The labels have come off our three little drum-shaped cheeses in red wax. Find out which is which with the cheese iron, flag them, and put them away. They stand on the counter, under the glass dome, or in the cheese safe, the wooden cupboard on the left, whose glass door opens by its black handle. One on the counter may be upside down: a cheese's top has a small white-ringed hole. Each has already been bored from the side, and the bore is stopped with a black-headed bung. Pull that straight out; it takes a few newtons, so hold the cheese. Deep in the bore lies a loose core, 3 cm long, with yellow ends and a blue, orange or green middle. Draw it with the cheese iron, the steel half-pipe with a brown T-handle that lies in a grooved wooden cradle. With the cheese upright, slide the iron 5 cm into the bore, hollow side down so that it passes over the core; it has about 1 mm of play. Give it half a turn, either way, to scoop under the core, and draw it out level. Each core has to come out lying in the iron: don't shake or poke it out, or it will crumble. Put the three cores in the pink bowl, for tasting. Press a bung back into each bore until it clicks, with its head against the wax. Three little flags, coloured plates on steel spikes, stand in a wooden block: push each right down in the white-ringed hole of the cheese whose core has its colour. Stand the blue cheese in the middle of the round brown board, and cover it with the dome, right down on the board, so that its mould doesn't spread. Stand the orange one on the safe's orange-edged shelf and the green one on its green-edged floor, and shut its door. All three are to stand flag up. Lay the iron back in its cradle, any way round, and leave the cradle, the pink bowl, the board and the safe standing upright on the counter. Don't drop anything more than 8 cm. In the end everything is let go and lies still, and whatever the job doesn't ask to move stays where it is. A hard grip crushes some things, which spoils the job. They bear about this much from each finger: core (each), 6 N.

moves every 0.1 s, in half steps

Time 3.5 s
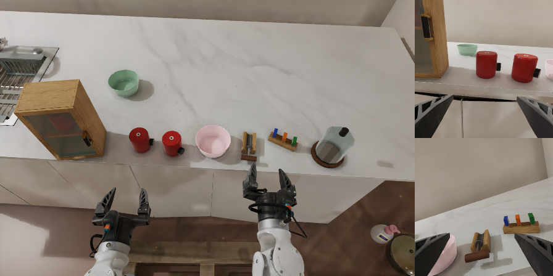C556 R541666338505505600595531494076e532654195 L443680327502516599600495499076e437652186

R521494506492502499472 L477484510499502502463
R540486512482506497472 L454468518499502502463
R540476512488506497485 L453462520503500503477
R539472516488504497500 L456464519501502503495
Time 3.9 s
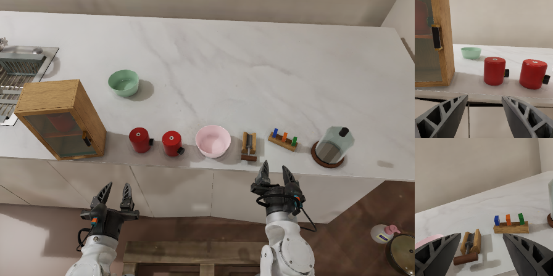C556 R547665339508517598595529487049e534655197 L436676330503517598600497497040e434652188

R548480515482506497500 L449464520
R555468518482508497500 L438454525503500503500
R535474514490504498500 L459468516
R536470517490504498500 L459468516501502503500
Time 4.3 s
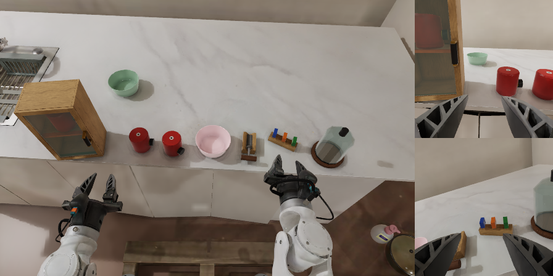C556 R556662342512529595595526480049e536655203 L426669334504517598600498496040e429653191

R545480516482506497500 L451464521
R555466520484506496500 L438454525501502503500
R535474516490504498500 L461468517
R541472516488506497500 L466474532
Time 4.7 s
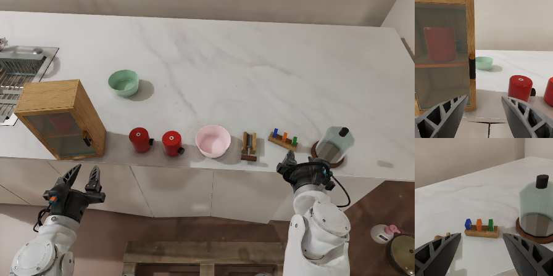C556 R564659344516539591594522474049e539656211 L418663337505517598600499495040e423653194

R551476518479506498500 L465478549501502503500
R558466521482508497500 L460476551
R559462524480508496500 L478486528
R563464525477508497500e629460560 L493496508
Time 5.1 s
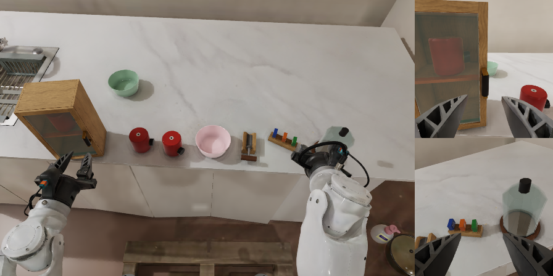C556 R574656347520556580592517466049e547652224 L412659345506517598600500494040e419654203

R562462523482506491500
R575468517477506488500e640432543
R577466518478508489500
R577460518483508489500
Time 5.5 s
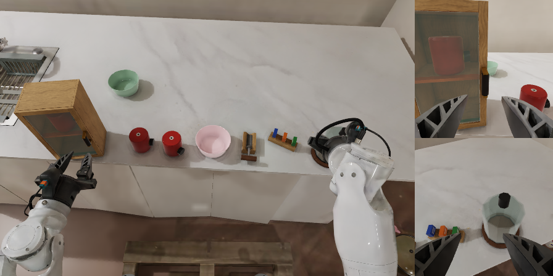C556 R585652350525568569591507460049e569642233 L412660345506517598600500494040e419654203

R542472515491504494500e556450527
R535484514493504495500
R531498515493504497500
R524500516494502498500e527466518
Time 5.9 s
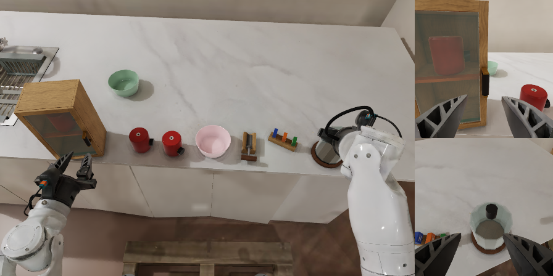C556 R591651353527571565591504458049e576635238 L412660345506517598600500494040e419654203

R518500514494502498500e536462512
R527496509495504496500
R522494511
R515500510496500499500e522472509
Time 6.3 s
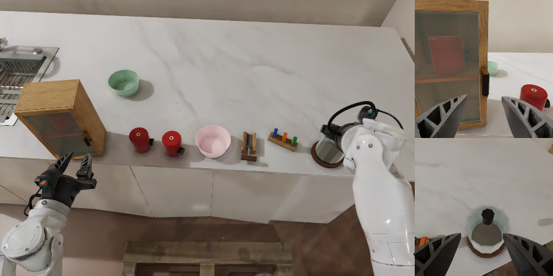C556 R594652355528573562590501457049e580630240 L412660345506517598600500494040e419654203

R514502508e527466509
R523492507497502497500
R515494506
R503496503e507490503
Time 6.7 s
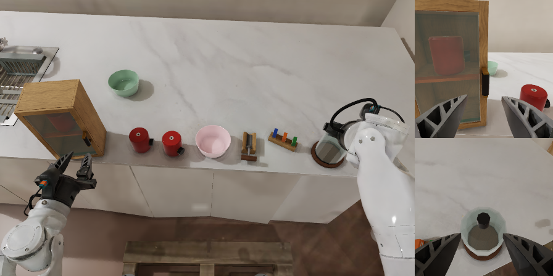C556 R596652356529574560590500457049e583626241 L412660345506517598600500494040e419654203

Re507492499
R504496500
hold
hold
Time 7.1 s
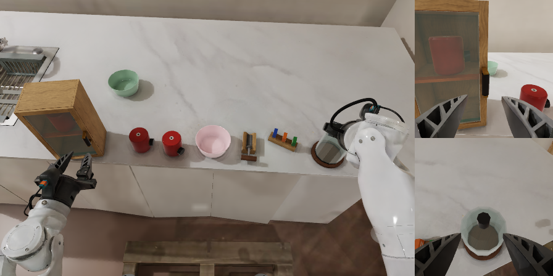C556 R597652356529574560590500456049e584625241 L412660345506517598600500494040e419654203

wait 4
R510518517 L501502518
R520532532 L504504534
R515524521 L505500526
R510518519e510476513 L504500521
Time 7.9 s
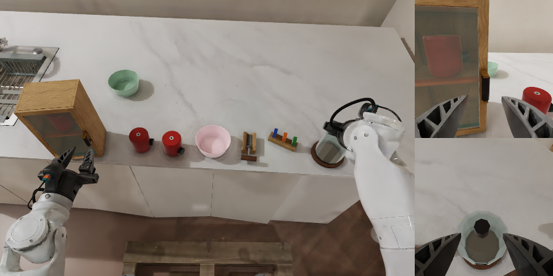C556 R599657361529574560590500457049e583623244 L412660350506517598600500494040e419654207

R509522521e512472513 L503504525499498502500
R523518518 L503502525
R519510516 L505500519
R505508509500502500461 L503502519
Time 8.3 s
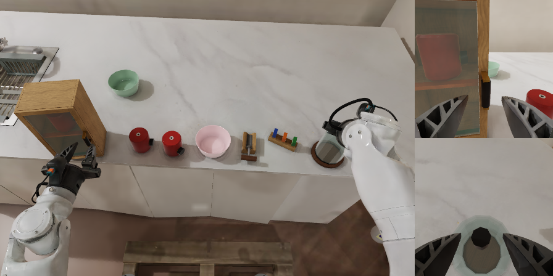C556 R601660364530574560590499456042e584620246 L412661354505517598600500495040e419654211

R499504504499502502461 L503502519
R497502501500500500476e511486500 L502502516
R498502499500500500489e513482499 L503500514
R503500499500500500489 L502500516
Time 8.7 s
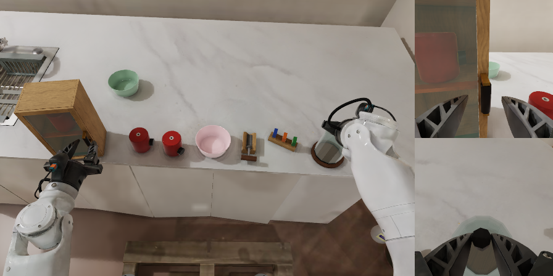C556 R601661364530574560590500456022e585618246 L412662357505517598600500495040e419654214

R503500499500500500489 L502500516
L503500510500500500460
L503500503500500500460
L502500501500500500475
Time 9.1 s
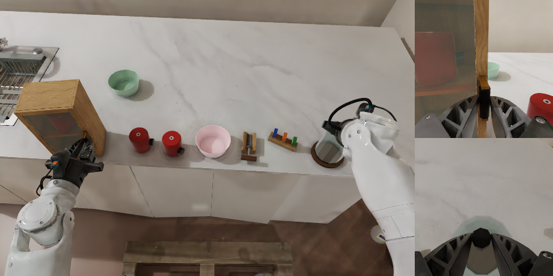C556 R601661364530574560590500456022e585618246 L413662358506517598600500494012e420654216

L500500500500500500488
L500500500500500500488
L500500500500500500488
hold
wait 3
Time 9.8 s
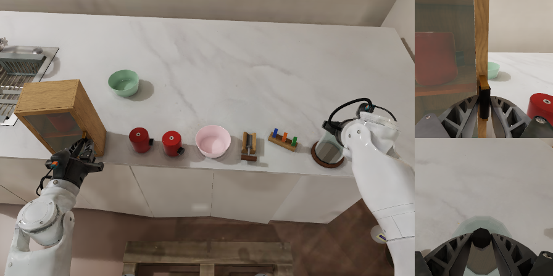C556 R601661364530574560590500456022e586617246 L413662358505517598600500494012e419654215

R510474497 L497500471500506500490
R521446496500502500490 L493500441500512500490
R522450500 L495500455500508500490
R540470497504506500490 L490500461499508502490
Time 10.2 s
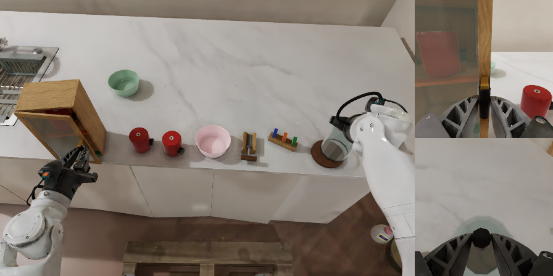C556 R604655363530574560589500455022e587615246 L411662350511517598599500489012e416653208

R560490490502508501490 L484500453500512500490
R578490484500510500490e523470490 L481500445500512500490
R580490485501510498490e523468490 L473500448500512500490
R583484486501510496490 L469500449499512502490
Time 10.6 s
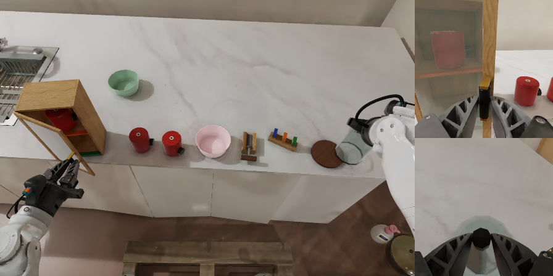C556 R617655360533575558587500450022e591611244 L407662340520517596598500480012e410651200

R581486485503510499490 L467500452499512502490
R565512487503508499490 L458500453500514500490
R559536487501508498490 L450500454500514500490
R541540489 L456500465499510502490
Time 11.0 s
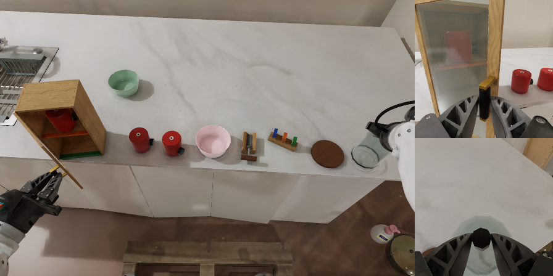C556 R630658358536574557584500446022e592610243 L398662331529518594595500470012e403647195

R522520494 L451500472499510502490
R504502501 L442500472500514500490
R499498504 L449500477500510500490
R501496503 L444500484500510500490
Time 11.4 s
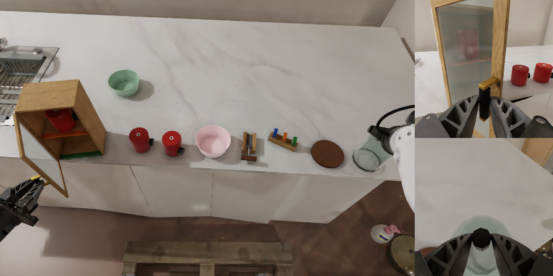C556 R631660357536575556584500446022e592610243 L389662326538517591592500461012e397643195

R501496503e504488500 L434500487500514500490
R501496503e506488500 L441500491500508500490
R506490500 L444500501500508500490
R504496500 L444500505500512500490
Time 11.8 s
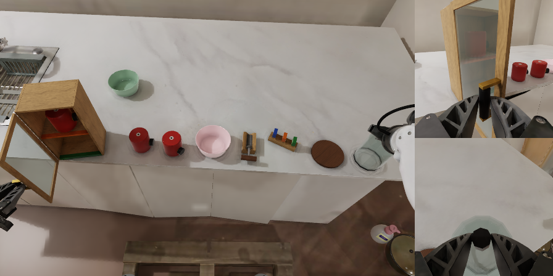C556 R632660357537574556584500445022e592609243 L377662324546517587588500453012e389638201

L443500507500510500490
L469500507
L477500508500504500490
L479500509
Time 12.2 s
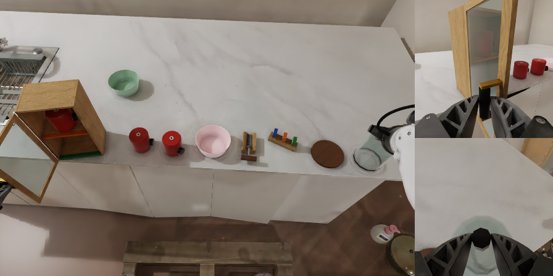C556 R632660357537574556584500445022e592609243 L370662325550517585586500449012e385635209

L476500512500504500490
L481500510
L484500509500504500490
L489500506
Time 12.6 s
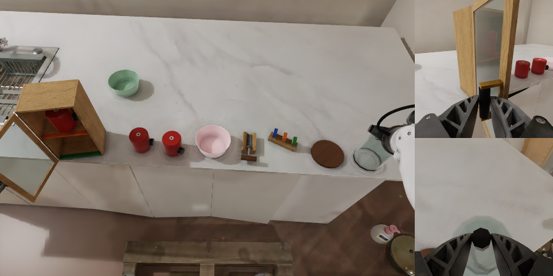C556 R632660357537574556584500446022e592608243 L366662327552517583585500447012e382632215

L488500508500504500490
Re504488500 L489500506
Re504488500 L487500506
R504492500 L494500504500502500516
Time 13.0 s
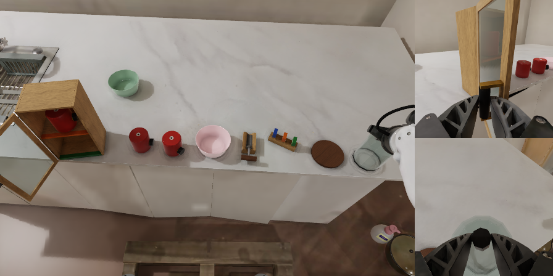C556 R632660357537574556584500446022e593607243 L363662328554517583584500445013e381631219

L499500502500502500516e492490503
R498504499 L500500500499500502513e493492497
R498504499 L501506498
L503502499
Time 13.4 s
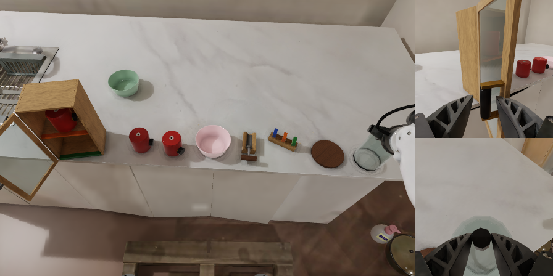C556 R632660357537574556584500446022e593607243 L363662328554517582584500445027e380630219

hold
hold
hold
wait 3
R500510500 L485496479
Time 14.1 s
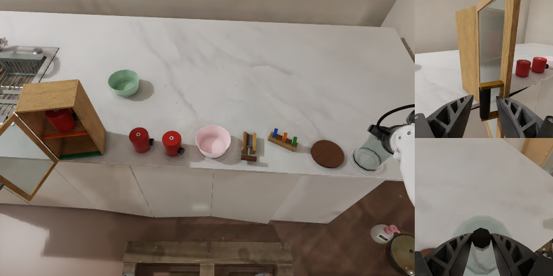C556 R632660358537574556584500445022e593607243 L363661327554517582583500445027e380630217

R502518501 L470492456
R501524498 L495498448500494500500
R499526497 L526506450500488500500
R499518497498500499526 L558518459497486501500
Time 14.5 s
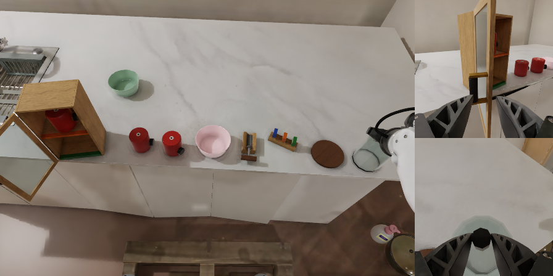C556 R632663358537574557584500445025e593608244 L364661319548517586587500451027e382632205

R498512499498500499526 L566516475497484501500e535522406
R496508499500500500517 L569512483500488500500e536518426
R496506499 L567502499497484501540
R497506497 L567494516493476501540
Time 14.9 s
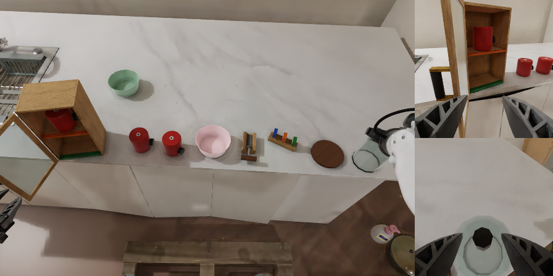C556 R632663358537574557584500445046e592608244 L376664318535520592593499464051e390636190

R499506497 L558486517496482500528
R499504497 L547478528496484500509
L539472544490478503500
L537468541495482502500
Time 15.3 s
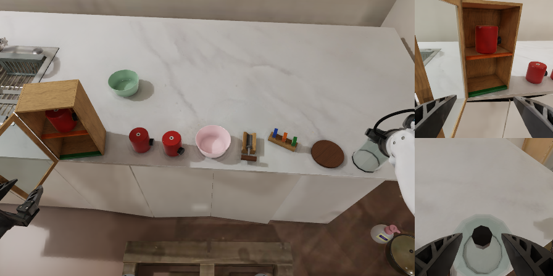C556 R632664357537574556584500445046e592608243 L384660324520526595598499480068e396640188

L539464544497482501500
L536468549493478501500
L539464544496484500500
L536464545496482500500
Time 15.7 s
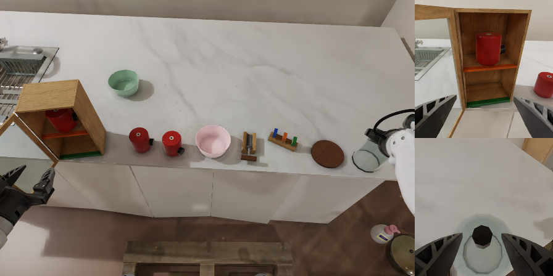C556 R632664357537574556584500445046e592608243 L390655333505532595600499496069e401645194

L533468548493480501500
L537462547496484500500
L524472542497488501500
L517480537500494500500
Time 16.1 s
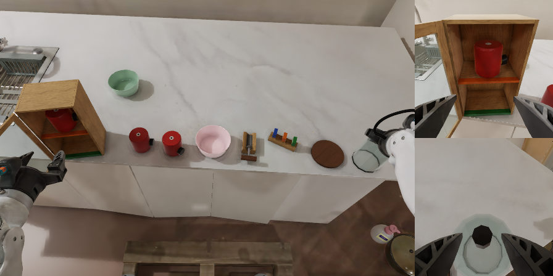C556 R632664357537574556584500445046e592608243 L395650341494536593600500507069e406649205

L509488532500496500500
L505494526498496499500
L505496519498496499500
L504494517
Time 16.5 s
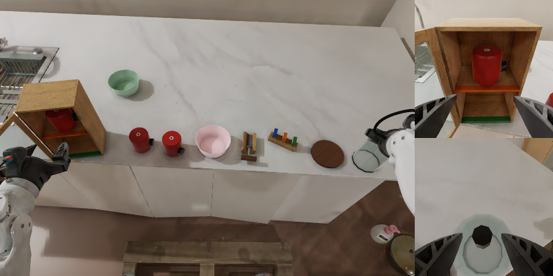C556 R632664357537574556584500445046e592608243 L396648345491537593600500510069e407650211

L504496517499498502500e493496517
L502496516499496502500e491496516
L504496517
L502498512
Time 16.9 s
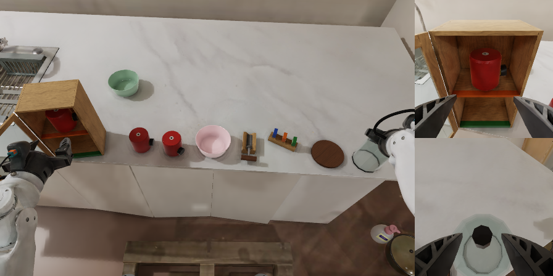C556 R632664357537574556584500445046e593608243 L397648348489537592599500512069e407650214

L500498506
L499500502
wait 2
R493488491 L497500525500498500500
R489474480 L494500547
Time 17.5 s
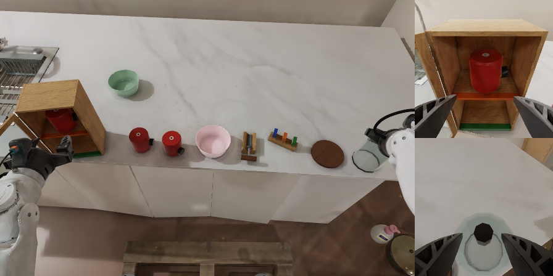C556 R631662356537574556584501445046e594608242 L396648352489538592599500512069e407649217

R484462470 L496496559500496500500
R482458465 L494496558
R490472477 L498496536
R500492489 L497498533
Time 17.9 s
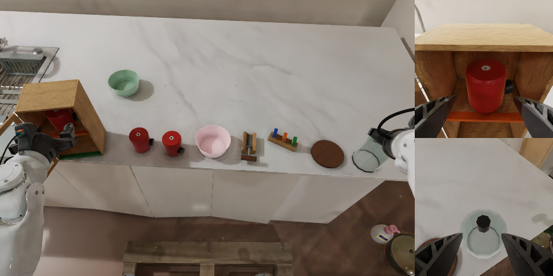C556 R628655351537574557584500445046e597606236 L395648361487538592599500514069e407648226

R501502496 L496500537e485486531
L496496537e485484531
L496498520
L498498516
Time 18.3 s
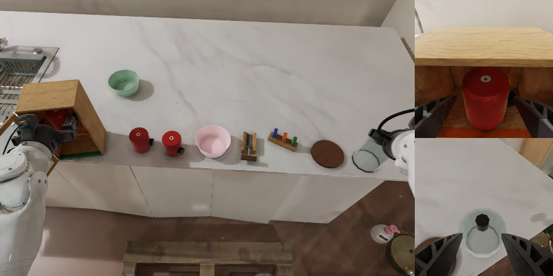C556 R628656351537574556584500445046e598606236 L395648367487538592599500514069e405645231

L497498518
L499496519
L500498517
L498498516
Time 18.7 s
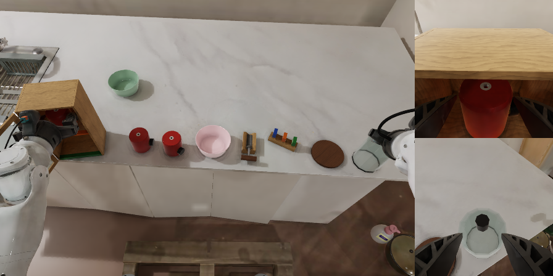C556 R628656351537574556584500445046e598606236 L394648370487538592599500514069e405644234

L498498516
L498498516
L498498510
L500498504500500500481
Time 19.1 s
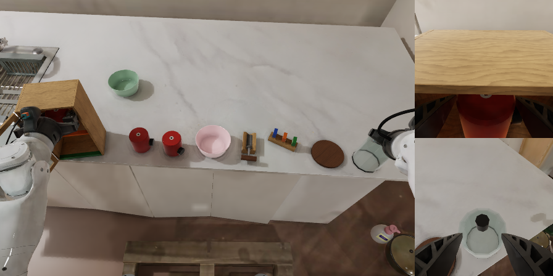C556 R628656351537574556584500445046e598606236 L394648372487538592599500514065e405643236

L499498502500500500481
L499500502500500500489e490496498
L500500500502500501489e490496498
L500500500502500501489
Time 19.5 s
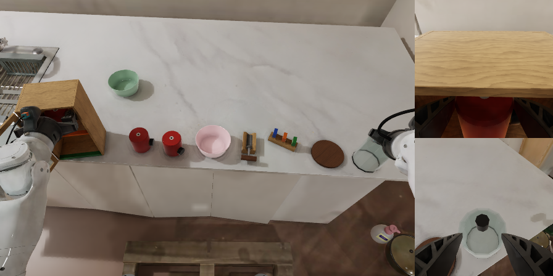C556 R628656351537574556584500445046e598606236 L394648372487537592599500514062e404643236

hold
hold
hold
hold
R469500496503494499500 L502494484
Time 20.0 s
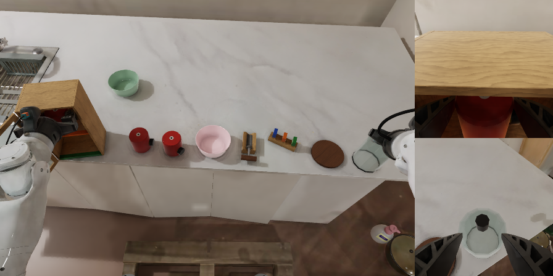C556 R627655351537573557584500446046e598606235 L394648372487537592599500514062e404643236

R440500493507488499500 L506488468
R448504490504490500500 L502488473
R451506487504490500500 L503490467
R440502489509488499500 L505492450
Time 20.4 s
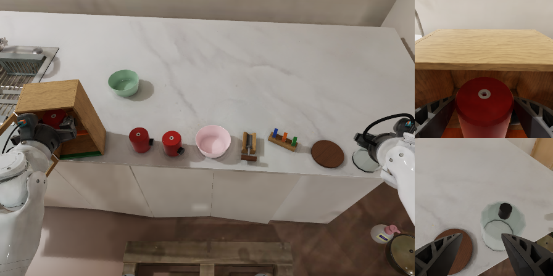C556 R615655350532570564588503452046e600605230 L395647365487538592599500514062e404645230

R428506486507484499500 L507494440
R457508489503490499500 L504494463e486502464
R457506489504490500500 L504496463e486500464
R440504489507488499500 L505494450
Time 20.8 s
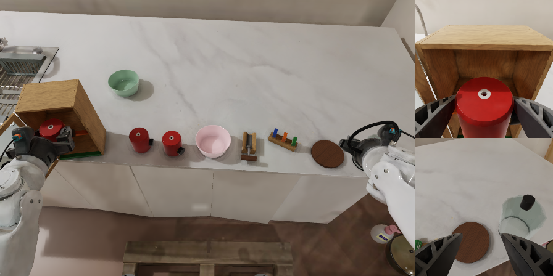C556 R604655349527566570591505460046e601604226 L396647355487537592599500514062e402647221

R426508485507486499500 L509496441
R453508488503490499500 L504496463
R455508488503490499500 L520496471500508500490
R442502489507488499500 L535496467500516500490
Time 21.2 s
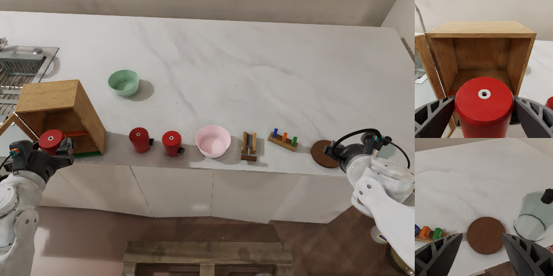C556 R592656347522562575594506467046e602603224 L400647347491538592600500510062e401647213

R424508486507484499500 L540498460502518501490e469484455
R452506490504490500500e499512491 L522498477502510501490e473484470
R452506490504490500500e497516492 L527500496499514502490
R436510487506488500500 L545498507502522501490
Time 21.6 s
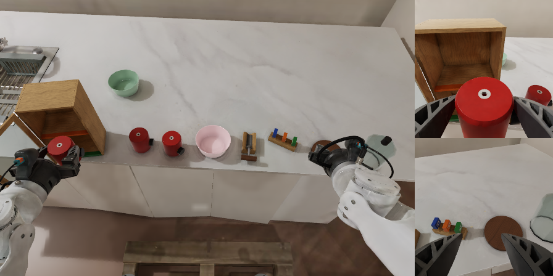C556 R581655346516558580597507475046e602605222 L407647343502538593600500498062e396644208

R420514485506486500500 L549500511502524501490
R450508491504490500500 L527500507500514500490
R450506491504490501500 L529496509501514498490
R439502491506488500500 L543496511503522499490
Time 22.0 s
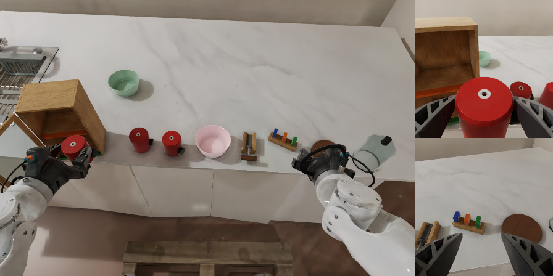C556 R570656344510554584598508483046e601607222 L415648344515538591599499484062e393642209

R421506488508486501500 L549498513502526501490e471478519
R449506492504490500500 L527498509502514501490
R448508490504490500500 L527498509502514501490
R437502492507488499500 L543500511500522500490
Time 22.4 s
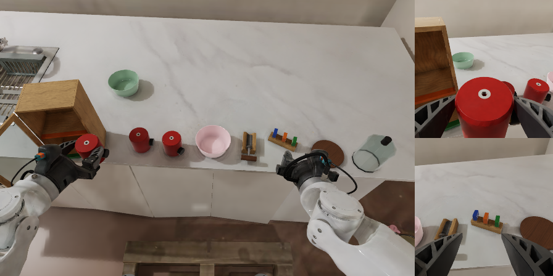C556 R558656343504549587599507491046e600610222 L424649346528538588595499470062e389639212

R419508487506484500500 L547498512502524501490
R449504492506490502500 L529494509502514501490
R450506491504490501500 L529498509502514501490
R437504490507488499500 L543498511502522501490
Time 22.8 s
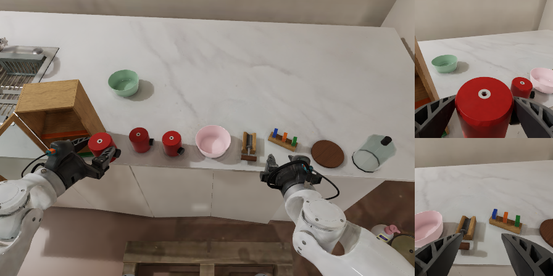C556 R547657341497545589600507500046e599613223 L432650347540538583590500457062e387637217

R421504488508486501500 L547498512502524501490
R448504490506492502500 L526496510502514501490
R450504491504490501500e485528500 L528496511500514500490
R435504491506488500500 L541498510502522501490
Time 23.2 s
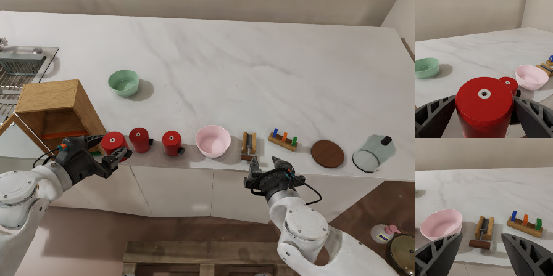C556 R535657340490540591599506508046e596618224 L440650348552538577583499444062e386635222

R421506488507486503500 L549496513503524499490
R448506490504490501500 L526498510502514501490
R450502491504490500500 L528494511502514501490
R435500491509488499500 L543498511500522500490
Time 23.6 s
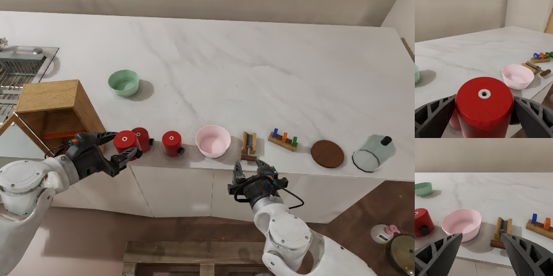C556 R523658337483536592599505516046e593623225 L448651350562538569575500433062e387633229

R420500489508486501500 L550496514503526499490
R450500495506490502500 L530494512503514499490
R450498495506490502500 L528496511503514499490
R438500492509488499500 L543498511500522500490
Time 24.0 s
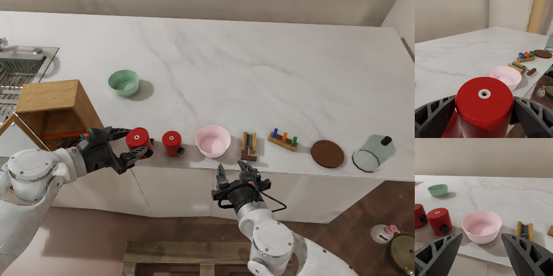C556 R512658336475531592597504524046e589627227 L456652351571538559564499423062e389632236

R423500488508486501500 L550498514500524500490
R453498494504492501500 L530492512503514499490
R450496495506492500500e477524504 L530496510503514499490
R438498494509488499500e470528505 L541498510502522501490
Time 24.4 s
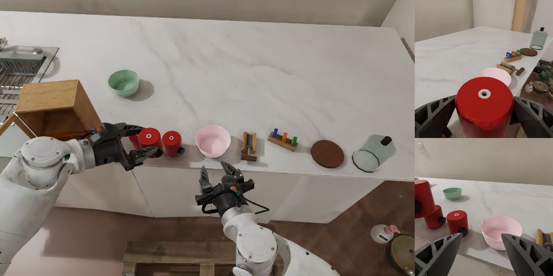C556 R500658334469526591595502532046e584632229 L463653352579538548553500415062e393631244

R429506489506486502500 L545496512501522498490
R452504491504490500500 L530492512501514498490
R462500504504494500500 L526496510502512501490
R467496513 L527496509502512501490
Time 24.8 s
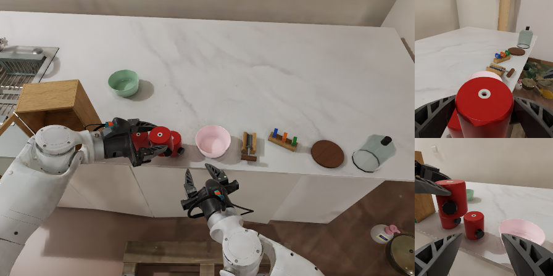C556 R491659334463524590593501538046e580635231 L470653354584538539542500409062e397628251

R467496513504496501500 L525494508501512498490
R474496511 L519494507501510498490
R479498509502496501500 L514496508502506501490
R482496508 L515494506502506501490
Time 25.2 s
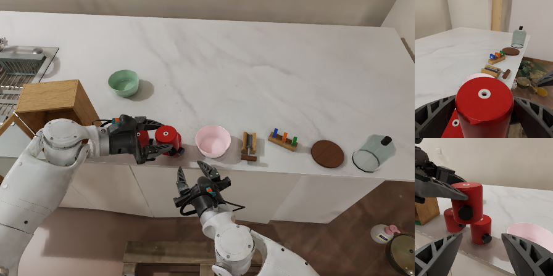C556 R486659336461522589592501540046e576637233 L474653354586538534536500407062e401627255

R484496509 L514494503501506498490
R484498507503498499500 L513494505501506498490
R484498507 L513496505500506500490
R487498506 L511494504
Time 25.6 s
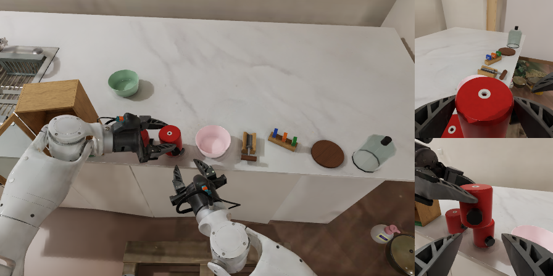C556 R483659337460521589591500541046e574638235 L476654355588538530533499406062e403626258

R492496503 L506492502
R497496501 L502494501
L502494501
L502494501
L502494501
L501496503
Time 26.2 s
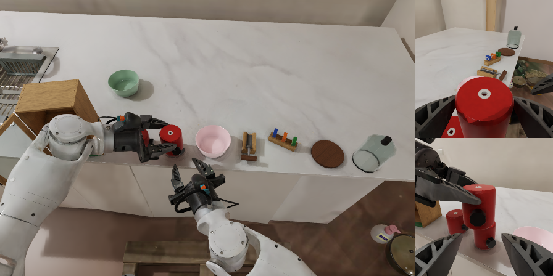C556 R483659337460521589591500541046e574638235 L477653355588538530532499405062e403626258

L501496503
hold
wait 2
R488500513
R480498522497500501500
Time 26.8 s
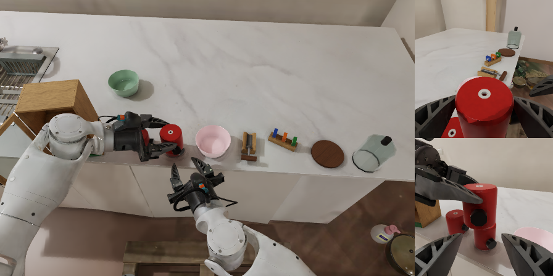C556 R481659338460522589591500541046e573638236 L477653355588538530532499405062e403626258

R477496525
R487494516
R494496515
R495498517
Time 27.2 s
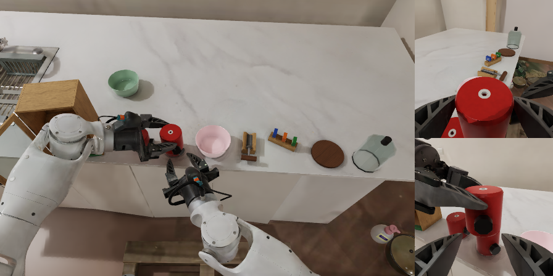C556 R479658342460522589591501541046e570639239 L477653355588538530532500405062e403626258

R494498519499502502500
R493498517
R494498515
R494498515
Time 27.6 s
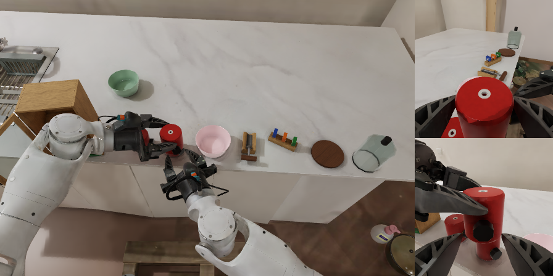C556 R477658345460522589591501541046e567639241 L477653355588538530532500405062e403626258

R495498513
R499498508500500500467
R500500504500500500467
R501500503500502500480
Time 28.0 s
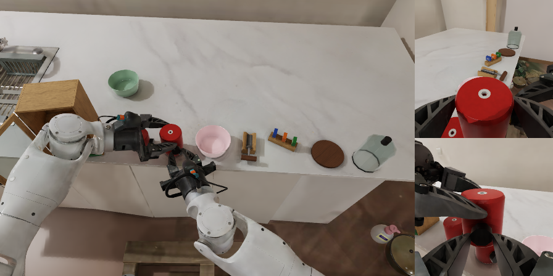C556 R477658346461522589592501540024e566639242 L477653355588538530533500405062e403626259

R500500500500500500490
R500500500500500500490
R500500500500500500490
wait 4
R503500493
R507500483
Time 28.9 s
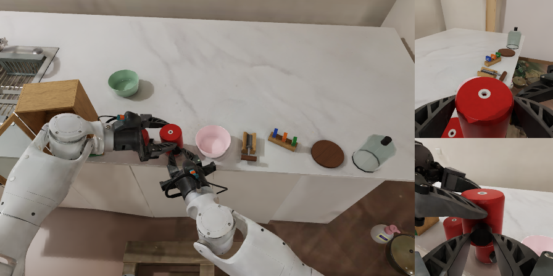C556 R477658345461522589592501540023e567639241 L477653355588537530532499405062e403626259

R513500473
R513502467
R512502470
R509504484
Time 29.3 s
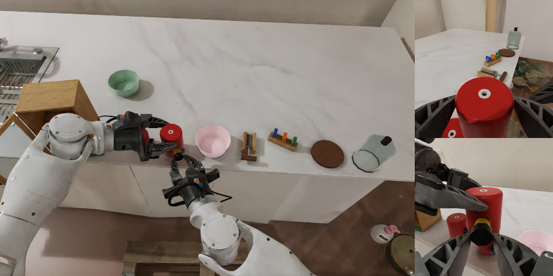C556 R479657340461522589592501540023e570639238 L477653355588537530532500405062e403626259

R508506486
R509504484
R509504484
R509504484
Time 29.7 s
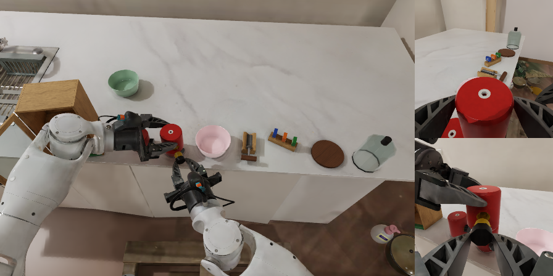C556 R480657337461522589592501540023e572638236 L477653355588537530532500405062e403626259

R509504484
R509504484
R506504490
R502504494
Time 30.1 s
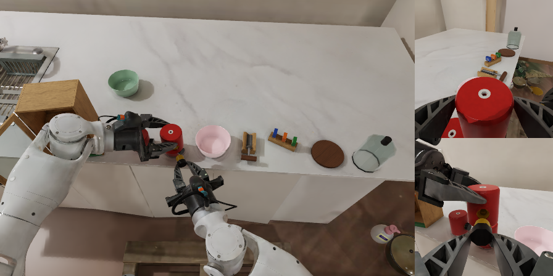C556 R481658335461522589592501540023e574638235 L477653355588537530532500405062e403626259

R501504498
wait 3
R531510504497506501490
R558520511496512500490
R552516510496510499490
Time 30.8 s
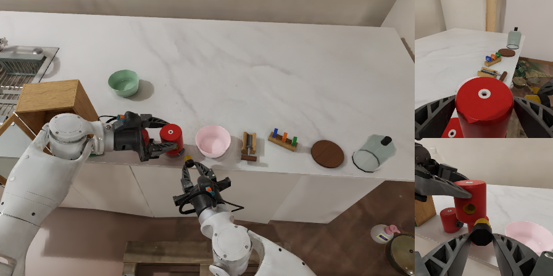C556 R488660336465523591593502536023e576637233 L477653355588537530532500405062e403626259

R550518509496510499490
R562520512498514499490
R575524513496516499490
R575526513496514499490
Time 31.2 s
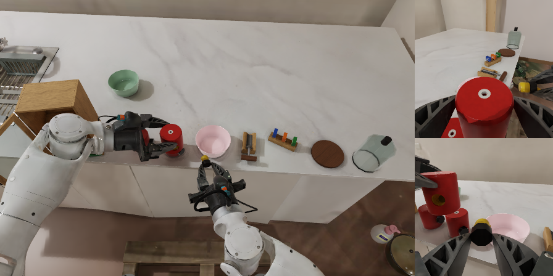C556 R500664339473525593596502527023e579636230 L477653355588537530532500405062e403626259

R574524515496514499490
R573526512496516499490e511498478
R575522513496516499490e509500478
R572528509494514498490
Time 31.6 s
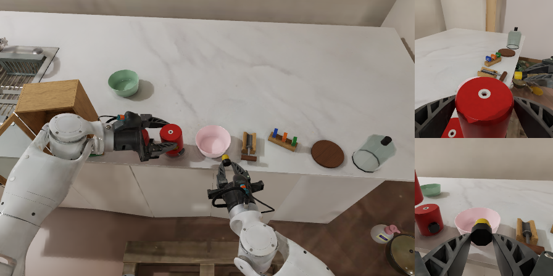C556 R514668341483527595599502517023e582635227 L477653355588537530532500405062e403626259

R571526511496514499490
R573524512496516499490
R575524513496516500490
R572522514496514500490
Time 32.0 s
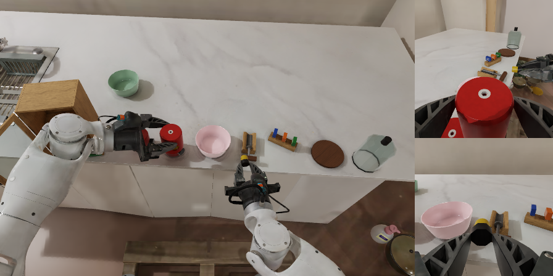C556 R528673344493530595600502507023e584634225 L477653355588537530532500405062e403626259

R575524513496514499490
R575522513496516499490
R573524512496516499490
R572520514498514499490e497504490
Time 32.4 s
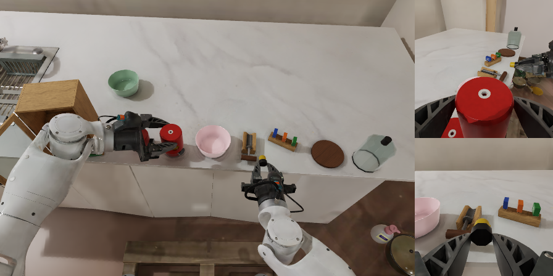C556 R543677347503532595600501496023e585633224 L477653355588537530532500405062e403626259

R572522514496514499490e497506490
R567526510496514499490
R539516505497508501490
R525518512497506501490
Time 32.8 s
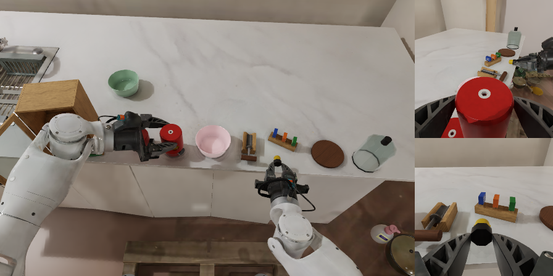C556 R554682348511534593599500489023e584634223 L477653355588537530532500405062e403626259

R522522520
R521520523500504500490
R518516520
R509510516502504501490
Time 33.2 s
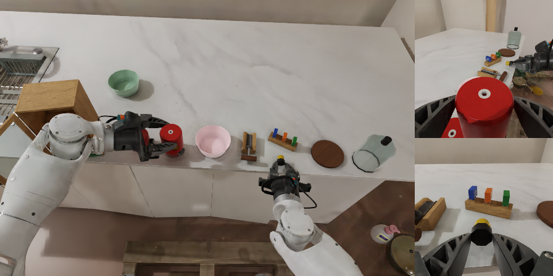C556 R558686352513535593599500487023e582635225 L477653355588537530532500405062e403626259

R504508512
R498510510
R499512508
R501510509
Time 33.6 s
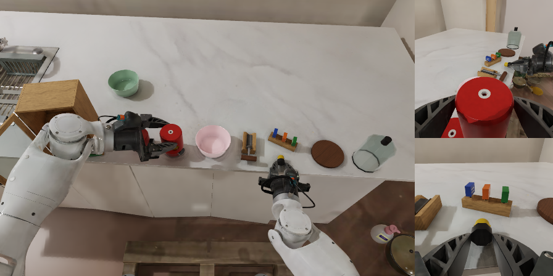C556 R559689353514534593599500485023e580637226 L477653355588537530532500405062e403626259

R498510510
R499508508
R498502506500498500520
R499502504500498500520
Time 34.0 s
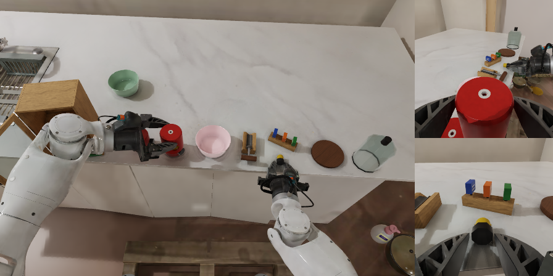C556 R559690354513534593599500486035e579637227 L477653355588537530532500405062e403626259

R501500503500500500513
hold
R499496502
R499496502
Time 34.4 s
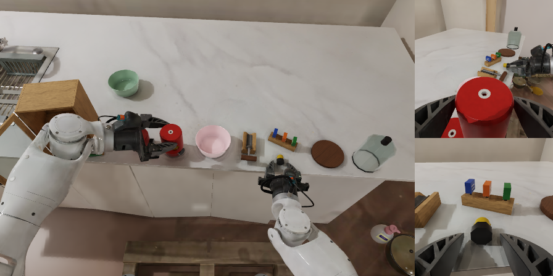C556 R559690354514534593599500486042e579637227 L477653355588537530532500405062e403626259

hold
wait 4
R493490474
R487480447
R463490448509498499524
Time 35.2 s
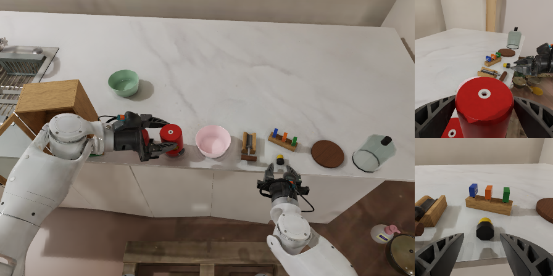C556 R557686349514531594599500485048e581637224 L477653355588537530532500405062e403626259

R443500464520498497524
R432510471518498499512
R430514476518498499500
R436508483519500497500
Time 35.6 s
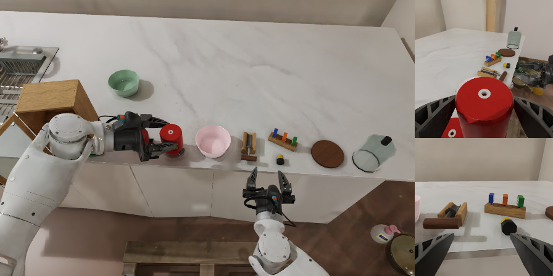C556 R545685345514516598599500486066e576641222 L477653355588537530532500405062e403626259

R441512485513500499500
R452508490513498501500
R465506501511498500500
R473506508507500499500
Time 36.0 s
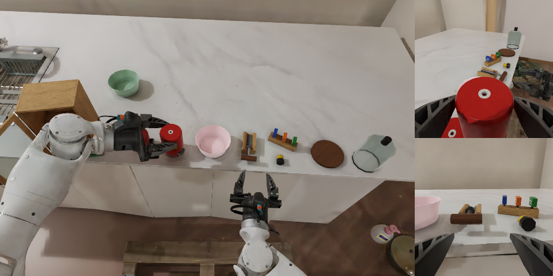C556 R537686344514507599599500486066e569645223 L477653355588537530532500405062e403626259

R476500512507500499500e467516506
R478500511506500500500e473512504
R484504507504500501500
R484502507504500500500
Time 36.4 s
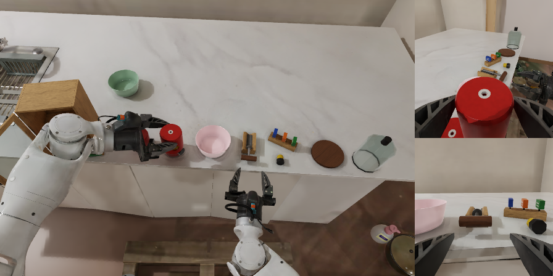C556 R533686346514503599599500486066e564647224 L477653355588537530532500405062e403626259

R484500509504500500500
R484500509504498500500
R490500504
R493500501
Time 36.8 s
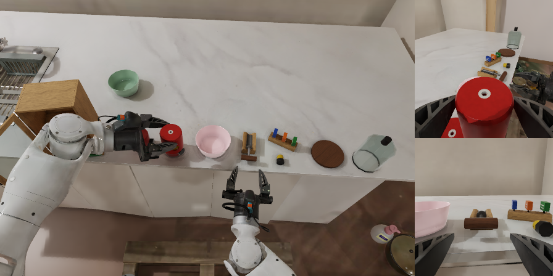C556 R532686347514500599599500486066e562648226 L477653355588537530532500405062e403626259

R494500500
R496500500
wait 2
R500500515
R505500530
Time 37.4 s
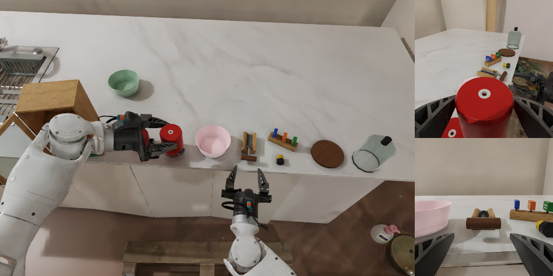C556 R531687349513501599599500487066e561648227 L477653355588537530532500405062e403626259

R508496533
R506494522
R504496517
R504498517
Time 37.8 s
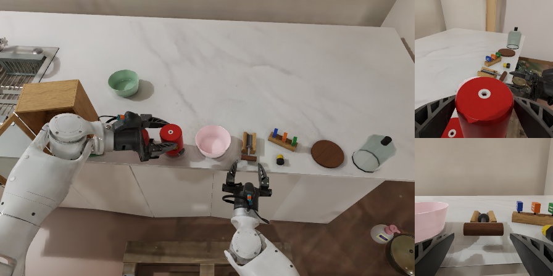C556 R532687353513501599599500487066e560648230 L477653355588537530532500405062e403626259

R505498519
R505496519
R504496517
R504498517
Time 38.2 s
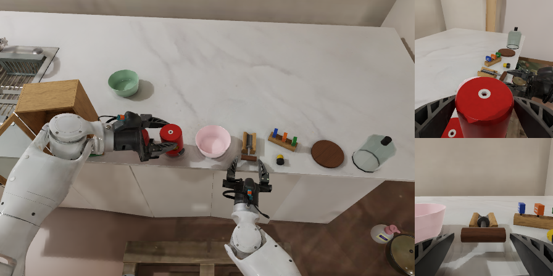C556 R532686356513500599599500487066e558647232 L477653355588537530532500405062e403626259

R505500515
R505498509502500501473
R503498503502500501473
R504500501500502500485
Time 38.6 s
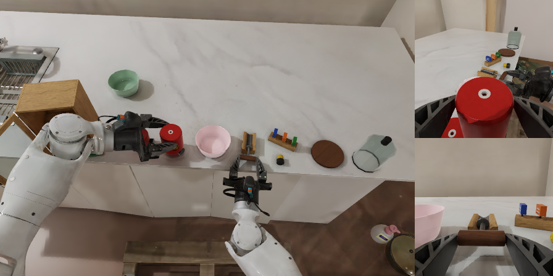C556 R532686358512500599599500488050e558647233 L477653355588537530532500405062e403626259

R502500501500502500489
R502500501500500500489
R504500501500500500489
hold
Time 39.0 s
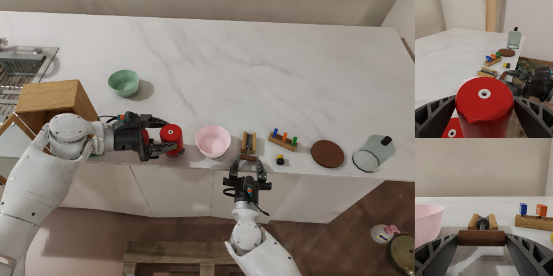C556 R532686358513500599599500487050e558647233 L477653355588537530532500405062e403626259

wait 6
R499470493
R499440487
R489426452501498498490
R484430422500496496490
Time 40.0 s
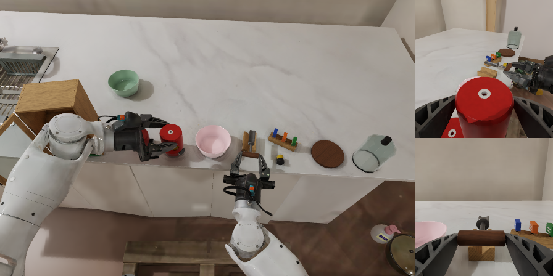C556 R532674352514500599599499486050e565645229 L477653355588537530532500405062e403626259

R466454424503490482490
R457474440505484467490
R451486455502484464490
R455484462503484465490e517494483
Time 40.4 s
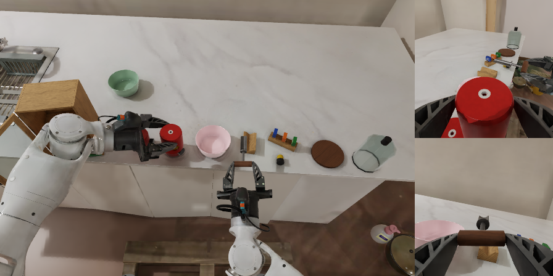C556 R524667341503495600597477496050e573643223 L477653355588537530532500405062e403626259

R450486463505484465490e514494486
R453492462503484465490
R450488463503484465490
R453484466505484465490
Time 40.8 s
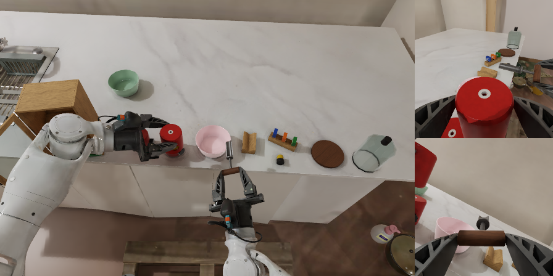C556 R514665334491493599588452505050e576641222 L477653355588537530532500405062e403626259

R453482466505484465490
R453482466503484465490
R451480465505484465490
R451480465505482465490
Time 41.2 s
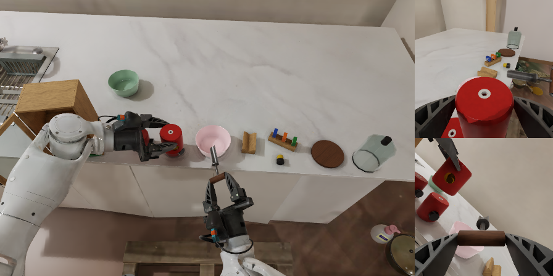C556 R504662327478494597571430512050e580638223 L477653355588537530532500405062e403626259

R453482466505482465490
R455478467505484465490
R471486480504490480490
R474486483504492484490
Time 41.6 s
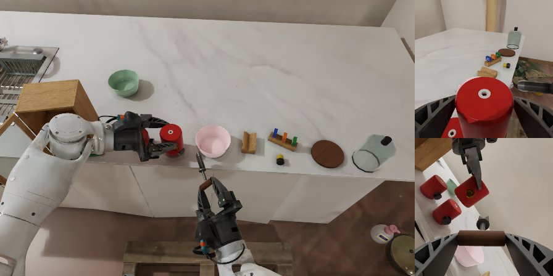C556 R497659322468497595554417516050e583635224 L477653355588537530532500405062e403626259

R470490479504490478490e506494502
R468486478504490478490
R484492487503494488490
R482492491503494486490
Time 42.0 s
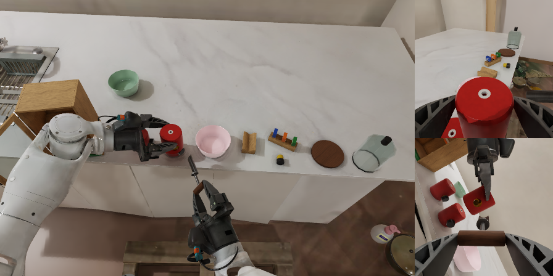C556 R493658319463500593541410516050e584634225 L477653355588537530532500405062e403626259

R481492494506494481490
R479488494506494481490
R484492496503496486490
R486494503508496486490
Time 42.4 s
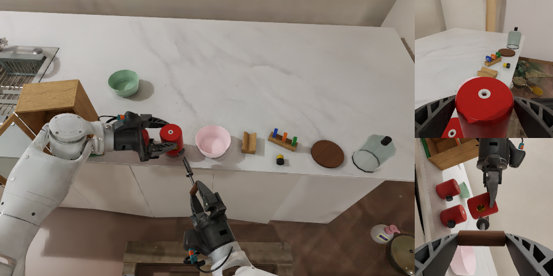C556 R490657319461502592529405514050e584632228 L477653355588537530532500405062e403626259

R488496508510498480490
R489496511508498480490
R488494508508498486490
R494496504512498475490
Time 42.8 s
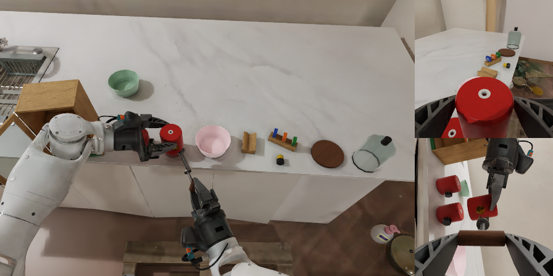C556 R489657321460502592514401508050e584631232 L477653355588537530532500405062e403626259

R494498500518498462490
R497494501528498440490
R497492503536498422490e503468546
R500486506540498417490e500460554
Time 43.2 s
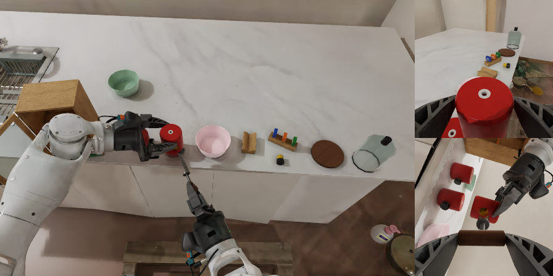C556 R489658320460503592466407488050e584626239 L477653355588537530532500405062e403626259

R500488506540498417490
R495486507540496417490
R494476510542496416490
R494478509543496414490e498496506
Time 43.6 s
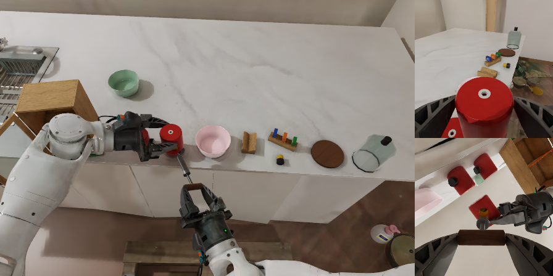C556 R488657321459502591420450466050e583618249 L477653355588537530532500405062e403626259

R494486504542498411490e501508492
R506506496527502433490
R499506493519498454490
R495496496511498478490
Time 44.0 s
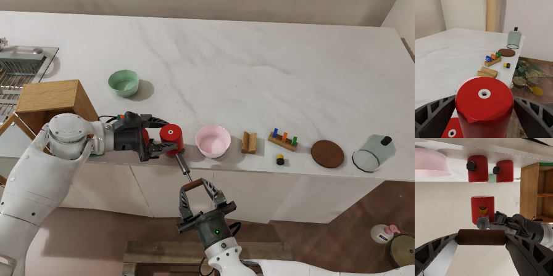C556 R489657321460502592408497460050e583618249 L477653355588537530532500405062e403626259

R496498499
R495500496
R495500496
R495500496
R495500496
R497498497
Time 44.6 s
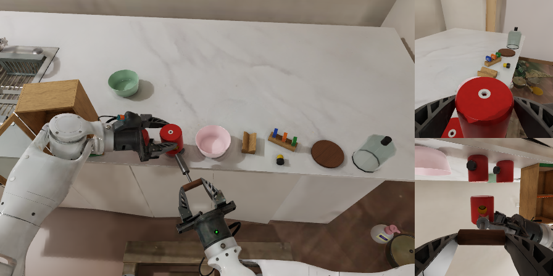C556 R488657321460502592408498460050e583618249 L477653355588537530532500405062e403626259

hold
hold
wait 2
R498502506501502498490
R497504512
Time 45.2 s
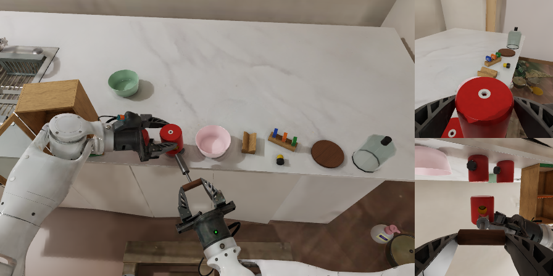C556 R488657321460502592408499460050e582618250 L477653355588537530532500405062e403626259

R496504511503502499490
R497502514
R493504512503504499490
R496504511
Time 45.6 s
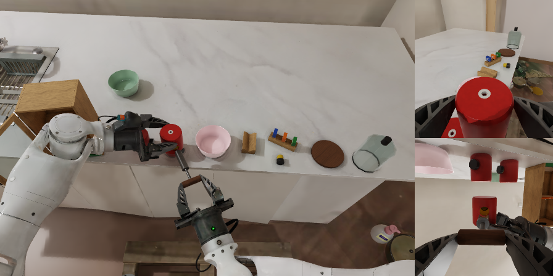C556 R488657324462500593407500462050e580619251 L477653355588537530532500405062e403626259

R492504510
R495504513
R495502513
R495500513
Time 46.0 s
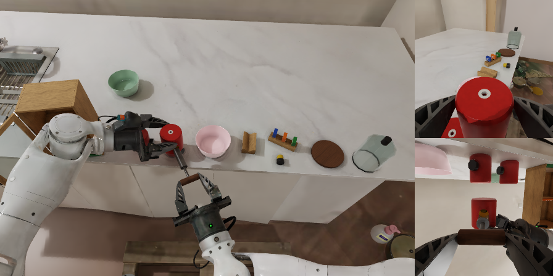C556 R486658326463501593407501463050e579620252 L477653355588537530532500405062e403626259

R494498515
R495498513
R495496513
R494498515
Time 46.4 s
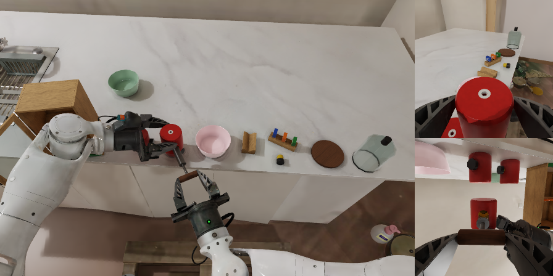C556 R486658327463501593407500463050e578620253 L477653355588537530532500405062e403626259

R494498515
R495498513
R494498515
R495498513
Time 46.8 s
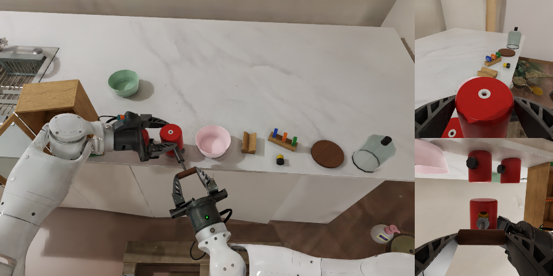C556 R484658330463500593407500463050e576620254 L477653355588537530532500405062e403626259

R495496513
R494498515
R494498515
R495498513
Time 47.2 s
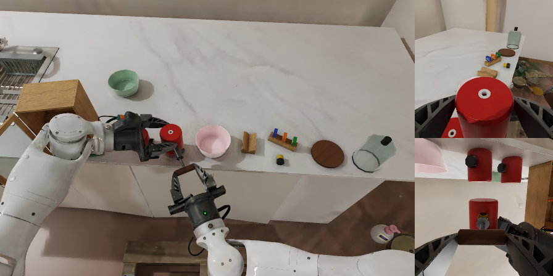C556 R483658332463500593407500463050e575620255 L477653355588537530532500405062e403626259

R494498515
R495498513
R495498513
R494498515
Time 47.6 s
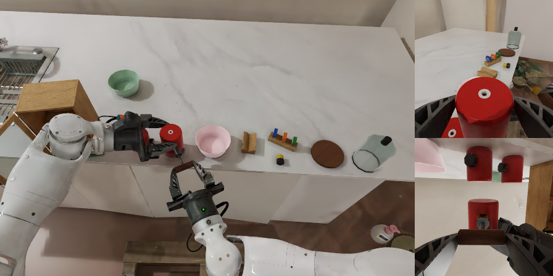C556 R482658335463500593407500463050e574621256 L477653355588537530532500405062e403626259

R495498513
R495498513
R496498516
R496498516
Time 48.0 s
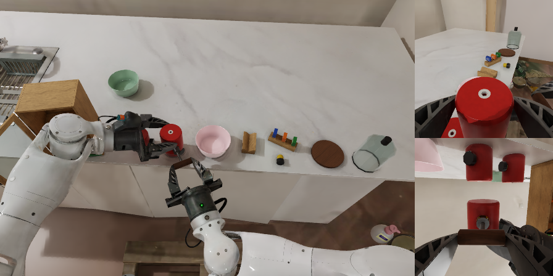C556 R481658337462500593407500462050e573621257 L477653355588537530532500405062e403626259

R497498507
hold
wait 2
R499498502496502511490
R499500502490502524490
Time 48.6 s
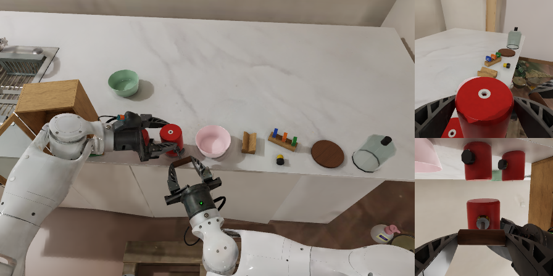C556 R481657338463500593407494463050e572621257 L477653355588537530532500405062e403626259

R500502500482500540490
R502502501477500551490
R503502497477502553490
R503504497477502553490
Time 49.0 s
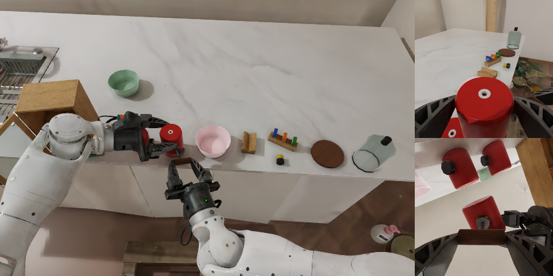C556 R481657338463502593417455468050e573624254 L477653355588537530532500405062e403626259

R503504497478500554490
R503504497478500554490e505540455
R501504496477502553490e501548449
R503508493476502555490
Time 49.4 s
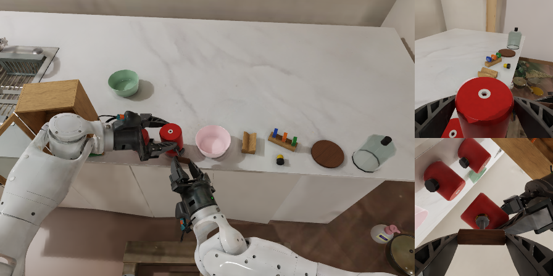C556 R481657339462502593442421479050e573630247 L477652355588537530533500405062e403626259

R501512492476500555490
R500510494476500555490
R500508494474502554490
R499508493474502554490e484540448
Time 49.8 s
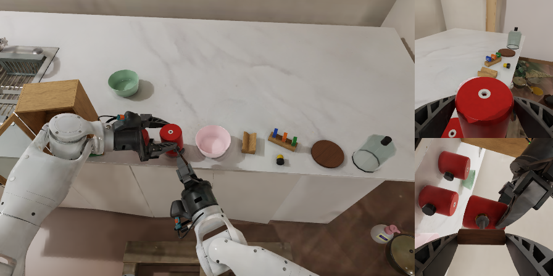C556 R481657339462503592474404493050e573636240 L477653355588537530532500405062e403626259

R497508492476500555490e482540449
R499508491478502556490
R500506494476502555490
R498506495476500555490
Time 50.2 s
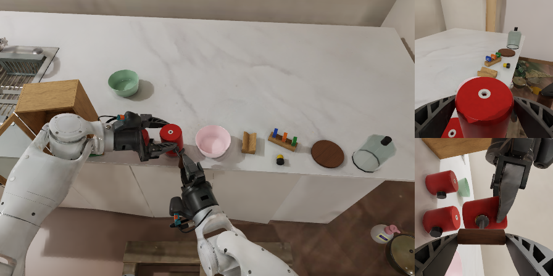C556 R481658338460504592520403513050e568643231 L477653355588537530532500405062e403626259

R498506495476500555490
R500506496476502555490
R498504495476502555490
R498504495476502555490
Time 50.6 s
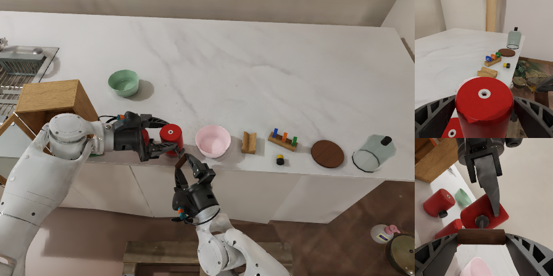C556 R481658338459504591557423528050e564647224 L477653355588537530532500405062e403626259

R498504495478502556490
R498504495478502556490
R499504497476500555490
R499504497476500555490
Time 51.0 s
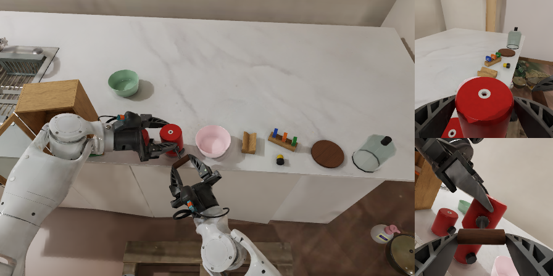C556 R481658338458502591582458539050e559651219 L477653355588537530532500405062e403626259

R500504496476502555490
R498504495476502555490
R499504497481500542490
R499504497485500531490
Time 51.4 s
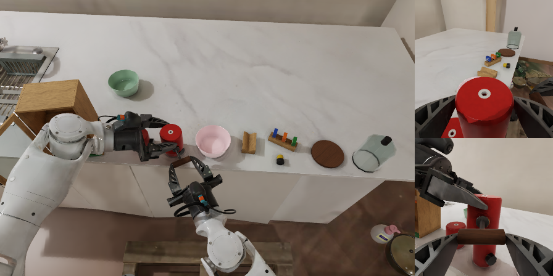C556 R481658338458501591590494542050e554653214 L477653355588537530532500405062e403626259

R506502485493502517490e488506471
R512502470e502502464
R512504464
R515504463
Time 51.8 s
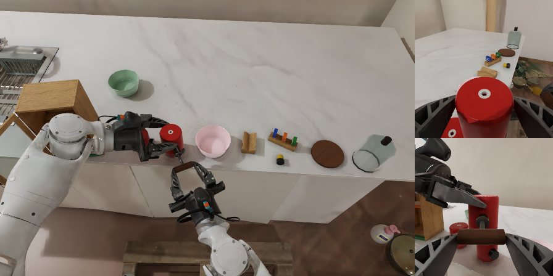C556 R483657333458501591591499542050e555653209 L477653355588537530532500405062e403626259

R516504459
R519504454
R531506450
R541506445
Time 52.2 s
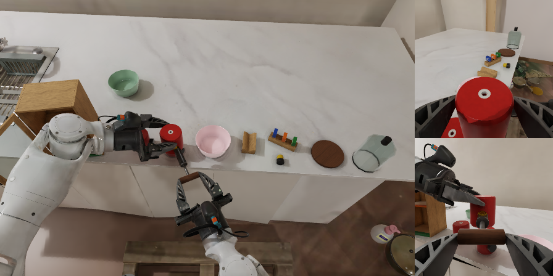C556 R487657325458500591591499542050e560651202 L477653355588537530532500405062e403626259

R556512479
R563516515
R554510526501500496490
R546520529
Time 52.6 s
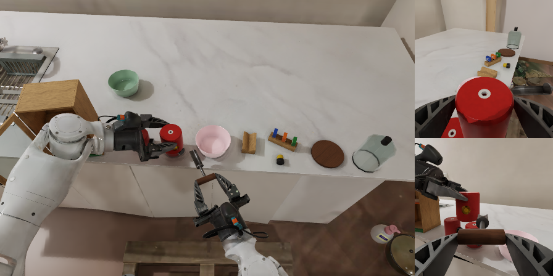C556 R498659326458500591591499542050e566648200 L477653355588537530532500405062e403626259

R549534535501502498490
R544532531
R540534529500504500490
R539536531
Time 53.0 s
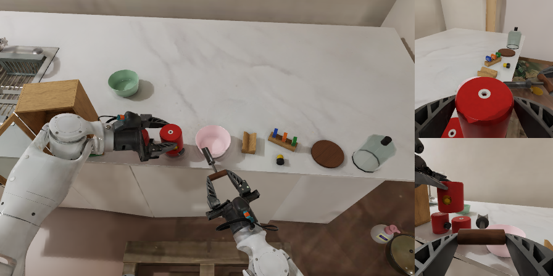C556 R506666332459500591591499541050e567648203 L477653355588537530532500405062e403626259

R537536530498504499490
R520518519
R516514515
R517516516
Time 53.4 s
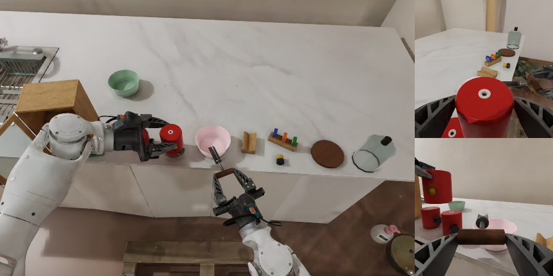C556 R511671336460501592592499540050e566649206 L477653355588537530532500405062e403626259

R519518516500502500490
R516512513e489506506
R513510512
R511510509
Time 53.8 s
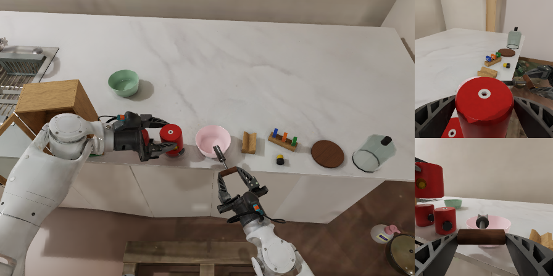C556 R514673338461501592592499539050e565649208 L477653355588537530532500405062e403626259

R510510508500502500490
R511508509
R510508508
R507504505
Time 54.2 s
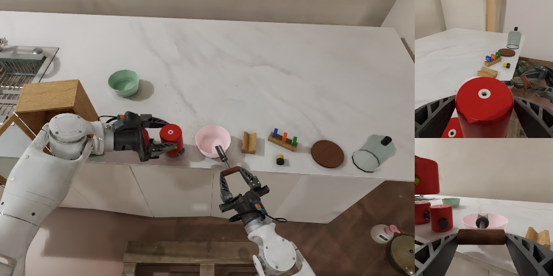C556 R515675340461501592592499539050e564649209 L477653355588537530532500405062e403626259

R503502503
hold
hold
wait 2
R504476478502502494490
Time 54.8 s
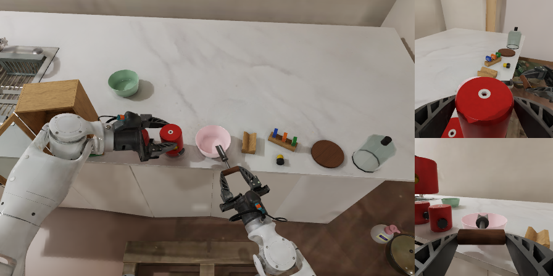C556 R516674339462501592592498538050e565649208 L477653355588537530532500405062e403626259

R507452455504502489490
R492464451510498476490
R476486462513498467490
R464492471514500465490
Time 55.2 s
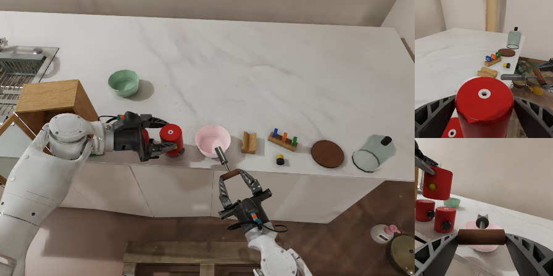C556 R513667332463500593590477536050e569647203 L477653355588537530532500405062e403626259

R464488472514500465490
R464486472514498465490
R466488473514500465490
R465488475514500465490
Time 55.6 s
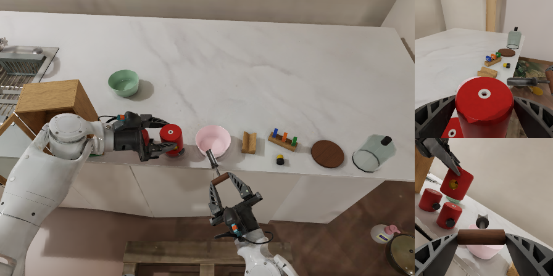C556 R506664328463499593580450532050e570646202 L477653355588537530532500405062e403626259

R463488474514498465490
R465486475514500465490
R467484476514500465490
R465482475514498465490
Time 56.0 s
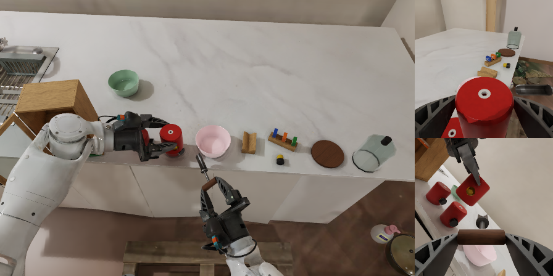C556 R499661323463500593563427525050e571646202 L477653355588537530532500405062e403626259

R467482476516498465490
R468484478515500467490
R471486482514500471490
R477488487510498480490
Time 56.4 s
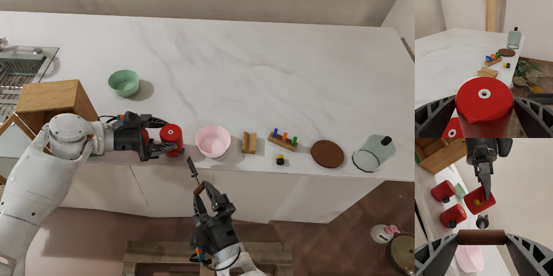C556 R493658319462499593545412517050e572645203 L477653355588537530532500405062e403626259

R481490493509500478490
R484492498510500474490
R483490500511498478490
R489494506511500478490
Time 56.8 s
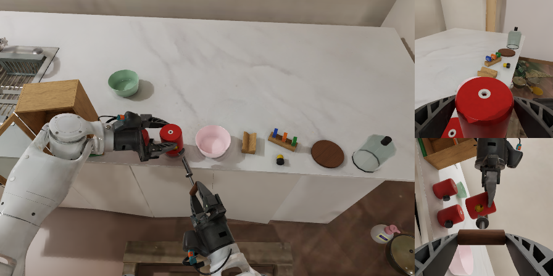C556 R490657319462498593529405510050e572645206 L477653355588537530532500405062e403626259

R492498510509500478490
R493498512508500480490
R496498511509500484490e496502511
R498498506510500474490
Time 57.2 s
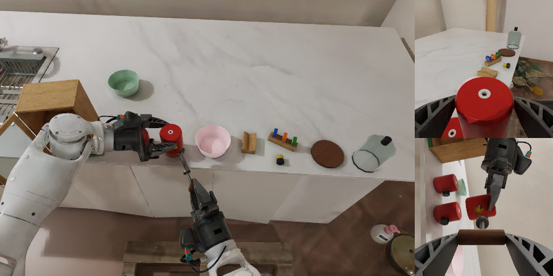C556 R489657321462499593514401504050e572645209 L477653355588537530532500405062e403626259

R499500502516502461490
R498496499526500440490
R500498500534500421490
R505496504536500415490
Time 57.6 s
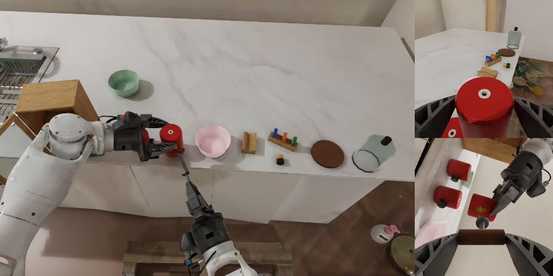C556 R488658320462499593466407485050e576642216 L477653355588537530532500405062e403626259

R504494506536500415490
R504492506537502414490
R502492505536500415490
R499492504535500417490
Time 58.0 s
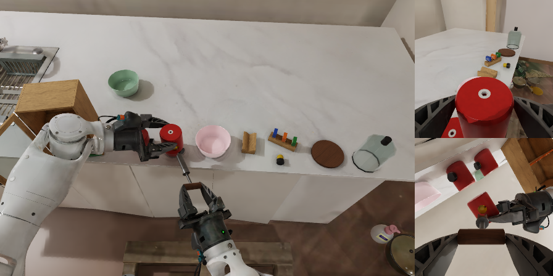C556 R489657320462499593418453466050e580638223 L477653355588537530532500405062e403626259

R501494503536500415490
R500496500528500436490
R502496501521500454490e502496505
R500498500512500477490
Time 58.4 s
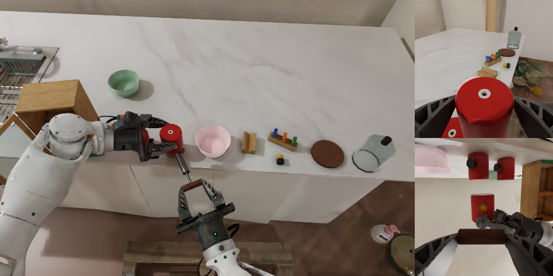C556 R488656321462498592408499462050e581636226 L477653355588537530532500405062e403626259

hold
hold
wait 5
R498502506
R496504511
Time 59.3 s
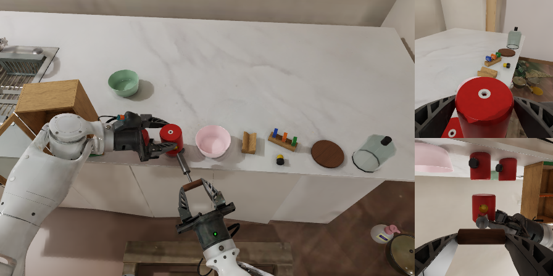C556 R488657321462498592408500462050e580637226 L477653355588537530532500405062e403626259

R494502510
R495500513
R494502515
R495500513
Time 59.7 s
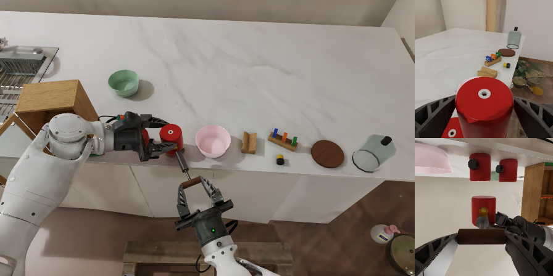C556 R487658323462498592408500462050e579637227 L477653355588537530532500405062e403626259

R493498512500498500490
R494498515
R497498514
R495498513
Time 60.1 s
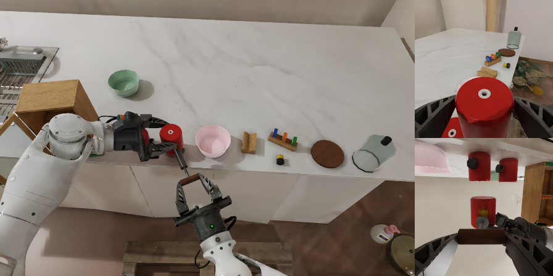C556 R486658325461498592408500461050e578638228 L477653355588537530532500405062e403626259

R492498514
R495496513
R495496513
R494498515
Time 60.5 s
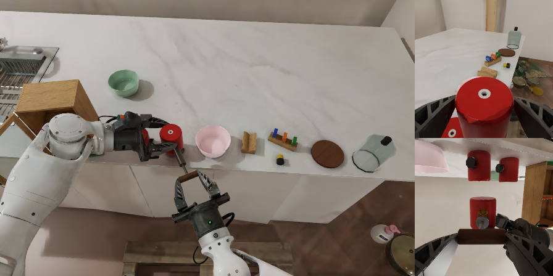C556 R485658328461498592408500461050e576638230 L477653355588537530532500405062e403626259

R495498513
R495496513
R494496515
R495496513
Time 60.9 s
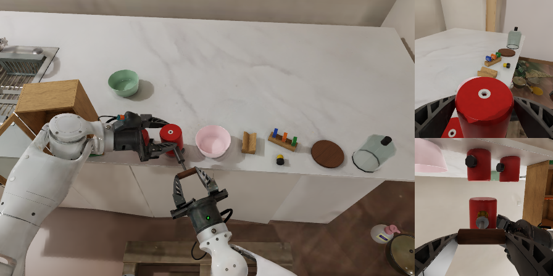C556 R484658330461498592408500461050e575639231 L477653355588537530532500405062e403626259

R495496513
R492498514
R495496513
R495496513
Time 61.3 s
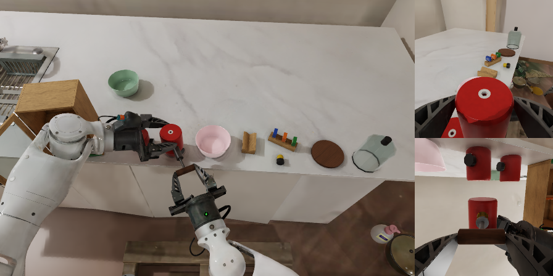C556 R483658332461498592408500461050e574639232 L477653355588537530532500405062e403626259

R494498515
R493498512
R495496513
R494496515
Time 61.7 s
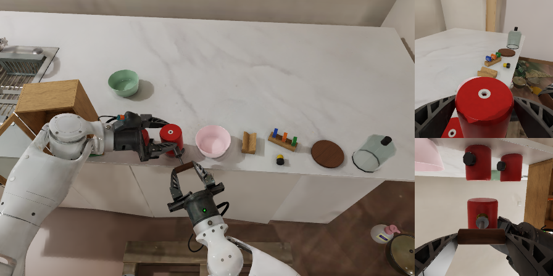C556 R482658335461498592408500461050e572640234 L477653355588537530532500405062e403626259

R495496513
R493498512
R494498515
R495496513
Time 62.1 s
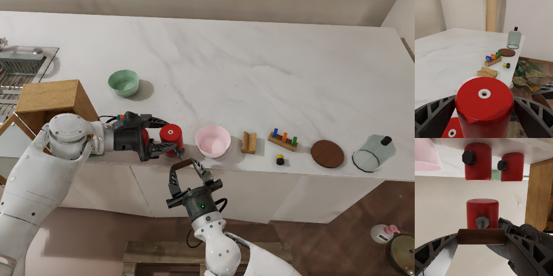C556 R481658337461498592408500461050e571640235 L477653355588537530532500405062e403626259

R497496507
R499498504
hold
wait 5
R500500500495500513490
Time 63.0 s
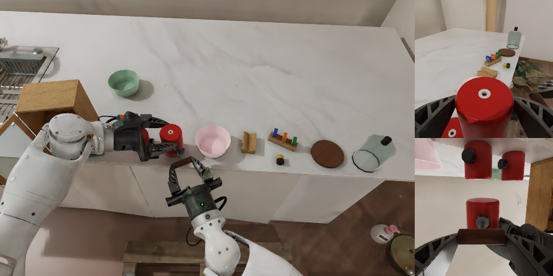C556 R481657338461498592408498461050e570640235 L477653355588537530532500405062e403626259

R500500500488500523490
R501504498482500538490
R501502498477500551490
R501504496477502553490
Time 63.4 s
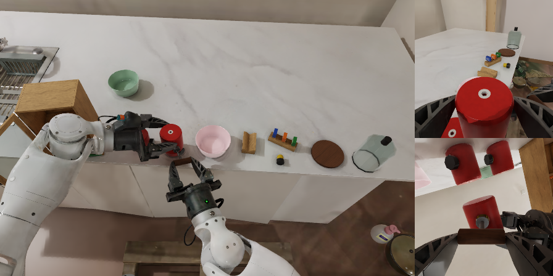C556 R481657338461499592414465464050e569642233 L477653355588537530532500405062e403626259

R501504496477502553490
R501504496476502555490
R501504496476502555490
R501504496477502553490
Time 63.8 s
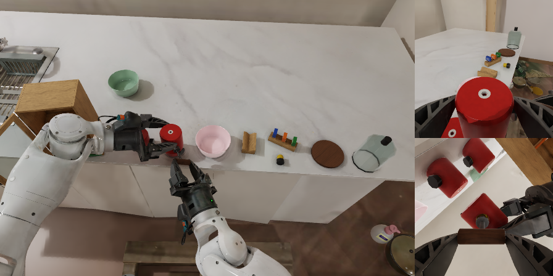C556 R481657338462500593436428474050e566645229 L477653355588537530532500405062e403626259

R501506496477502553490
R500506496476502555490
R500506496476502555490
R500506496476500555490
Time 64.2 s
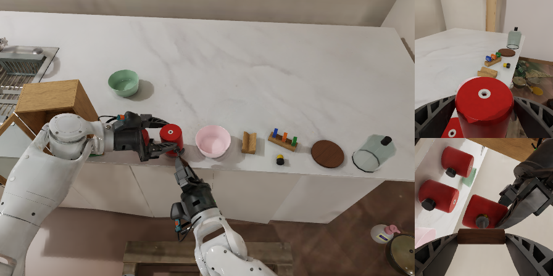C556 R481658338463501593471405489050e562648224 L477653355588537530532500405062e403626259

R500506496476500555490
R500506496477502553490
R500506496477502553490
R500504496476502555490
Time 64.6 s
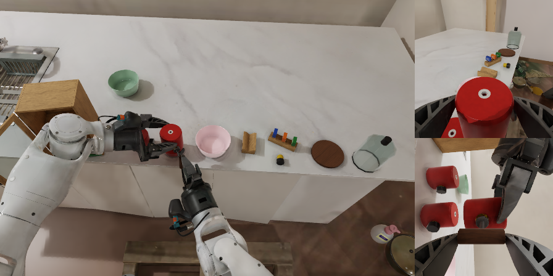C556 R481658338462502593511401507050e557651218 L477653355588537530532500405062e403626259

R500504496476502555490
R500504496476502555490
R500504496476500555490
R499504497476500555490
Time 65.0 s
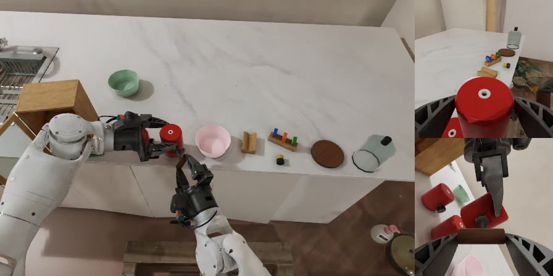C556 R481658338461503592550417524050e551654213 L477653355588537530532500405062e403626259

R497504497476502555490
R497504497476502555490
R500504496474502554490
R500506496475502552490
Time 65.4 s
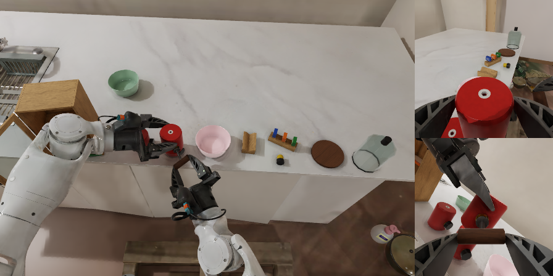C556 R481658338461504592578449536050e543655208 L477653355588537530532500405062e403626259

R497504497477502553490
R497504497476500555490
R497504497476500555490
R500504496481502542490
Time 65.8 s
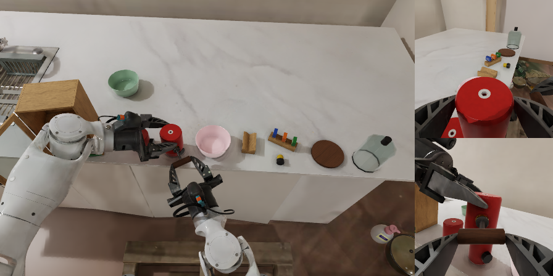C556 R481658338459503591591489541050e535656205 L477653355588537530532500405062e403626259

R497504497485502531490
R499502497493500517490
hold
R499504497
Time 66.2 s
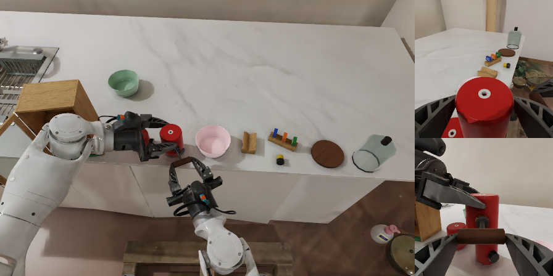C556 R481658338459503591591500541050e532656204 L477653355588537530532500405062e403626259

R499504497
R499504497
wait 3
R504500491
R507500483
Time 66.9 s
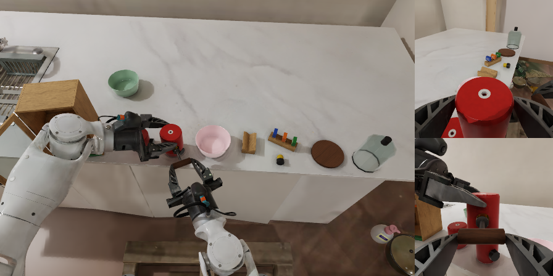C556 R481658337459503591591500541050e532655202 L477653355588537530532500405062e403626259

R508502480
R509502482
R508502486
R505500487
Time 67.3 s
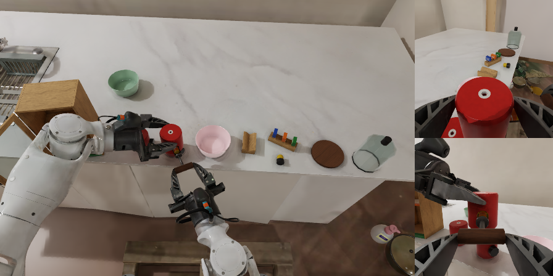C556 R482658333459503591591500541050e533655199 L477653355588538530532500405062e403626259

R505500487
R508500486
R506500491
R501500496
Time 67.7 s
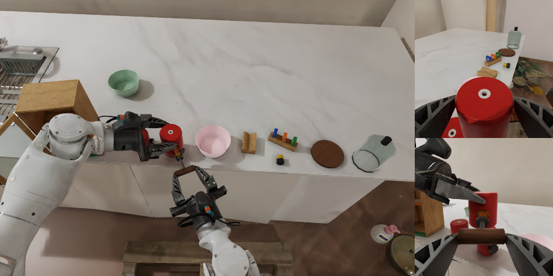C556 R483658331459503591591500541050e534655197 L477653355588538530532500405062e403626259

hold
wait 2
R505500487
R512500477
R518502460
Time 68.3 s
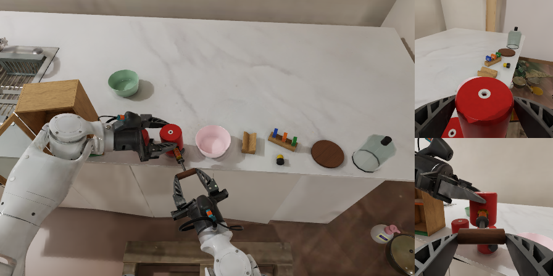C556 R485658328459503591591500541050e536654194 L477653355588538530532500405062e403626259

R522502451
R541504467
R559506487
R568510514500502496490
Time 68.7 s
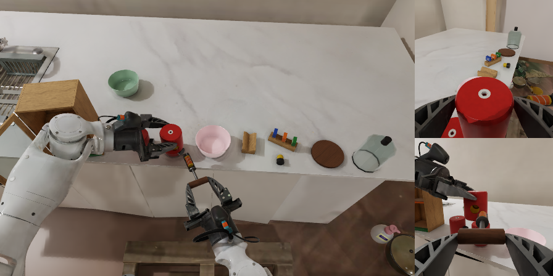C556 R494659323459503591591500541050e540653188 L477653355588538530532500405062e403626259

R561514531
R539508526
R533516531
R537532536500502500490
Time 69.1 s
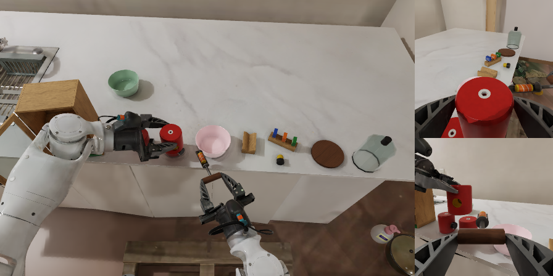C556 R502663329460504592592500540050e543653192 L477653355588538530532500405062e403626259

R533526531
R527524528
R529528531502502501490
R532528532
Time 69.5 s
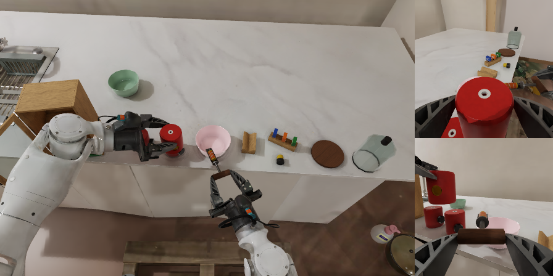C556 R508670334461504592592500539050e544654197 L477653355588538530532500405062e403626259

R516512519
R515508517
R515512517501502498490
R517512517
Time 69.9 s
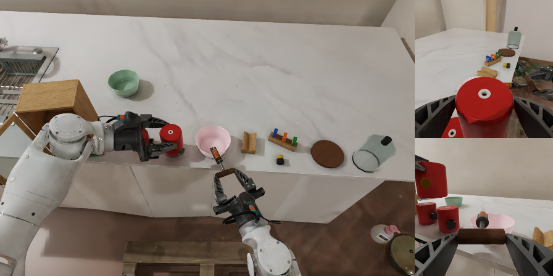C556 R511673337462504592593499538050e544655200 L477653355588538530532500405062e403626259

R514508514
R512506513
R510506513
R511504511
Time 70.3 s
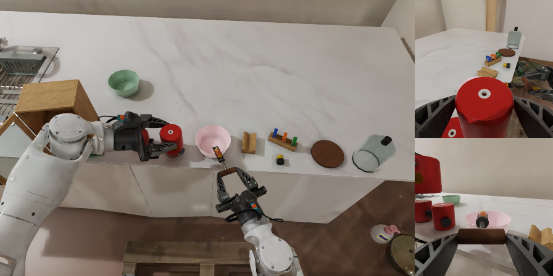C556 R513675339462505593593499538050e545655202 L477653355588538530532500405062e403626259

R511506511
R509504510
R504500506
R502496505
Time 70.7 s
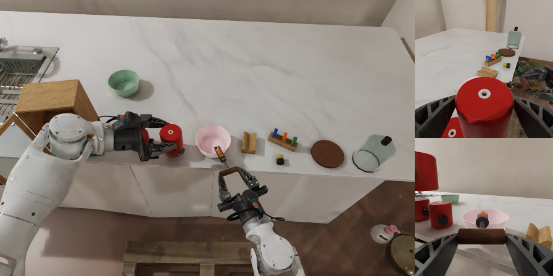C556 R514676340462504593593499538050e545655204 L477653355588538530532500405062e403626259

R503496503
R503496503
R501496503
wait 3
R494498515493502497490
R489498528483502493490
R481488536483500493490
R484484535485500494490
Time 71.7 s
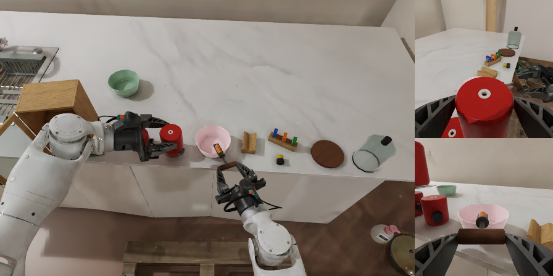C556 R513677345464517592593499537050e545655208 L477653355588538530532500405062e403626259

R488486525489498496490
R490486515487498495490
R491490511481500493490
R494484510482500491490
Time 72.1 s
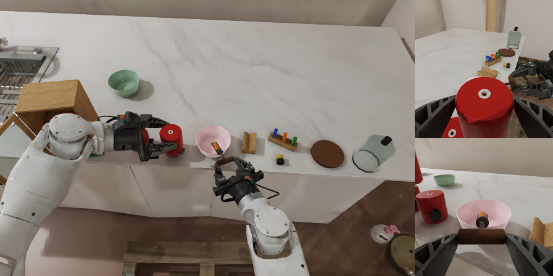C556 R512676348465531588593500537050e544655213 L477653355588538530532500405062e403626259

R494484509482498491490
R496484509480498492490
R496480511480500492490
R496478511482500491490
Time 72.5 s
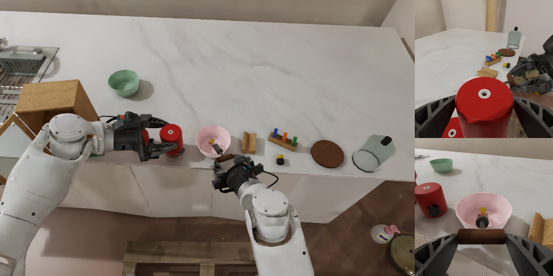C556 R511674349467547582593501537050e545654219 L477653355588537530532500405062e403626259

R493478512482500491490
R494484509490498494490
R495486507
hold
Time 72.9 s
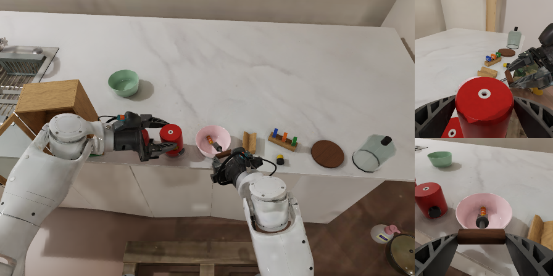C556 R511671351468553579593500537050e545653223 L477653355588537530532500405062e403626259

hold
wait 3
R505490487511502504490
R512478477524502510490
R528496479525512508490
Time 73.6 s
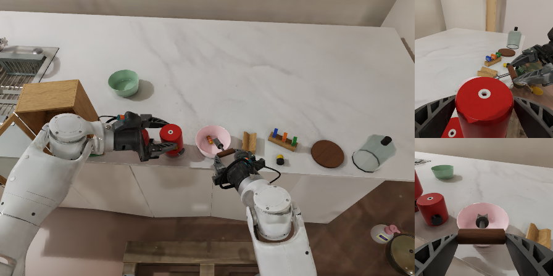C556 R513667349469542585593498535050e544654218 L477653355588537530532500405062e403626259

R537512489523522507490
R539520500523528507490
R541526506521530506490
R539528509519530506490
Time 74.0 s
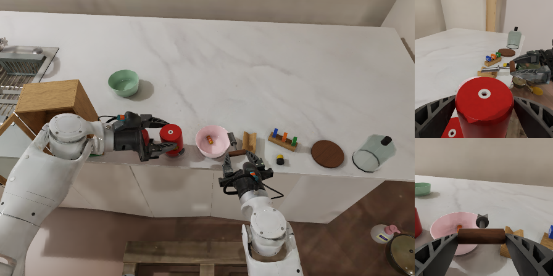C556 R522668351486523596599496516050e538656210 L477653355588537530532500405062e403626259

R540526512520530504490
R540524512520530504490
R540524512519530506490
R522514509511518504490
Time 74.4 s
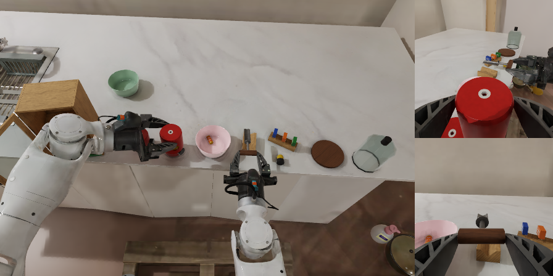C556 R530672353506508599600497495050e531656211 L477653355588537530532500405062e403626259

R508520512503508503490
R510522513504506501490
R508526512504504501490
R507520509502504501490
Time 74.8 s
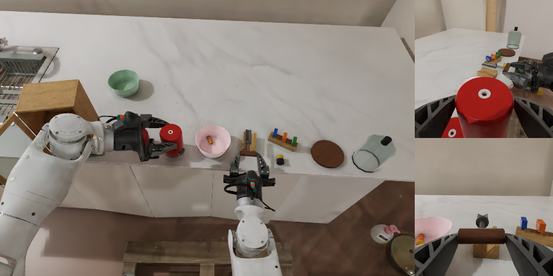C556 R531677355509506599600498491050e530655214 L477653355588537530532500405062e403626259

R508514507
R506510507502504501490
R506512507
R505514509502502501490
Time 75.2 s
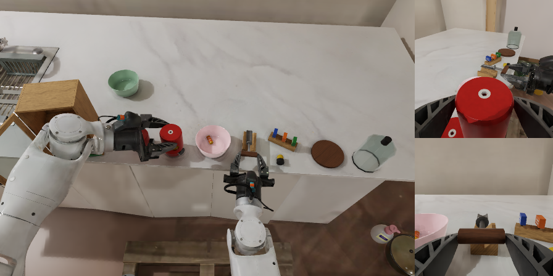C556 R532679357511505599599499489050e529655216 L477653355588537530532500405062e403626259

R508512507504504501490
R507508505
hold
hold
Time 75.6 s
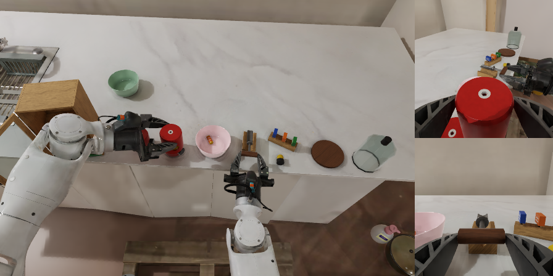C556 R533681358512504599599499488050e529655218 L477653355588537530532500405062e403626259

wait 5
R500508500
R500516500501502498490
R498520499
R497516501502502501490
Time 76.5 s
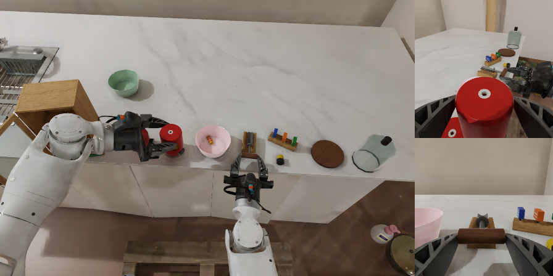C556 R533684357513503599599499487050e529655219 L477653355588537530532500405062e403626259

R497510501
R497510501
R500512500
R500514500
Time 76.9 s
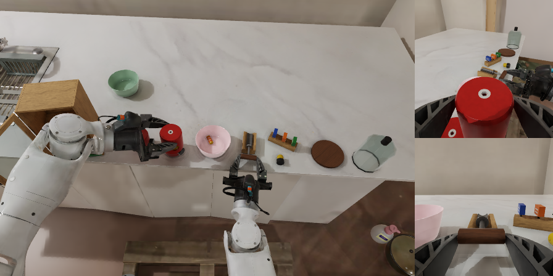C556 R533686357514502599599500486050e528654220 L477653355588537530532500405062e403626259

R502510501498500499516
R502502501500500500516
R500500500500500500511
hold
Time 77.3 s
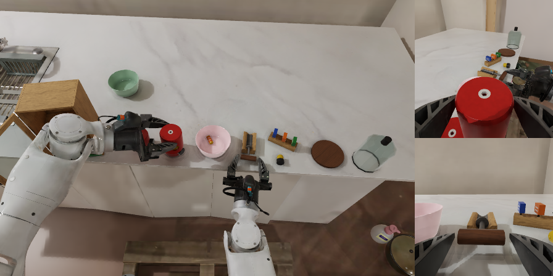C556 R533686358514502599599499486065e528654220 L477653355588537530532500405062e403626259

hold
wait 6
R496500473
R494500446
R519508441488500502500
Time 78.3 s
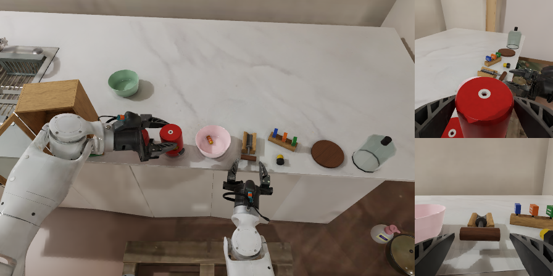C556 R533686352514504599599499486065e528655214 L477653355588537530532500405062e403626259

R546508450480500503500
R554496461484502502500
R556498469481502503477
R557498476480502503477
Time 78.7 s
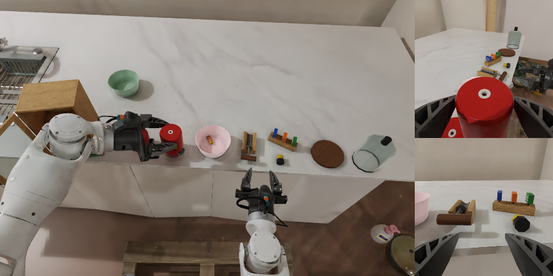C556 R543686345514519597599500486049e531656205 L477653355588537530532500405062e403626259

R558492480484502502488
R541496484488502502500
R532500496491502501500
R526504504493500501500
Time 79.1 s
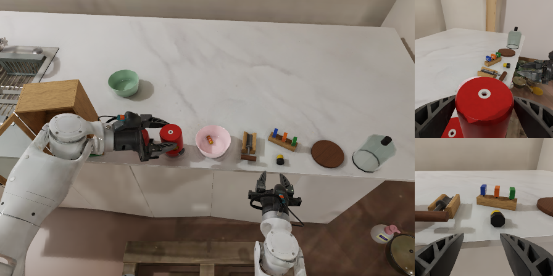C556 R551686343515528595599500484043e534656203 L477653355588537530532500405062e403626259

R524500510495500502500
R520498510496500500500
R516500509496500500500
R517500507
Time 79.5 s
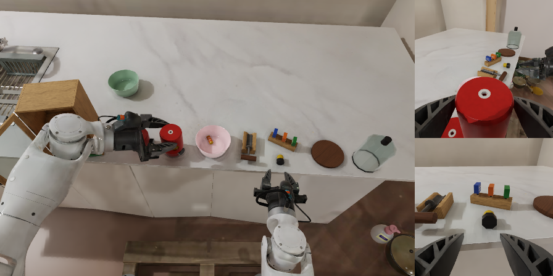C556 R555686344515531594599500485043e535656205 L477653355588537530532500405062e403626259

R517500507497502501500
R515502506496502500500
R510500506
R507498505e513500505
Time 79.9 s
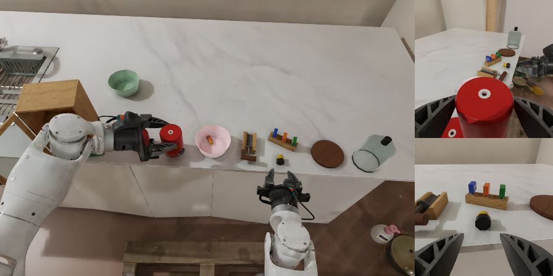C556 R557687345516533593599500483043e536656207 L477653355588537530532500405062e403626259

Re512500503
hold
hold
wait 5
R502506516499502502500
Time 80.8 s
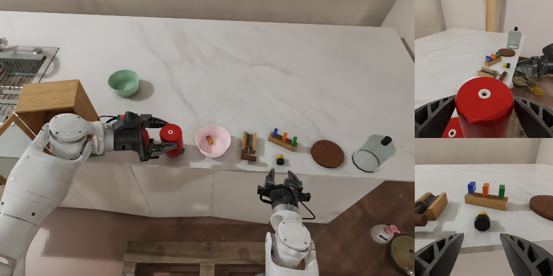C556 R557687346516534593599500483043e538656208 L477653355588537530532500405062e403626259

R504510527
R503506529500504500500
R501500518
R498500516
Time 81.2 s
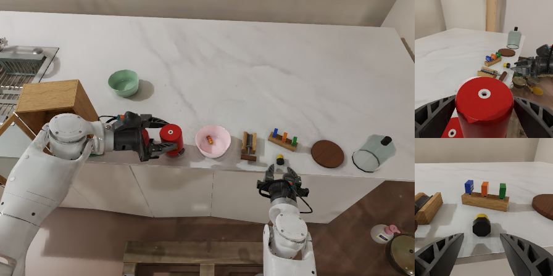C556 R558689350517534592598500481043e537656212 L477653355588537530532500405062e403626259

R502504516
R502504516
R502502516
R502502516
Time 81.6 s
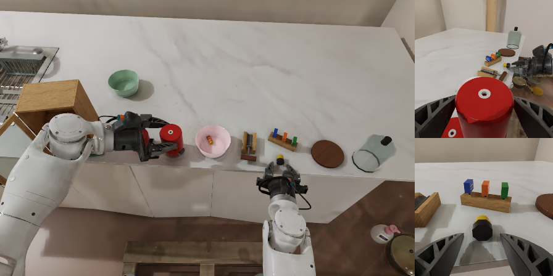C556 R558690353518534592598500481043e537655215 L477653355588537530532500405062e403626259

R503502514
R502502512
R501500507500500500470
R501498503500500500470
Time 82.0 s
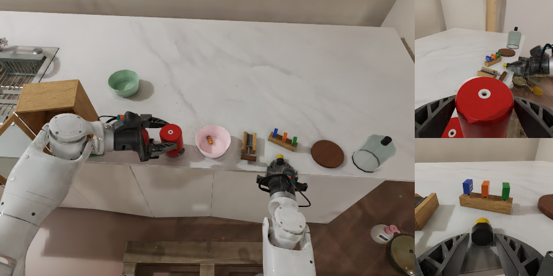C556 R559690355518534592598500481026e538655217 L477653355588537530532500405062e403626259

R500498500500500500484
R500498500501500498490
R500498500501500498490
R500500500500500500490
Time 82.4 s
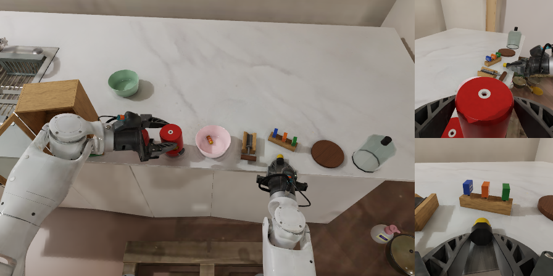C556 R559690355518534592598500481024e538655217 L477653355588537530532500405062e403626259

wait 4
R493474486502498501490
R484448474
R463452470502492501490
R440470474502486501490
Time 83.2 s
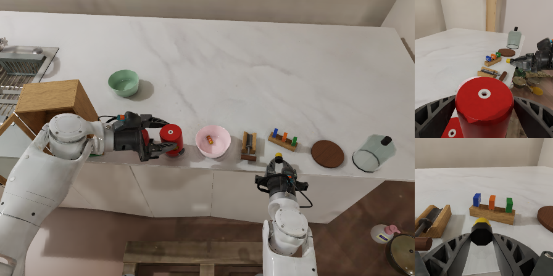C556 R553681351514533593599501485024e537656212 L477653355588537530532500405062e403626259

R438480477502486501490
R438482477502486501490
R434482478502486501490
R435484480502486501490
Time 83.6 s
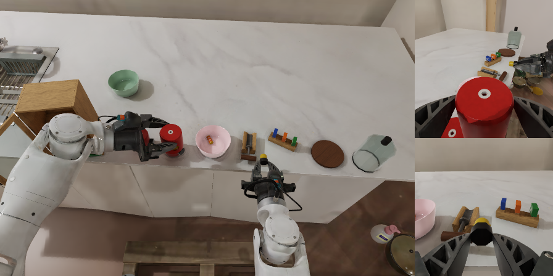C556 R540677347504531595600501496024e536656206 L477653355588537530532500405062e403626259

R435482480502486501490
R435482480502486501490
R437482481502486501490
R437484479502486501490
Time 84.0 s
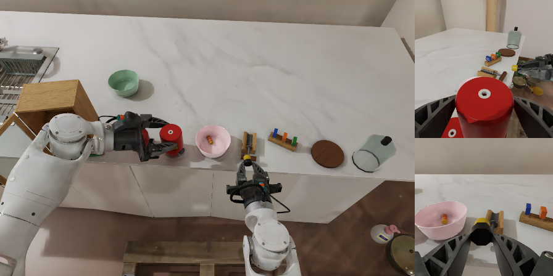C556 R527672344494529595600502506024e535656203 L477653355588537530532500405062e403626259

R433482479504484500490
R437482481502486501490
R439482480502486501490
R435478480504486501490
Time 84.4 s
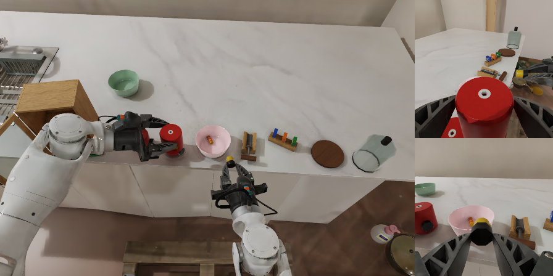C556 R514668340484527595599502516024e535655200 L477653355588537530532500405062e403626259

R437482481502486501490
R437482481502486501490
R435480480504484500490
R437480481502486501490
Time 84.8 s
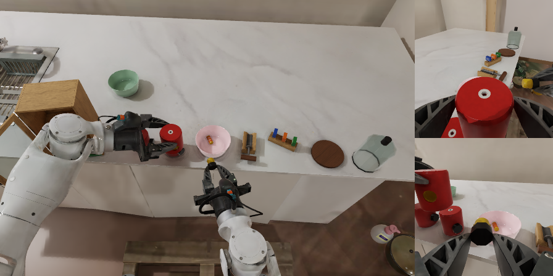C556 R501664336474525593596502527024e534655199 L477653355588537530532500405062e403626259

R438480482502486501490
R438480482504486501490
R448484485503488499490
R461488489502492501490
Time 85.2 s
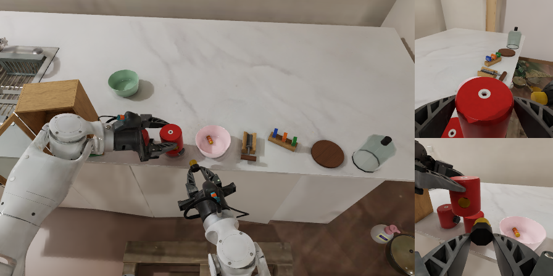C556 R489661333465523591594502535024e534655199 L477653355588537530532500405062e403626259

R469490503502494501490
R474492511
R477492514502496501490
R480492511
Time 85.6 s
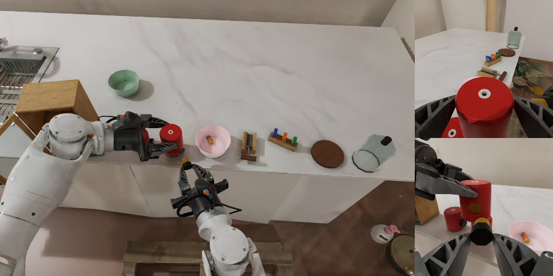C556 R485659335463523590593502538024e532655202 L477653355588537530532500405062e403626259

R485494509
R485496509
R485496509500498500490
R484496509
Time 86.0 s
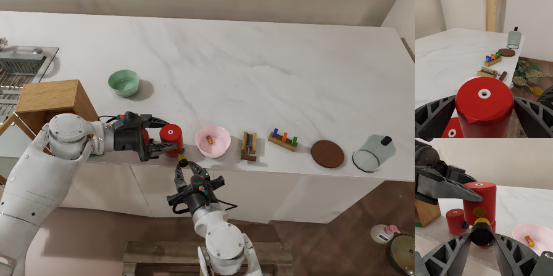C556 R482659336462522590592502539024e531656204 L477653355588537530532500405062e403626259

R489496506
R494498504
hold
hold
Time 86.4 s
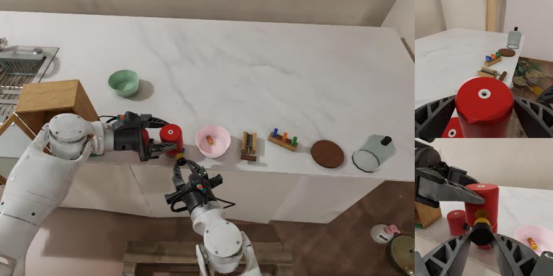C556 R481658337462522590592502539024e531656205 L477653355588537530532500405062e403626259

hold
R496500505500498500490
R494500510498496499490
R496498511
R497496512
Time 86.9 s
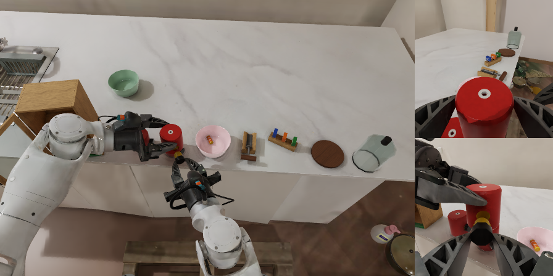C556 R480658339460523589591502541024e531656207 L477653355588537530532500405062e403626259

R495500513
R496500511498498499490
R496498511
R497496514
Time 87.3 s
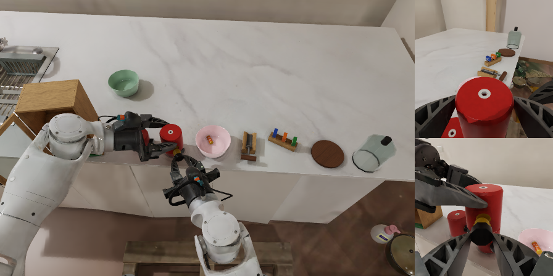C556 R479658341460524588591501541024e530656210 L477653355588537530532500405062e403626259

R497498512
R496498511
R495500513
R496500511
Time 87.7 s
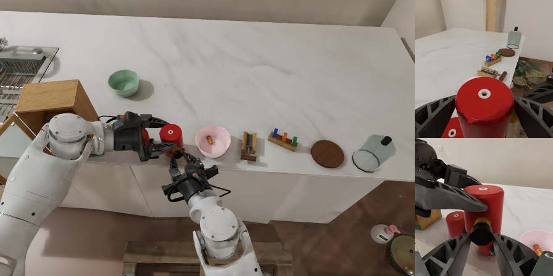C556 R478659343460524588591501541024e529655212 L477653355588538530532500405062e403626259

R496498511
R495498513
R496498511
R496498511
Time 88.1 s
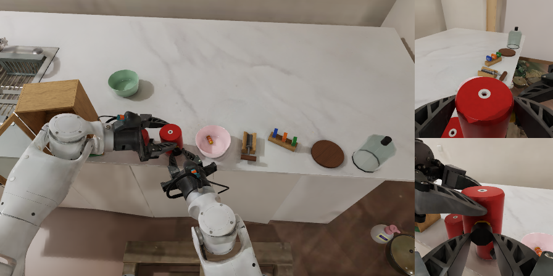C556 R477659345460524588591501541024e529655214 L477653355588538530533500405062e403626259

R495498513
R496498511
R498498506
R500500500
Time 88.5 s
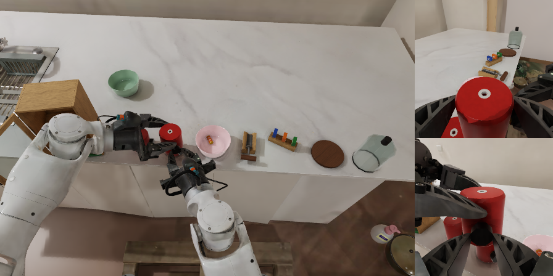C556 R477659347460524588591501541024e528655215 L476653355588537531533500406062e403626258

L501500496
L501500496
L503500497
R500500500500500500514
R500500500500500500514
R500500500500500500509
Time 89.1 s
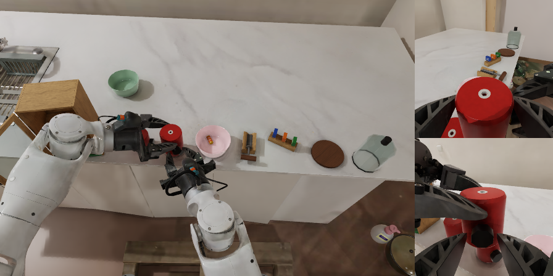C556 R477659347459524588591501541036e528655215 L477653355588538530532500405062e403626259

hold
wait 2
R513500473
R526500446
R522508457
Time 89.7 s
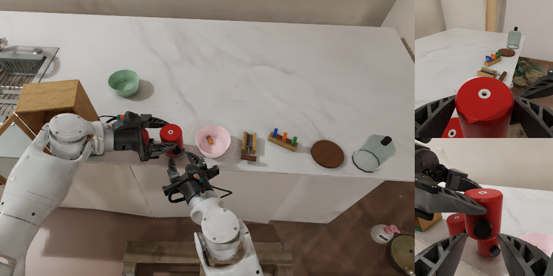C556 R479657341459523588591501541036e530656210 L477653355588538530532500405062e403626259

R540518482496508499500
R564518498497514497500
R567520499495516496500
R564520506494516498485
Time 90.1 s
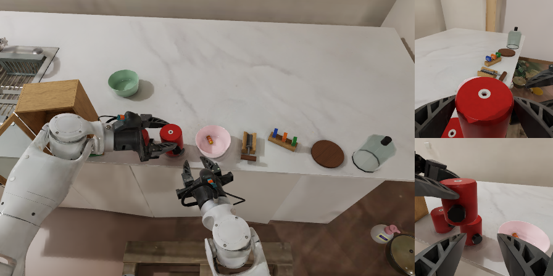C556 R491660341468526591594501533033e532656206 L477653355588538530532500405062e403626259

R565518515496516499485
R568520519497518497492
R568520519495518496500
R567516521495518496500
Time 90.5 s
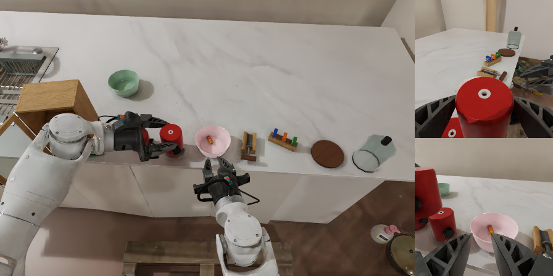C556 R505664344481529594598499521022e532656206 L477653355588538530532500405062e403626259

R568514523497518497500
R566516522497518497500
R569516521497518497500
R566514522497518497500
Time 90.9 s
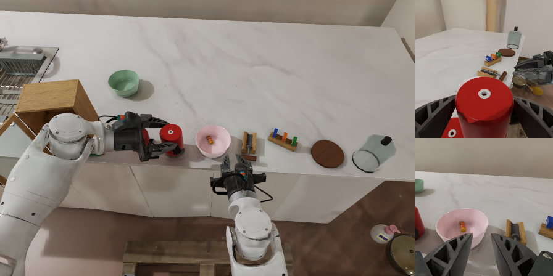C556 R519668348494532595600498508022e532656209 L477653355588538530532500405062e403626259

R566514522497518497500
R566514522496518499500
R569514521496518499500
R566514522497518497500
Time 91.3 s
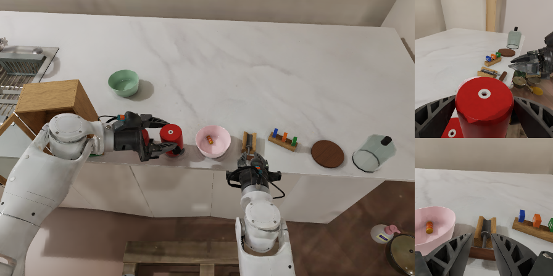C556 R533671352507534594600496494022e531655213 L477653355588538530532500405062e403626259

R566514522497518497500
R566512522497516497500
R568512523499518497500
R568512523499518497500
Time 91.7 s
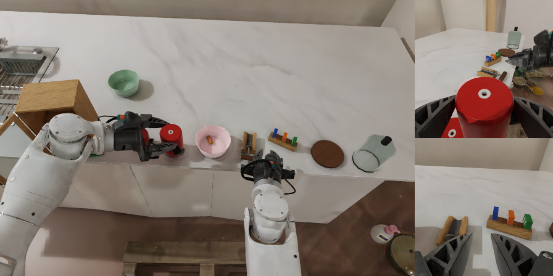C556 R547675357519536591598494482022e532655218 L477653355588538530532500405062e403626259

R558512521497516497500
R539504516499510497500
R529504518498506499500
R529508520498506499500
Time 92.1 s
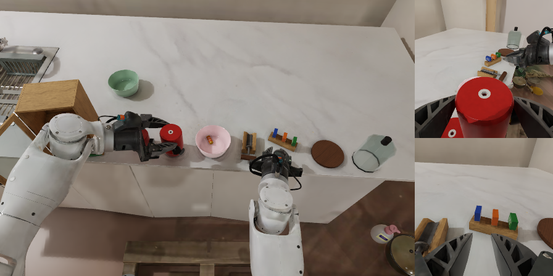C556 R554677360526538589597492475022e532654223 L477653355588538530532500405062e403626259

R526506521
R520504519501504498500
R517504516
R514502512
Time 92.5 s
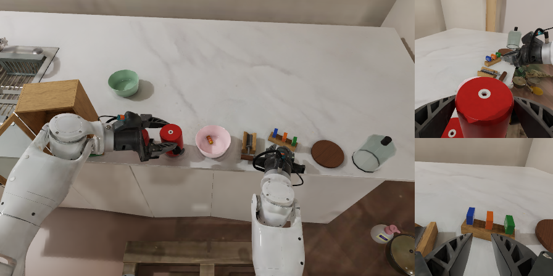C556 R558679363528537588596492473022e533653227 L477653355588538530532500405062e403626259

R515502510500502500500
R515502510500504500500
R513502510
R511502509
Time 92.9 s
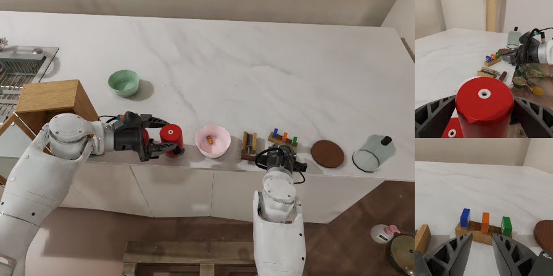C556 R560680365529537588596492472022e533653229 L477653355588538530532500405062e403626259

R509500506
R506498502
hold
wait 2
R509504516
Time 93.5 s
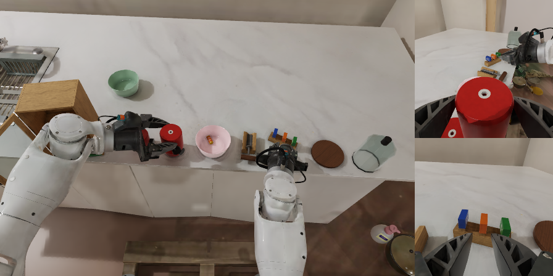C556 R561680366529537588596492472022e534652230 L477653355588538530532500405062e403626259

R513510527
R514508529
R508502518
R505500515
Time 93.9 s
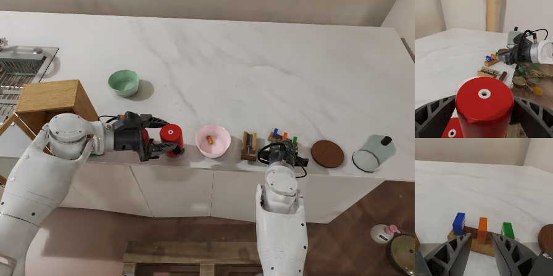C556 R563681370530537588595492471022e535651235 L477653355588538530532500405062e403626259

R505504515
R507506516
R507504514
R507502514
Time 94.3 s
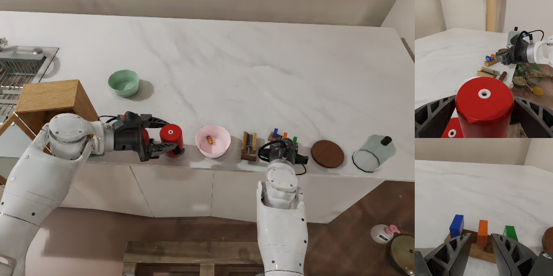C556 R564683373530537588595492472022e536649238 L477653355588538530532500405062e403626259

R505504515
R506504513
R504500506498502499479
R501498503500502500479
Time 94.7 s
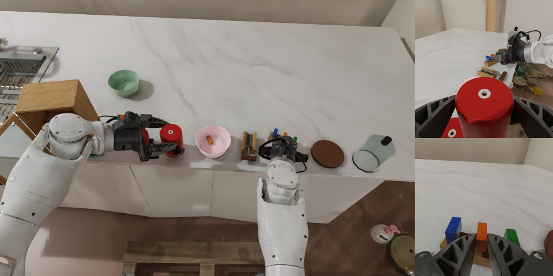C556 R565683375530538588595491471011e536648240 L477653355588538530532500405062e403626259

R499498502500500500491
R500500500500500500491
R500500500500500500491
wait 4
R500470500
R500442500
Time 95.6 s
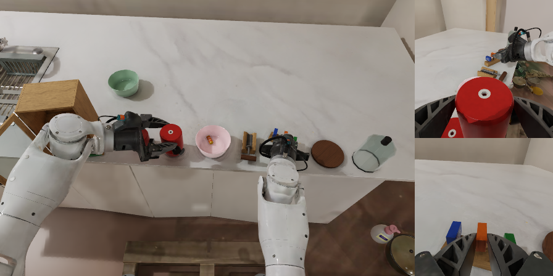C556 R565679375530538587595491471011e536648239 L477653355588538530532500405062e403626259

R497418492
R492414482501496498491
R466432478503482499491
R446456478503472499491
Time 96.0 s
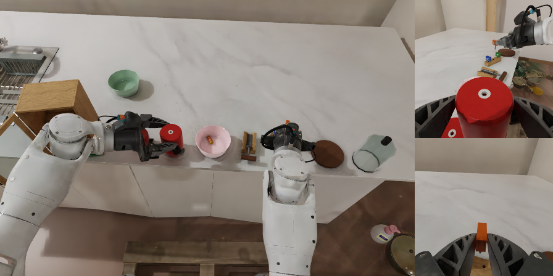C556 R560664372523537590597492479011e537650236 L477653355588537530532500405062e403626259

R462484482498480499491
R459486484498476499491
R440480482500468500491
R465488486501480498491
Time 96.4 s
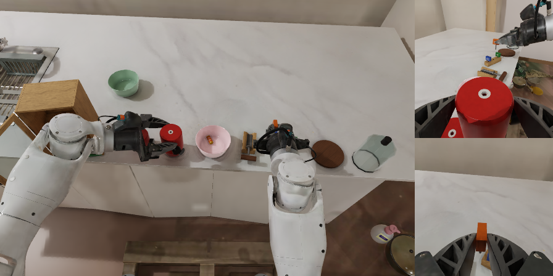C556 R550659369506537593600492497011e542651232 L477653355588538530532500405062e403626259

R463488485499478497491
R442482483498468499491
R462484487501478498491
R465488486501478498491
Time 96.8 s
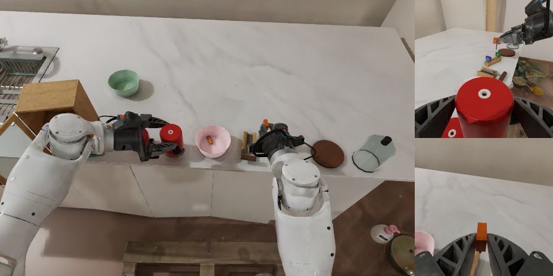C556 R541656367489537592599492515011e548651230 L477653355588538530532500405062e403626259

R440484482498468499491
R462486487499480497491
R463482490501480498491
R441476485500468500491
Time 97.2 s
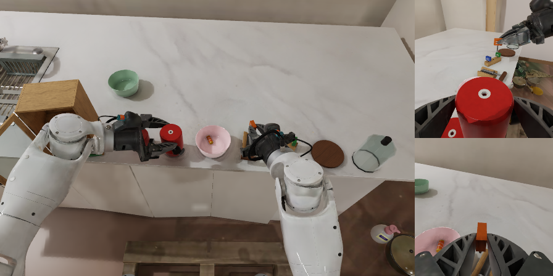C556 R530653364472538588594492534011e553650230 L477653355588538530532500405062e403626259

R461480489501478498491
R465478490503480497491
R441478485500468500491
R461482491500478500491
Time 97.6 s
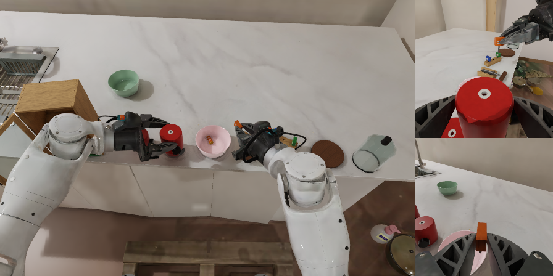C556 R520648361456537582586492550011e558647233 L477653355588538530532500405062e403626259

R466480493501480498491
R442478483501468498491
R461480491501478498491
R464480492501480498491
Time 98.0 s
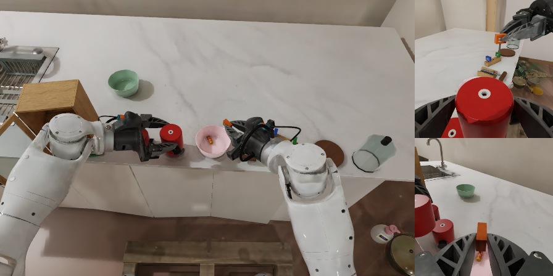C556 R511645358443538573576491564011e561644237 L477653355588538530532500405062e403626259

R444478484500468500491
R461480491500478500491
R465478495501480498491
R443476486500470500491
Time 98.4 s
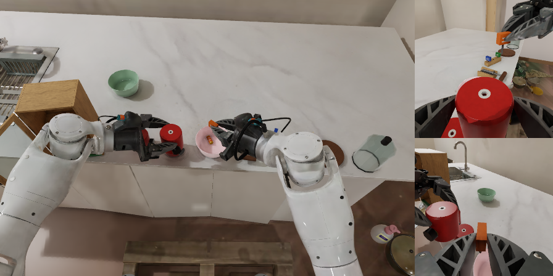C556 R501641355430538560562492578011e562641242 L477653355588537530532500405062e403626259

R460480493502478501491
R462478493503478499491
R444478484500470500491
R460478493500480500491
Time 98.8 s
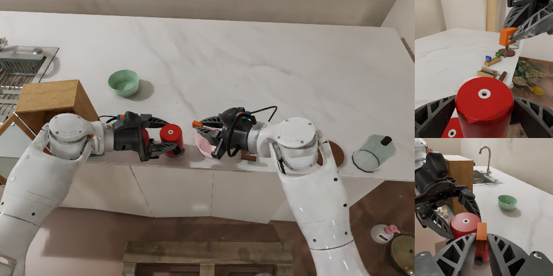C556 R491637352420537547547491588011e562636249 L477653355588537530532500405062e403626259

R458482498500482500491
R446486495500478500491
R445484497502480501491
R466488499502488501491
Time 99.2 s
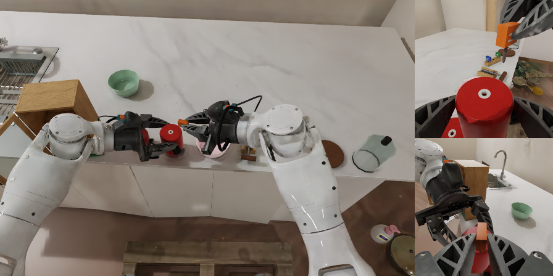C556 R482634351414537536535491593011e558633255 L477653355588537530532500405062e403626259

R473498504
R471504508
R472506506
R477504504500496500491
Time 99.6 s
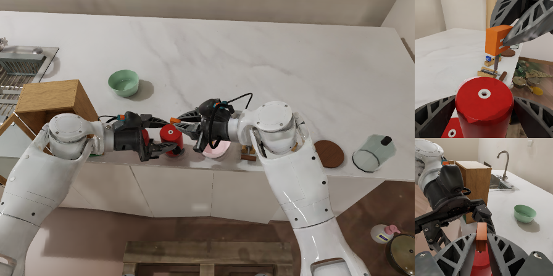C556 R477635353414537535534491594011e555632258 L477653355588537530532500405062e403626259

R481504503
R483504504
R483504504
R483504504
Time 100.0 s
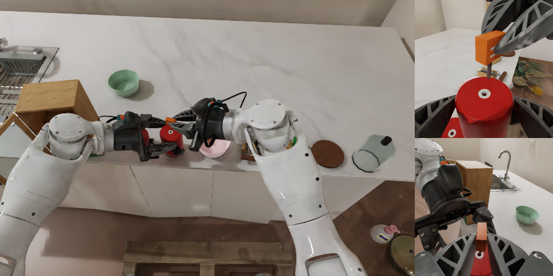C556 R474635354414537534533491594011e554631259 L477653355588537530532500405062e403626259

R484504502
R489504500
R496502499
hold
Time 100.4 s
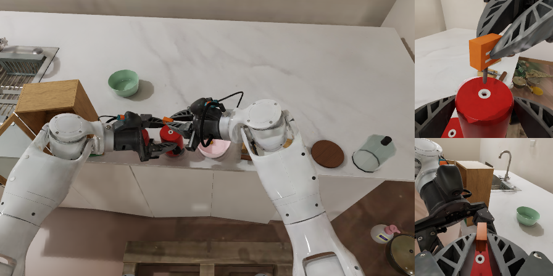C556 R473636354413537534533491594011e552631259 L477653355588537530532500405062e403626259

hold
R500506500
R501512498
R501516498
R501518498
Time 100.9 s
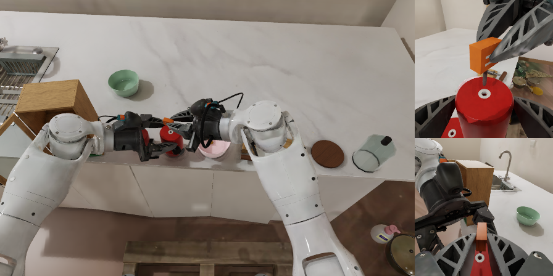C556 R473637354413537534533491594011e552631259 L477653355588537530532500405062e403626259

R501518498
R499518497
R499520497
R499522497
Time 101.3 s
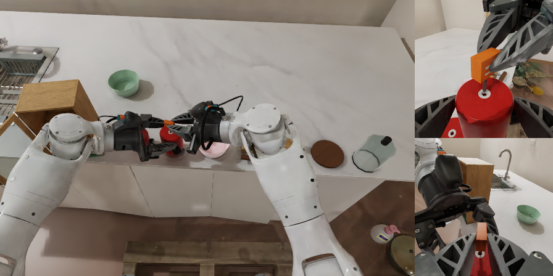C556 R473639354413537534533491594011e552632259 L477653355588537530532500405062e403626259

R499518497
R497518497
R497520497
R499520497
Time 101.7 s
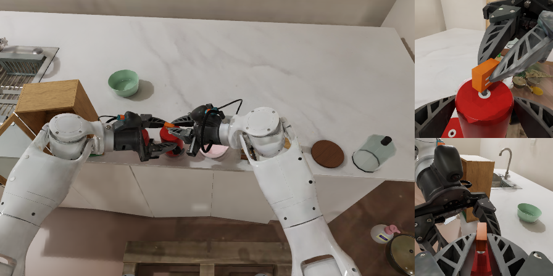C556 R473642354413537534533491594011e552633258 L477653355588537530532500405062e403626259

R499518497
R499520497
R497518497
R497514497
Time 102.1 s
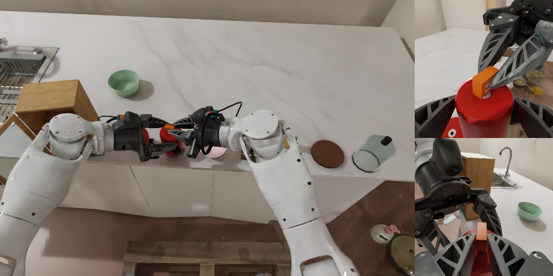C556 R473644354413537534533490594011e552633258 L477653355588538530532499405062e403626259

R499510497
R499510497
R499510497
R500510496
R500508496
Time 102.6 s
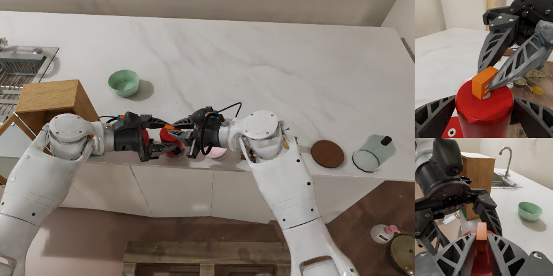C556 R473644354413537534533491594011e552633258 L477653355588538530532499405062e403626258

R500500500
R500500500
hold
hold
R500500500500500500518
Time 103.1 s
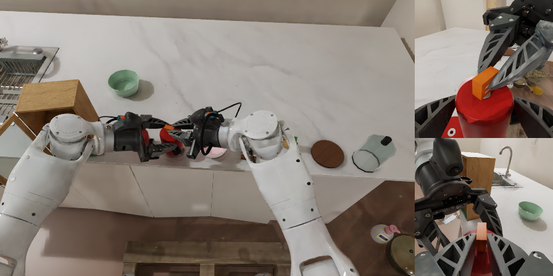C556 R473644354413537534533491594012e552633258 L477653355588538530532499405062e403626258

R500500500500500500518
R500498500502500501513
R500496500 L499504497
R500496500 L499504497
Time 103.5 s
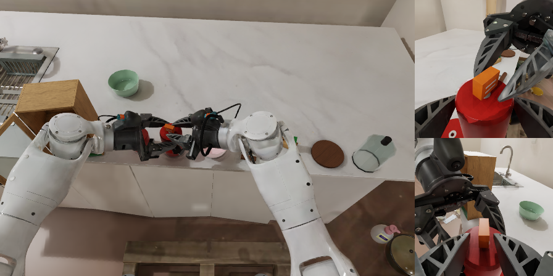C556 R473645353413537534533491594027e552633257 L477652355588537530532500405062e403626259

R501496503 L498506499
R501496503 L498504499
R527496492 L498504499
R551494482
R565502472499504502515 L481500494500492500490
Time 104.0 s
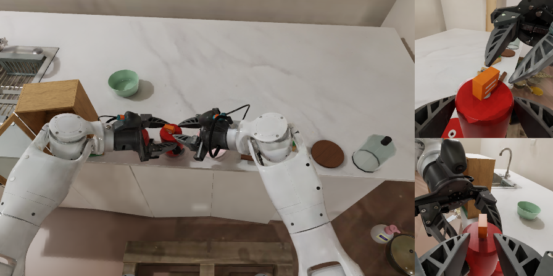C556 R479643351413536534533490594031e556635254 L476653355587537531534500406062e402626257

R564506463499506502515 L463498490502482501490
R553512465497506501508 L464498488502484501490
R547516458499510504500 L465496484501482498490
R544518449499514508500 L455494484501476498490
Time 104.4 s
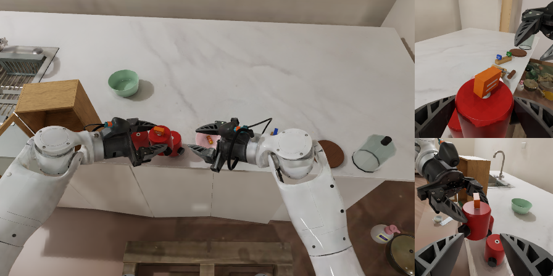C556 R490643344415533540540491591042e563639244 L468652353582537544547500412062e395629248

R542526444497514507500 L452496481500476500490
R541528441497514507500 L454496481500476500490
R544526440497516507500 L452494481500476500490
R540528443498514506500 L454496481500476500490
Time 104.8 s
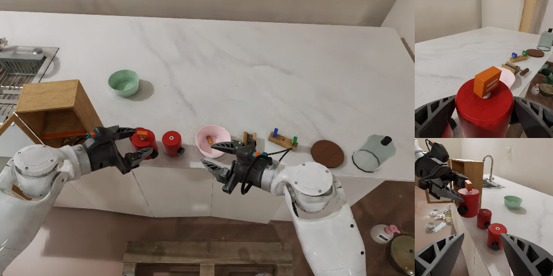C556 R499646334418528550550493586042e568645226 L457651350572538558563500422062e389632236

R539526440497514507500 L455494482503476499490
R542524439496516509500 L452494481503476499490
R539526440497514507500 L454496481500476500490
R537526440497514507500 L453496483500476500490
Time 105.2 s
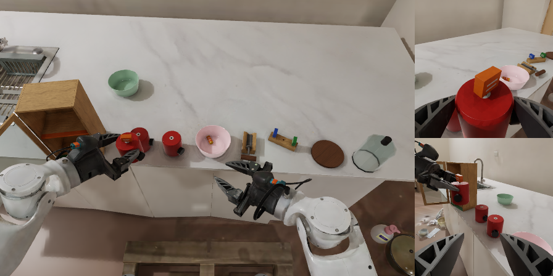C556 R507648324423523559560496580042e569647209 L447650347560537571576501435062e386633225

R540524438497516507500 L451494482500476500490
R537524441497514507500 L451496482500476500490
R517518464498506506500 L445494480502472501490
R503512486 L436494476500468500490
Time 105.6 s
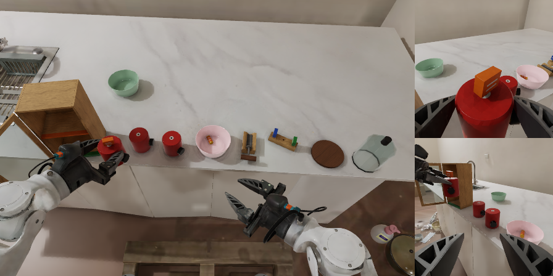C556 R513651316427521565566499575042e568646196 L435649344544537582588501452062e385635216

L460494482501480498490e514516460
L459494484501478498490e519520463
L441494481500468500490
L458494485502478501490
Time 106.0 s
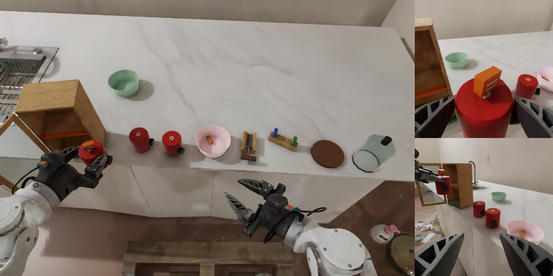C556 R513652316426521565566499575042e568646196 L425649340528537588595501469062e388638207

L459494484503478499490
L439492480501468498490
L457494485500478500490
L458492485502480501490
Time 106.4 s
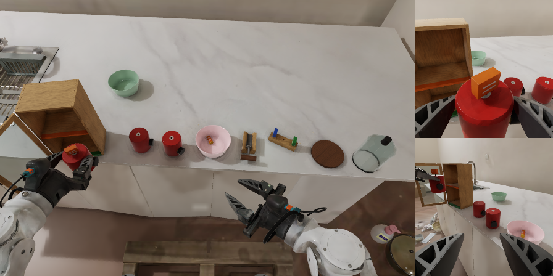C556 R513652315426520565566499575042e568646195 L415648337512536592599501486062e392641202

L439492480502470501490
L457496485500478500490
L457494504500478500490
L444492516502472501490
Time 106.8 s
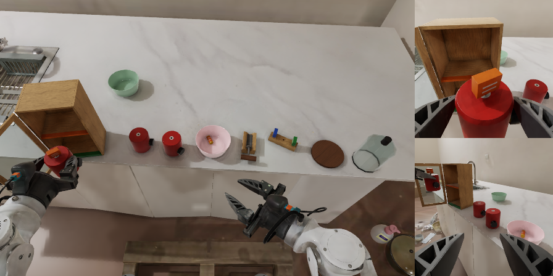C556 R513652315426520565566499575042e568646195 L404647336494537593600502505062e397644200

L455490516503478499490
L477496525501490498490
L487496533
L491498533e489496532
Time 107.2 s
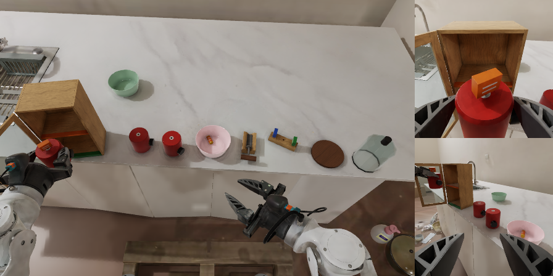C556 R513652315426520565566499575042e568646195 L399647341488536592599501512062e399646205

L493498527e487494527
L493496523
L494496519502498501490
L495496517
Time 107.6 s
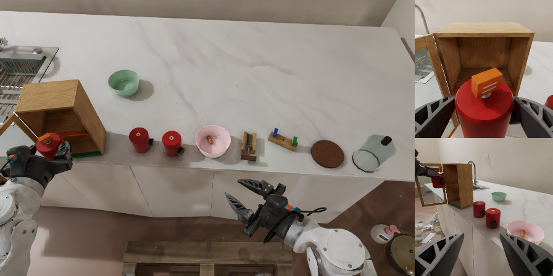C556 R513652315426520565566499575042e568646195 L398646345488536592599501513062e398645210

L496498516
L496498516
L496498516500498500490
L496496509
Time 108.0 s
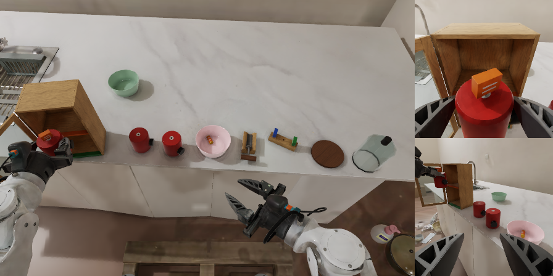C556 R513652315426520565566499575042e568646195 L397646347487536592599501514062e398645212

L499496504e490494504
Le489492500
hold
hold
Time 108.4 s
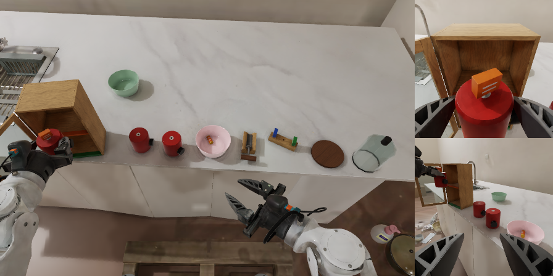C556 R513652315426520565566499575042e568646195 L398646348487536592599500514062e397644214

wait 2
L497500525
L493502549
L493498560499500502490
L491496559
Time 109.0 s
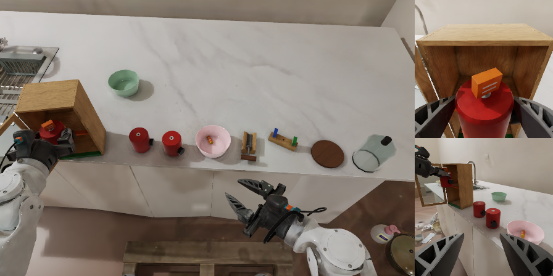C556 R513652315426520565566499575042e568646195 L396647357486537592599501514062e397644221

L492494557
L492494551
L497496533
L498498527
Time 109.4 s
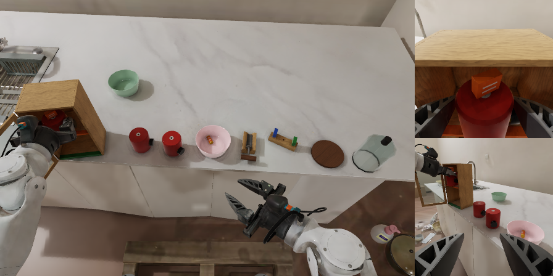C556 R513652315426520565566499575042e568646195 L395647365486537592599502514062e397642229

L498498527
L498496527
L500496522
L501498518
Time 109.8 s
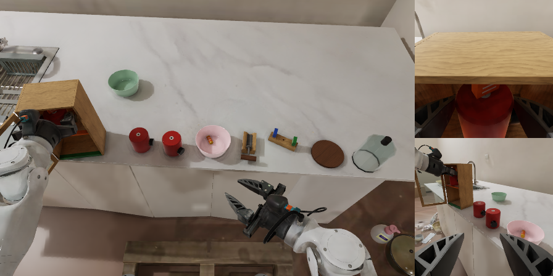C556 R513652315426520565566499575042e568646195 L394647370486537592599502514062e398640233

L502498512
L501502509
L501506509
L500508511
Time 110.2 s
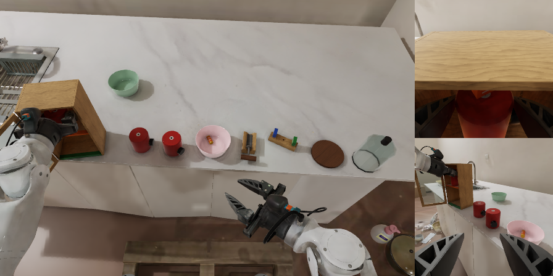C556 R513652315426520565566499575042e568646195 L394647371486537592599502514062e398640235

L503506510
L502504505500502500514
L504504501498502499509
L500504500
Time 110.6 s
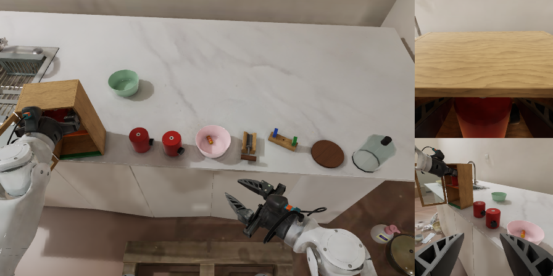C556 R513652315426520565566499575042e568646195 L394647373487536592599502514071e398640236

L500504500
L501506498
L501504498
L501504498
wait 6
L504500474
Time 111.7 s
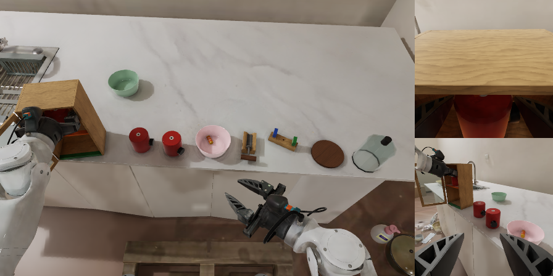C556 R513652315426520565566499575042e568646195 L394648372487537592599501514071e398640234

L507498445
L509498430
L509498428
L505500455
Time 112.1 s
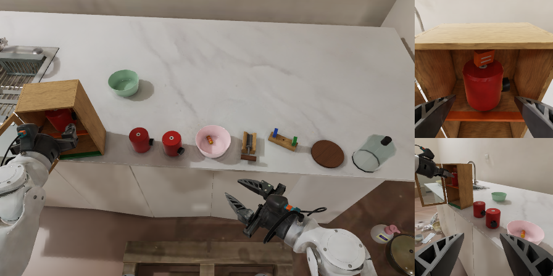C556 R513652315426520565566499575042e568646195 L396648359487537592599501513071e397643223

L505498455
L508494438
L509498435
L530514458501510498505
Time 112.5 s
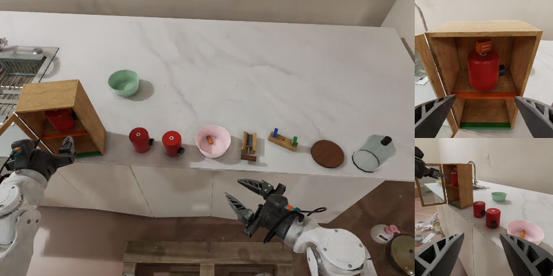C556 R513652315426520565566499575042e568646195 L399648348488537592599501512071e396644213

L554530479501522498505
L548530487500520500500
L547532502499520502500
L553534517500524500500
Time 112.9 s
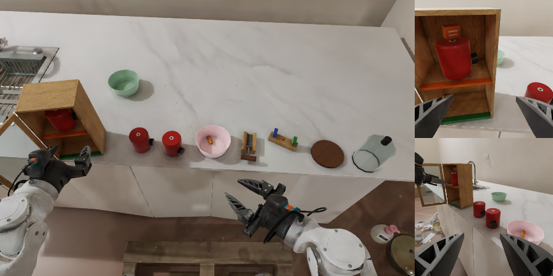C556 R513652315426520565566499575042e568646195 L410655347504537593600500496074e393642210

L552536521500524500500
L551534523500522500500
L556536522499524502500
L554534522499524502500
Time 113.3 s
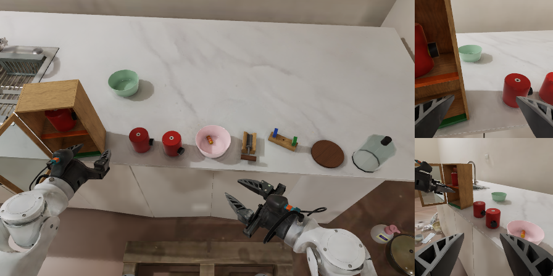C556 R513652315426520565566499575042e568646195 L422662351520537591598500478074e392641215

L551534523500524500500
L551534523500524500500
L546532521500520500500
L528518516500512500500
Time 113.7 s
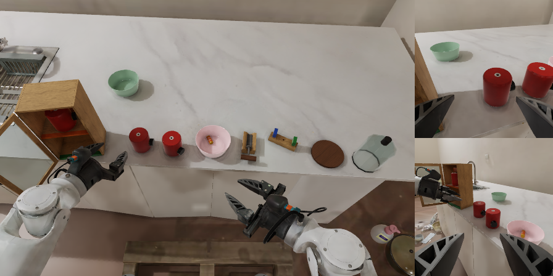C556 R513652315426520565566499575042e568646195 L432669355534538586593500463074e392640222

L523514518500508500500
L523512522502508501500
L522512522500506500500
L517508517500504500500
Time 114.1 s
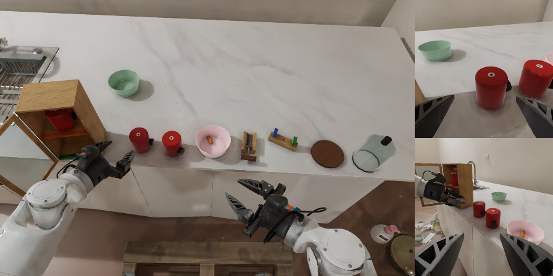C556 R513652315426520565566499575042e568646195 L436672358538538584591500459074e394640226

L516506515
L514506512501504498500
L513504512
L508504512502502501500
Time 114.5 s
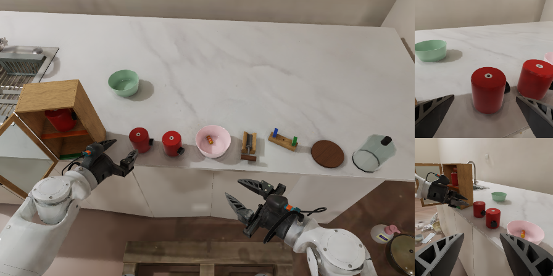C556 R513652315426520565566499575042e568646195 L438674360540538583590500457074e395641229

L513504512502504501500
L511504509
L506498507
L503498503
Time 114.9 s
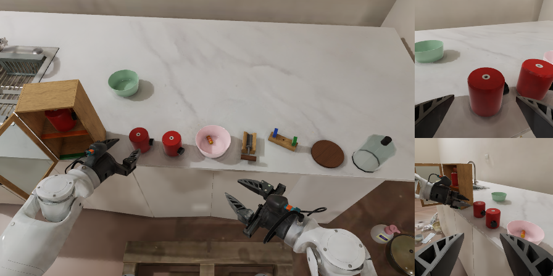C556 R513652315426520565566499575042e568646195 L439675362541538583590500455074e397641231

L501498503
L504498501
L504496501
L504496501
L502496501
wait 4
L511506515500496500500
L520512532500490500500
L521518534498492499500
L514516529
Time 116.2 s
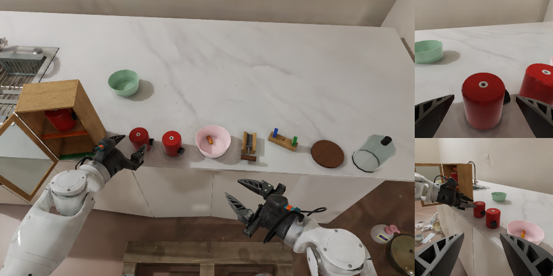C556 R513652315426520565566499575042e568646195 L443676367538537585591500459074e402642235

L507512525
L505508515
L504508510
L504510512
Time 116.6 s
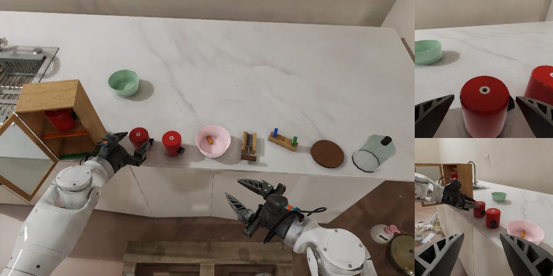C556 R513652315426520565566500575042e568646195 L444678371537537585591500460074e404642239

L506510513
L504508512
L504508512
L504508512
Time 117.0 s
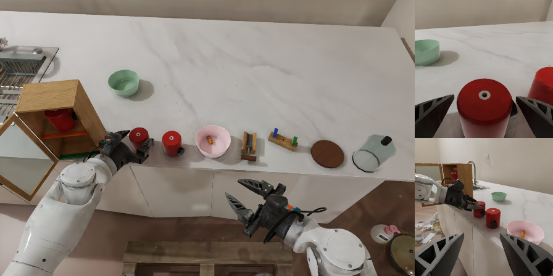C556 R513652315426520565566500575042e568646195 L446679373537537585591500460074e406641241

L503508508
L501504503500498500475
L498504499500500500475
L498504499500500500486
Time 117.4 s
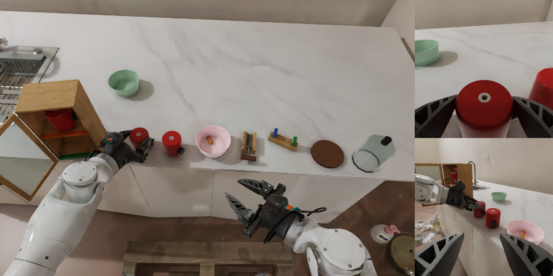C556 R513652315426520565566500575042e568646195 L446679374538537585591500460061e407641242

L496504499500500500489
L496504499499498502489
L496504499499498502489
L499504497
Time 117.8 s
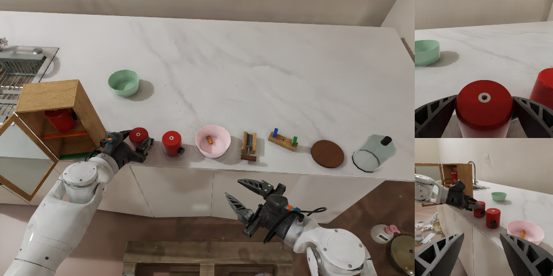C556 R513652315426520565566500575042e568646195 L446679374537537585592500460062e407641242

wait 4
R484504509500506500500 L501474496500504500490
R465508516500512500500 L504444495
R466502510499508502500 L504440501503504499490
R469498513499508502500 L520436493505516498490
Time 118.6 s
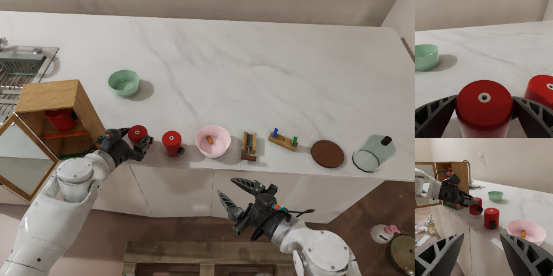C556 R509653318431521569571500571042e564648195 L447673372540539583590500456062e404640241

R466504521500512500500 L530434478503526497490
R467500513502508501500 L526440484505522498490
R464500514502510501500 L530446484504526500490
R457504521502514501500 L540446475503534499490
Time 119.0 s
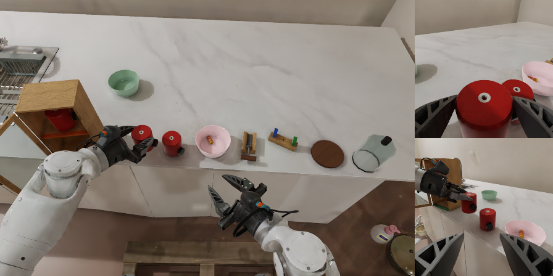C556 R502655322438521575577499564042e558651196 L453665366556539573579499439062e399637242

R448504522501514503500 L542442476505536498490
R452504524501516503500 L541450478504536500490
R450504523499514502500 L541458480503536499490
R448506522499514502500 L539458483503538499490
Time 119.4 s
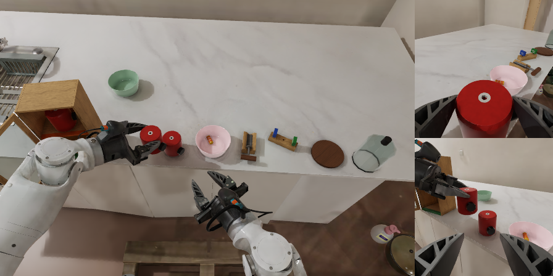C556 R493657326447521582584499555042e548654198 L462658359575538554559499419062e396631247

R453502526501514503500 L536462484504538500490
R453504526501512503500 L538464487504534500490
R471500519501506503500 L526476495503520499490
R477496519 L522478498503518499490
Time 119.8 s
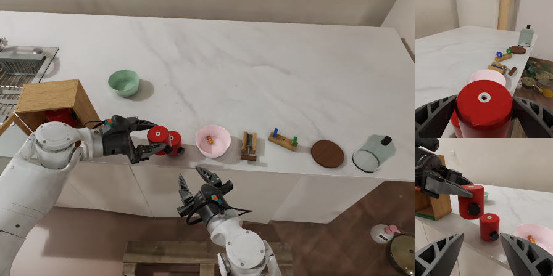C556 R486658330452521585587500549042e540655200 L468655355584539537541499409062e398627254

R483496526500502500500 L525482493503522499490
R481496527 L527478498503520497490
R485496520 L517482500503514499490
R492496510 L517484500503512499490
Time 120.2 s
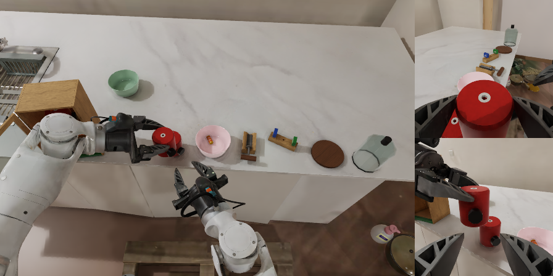C556 R483658334453521586587500548042e538656204 L472653353589538526529499404062e402624259

R497496503 L517486500503512497490
L519486501503514499490
L517486500503514499490
L517484500503512497490
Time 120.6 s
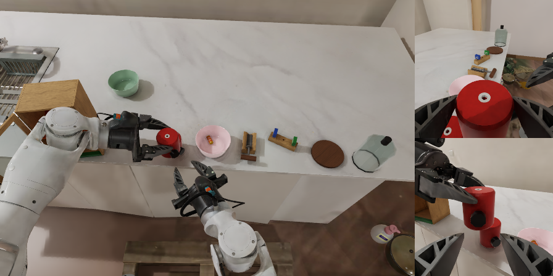C556 R483658335453521586587500548042e538656205 L475653352591538517519499402062e405621263

L514488502503510499490
L509488504503506499490
L507486505
L503488503
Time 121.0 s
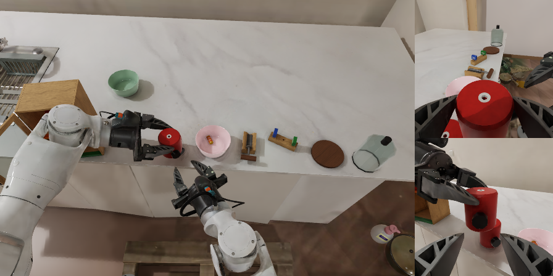C556 R483658335453521586587500548042e538656205 L476653352591538514516499401062e407620265

L506488502
L506488502
L505488504
L503488503
L502492501
hold
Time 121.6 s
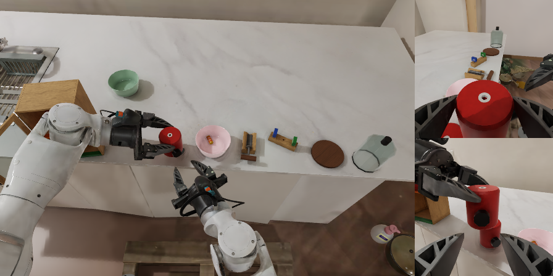C556 R483658335453521586587500548042e538656205 L477652352592537514515500401062e407620265

hold
hold
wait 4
R491500516500502500500
R482500527
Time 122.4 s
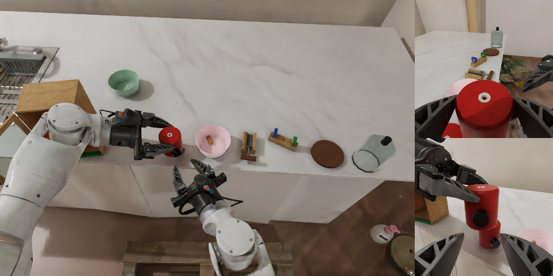C556 R482658337453521586588500548042e537656206 L477652352592537514515500401062e407620265

R480498529499502502500
R490498515
R491498511
R492502514
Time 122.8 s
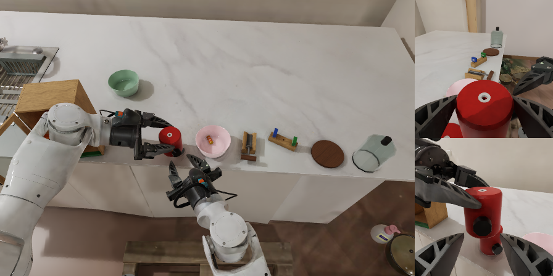C556 R479658340454521586588501547042e534656210 L477652352592537514515500401062e407620265

R491500516
R492500514
R492500514
R494500515
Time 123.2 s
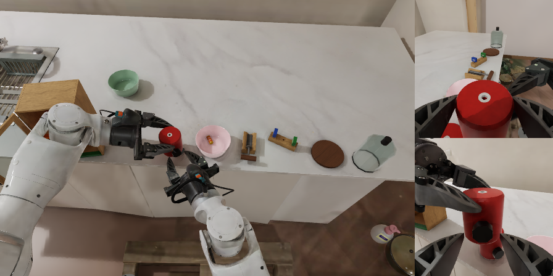C556 R478658343454521586588501547042e533656213 L477652352592537514515500401062e407620265

R495500513
R497500507500502500470
R497500501500502500470
R498500499500500500484
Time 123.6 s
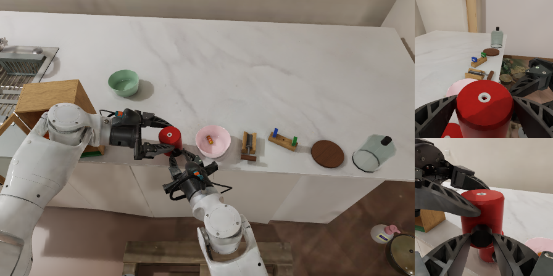C556 R477658344455521587589500546023e532655214 L477652352592537515516500401062e407620265

R500502500500500500490
R500502500500500500490
R500502500500500500490
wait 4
R504500491
R509500482
R515502474
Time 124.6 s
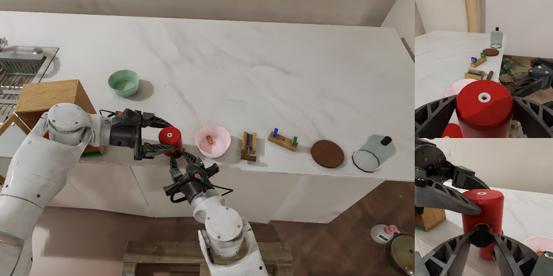C556 R478658342455520587589500546023e533656212 L477652352592537514515500401062e407620265

R516502470
R516502472
R511504483
R510504487
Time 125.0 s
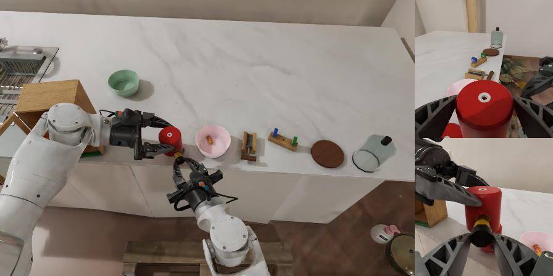C556 R480658338455521587589500546023e535656207 L477652352592537515515500401062e407620265

R510502487
R510502485
R510502487
R510500487
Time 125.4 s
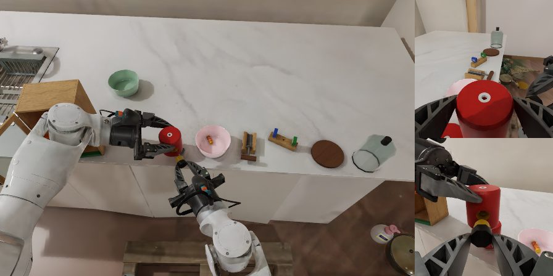C556 R481658335455521587589500546023e536656205 L477652352592537515515500401062e407620265

R510500487
R506500490
R504502495
hold
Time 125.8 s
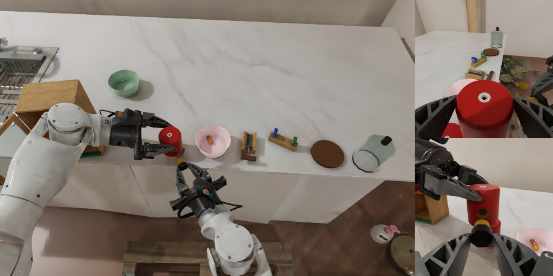C556 R482658334455521587589500546023e537656203 L477652352592537515515500401062e407620265

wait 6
R530508506498506499490
R558516512496514499490
R546516510496512499490
R542516508497510501490
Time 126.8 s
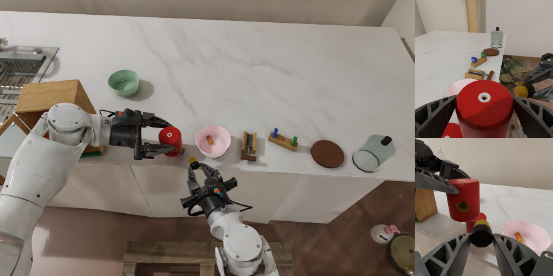C556 R491660336461522589592501540023e537655202 L477652352592537515515500401062e407620265

R558520512497514501490
R570526513496516499490
R568526512494516498490
R568526514494518498490
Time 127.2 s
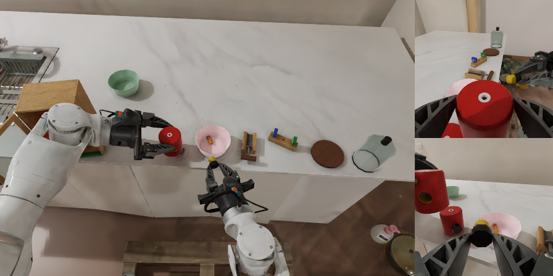C556 R505665338472525593596501529023e538655201 L477652352592537515515500401062e407620265

R566524513496516499490
R566524513496516500490
R568524514496518500490
R565524515496516499490
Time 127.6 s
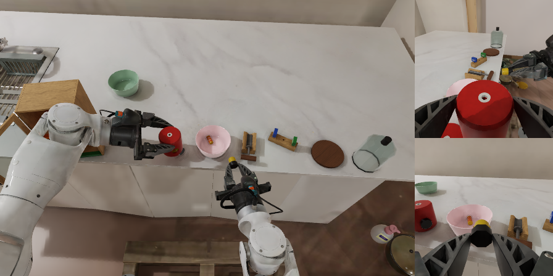C556 R519670341483528595599501517023e538655201 L477652352592537515515500401062e407620265

R565520515498516499490
R569520517498516499490
R567520516496516500490
R566518518496518499490
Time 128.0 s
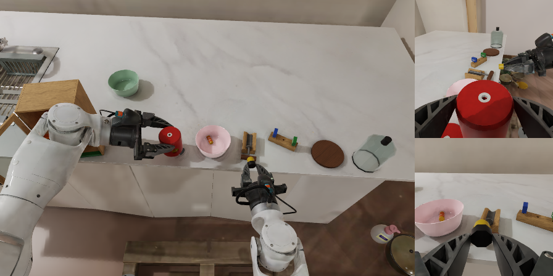C556 R534674344495530595600501505023e538655203 L477652352592537515515500401062e407620265

R566518518498518499490
R564520517498516499490
R566520518496516500490
R566518518496516500490
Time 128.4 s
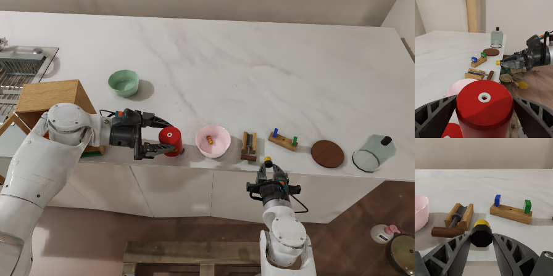C556 R548679347507533594600500493023e538656207 L477652352592537515515500401062e407620265

R564514517498516499490
R538508513500510500490
R523514518500506500490
R519520523
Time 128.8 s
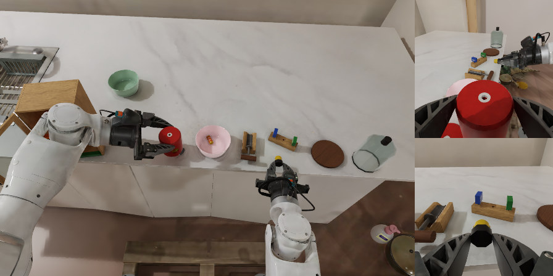C556 R555683350513533593599500486023e538656210 L477652352592537515515500401062e407620265

R521522523498504499490
R518516520
R513508516
R507508514
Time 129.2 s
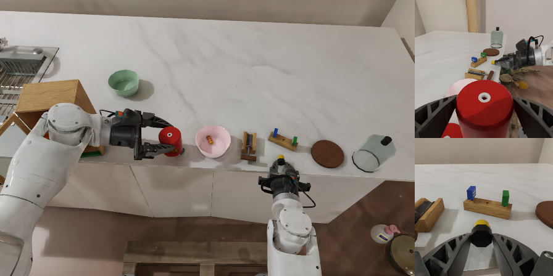C556 R558686353514534593599500485023e539655214 L477652352592537515515500401062e407620265

R502510512
R501512509
R501512509
R501510509
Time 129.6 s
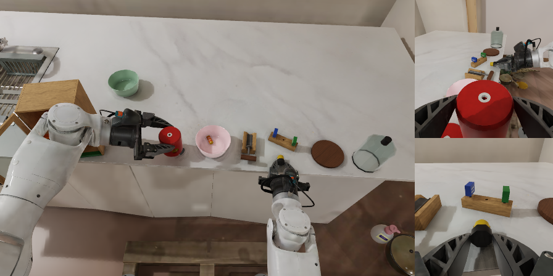C556 R559689354515534593599500485023e540655216 L477652352592537515515500401062e407620265

R499508508
R498504506500502500520
R499500504500502500520
R495500502500500500513
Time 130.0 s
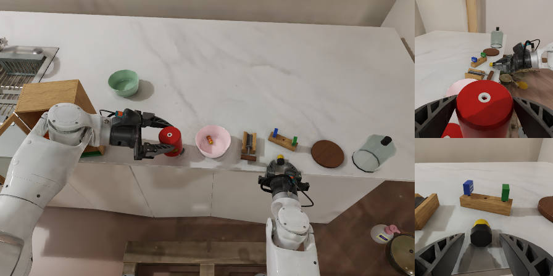C556 R559690355515534593599500484041e539655217 L477652352592537515515500401062e407620265

R497500503
R497500503
R497498503
hold
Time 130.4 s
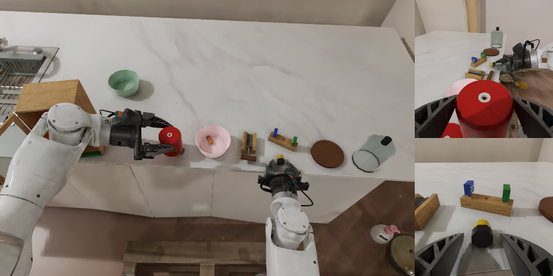C556 R559690355515534593599500484042e539655217 L477652352592537515515500401062e407620265

hold
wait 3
R492490473
R486482445503500499500
R461492448512500498524
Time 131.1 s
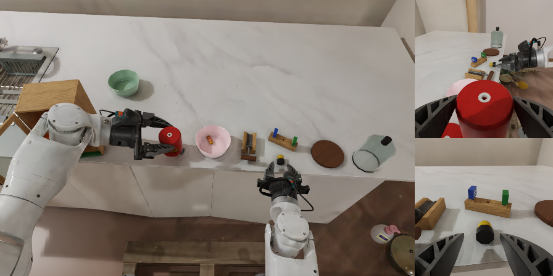C556 R557686350516530594599499484048e538656211 L477652352592537515515500401062e407620265

R440504461519500497524
R432508471518498499512
R437512475515498500500
R442510479516500498500
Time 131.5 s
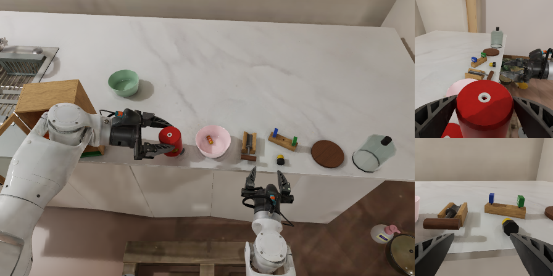C556 R544685345516516598599499484065e532656205 L477652352592537515515500401062e407620265

R447510483515500500500
R456510487511500500500
R468510498509500499500
R475506507509498499500
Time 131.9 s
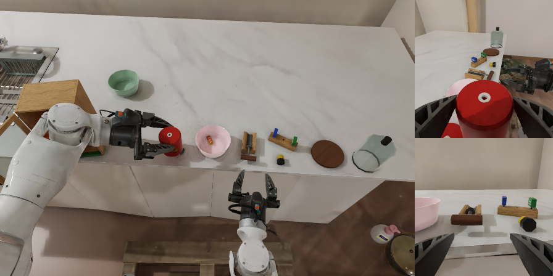C556 R536686343516507599599500484065e529655205 L477652352592537515515500401062e407620265

R482502512507500499500
R485498511
R485500509504500500500
R488498508506500500500
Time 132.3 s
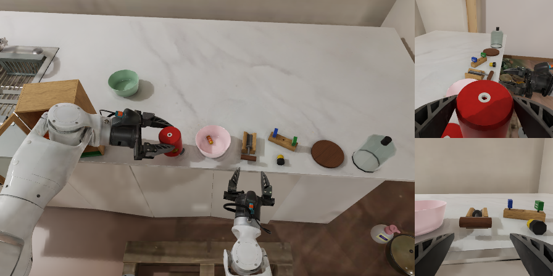C556 R533686345516502599599500484065e528655208 L477652352592537515515500401062e407620265

R488500508504500500500
R485498509504500500500
R491500505
hold
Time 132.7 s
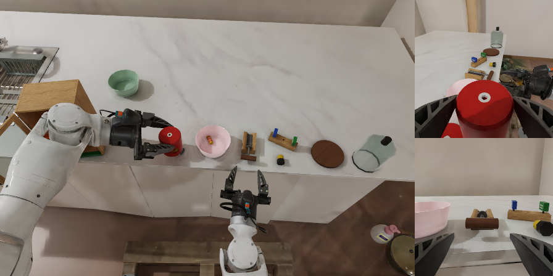C556 R531686347516500599599500484065e527655210 L477652352592537515515500401062e407620265

hold
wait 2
R503500519501498503500
R506500533
R511496537503500503500
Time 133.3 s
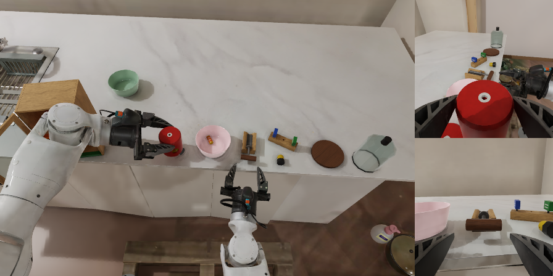C556 R531687350515500599599502485065e527655214 L477652352592537515515500401062e407620265

R506494522
R506498517
R506500517
R508498518
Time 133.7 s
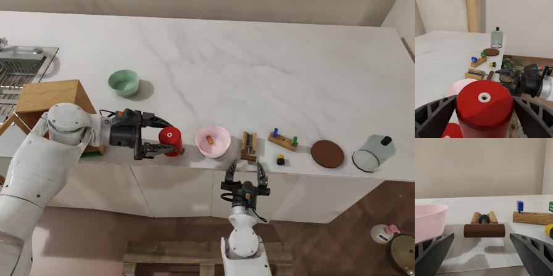C556 R531686354515499599599502485065e527655218 L477652352592537515515500401062e407620265

R509498516
R507500516
R507500516
R507498516
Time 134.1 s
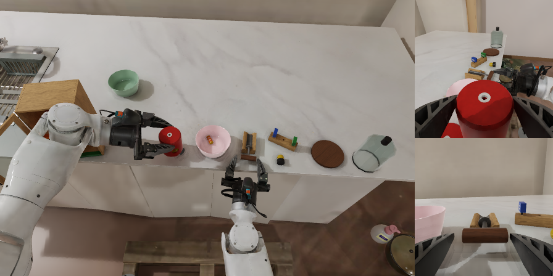C556 R532686357515499599599502485065e528654221 L477652352592537515515500401062e407620265

R507498509499500502473
R505498504499500502473
R506500500500502500485
R504500500500502500489
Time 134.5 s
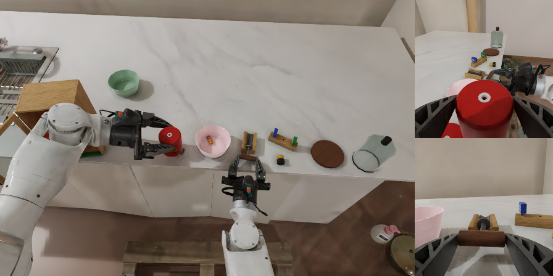C556 R532686358515500599599503485050e528654222 L477652352592537515515500401062e407620265

R504500500500500500489
R503500499500500500489
hold
hold
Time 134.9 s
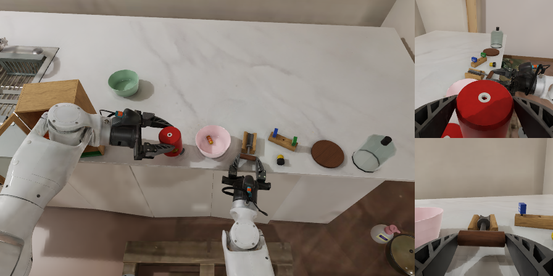C556 R532686358515500599599503485050e528654221 L477652352592537515515500401062e407620265

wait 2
R500472496
R500444489
R489428457503498499490
R480432427501498496490
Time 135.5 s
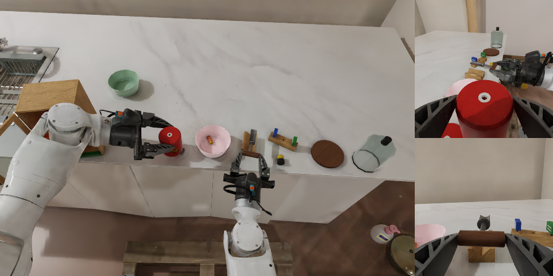C556 R532674353515499599599502485050e528655213 L477652352592537515515500401062e407620265

R467456426502492484490
R460474439503486471490
R460488454503484467490
R461490463505484467490
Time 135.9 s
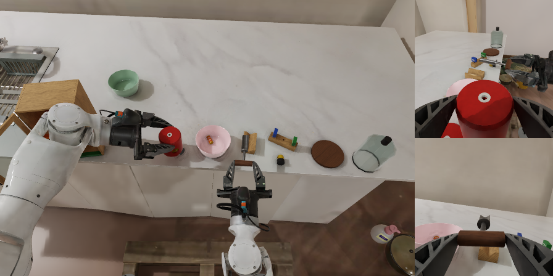C556 R524668342505494600598482494050e531655201 L477652352592537515515500401062e407620265

R462490465505484467490
R462490465505484465490
R461490467505484465490
R461490467505484465490
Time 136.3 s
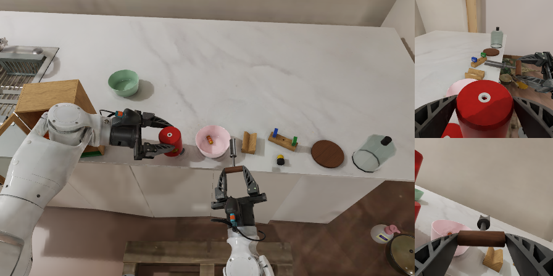C556 R516665336492490599591458503050e537655196 L477652352592537515515500401062e407620265

R461488467505484465490
R461490467505482467490
R461490467505482467490
R461490467505484465490
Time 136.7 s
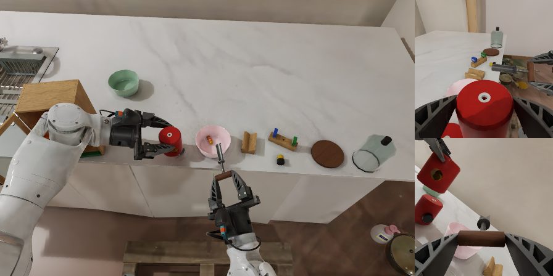C556 R509662329478490597577437511050e544653192 L477652352592537515515500401062e407620265

R460490467505484465490
R460490467505484465490
R462488465505484465490
R462488465505482467490
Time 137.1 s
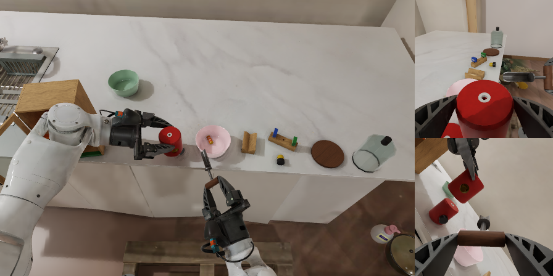C556 R501660323465494593557419516050e551651190 L477652352592537515515500401062e407620265

R476494480501488481490
R479494483503492482490
R473494481504490478490
R474494479504490480490
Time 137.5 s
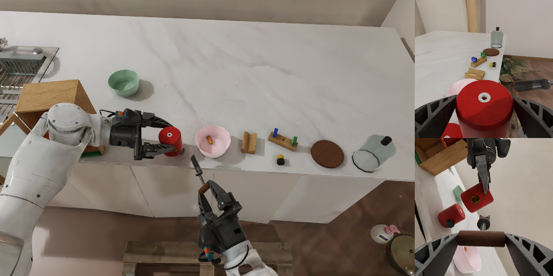C556 R496658319458497591543411517050e556650189 L477652352592537515515500401062e407620265

R479494487504492478490
R480496492507492477490
R482494497508494480490
R487494499505496487490
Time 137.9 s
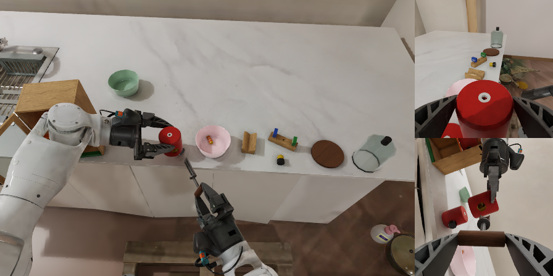C556 R493658318454500589529405515050e559649190 L477652352592537515515500401062e407620265

R490494504505498487490
R491498511509498482490
R490496513510498480490
R494498510508500486490
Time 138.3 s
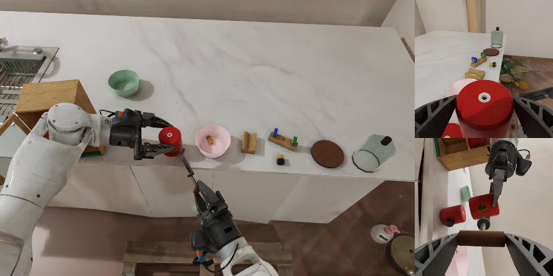C556 R491658319454501589517402510050e560649193 L477652352592537515515500401062e407620265

R494496504513500477490
R497500503519498463490
R497498501530498441490
R499498502540498423490
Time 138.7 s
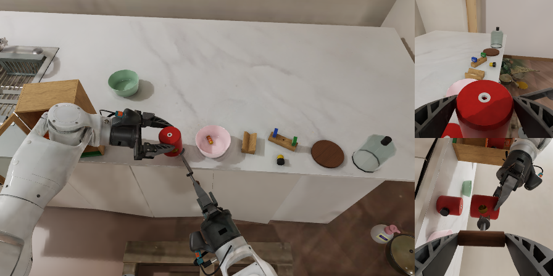C556 R491658320454501589482402492051e565648197 L477652352592537515515500401062e407620265

R497496501544498418490
R499496502544498418490
R499498502543498420490
R501496503544498418490
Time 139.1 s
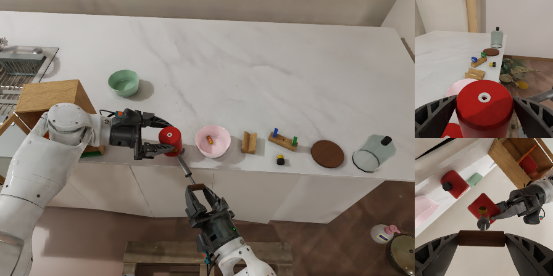C556 R491658319454501589430438465051e572645203 L477652352592537515515500401062e407620265

R501498503544498418490
R499496502543498420490
R500498504532498437490
R500496504523498453490
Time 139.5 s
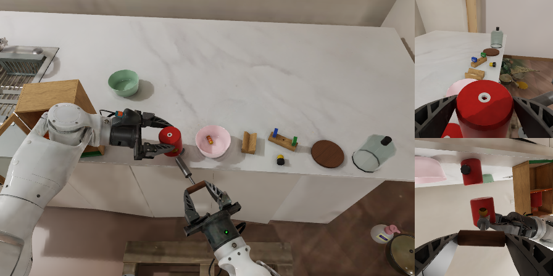C556 R491658320454502589412492454051e577642208 L477652352592537515515500401062e407620265

R499494502514500476490
hold
hold
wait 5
R498502506
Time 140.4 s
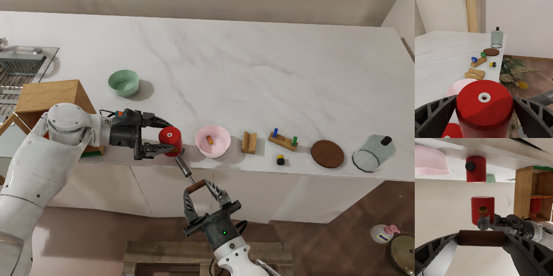C556 R491657320454501589411500454051e577642209 L477652352592537515515500401062e407620265

R494502509502504501490
R492502510504506500490
R490504509504506501490
R491504511502506501490
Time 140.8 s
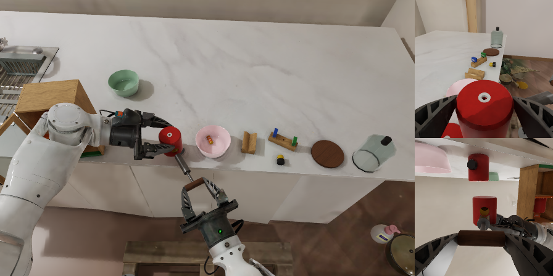C556 R489658322457499590410501457051e574644210 L477652352592537515515500401062e407620265

R490502513502504501490
R494500509
R494500509
R494502510501502498490
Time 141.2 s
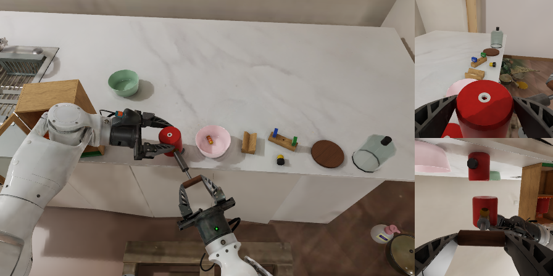C556 R488658324459498591409501459051e572645211 L477652352592537515515500401062e407620265

R494500510e501498520
R494500510e502498522
R496498516
R498500514
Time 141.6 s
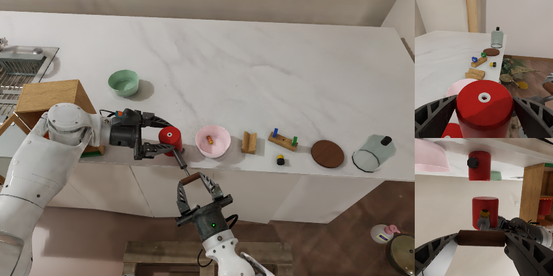C556 R487658326459498591409502459051e571646214 L477652352592537515516500401062e407620265

R493500512
R493500512
R494500510
R494500510
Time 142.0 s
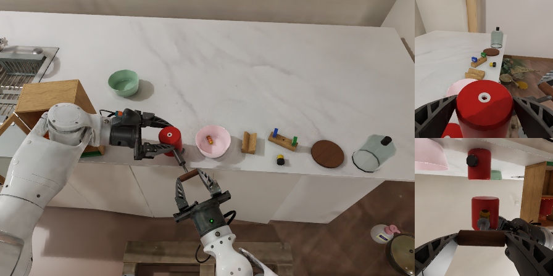C556 R486658328459498591409502459051e570646216 L477652352592537515516500401062e407620265

R493502512
R494500510e500498517
R496500511e500498517
R495498513
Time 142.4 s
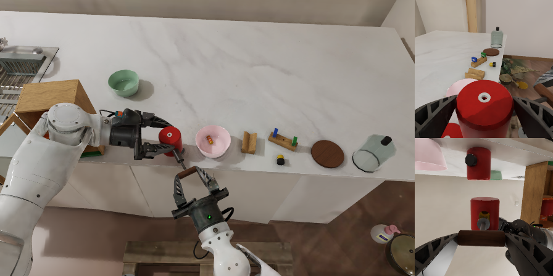C556 R485658330459498591409502459051e569646219 L477652352592537515516500401062e407620265

R495500513
R493500512
R493500512
R494500510
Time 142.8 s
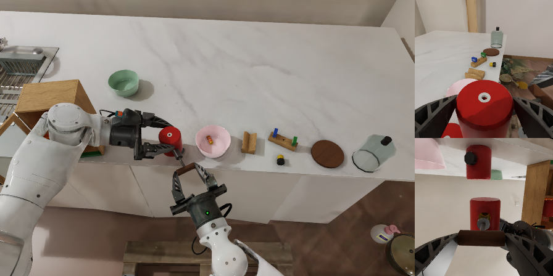C556 R483658333459498591409502459051e567647220 L477652352592537515516500401062e407620265

R494500510
R493500512
R494500510
R494500510
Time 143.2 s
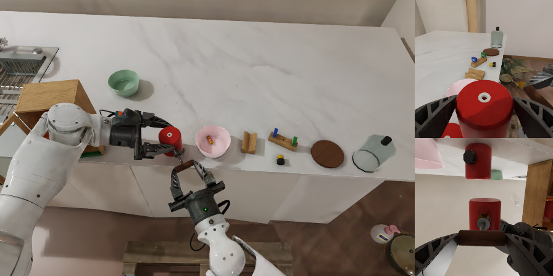C556 R482658335459498591409502459051e566647222 L477652352592537515516500401062e407620265

R493500512
R493500512
R495500507
hold
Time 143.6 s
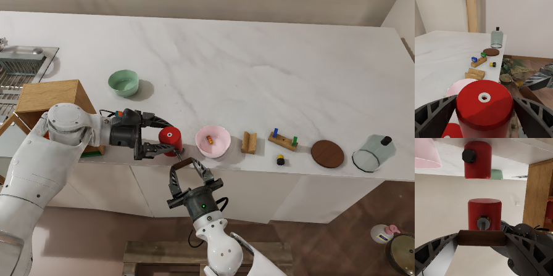C556 R481658336459498591409502459051e564648223 L477652352592537515516500401062e407620265

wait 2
R500502500
R500504500
R500504500496500509490
R500502500491500516490
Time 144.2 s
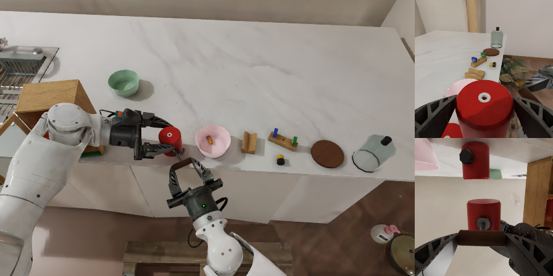C556 R481658337459498591409497459051e564648223 L477652352592537515516500401062e407620265

R503502499488500523490
R503500499485500531490
R501504498482500534490
R501502498482500534490
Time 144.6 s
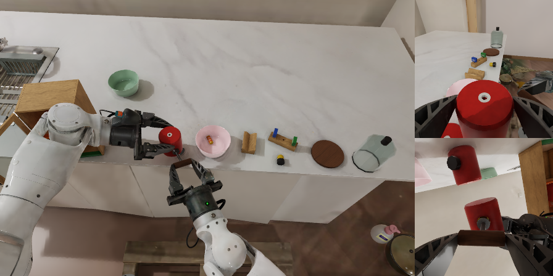C556 R481658337459499591413472460051e562649221 L477652352592537515516500401062e407620265

R501502498482500534490
R501502498482502534490
R501502496482502534490
R501502496482500534490
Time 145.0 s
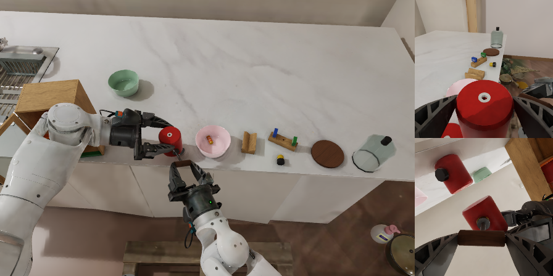C556 R481658337459501591423446466051e560650218 L477652352592537515516500401062e407620265

R503502499482500534490
R501502498482500534490
R499504497483500532490
R501504498483500532490
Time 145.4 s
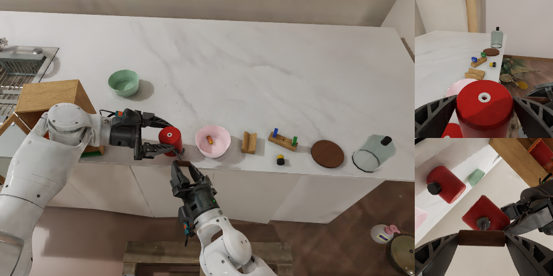C556 R481658337458502591439425474050e557652216 L477652352592537515516500401062e407620265

R501502498482500534490
R501502496482500534490
R501504496482500534490
R501504498482502534490
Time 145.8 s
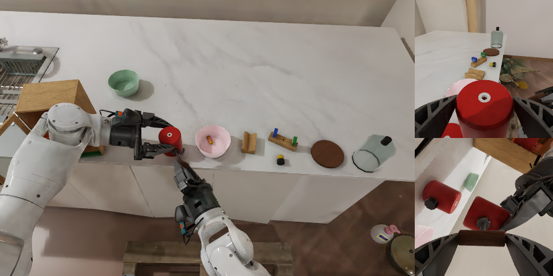C556 R481658337457504590461409485050e554653213 L477652352592537515516500401062e407620265

R501502498482502534490
R499502497482500534490
R501502498482500534490
R501502496482500534490
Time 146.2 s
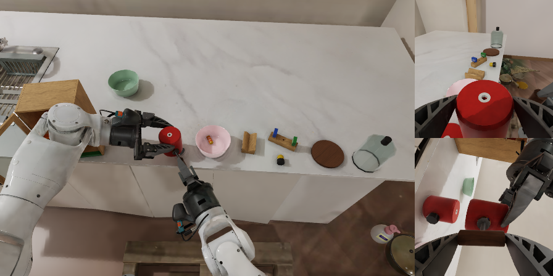C556 R481658337456505590485401498050e550654211 L477652352592537515516500401062e407620265

R501502496482500534490
R501504498482500534490
R501502498482500534490
R503504499482502534490
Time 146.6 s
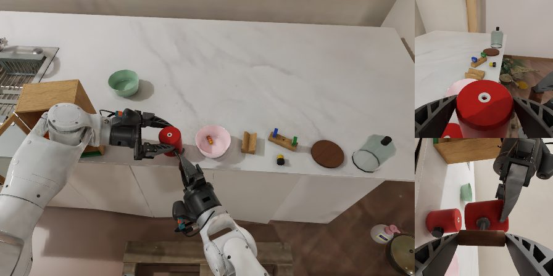C556 R481658337455505589510401511050e546655208 L477652352592537515516500401062e407620265

R503504499482502534490
R501504498482500534490
R501504498483500532490
R501504498483500532490
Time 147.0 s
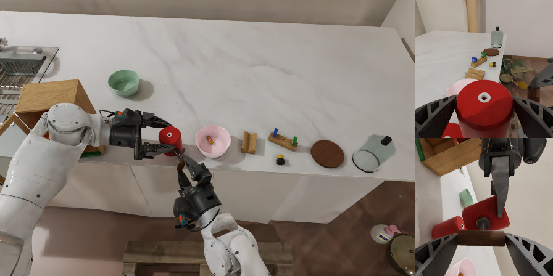C556 R481658336453505588534409523050e541655206 L477652352592537515516500401062e407620265

R501504498482500534490
R503506499482500534490
R503506499480500533490e486500492
R501506498480502533490
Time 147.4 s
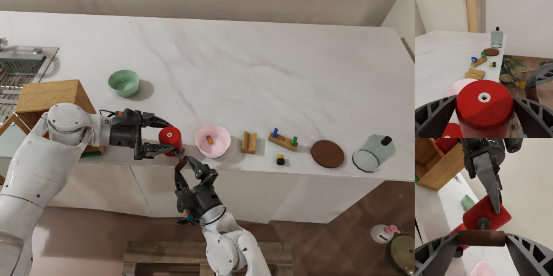C556 R481658336452504587556424534050e537656205 L477652352592537515516500401062e407620265

R503502499482502534490
R501504498482500534490
R503504499482500534490
R501504498482500534490
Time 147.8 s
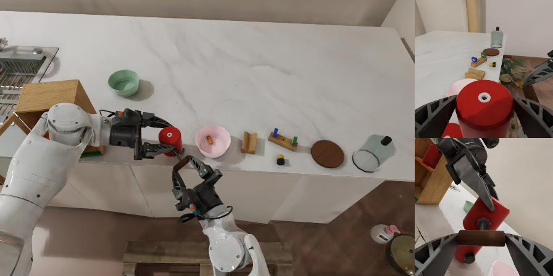C556 R481657336451503587572446543050e533656204 L477652352592537515516500401062e407620265

R501504498482500534490
R503506499480500533490
R503506499480500533490
R501504498482502534490
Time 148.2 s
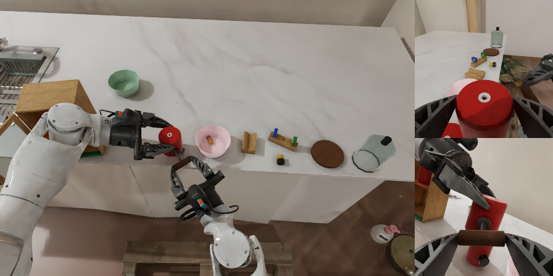C556 R481657337450502586583472549050e528655203 L477652352592537515516500401062e407620265

R501506498482502534490
R501506498482500534490
R503506499485500526490
R501504498488500519490
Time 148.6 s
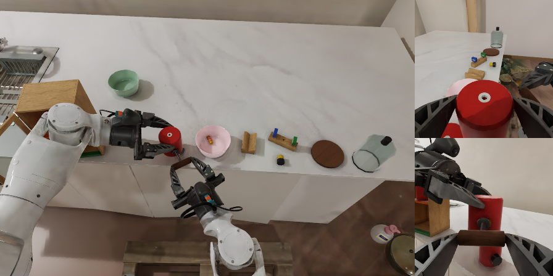C556 R481657337449501586586496551050e524655202 L477652352592537515516500401062e407620265

R501504498494500509490
R501504496e510502497
R507504488e515502489
R511504478
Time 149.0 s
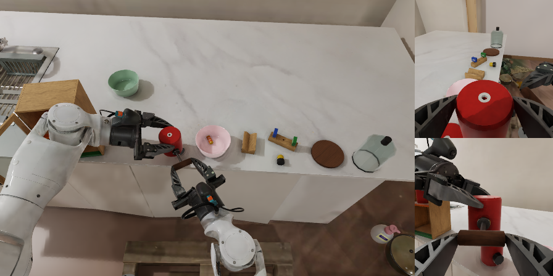C556 R481657335450500586586498550050e524655201 L477652352592537515516500401062e407620265

R512506475
R511506478
R509506482
R509506484
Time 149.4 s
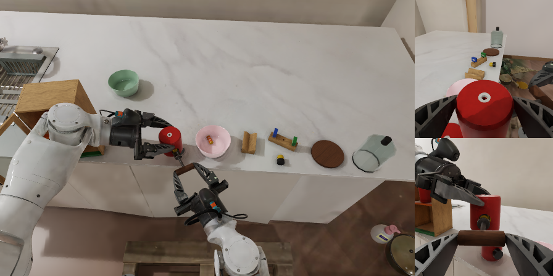C556 R483657332449501586586498551050e525654198 L477652352592537515515500401062e407620265

R509506482
R509506482
R508504486
R506504491
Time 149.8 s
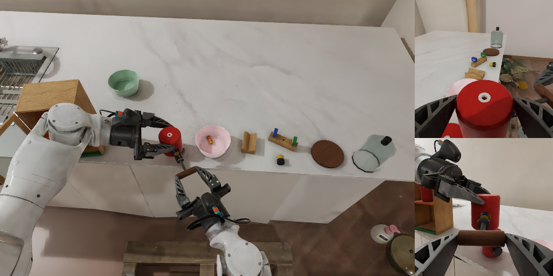C556 R484658330449501586586498551050e526654195 L477652352592537515515500401062e407620265

R502504494
R501504496
R501504498
R501504498
R501504498
R501504498
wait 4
R509502484
R516502470
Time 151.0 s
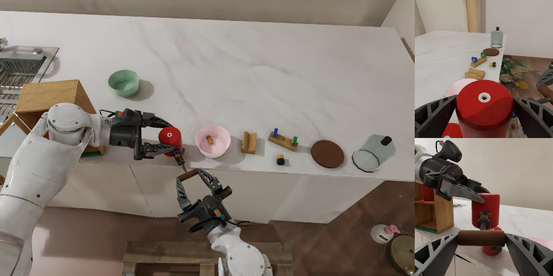C556 R485658327449501586586498551050e527654193 L477652352592537514515500401062e407620265

R526502457
R534502449
R549504481
R561506514
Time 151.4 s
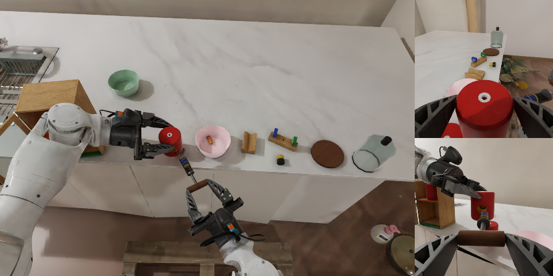C556 R493659321449501586586499551050e530652187 L477652352592537514515500401062e407620265

R549500524
R540508533501504496490
R541522542501506498490
R535518536
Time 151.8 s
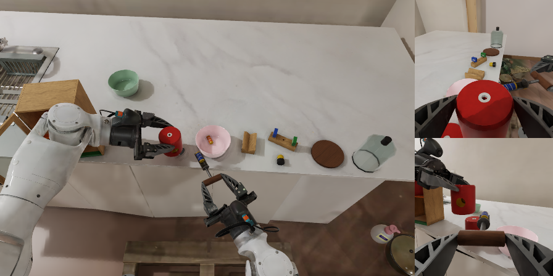C556 R502663327451502587587498549050e533654192 L477652352592537515515500401062e407620265

R527524535502506501490
R524530538502508501490
R523532535500508500490
R513512522
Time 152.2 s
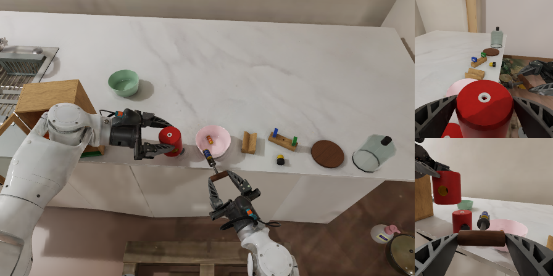C556 R506669333455502589589498545050e534655197 L477652352592537515515500401062e407620265

R511510520
R513512520502504501490
R513512520
R510508517500504500490
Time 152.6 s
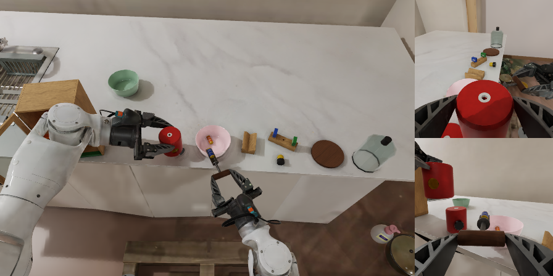C556 R508673336456502590590498544050e534655200 L477652352592537515515500401062e407620265

R509504516
R507504514
R507504514503504499490
R508504512
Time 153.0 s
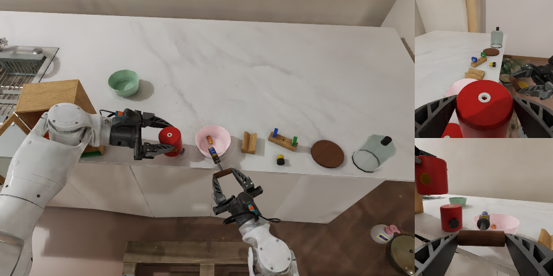C556 R510675338458502591591498542051e534655202 L477652352592537515515500401062e407620265

R506504511
R505500509
R504496506
R502494505
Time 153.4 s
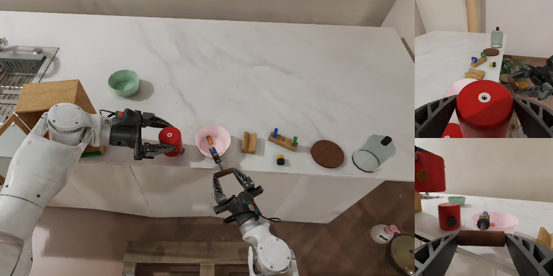C556 R510676339458502591591498542051e534656203 L477652352592537515515500401062e407620265

R502494505
R501496503
hold
hold
R496498516493500497490
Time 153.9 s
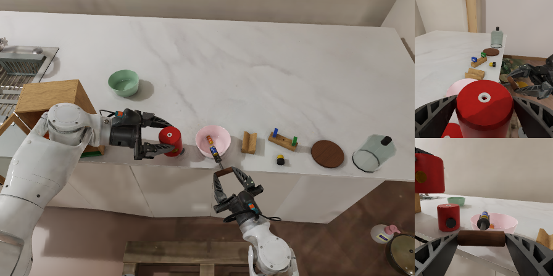C556 R511676340459503591591498541051e534656204 L477652352592537515515500401062e407620265

R490498530483500493490
R485486537481500493490
R484484535483500493490
R488486525491500494490
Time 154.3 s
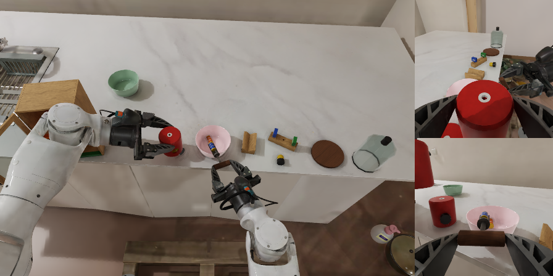C556 R509675346460517590591499541050e534656209 L477652352592537515515500401062e407620265

R490488515490498494490
R491492511480498492490
R494484510480498492490
R494480510482500491490
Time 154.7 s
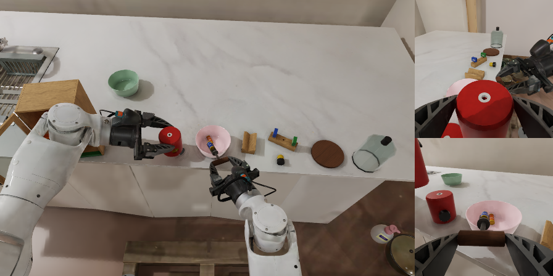C556 R508675348461533586591500541050e534656213 L477652352592537515515500401062e407620265

R494482509482500491490
R492480510481498493490
R496480511480498490490
R495478513480500490490
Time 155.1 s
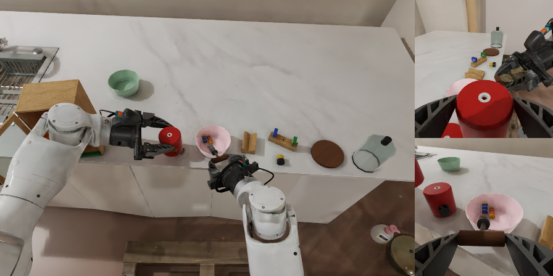C556 R507673349464549579591501541050e535655219 L477652352592537515515500401062e407620265

R496482511491500494490
R495486507
hold
hold
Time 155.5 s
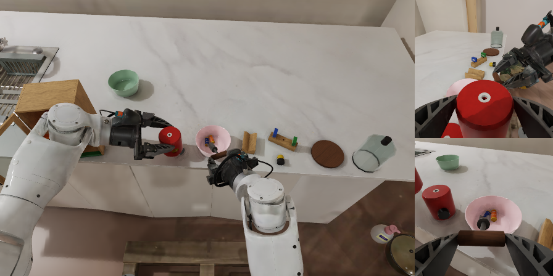C556 R507671350464551578591501541050e535654221 L477652352592537515515500401062e407620265

hold
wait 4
R507490488511500504490
R512478475522500509490
R532496480525514508490
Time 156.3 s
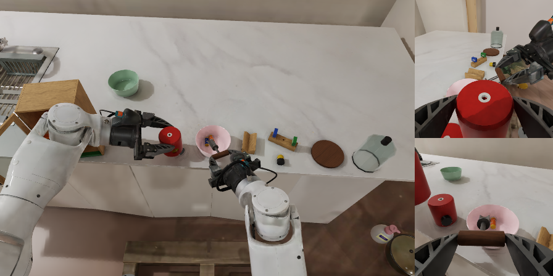C556 R509667348464540584592498540051e535655216 L477652352592537515515500401062e407620265

R543510494526524506490
R544520503523528507490
R549526511521532506490
R549526513519532506490
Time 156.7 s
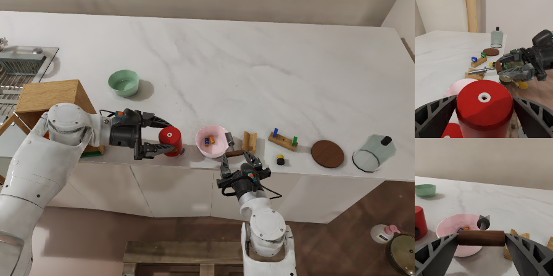C556 R520668351483521596598495519051e528655210 L477652352592537515515500401062e407620265

R546524514519530506490
R547522517519532506490
R545522518520530504490
R525512512512518503490
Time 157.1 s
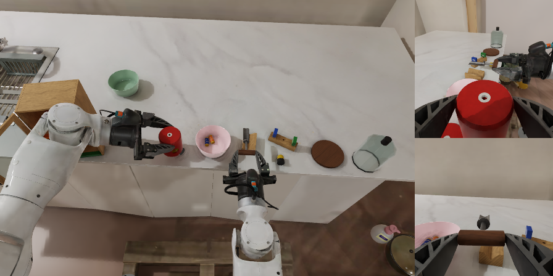C556 R529672354503506600600496497051e523655211 L477652352592537515515500401062e407620265

R513520512503508503490
R509520515506506502490e514502519
R510526513504506501490e518502520
R508520512
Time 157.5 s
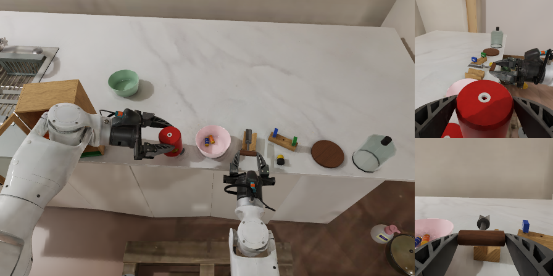C556 R531676356507504600600497493051e524655214 L477652352592537515515500401062e407620265

R507514509
R507512509502504501490
R510512508
R508512507502502501490
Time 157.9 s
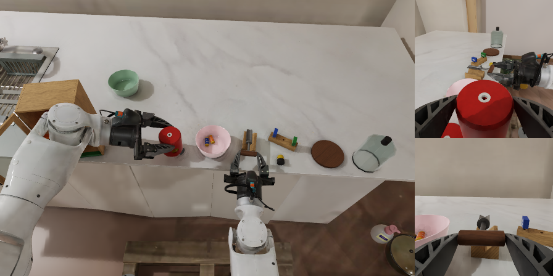C556 R532679357508503600600497492051e525654217 L477652352592537515515500401062e407620265

R508510507504504501490
R507508505
R503502503
hold
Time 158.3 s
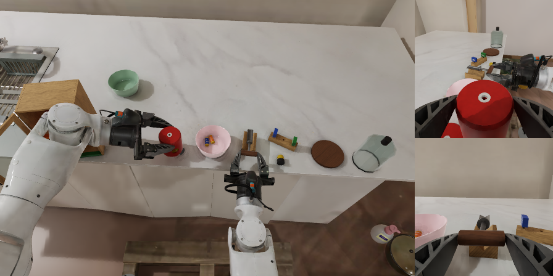C556 R532680358510501600600498490051e525654218 L477652352592537515515500401062e407620265

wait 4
R501512498
R499520497499504502490
R498522499
R496514500499504502490
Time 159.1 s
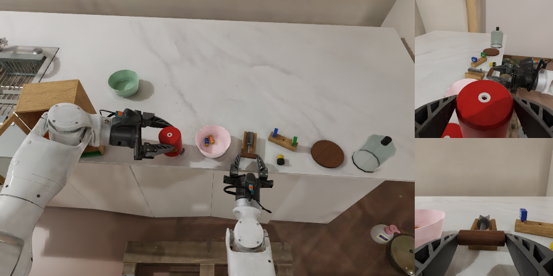C556 R533683358512502599599499488051e524654219 L477652352592537515515500401062e407620265

R500508500
R497510501
R499512502
R500516500
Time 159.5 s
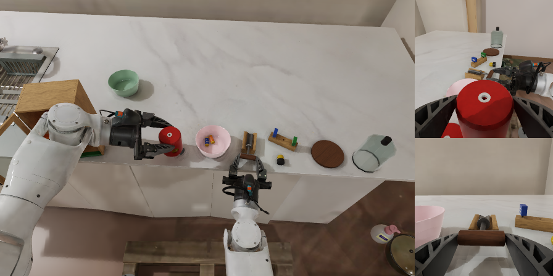C556 R532685358513502599599500487051e524654220 L477652352592537515515500401062e407620265

R500510500
R502504501501500498516
R500502500501498498516e511502500
R500502500498498499510
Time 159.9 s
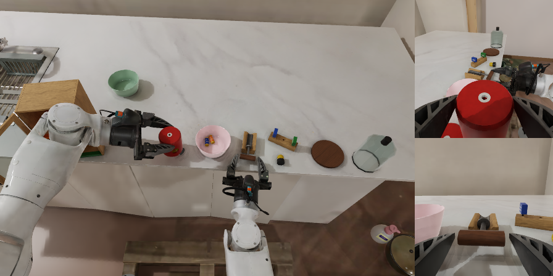C556 R532686358513502599599500487064e525654221 L477652352592537515515500401062e407620265

hold
hold
R499504497
hold
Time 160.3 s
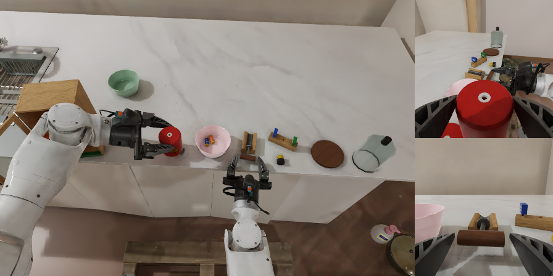C556 R532686358513502599599499487065e525654220 L477652352592537515515500401062e407620265

hold
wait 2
R496500473
R492500445
R519506441488502502500
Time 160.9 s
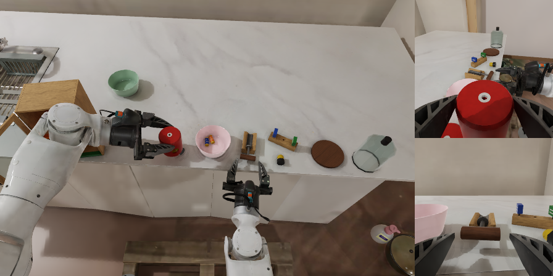C556 R532686352512504599599499488065e525655214 L477652352592537515515500401062e407620265

R547506452480502503500
R557494465484504502500
R561494471484504502478
R561496477481502503478
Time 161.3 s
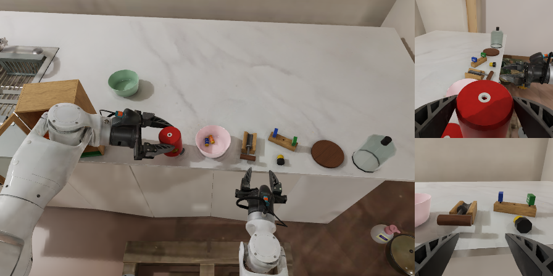C556 R543686345513518597599500486049e527655206 L477652352592537515515500401062e407620265

R559492481484502502488
R545492486489502500500
R536498497492502499500
R530502506491502501500
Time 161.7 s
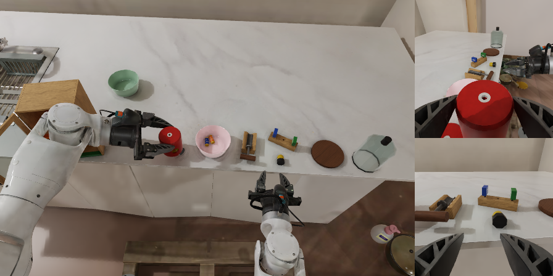C556 R551686343514527595599500486043e530655204 L477652352592537515515500401062e407620265

R528498511493502501500
R523494512
R520496510498502499500
R517500507496502500500
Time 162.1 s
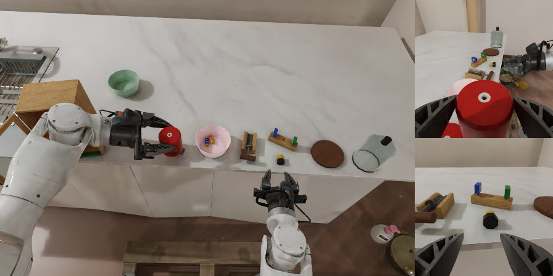C556 R554687344515531594599500485043e531656206 L477652352592537515515500401062e407620265

R516498509
R518496509497500501500
R515498506
R511496504
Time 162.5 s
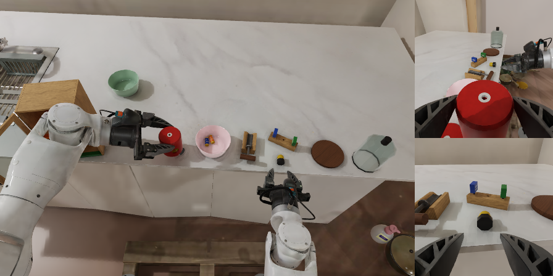C556 R557687345514533593599500485043e533656208 L477652352592537515515500401062e407620265

R506498502
R504498501
R504496501
R503496503
R503498503
hold
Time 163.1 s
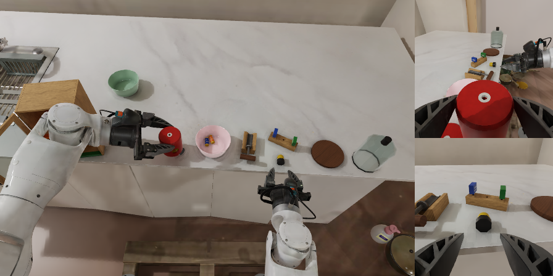C556 R557687346514533593599500485043e533656208 L477652352592537515515500401062e407620265

hold
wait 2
R503504514
R505510526
R508508529
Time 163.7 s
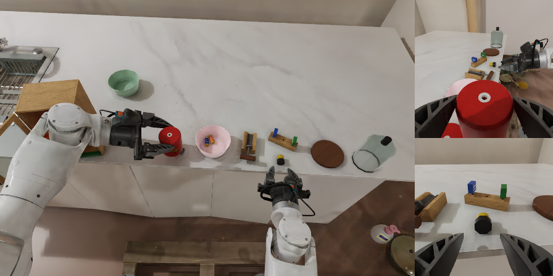C556 R558688349514533593599500485043e533656211 L477652352592537515515500401062e407620265

R506502517
R503500514
R500504515
R502504516
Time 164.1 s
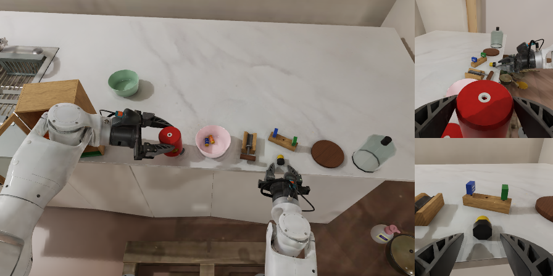C556 R559689352514533593599500485043e534655214 L477652352592537515515500401062e407620265

R502504516
R503504514
R503504514
R502502512
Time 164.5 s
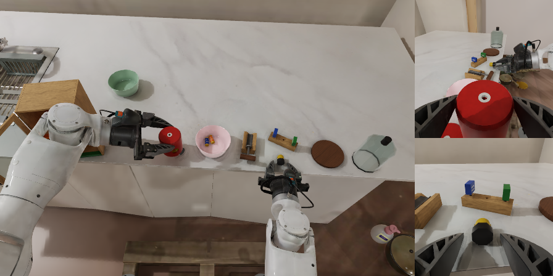C556 R559690354514533593599500485043e535655217 L477652352592537515515500401062e407620265

R501500507498502499470
R501500503498502499470
R497498501500500500484
R498500499500500500490
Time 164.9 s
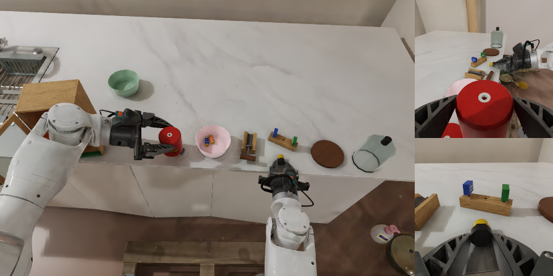C556 R559690355515533593599500484024e535655217 L477652352592537515515500401062e407620265

R498500499500500500490
R498500499500500500490
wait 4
R491476485500498500490
R483450472
R460452471503490499490
R441468474504486500490
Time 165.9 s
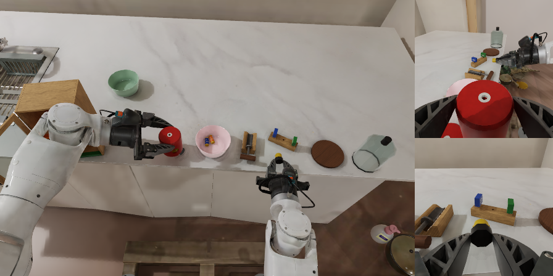C556 R554681351511532594599500488024e533656212 L477652352592537515515500401062e407620265

R441480476502486501490
R438482477502486501490
R435480478504484501490
R437482481502484501490
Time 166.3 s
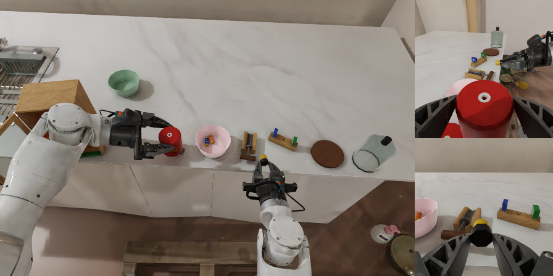C556 R541676347501530595600500499024e532656206 L477652352592537515515500401062e407620265

R439482480502486501490
R433480479504484501490
R437484479502484501490
R439482480502484501490
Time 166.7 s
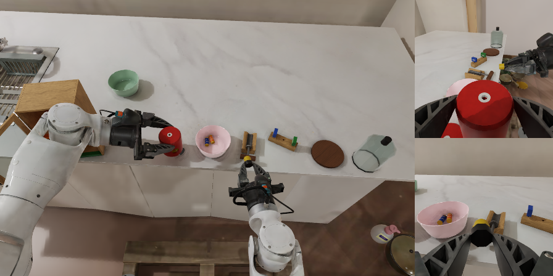C556 R528672343490528596599501510024e532655202 L477652352592537515515500401062e407620265

R435480480504484501490
R438482482504486501490
R437482479502486501490
R435480478503484499490
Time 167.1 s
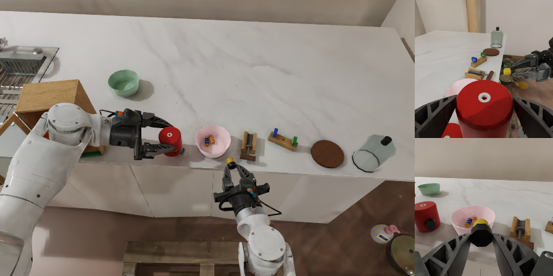C556 R514668339479525595598501521024e531655199 L477652352592537515515500401062e407620265

R437480481504484501490
R438482482504484501490
R435480480503484499490
R439480480503484499490
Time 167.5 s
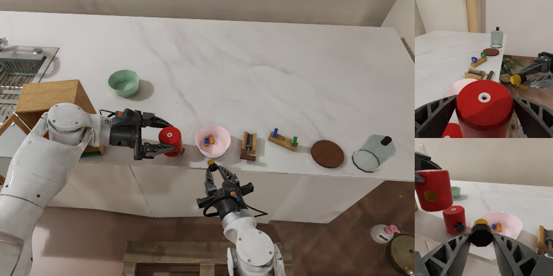C556 R501663335468523592595501532024e531655197 L477652352592537515515500401062e407620265

R438478482504484501490
R442482483502486501490
R448484484502488501490
R462488487502490501490
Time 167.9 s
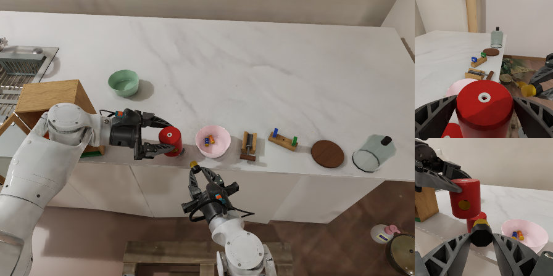C556 R490660332460521589591501541024e531655197 L477652352592537515515500401062e407620265

R470492501502494501490
R474494511503496499490
R477492514
R482492512500496500490
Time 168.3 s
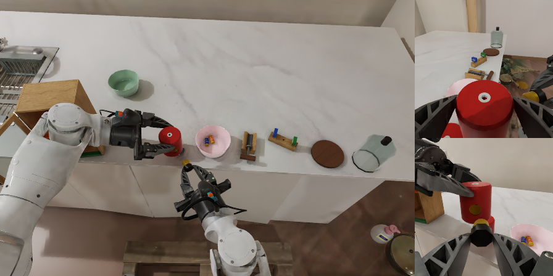C556 R485659333457521588590500544024e530655199 L477652352592537515515500401062e407620265

R484494509
R485494509
R485496509
R485496509502498501490
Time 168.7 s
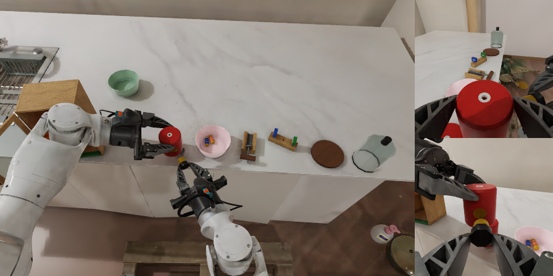C556 R483658335456520588590500545024e529655202 L477652352592537515515500401062e407620265

R488496508
R494498504
R497498503
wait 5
R496498505
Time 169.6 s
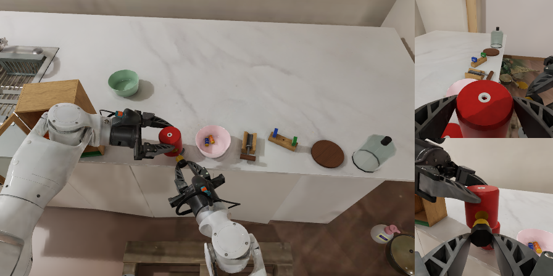C556 R481658336456520587589500545024e529655203 L477652352592537515515500401062e407620265

R494500510498498499490
R494500510
R496498511
R495500513498500499490
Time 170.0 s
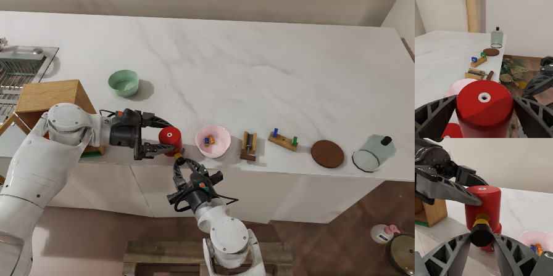C556 R480658338455521587589500546024e528655205 L477652352592537515515500401062e407620265

R496500509
R496498511
R495500513
R496500511
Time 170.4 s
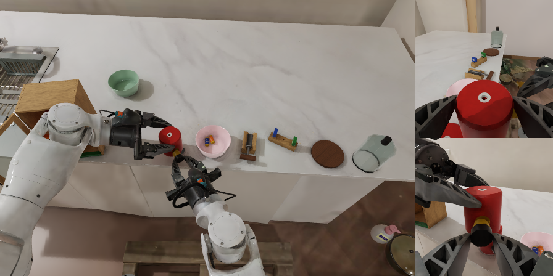C556 R479658340455521587589500546024e527655208 L477652352592537515515500401062e407620265

R496500511
R496500511
R496498509
R496498511
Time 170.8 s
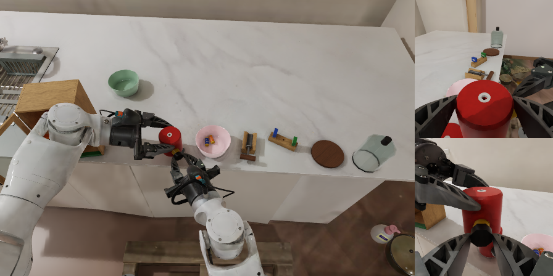C556 R478658342455522587589500546024e527655210 L477652352592537515516500401062e407620265

R493498512
R494498510
R494498510
R493500512
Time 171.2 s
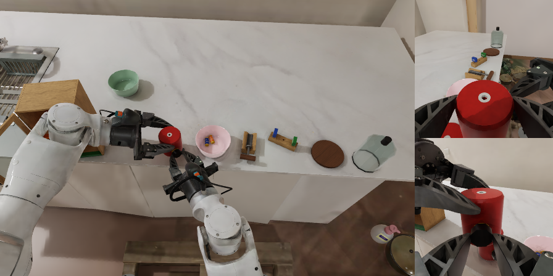C556 R477658344455522587589500546024e526655212 L477652352592537515516500401062e407620265

R494498510
R496498505
R500500500
hold
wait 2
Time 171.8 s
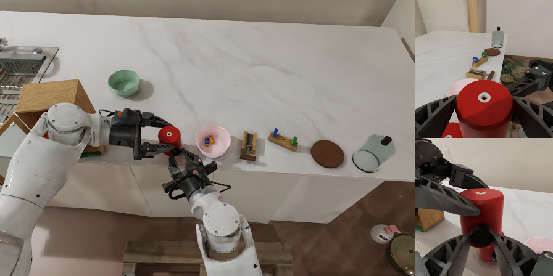C556 R477658345455522587589500546024e526655213 L476652353592537515516501401062e407620265

R500500500500500500514
R500500500500500500514
R500500500500500500509
hold
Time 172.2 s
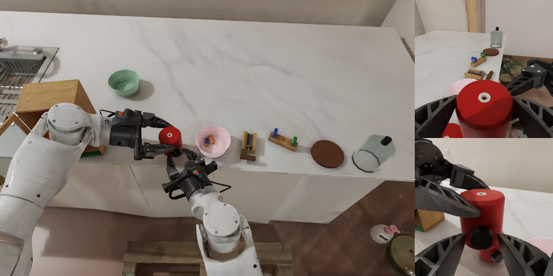C556 R477658345455521587589500546036e526655212 L477652352592537514515500401062e407620265

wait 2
R517500474
R531500450
R529510455
R545520486494512498500
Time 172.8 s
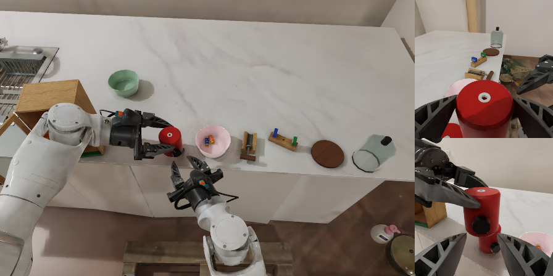C556 R482658339456522587589500545036e528655206 L477652352592537514515500401062e407620265

R564522506494520498500
R573520512494520498500
R570520519494520498485
R569520526495522496485
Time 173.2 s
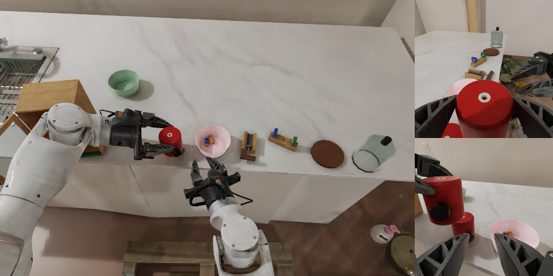C556 R496662342470526592595500531026e528655205 L477652352592537514515500401062e407620265

R566520529495522496492
R542510519498514499500
R542510519498514499500
R559516526496520499500
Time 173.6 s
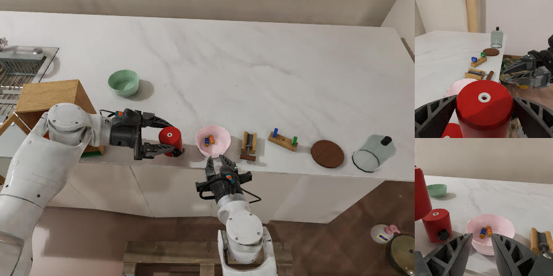C556 R506665346482528594598499519022e526655207 L477652352592537514515500401062e407620265

R567518531494522498500
R541508521496514499500
R543508522499514497500
R559514526497518497500
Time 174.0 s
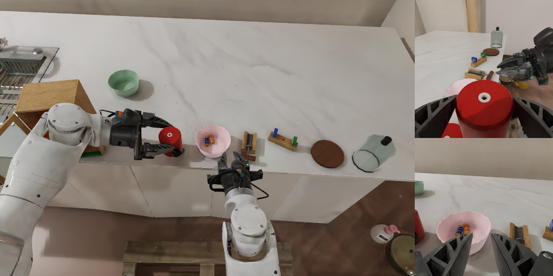C556 R517668351494531595600497507022e525655210 L477652352592537514515500401062e407620265

R568518529494522498500
R541508521498514499500
R541508521498514499500
R559514526497520497500
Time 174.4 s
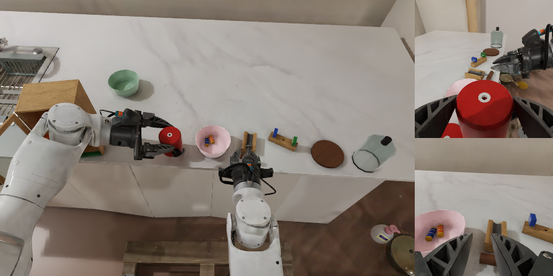C556 R528671355506533594600496495022e524654215 L477652352592537514515500401062e407620265

R568516529495522496500e507496537
R541508521496512499500e509498525
R545506522498512499500
R560514526496520499500
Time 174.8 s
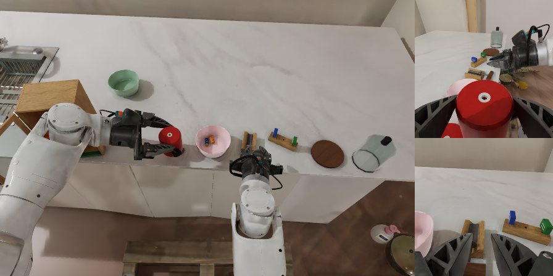C556 R539674360518536592598494483022e524654221 L477652352592537514515500401062e407620265

R562514527496520499500
R539506522499512497500
R532506523499510497500
R529510525498508499500
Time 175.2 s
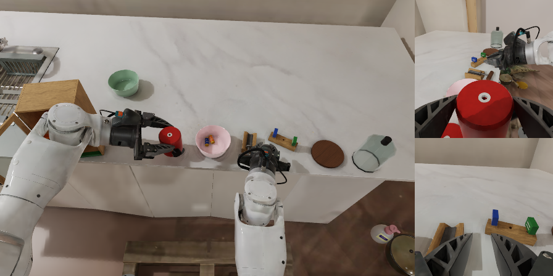C556 R547677364527537589596492474022e524652227 L477652352592537514515500401062e407620265

R527506524500506500500
R522504520
R519504516498504499500
R516504513
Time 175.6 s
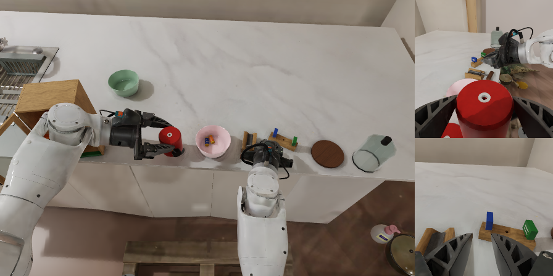C556 R550678368529538588596492472022e525651232 L477652352592537514515500401062e407620265

R514502512500504500500
R515504510
R513504510500504500500
R516504509
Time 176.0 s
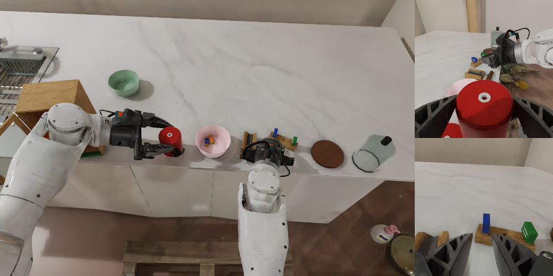C556 R552679370531537587595491470022e526650234 L477652352592537514515500401062e407620265

R510502506
R507500503
hold
hold
hold
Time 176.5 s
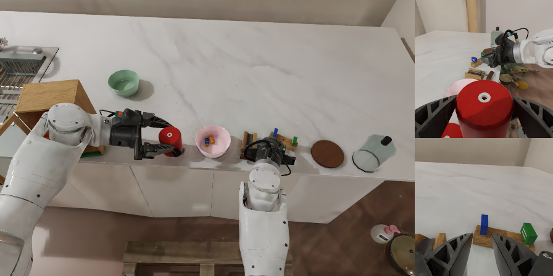C556 R553679370532537587595491469022e526650235 L477652352592537514515500401062e407620265

hold
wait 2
R507506514
R512510524
R514508525
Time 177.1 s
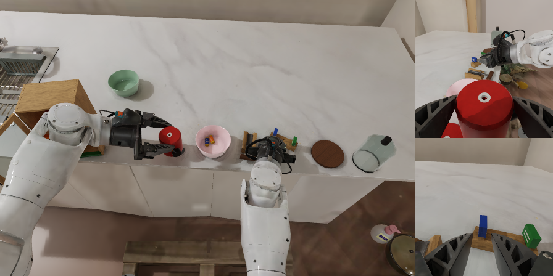C556 R555681373532538587595491469022e527649238 L477652352592537514515500401062e407620265

R509502516
R507502514
R505504515
R505506515
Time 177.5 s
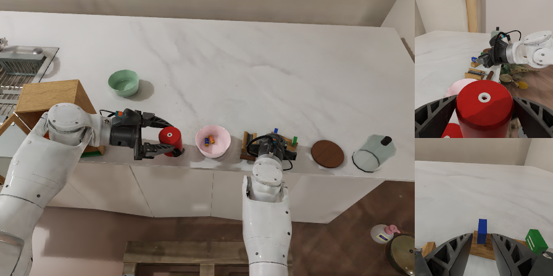C556 R556682376532538587595491469022e529647241 L477652352592537514515500401062e407620265

R506504513
R507504514
R507504514
R504502510
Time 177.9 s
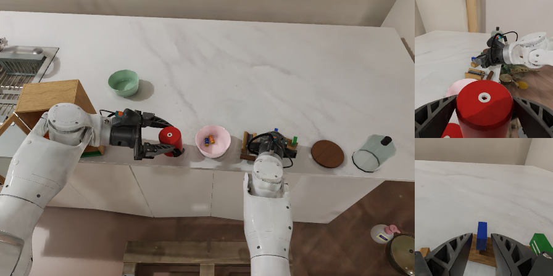C556 R557683379532538587595491469022e530646244 L477652352592537514515500401062e407620265

R502500505500502500479
R501498503500502500479
R497500501500500500490
R498500499500500500491
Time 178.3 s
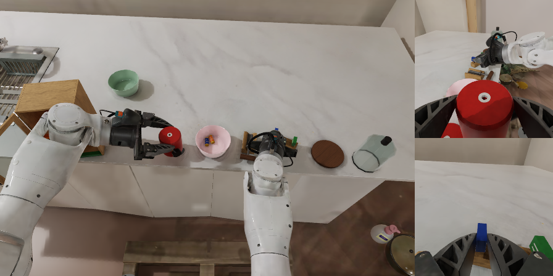C556 R557683379532537587595491468011e530645245 L477652352592537514515500401062e407620265

R498500499500500500491
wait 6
R500472500
R500442500
R494414493503498499491
R489406480503496499491
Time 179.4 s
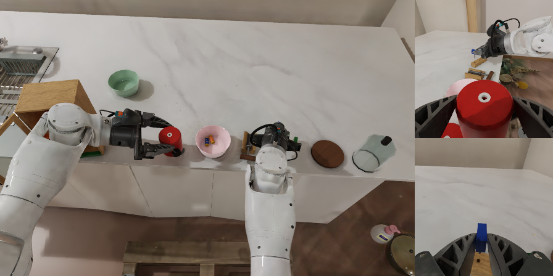C556 R557671378532538587595491469011e529647243 L477652352592537514515500401062e407620265

R467430476502484501491
R448456475502474501491
R454478475501478498491
R454478475499476497491
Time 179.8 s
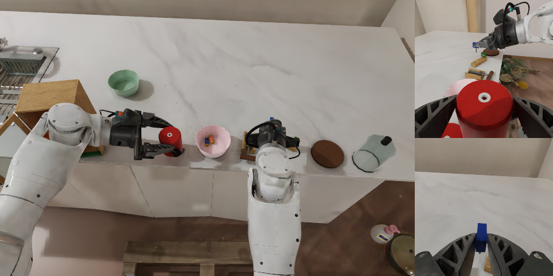C556 R547661373517538591598492485011e530650236 L477652352592537514515500401062e407620265

R443476475498470499491
R457478478501476498491
R457480478501478498491
R445478476500472500491
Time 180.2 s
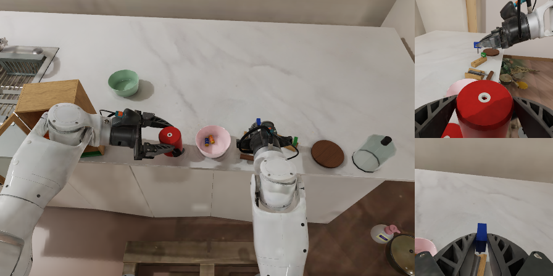C556 R535656369499538593600492504011e535652232 L477652352592537514515500401062e407620265

R454478479501476498491
R457480478501478498491
R443476475500472500491
R453478479501476498491
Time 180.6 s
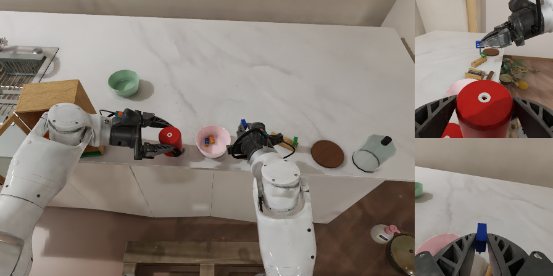C556 R524652364482537591597492523011e540652230 L477652352592537514515500401062e407620265

R456478480501476498491
R445476476500472500491
R456476480501476498491
R454474481501476498491
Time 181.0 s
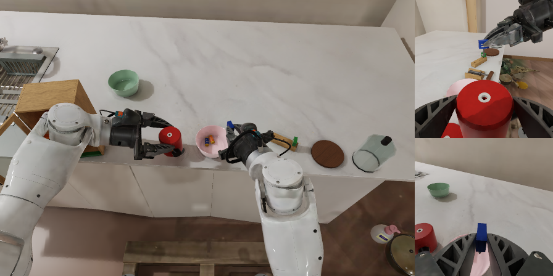C556 R513648359465538586591492540011e545651230 L477652352592537514515500401062e407620265

R444470478501472498491
R453472483503476499491
R455472484503476499491
R446470478503472499491
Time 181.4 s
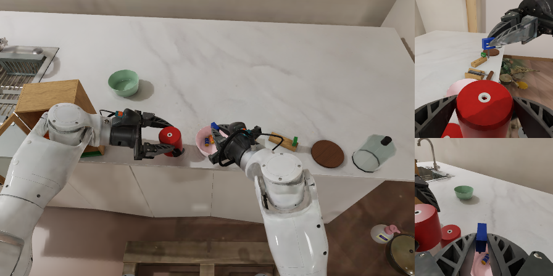C556 R502643355449538578582492557011e549650233 L477652352592537514515500401062e407620265

R455472482503476499491
R455472484501476498491
R444470479501472498491
R453472483503478499491
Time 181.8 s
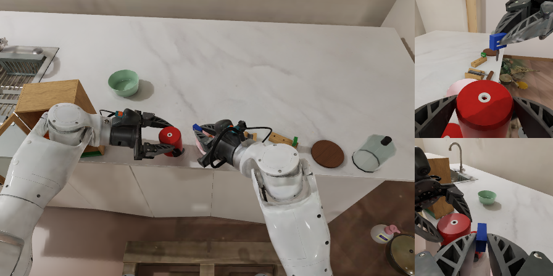C556 R491638350436538567570492571011e552647238 L477652352592537514515500401062e407620265

R452476490503478499491
R443480492500476500491
R449480497502480501491
R468482500502488501491
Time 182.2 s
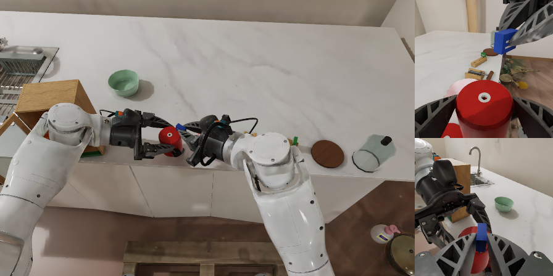C556 R481635348427537557559492581011e552644243 L477652352592537514515500401062e407620265

R474494507500494500491
R473500513
R475502514
R480500511503498499491
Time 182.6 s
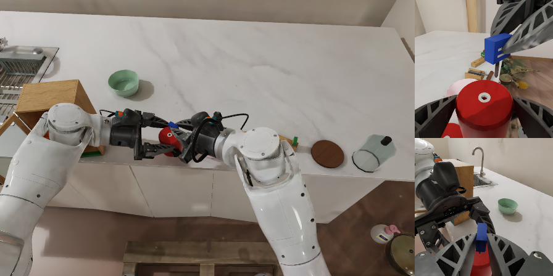C556 R476635350426537556557492582011e550643246 L477652352592537514515500401062e407620265

R484500509
R486500507
R486500507
R486500507500498500491
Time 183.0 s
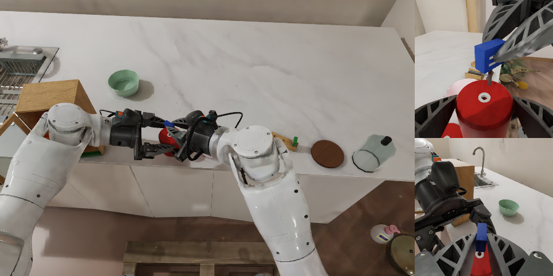C556 R474636351426537555557491582011e548642247 L477652352592537514515500401062e407620265

R486500507
R491498505
R497496503
hold
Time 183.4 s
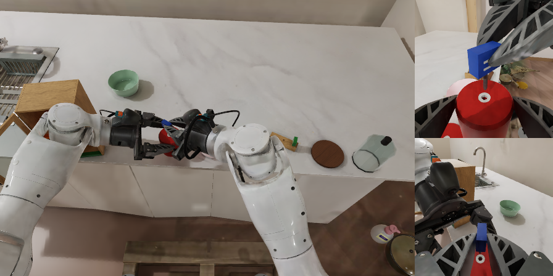C556 R472636352425537555556491582011e547642248 L477652352592537515515500401062e407620265

hold
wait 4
R500504500
R501510498
R501514498
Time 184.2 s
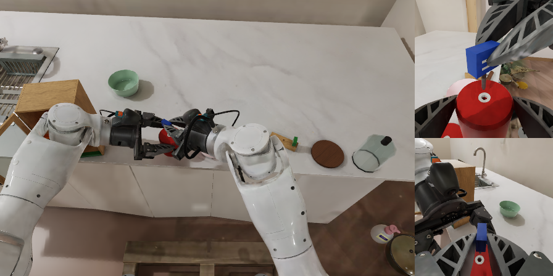C556 R472636352425537555556491582011e547642248 L477652352592537515515500401062e407620265

R503516499
R503516499
R503518499
R503520499
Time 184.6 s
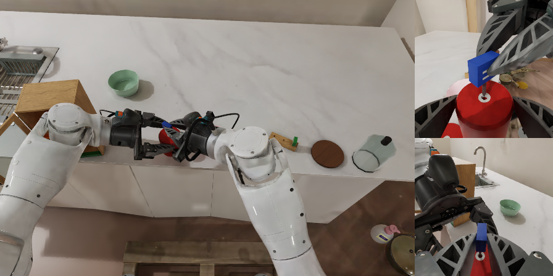C556 R472638352425537555556491582011e547643248 L477652352592537515515500401062e407620265

R503520499
R501516498
R501516498
R500518500
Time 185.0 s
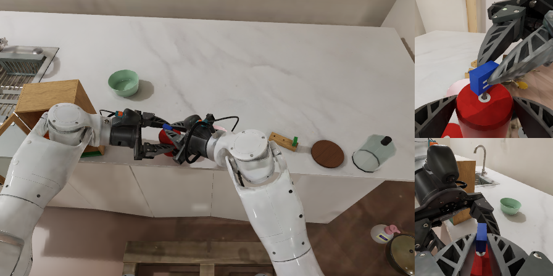C556 R472641352425537555556491582011e547643247 L477652352592537515515500401062e407620265

R500516500
R501516498
R501518498
R501518498
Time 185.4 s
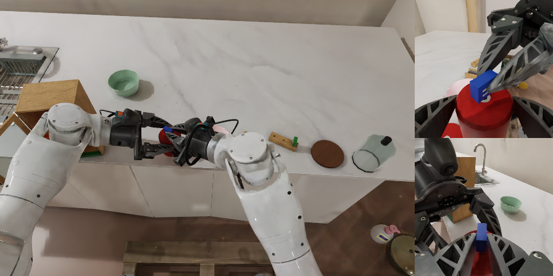C556 R472643352425537555556490582011e547644246 L477652352592537515515500401062e407620265

R501510498
R501508498
R501508498
R501508498
R501508498
R501506498
R500500500
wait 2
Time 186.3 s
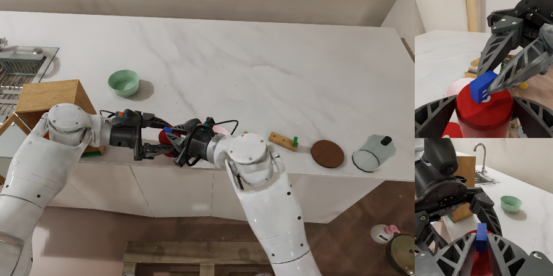C556 R472644352425537555556491582011e547644246 L477652352592537514515500401062e407620265

hold
R500500500500500500518
R500500500500500500518
R500498500500500500512
R500496500
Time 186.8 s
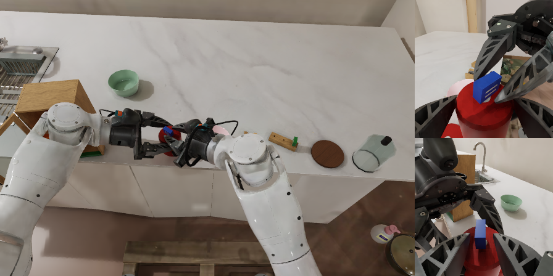C556 R472644352425538555556491582027e548644245 L477651353592537515516500401062e407620265

R500496500
R500496500
hold
R521496485
R542494470
R556512462501504507540
R555528460503508514540
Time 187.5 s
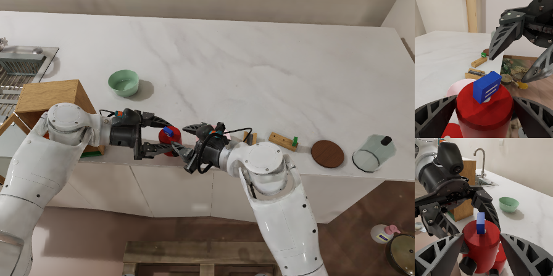C556 R480643346424533557557491581051e551647239 L477652352592537515516500401062e407620265

R535554467502512522534
R516560476500512526515
R503552482497508518506
R499540491498506510500
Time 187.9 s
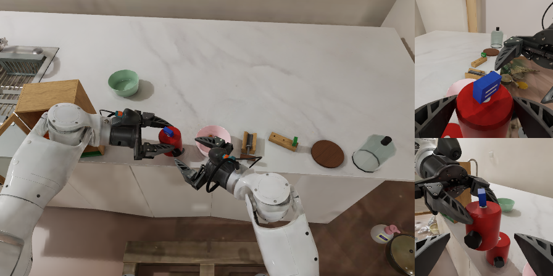C556 R483651343425521562563497577076e550652227 L477652352592537515516500401062e407620265

R499532497500504506500
R498530499498502506500
R500524500
R502520501499502504500
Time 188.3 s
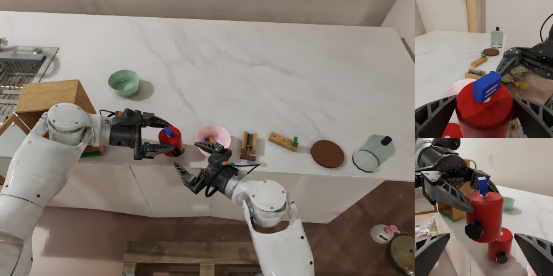C556 R483656342425519563564499577076e548652225 L477652352592537515516500401062e407620265

R502518501
R500516500499502504500
R500516500
R500516500500502504500
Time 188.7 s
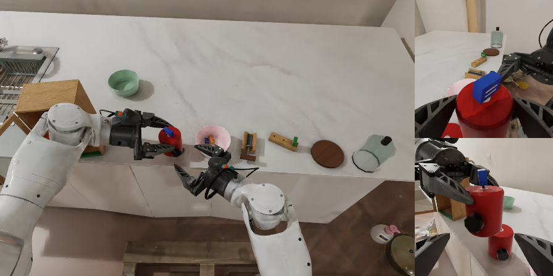C556 R483659342425517564565500576076e547653224 L477652352592537515516500401062e407620265

R502510501
R502506501
hold
hold
R488500514
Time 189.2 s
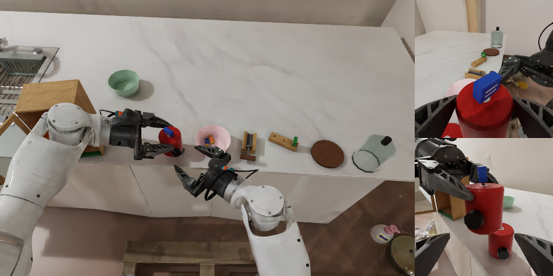C556 R483660343425517564565501576076e547653224 L477652352592537515516500401062e407620265

R474500528498500499500
R466494532
R471492529
R476494523
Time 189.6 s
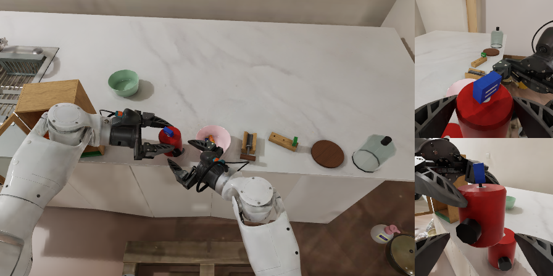C556 R478661348425518564565501576076e544652229 L477652352592537515516500401062e407620265

R484496513
R487496510
R487498510
R485498511
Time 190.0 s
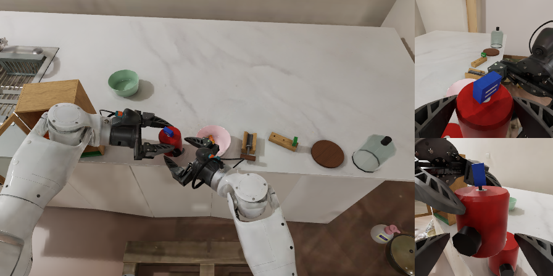C556 R475660350425518564565501576076e542651232 L477652352592537515516500401062e407620265

R487498512
R487498512
R487496512
R491496507
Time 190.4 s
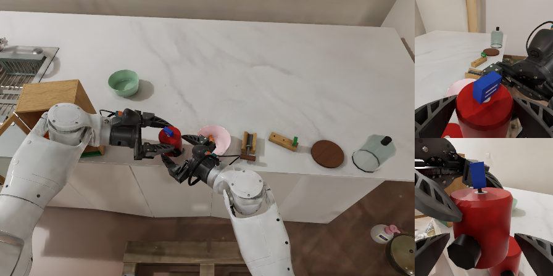C556 R473660352425518564565501576076e540651234 L477652352592537515516500401062e407620265

R494496504503500499474
R497500501501500498475
R497500501500498500487
R498500499500498500490
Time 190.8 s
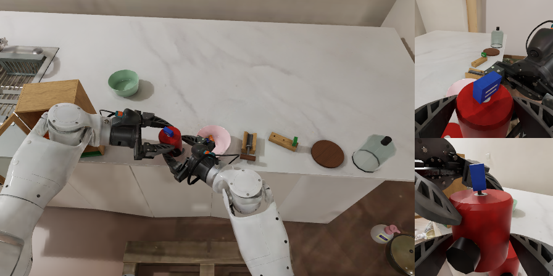C556 R472660352425518564565500576062e540651234 L477652353592537515516500401062e407620265

R498498499500500500489
R498498499500500500489
hold
hold
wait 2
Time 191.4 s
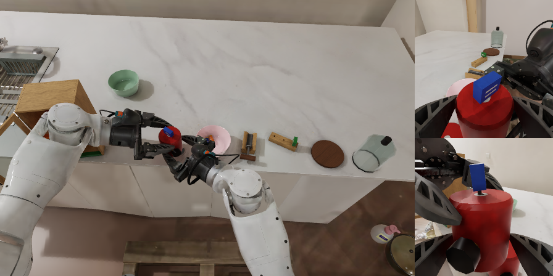C556 R472660352425518564565501576062e540651234 L477652352592537515516500401062e407620265

L500500500500500500515
L500500500500500500515
L499500502500500500510
hold
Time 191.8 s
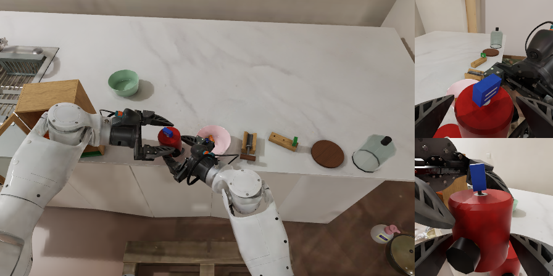C556 R472660352425518564565500576062e540651234 L477651352592537514515501401074e407620265

hold
hold
L474492496
L449482492
L433498501500490500500
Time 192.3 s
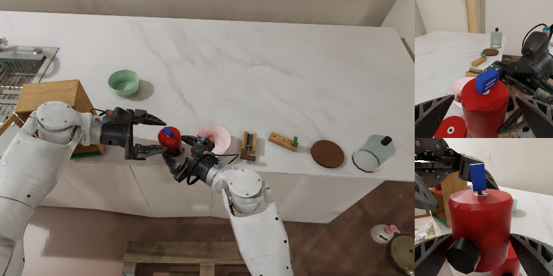C556 R472660352425518564565500576062e540651234 L470649352592537516516501401074e404620263

L437520507500480500500
R525500482 L454548512497474501500
R547502463 L474560517497472501500
R546510467 L487548510498482499500
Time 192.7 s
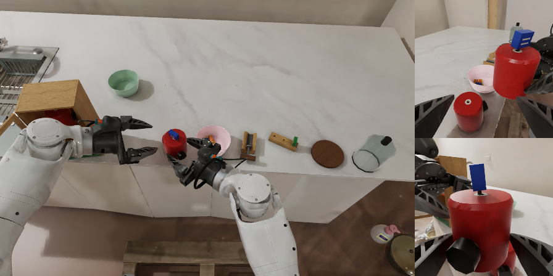C556 R477659348425517564565500576062e543652230 L462658355587537531534500406074e399624257

R553516476496506499490 L488544508500484500500
R564514480498510499490 L485544516500478500500
R577516481499512497490 L485552511498478499500
R546514486498506499490 L489534506498488499500
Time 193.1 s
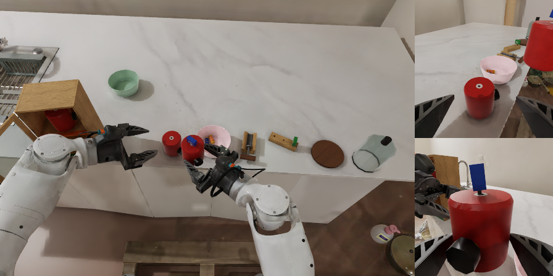C556 R489660345429517568569500572062e548653223 L459667359582537543547500411074e400628253

R546516497498510499490 L504530510500492500500
R561516505500516500490 L514534523500488500500
R575518506500518500490 L519544523498486499500
R547514502498510499490 L512532513498492499500
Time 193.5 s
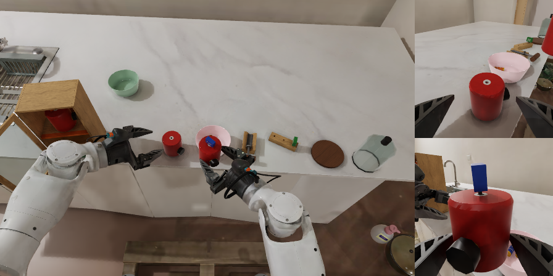C556 R501663346436517575576501565062e550653219 L462673363578537550554500416074e403631254

R549514502499512497490 L504516501
R562512506500516500490 L497504501
R574518508498518499490
R546516503498510499490
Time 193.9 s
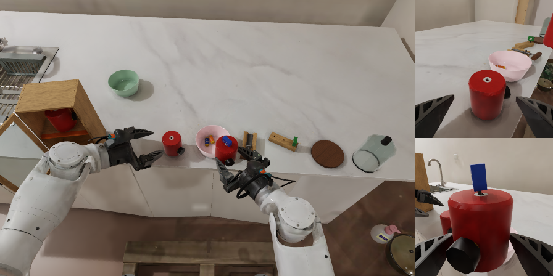C556 R513664348444517581583500556062e551653216 L462674363578537550554500416074e404631254

R546514503498510499490
R562514506498516499490
R577518507499518497490
R547514502500510500490
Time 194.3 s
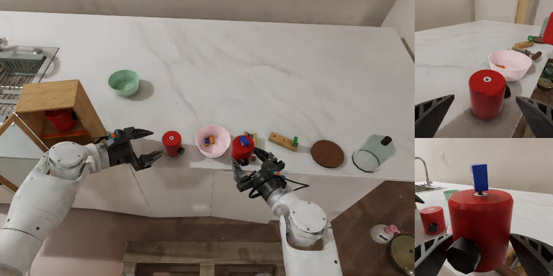C556 R524666349453517586588500548062e552653214 L462674363578537550554500416074e404631254

R548514504500512500490
R562516508498516499490
R574518508498518499490
R546512503498512499490
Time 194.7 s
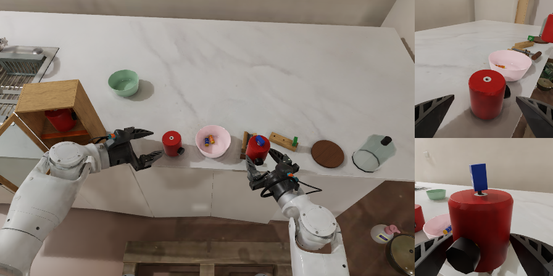C556 R536668351462517591592500538062e552653213 L462674363578537550554500416074e404631254

R548512504498512499490
R562514506500514500490
R577516507500518500490
R548512504498512499490
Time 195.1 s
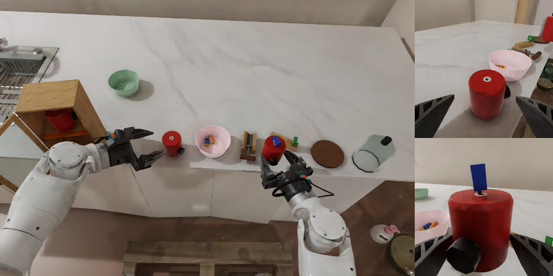C556 R548671352472517594596500529062e553653213 L462674363578537550554500416074e404631254

R545510505500512500490
R561512509500514500490
R575514511500518500490
R548506509501512498490
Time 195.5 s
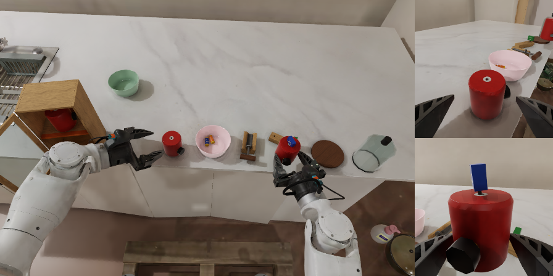C556 R560673353481517597598500519062e553653214 L462674363578537550554500416074e404631254

R547506506500512500490
R563508508500514500490
R572510509500516500490
R548504509501512498490
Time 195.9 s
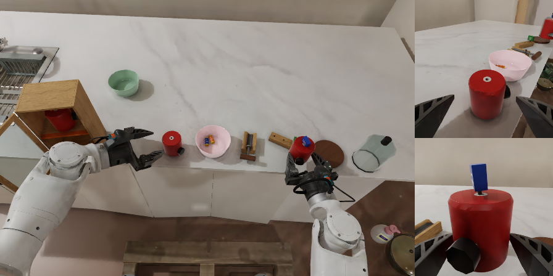C556 R571675355491517598600500509062e554653216 L462674363578537550554500416074e404631254

R540504507501510498490
R538504507500510500490
R538504507498508499490
R530502506499506497490
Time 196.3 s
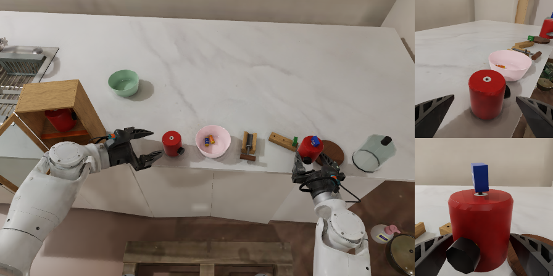C556 R578676356497517598600500503062e554652218 L462674363578537550554500416074e404631254

R526502504501506498490
R522502504
R520502504500504500490
R518500503
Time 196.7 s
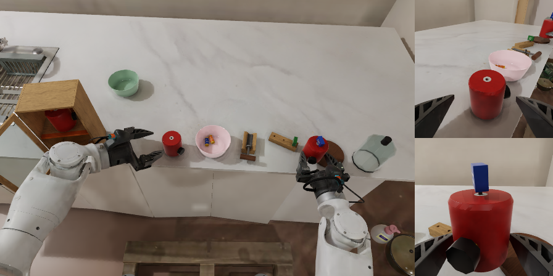C556 R582677356500517599600500500062e555652219 L462674363578537550554500416074e404631254

R518500503500504500490
R518500503500504500490
R512498503
R506498502
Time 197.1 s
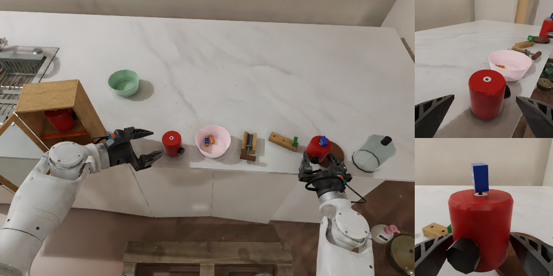C556 R584677356502517599600500498062e555652220 L462674363578537550554500416074e404631254

R506498502
R504498501
R504498501
R504498501
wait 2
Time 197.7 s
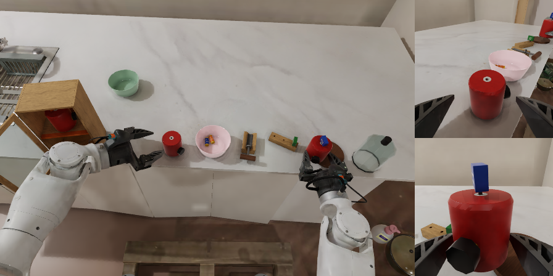C556 R585677357502517599600500498062e556651221 L462674363578537550554500416074e405631254

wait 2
R523502512 L517508505500496500500
R547504523 L532516511500490500500
R561502531 L540520512500494500500
R558498532 L532518513
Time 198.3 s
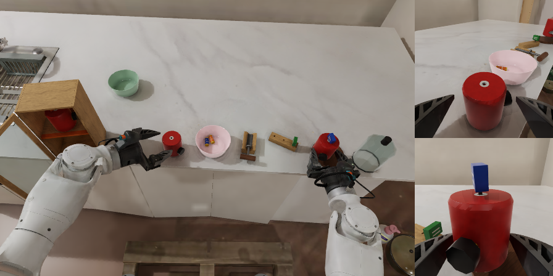C556 R593679361502517599600500498062e559649227 L468677365576537553557500418074e408632255

R546498525 L520510515
R531506519 L517508516
R520516515 L519510516
R513520512 L516508515
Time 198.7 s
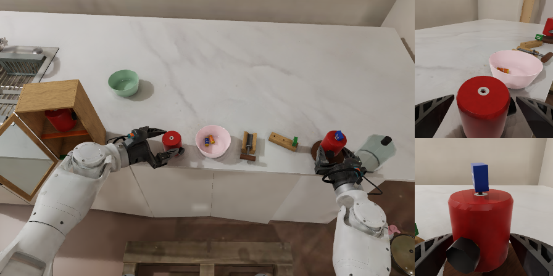C556 R599681364502517599600500498062e563645234 L472679368576537553557500418074e413631258

R511514509 L511506511
R506508507 L508504507
R501508503 L503502503500500500475
R497512501 L499500502500498500475
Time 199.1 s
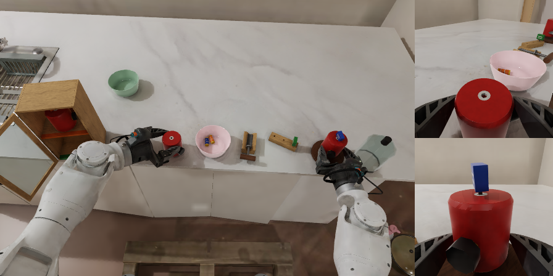C556 R601683365502516599600500498062e563643237 L474680369576537553557500418063e415631260

R497518501 L497500501500498500486
R497516501 L498500499500500500489
R497512501 L497500501500500500489
R497508501501498498515 L497500501500500500489
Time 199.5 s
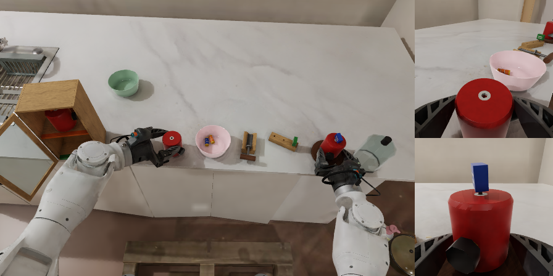C556 R601685365502516599600500498064e564642238 L474680369576537553557500418062e415631260

R497504501499498497515
R496506500498500499510
R496506499
R494510498
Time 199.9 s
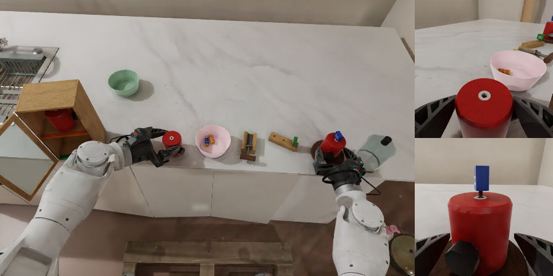C556 R601685365503515599600499497075e564642239 L474680369576537553557500418062e415631260

R494510498
R494508498
R496504499
R498504499
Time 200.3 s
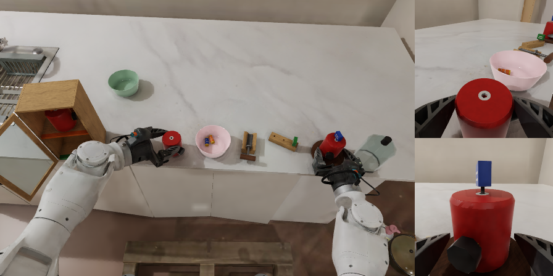C556 R601685365502516599600499498075e564642239 L474680369576537553557500418062e415631260

hold
hold
hold
hold
R500490474 L501470496
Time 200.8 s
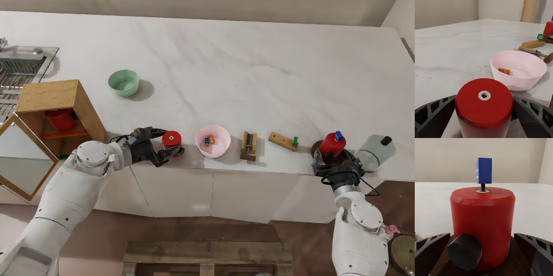C556 R600685365502516599600499498075e563643237 L473679369576538553558500418062e415631260

R497482447 L500440494500504500490
R502496447 L505442498503506499490
R495502442 L510448487503516499490
R493490432497498501500 L511444472501526498490
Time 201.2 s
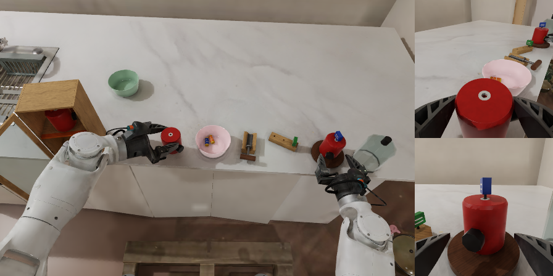C556 R599681355501516599600500499075e562648225 L474670366580538546550499413062e410629259

R494492435 L506446479503522499490
R469498455498498499467 L508452480503522499490
R442496472498494499467 L511456472503526499490
R430494481498492499481 L507454477503524499490
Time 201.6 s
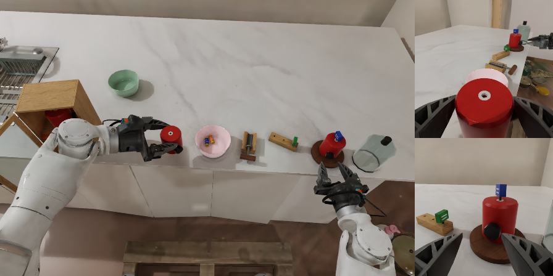C556 R592678347498516599600499502045e560651214 L476661360587537531534500406062e409624262

R431492483498494499500 L505456476502524501490
R429492484499492502500 L506456474502524501490
R429492484499492502500 L506456474503524499490
R431492485497492501500 L505474487501514498490
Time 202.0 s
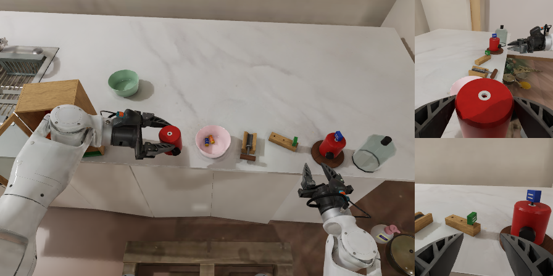C556 R577676345493517598600499507043e555653208 L476654355591537517518500402062e409620266

R428492486497492501500 L504488500
R430490487498494499500 L504496500
R428490486500494500500 L504494500
R428490486499492502500 L504494500
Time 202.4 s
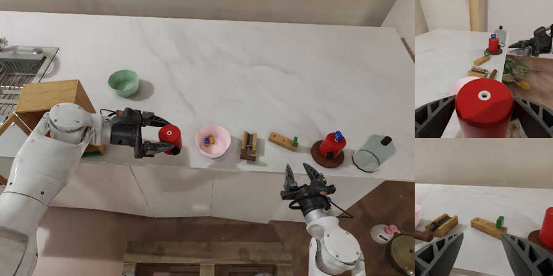C556 R563673343488517598599499513043e551654203 L476653355591537516517500402062e409619266

R430492487497492501500 L506494500
R432490488498492499500 L504496500
R430490487500492500500
R432490488499494502500
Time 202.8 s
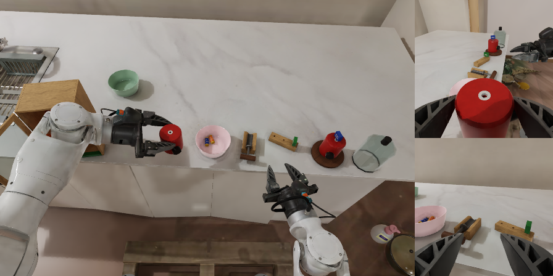C556 R548670341482518597598499518043e547654200 L477653355592537516517500401062e410619267

R430490487497494501500
R430488487500492500500
R432488488500492500500 Le491492501
R432490488497494501500 Le491492501
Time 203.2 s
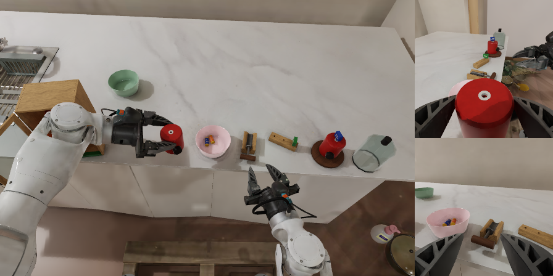C556 R533668339477519595597499524043e544654198 L477652355592536515517500401062e409618267

R429488489497492501500 L496504500
R429488489499492502500e492500493
R434488488500494500500
R432490488498492499500
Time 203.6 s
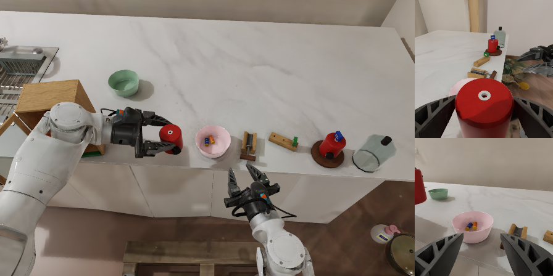C556 R519665337472519594596499529043e541655197 L477653355592537516517500401062e409618267

R432488488499492502500
R431488489499494502500
R431490489498494499500
R431486489500492500500
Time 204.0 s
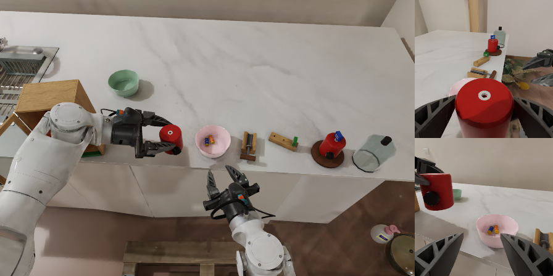C556 R504663334466520592594499534043e537655197 L477653355592537516517500401062e409618267

R433484490499492502500
R435484491499494502500
R440484493500494500500
R458490496
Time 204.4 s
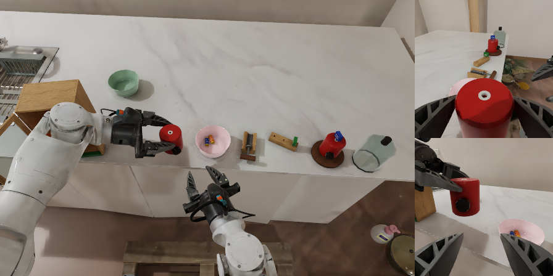C556 R491660332462521590592499539043e534655198 L477653355592537516517500401062e408618267

R469492507500498500500
R471494512 Le493492501
R475494514499498502500 Le493490501
R480496511
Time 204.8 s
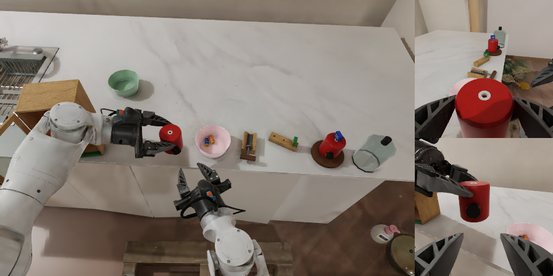C556 R486659334461521590592500540043e532655200 L477653355592537516517500401062e408617267

R483496510
R484498509500498500500
R486498507
R489498506
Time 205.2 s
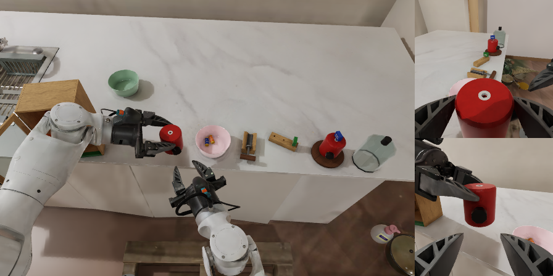C556 R483659336460520589591500541043e530655202 L477653354592537515517500401062e408617267

R489498506
R491498505
R497500503
hold
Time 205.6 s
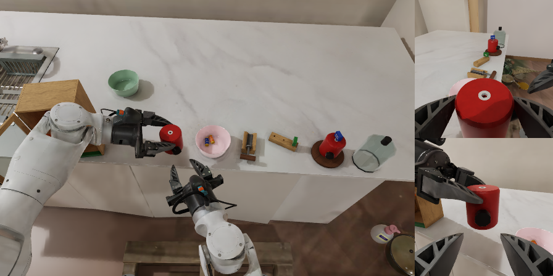C556 R481658336460520589591500541043e529655204 L477653355592537516517500401062e408617267

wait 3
R493500517
R486500529498498499500
R485494531
R491492518
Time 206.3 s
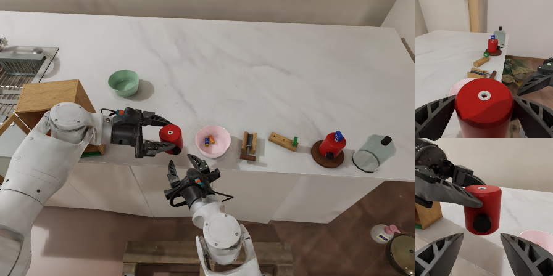C556 R479658341459521589591500542043e528655208 L477653355592537516517500401062e408617267

R492496514
R492500514
R492498514
R492498514
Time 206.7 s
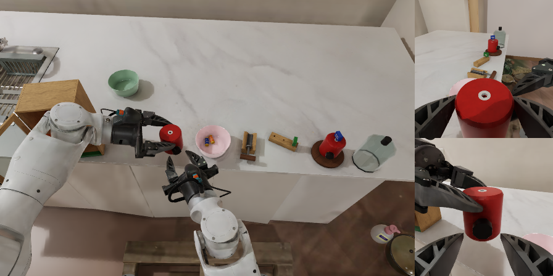C556 R478658344459522589591500542043e527655211 L477653355592537516517500401062e408617267

R492498514
R492498514
R493498512
R497498507499500502469
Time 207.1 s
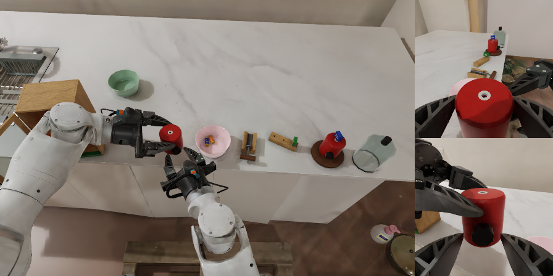C556 R477658346459522589591500542036e526655213 L477653355592537516517500401062e408617267

R499498502499500502469
R500498500500500500483
R500500500500500500490
R500500500500500500490
R500498500500500500490
R500498500
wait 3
R504500491
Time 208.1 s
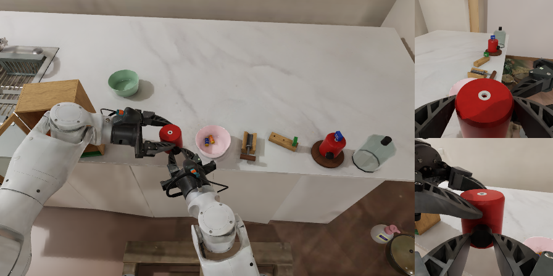C556 R477658346459522589591501542024e526655213 L477653354592537516517500401062e408617267

R507500481
R512502470
R513504468
R512504470
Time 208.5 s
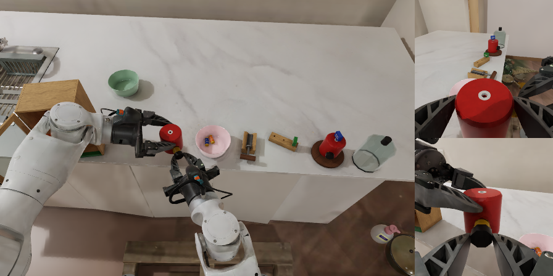C556 R479657341459521589591500542024e528655209 L477652355592537516517500401062e408617267

R507506481
R506506485
R506504485
R507506483
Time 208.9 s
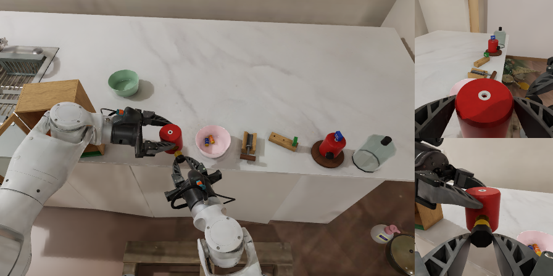C556 R480657339459521589591500542024e529655206 L477652355592537516517500401062e408617267

R507506483
R507506483
R507506483
R507506488
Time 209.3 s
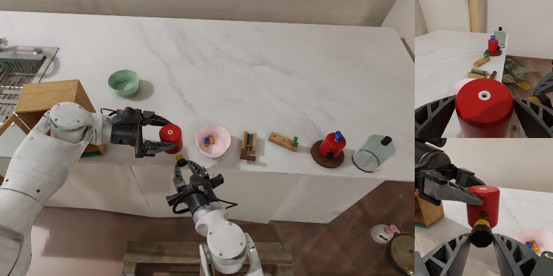C556 R481657336459521589591500542024e530655203 L477652355592537516517500401062e408617267

R505506493
R503506497
R503504499
R503504499
R503504499
hold
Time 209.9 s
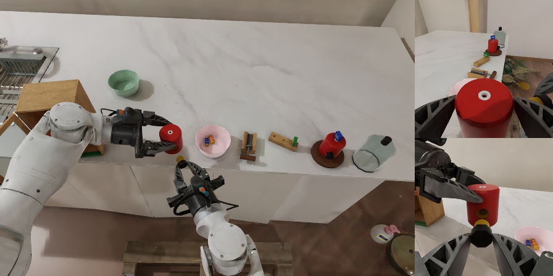C556 R482658335459521589591500542024e530655202 L477653355592537516517500401062e408617267

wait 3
R528510505498506499490
R556518512498512499490
R546514510498510499490
R545516507496510499490
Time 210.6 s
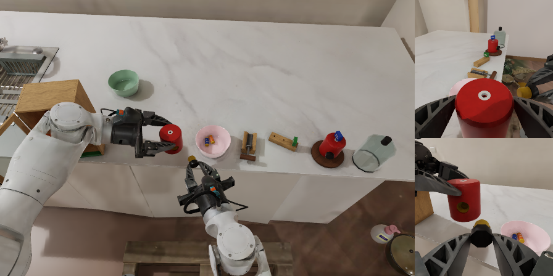C556 R490660337465523591593501536024e531655202 L477653355592537516517500401062e408617267

R560520511496514500490
R570524513496516499490
R566524512496514499490
R566522512498514499490
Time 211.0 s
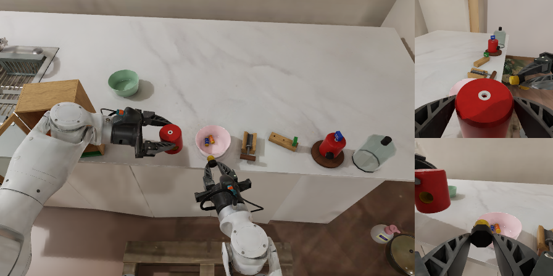C556 R504665340475525593597501526024e532655201 L477653355592537516517500401062e408617267

R568522512498516499490
R566524512496516500490
R568522514496514500490
R568520514496514499490
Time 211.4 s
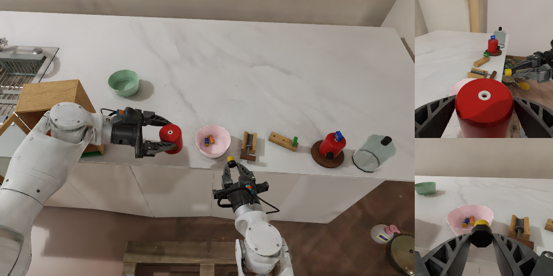C556 R518670342485528595599502515024e533655201 L477653355592537516517500401062e408617267

R567518516496516499490
R567518516498516499490
R567518516498516499490
R567518516496514499490
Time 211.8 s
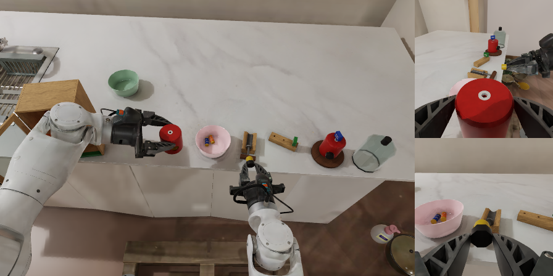C556 R533675345496530595600501504024e533656204 L477653355592537516517500401062e408617267

R567516516498514499490
R569516517498516499490
R567518516496516499490
R566516518498514499490
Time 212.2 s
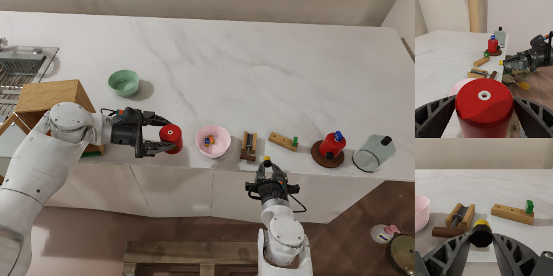C556 R547679347507533594600500493024e534656207 L477653355592537516517500401062e408617267

R564514517498514499490
R539508511498510499490
R523512518
R521520523500504500490
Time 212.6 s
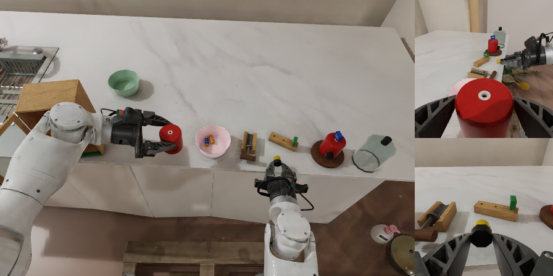C556 R555683350512534593599500487024e535656211 L477653355592537516517500401062e408617267

R523520522
R515512521500504500490
R513508516
R506506513
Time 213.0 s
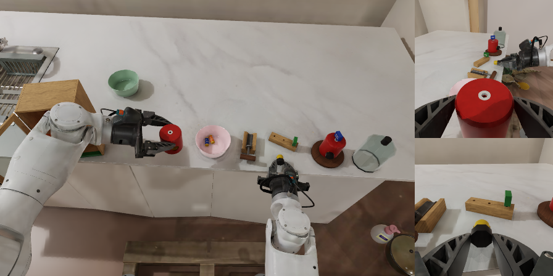C556 R558686353514534593599500485024e536655215 L477653355592537516517500401062e408617267

R503508510
R501510509
R501510509
R501510509
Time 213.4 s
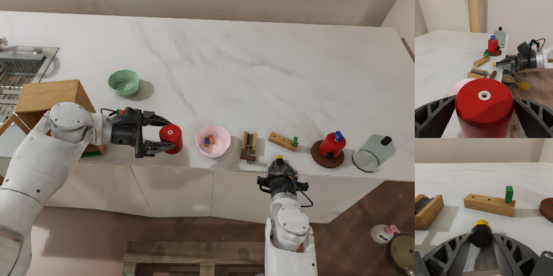C556 R558689354514534593599500485024e536655216 L477653355592537516517500401062e408617267

R501508509
R501502507500500500520
R500500504500500500520
R499498502500500500513
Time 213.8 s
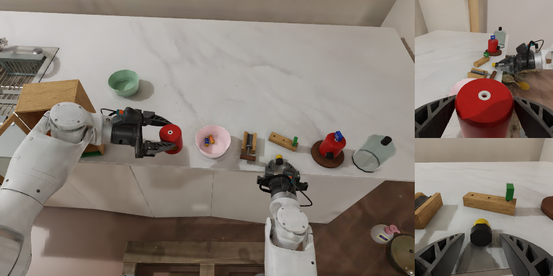C556 R558690355514534593599500485041e536655217 L477653355592537516517500401062e408617267

R499496502
R499496502
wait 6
R493490474
R485480446503500499500
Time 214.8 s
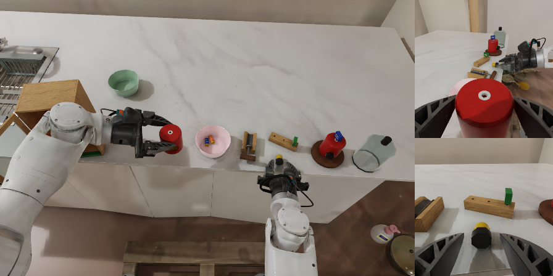C556 R558687352515533593599500484042e536655215 L477653355592537516517500401062e408617267

R459492447512500498524
R436506461517502496524
R430512470516500498512
R430512476518500499500
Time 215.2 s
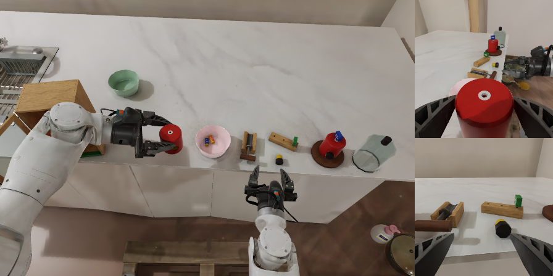C556 R547684346517519597599499483065e530656206 L477653355592537516517500401062e408617267

R437514479518502499500
R439514484513500499500
R454512486510500497500
R464508498509500499500
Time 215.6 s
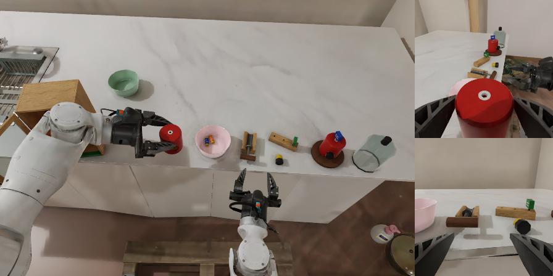C556 R537685344518508598598499482065e525655205 L477653355592537516517500401062e408617267

R472508506506500500500
R478502513507500499500
R480500511507500499500
R483502510
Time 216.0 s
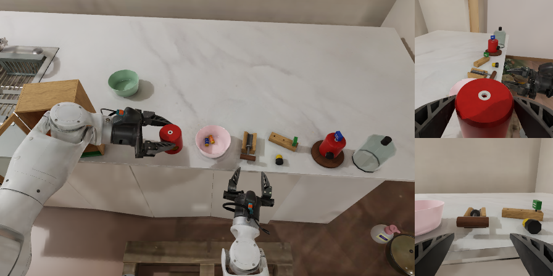C556 R533686345518503598598500482065e524655208 L477653355592537516517500401062e408617267

R484500509504500500500
R484498509507500499500
R482502508
R487502506e510502508
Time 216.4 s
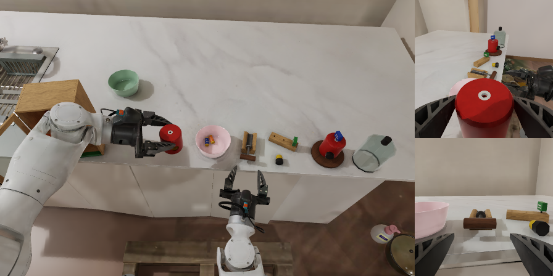C556 R530686347519500598598500481065e523655210 L477653355592537516517500401062e408617267

R493500501e511502504
hold
hold
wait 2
R503502519
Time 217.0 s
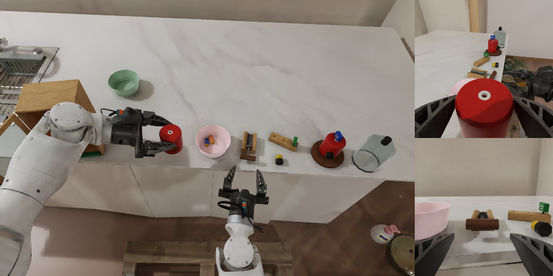C556 R530686347518500598598500482065e525655211 L477653355592537516517500401062e408617267

R504502532
R507494537
R506494524
R505496519
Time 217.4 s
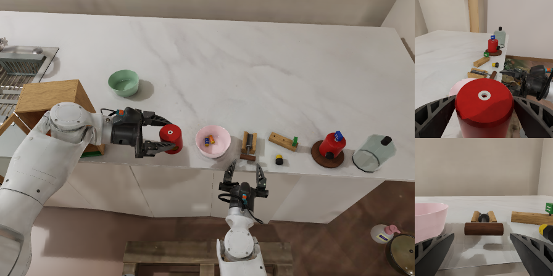C556 R531686353518500598598500482065e525655217 L477653355592537516517500401062e408617267

R506498517
R505496519
R506496517
R506498517
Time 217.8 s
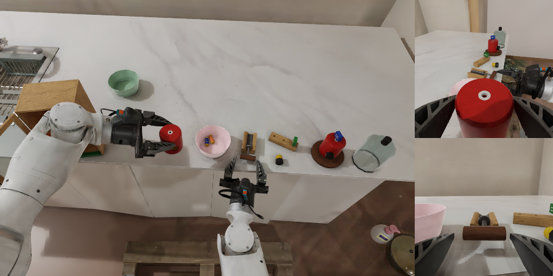C556 R531686356518500598598500482065e526654220 L477653355592537516517500401062e408617267

R507498516
R504498517
R504496510502500501473
R503496503502500501473
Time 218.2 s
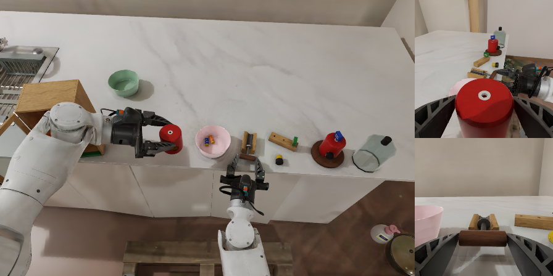C556 R532686358518500598598500482052e526654223 L477653355592537516517500401062e408617267

R502500501500500500485
R502500501500500500489
R502500501500500500489
R502500501500500500489
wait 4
R500470494
R499440487
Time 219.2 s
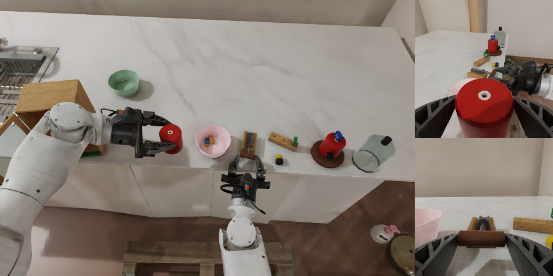C556 R533682358518500598598500482050e526654220 L477653355592537516517500401062e408617267

R485424451503498497490
R472430420502496494490
R460458422501490481490
R454480438502486468490
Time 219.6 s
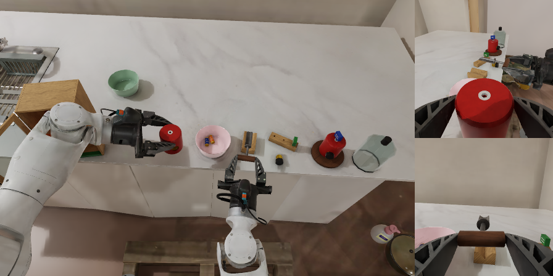C556 R527669346514496599598490486050e526655205 L477653355592537516517500401062e408617267

R457492452502484464490
R458492459503482465490
R457492463503482465490
R455490462503482465490
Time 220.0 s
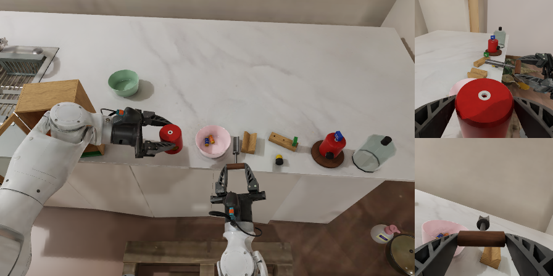C556 R518666339500491600593464497050e532655198 L477653355592537516517500401062e408617267

R457490463503482465490
R457490463503482465490
R457490463503482465490
R455490462504482463490
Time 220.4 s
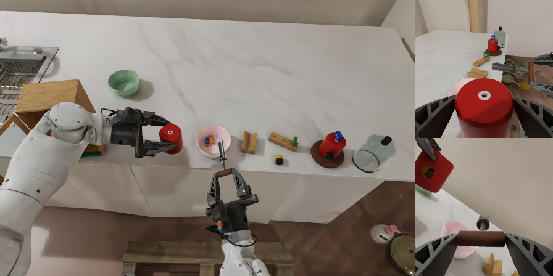C556 R509663332485490598580441507050e539654193 L477653355592537516517500401062e408617267

R455490462504484463490
R457488463503482465490
R457488463503482465490
R457488463503482465490
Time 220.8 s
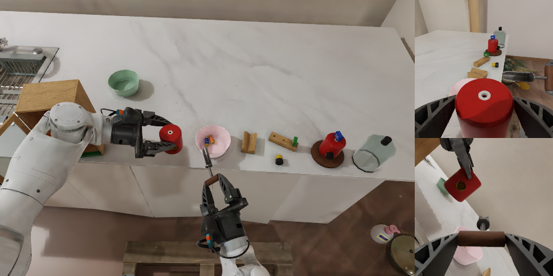C556 R500660325471493595560421513050e547652190 L477653355592537516517500401062e408617267

R458488466505484467490
R466488471505486472490
R471494475502488479490
R474494483503492477490
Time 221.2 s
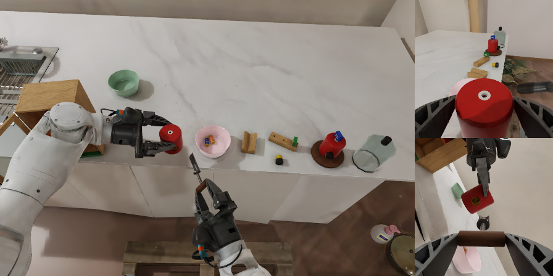C556 R494659320462498592542411516050e553651190 L477653355592537516517500401062e408617267

R477496488505492476490
R480492492506494481490e523496512
R486494497503496486490
R487494501506496485490
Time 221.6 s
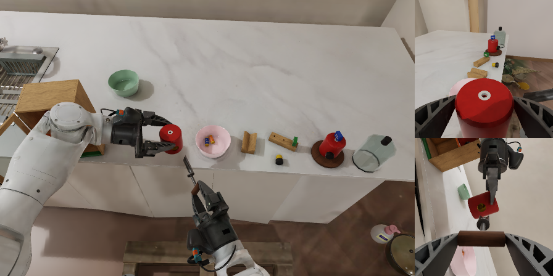C556 R491658319458501591529405514050e556650192 L477653355592537516517500401062e408617267

R490496509510498480490
R489498511511498478490
R492498510509498484490
R494498504512498475490
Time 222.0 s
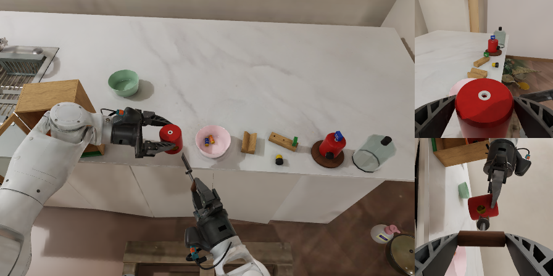C556 R490658321458500591514401507050e558651195 L477653355592537516517500401062e408617267

R496498500518500462490
R496498499528500440490
R496496499537498424490
R496496500537498418490
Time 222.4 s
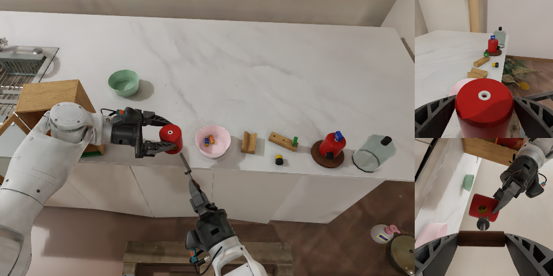C556 R489658321458501591467407486050e564649200 L477653355592537516517500401062e408617267

R497496501538498416490
R498494499539496419490
R500496500540498417490
R497496501540498417490
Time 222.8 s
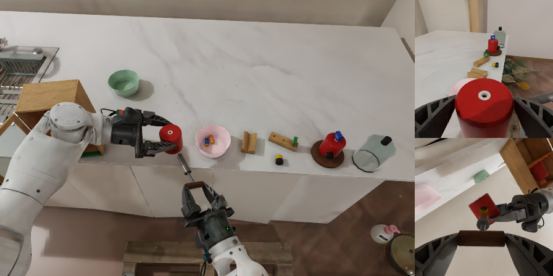C556 R489658321458501591420452464050e571646206 L477653355592537516517500401062e408617267

R496496500539498419490
R499496502530498437490
R498498499521498453490
R498496499512500477490
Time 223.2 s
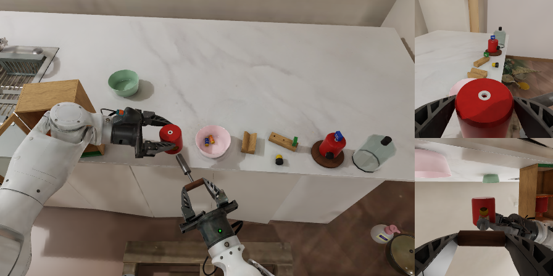C556 R490658321458501591409497458050e575644211 L477653355592537516517500401062e408617267

R496496499
R496498499
R494498498
R495498496
R496498499
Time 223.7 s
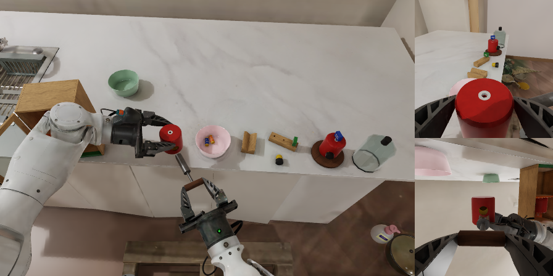C556 R489657321458501591409498458050e575644211 L477653355592537516517500401062e408617267

hold
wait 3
R499502504503500499490
R494504509503502499490
R494504510
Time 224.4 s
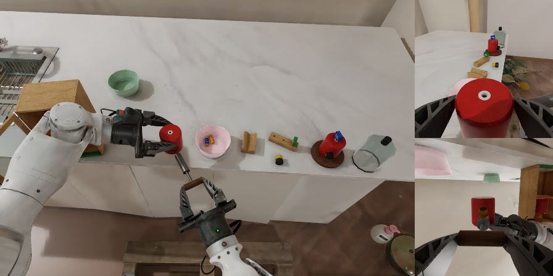C556 R489658322459500591409499459050e574644211 L477653355592537516517500401062e408617267

R494502510502504501490
R493502512503504499490
R492502510503504499490
R495500513
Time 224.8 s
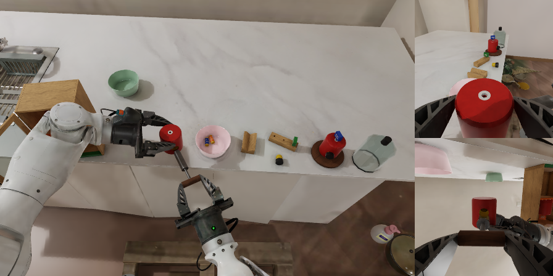C556 R487659324461499592408501461050e571646213 L477653355592537516517500401062e408617267

R493502512
R496500511e499498519
R494498510e501498520
R496496516
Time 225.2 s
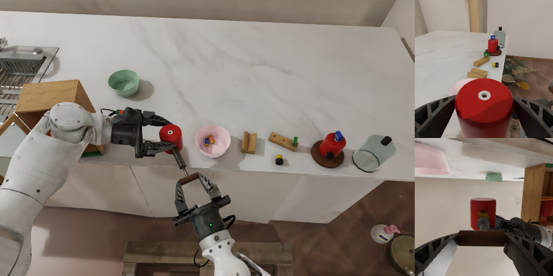C556 R486659326461499592408501461050e570646215 L477653355592537516517500401062e408617267

R498498514
R495500513
R495500513
R494498510
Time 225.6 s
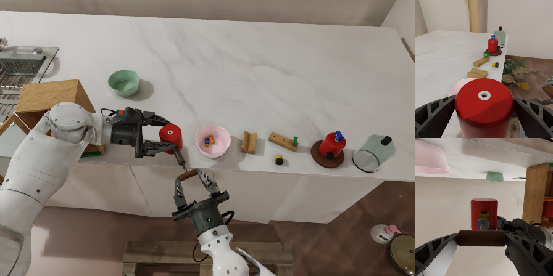C556 R485659329461499592408501461050e569647217 L477653355592537516517500401062e408617267

R494498510
R495500513
R495500513
R495498513
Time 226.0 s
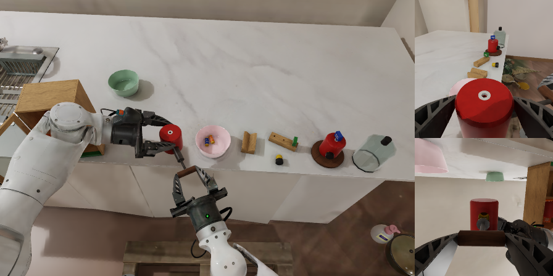C556 R484659331461499592408501461050e567647219 L477653355592537516517500401062e408617267

R493498512
R496498511
R495498513e498498516
R495500513e497498518
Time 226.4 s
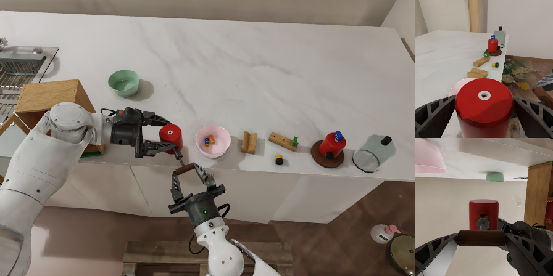C556 R483659334461499592408501461050e566647221 L477653355592537516517500401062e408617267

R495496513
R495498513
R495498513
R496500511
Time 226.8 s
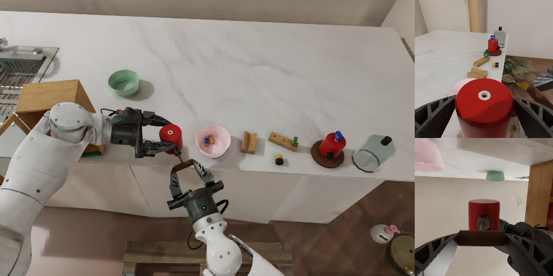C556 R482658336461499592408501461050e565647223 L477653355592537516517500401062e408617267

R496500511
R493500512
R493498512
R497498507
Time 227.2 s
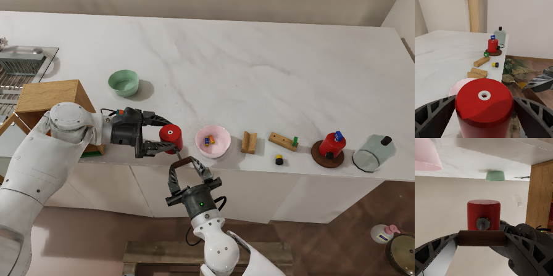C556 R481658338461499592408501461050e563648225 L477653355592537516517500401062e408617267

hold
hold
hold
R500500500495500513490
R500500500490500524490
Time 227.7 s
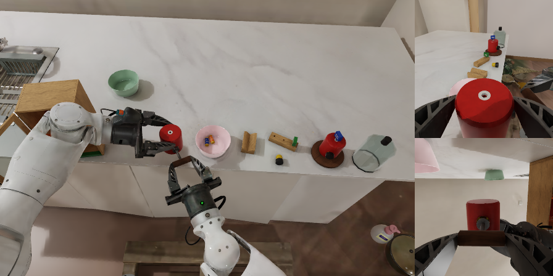C556 R481658338461499592408494461050e563648225 L477653355592537516517500401062e408617267

R501502498482500538490
R501502498475500550490
R501502498476500555490
R499502497476500555490
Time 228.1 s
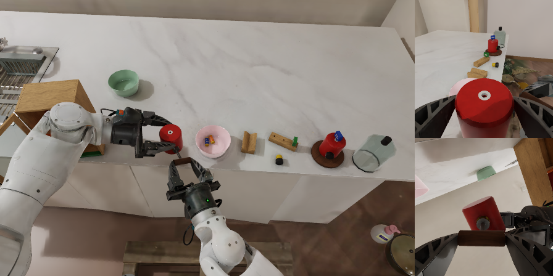C556 R481658339461500592418455465050e560650221 L477653355592537516517500401062e408617267

R501504498474502554490
R500502496474502554490
R500502496477500553490
R500502496477500553490
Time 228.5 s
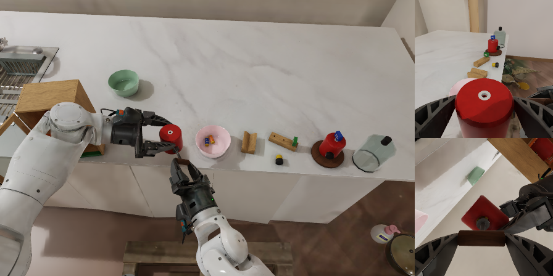C556 R481658338460501592443421477050e555652217 L477653355592537516517500401062e408617267

R501502498474500554490
R499502497474500554490
R501502498476502555490
R500502496476502555490
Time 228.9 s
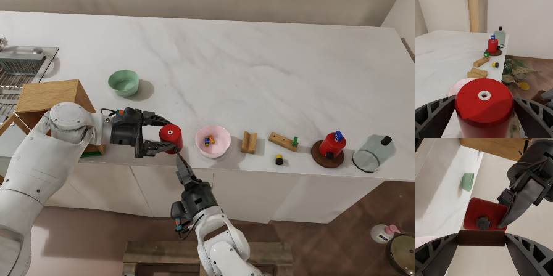C556 R481658338460502591480402494050e550654213 L477653355592537516517500401062e408617267

R500502496474500554490
R499502497474500554490
R501500498476500555490
R499502497476500555490
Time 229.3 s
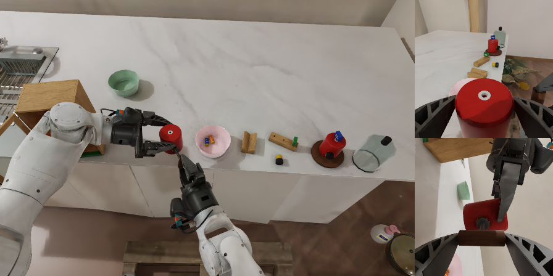C556 R480658338458502591521403512050e543655209 L477653355592537516517500401062e408617267

R501504498475502552490
R501502498475502552490
R499500497474500554490
R499502497476500555490
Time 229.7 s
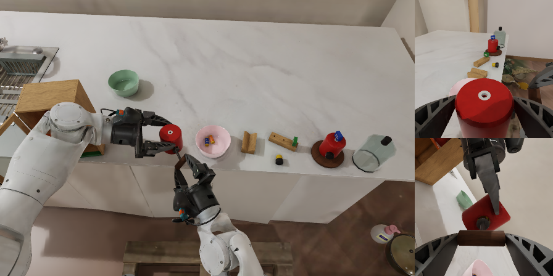C556 R480658338457502590556423529050e535656205 L477653355592537516517500401062e408617267

R501500498476500555490
R501504498474500554490e470498488
R501502498474502554490e471498491
R501504498475500552490
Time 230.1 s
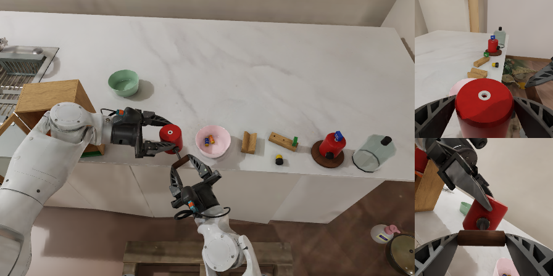C556 R480658338455501590581458541050e529655204 L477653355592537516517500401062e408617267

R501504498474500554490
R503504499474502554490
R501502498481502542490
R499502497485500531490
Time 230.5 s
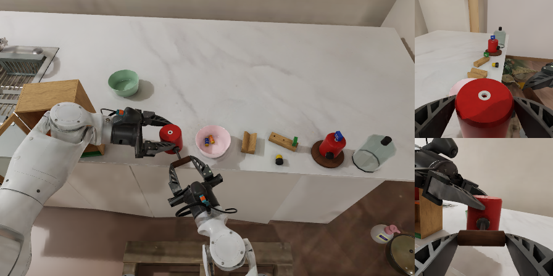C556 R480658338455500590589494545050e522654202 L477653355592537516517500401062e408617267

R501504498491500516490
R502504501
R506504490
R511504478
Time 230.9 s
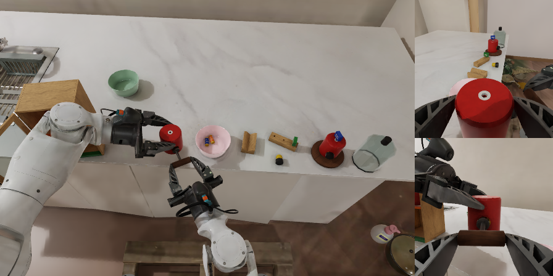C556 R481658337456500590590499544050e521654201 L477653355592537516517500401062e408617267

R509504484e521502485
R509506484e524502488
R507504483
R507504481
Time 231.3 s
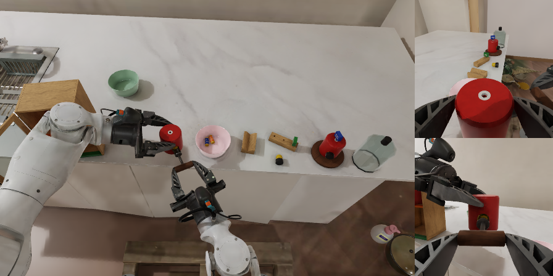C556 R482658334456500590590499544050e524654198 L477653355592537516517500401062e408617267

R507502483
R507502483
R507504483
R506504485
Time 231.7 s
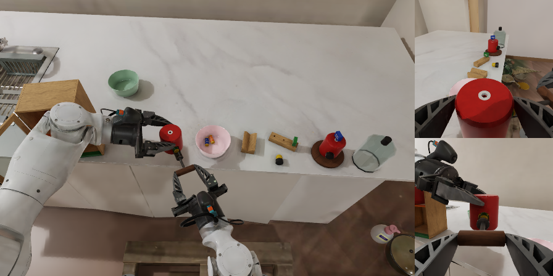C556 R483658331456500590590499544050e525654196 L477653355592537516517500401062e408617267

R504504491
R503502497
hold
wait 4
R506500485
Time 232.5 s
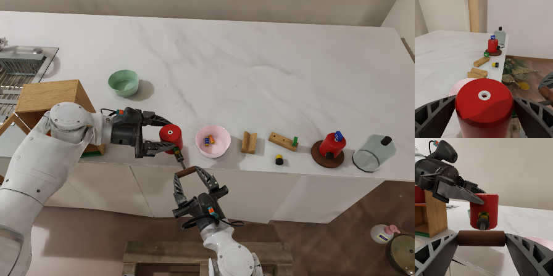C556 R484658330456500590590499544050e526654194 L477653355592537516517500401062e408617267

R512500470
R522504455
R528506447
R546508476
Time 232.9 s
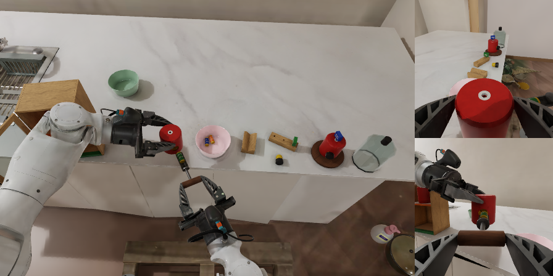C556 R489658323455499590590500545050e528652187 L477653355592537516517500401062e408617267

R562508508497500497490
R547502517
R539504526
R546516536503502499490
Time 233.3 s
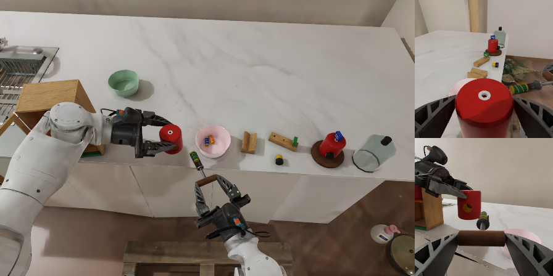C556 R499660326456501590590499544050e533653189 L477653355592537516517500401062e408617267

R541514532
R533520531
R539530537500502500490
R534526533
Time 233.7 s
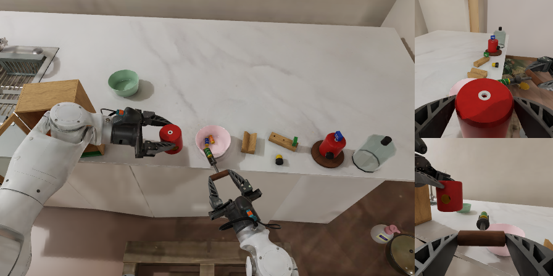C556 R507665332457501590590499543050e535655195 L477653355592537516517500401062e408617267

R529522531501504498490
R532524532
R533526531
R518512520
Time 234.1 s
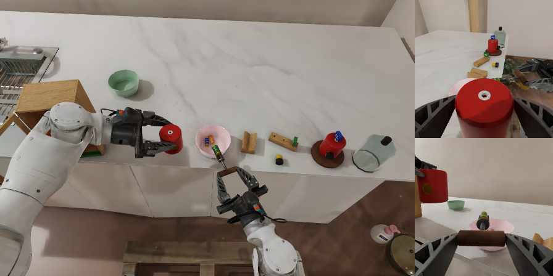C556 R512670337459501591591498541050e537655200 L477653355592537516517500401062e408617267

R515508517500502500490
R517510517
R517512517
R514508514500502500490
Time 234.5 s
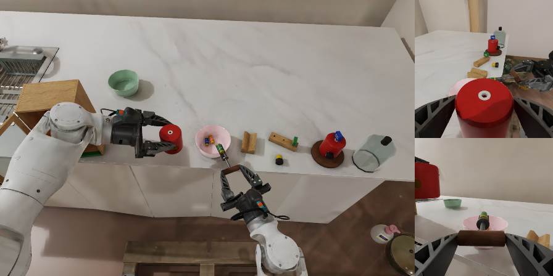C556 R516673340460501592592498540050e538656204 L477653355592537516517500401062e408617267

R510506513
R511506511
R511506511
R511506511
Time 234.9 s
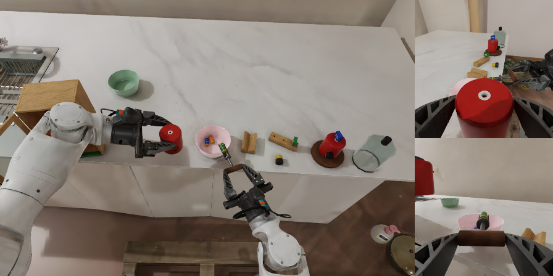C556 R518675342460501592592498540050e539656205 L477653355592537516517500401062e408617267

R507504509500502500490
R504502506
R500500504
hold
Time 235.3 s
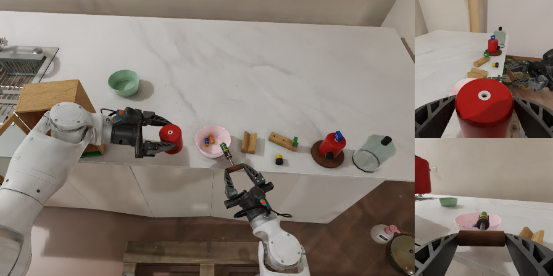C556 R519675342461501592592499539050e539656206 L477653355592537516517500401062e408617267

R500498504
R499498502
hold
R495496513493500497490
R490496524483500493490
R485484531482500491490
R485484531484500491490
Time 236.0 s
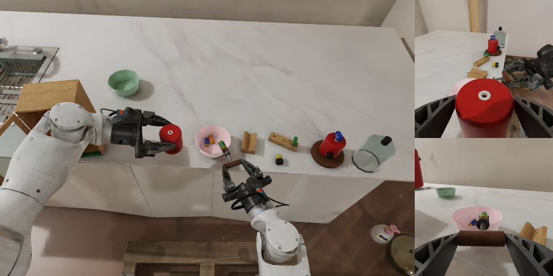C556 R517676347462515591592499538050e539656209 L477653355592537516517500401062e408617267

R489484522491498494490
R493486512489498496490
R494492509481500493490
R494484510480498490490
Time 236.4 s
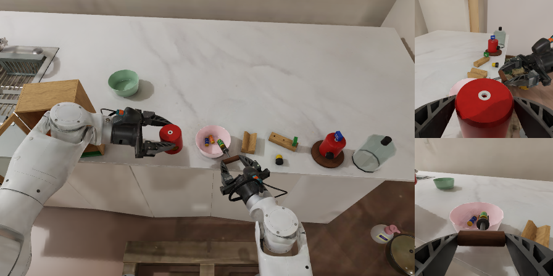C556 R516675349463528588592500539050e539655213 L477653355592537516517500401062e408617267

R494482510480498490490
R496480509482500491490
R494480510481500493490
R496480511480498492490
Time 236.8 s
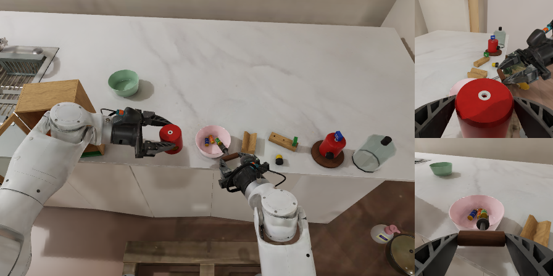C556 R515673350465545582592501539050e541655218 L477653355592537516517500401062e408617267

R495478513482498491490
R498480510491500494490
R498488506
hold
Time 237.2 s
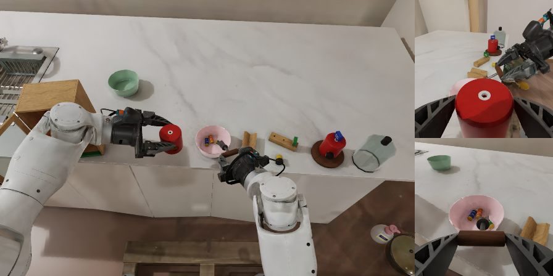C556 R515671352466551579592500539050e542654223 L477653355592537516517500401062e408617267

hold
hold
hold
hold
R503490488509498504490
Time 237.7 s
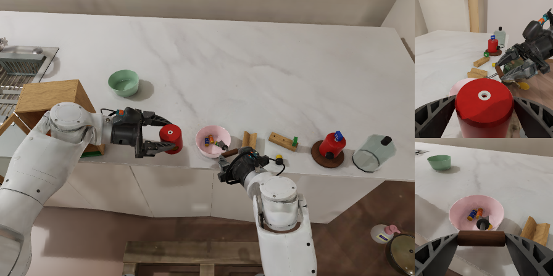C556 R515670352466549580592500539050e541654222 L477653355592537516517500401062e408617267

R507480477521500506490
R522492478523510507490
R524506484523518507490
R523514496521524506490
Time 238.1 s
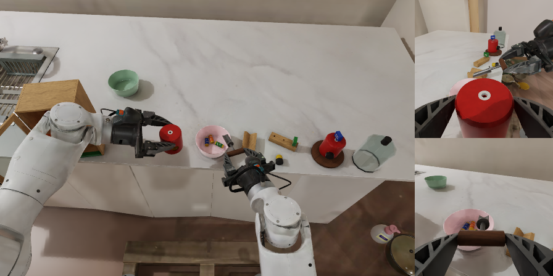C556 R519666350472531591595496531050e538655213 L477653355592537516517500401062e408617267

R523522503517528505490
R523524507516528504490
R523522507516528504490
R524520510517528505490
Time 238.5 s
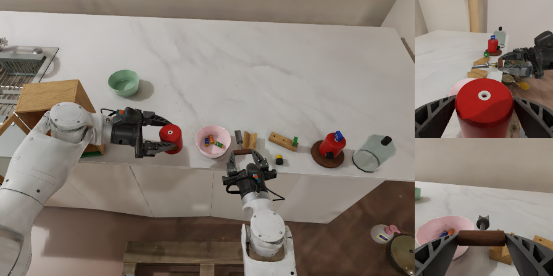C556 R525668352491517598599495510050e530655210 L477653355592537516517500401062e408617267

R522522509517528505490
R523522512517528505490
R524518514518528503490
R516524515512518503490
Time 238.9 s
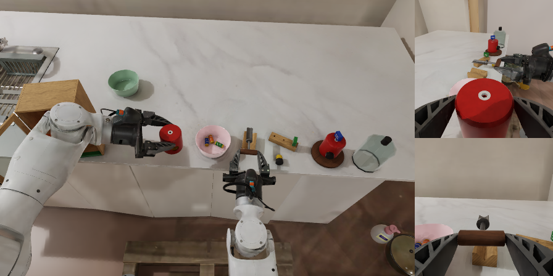C556 R530672355510503599599496490050e524655212 L477653355592537516517500401062e408617267

R503528514503506503490
R506524513501504503490
R507516509
R506514507502504501490e514500514
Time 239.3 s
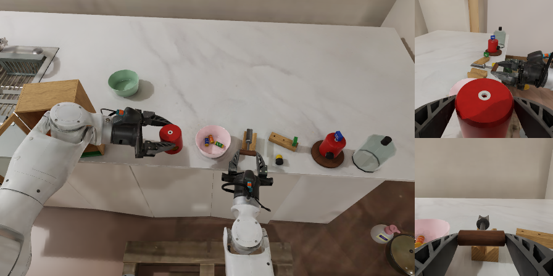C556 R531677357513502599599498487050e523654216 L477653355592537516517500401062e408617267

R506512507e514500512
R503514508
R506512507502502501490
R504510506
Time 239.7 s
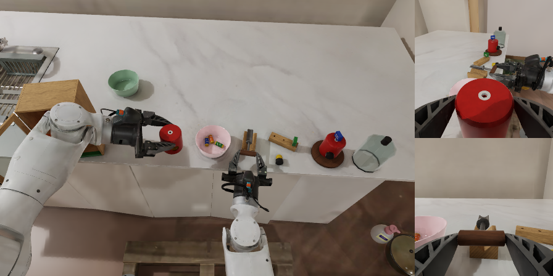C556 R531680358514501599599498486050e525654219 L477653355592537516517500401062e408617267

R505506504
R504500501
R504498500
R504500500
R504500500
R504500500
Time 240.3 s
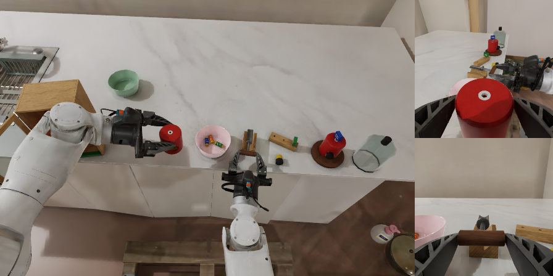C556 R532680358514501599599498486050e525654219 L477653355592537516517500401062e408617267

hold
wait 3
R501510498500502500490
R501518498
R498520499499502502490
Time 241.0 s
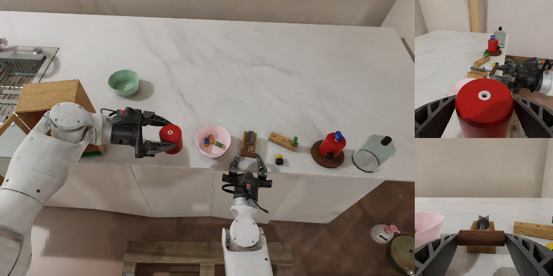C556 R532682358516501599599499484050e525654220 L477653355592537516517500401062e408617267

R498516499
R496510500500502500490
R497512501
R495512502
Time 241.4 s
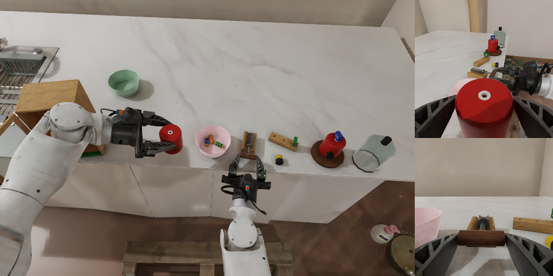C556 R532685358517501599599499483050e525654221 L477653355592537516517500401062e408617267

R497514501
R498508499498500499516
R500504500498500499516
R500502500500500500511
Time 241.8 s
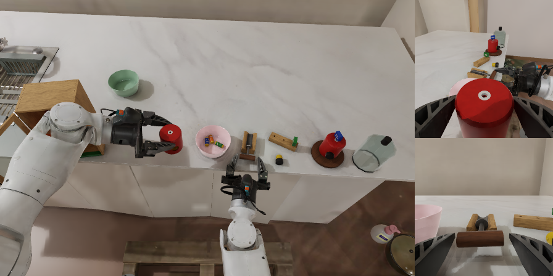C556 R532686358517501598598499483064e525654222 L477653355592537516517500401062e408617267

R498502499
hold
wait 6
R496500473
R489500446
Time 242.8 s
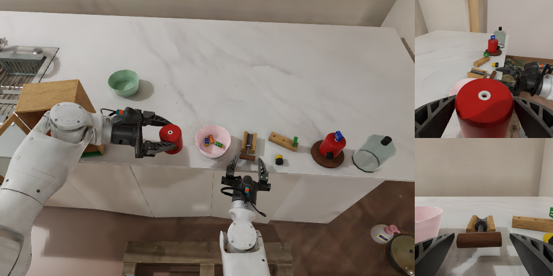C556 R532685355518500598598499482065e524654219 L477653355592537516517500401062e408617267

R516508439488498502500
R546510450479498504500
R556498462483502504500
R558498467481500503477
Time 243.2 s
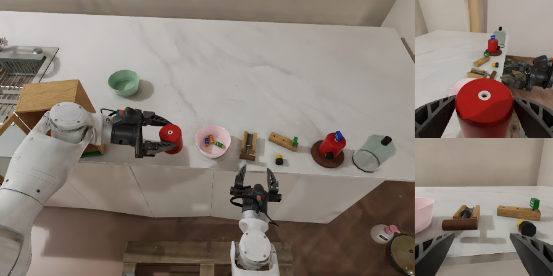C556 R539686347516514598599500484060e526655208 L477653355592537516517500401062e408617267

R558498474480498503477
R561494477482500501488
R541496484488500502500
R534500496491500501500
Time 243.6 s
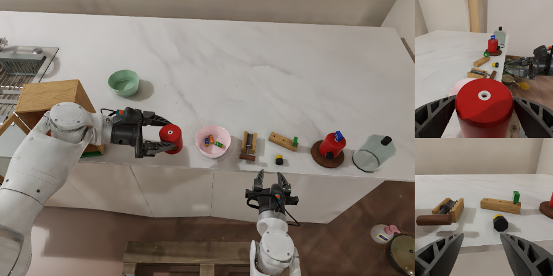C556 R549685343515526595599500484043e530655204 L477653355592537516517500401062e408617267

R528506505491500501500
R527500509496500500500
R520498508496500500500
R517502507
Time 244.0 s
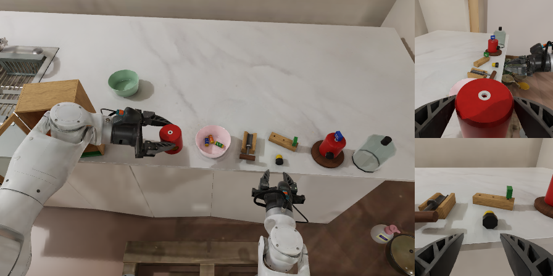C556 R553686344515530594599499484043e532656206 L477653355592537516517500401062e408617267

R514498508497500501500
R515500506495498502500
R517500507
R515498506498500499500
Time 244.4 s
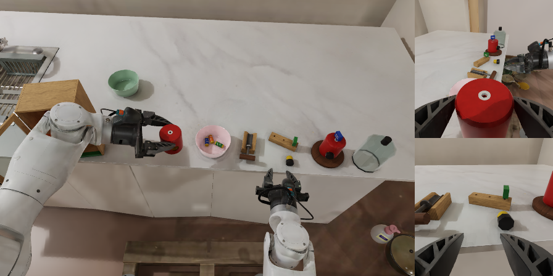C556 R556687345515533593599500485043e534656207 L477653355592537516517500401062e408617267

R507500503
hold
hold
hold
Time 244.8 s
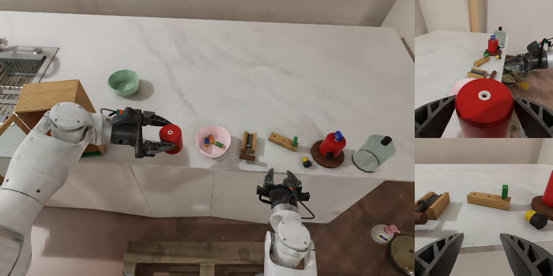C556 R557687345515533593599499485043e534656207 L477653355592537516517500401062e408617267

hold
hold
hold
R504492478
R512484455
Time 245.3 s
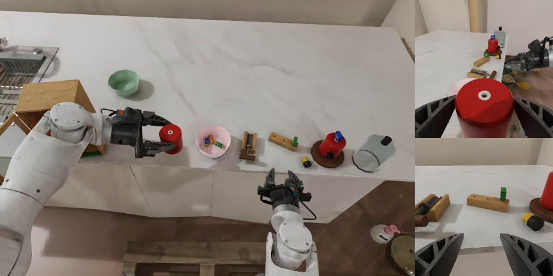C556 R557684343514533593599500485043e535656206 L477653355592537516517500401062e408617267

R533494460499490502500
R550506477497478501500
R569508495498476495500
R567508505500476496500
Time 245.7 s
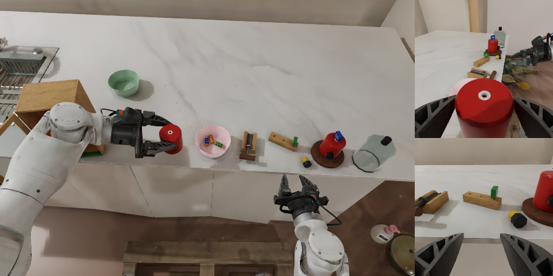C556 R566685340499533594600501500043e546655203 L477653355592537516517500401062e408617267

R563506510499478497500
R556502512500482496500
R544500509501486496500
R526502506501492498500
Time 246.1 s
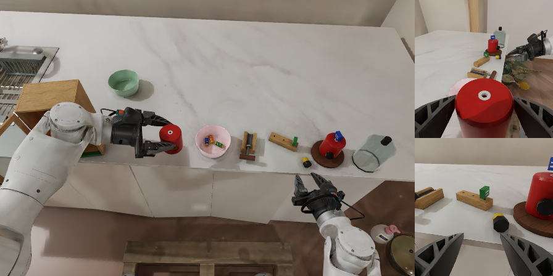C556 R575686342488533594599500513043e557652207 L477653355592537516517500401062e408617267

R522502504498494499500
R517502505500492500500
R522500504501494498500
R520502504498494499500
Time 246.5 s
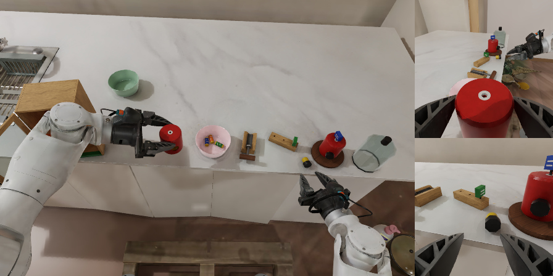C556 R578686342483533593598500518043e561651210 L477653355592537516517500401062e408617267

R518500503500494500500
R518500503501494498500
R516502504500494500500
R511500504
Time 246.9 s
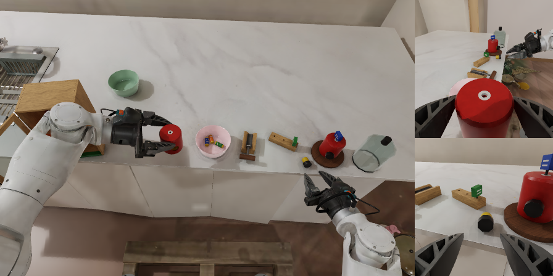C556 R581686343479533592598500522043e564649212 L477653355592537516517500401062e408617267

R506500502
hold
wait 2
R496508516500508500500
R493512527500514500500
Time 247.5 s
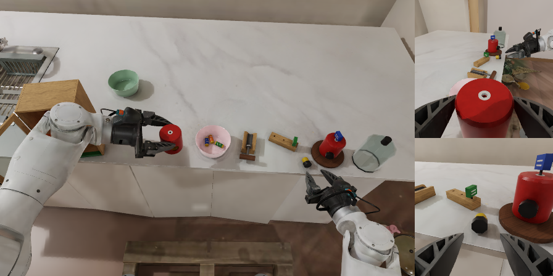C556 R582687345483533593598500518043e564650213 L477653355592537516517500401062e408617267

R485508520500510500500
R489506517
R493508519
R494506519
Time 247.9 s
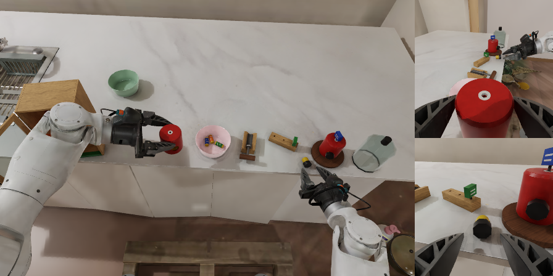C556 R581689348486533593599500515043e561650216 L477653355592537516517500401062e408617267

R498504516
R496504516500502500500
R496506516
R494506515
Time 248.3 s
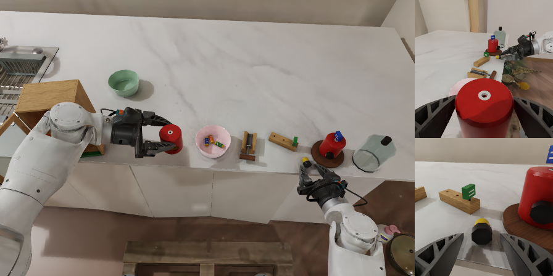C556 R580690351487533593599500514043e561650219 L477653355592537516517500401062e408617267

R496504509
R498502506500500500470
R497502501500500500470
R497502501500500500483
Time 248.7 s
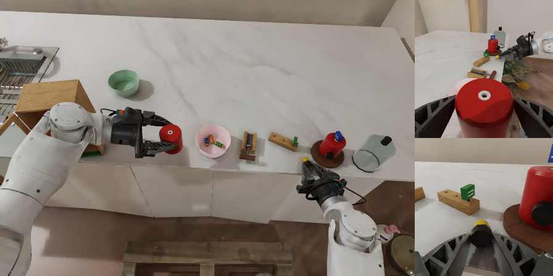C556 R580690352487533593599500514024e561650220 L477653355592537516517500401062e408617267

R497502501500500500490
R498500499498500499490
R498500499498500499490
hold
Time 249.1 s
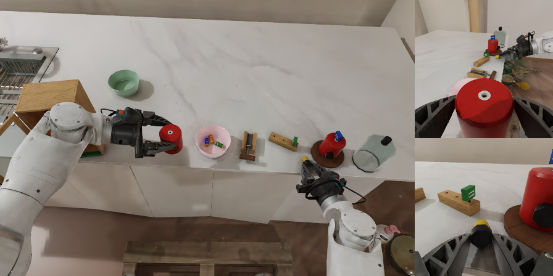C556 R580689353487533593599500514024e560650220 L477653355592537516517500401062e408617267

hold
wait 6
R491472485
R483444472502498501490
R462450472
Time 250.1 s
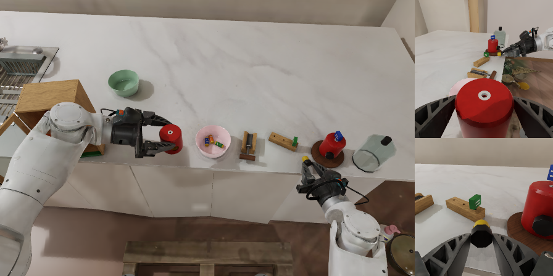C556 R577683349486533593599500515024e560651215 L477653355592537516517500401062e408617267

R442474479502496501490
R427482484503492503490
R455488488
R457490489502496501490
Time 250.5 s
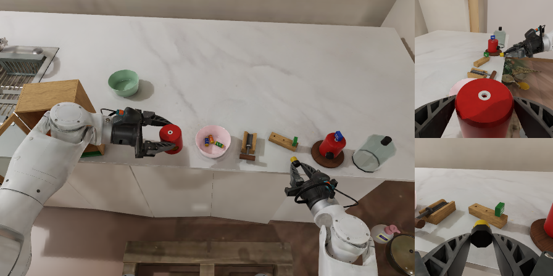C556 R566679347483531593598500518024e556652210 L477653355592537516517500401062e408617267

R442486488502496501490
R425484487502494501490
R454490492
R454488490501496503490
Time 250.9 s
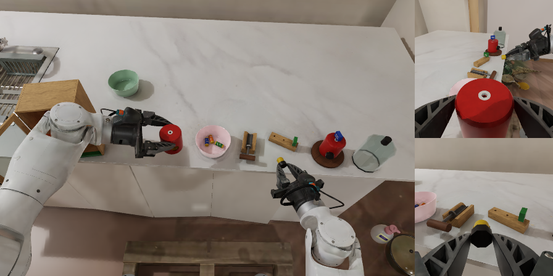C556 R555676345480530593598500521024e552654207 L477653355592537516517500401062e408617267

R444484488504496501490
R427484488504494501490
R454490492
R454488490501496503490
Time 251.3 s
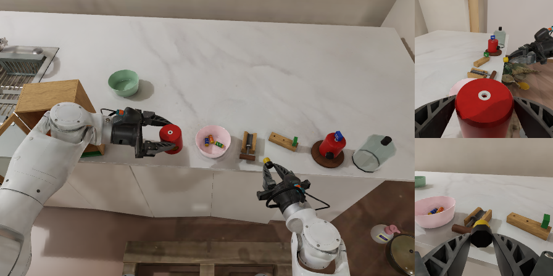C556 R544673343477529593597501524024e549654204 L477653355592537516517500401062e408617267

R442484488502494501490
R428482486504492501490
R456490491
R455490493501498503490
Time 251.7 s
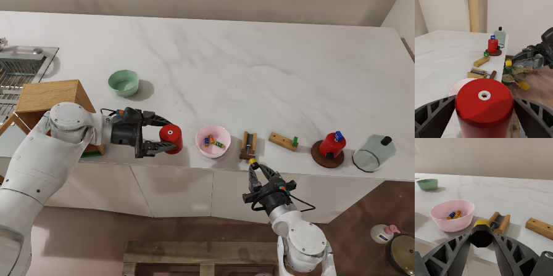C556 R533671341473527592596501528024e545655202 L477653355592537516517500401062e408617267

R444484490502496501490
R427480488504492501490
R456488491
R456488491501498503490
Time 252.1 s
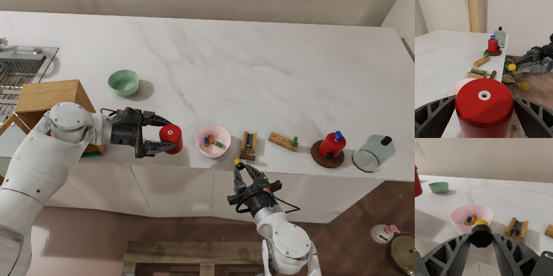C556 R521668339470526592595501531024e542655200 L477653355592537516517500401062e408617267

R444486490502496501490
R427482488503492503490
R455488493
R456488491
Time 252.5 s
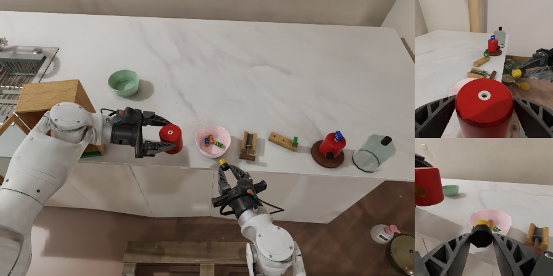C556 R510665337467524591594501534024e538655199 L477653355592537516517500401062e408617267

R444484490502496501490
R427480488503492503490
R457488494
R456486491502496501490
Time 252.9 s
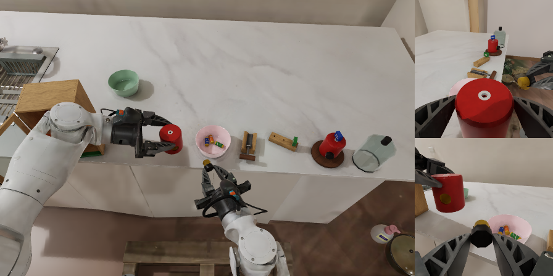C556 R499662335464523590593501537024e535655198 L477653355592537516517500401062e408617267

R446484489502496501490
R439484491503494503490
R455488493
R466492504
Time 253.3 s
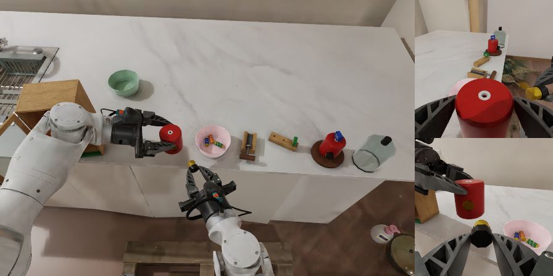C556 R489660333461521590592502540024e532655199 L477653355592537516517500401062e408617267

R471492512
R474492516502498501490
R479492515e500502522
R484494513
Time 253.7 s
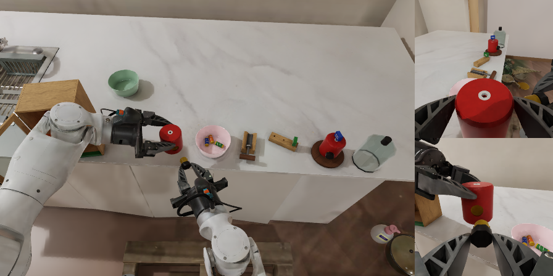C556 R484659335460521589592502540024e530655201 L477653355592537516517500401062e408617267

R487494510
R489494511
R487494510
R487494510502498501490
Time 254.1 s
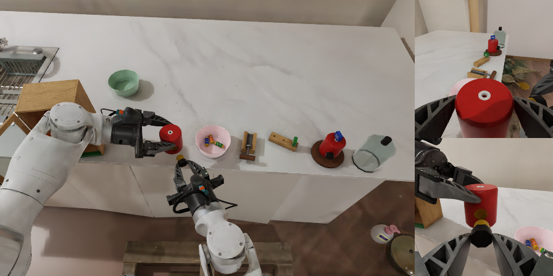C556 R481658337460521589591502541024e529655203 L477653355592537516517500401062e408617267

R491496507
R497496503
hold
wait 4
R497498507
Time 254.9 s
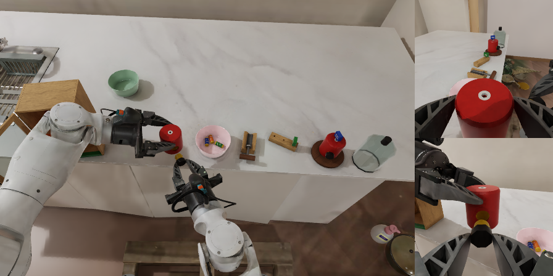C556 R481658337459520589591502541024e529655204 L477653355592537516517500401062e408617267

R495498513
R496500511
R496500511
R495500513
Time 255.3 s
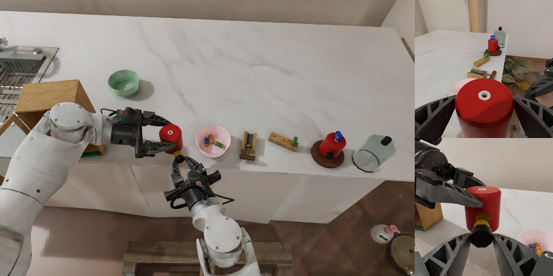C556 R480658340459520589591502541024e528655207 L477653355592537516517500401062e408617267

R496498511
R497498512498502499490
R497502514
R496500511
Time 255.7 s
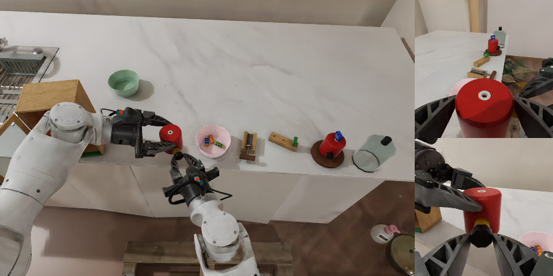C556 R479658342460521589591502541024e527655209 L477653355592537516517500401062e408617267

R496500511
R495500513
R496500511
R496500511
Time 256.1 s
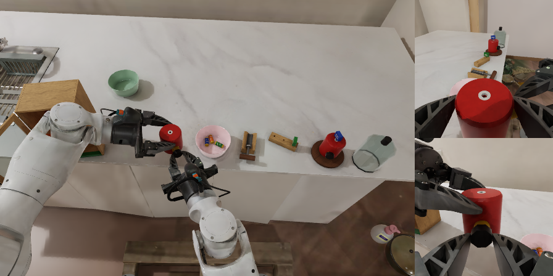C556 R478658344460521589591502541024e526655211 L477653355592537516517500401062e408617267

R495500513
R496498511
R496498511
R495500513
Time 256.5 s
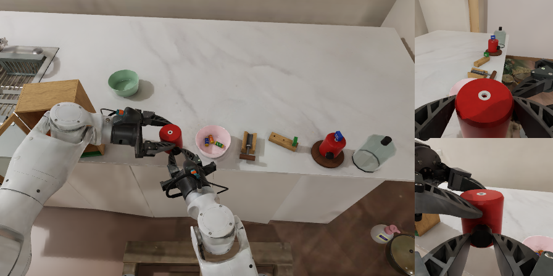C556 R477658346460521589591502541024e525655213 L477653355592537516517500401062e408617267

R496500511
R500500500
R500500500 L503500497
L503500497
L503500497
hold
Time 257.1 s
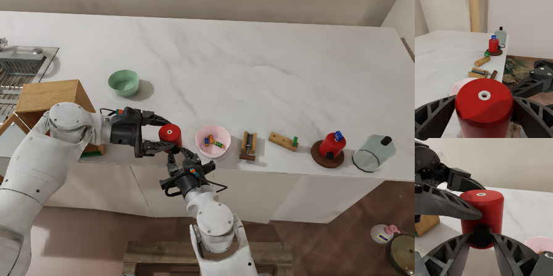C556 R476658347460521589591502541024e525655214 L476653355591537516517500402062e407617267

R499500502500500500514
R499500502500500500514
R500500500500500500509
hold
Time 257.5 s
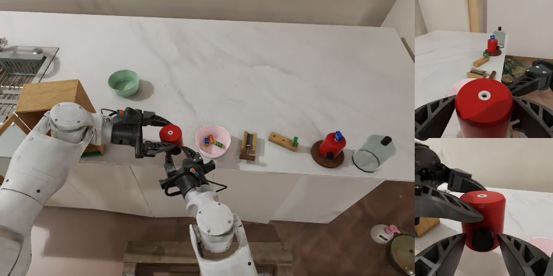C556 R476658347460521589591502541036e525655213 L477653354592537515517500401062e408617267

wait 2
R515502474
R530502447
R528510453
R545518479496508499500
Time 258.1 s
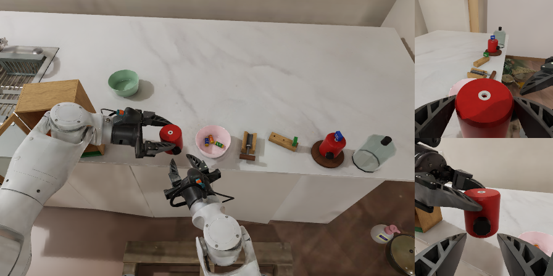C556 R481657340460520590592502540036e528655207 L477653354592537516517500401062e408617267

R564520496494514498500
R575520500494518498500
R544512498496510499500
R543514505496510499485
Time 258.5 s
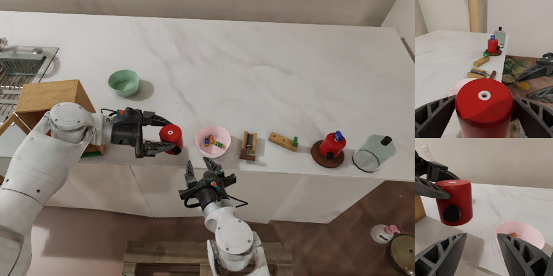C556 R492660340469523592595501531033e529655204 L477653355592537516517500401062e408617267

R562516512496514499485
R574520515495518496492
R546514508496512499500
R546512510496510499500
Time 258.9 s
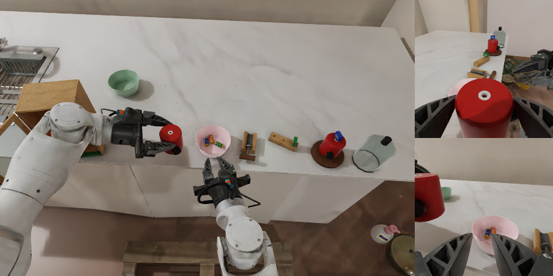C556 R504663342479526594598500522022e529655204 L477653355592537516517500401062e408617267

R563516515496514499500
R575516517497518497500
R548510510497512497500
R545510512496510499500
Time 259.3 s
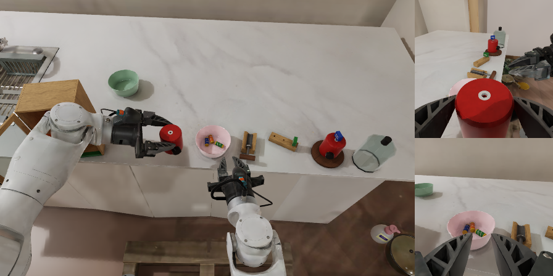C556 R515666345488529595599499513022e530655205 L477653355592537516517500401062e408617267

R562512516496514499500
R575514517497518497500
R545508512498512499500
R545510512496512499500
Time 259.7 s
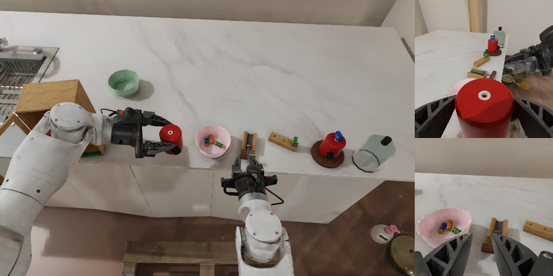C556 R526668348498531595600498503022e530656207 L477653355592537516517500401062e408617267

R561512514496514499500
R575514517497516497500
R549508513499512497500
R547506512498512499500
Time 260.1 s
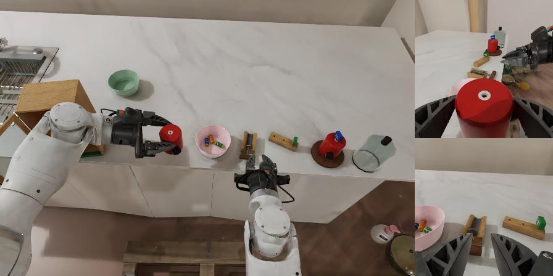C556 R538671350507533594600496494022e531656210 L477653355592537516517500401062e408617267

R561512516496514499500
R573514516496518499500
R547508512498512499500
R547506512496510499500
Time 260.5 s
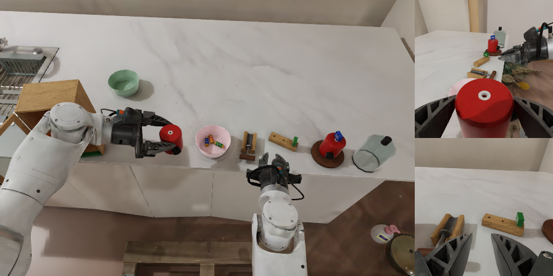C556 R549674353517535592599494484022e531655214 L477653355592537516517500401062e408617267

R563510515497514497500
R571510518497516497500
R547508512498512499500
R536506517498508499500
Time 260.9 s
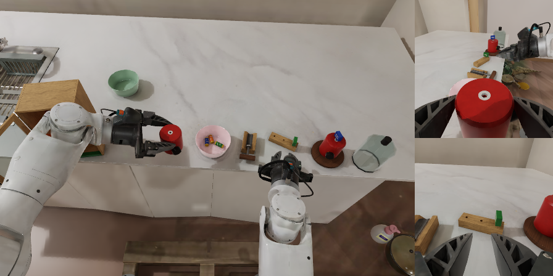C556 R560676355525537589597492476022e532655219 L477653355592537516517500401062e408617267

R530508521498506499500
R530506521
R525504519501504498500
R520504515
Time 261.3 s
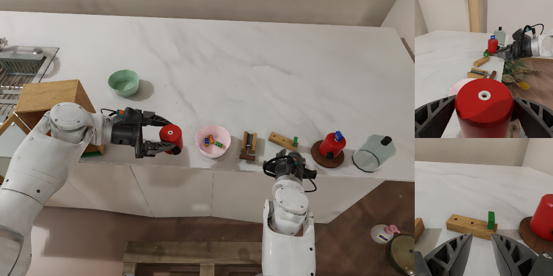C556 R565678359528537588596491473022e534654223 L477653355592537516517500401062e408617267

R517502511500504500500
R518502509
R516502509
R516502509500504500500
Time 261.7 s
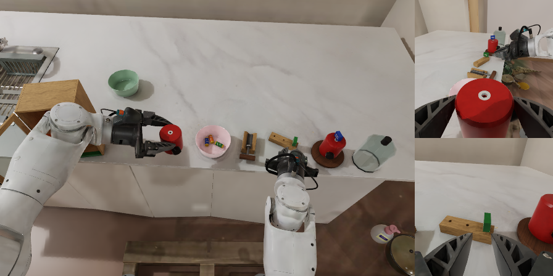C556 R567679360530538588595491471022e534654225 L477653355592537516517500401062e408617267

R516502509
R509500506
R506498502
R504498501
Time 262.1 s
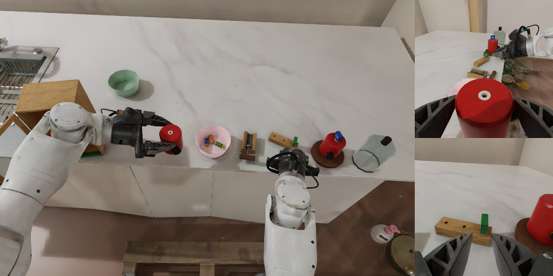C556 R568679361531538588595491471022e535653227 L477653355592537516517500401062e408617267

R504500501
hold
R504498500
hold
hold
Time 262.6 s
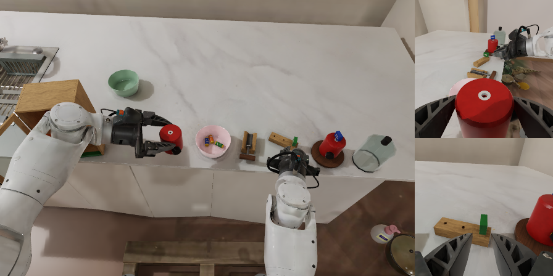C556 R568679361531537587595491470022e535653227 L477653355592537516517500401062e408617267

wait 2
R507506516
R511510526
R512510529
R506504517
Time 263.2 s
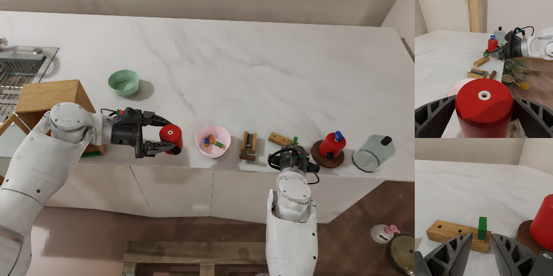C556 R570681365531538587595491470022e536652231 L477653355592537516517500401062e408617267

R503502514
R503504514
R505506515
R505504515
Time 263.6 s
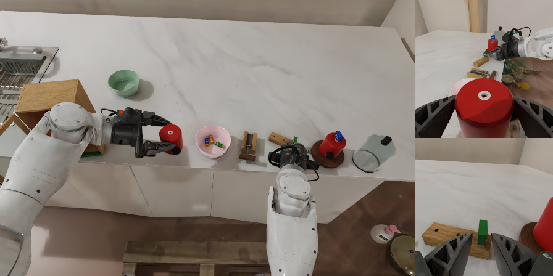C556 R571682368531538587595491470022e537651233 L477653355592537516517500401062e408617267

R505504515
R505504515
R504504512
R501502507500500500479
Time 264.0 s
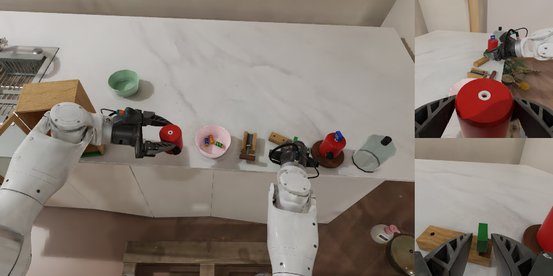C556 R572683370531538587595491470016e538650236 L477653355592537516517500401062e408617267

R499500502500500500479
R500500500500500500491
R500500500500500500491
R500500500500500500491
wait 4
R500472500
R500442500
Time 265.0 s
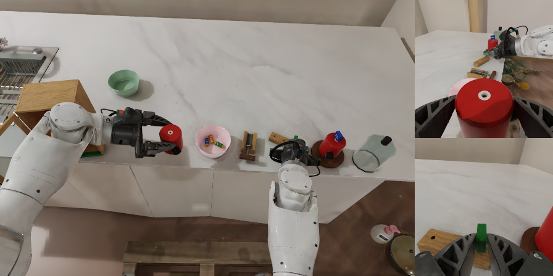C556 R572679371531538587595491470011e538650236 L477653355592537516517500401062e408617267

R495418491
R490412481501496498491
R463434481501484498491
R444458484503476499491
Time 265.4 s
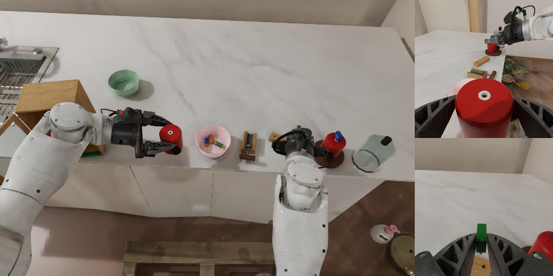C556 R567664368525537589597491477011e538651233 L477653355592537516517500401062e408617267

R447480483500478500491
R447482483498476499491
R438480484498472499491
R448484485501478498491
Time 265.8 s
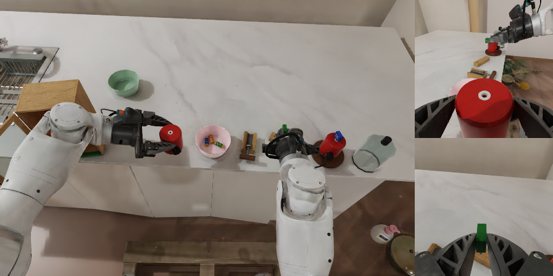C556 R557660366510538592599492493011e542652229 L477653355592537516517500401062e408617267

R448484485501476498491
R435482485498472499491
R449482488499478497491
R447482487501476498491
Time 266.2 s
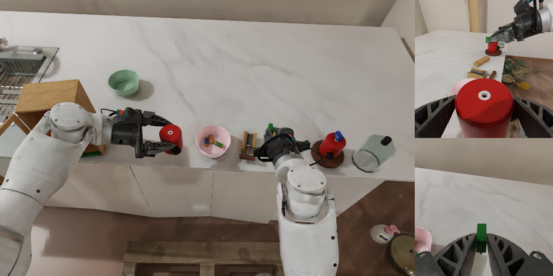C556 R544655363492537592599492512011e546652227 L477653355592537516517500401062e408617267

R438482484500472500491
R448484485499476497491
R445484487499476497491
R436478487500472500491
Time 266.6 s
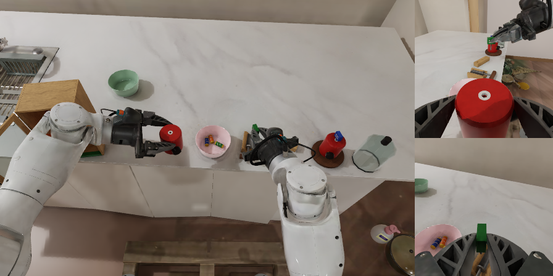C556 R531651360474538589595492531011e551651227 L477653355592537516517500401062e408617267

R446478489500476500491
R448478490501478498491
R438474488501474498491
R446476489503476499491
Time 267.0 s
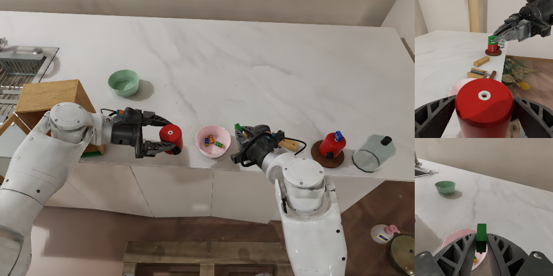C556 R519647357459538583588492548011e555649230 L477653355592537516517500401062e408617267

R448476490503476499491
R436478487500472500491
R445478491501476498491
R449476492501478498491
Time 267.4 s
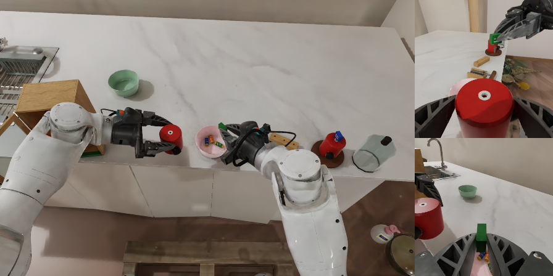C556 R507643355444538574578491563011e557647234 L477653355592537516517500401062e408617267

R438474488500474500491
R445476491500476500491
R447476492503476499491
R440476489503472499491
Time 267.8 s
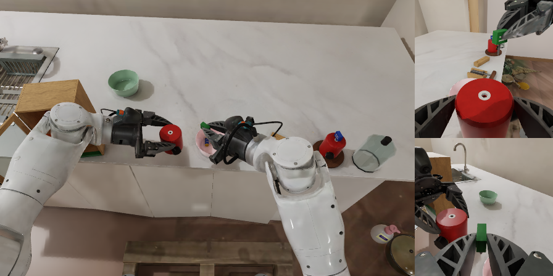C556 R495638352431537562564491576011e558644240 L477653355592537516517500401062e408617267

R446478489500476500491
R447480498501480498491
R440484500501480498491
R442484500502482501491
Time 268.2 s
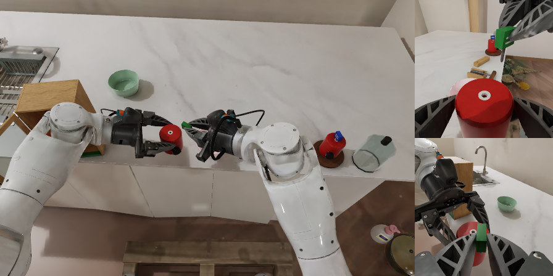C556 R484635350423538551552491585011e557640247 L477653355592537516517500401062e408617267

R458488503502488501491
R467498506500494500491
R470502510
R472504510
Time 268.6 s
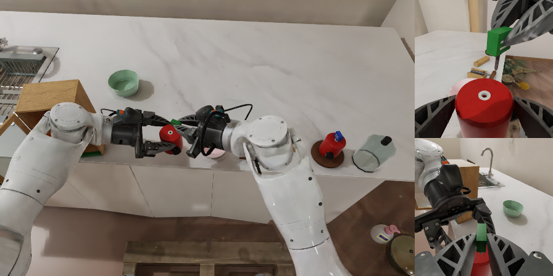C556 R478635352421538548549491587011e554638251 L477653355592537516517500401062e408617267

R477504508500496500491
R481504505
R484502507
R483502506
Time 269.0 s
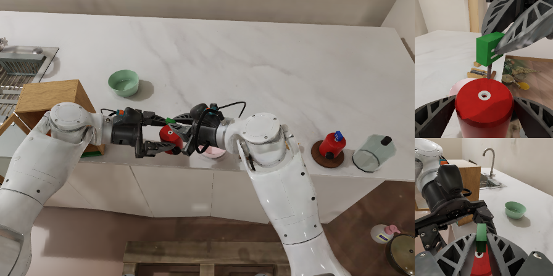C556 R474635353420537547547491588011e552637253 L477653355592537516517500401062e408617267

R483504506
R485504505
R491502501
R496502500
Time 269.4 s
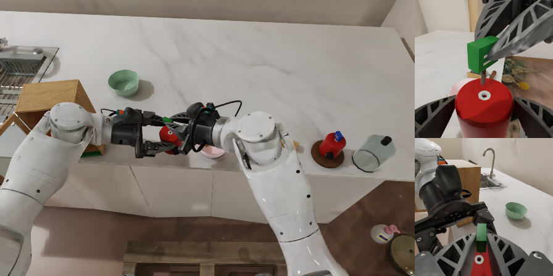C556 R473636354420537547547491588011e550637254 L477653355592537516517500401062e408617267

R496502499
R496502499
R496502499
R496502499
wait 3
R501504498
R501508496
R501512496
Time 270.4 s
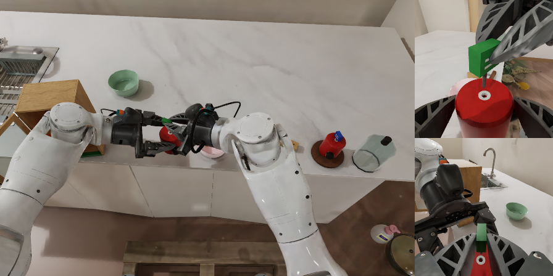C556 R472636354420537547547491588010e550637253 L477653355592537516517500401062e408617267

R501516498
R503516499
R503518499
R501518498
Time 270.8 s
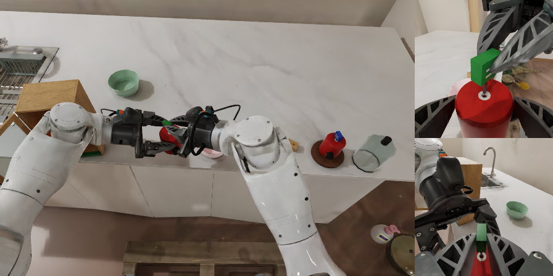C556 R472639354420537547547491588010e550638253 L477653355592537516517500401062e408617267

R501520498
R501516498
R500516500
R500518500
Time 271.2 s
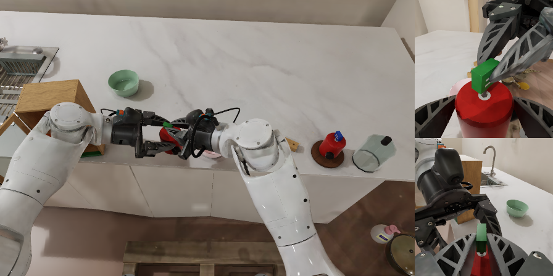C556 R472641354420537547547491588010e550639252 L477653355592537516517500401062e407617267

R501518498
R499518497
R499518497
R499516497
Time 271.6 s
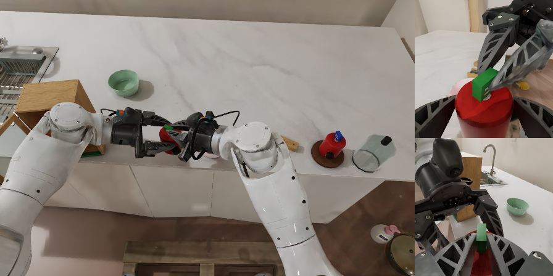C556 R472643354420537547547491588010e550639251 L477653355592537516517500401062e407617267

R499510497
R499508497
R499508497
R499508497
R499506497
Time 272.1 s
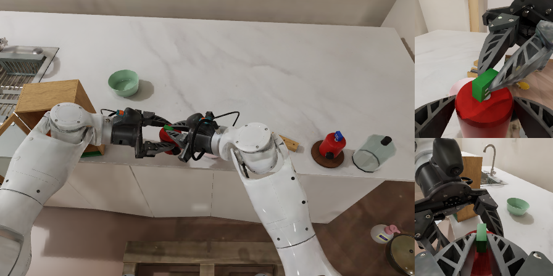C556 R472644354420537547547491588010e550639251 L477653354592537516517500401062e407617267

R499506497
R501504498
R500500500 L501496503
L501496503
L501496503
L502496501
R500500500500500500518
R500500500500500500518
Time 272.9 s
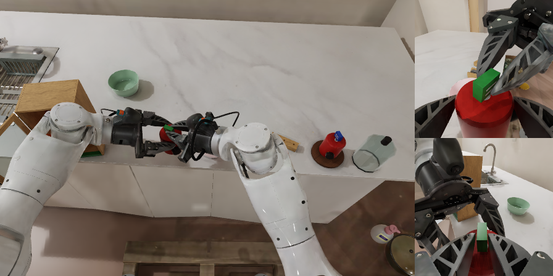C556 R472644354420538547547491588020e550639251 L477652355592537516517500401062e408617267

R500500500500500500513
R502496501 L498506499
R502496501 L498506499
R501496503 L498506499
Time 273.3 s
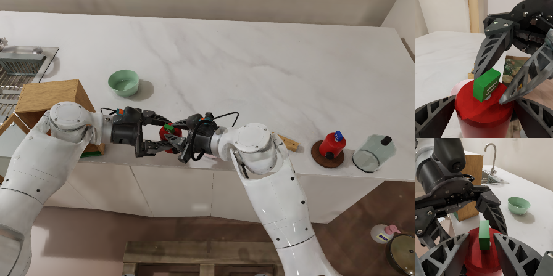C556 R472644353420538547547491588027e550639251 L477652355592537516517500401062e408617267

L499504497
R527494487 L499504497
R552492471
R571502473498506499521 L484506496499492502490
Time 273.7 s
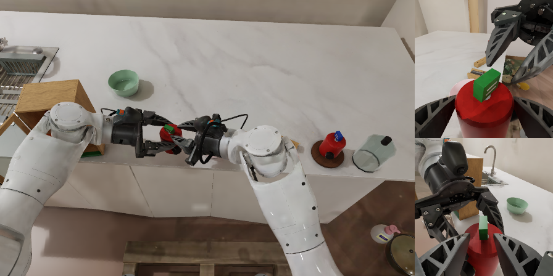C556 R478643350420537547548491587032e554641248 L477653355591537517518500402062e406617266

R575508479496512499521 L471510493499484502490
R572506482496514499511 L466510488500482500490
R572508488494516500500 L467510485501480498490
R573510495492520499500 L462512482501478498490
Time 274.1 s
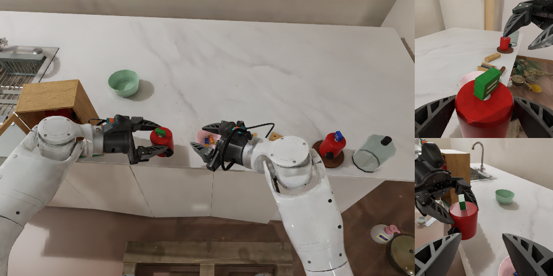C556 R493643348426539555557494582048e560643240 L469655353588537530533500405062e397622257

R574510498492524499500 L458514481500476500490
R545506496496514499500 L475508488500486500490
R545508496494512498500 L477506487501488498490
R563506499492520499500 L466506488503480499490
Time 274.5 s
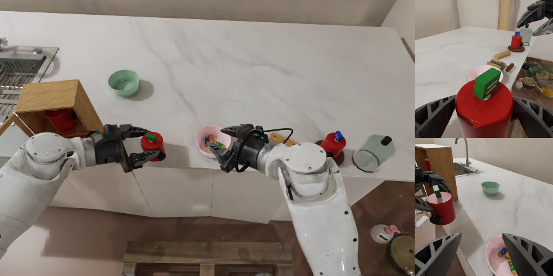C556 R505644348434542562567497574048e563644235 L462657351583537542545501411062e390624248

R575504500494524500500 L455514484500476500490
R543506496496512500500 L477508487500486500490
R543506496494512500500 L477508488500486500490
R561504499494520500500 L464508488501478498490
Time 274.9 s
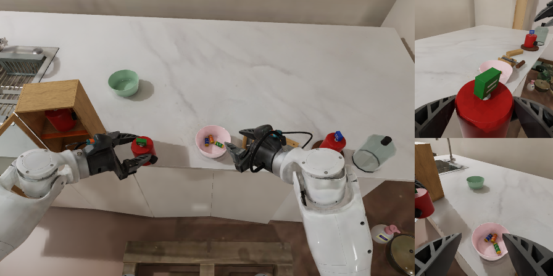C556 R517644348443545568576500565048e565645231 L455659349576537554558501418062e385626239

R574504499494524500500 L455514484500476500490
R543506496494514500500 L476510486500486500490
R544506498496514500500 L477506488500486500490
R563504499494518500500 L464508488501480498490
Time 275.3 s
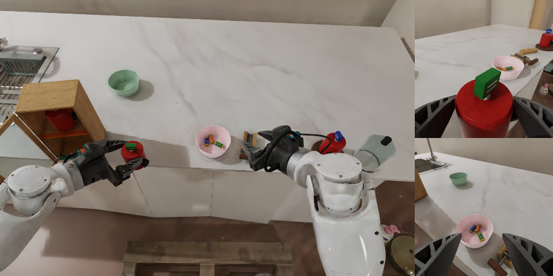C556 R529645348452548573584502554048e566645228 L448661347567537564569501427062e381626231

R572506499492522499500e517496485 L457512485500476500490
R543502500496514499500 L475510488500486500490
R546504499496514499500 L477506488500486500490
R564504498494520500500 L463508490503478499490
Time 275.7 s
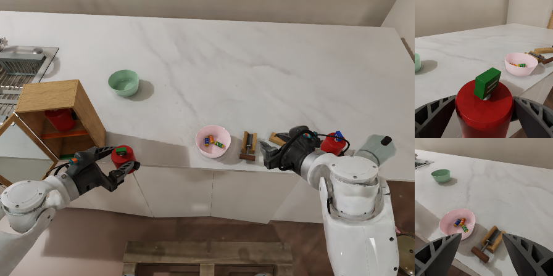C556 R541646348462552577591503542048e568645226 L441663345557536573578501438062e378625224

R572504499491522501500 L457512483502476501490
R541504499496512500500 L476510486500486500490
R543502500496514500500 L477504488501488498490e500506474
R563504499494520500500 L463506490501480498490e500506468
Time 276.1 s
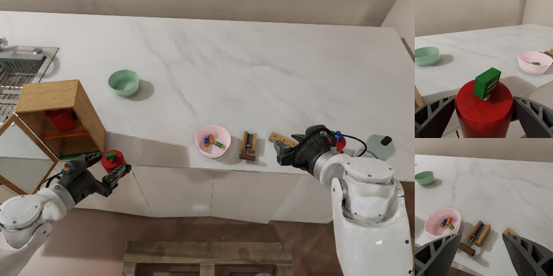C556 R551646348471554579595507530048e571643225 L434666343547536580586501449062e376625218

R583508497492522493500 L458512485500476500490
R551508497493514495500e548468489 L477506488500486500490
R549508496493514497500e540470492 L476506490500486500490
R565506498493520497500 L461506491502478501490
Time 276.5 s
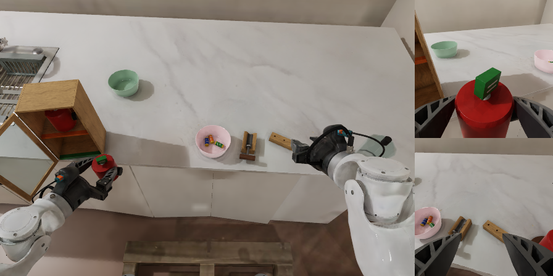C556 R563647348482558579598507517048e581637223 L427668341535536586592501462062e376625213

R580506500491522496500 L457512485500476500490
R548504498494512498500 L477506488501486498490
R550500499495514496500 L476506490501486498490
R563502499494520498500e522478500 L463506490503478499490
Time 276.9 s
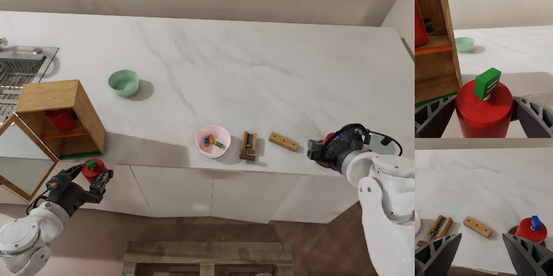C556 R575648347493562578600506504048e585633222 L419670339523536591597501475062e376625209

R575504500493522497500 L458512485502476501490
R547500502496514499500 L478508489500486500490
R547498502496514500500 L478504491500486500490
R562500501494520500500e519476507 L463506490501478498490
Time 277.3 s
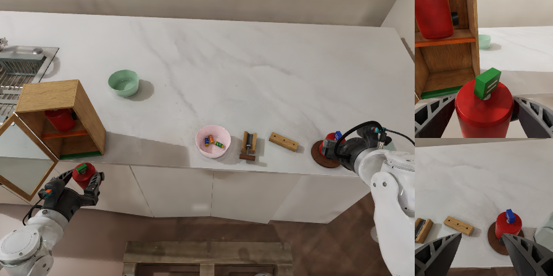C556 R587649347503565576599506491048e587631223 L412672336509536593599501489062e377626206

R577498501493522497500 L458512485501476498490
R549496502496514499500 L476506490500486500490
R547496502498514499500 L474504505502486501490e517520494
R560500500496520500500e515476510 L462506515503478499490e526530500
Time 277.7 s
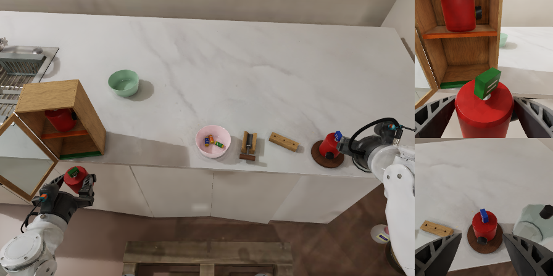C556 R599649347513568572598505478048e589628225 L405674336497536593600501503062e380629204

R575500500494524500500e517470516 L452510517501474498490
R551494501495514496500 L471502514502486501490
R547494502496514499500 L484498535502494501490
R560500500494518500500e512474518 L486500557
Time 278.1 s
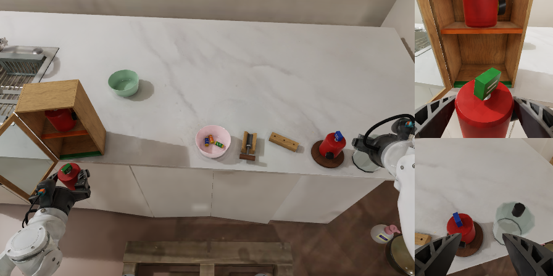C556 R610650347522571566594502466048e591624227 L399676341488536593599501512062e383634207

R564500502493520501500e516468519 L485494565502496501490
R553490502496516499500 L486496546
R539494509501510498500 L496494522
R530510512498506499500e510474513 L498498506
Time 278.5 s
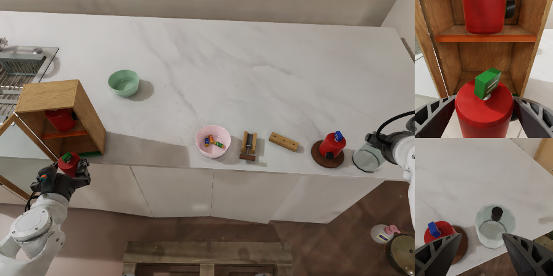C556 R620651348529573562590501457048e593620230 L397676348486535593599501514062e386636213

R526512510497506501500e513470512
R529498507499508497500
R523496507501506498500
R514504508e509478506
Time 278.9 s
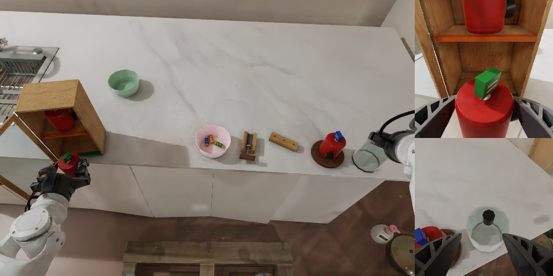C556 R624653349531574560589501454048e594617233 L397676348486535593599501514062e386636213

R512506507500504500500e510474506
R523498503
R519496506500504500500
R513500505
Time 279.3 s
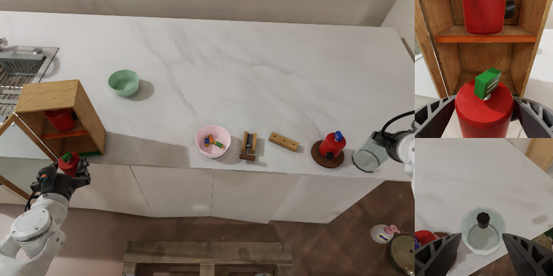C556 R627654350533574559587500451048e595614234 L397676348486535593599501514062e386636213

R503500503e505486504
Re506488500
R506492500
R504494501
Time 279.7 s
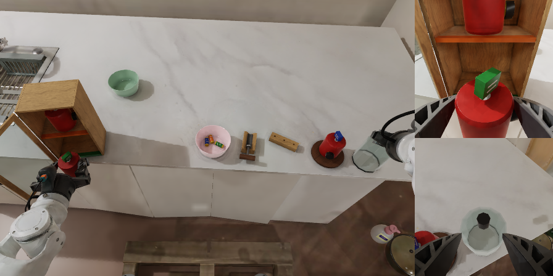C556 R627654350533574559587500451048e595612234 L397676348486535593599501514062e386636213

hold
hold
hold
R509516516 L497500525
R518534531 L493500549
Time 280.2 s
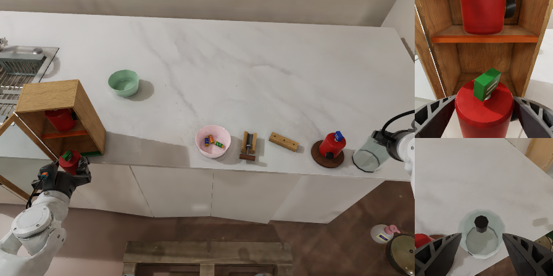C556 R629657352533574559587500451048e594612236 L397676351487535593599501514062e387637216

R517542539 L491496559
R516542541 L490496556
R507522526500500500461 L491498555
R498502510500502500461 L491498550
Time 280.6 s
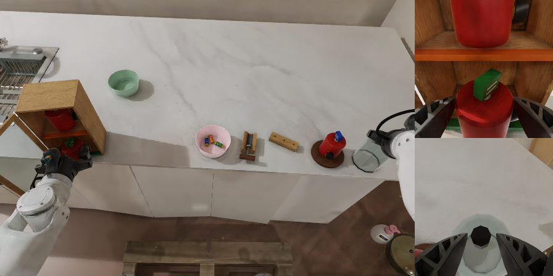C556 R632663357533574558587499451028e591613243 L396676363487535593599501514062e390638225

R499496504502500501476 L493498534
R497500501500500500489e507486499 L494498526
R500500500500500500489e509486499 L495502524
R503498499498500499489 L497500525
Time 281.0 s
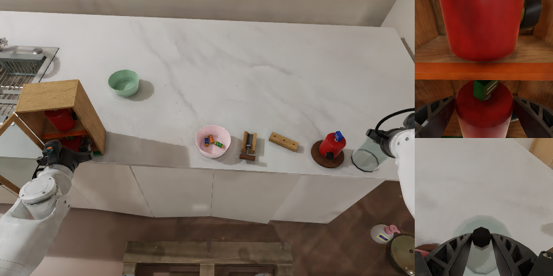C556 R632663358533574558587500451022e591611243 L395676369487535593599501514062e393638231

L496500520
L498500516
L496500509
L497504507
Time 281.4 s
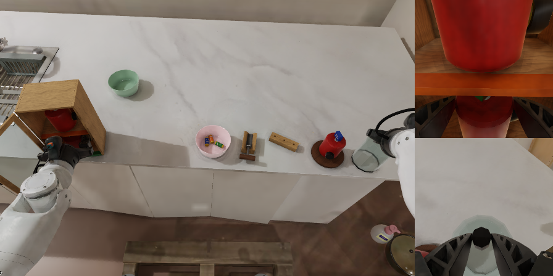C556 R632663358533574558587500451022e591611243 L394676371487535593599501514062e394637234

L499508508
L500510511
Re508488497 L499508508
Re508488497 L499504504498498499514
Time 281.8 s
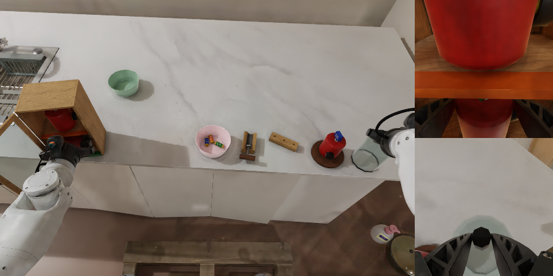C556 R632663358533574558587500451022e592610243 L394677373486535593599501514063e395638236

L498502499498498499509
L501502498498500499505
L499504497
L499504497
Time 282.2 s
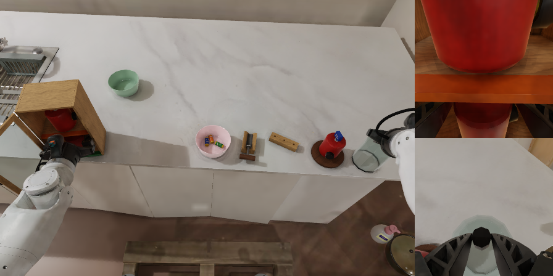C556 R632663358533574558587500451022e592610243 L394677373486536592599501514071e395637236

L499504497
hold
hold
hold
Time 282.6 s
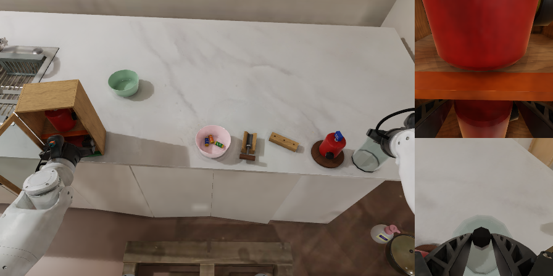C556 R632663358533574558587500451022e592609243 L394677373486536592599501514071e395638235

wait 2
R500470500 L502500473
R500440500 L506498447
R502440505 L510502454
R502440505 L510502459
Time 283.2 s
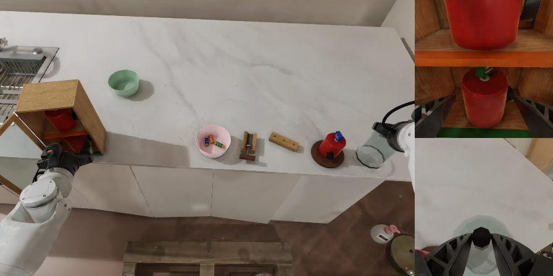C556 R632655357533575557587499451022e593607243 L395677365486536592599501515071e392638228

R499432502 L509500452
R502416505 L509502445
R502446505 L509502467
R491450505504498500490e510474497 L507500460
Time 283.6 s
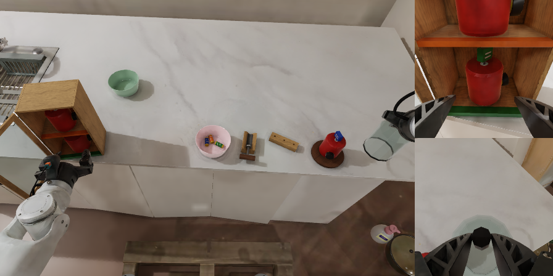C556 R631644358533575558587500451022e594604243 L396677356486536592599501515071e389638220

R479444504e510470497 L507494440503502499500
R484422509503498499490 L509498428
R491446507 L505502455
R465470512503496499490 L496496457503510499500e481482456
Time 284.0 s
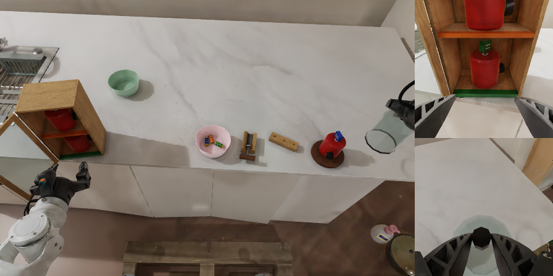C556 R628633358533575558588499452022e595600244 L398676345489535593599500512071e384634210

R438484514500492500490 L481484445507518499500e466460441
R422486518502490501490e501492503 L472486435506520500500
R425494515502492501490e501490503 L473486439506520500460
R430490513501492498490 L469486442508522501460
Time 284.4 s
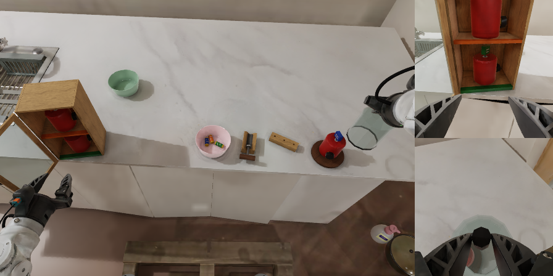C556 R613632361529575560590499457022e595599244 L393671334504529596600499496047e376624199

R431490515501492498490 L467486443508524501472
R450498512500492500490 L475498466502512501490
R462510508502494501490 L472496463502514501500
R465520507500496500490e502494501 L471484449509524499500
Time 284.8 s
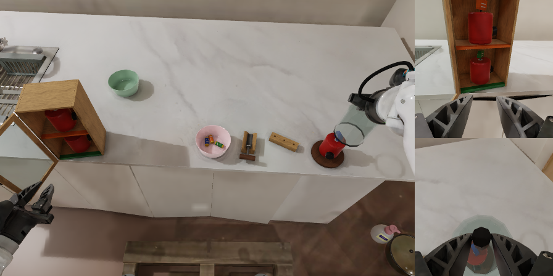C556 R604633363527574561592500460022e594600246 L389668325519523595598498481028e372615194

R463528507e499494502 L458490449508520501500
R483504506 L451490455504520500500
R494492504 L443482460506524500500
R497496501 L437482464506520502500
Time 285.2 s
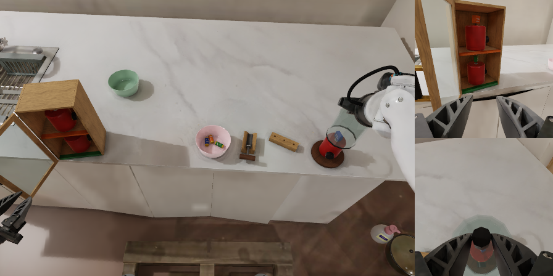C556 R601635363526575561592499461022e594599246 L381664316536518592593499464028e370609191

L430486481503516503500
L431486496501514503500
Re506484496 L438484503502510501500
Re506482496 L452490502502508501500e498512527
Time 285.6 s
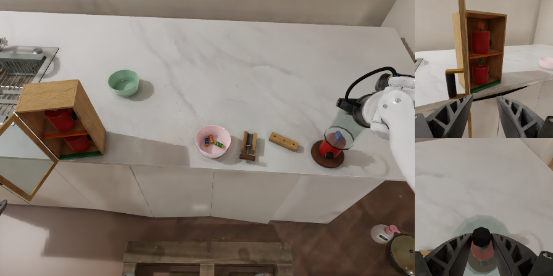C556 R600636363526575561592499462022e594598246 L369661314545517587589500454028e369608196

R504490501 L469496503
L475496509500504500500
R498504499 L479498509500506500500
R500504500 L477494514502504501500
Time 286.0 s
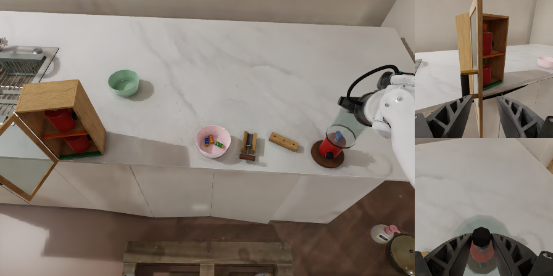C556 R600635363526575561592499461022e594597246 L364660315549517586587500450028e369610200

L483496510
L485496509500502500500
Re506486496 L486498507
Re506484496 L485498509499504502500
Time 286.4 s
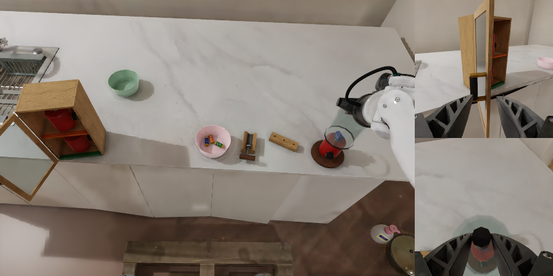C556 R600636363526575561592499462022e595596246 L361660317551517585586500449028e369612204

R504492500 L486500507
L491498507
R498504499
R498504499
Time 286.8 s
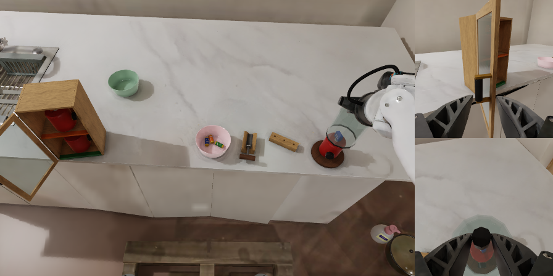C556 R600635363526575561592499461022e595595246 L360659318551517584585500448028e369612206

hold
hold
hold
hold
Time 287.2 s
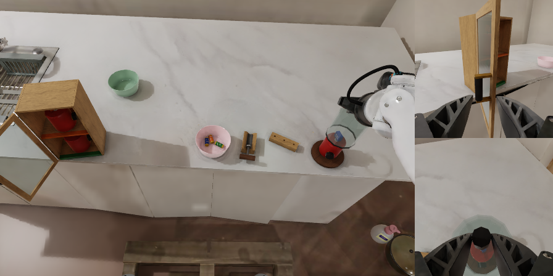C556 R600635363526575561592499461022e595595246 L360659318551517584585500448028e369612207

R500508500
R500514500
R500516500500498500490
R503518499
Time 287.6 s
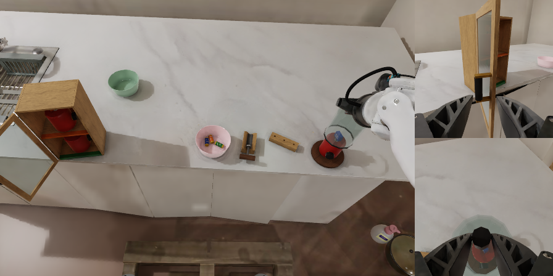C556 R600636364525574562593500462022e595595246 L360659318551517584585500448028e369612207

R505518498
R503518497
R501518498
R503518499
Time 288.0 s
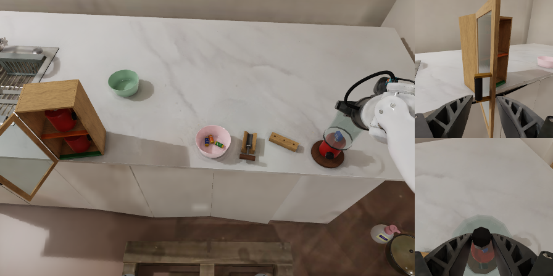C556 R600639364525574562593500462022e595596245 L360659318551517584585500448028e369612206

R503518499
R501518498
R499520497
R499518497
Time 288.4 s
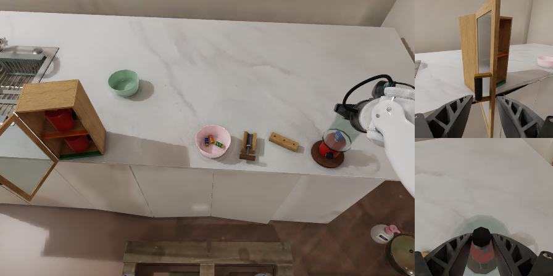C556 R600642364525574562593500462022e595596245 L360659318551518584585500448028e369612206

R501518498e503494499
R500518500e502494501
R502508501
R502508501
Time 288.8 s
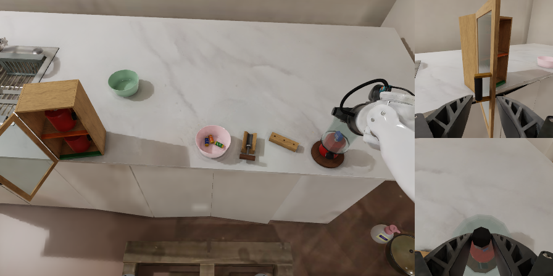C556 R600644364525574562593500462022e595596245 L360659318551518584585500448028e369612206

R503514499
R503518499
R501520498
R501518498
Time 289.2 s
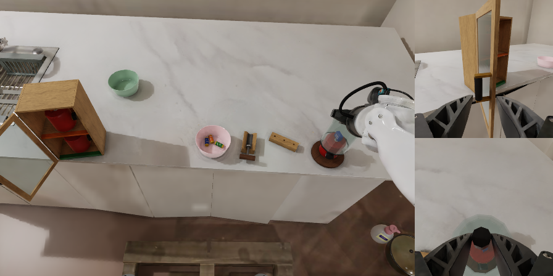C556 R600647364525574562593500462022e595597245 L360659318551518584585500448028e369612206

R499518497
R501518498
R500520500
R500518500
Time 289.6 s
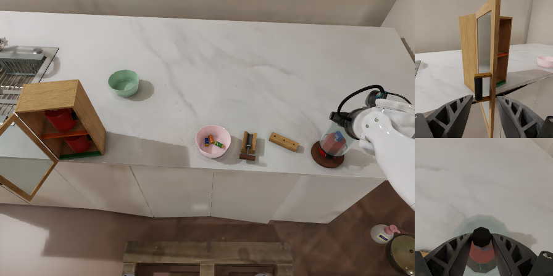C556 R600649364525574562593500462022e595597245 L360659318551518584585500448028e369612206

R499518497
R499518497
R499518497
R500518500
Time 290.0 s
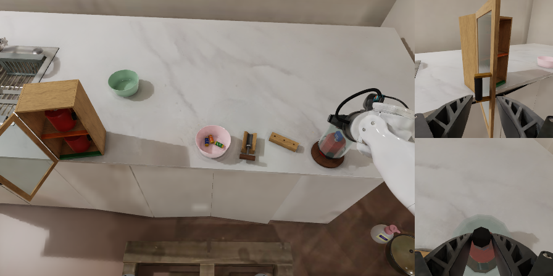C556 R600652364525574562593500462022e595598245 L360659318551518584585500448028e369612206

R500520500
R501518498
R499518497
R501518498
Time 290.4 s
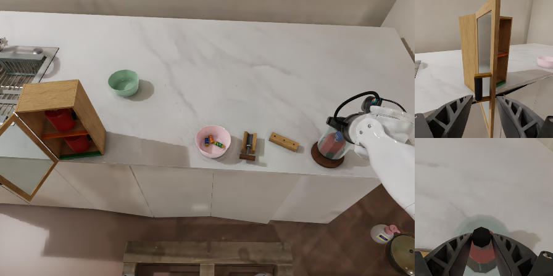C556 R600654364525574562593500462022e594599245 L360659318551518584585500448028e369612206

R498518499
R501518498
R498520499
R501518498
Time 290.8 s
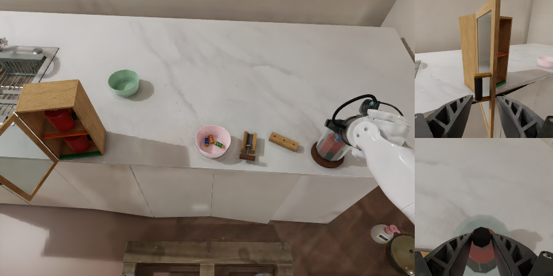C556 R600657364525574562593500462022e594599245 L360659318551518584585500448028e369612206

R499518497
R501518498
R499520497
R499518497
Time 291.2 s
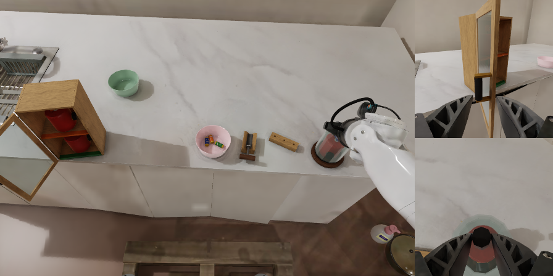C556 R600659364525574562593500462022e594600246 L360659318551518584585500448028e369612206

R498520499
R500518500
R501512498
R499510497
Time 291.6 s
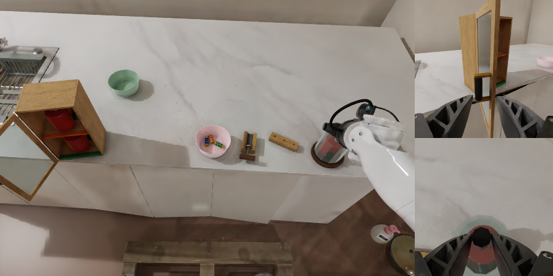C556 R600661364525574562593500462022e594601246 L360659318551518584585500448028e369613207

R499510497
R500510496
R500500500500500500490
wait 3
R500500500500500500526 L500502517500502500500
R500500500500500500526 L498506532500504500500
R500500500500500500517 L504500538
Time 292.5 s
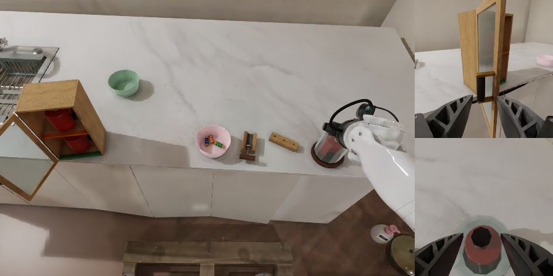C556 R600661364525574562593500462045e594601246 L360661321553518583584500446028e370615211

L509498536
R492480482 L512500529
R487464469 L511502522
R493466475 L507500514
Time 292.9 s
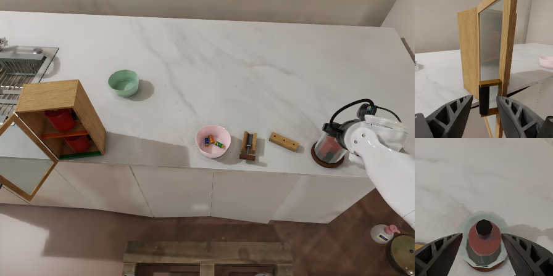C556 R598657361525574562593500462046e596599243 L362661326553518583584500446028e371617215

R498472478 L501500507501500498472
R496474479 L501500503500502500472
R495474481 L499500502500500500486
R495478485 L500500500500500500489
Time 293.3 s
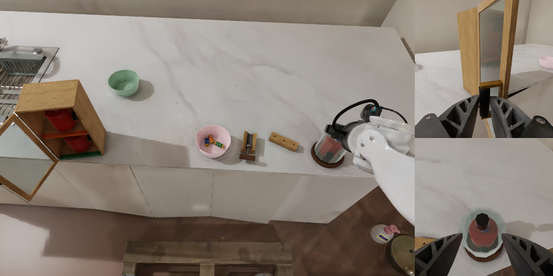C556 R597652356525574562593500462046e598597239 L363661327553517583584500446012e372618216

R498480488 L500500500500500500489
R499482491 L500500500500500500489
R499482493
R497484492
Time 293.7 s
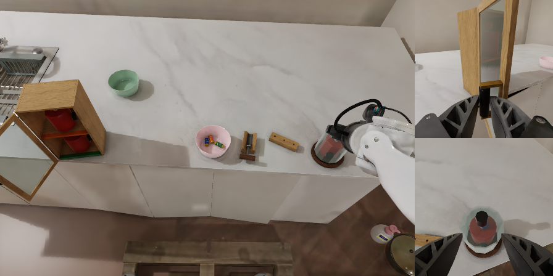C556 R596650354525574562593500462046e599596237 L363661327553517583584500446012e372618216

R497484492
R500486494
R501490498
R502494501
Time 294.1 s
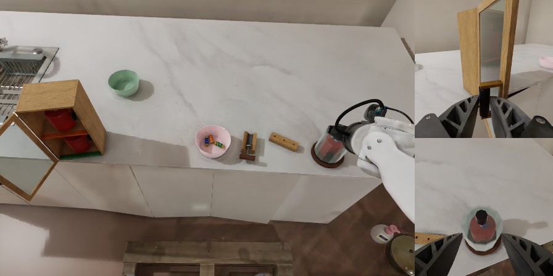C556 R596649353526574562593500462046e600596236 L363661327553517583584500446012e372618216

R499494502
R499494502
R499494502
hold
hold
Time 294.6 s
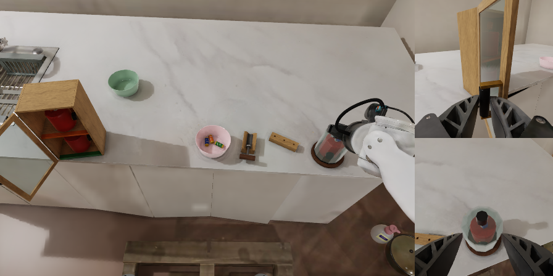C556 R596648353525574562593500462046e600596236 L363661327553517583584500446012e372617214

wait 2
L528500490500494500490
L556500479500486500490
L552502478
L555502481498498499490
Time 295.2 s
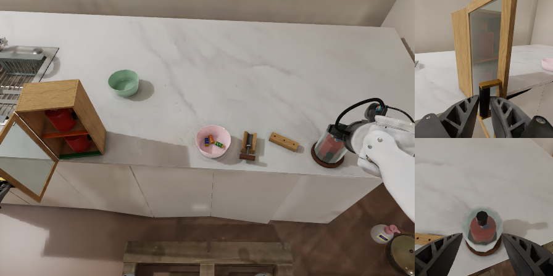C556 R596648353525574562593500462046e600596236 L370661325547517587588500452012e369613205

L559500487500488500490
L562502486500492500490
L561500494498492499490
L566500503500488500490
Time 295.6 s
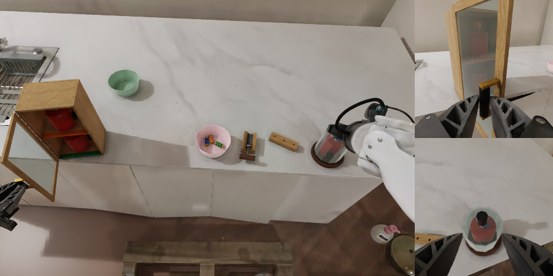C556 R596648353525574562593500462046e600596236 L381661324539517591592500461012e369610198

L558500502500492500490
L556500510498492499490
L563500519500488500490e514526493
L554500515500490500490e513528494
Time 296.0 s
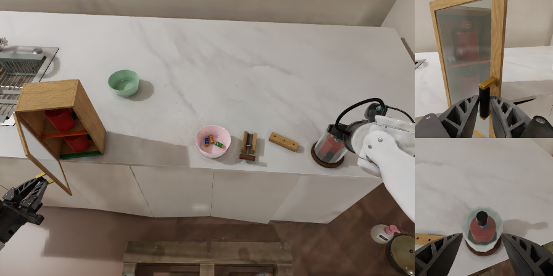C556 R596648353525574562593500462046e600596236 L393661327531517594595501469012e370613196

L550500525501490498490
L559500535501488498490
L547500528499490497490
L542500534498490499490
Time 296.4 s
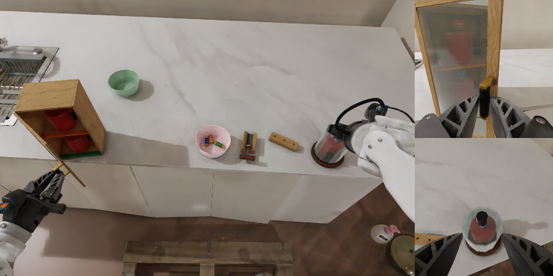C556 R596648353525574562593500462046e600596236 L402661333522517596597500477012e373619199

L548500547500488500490
L540500540500492500490
L531500545500490500490
L531500556500488500490
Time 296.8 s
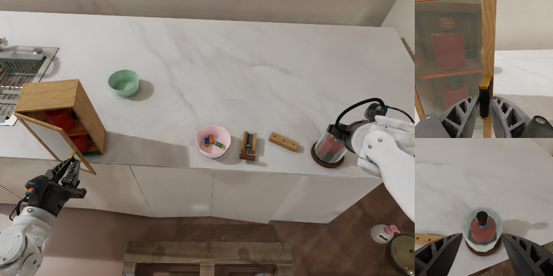C556 R596648353525574562593500462046e600596236 L409661342514517597599501486012e378628205

L526500547501490498490
L516500541501492498490
L512500539500492500490
L509500536500492500490
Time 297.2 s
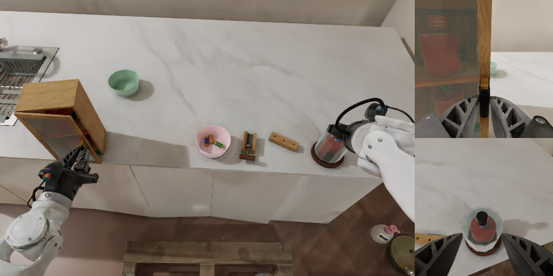C556 R596648353525574562593500462046e600596236 L412661351507517598600500492012e384635212

L506500528
L504500523500496500490
L502500516
L502500512
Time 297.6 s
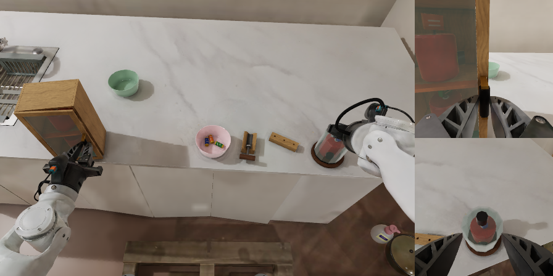C556 R596648353525574562593500462046e600596236 L413661355505517598600500495012e387637216

L501500513500496500490
L502500516e517514511
L502500516
L501500513500498500490
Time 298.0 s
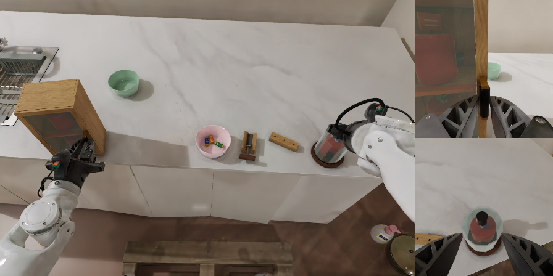C556 R596648353525574562593500462046e600596236 L413661358503517599600500497012e389639218

L500500506500498500524
L497500503500498500524
L497500501500498500518
hold
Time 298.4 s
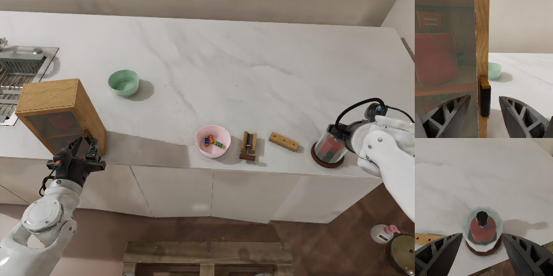C556 R596648353525574562593500462046e600596236 L413661358502517598600500498034e390639218

hold
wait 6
L499496480
L499492461
L499494448
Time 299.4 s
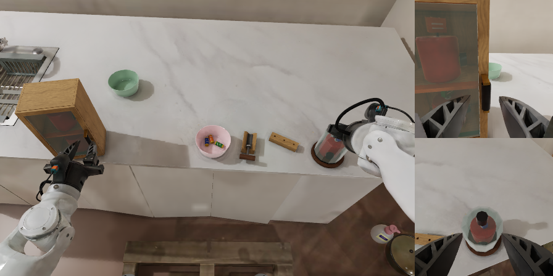C556 R596648353525574562593500462046e600596236 L413660354501517599600500498034e388638215

L499494450
L500496457
L502498475
L502500479
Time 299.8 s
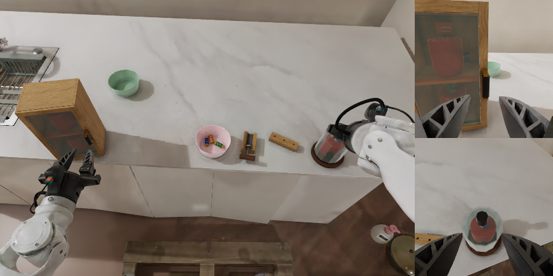C556 R596648353525574562593500462046e600596236 L413659347502517599600500498034e385636209

L500498478
L500498478
L499498482
L500498483
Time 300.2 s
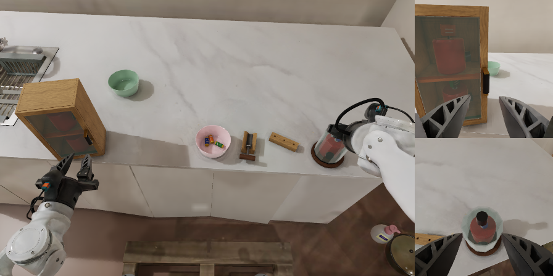C556 R596648353525574562593500462046e600596236 L413658343502517599600500498034e384634205

L500498483
L500498483
L499498487
L501500492
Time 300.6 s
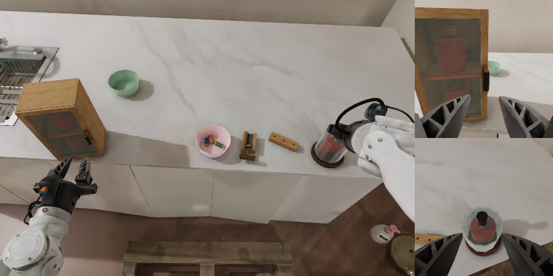C556 R596648353525574562593500462046e600596236 L412658340502517599600500498034e383633203

hold
hold
hold
hold
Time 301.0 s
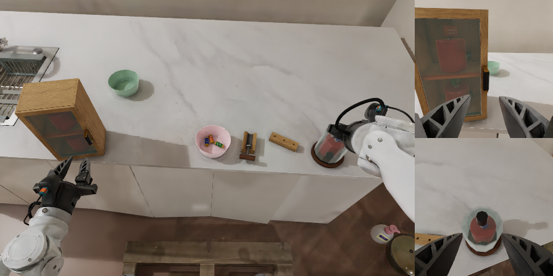C556 R596648353525574562593500462046e600596236 L413658340502517599600500498034e383633203

hold
hold
hold
hold
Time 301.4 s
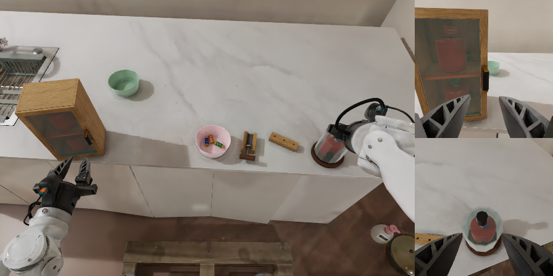C556 R596648353525574562593500462046e600596236 L413658340502517599600500498034e383633203

hold
hold
hold
hold
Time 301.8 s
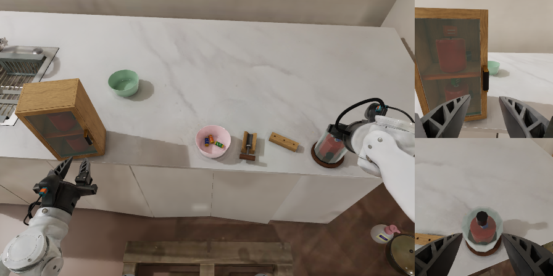C556 R596648353525574562593500462046e600596236 L413658340502517599600500498034e383633203

done
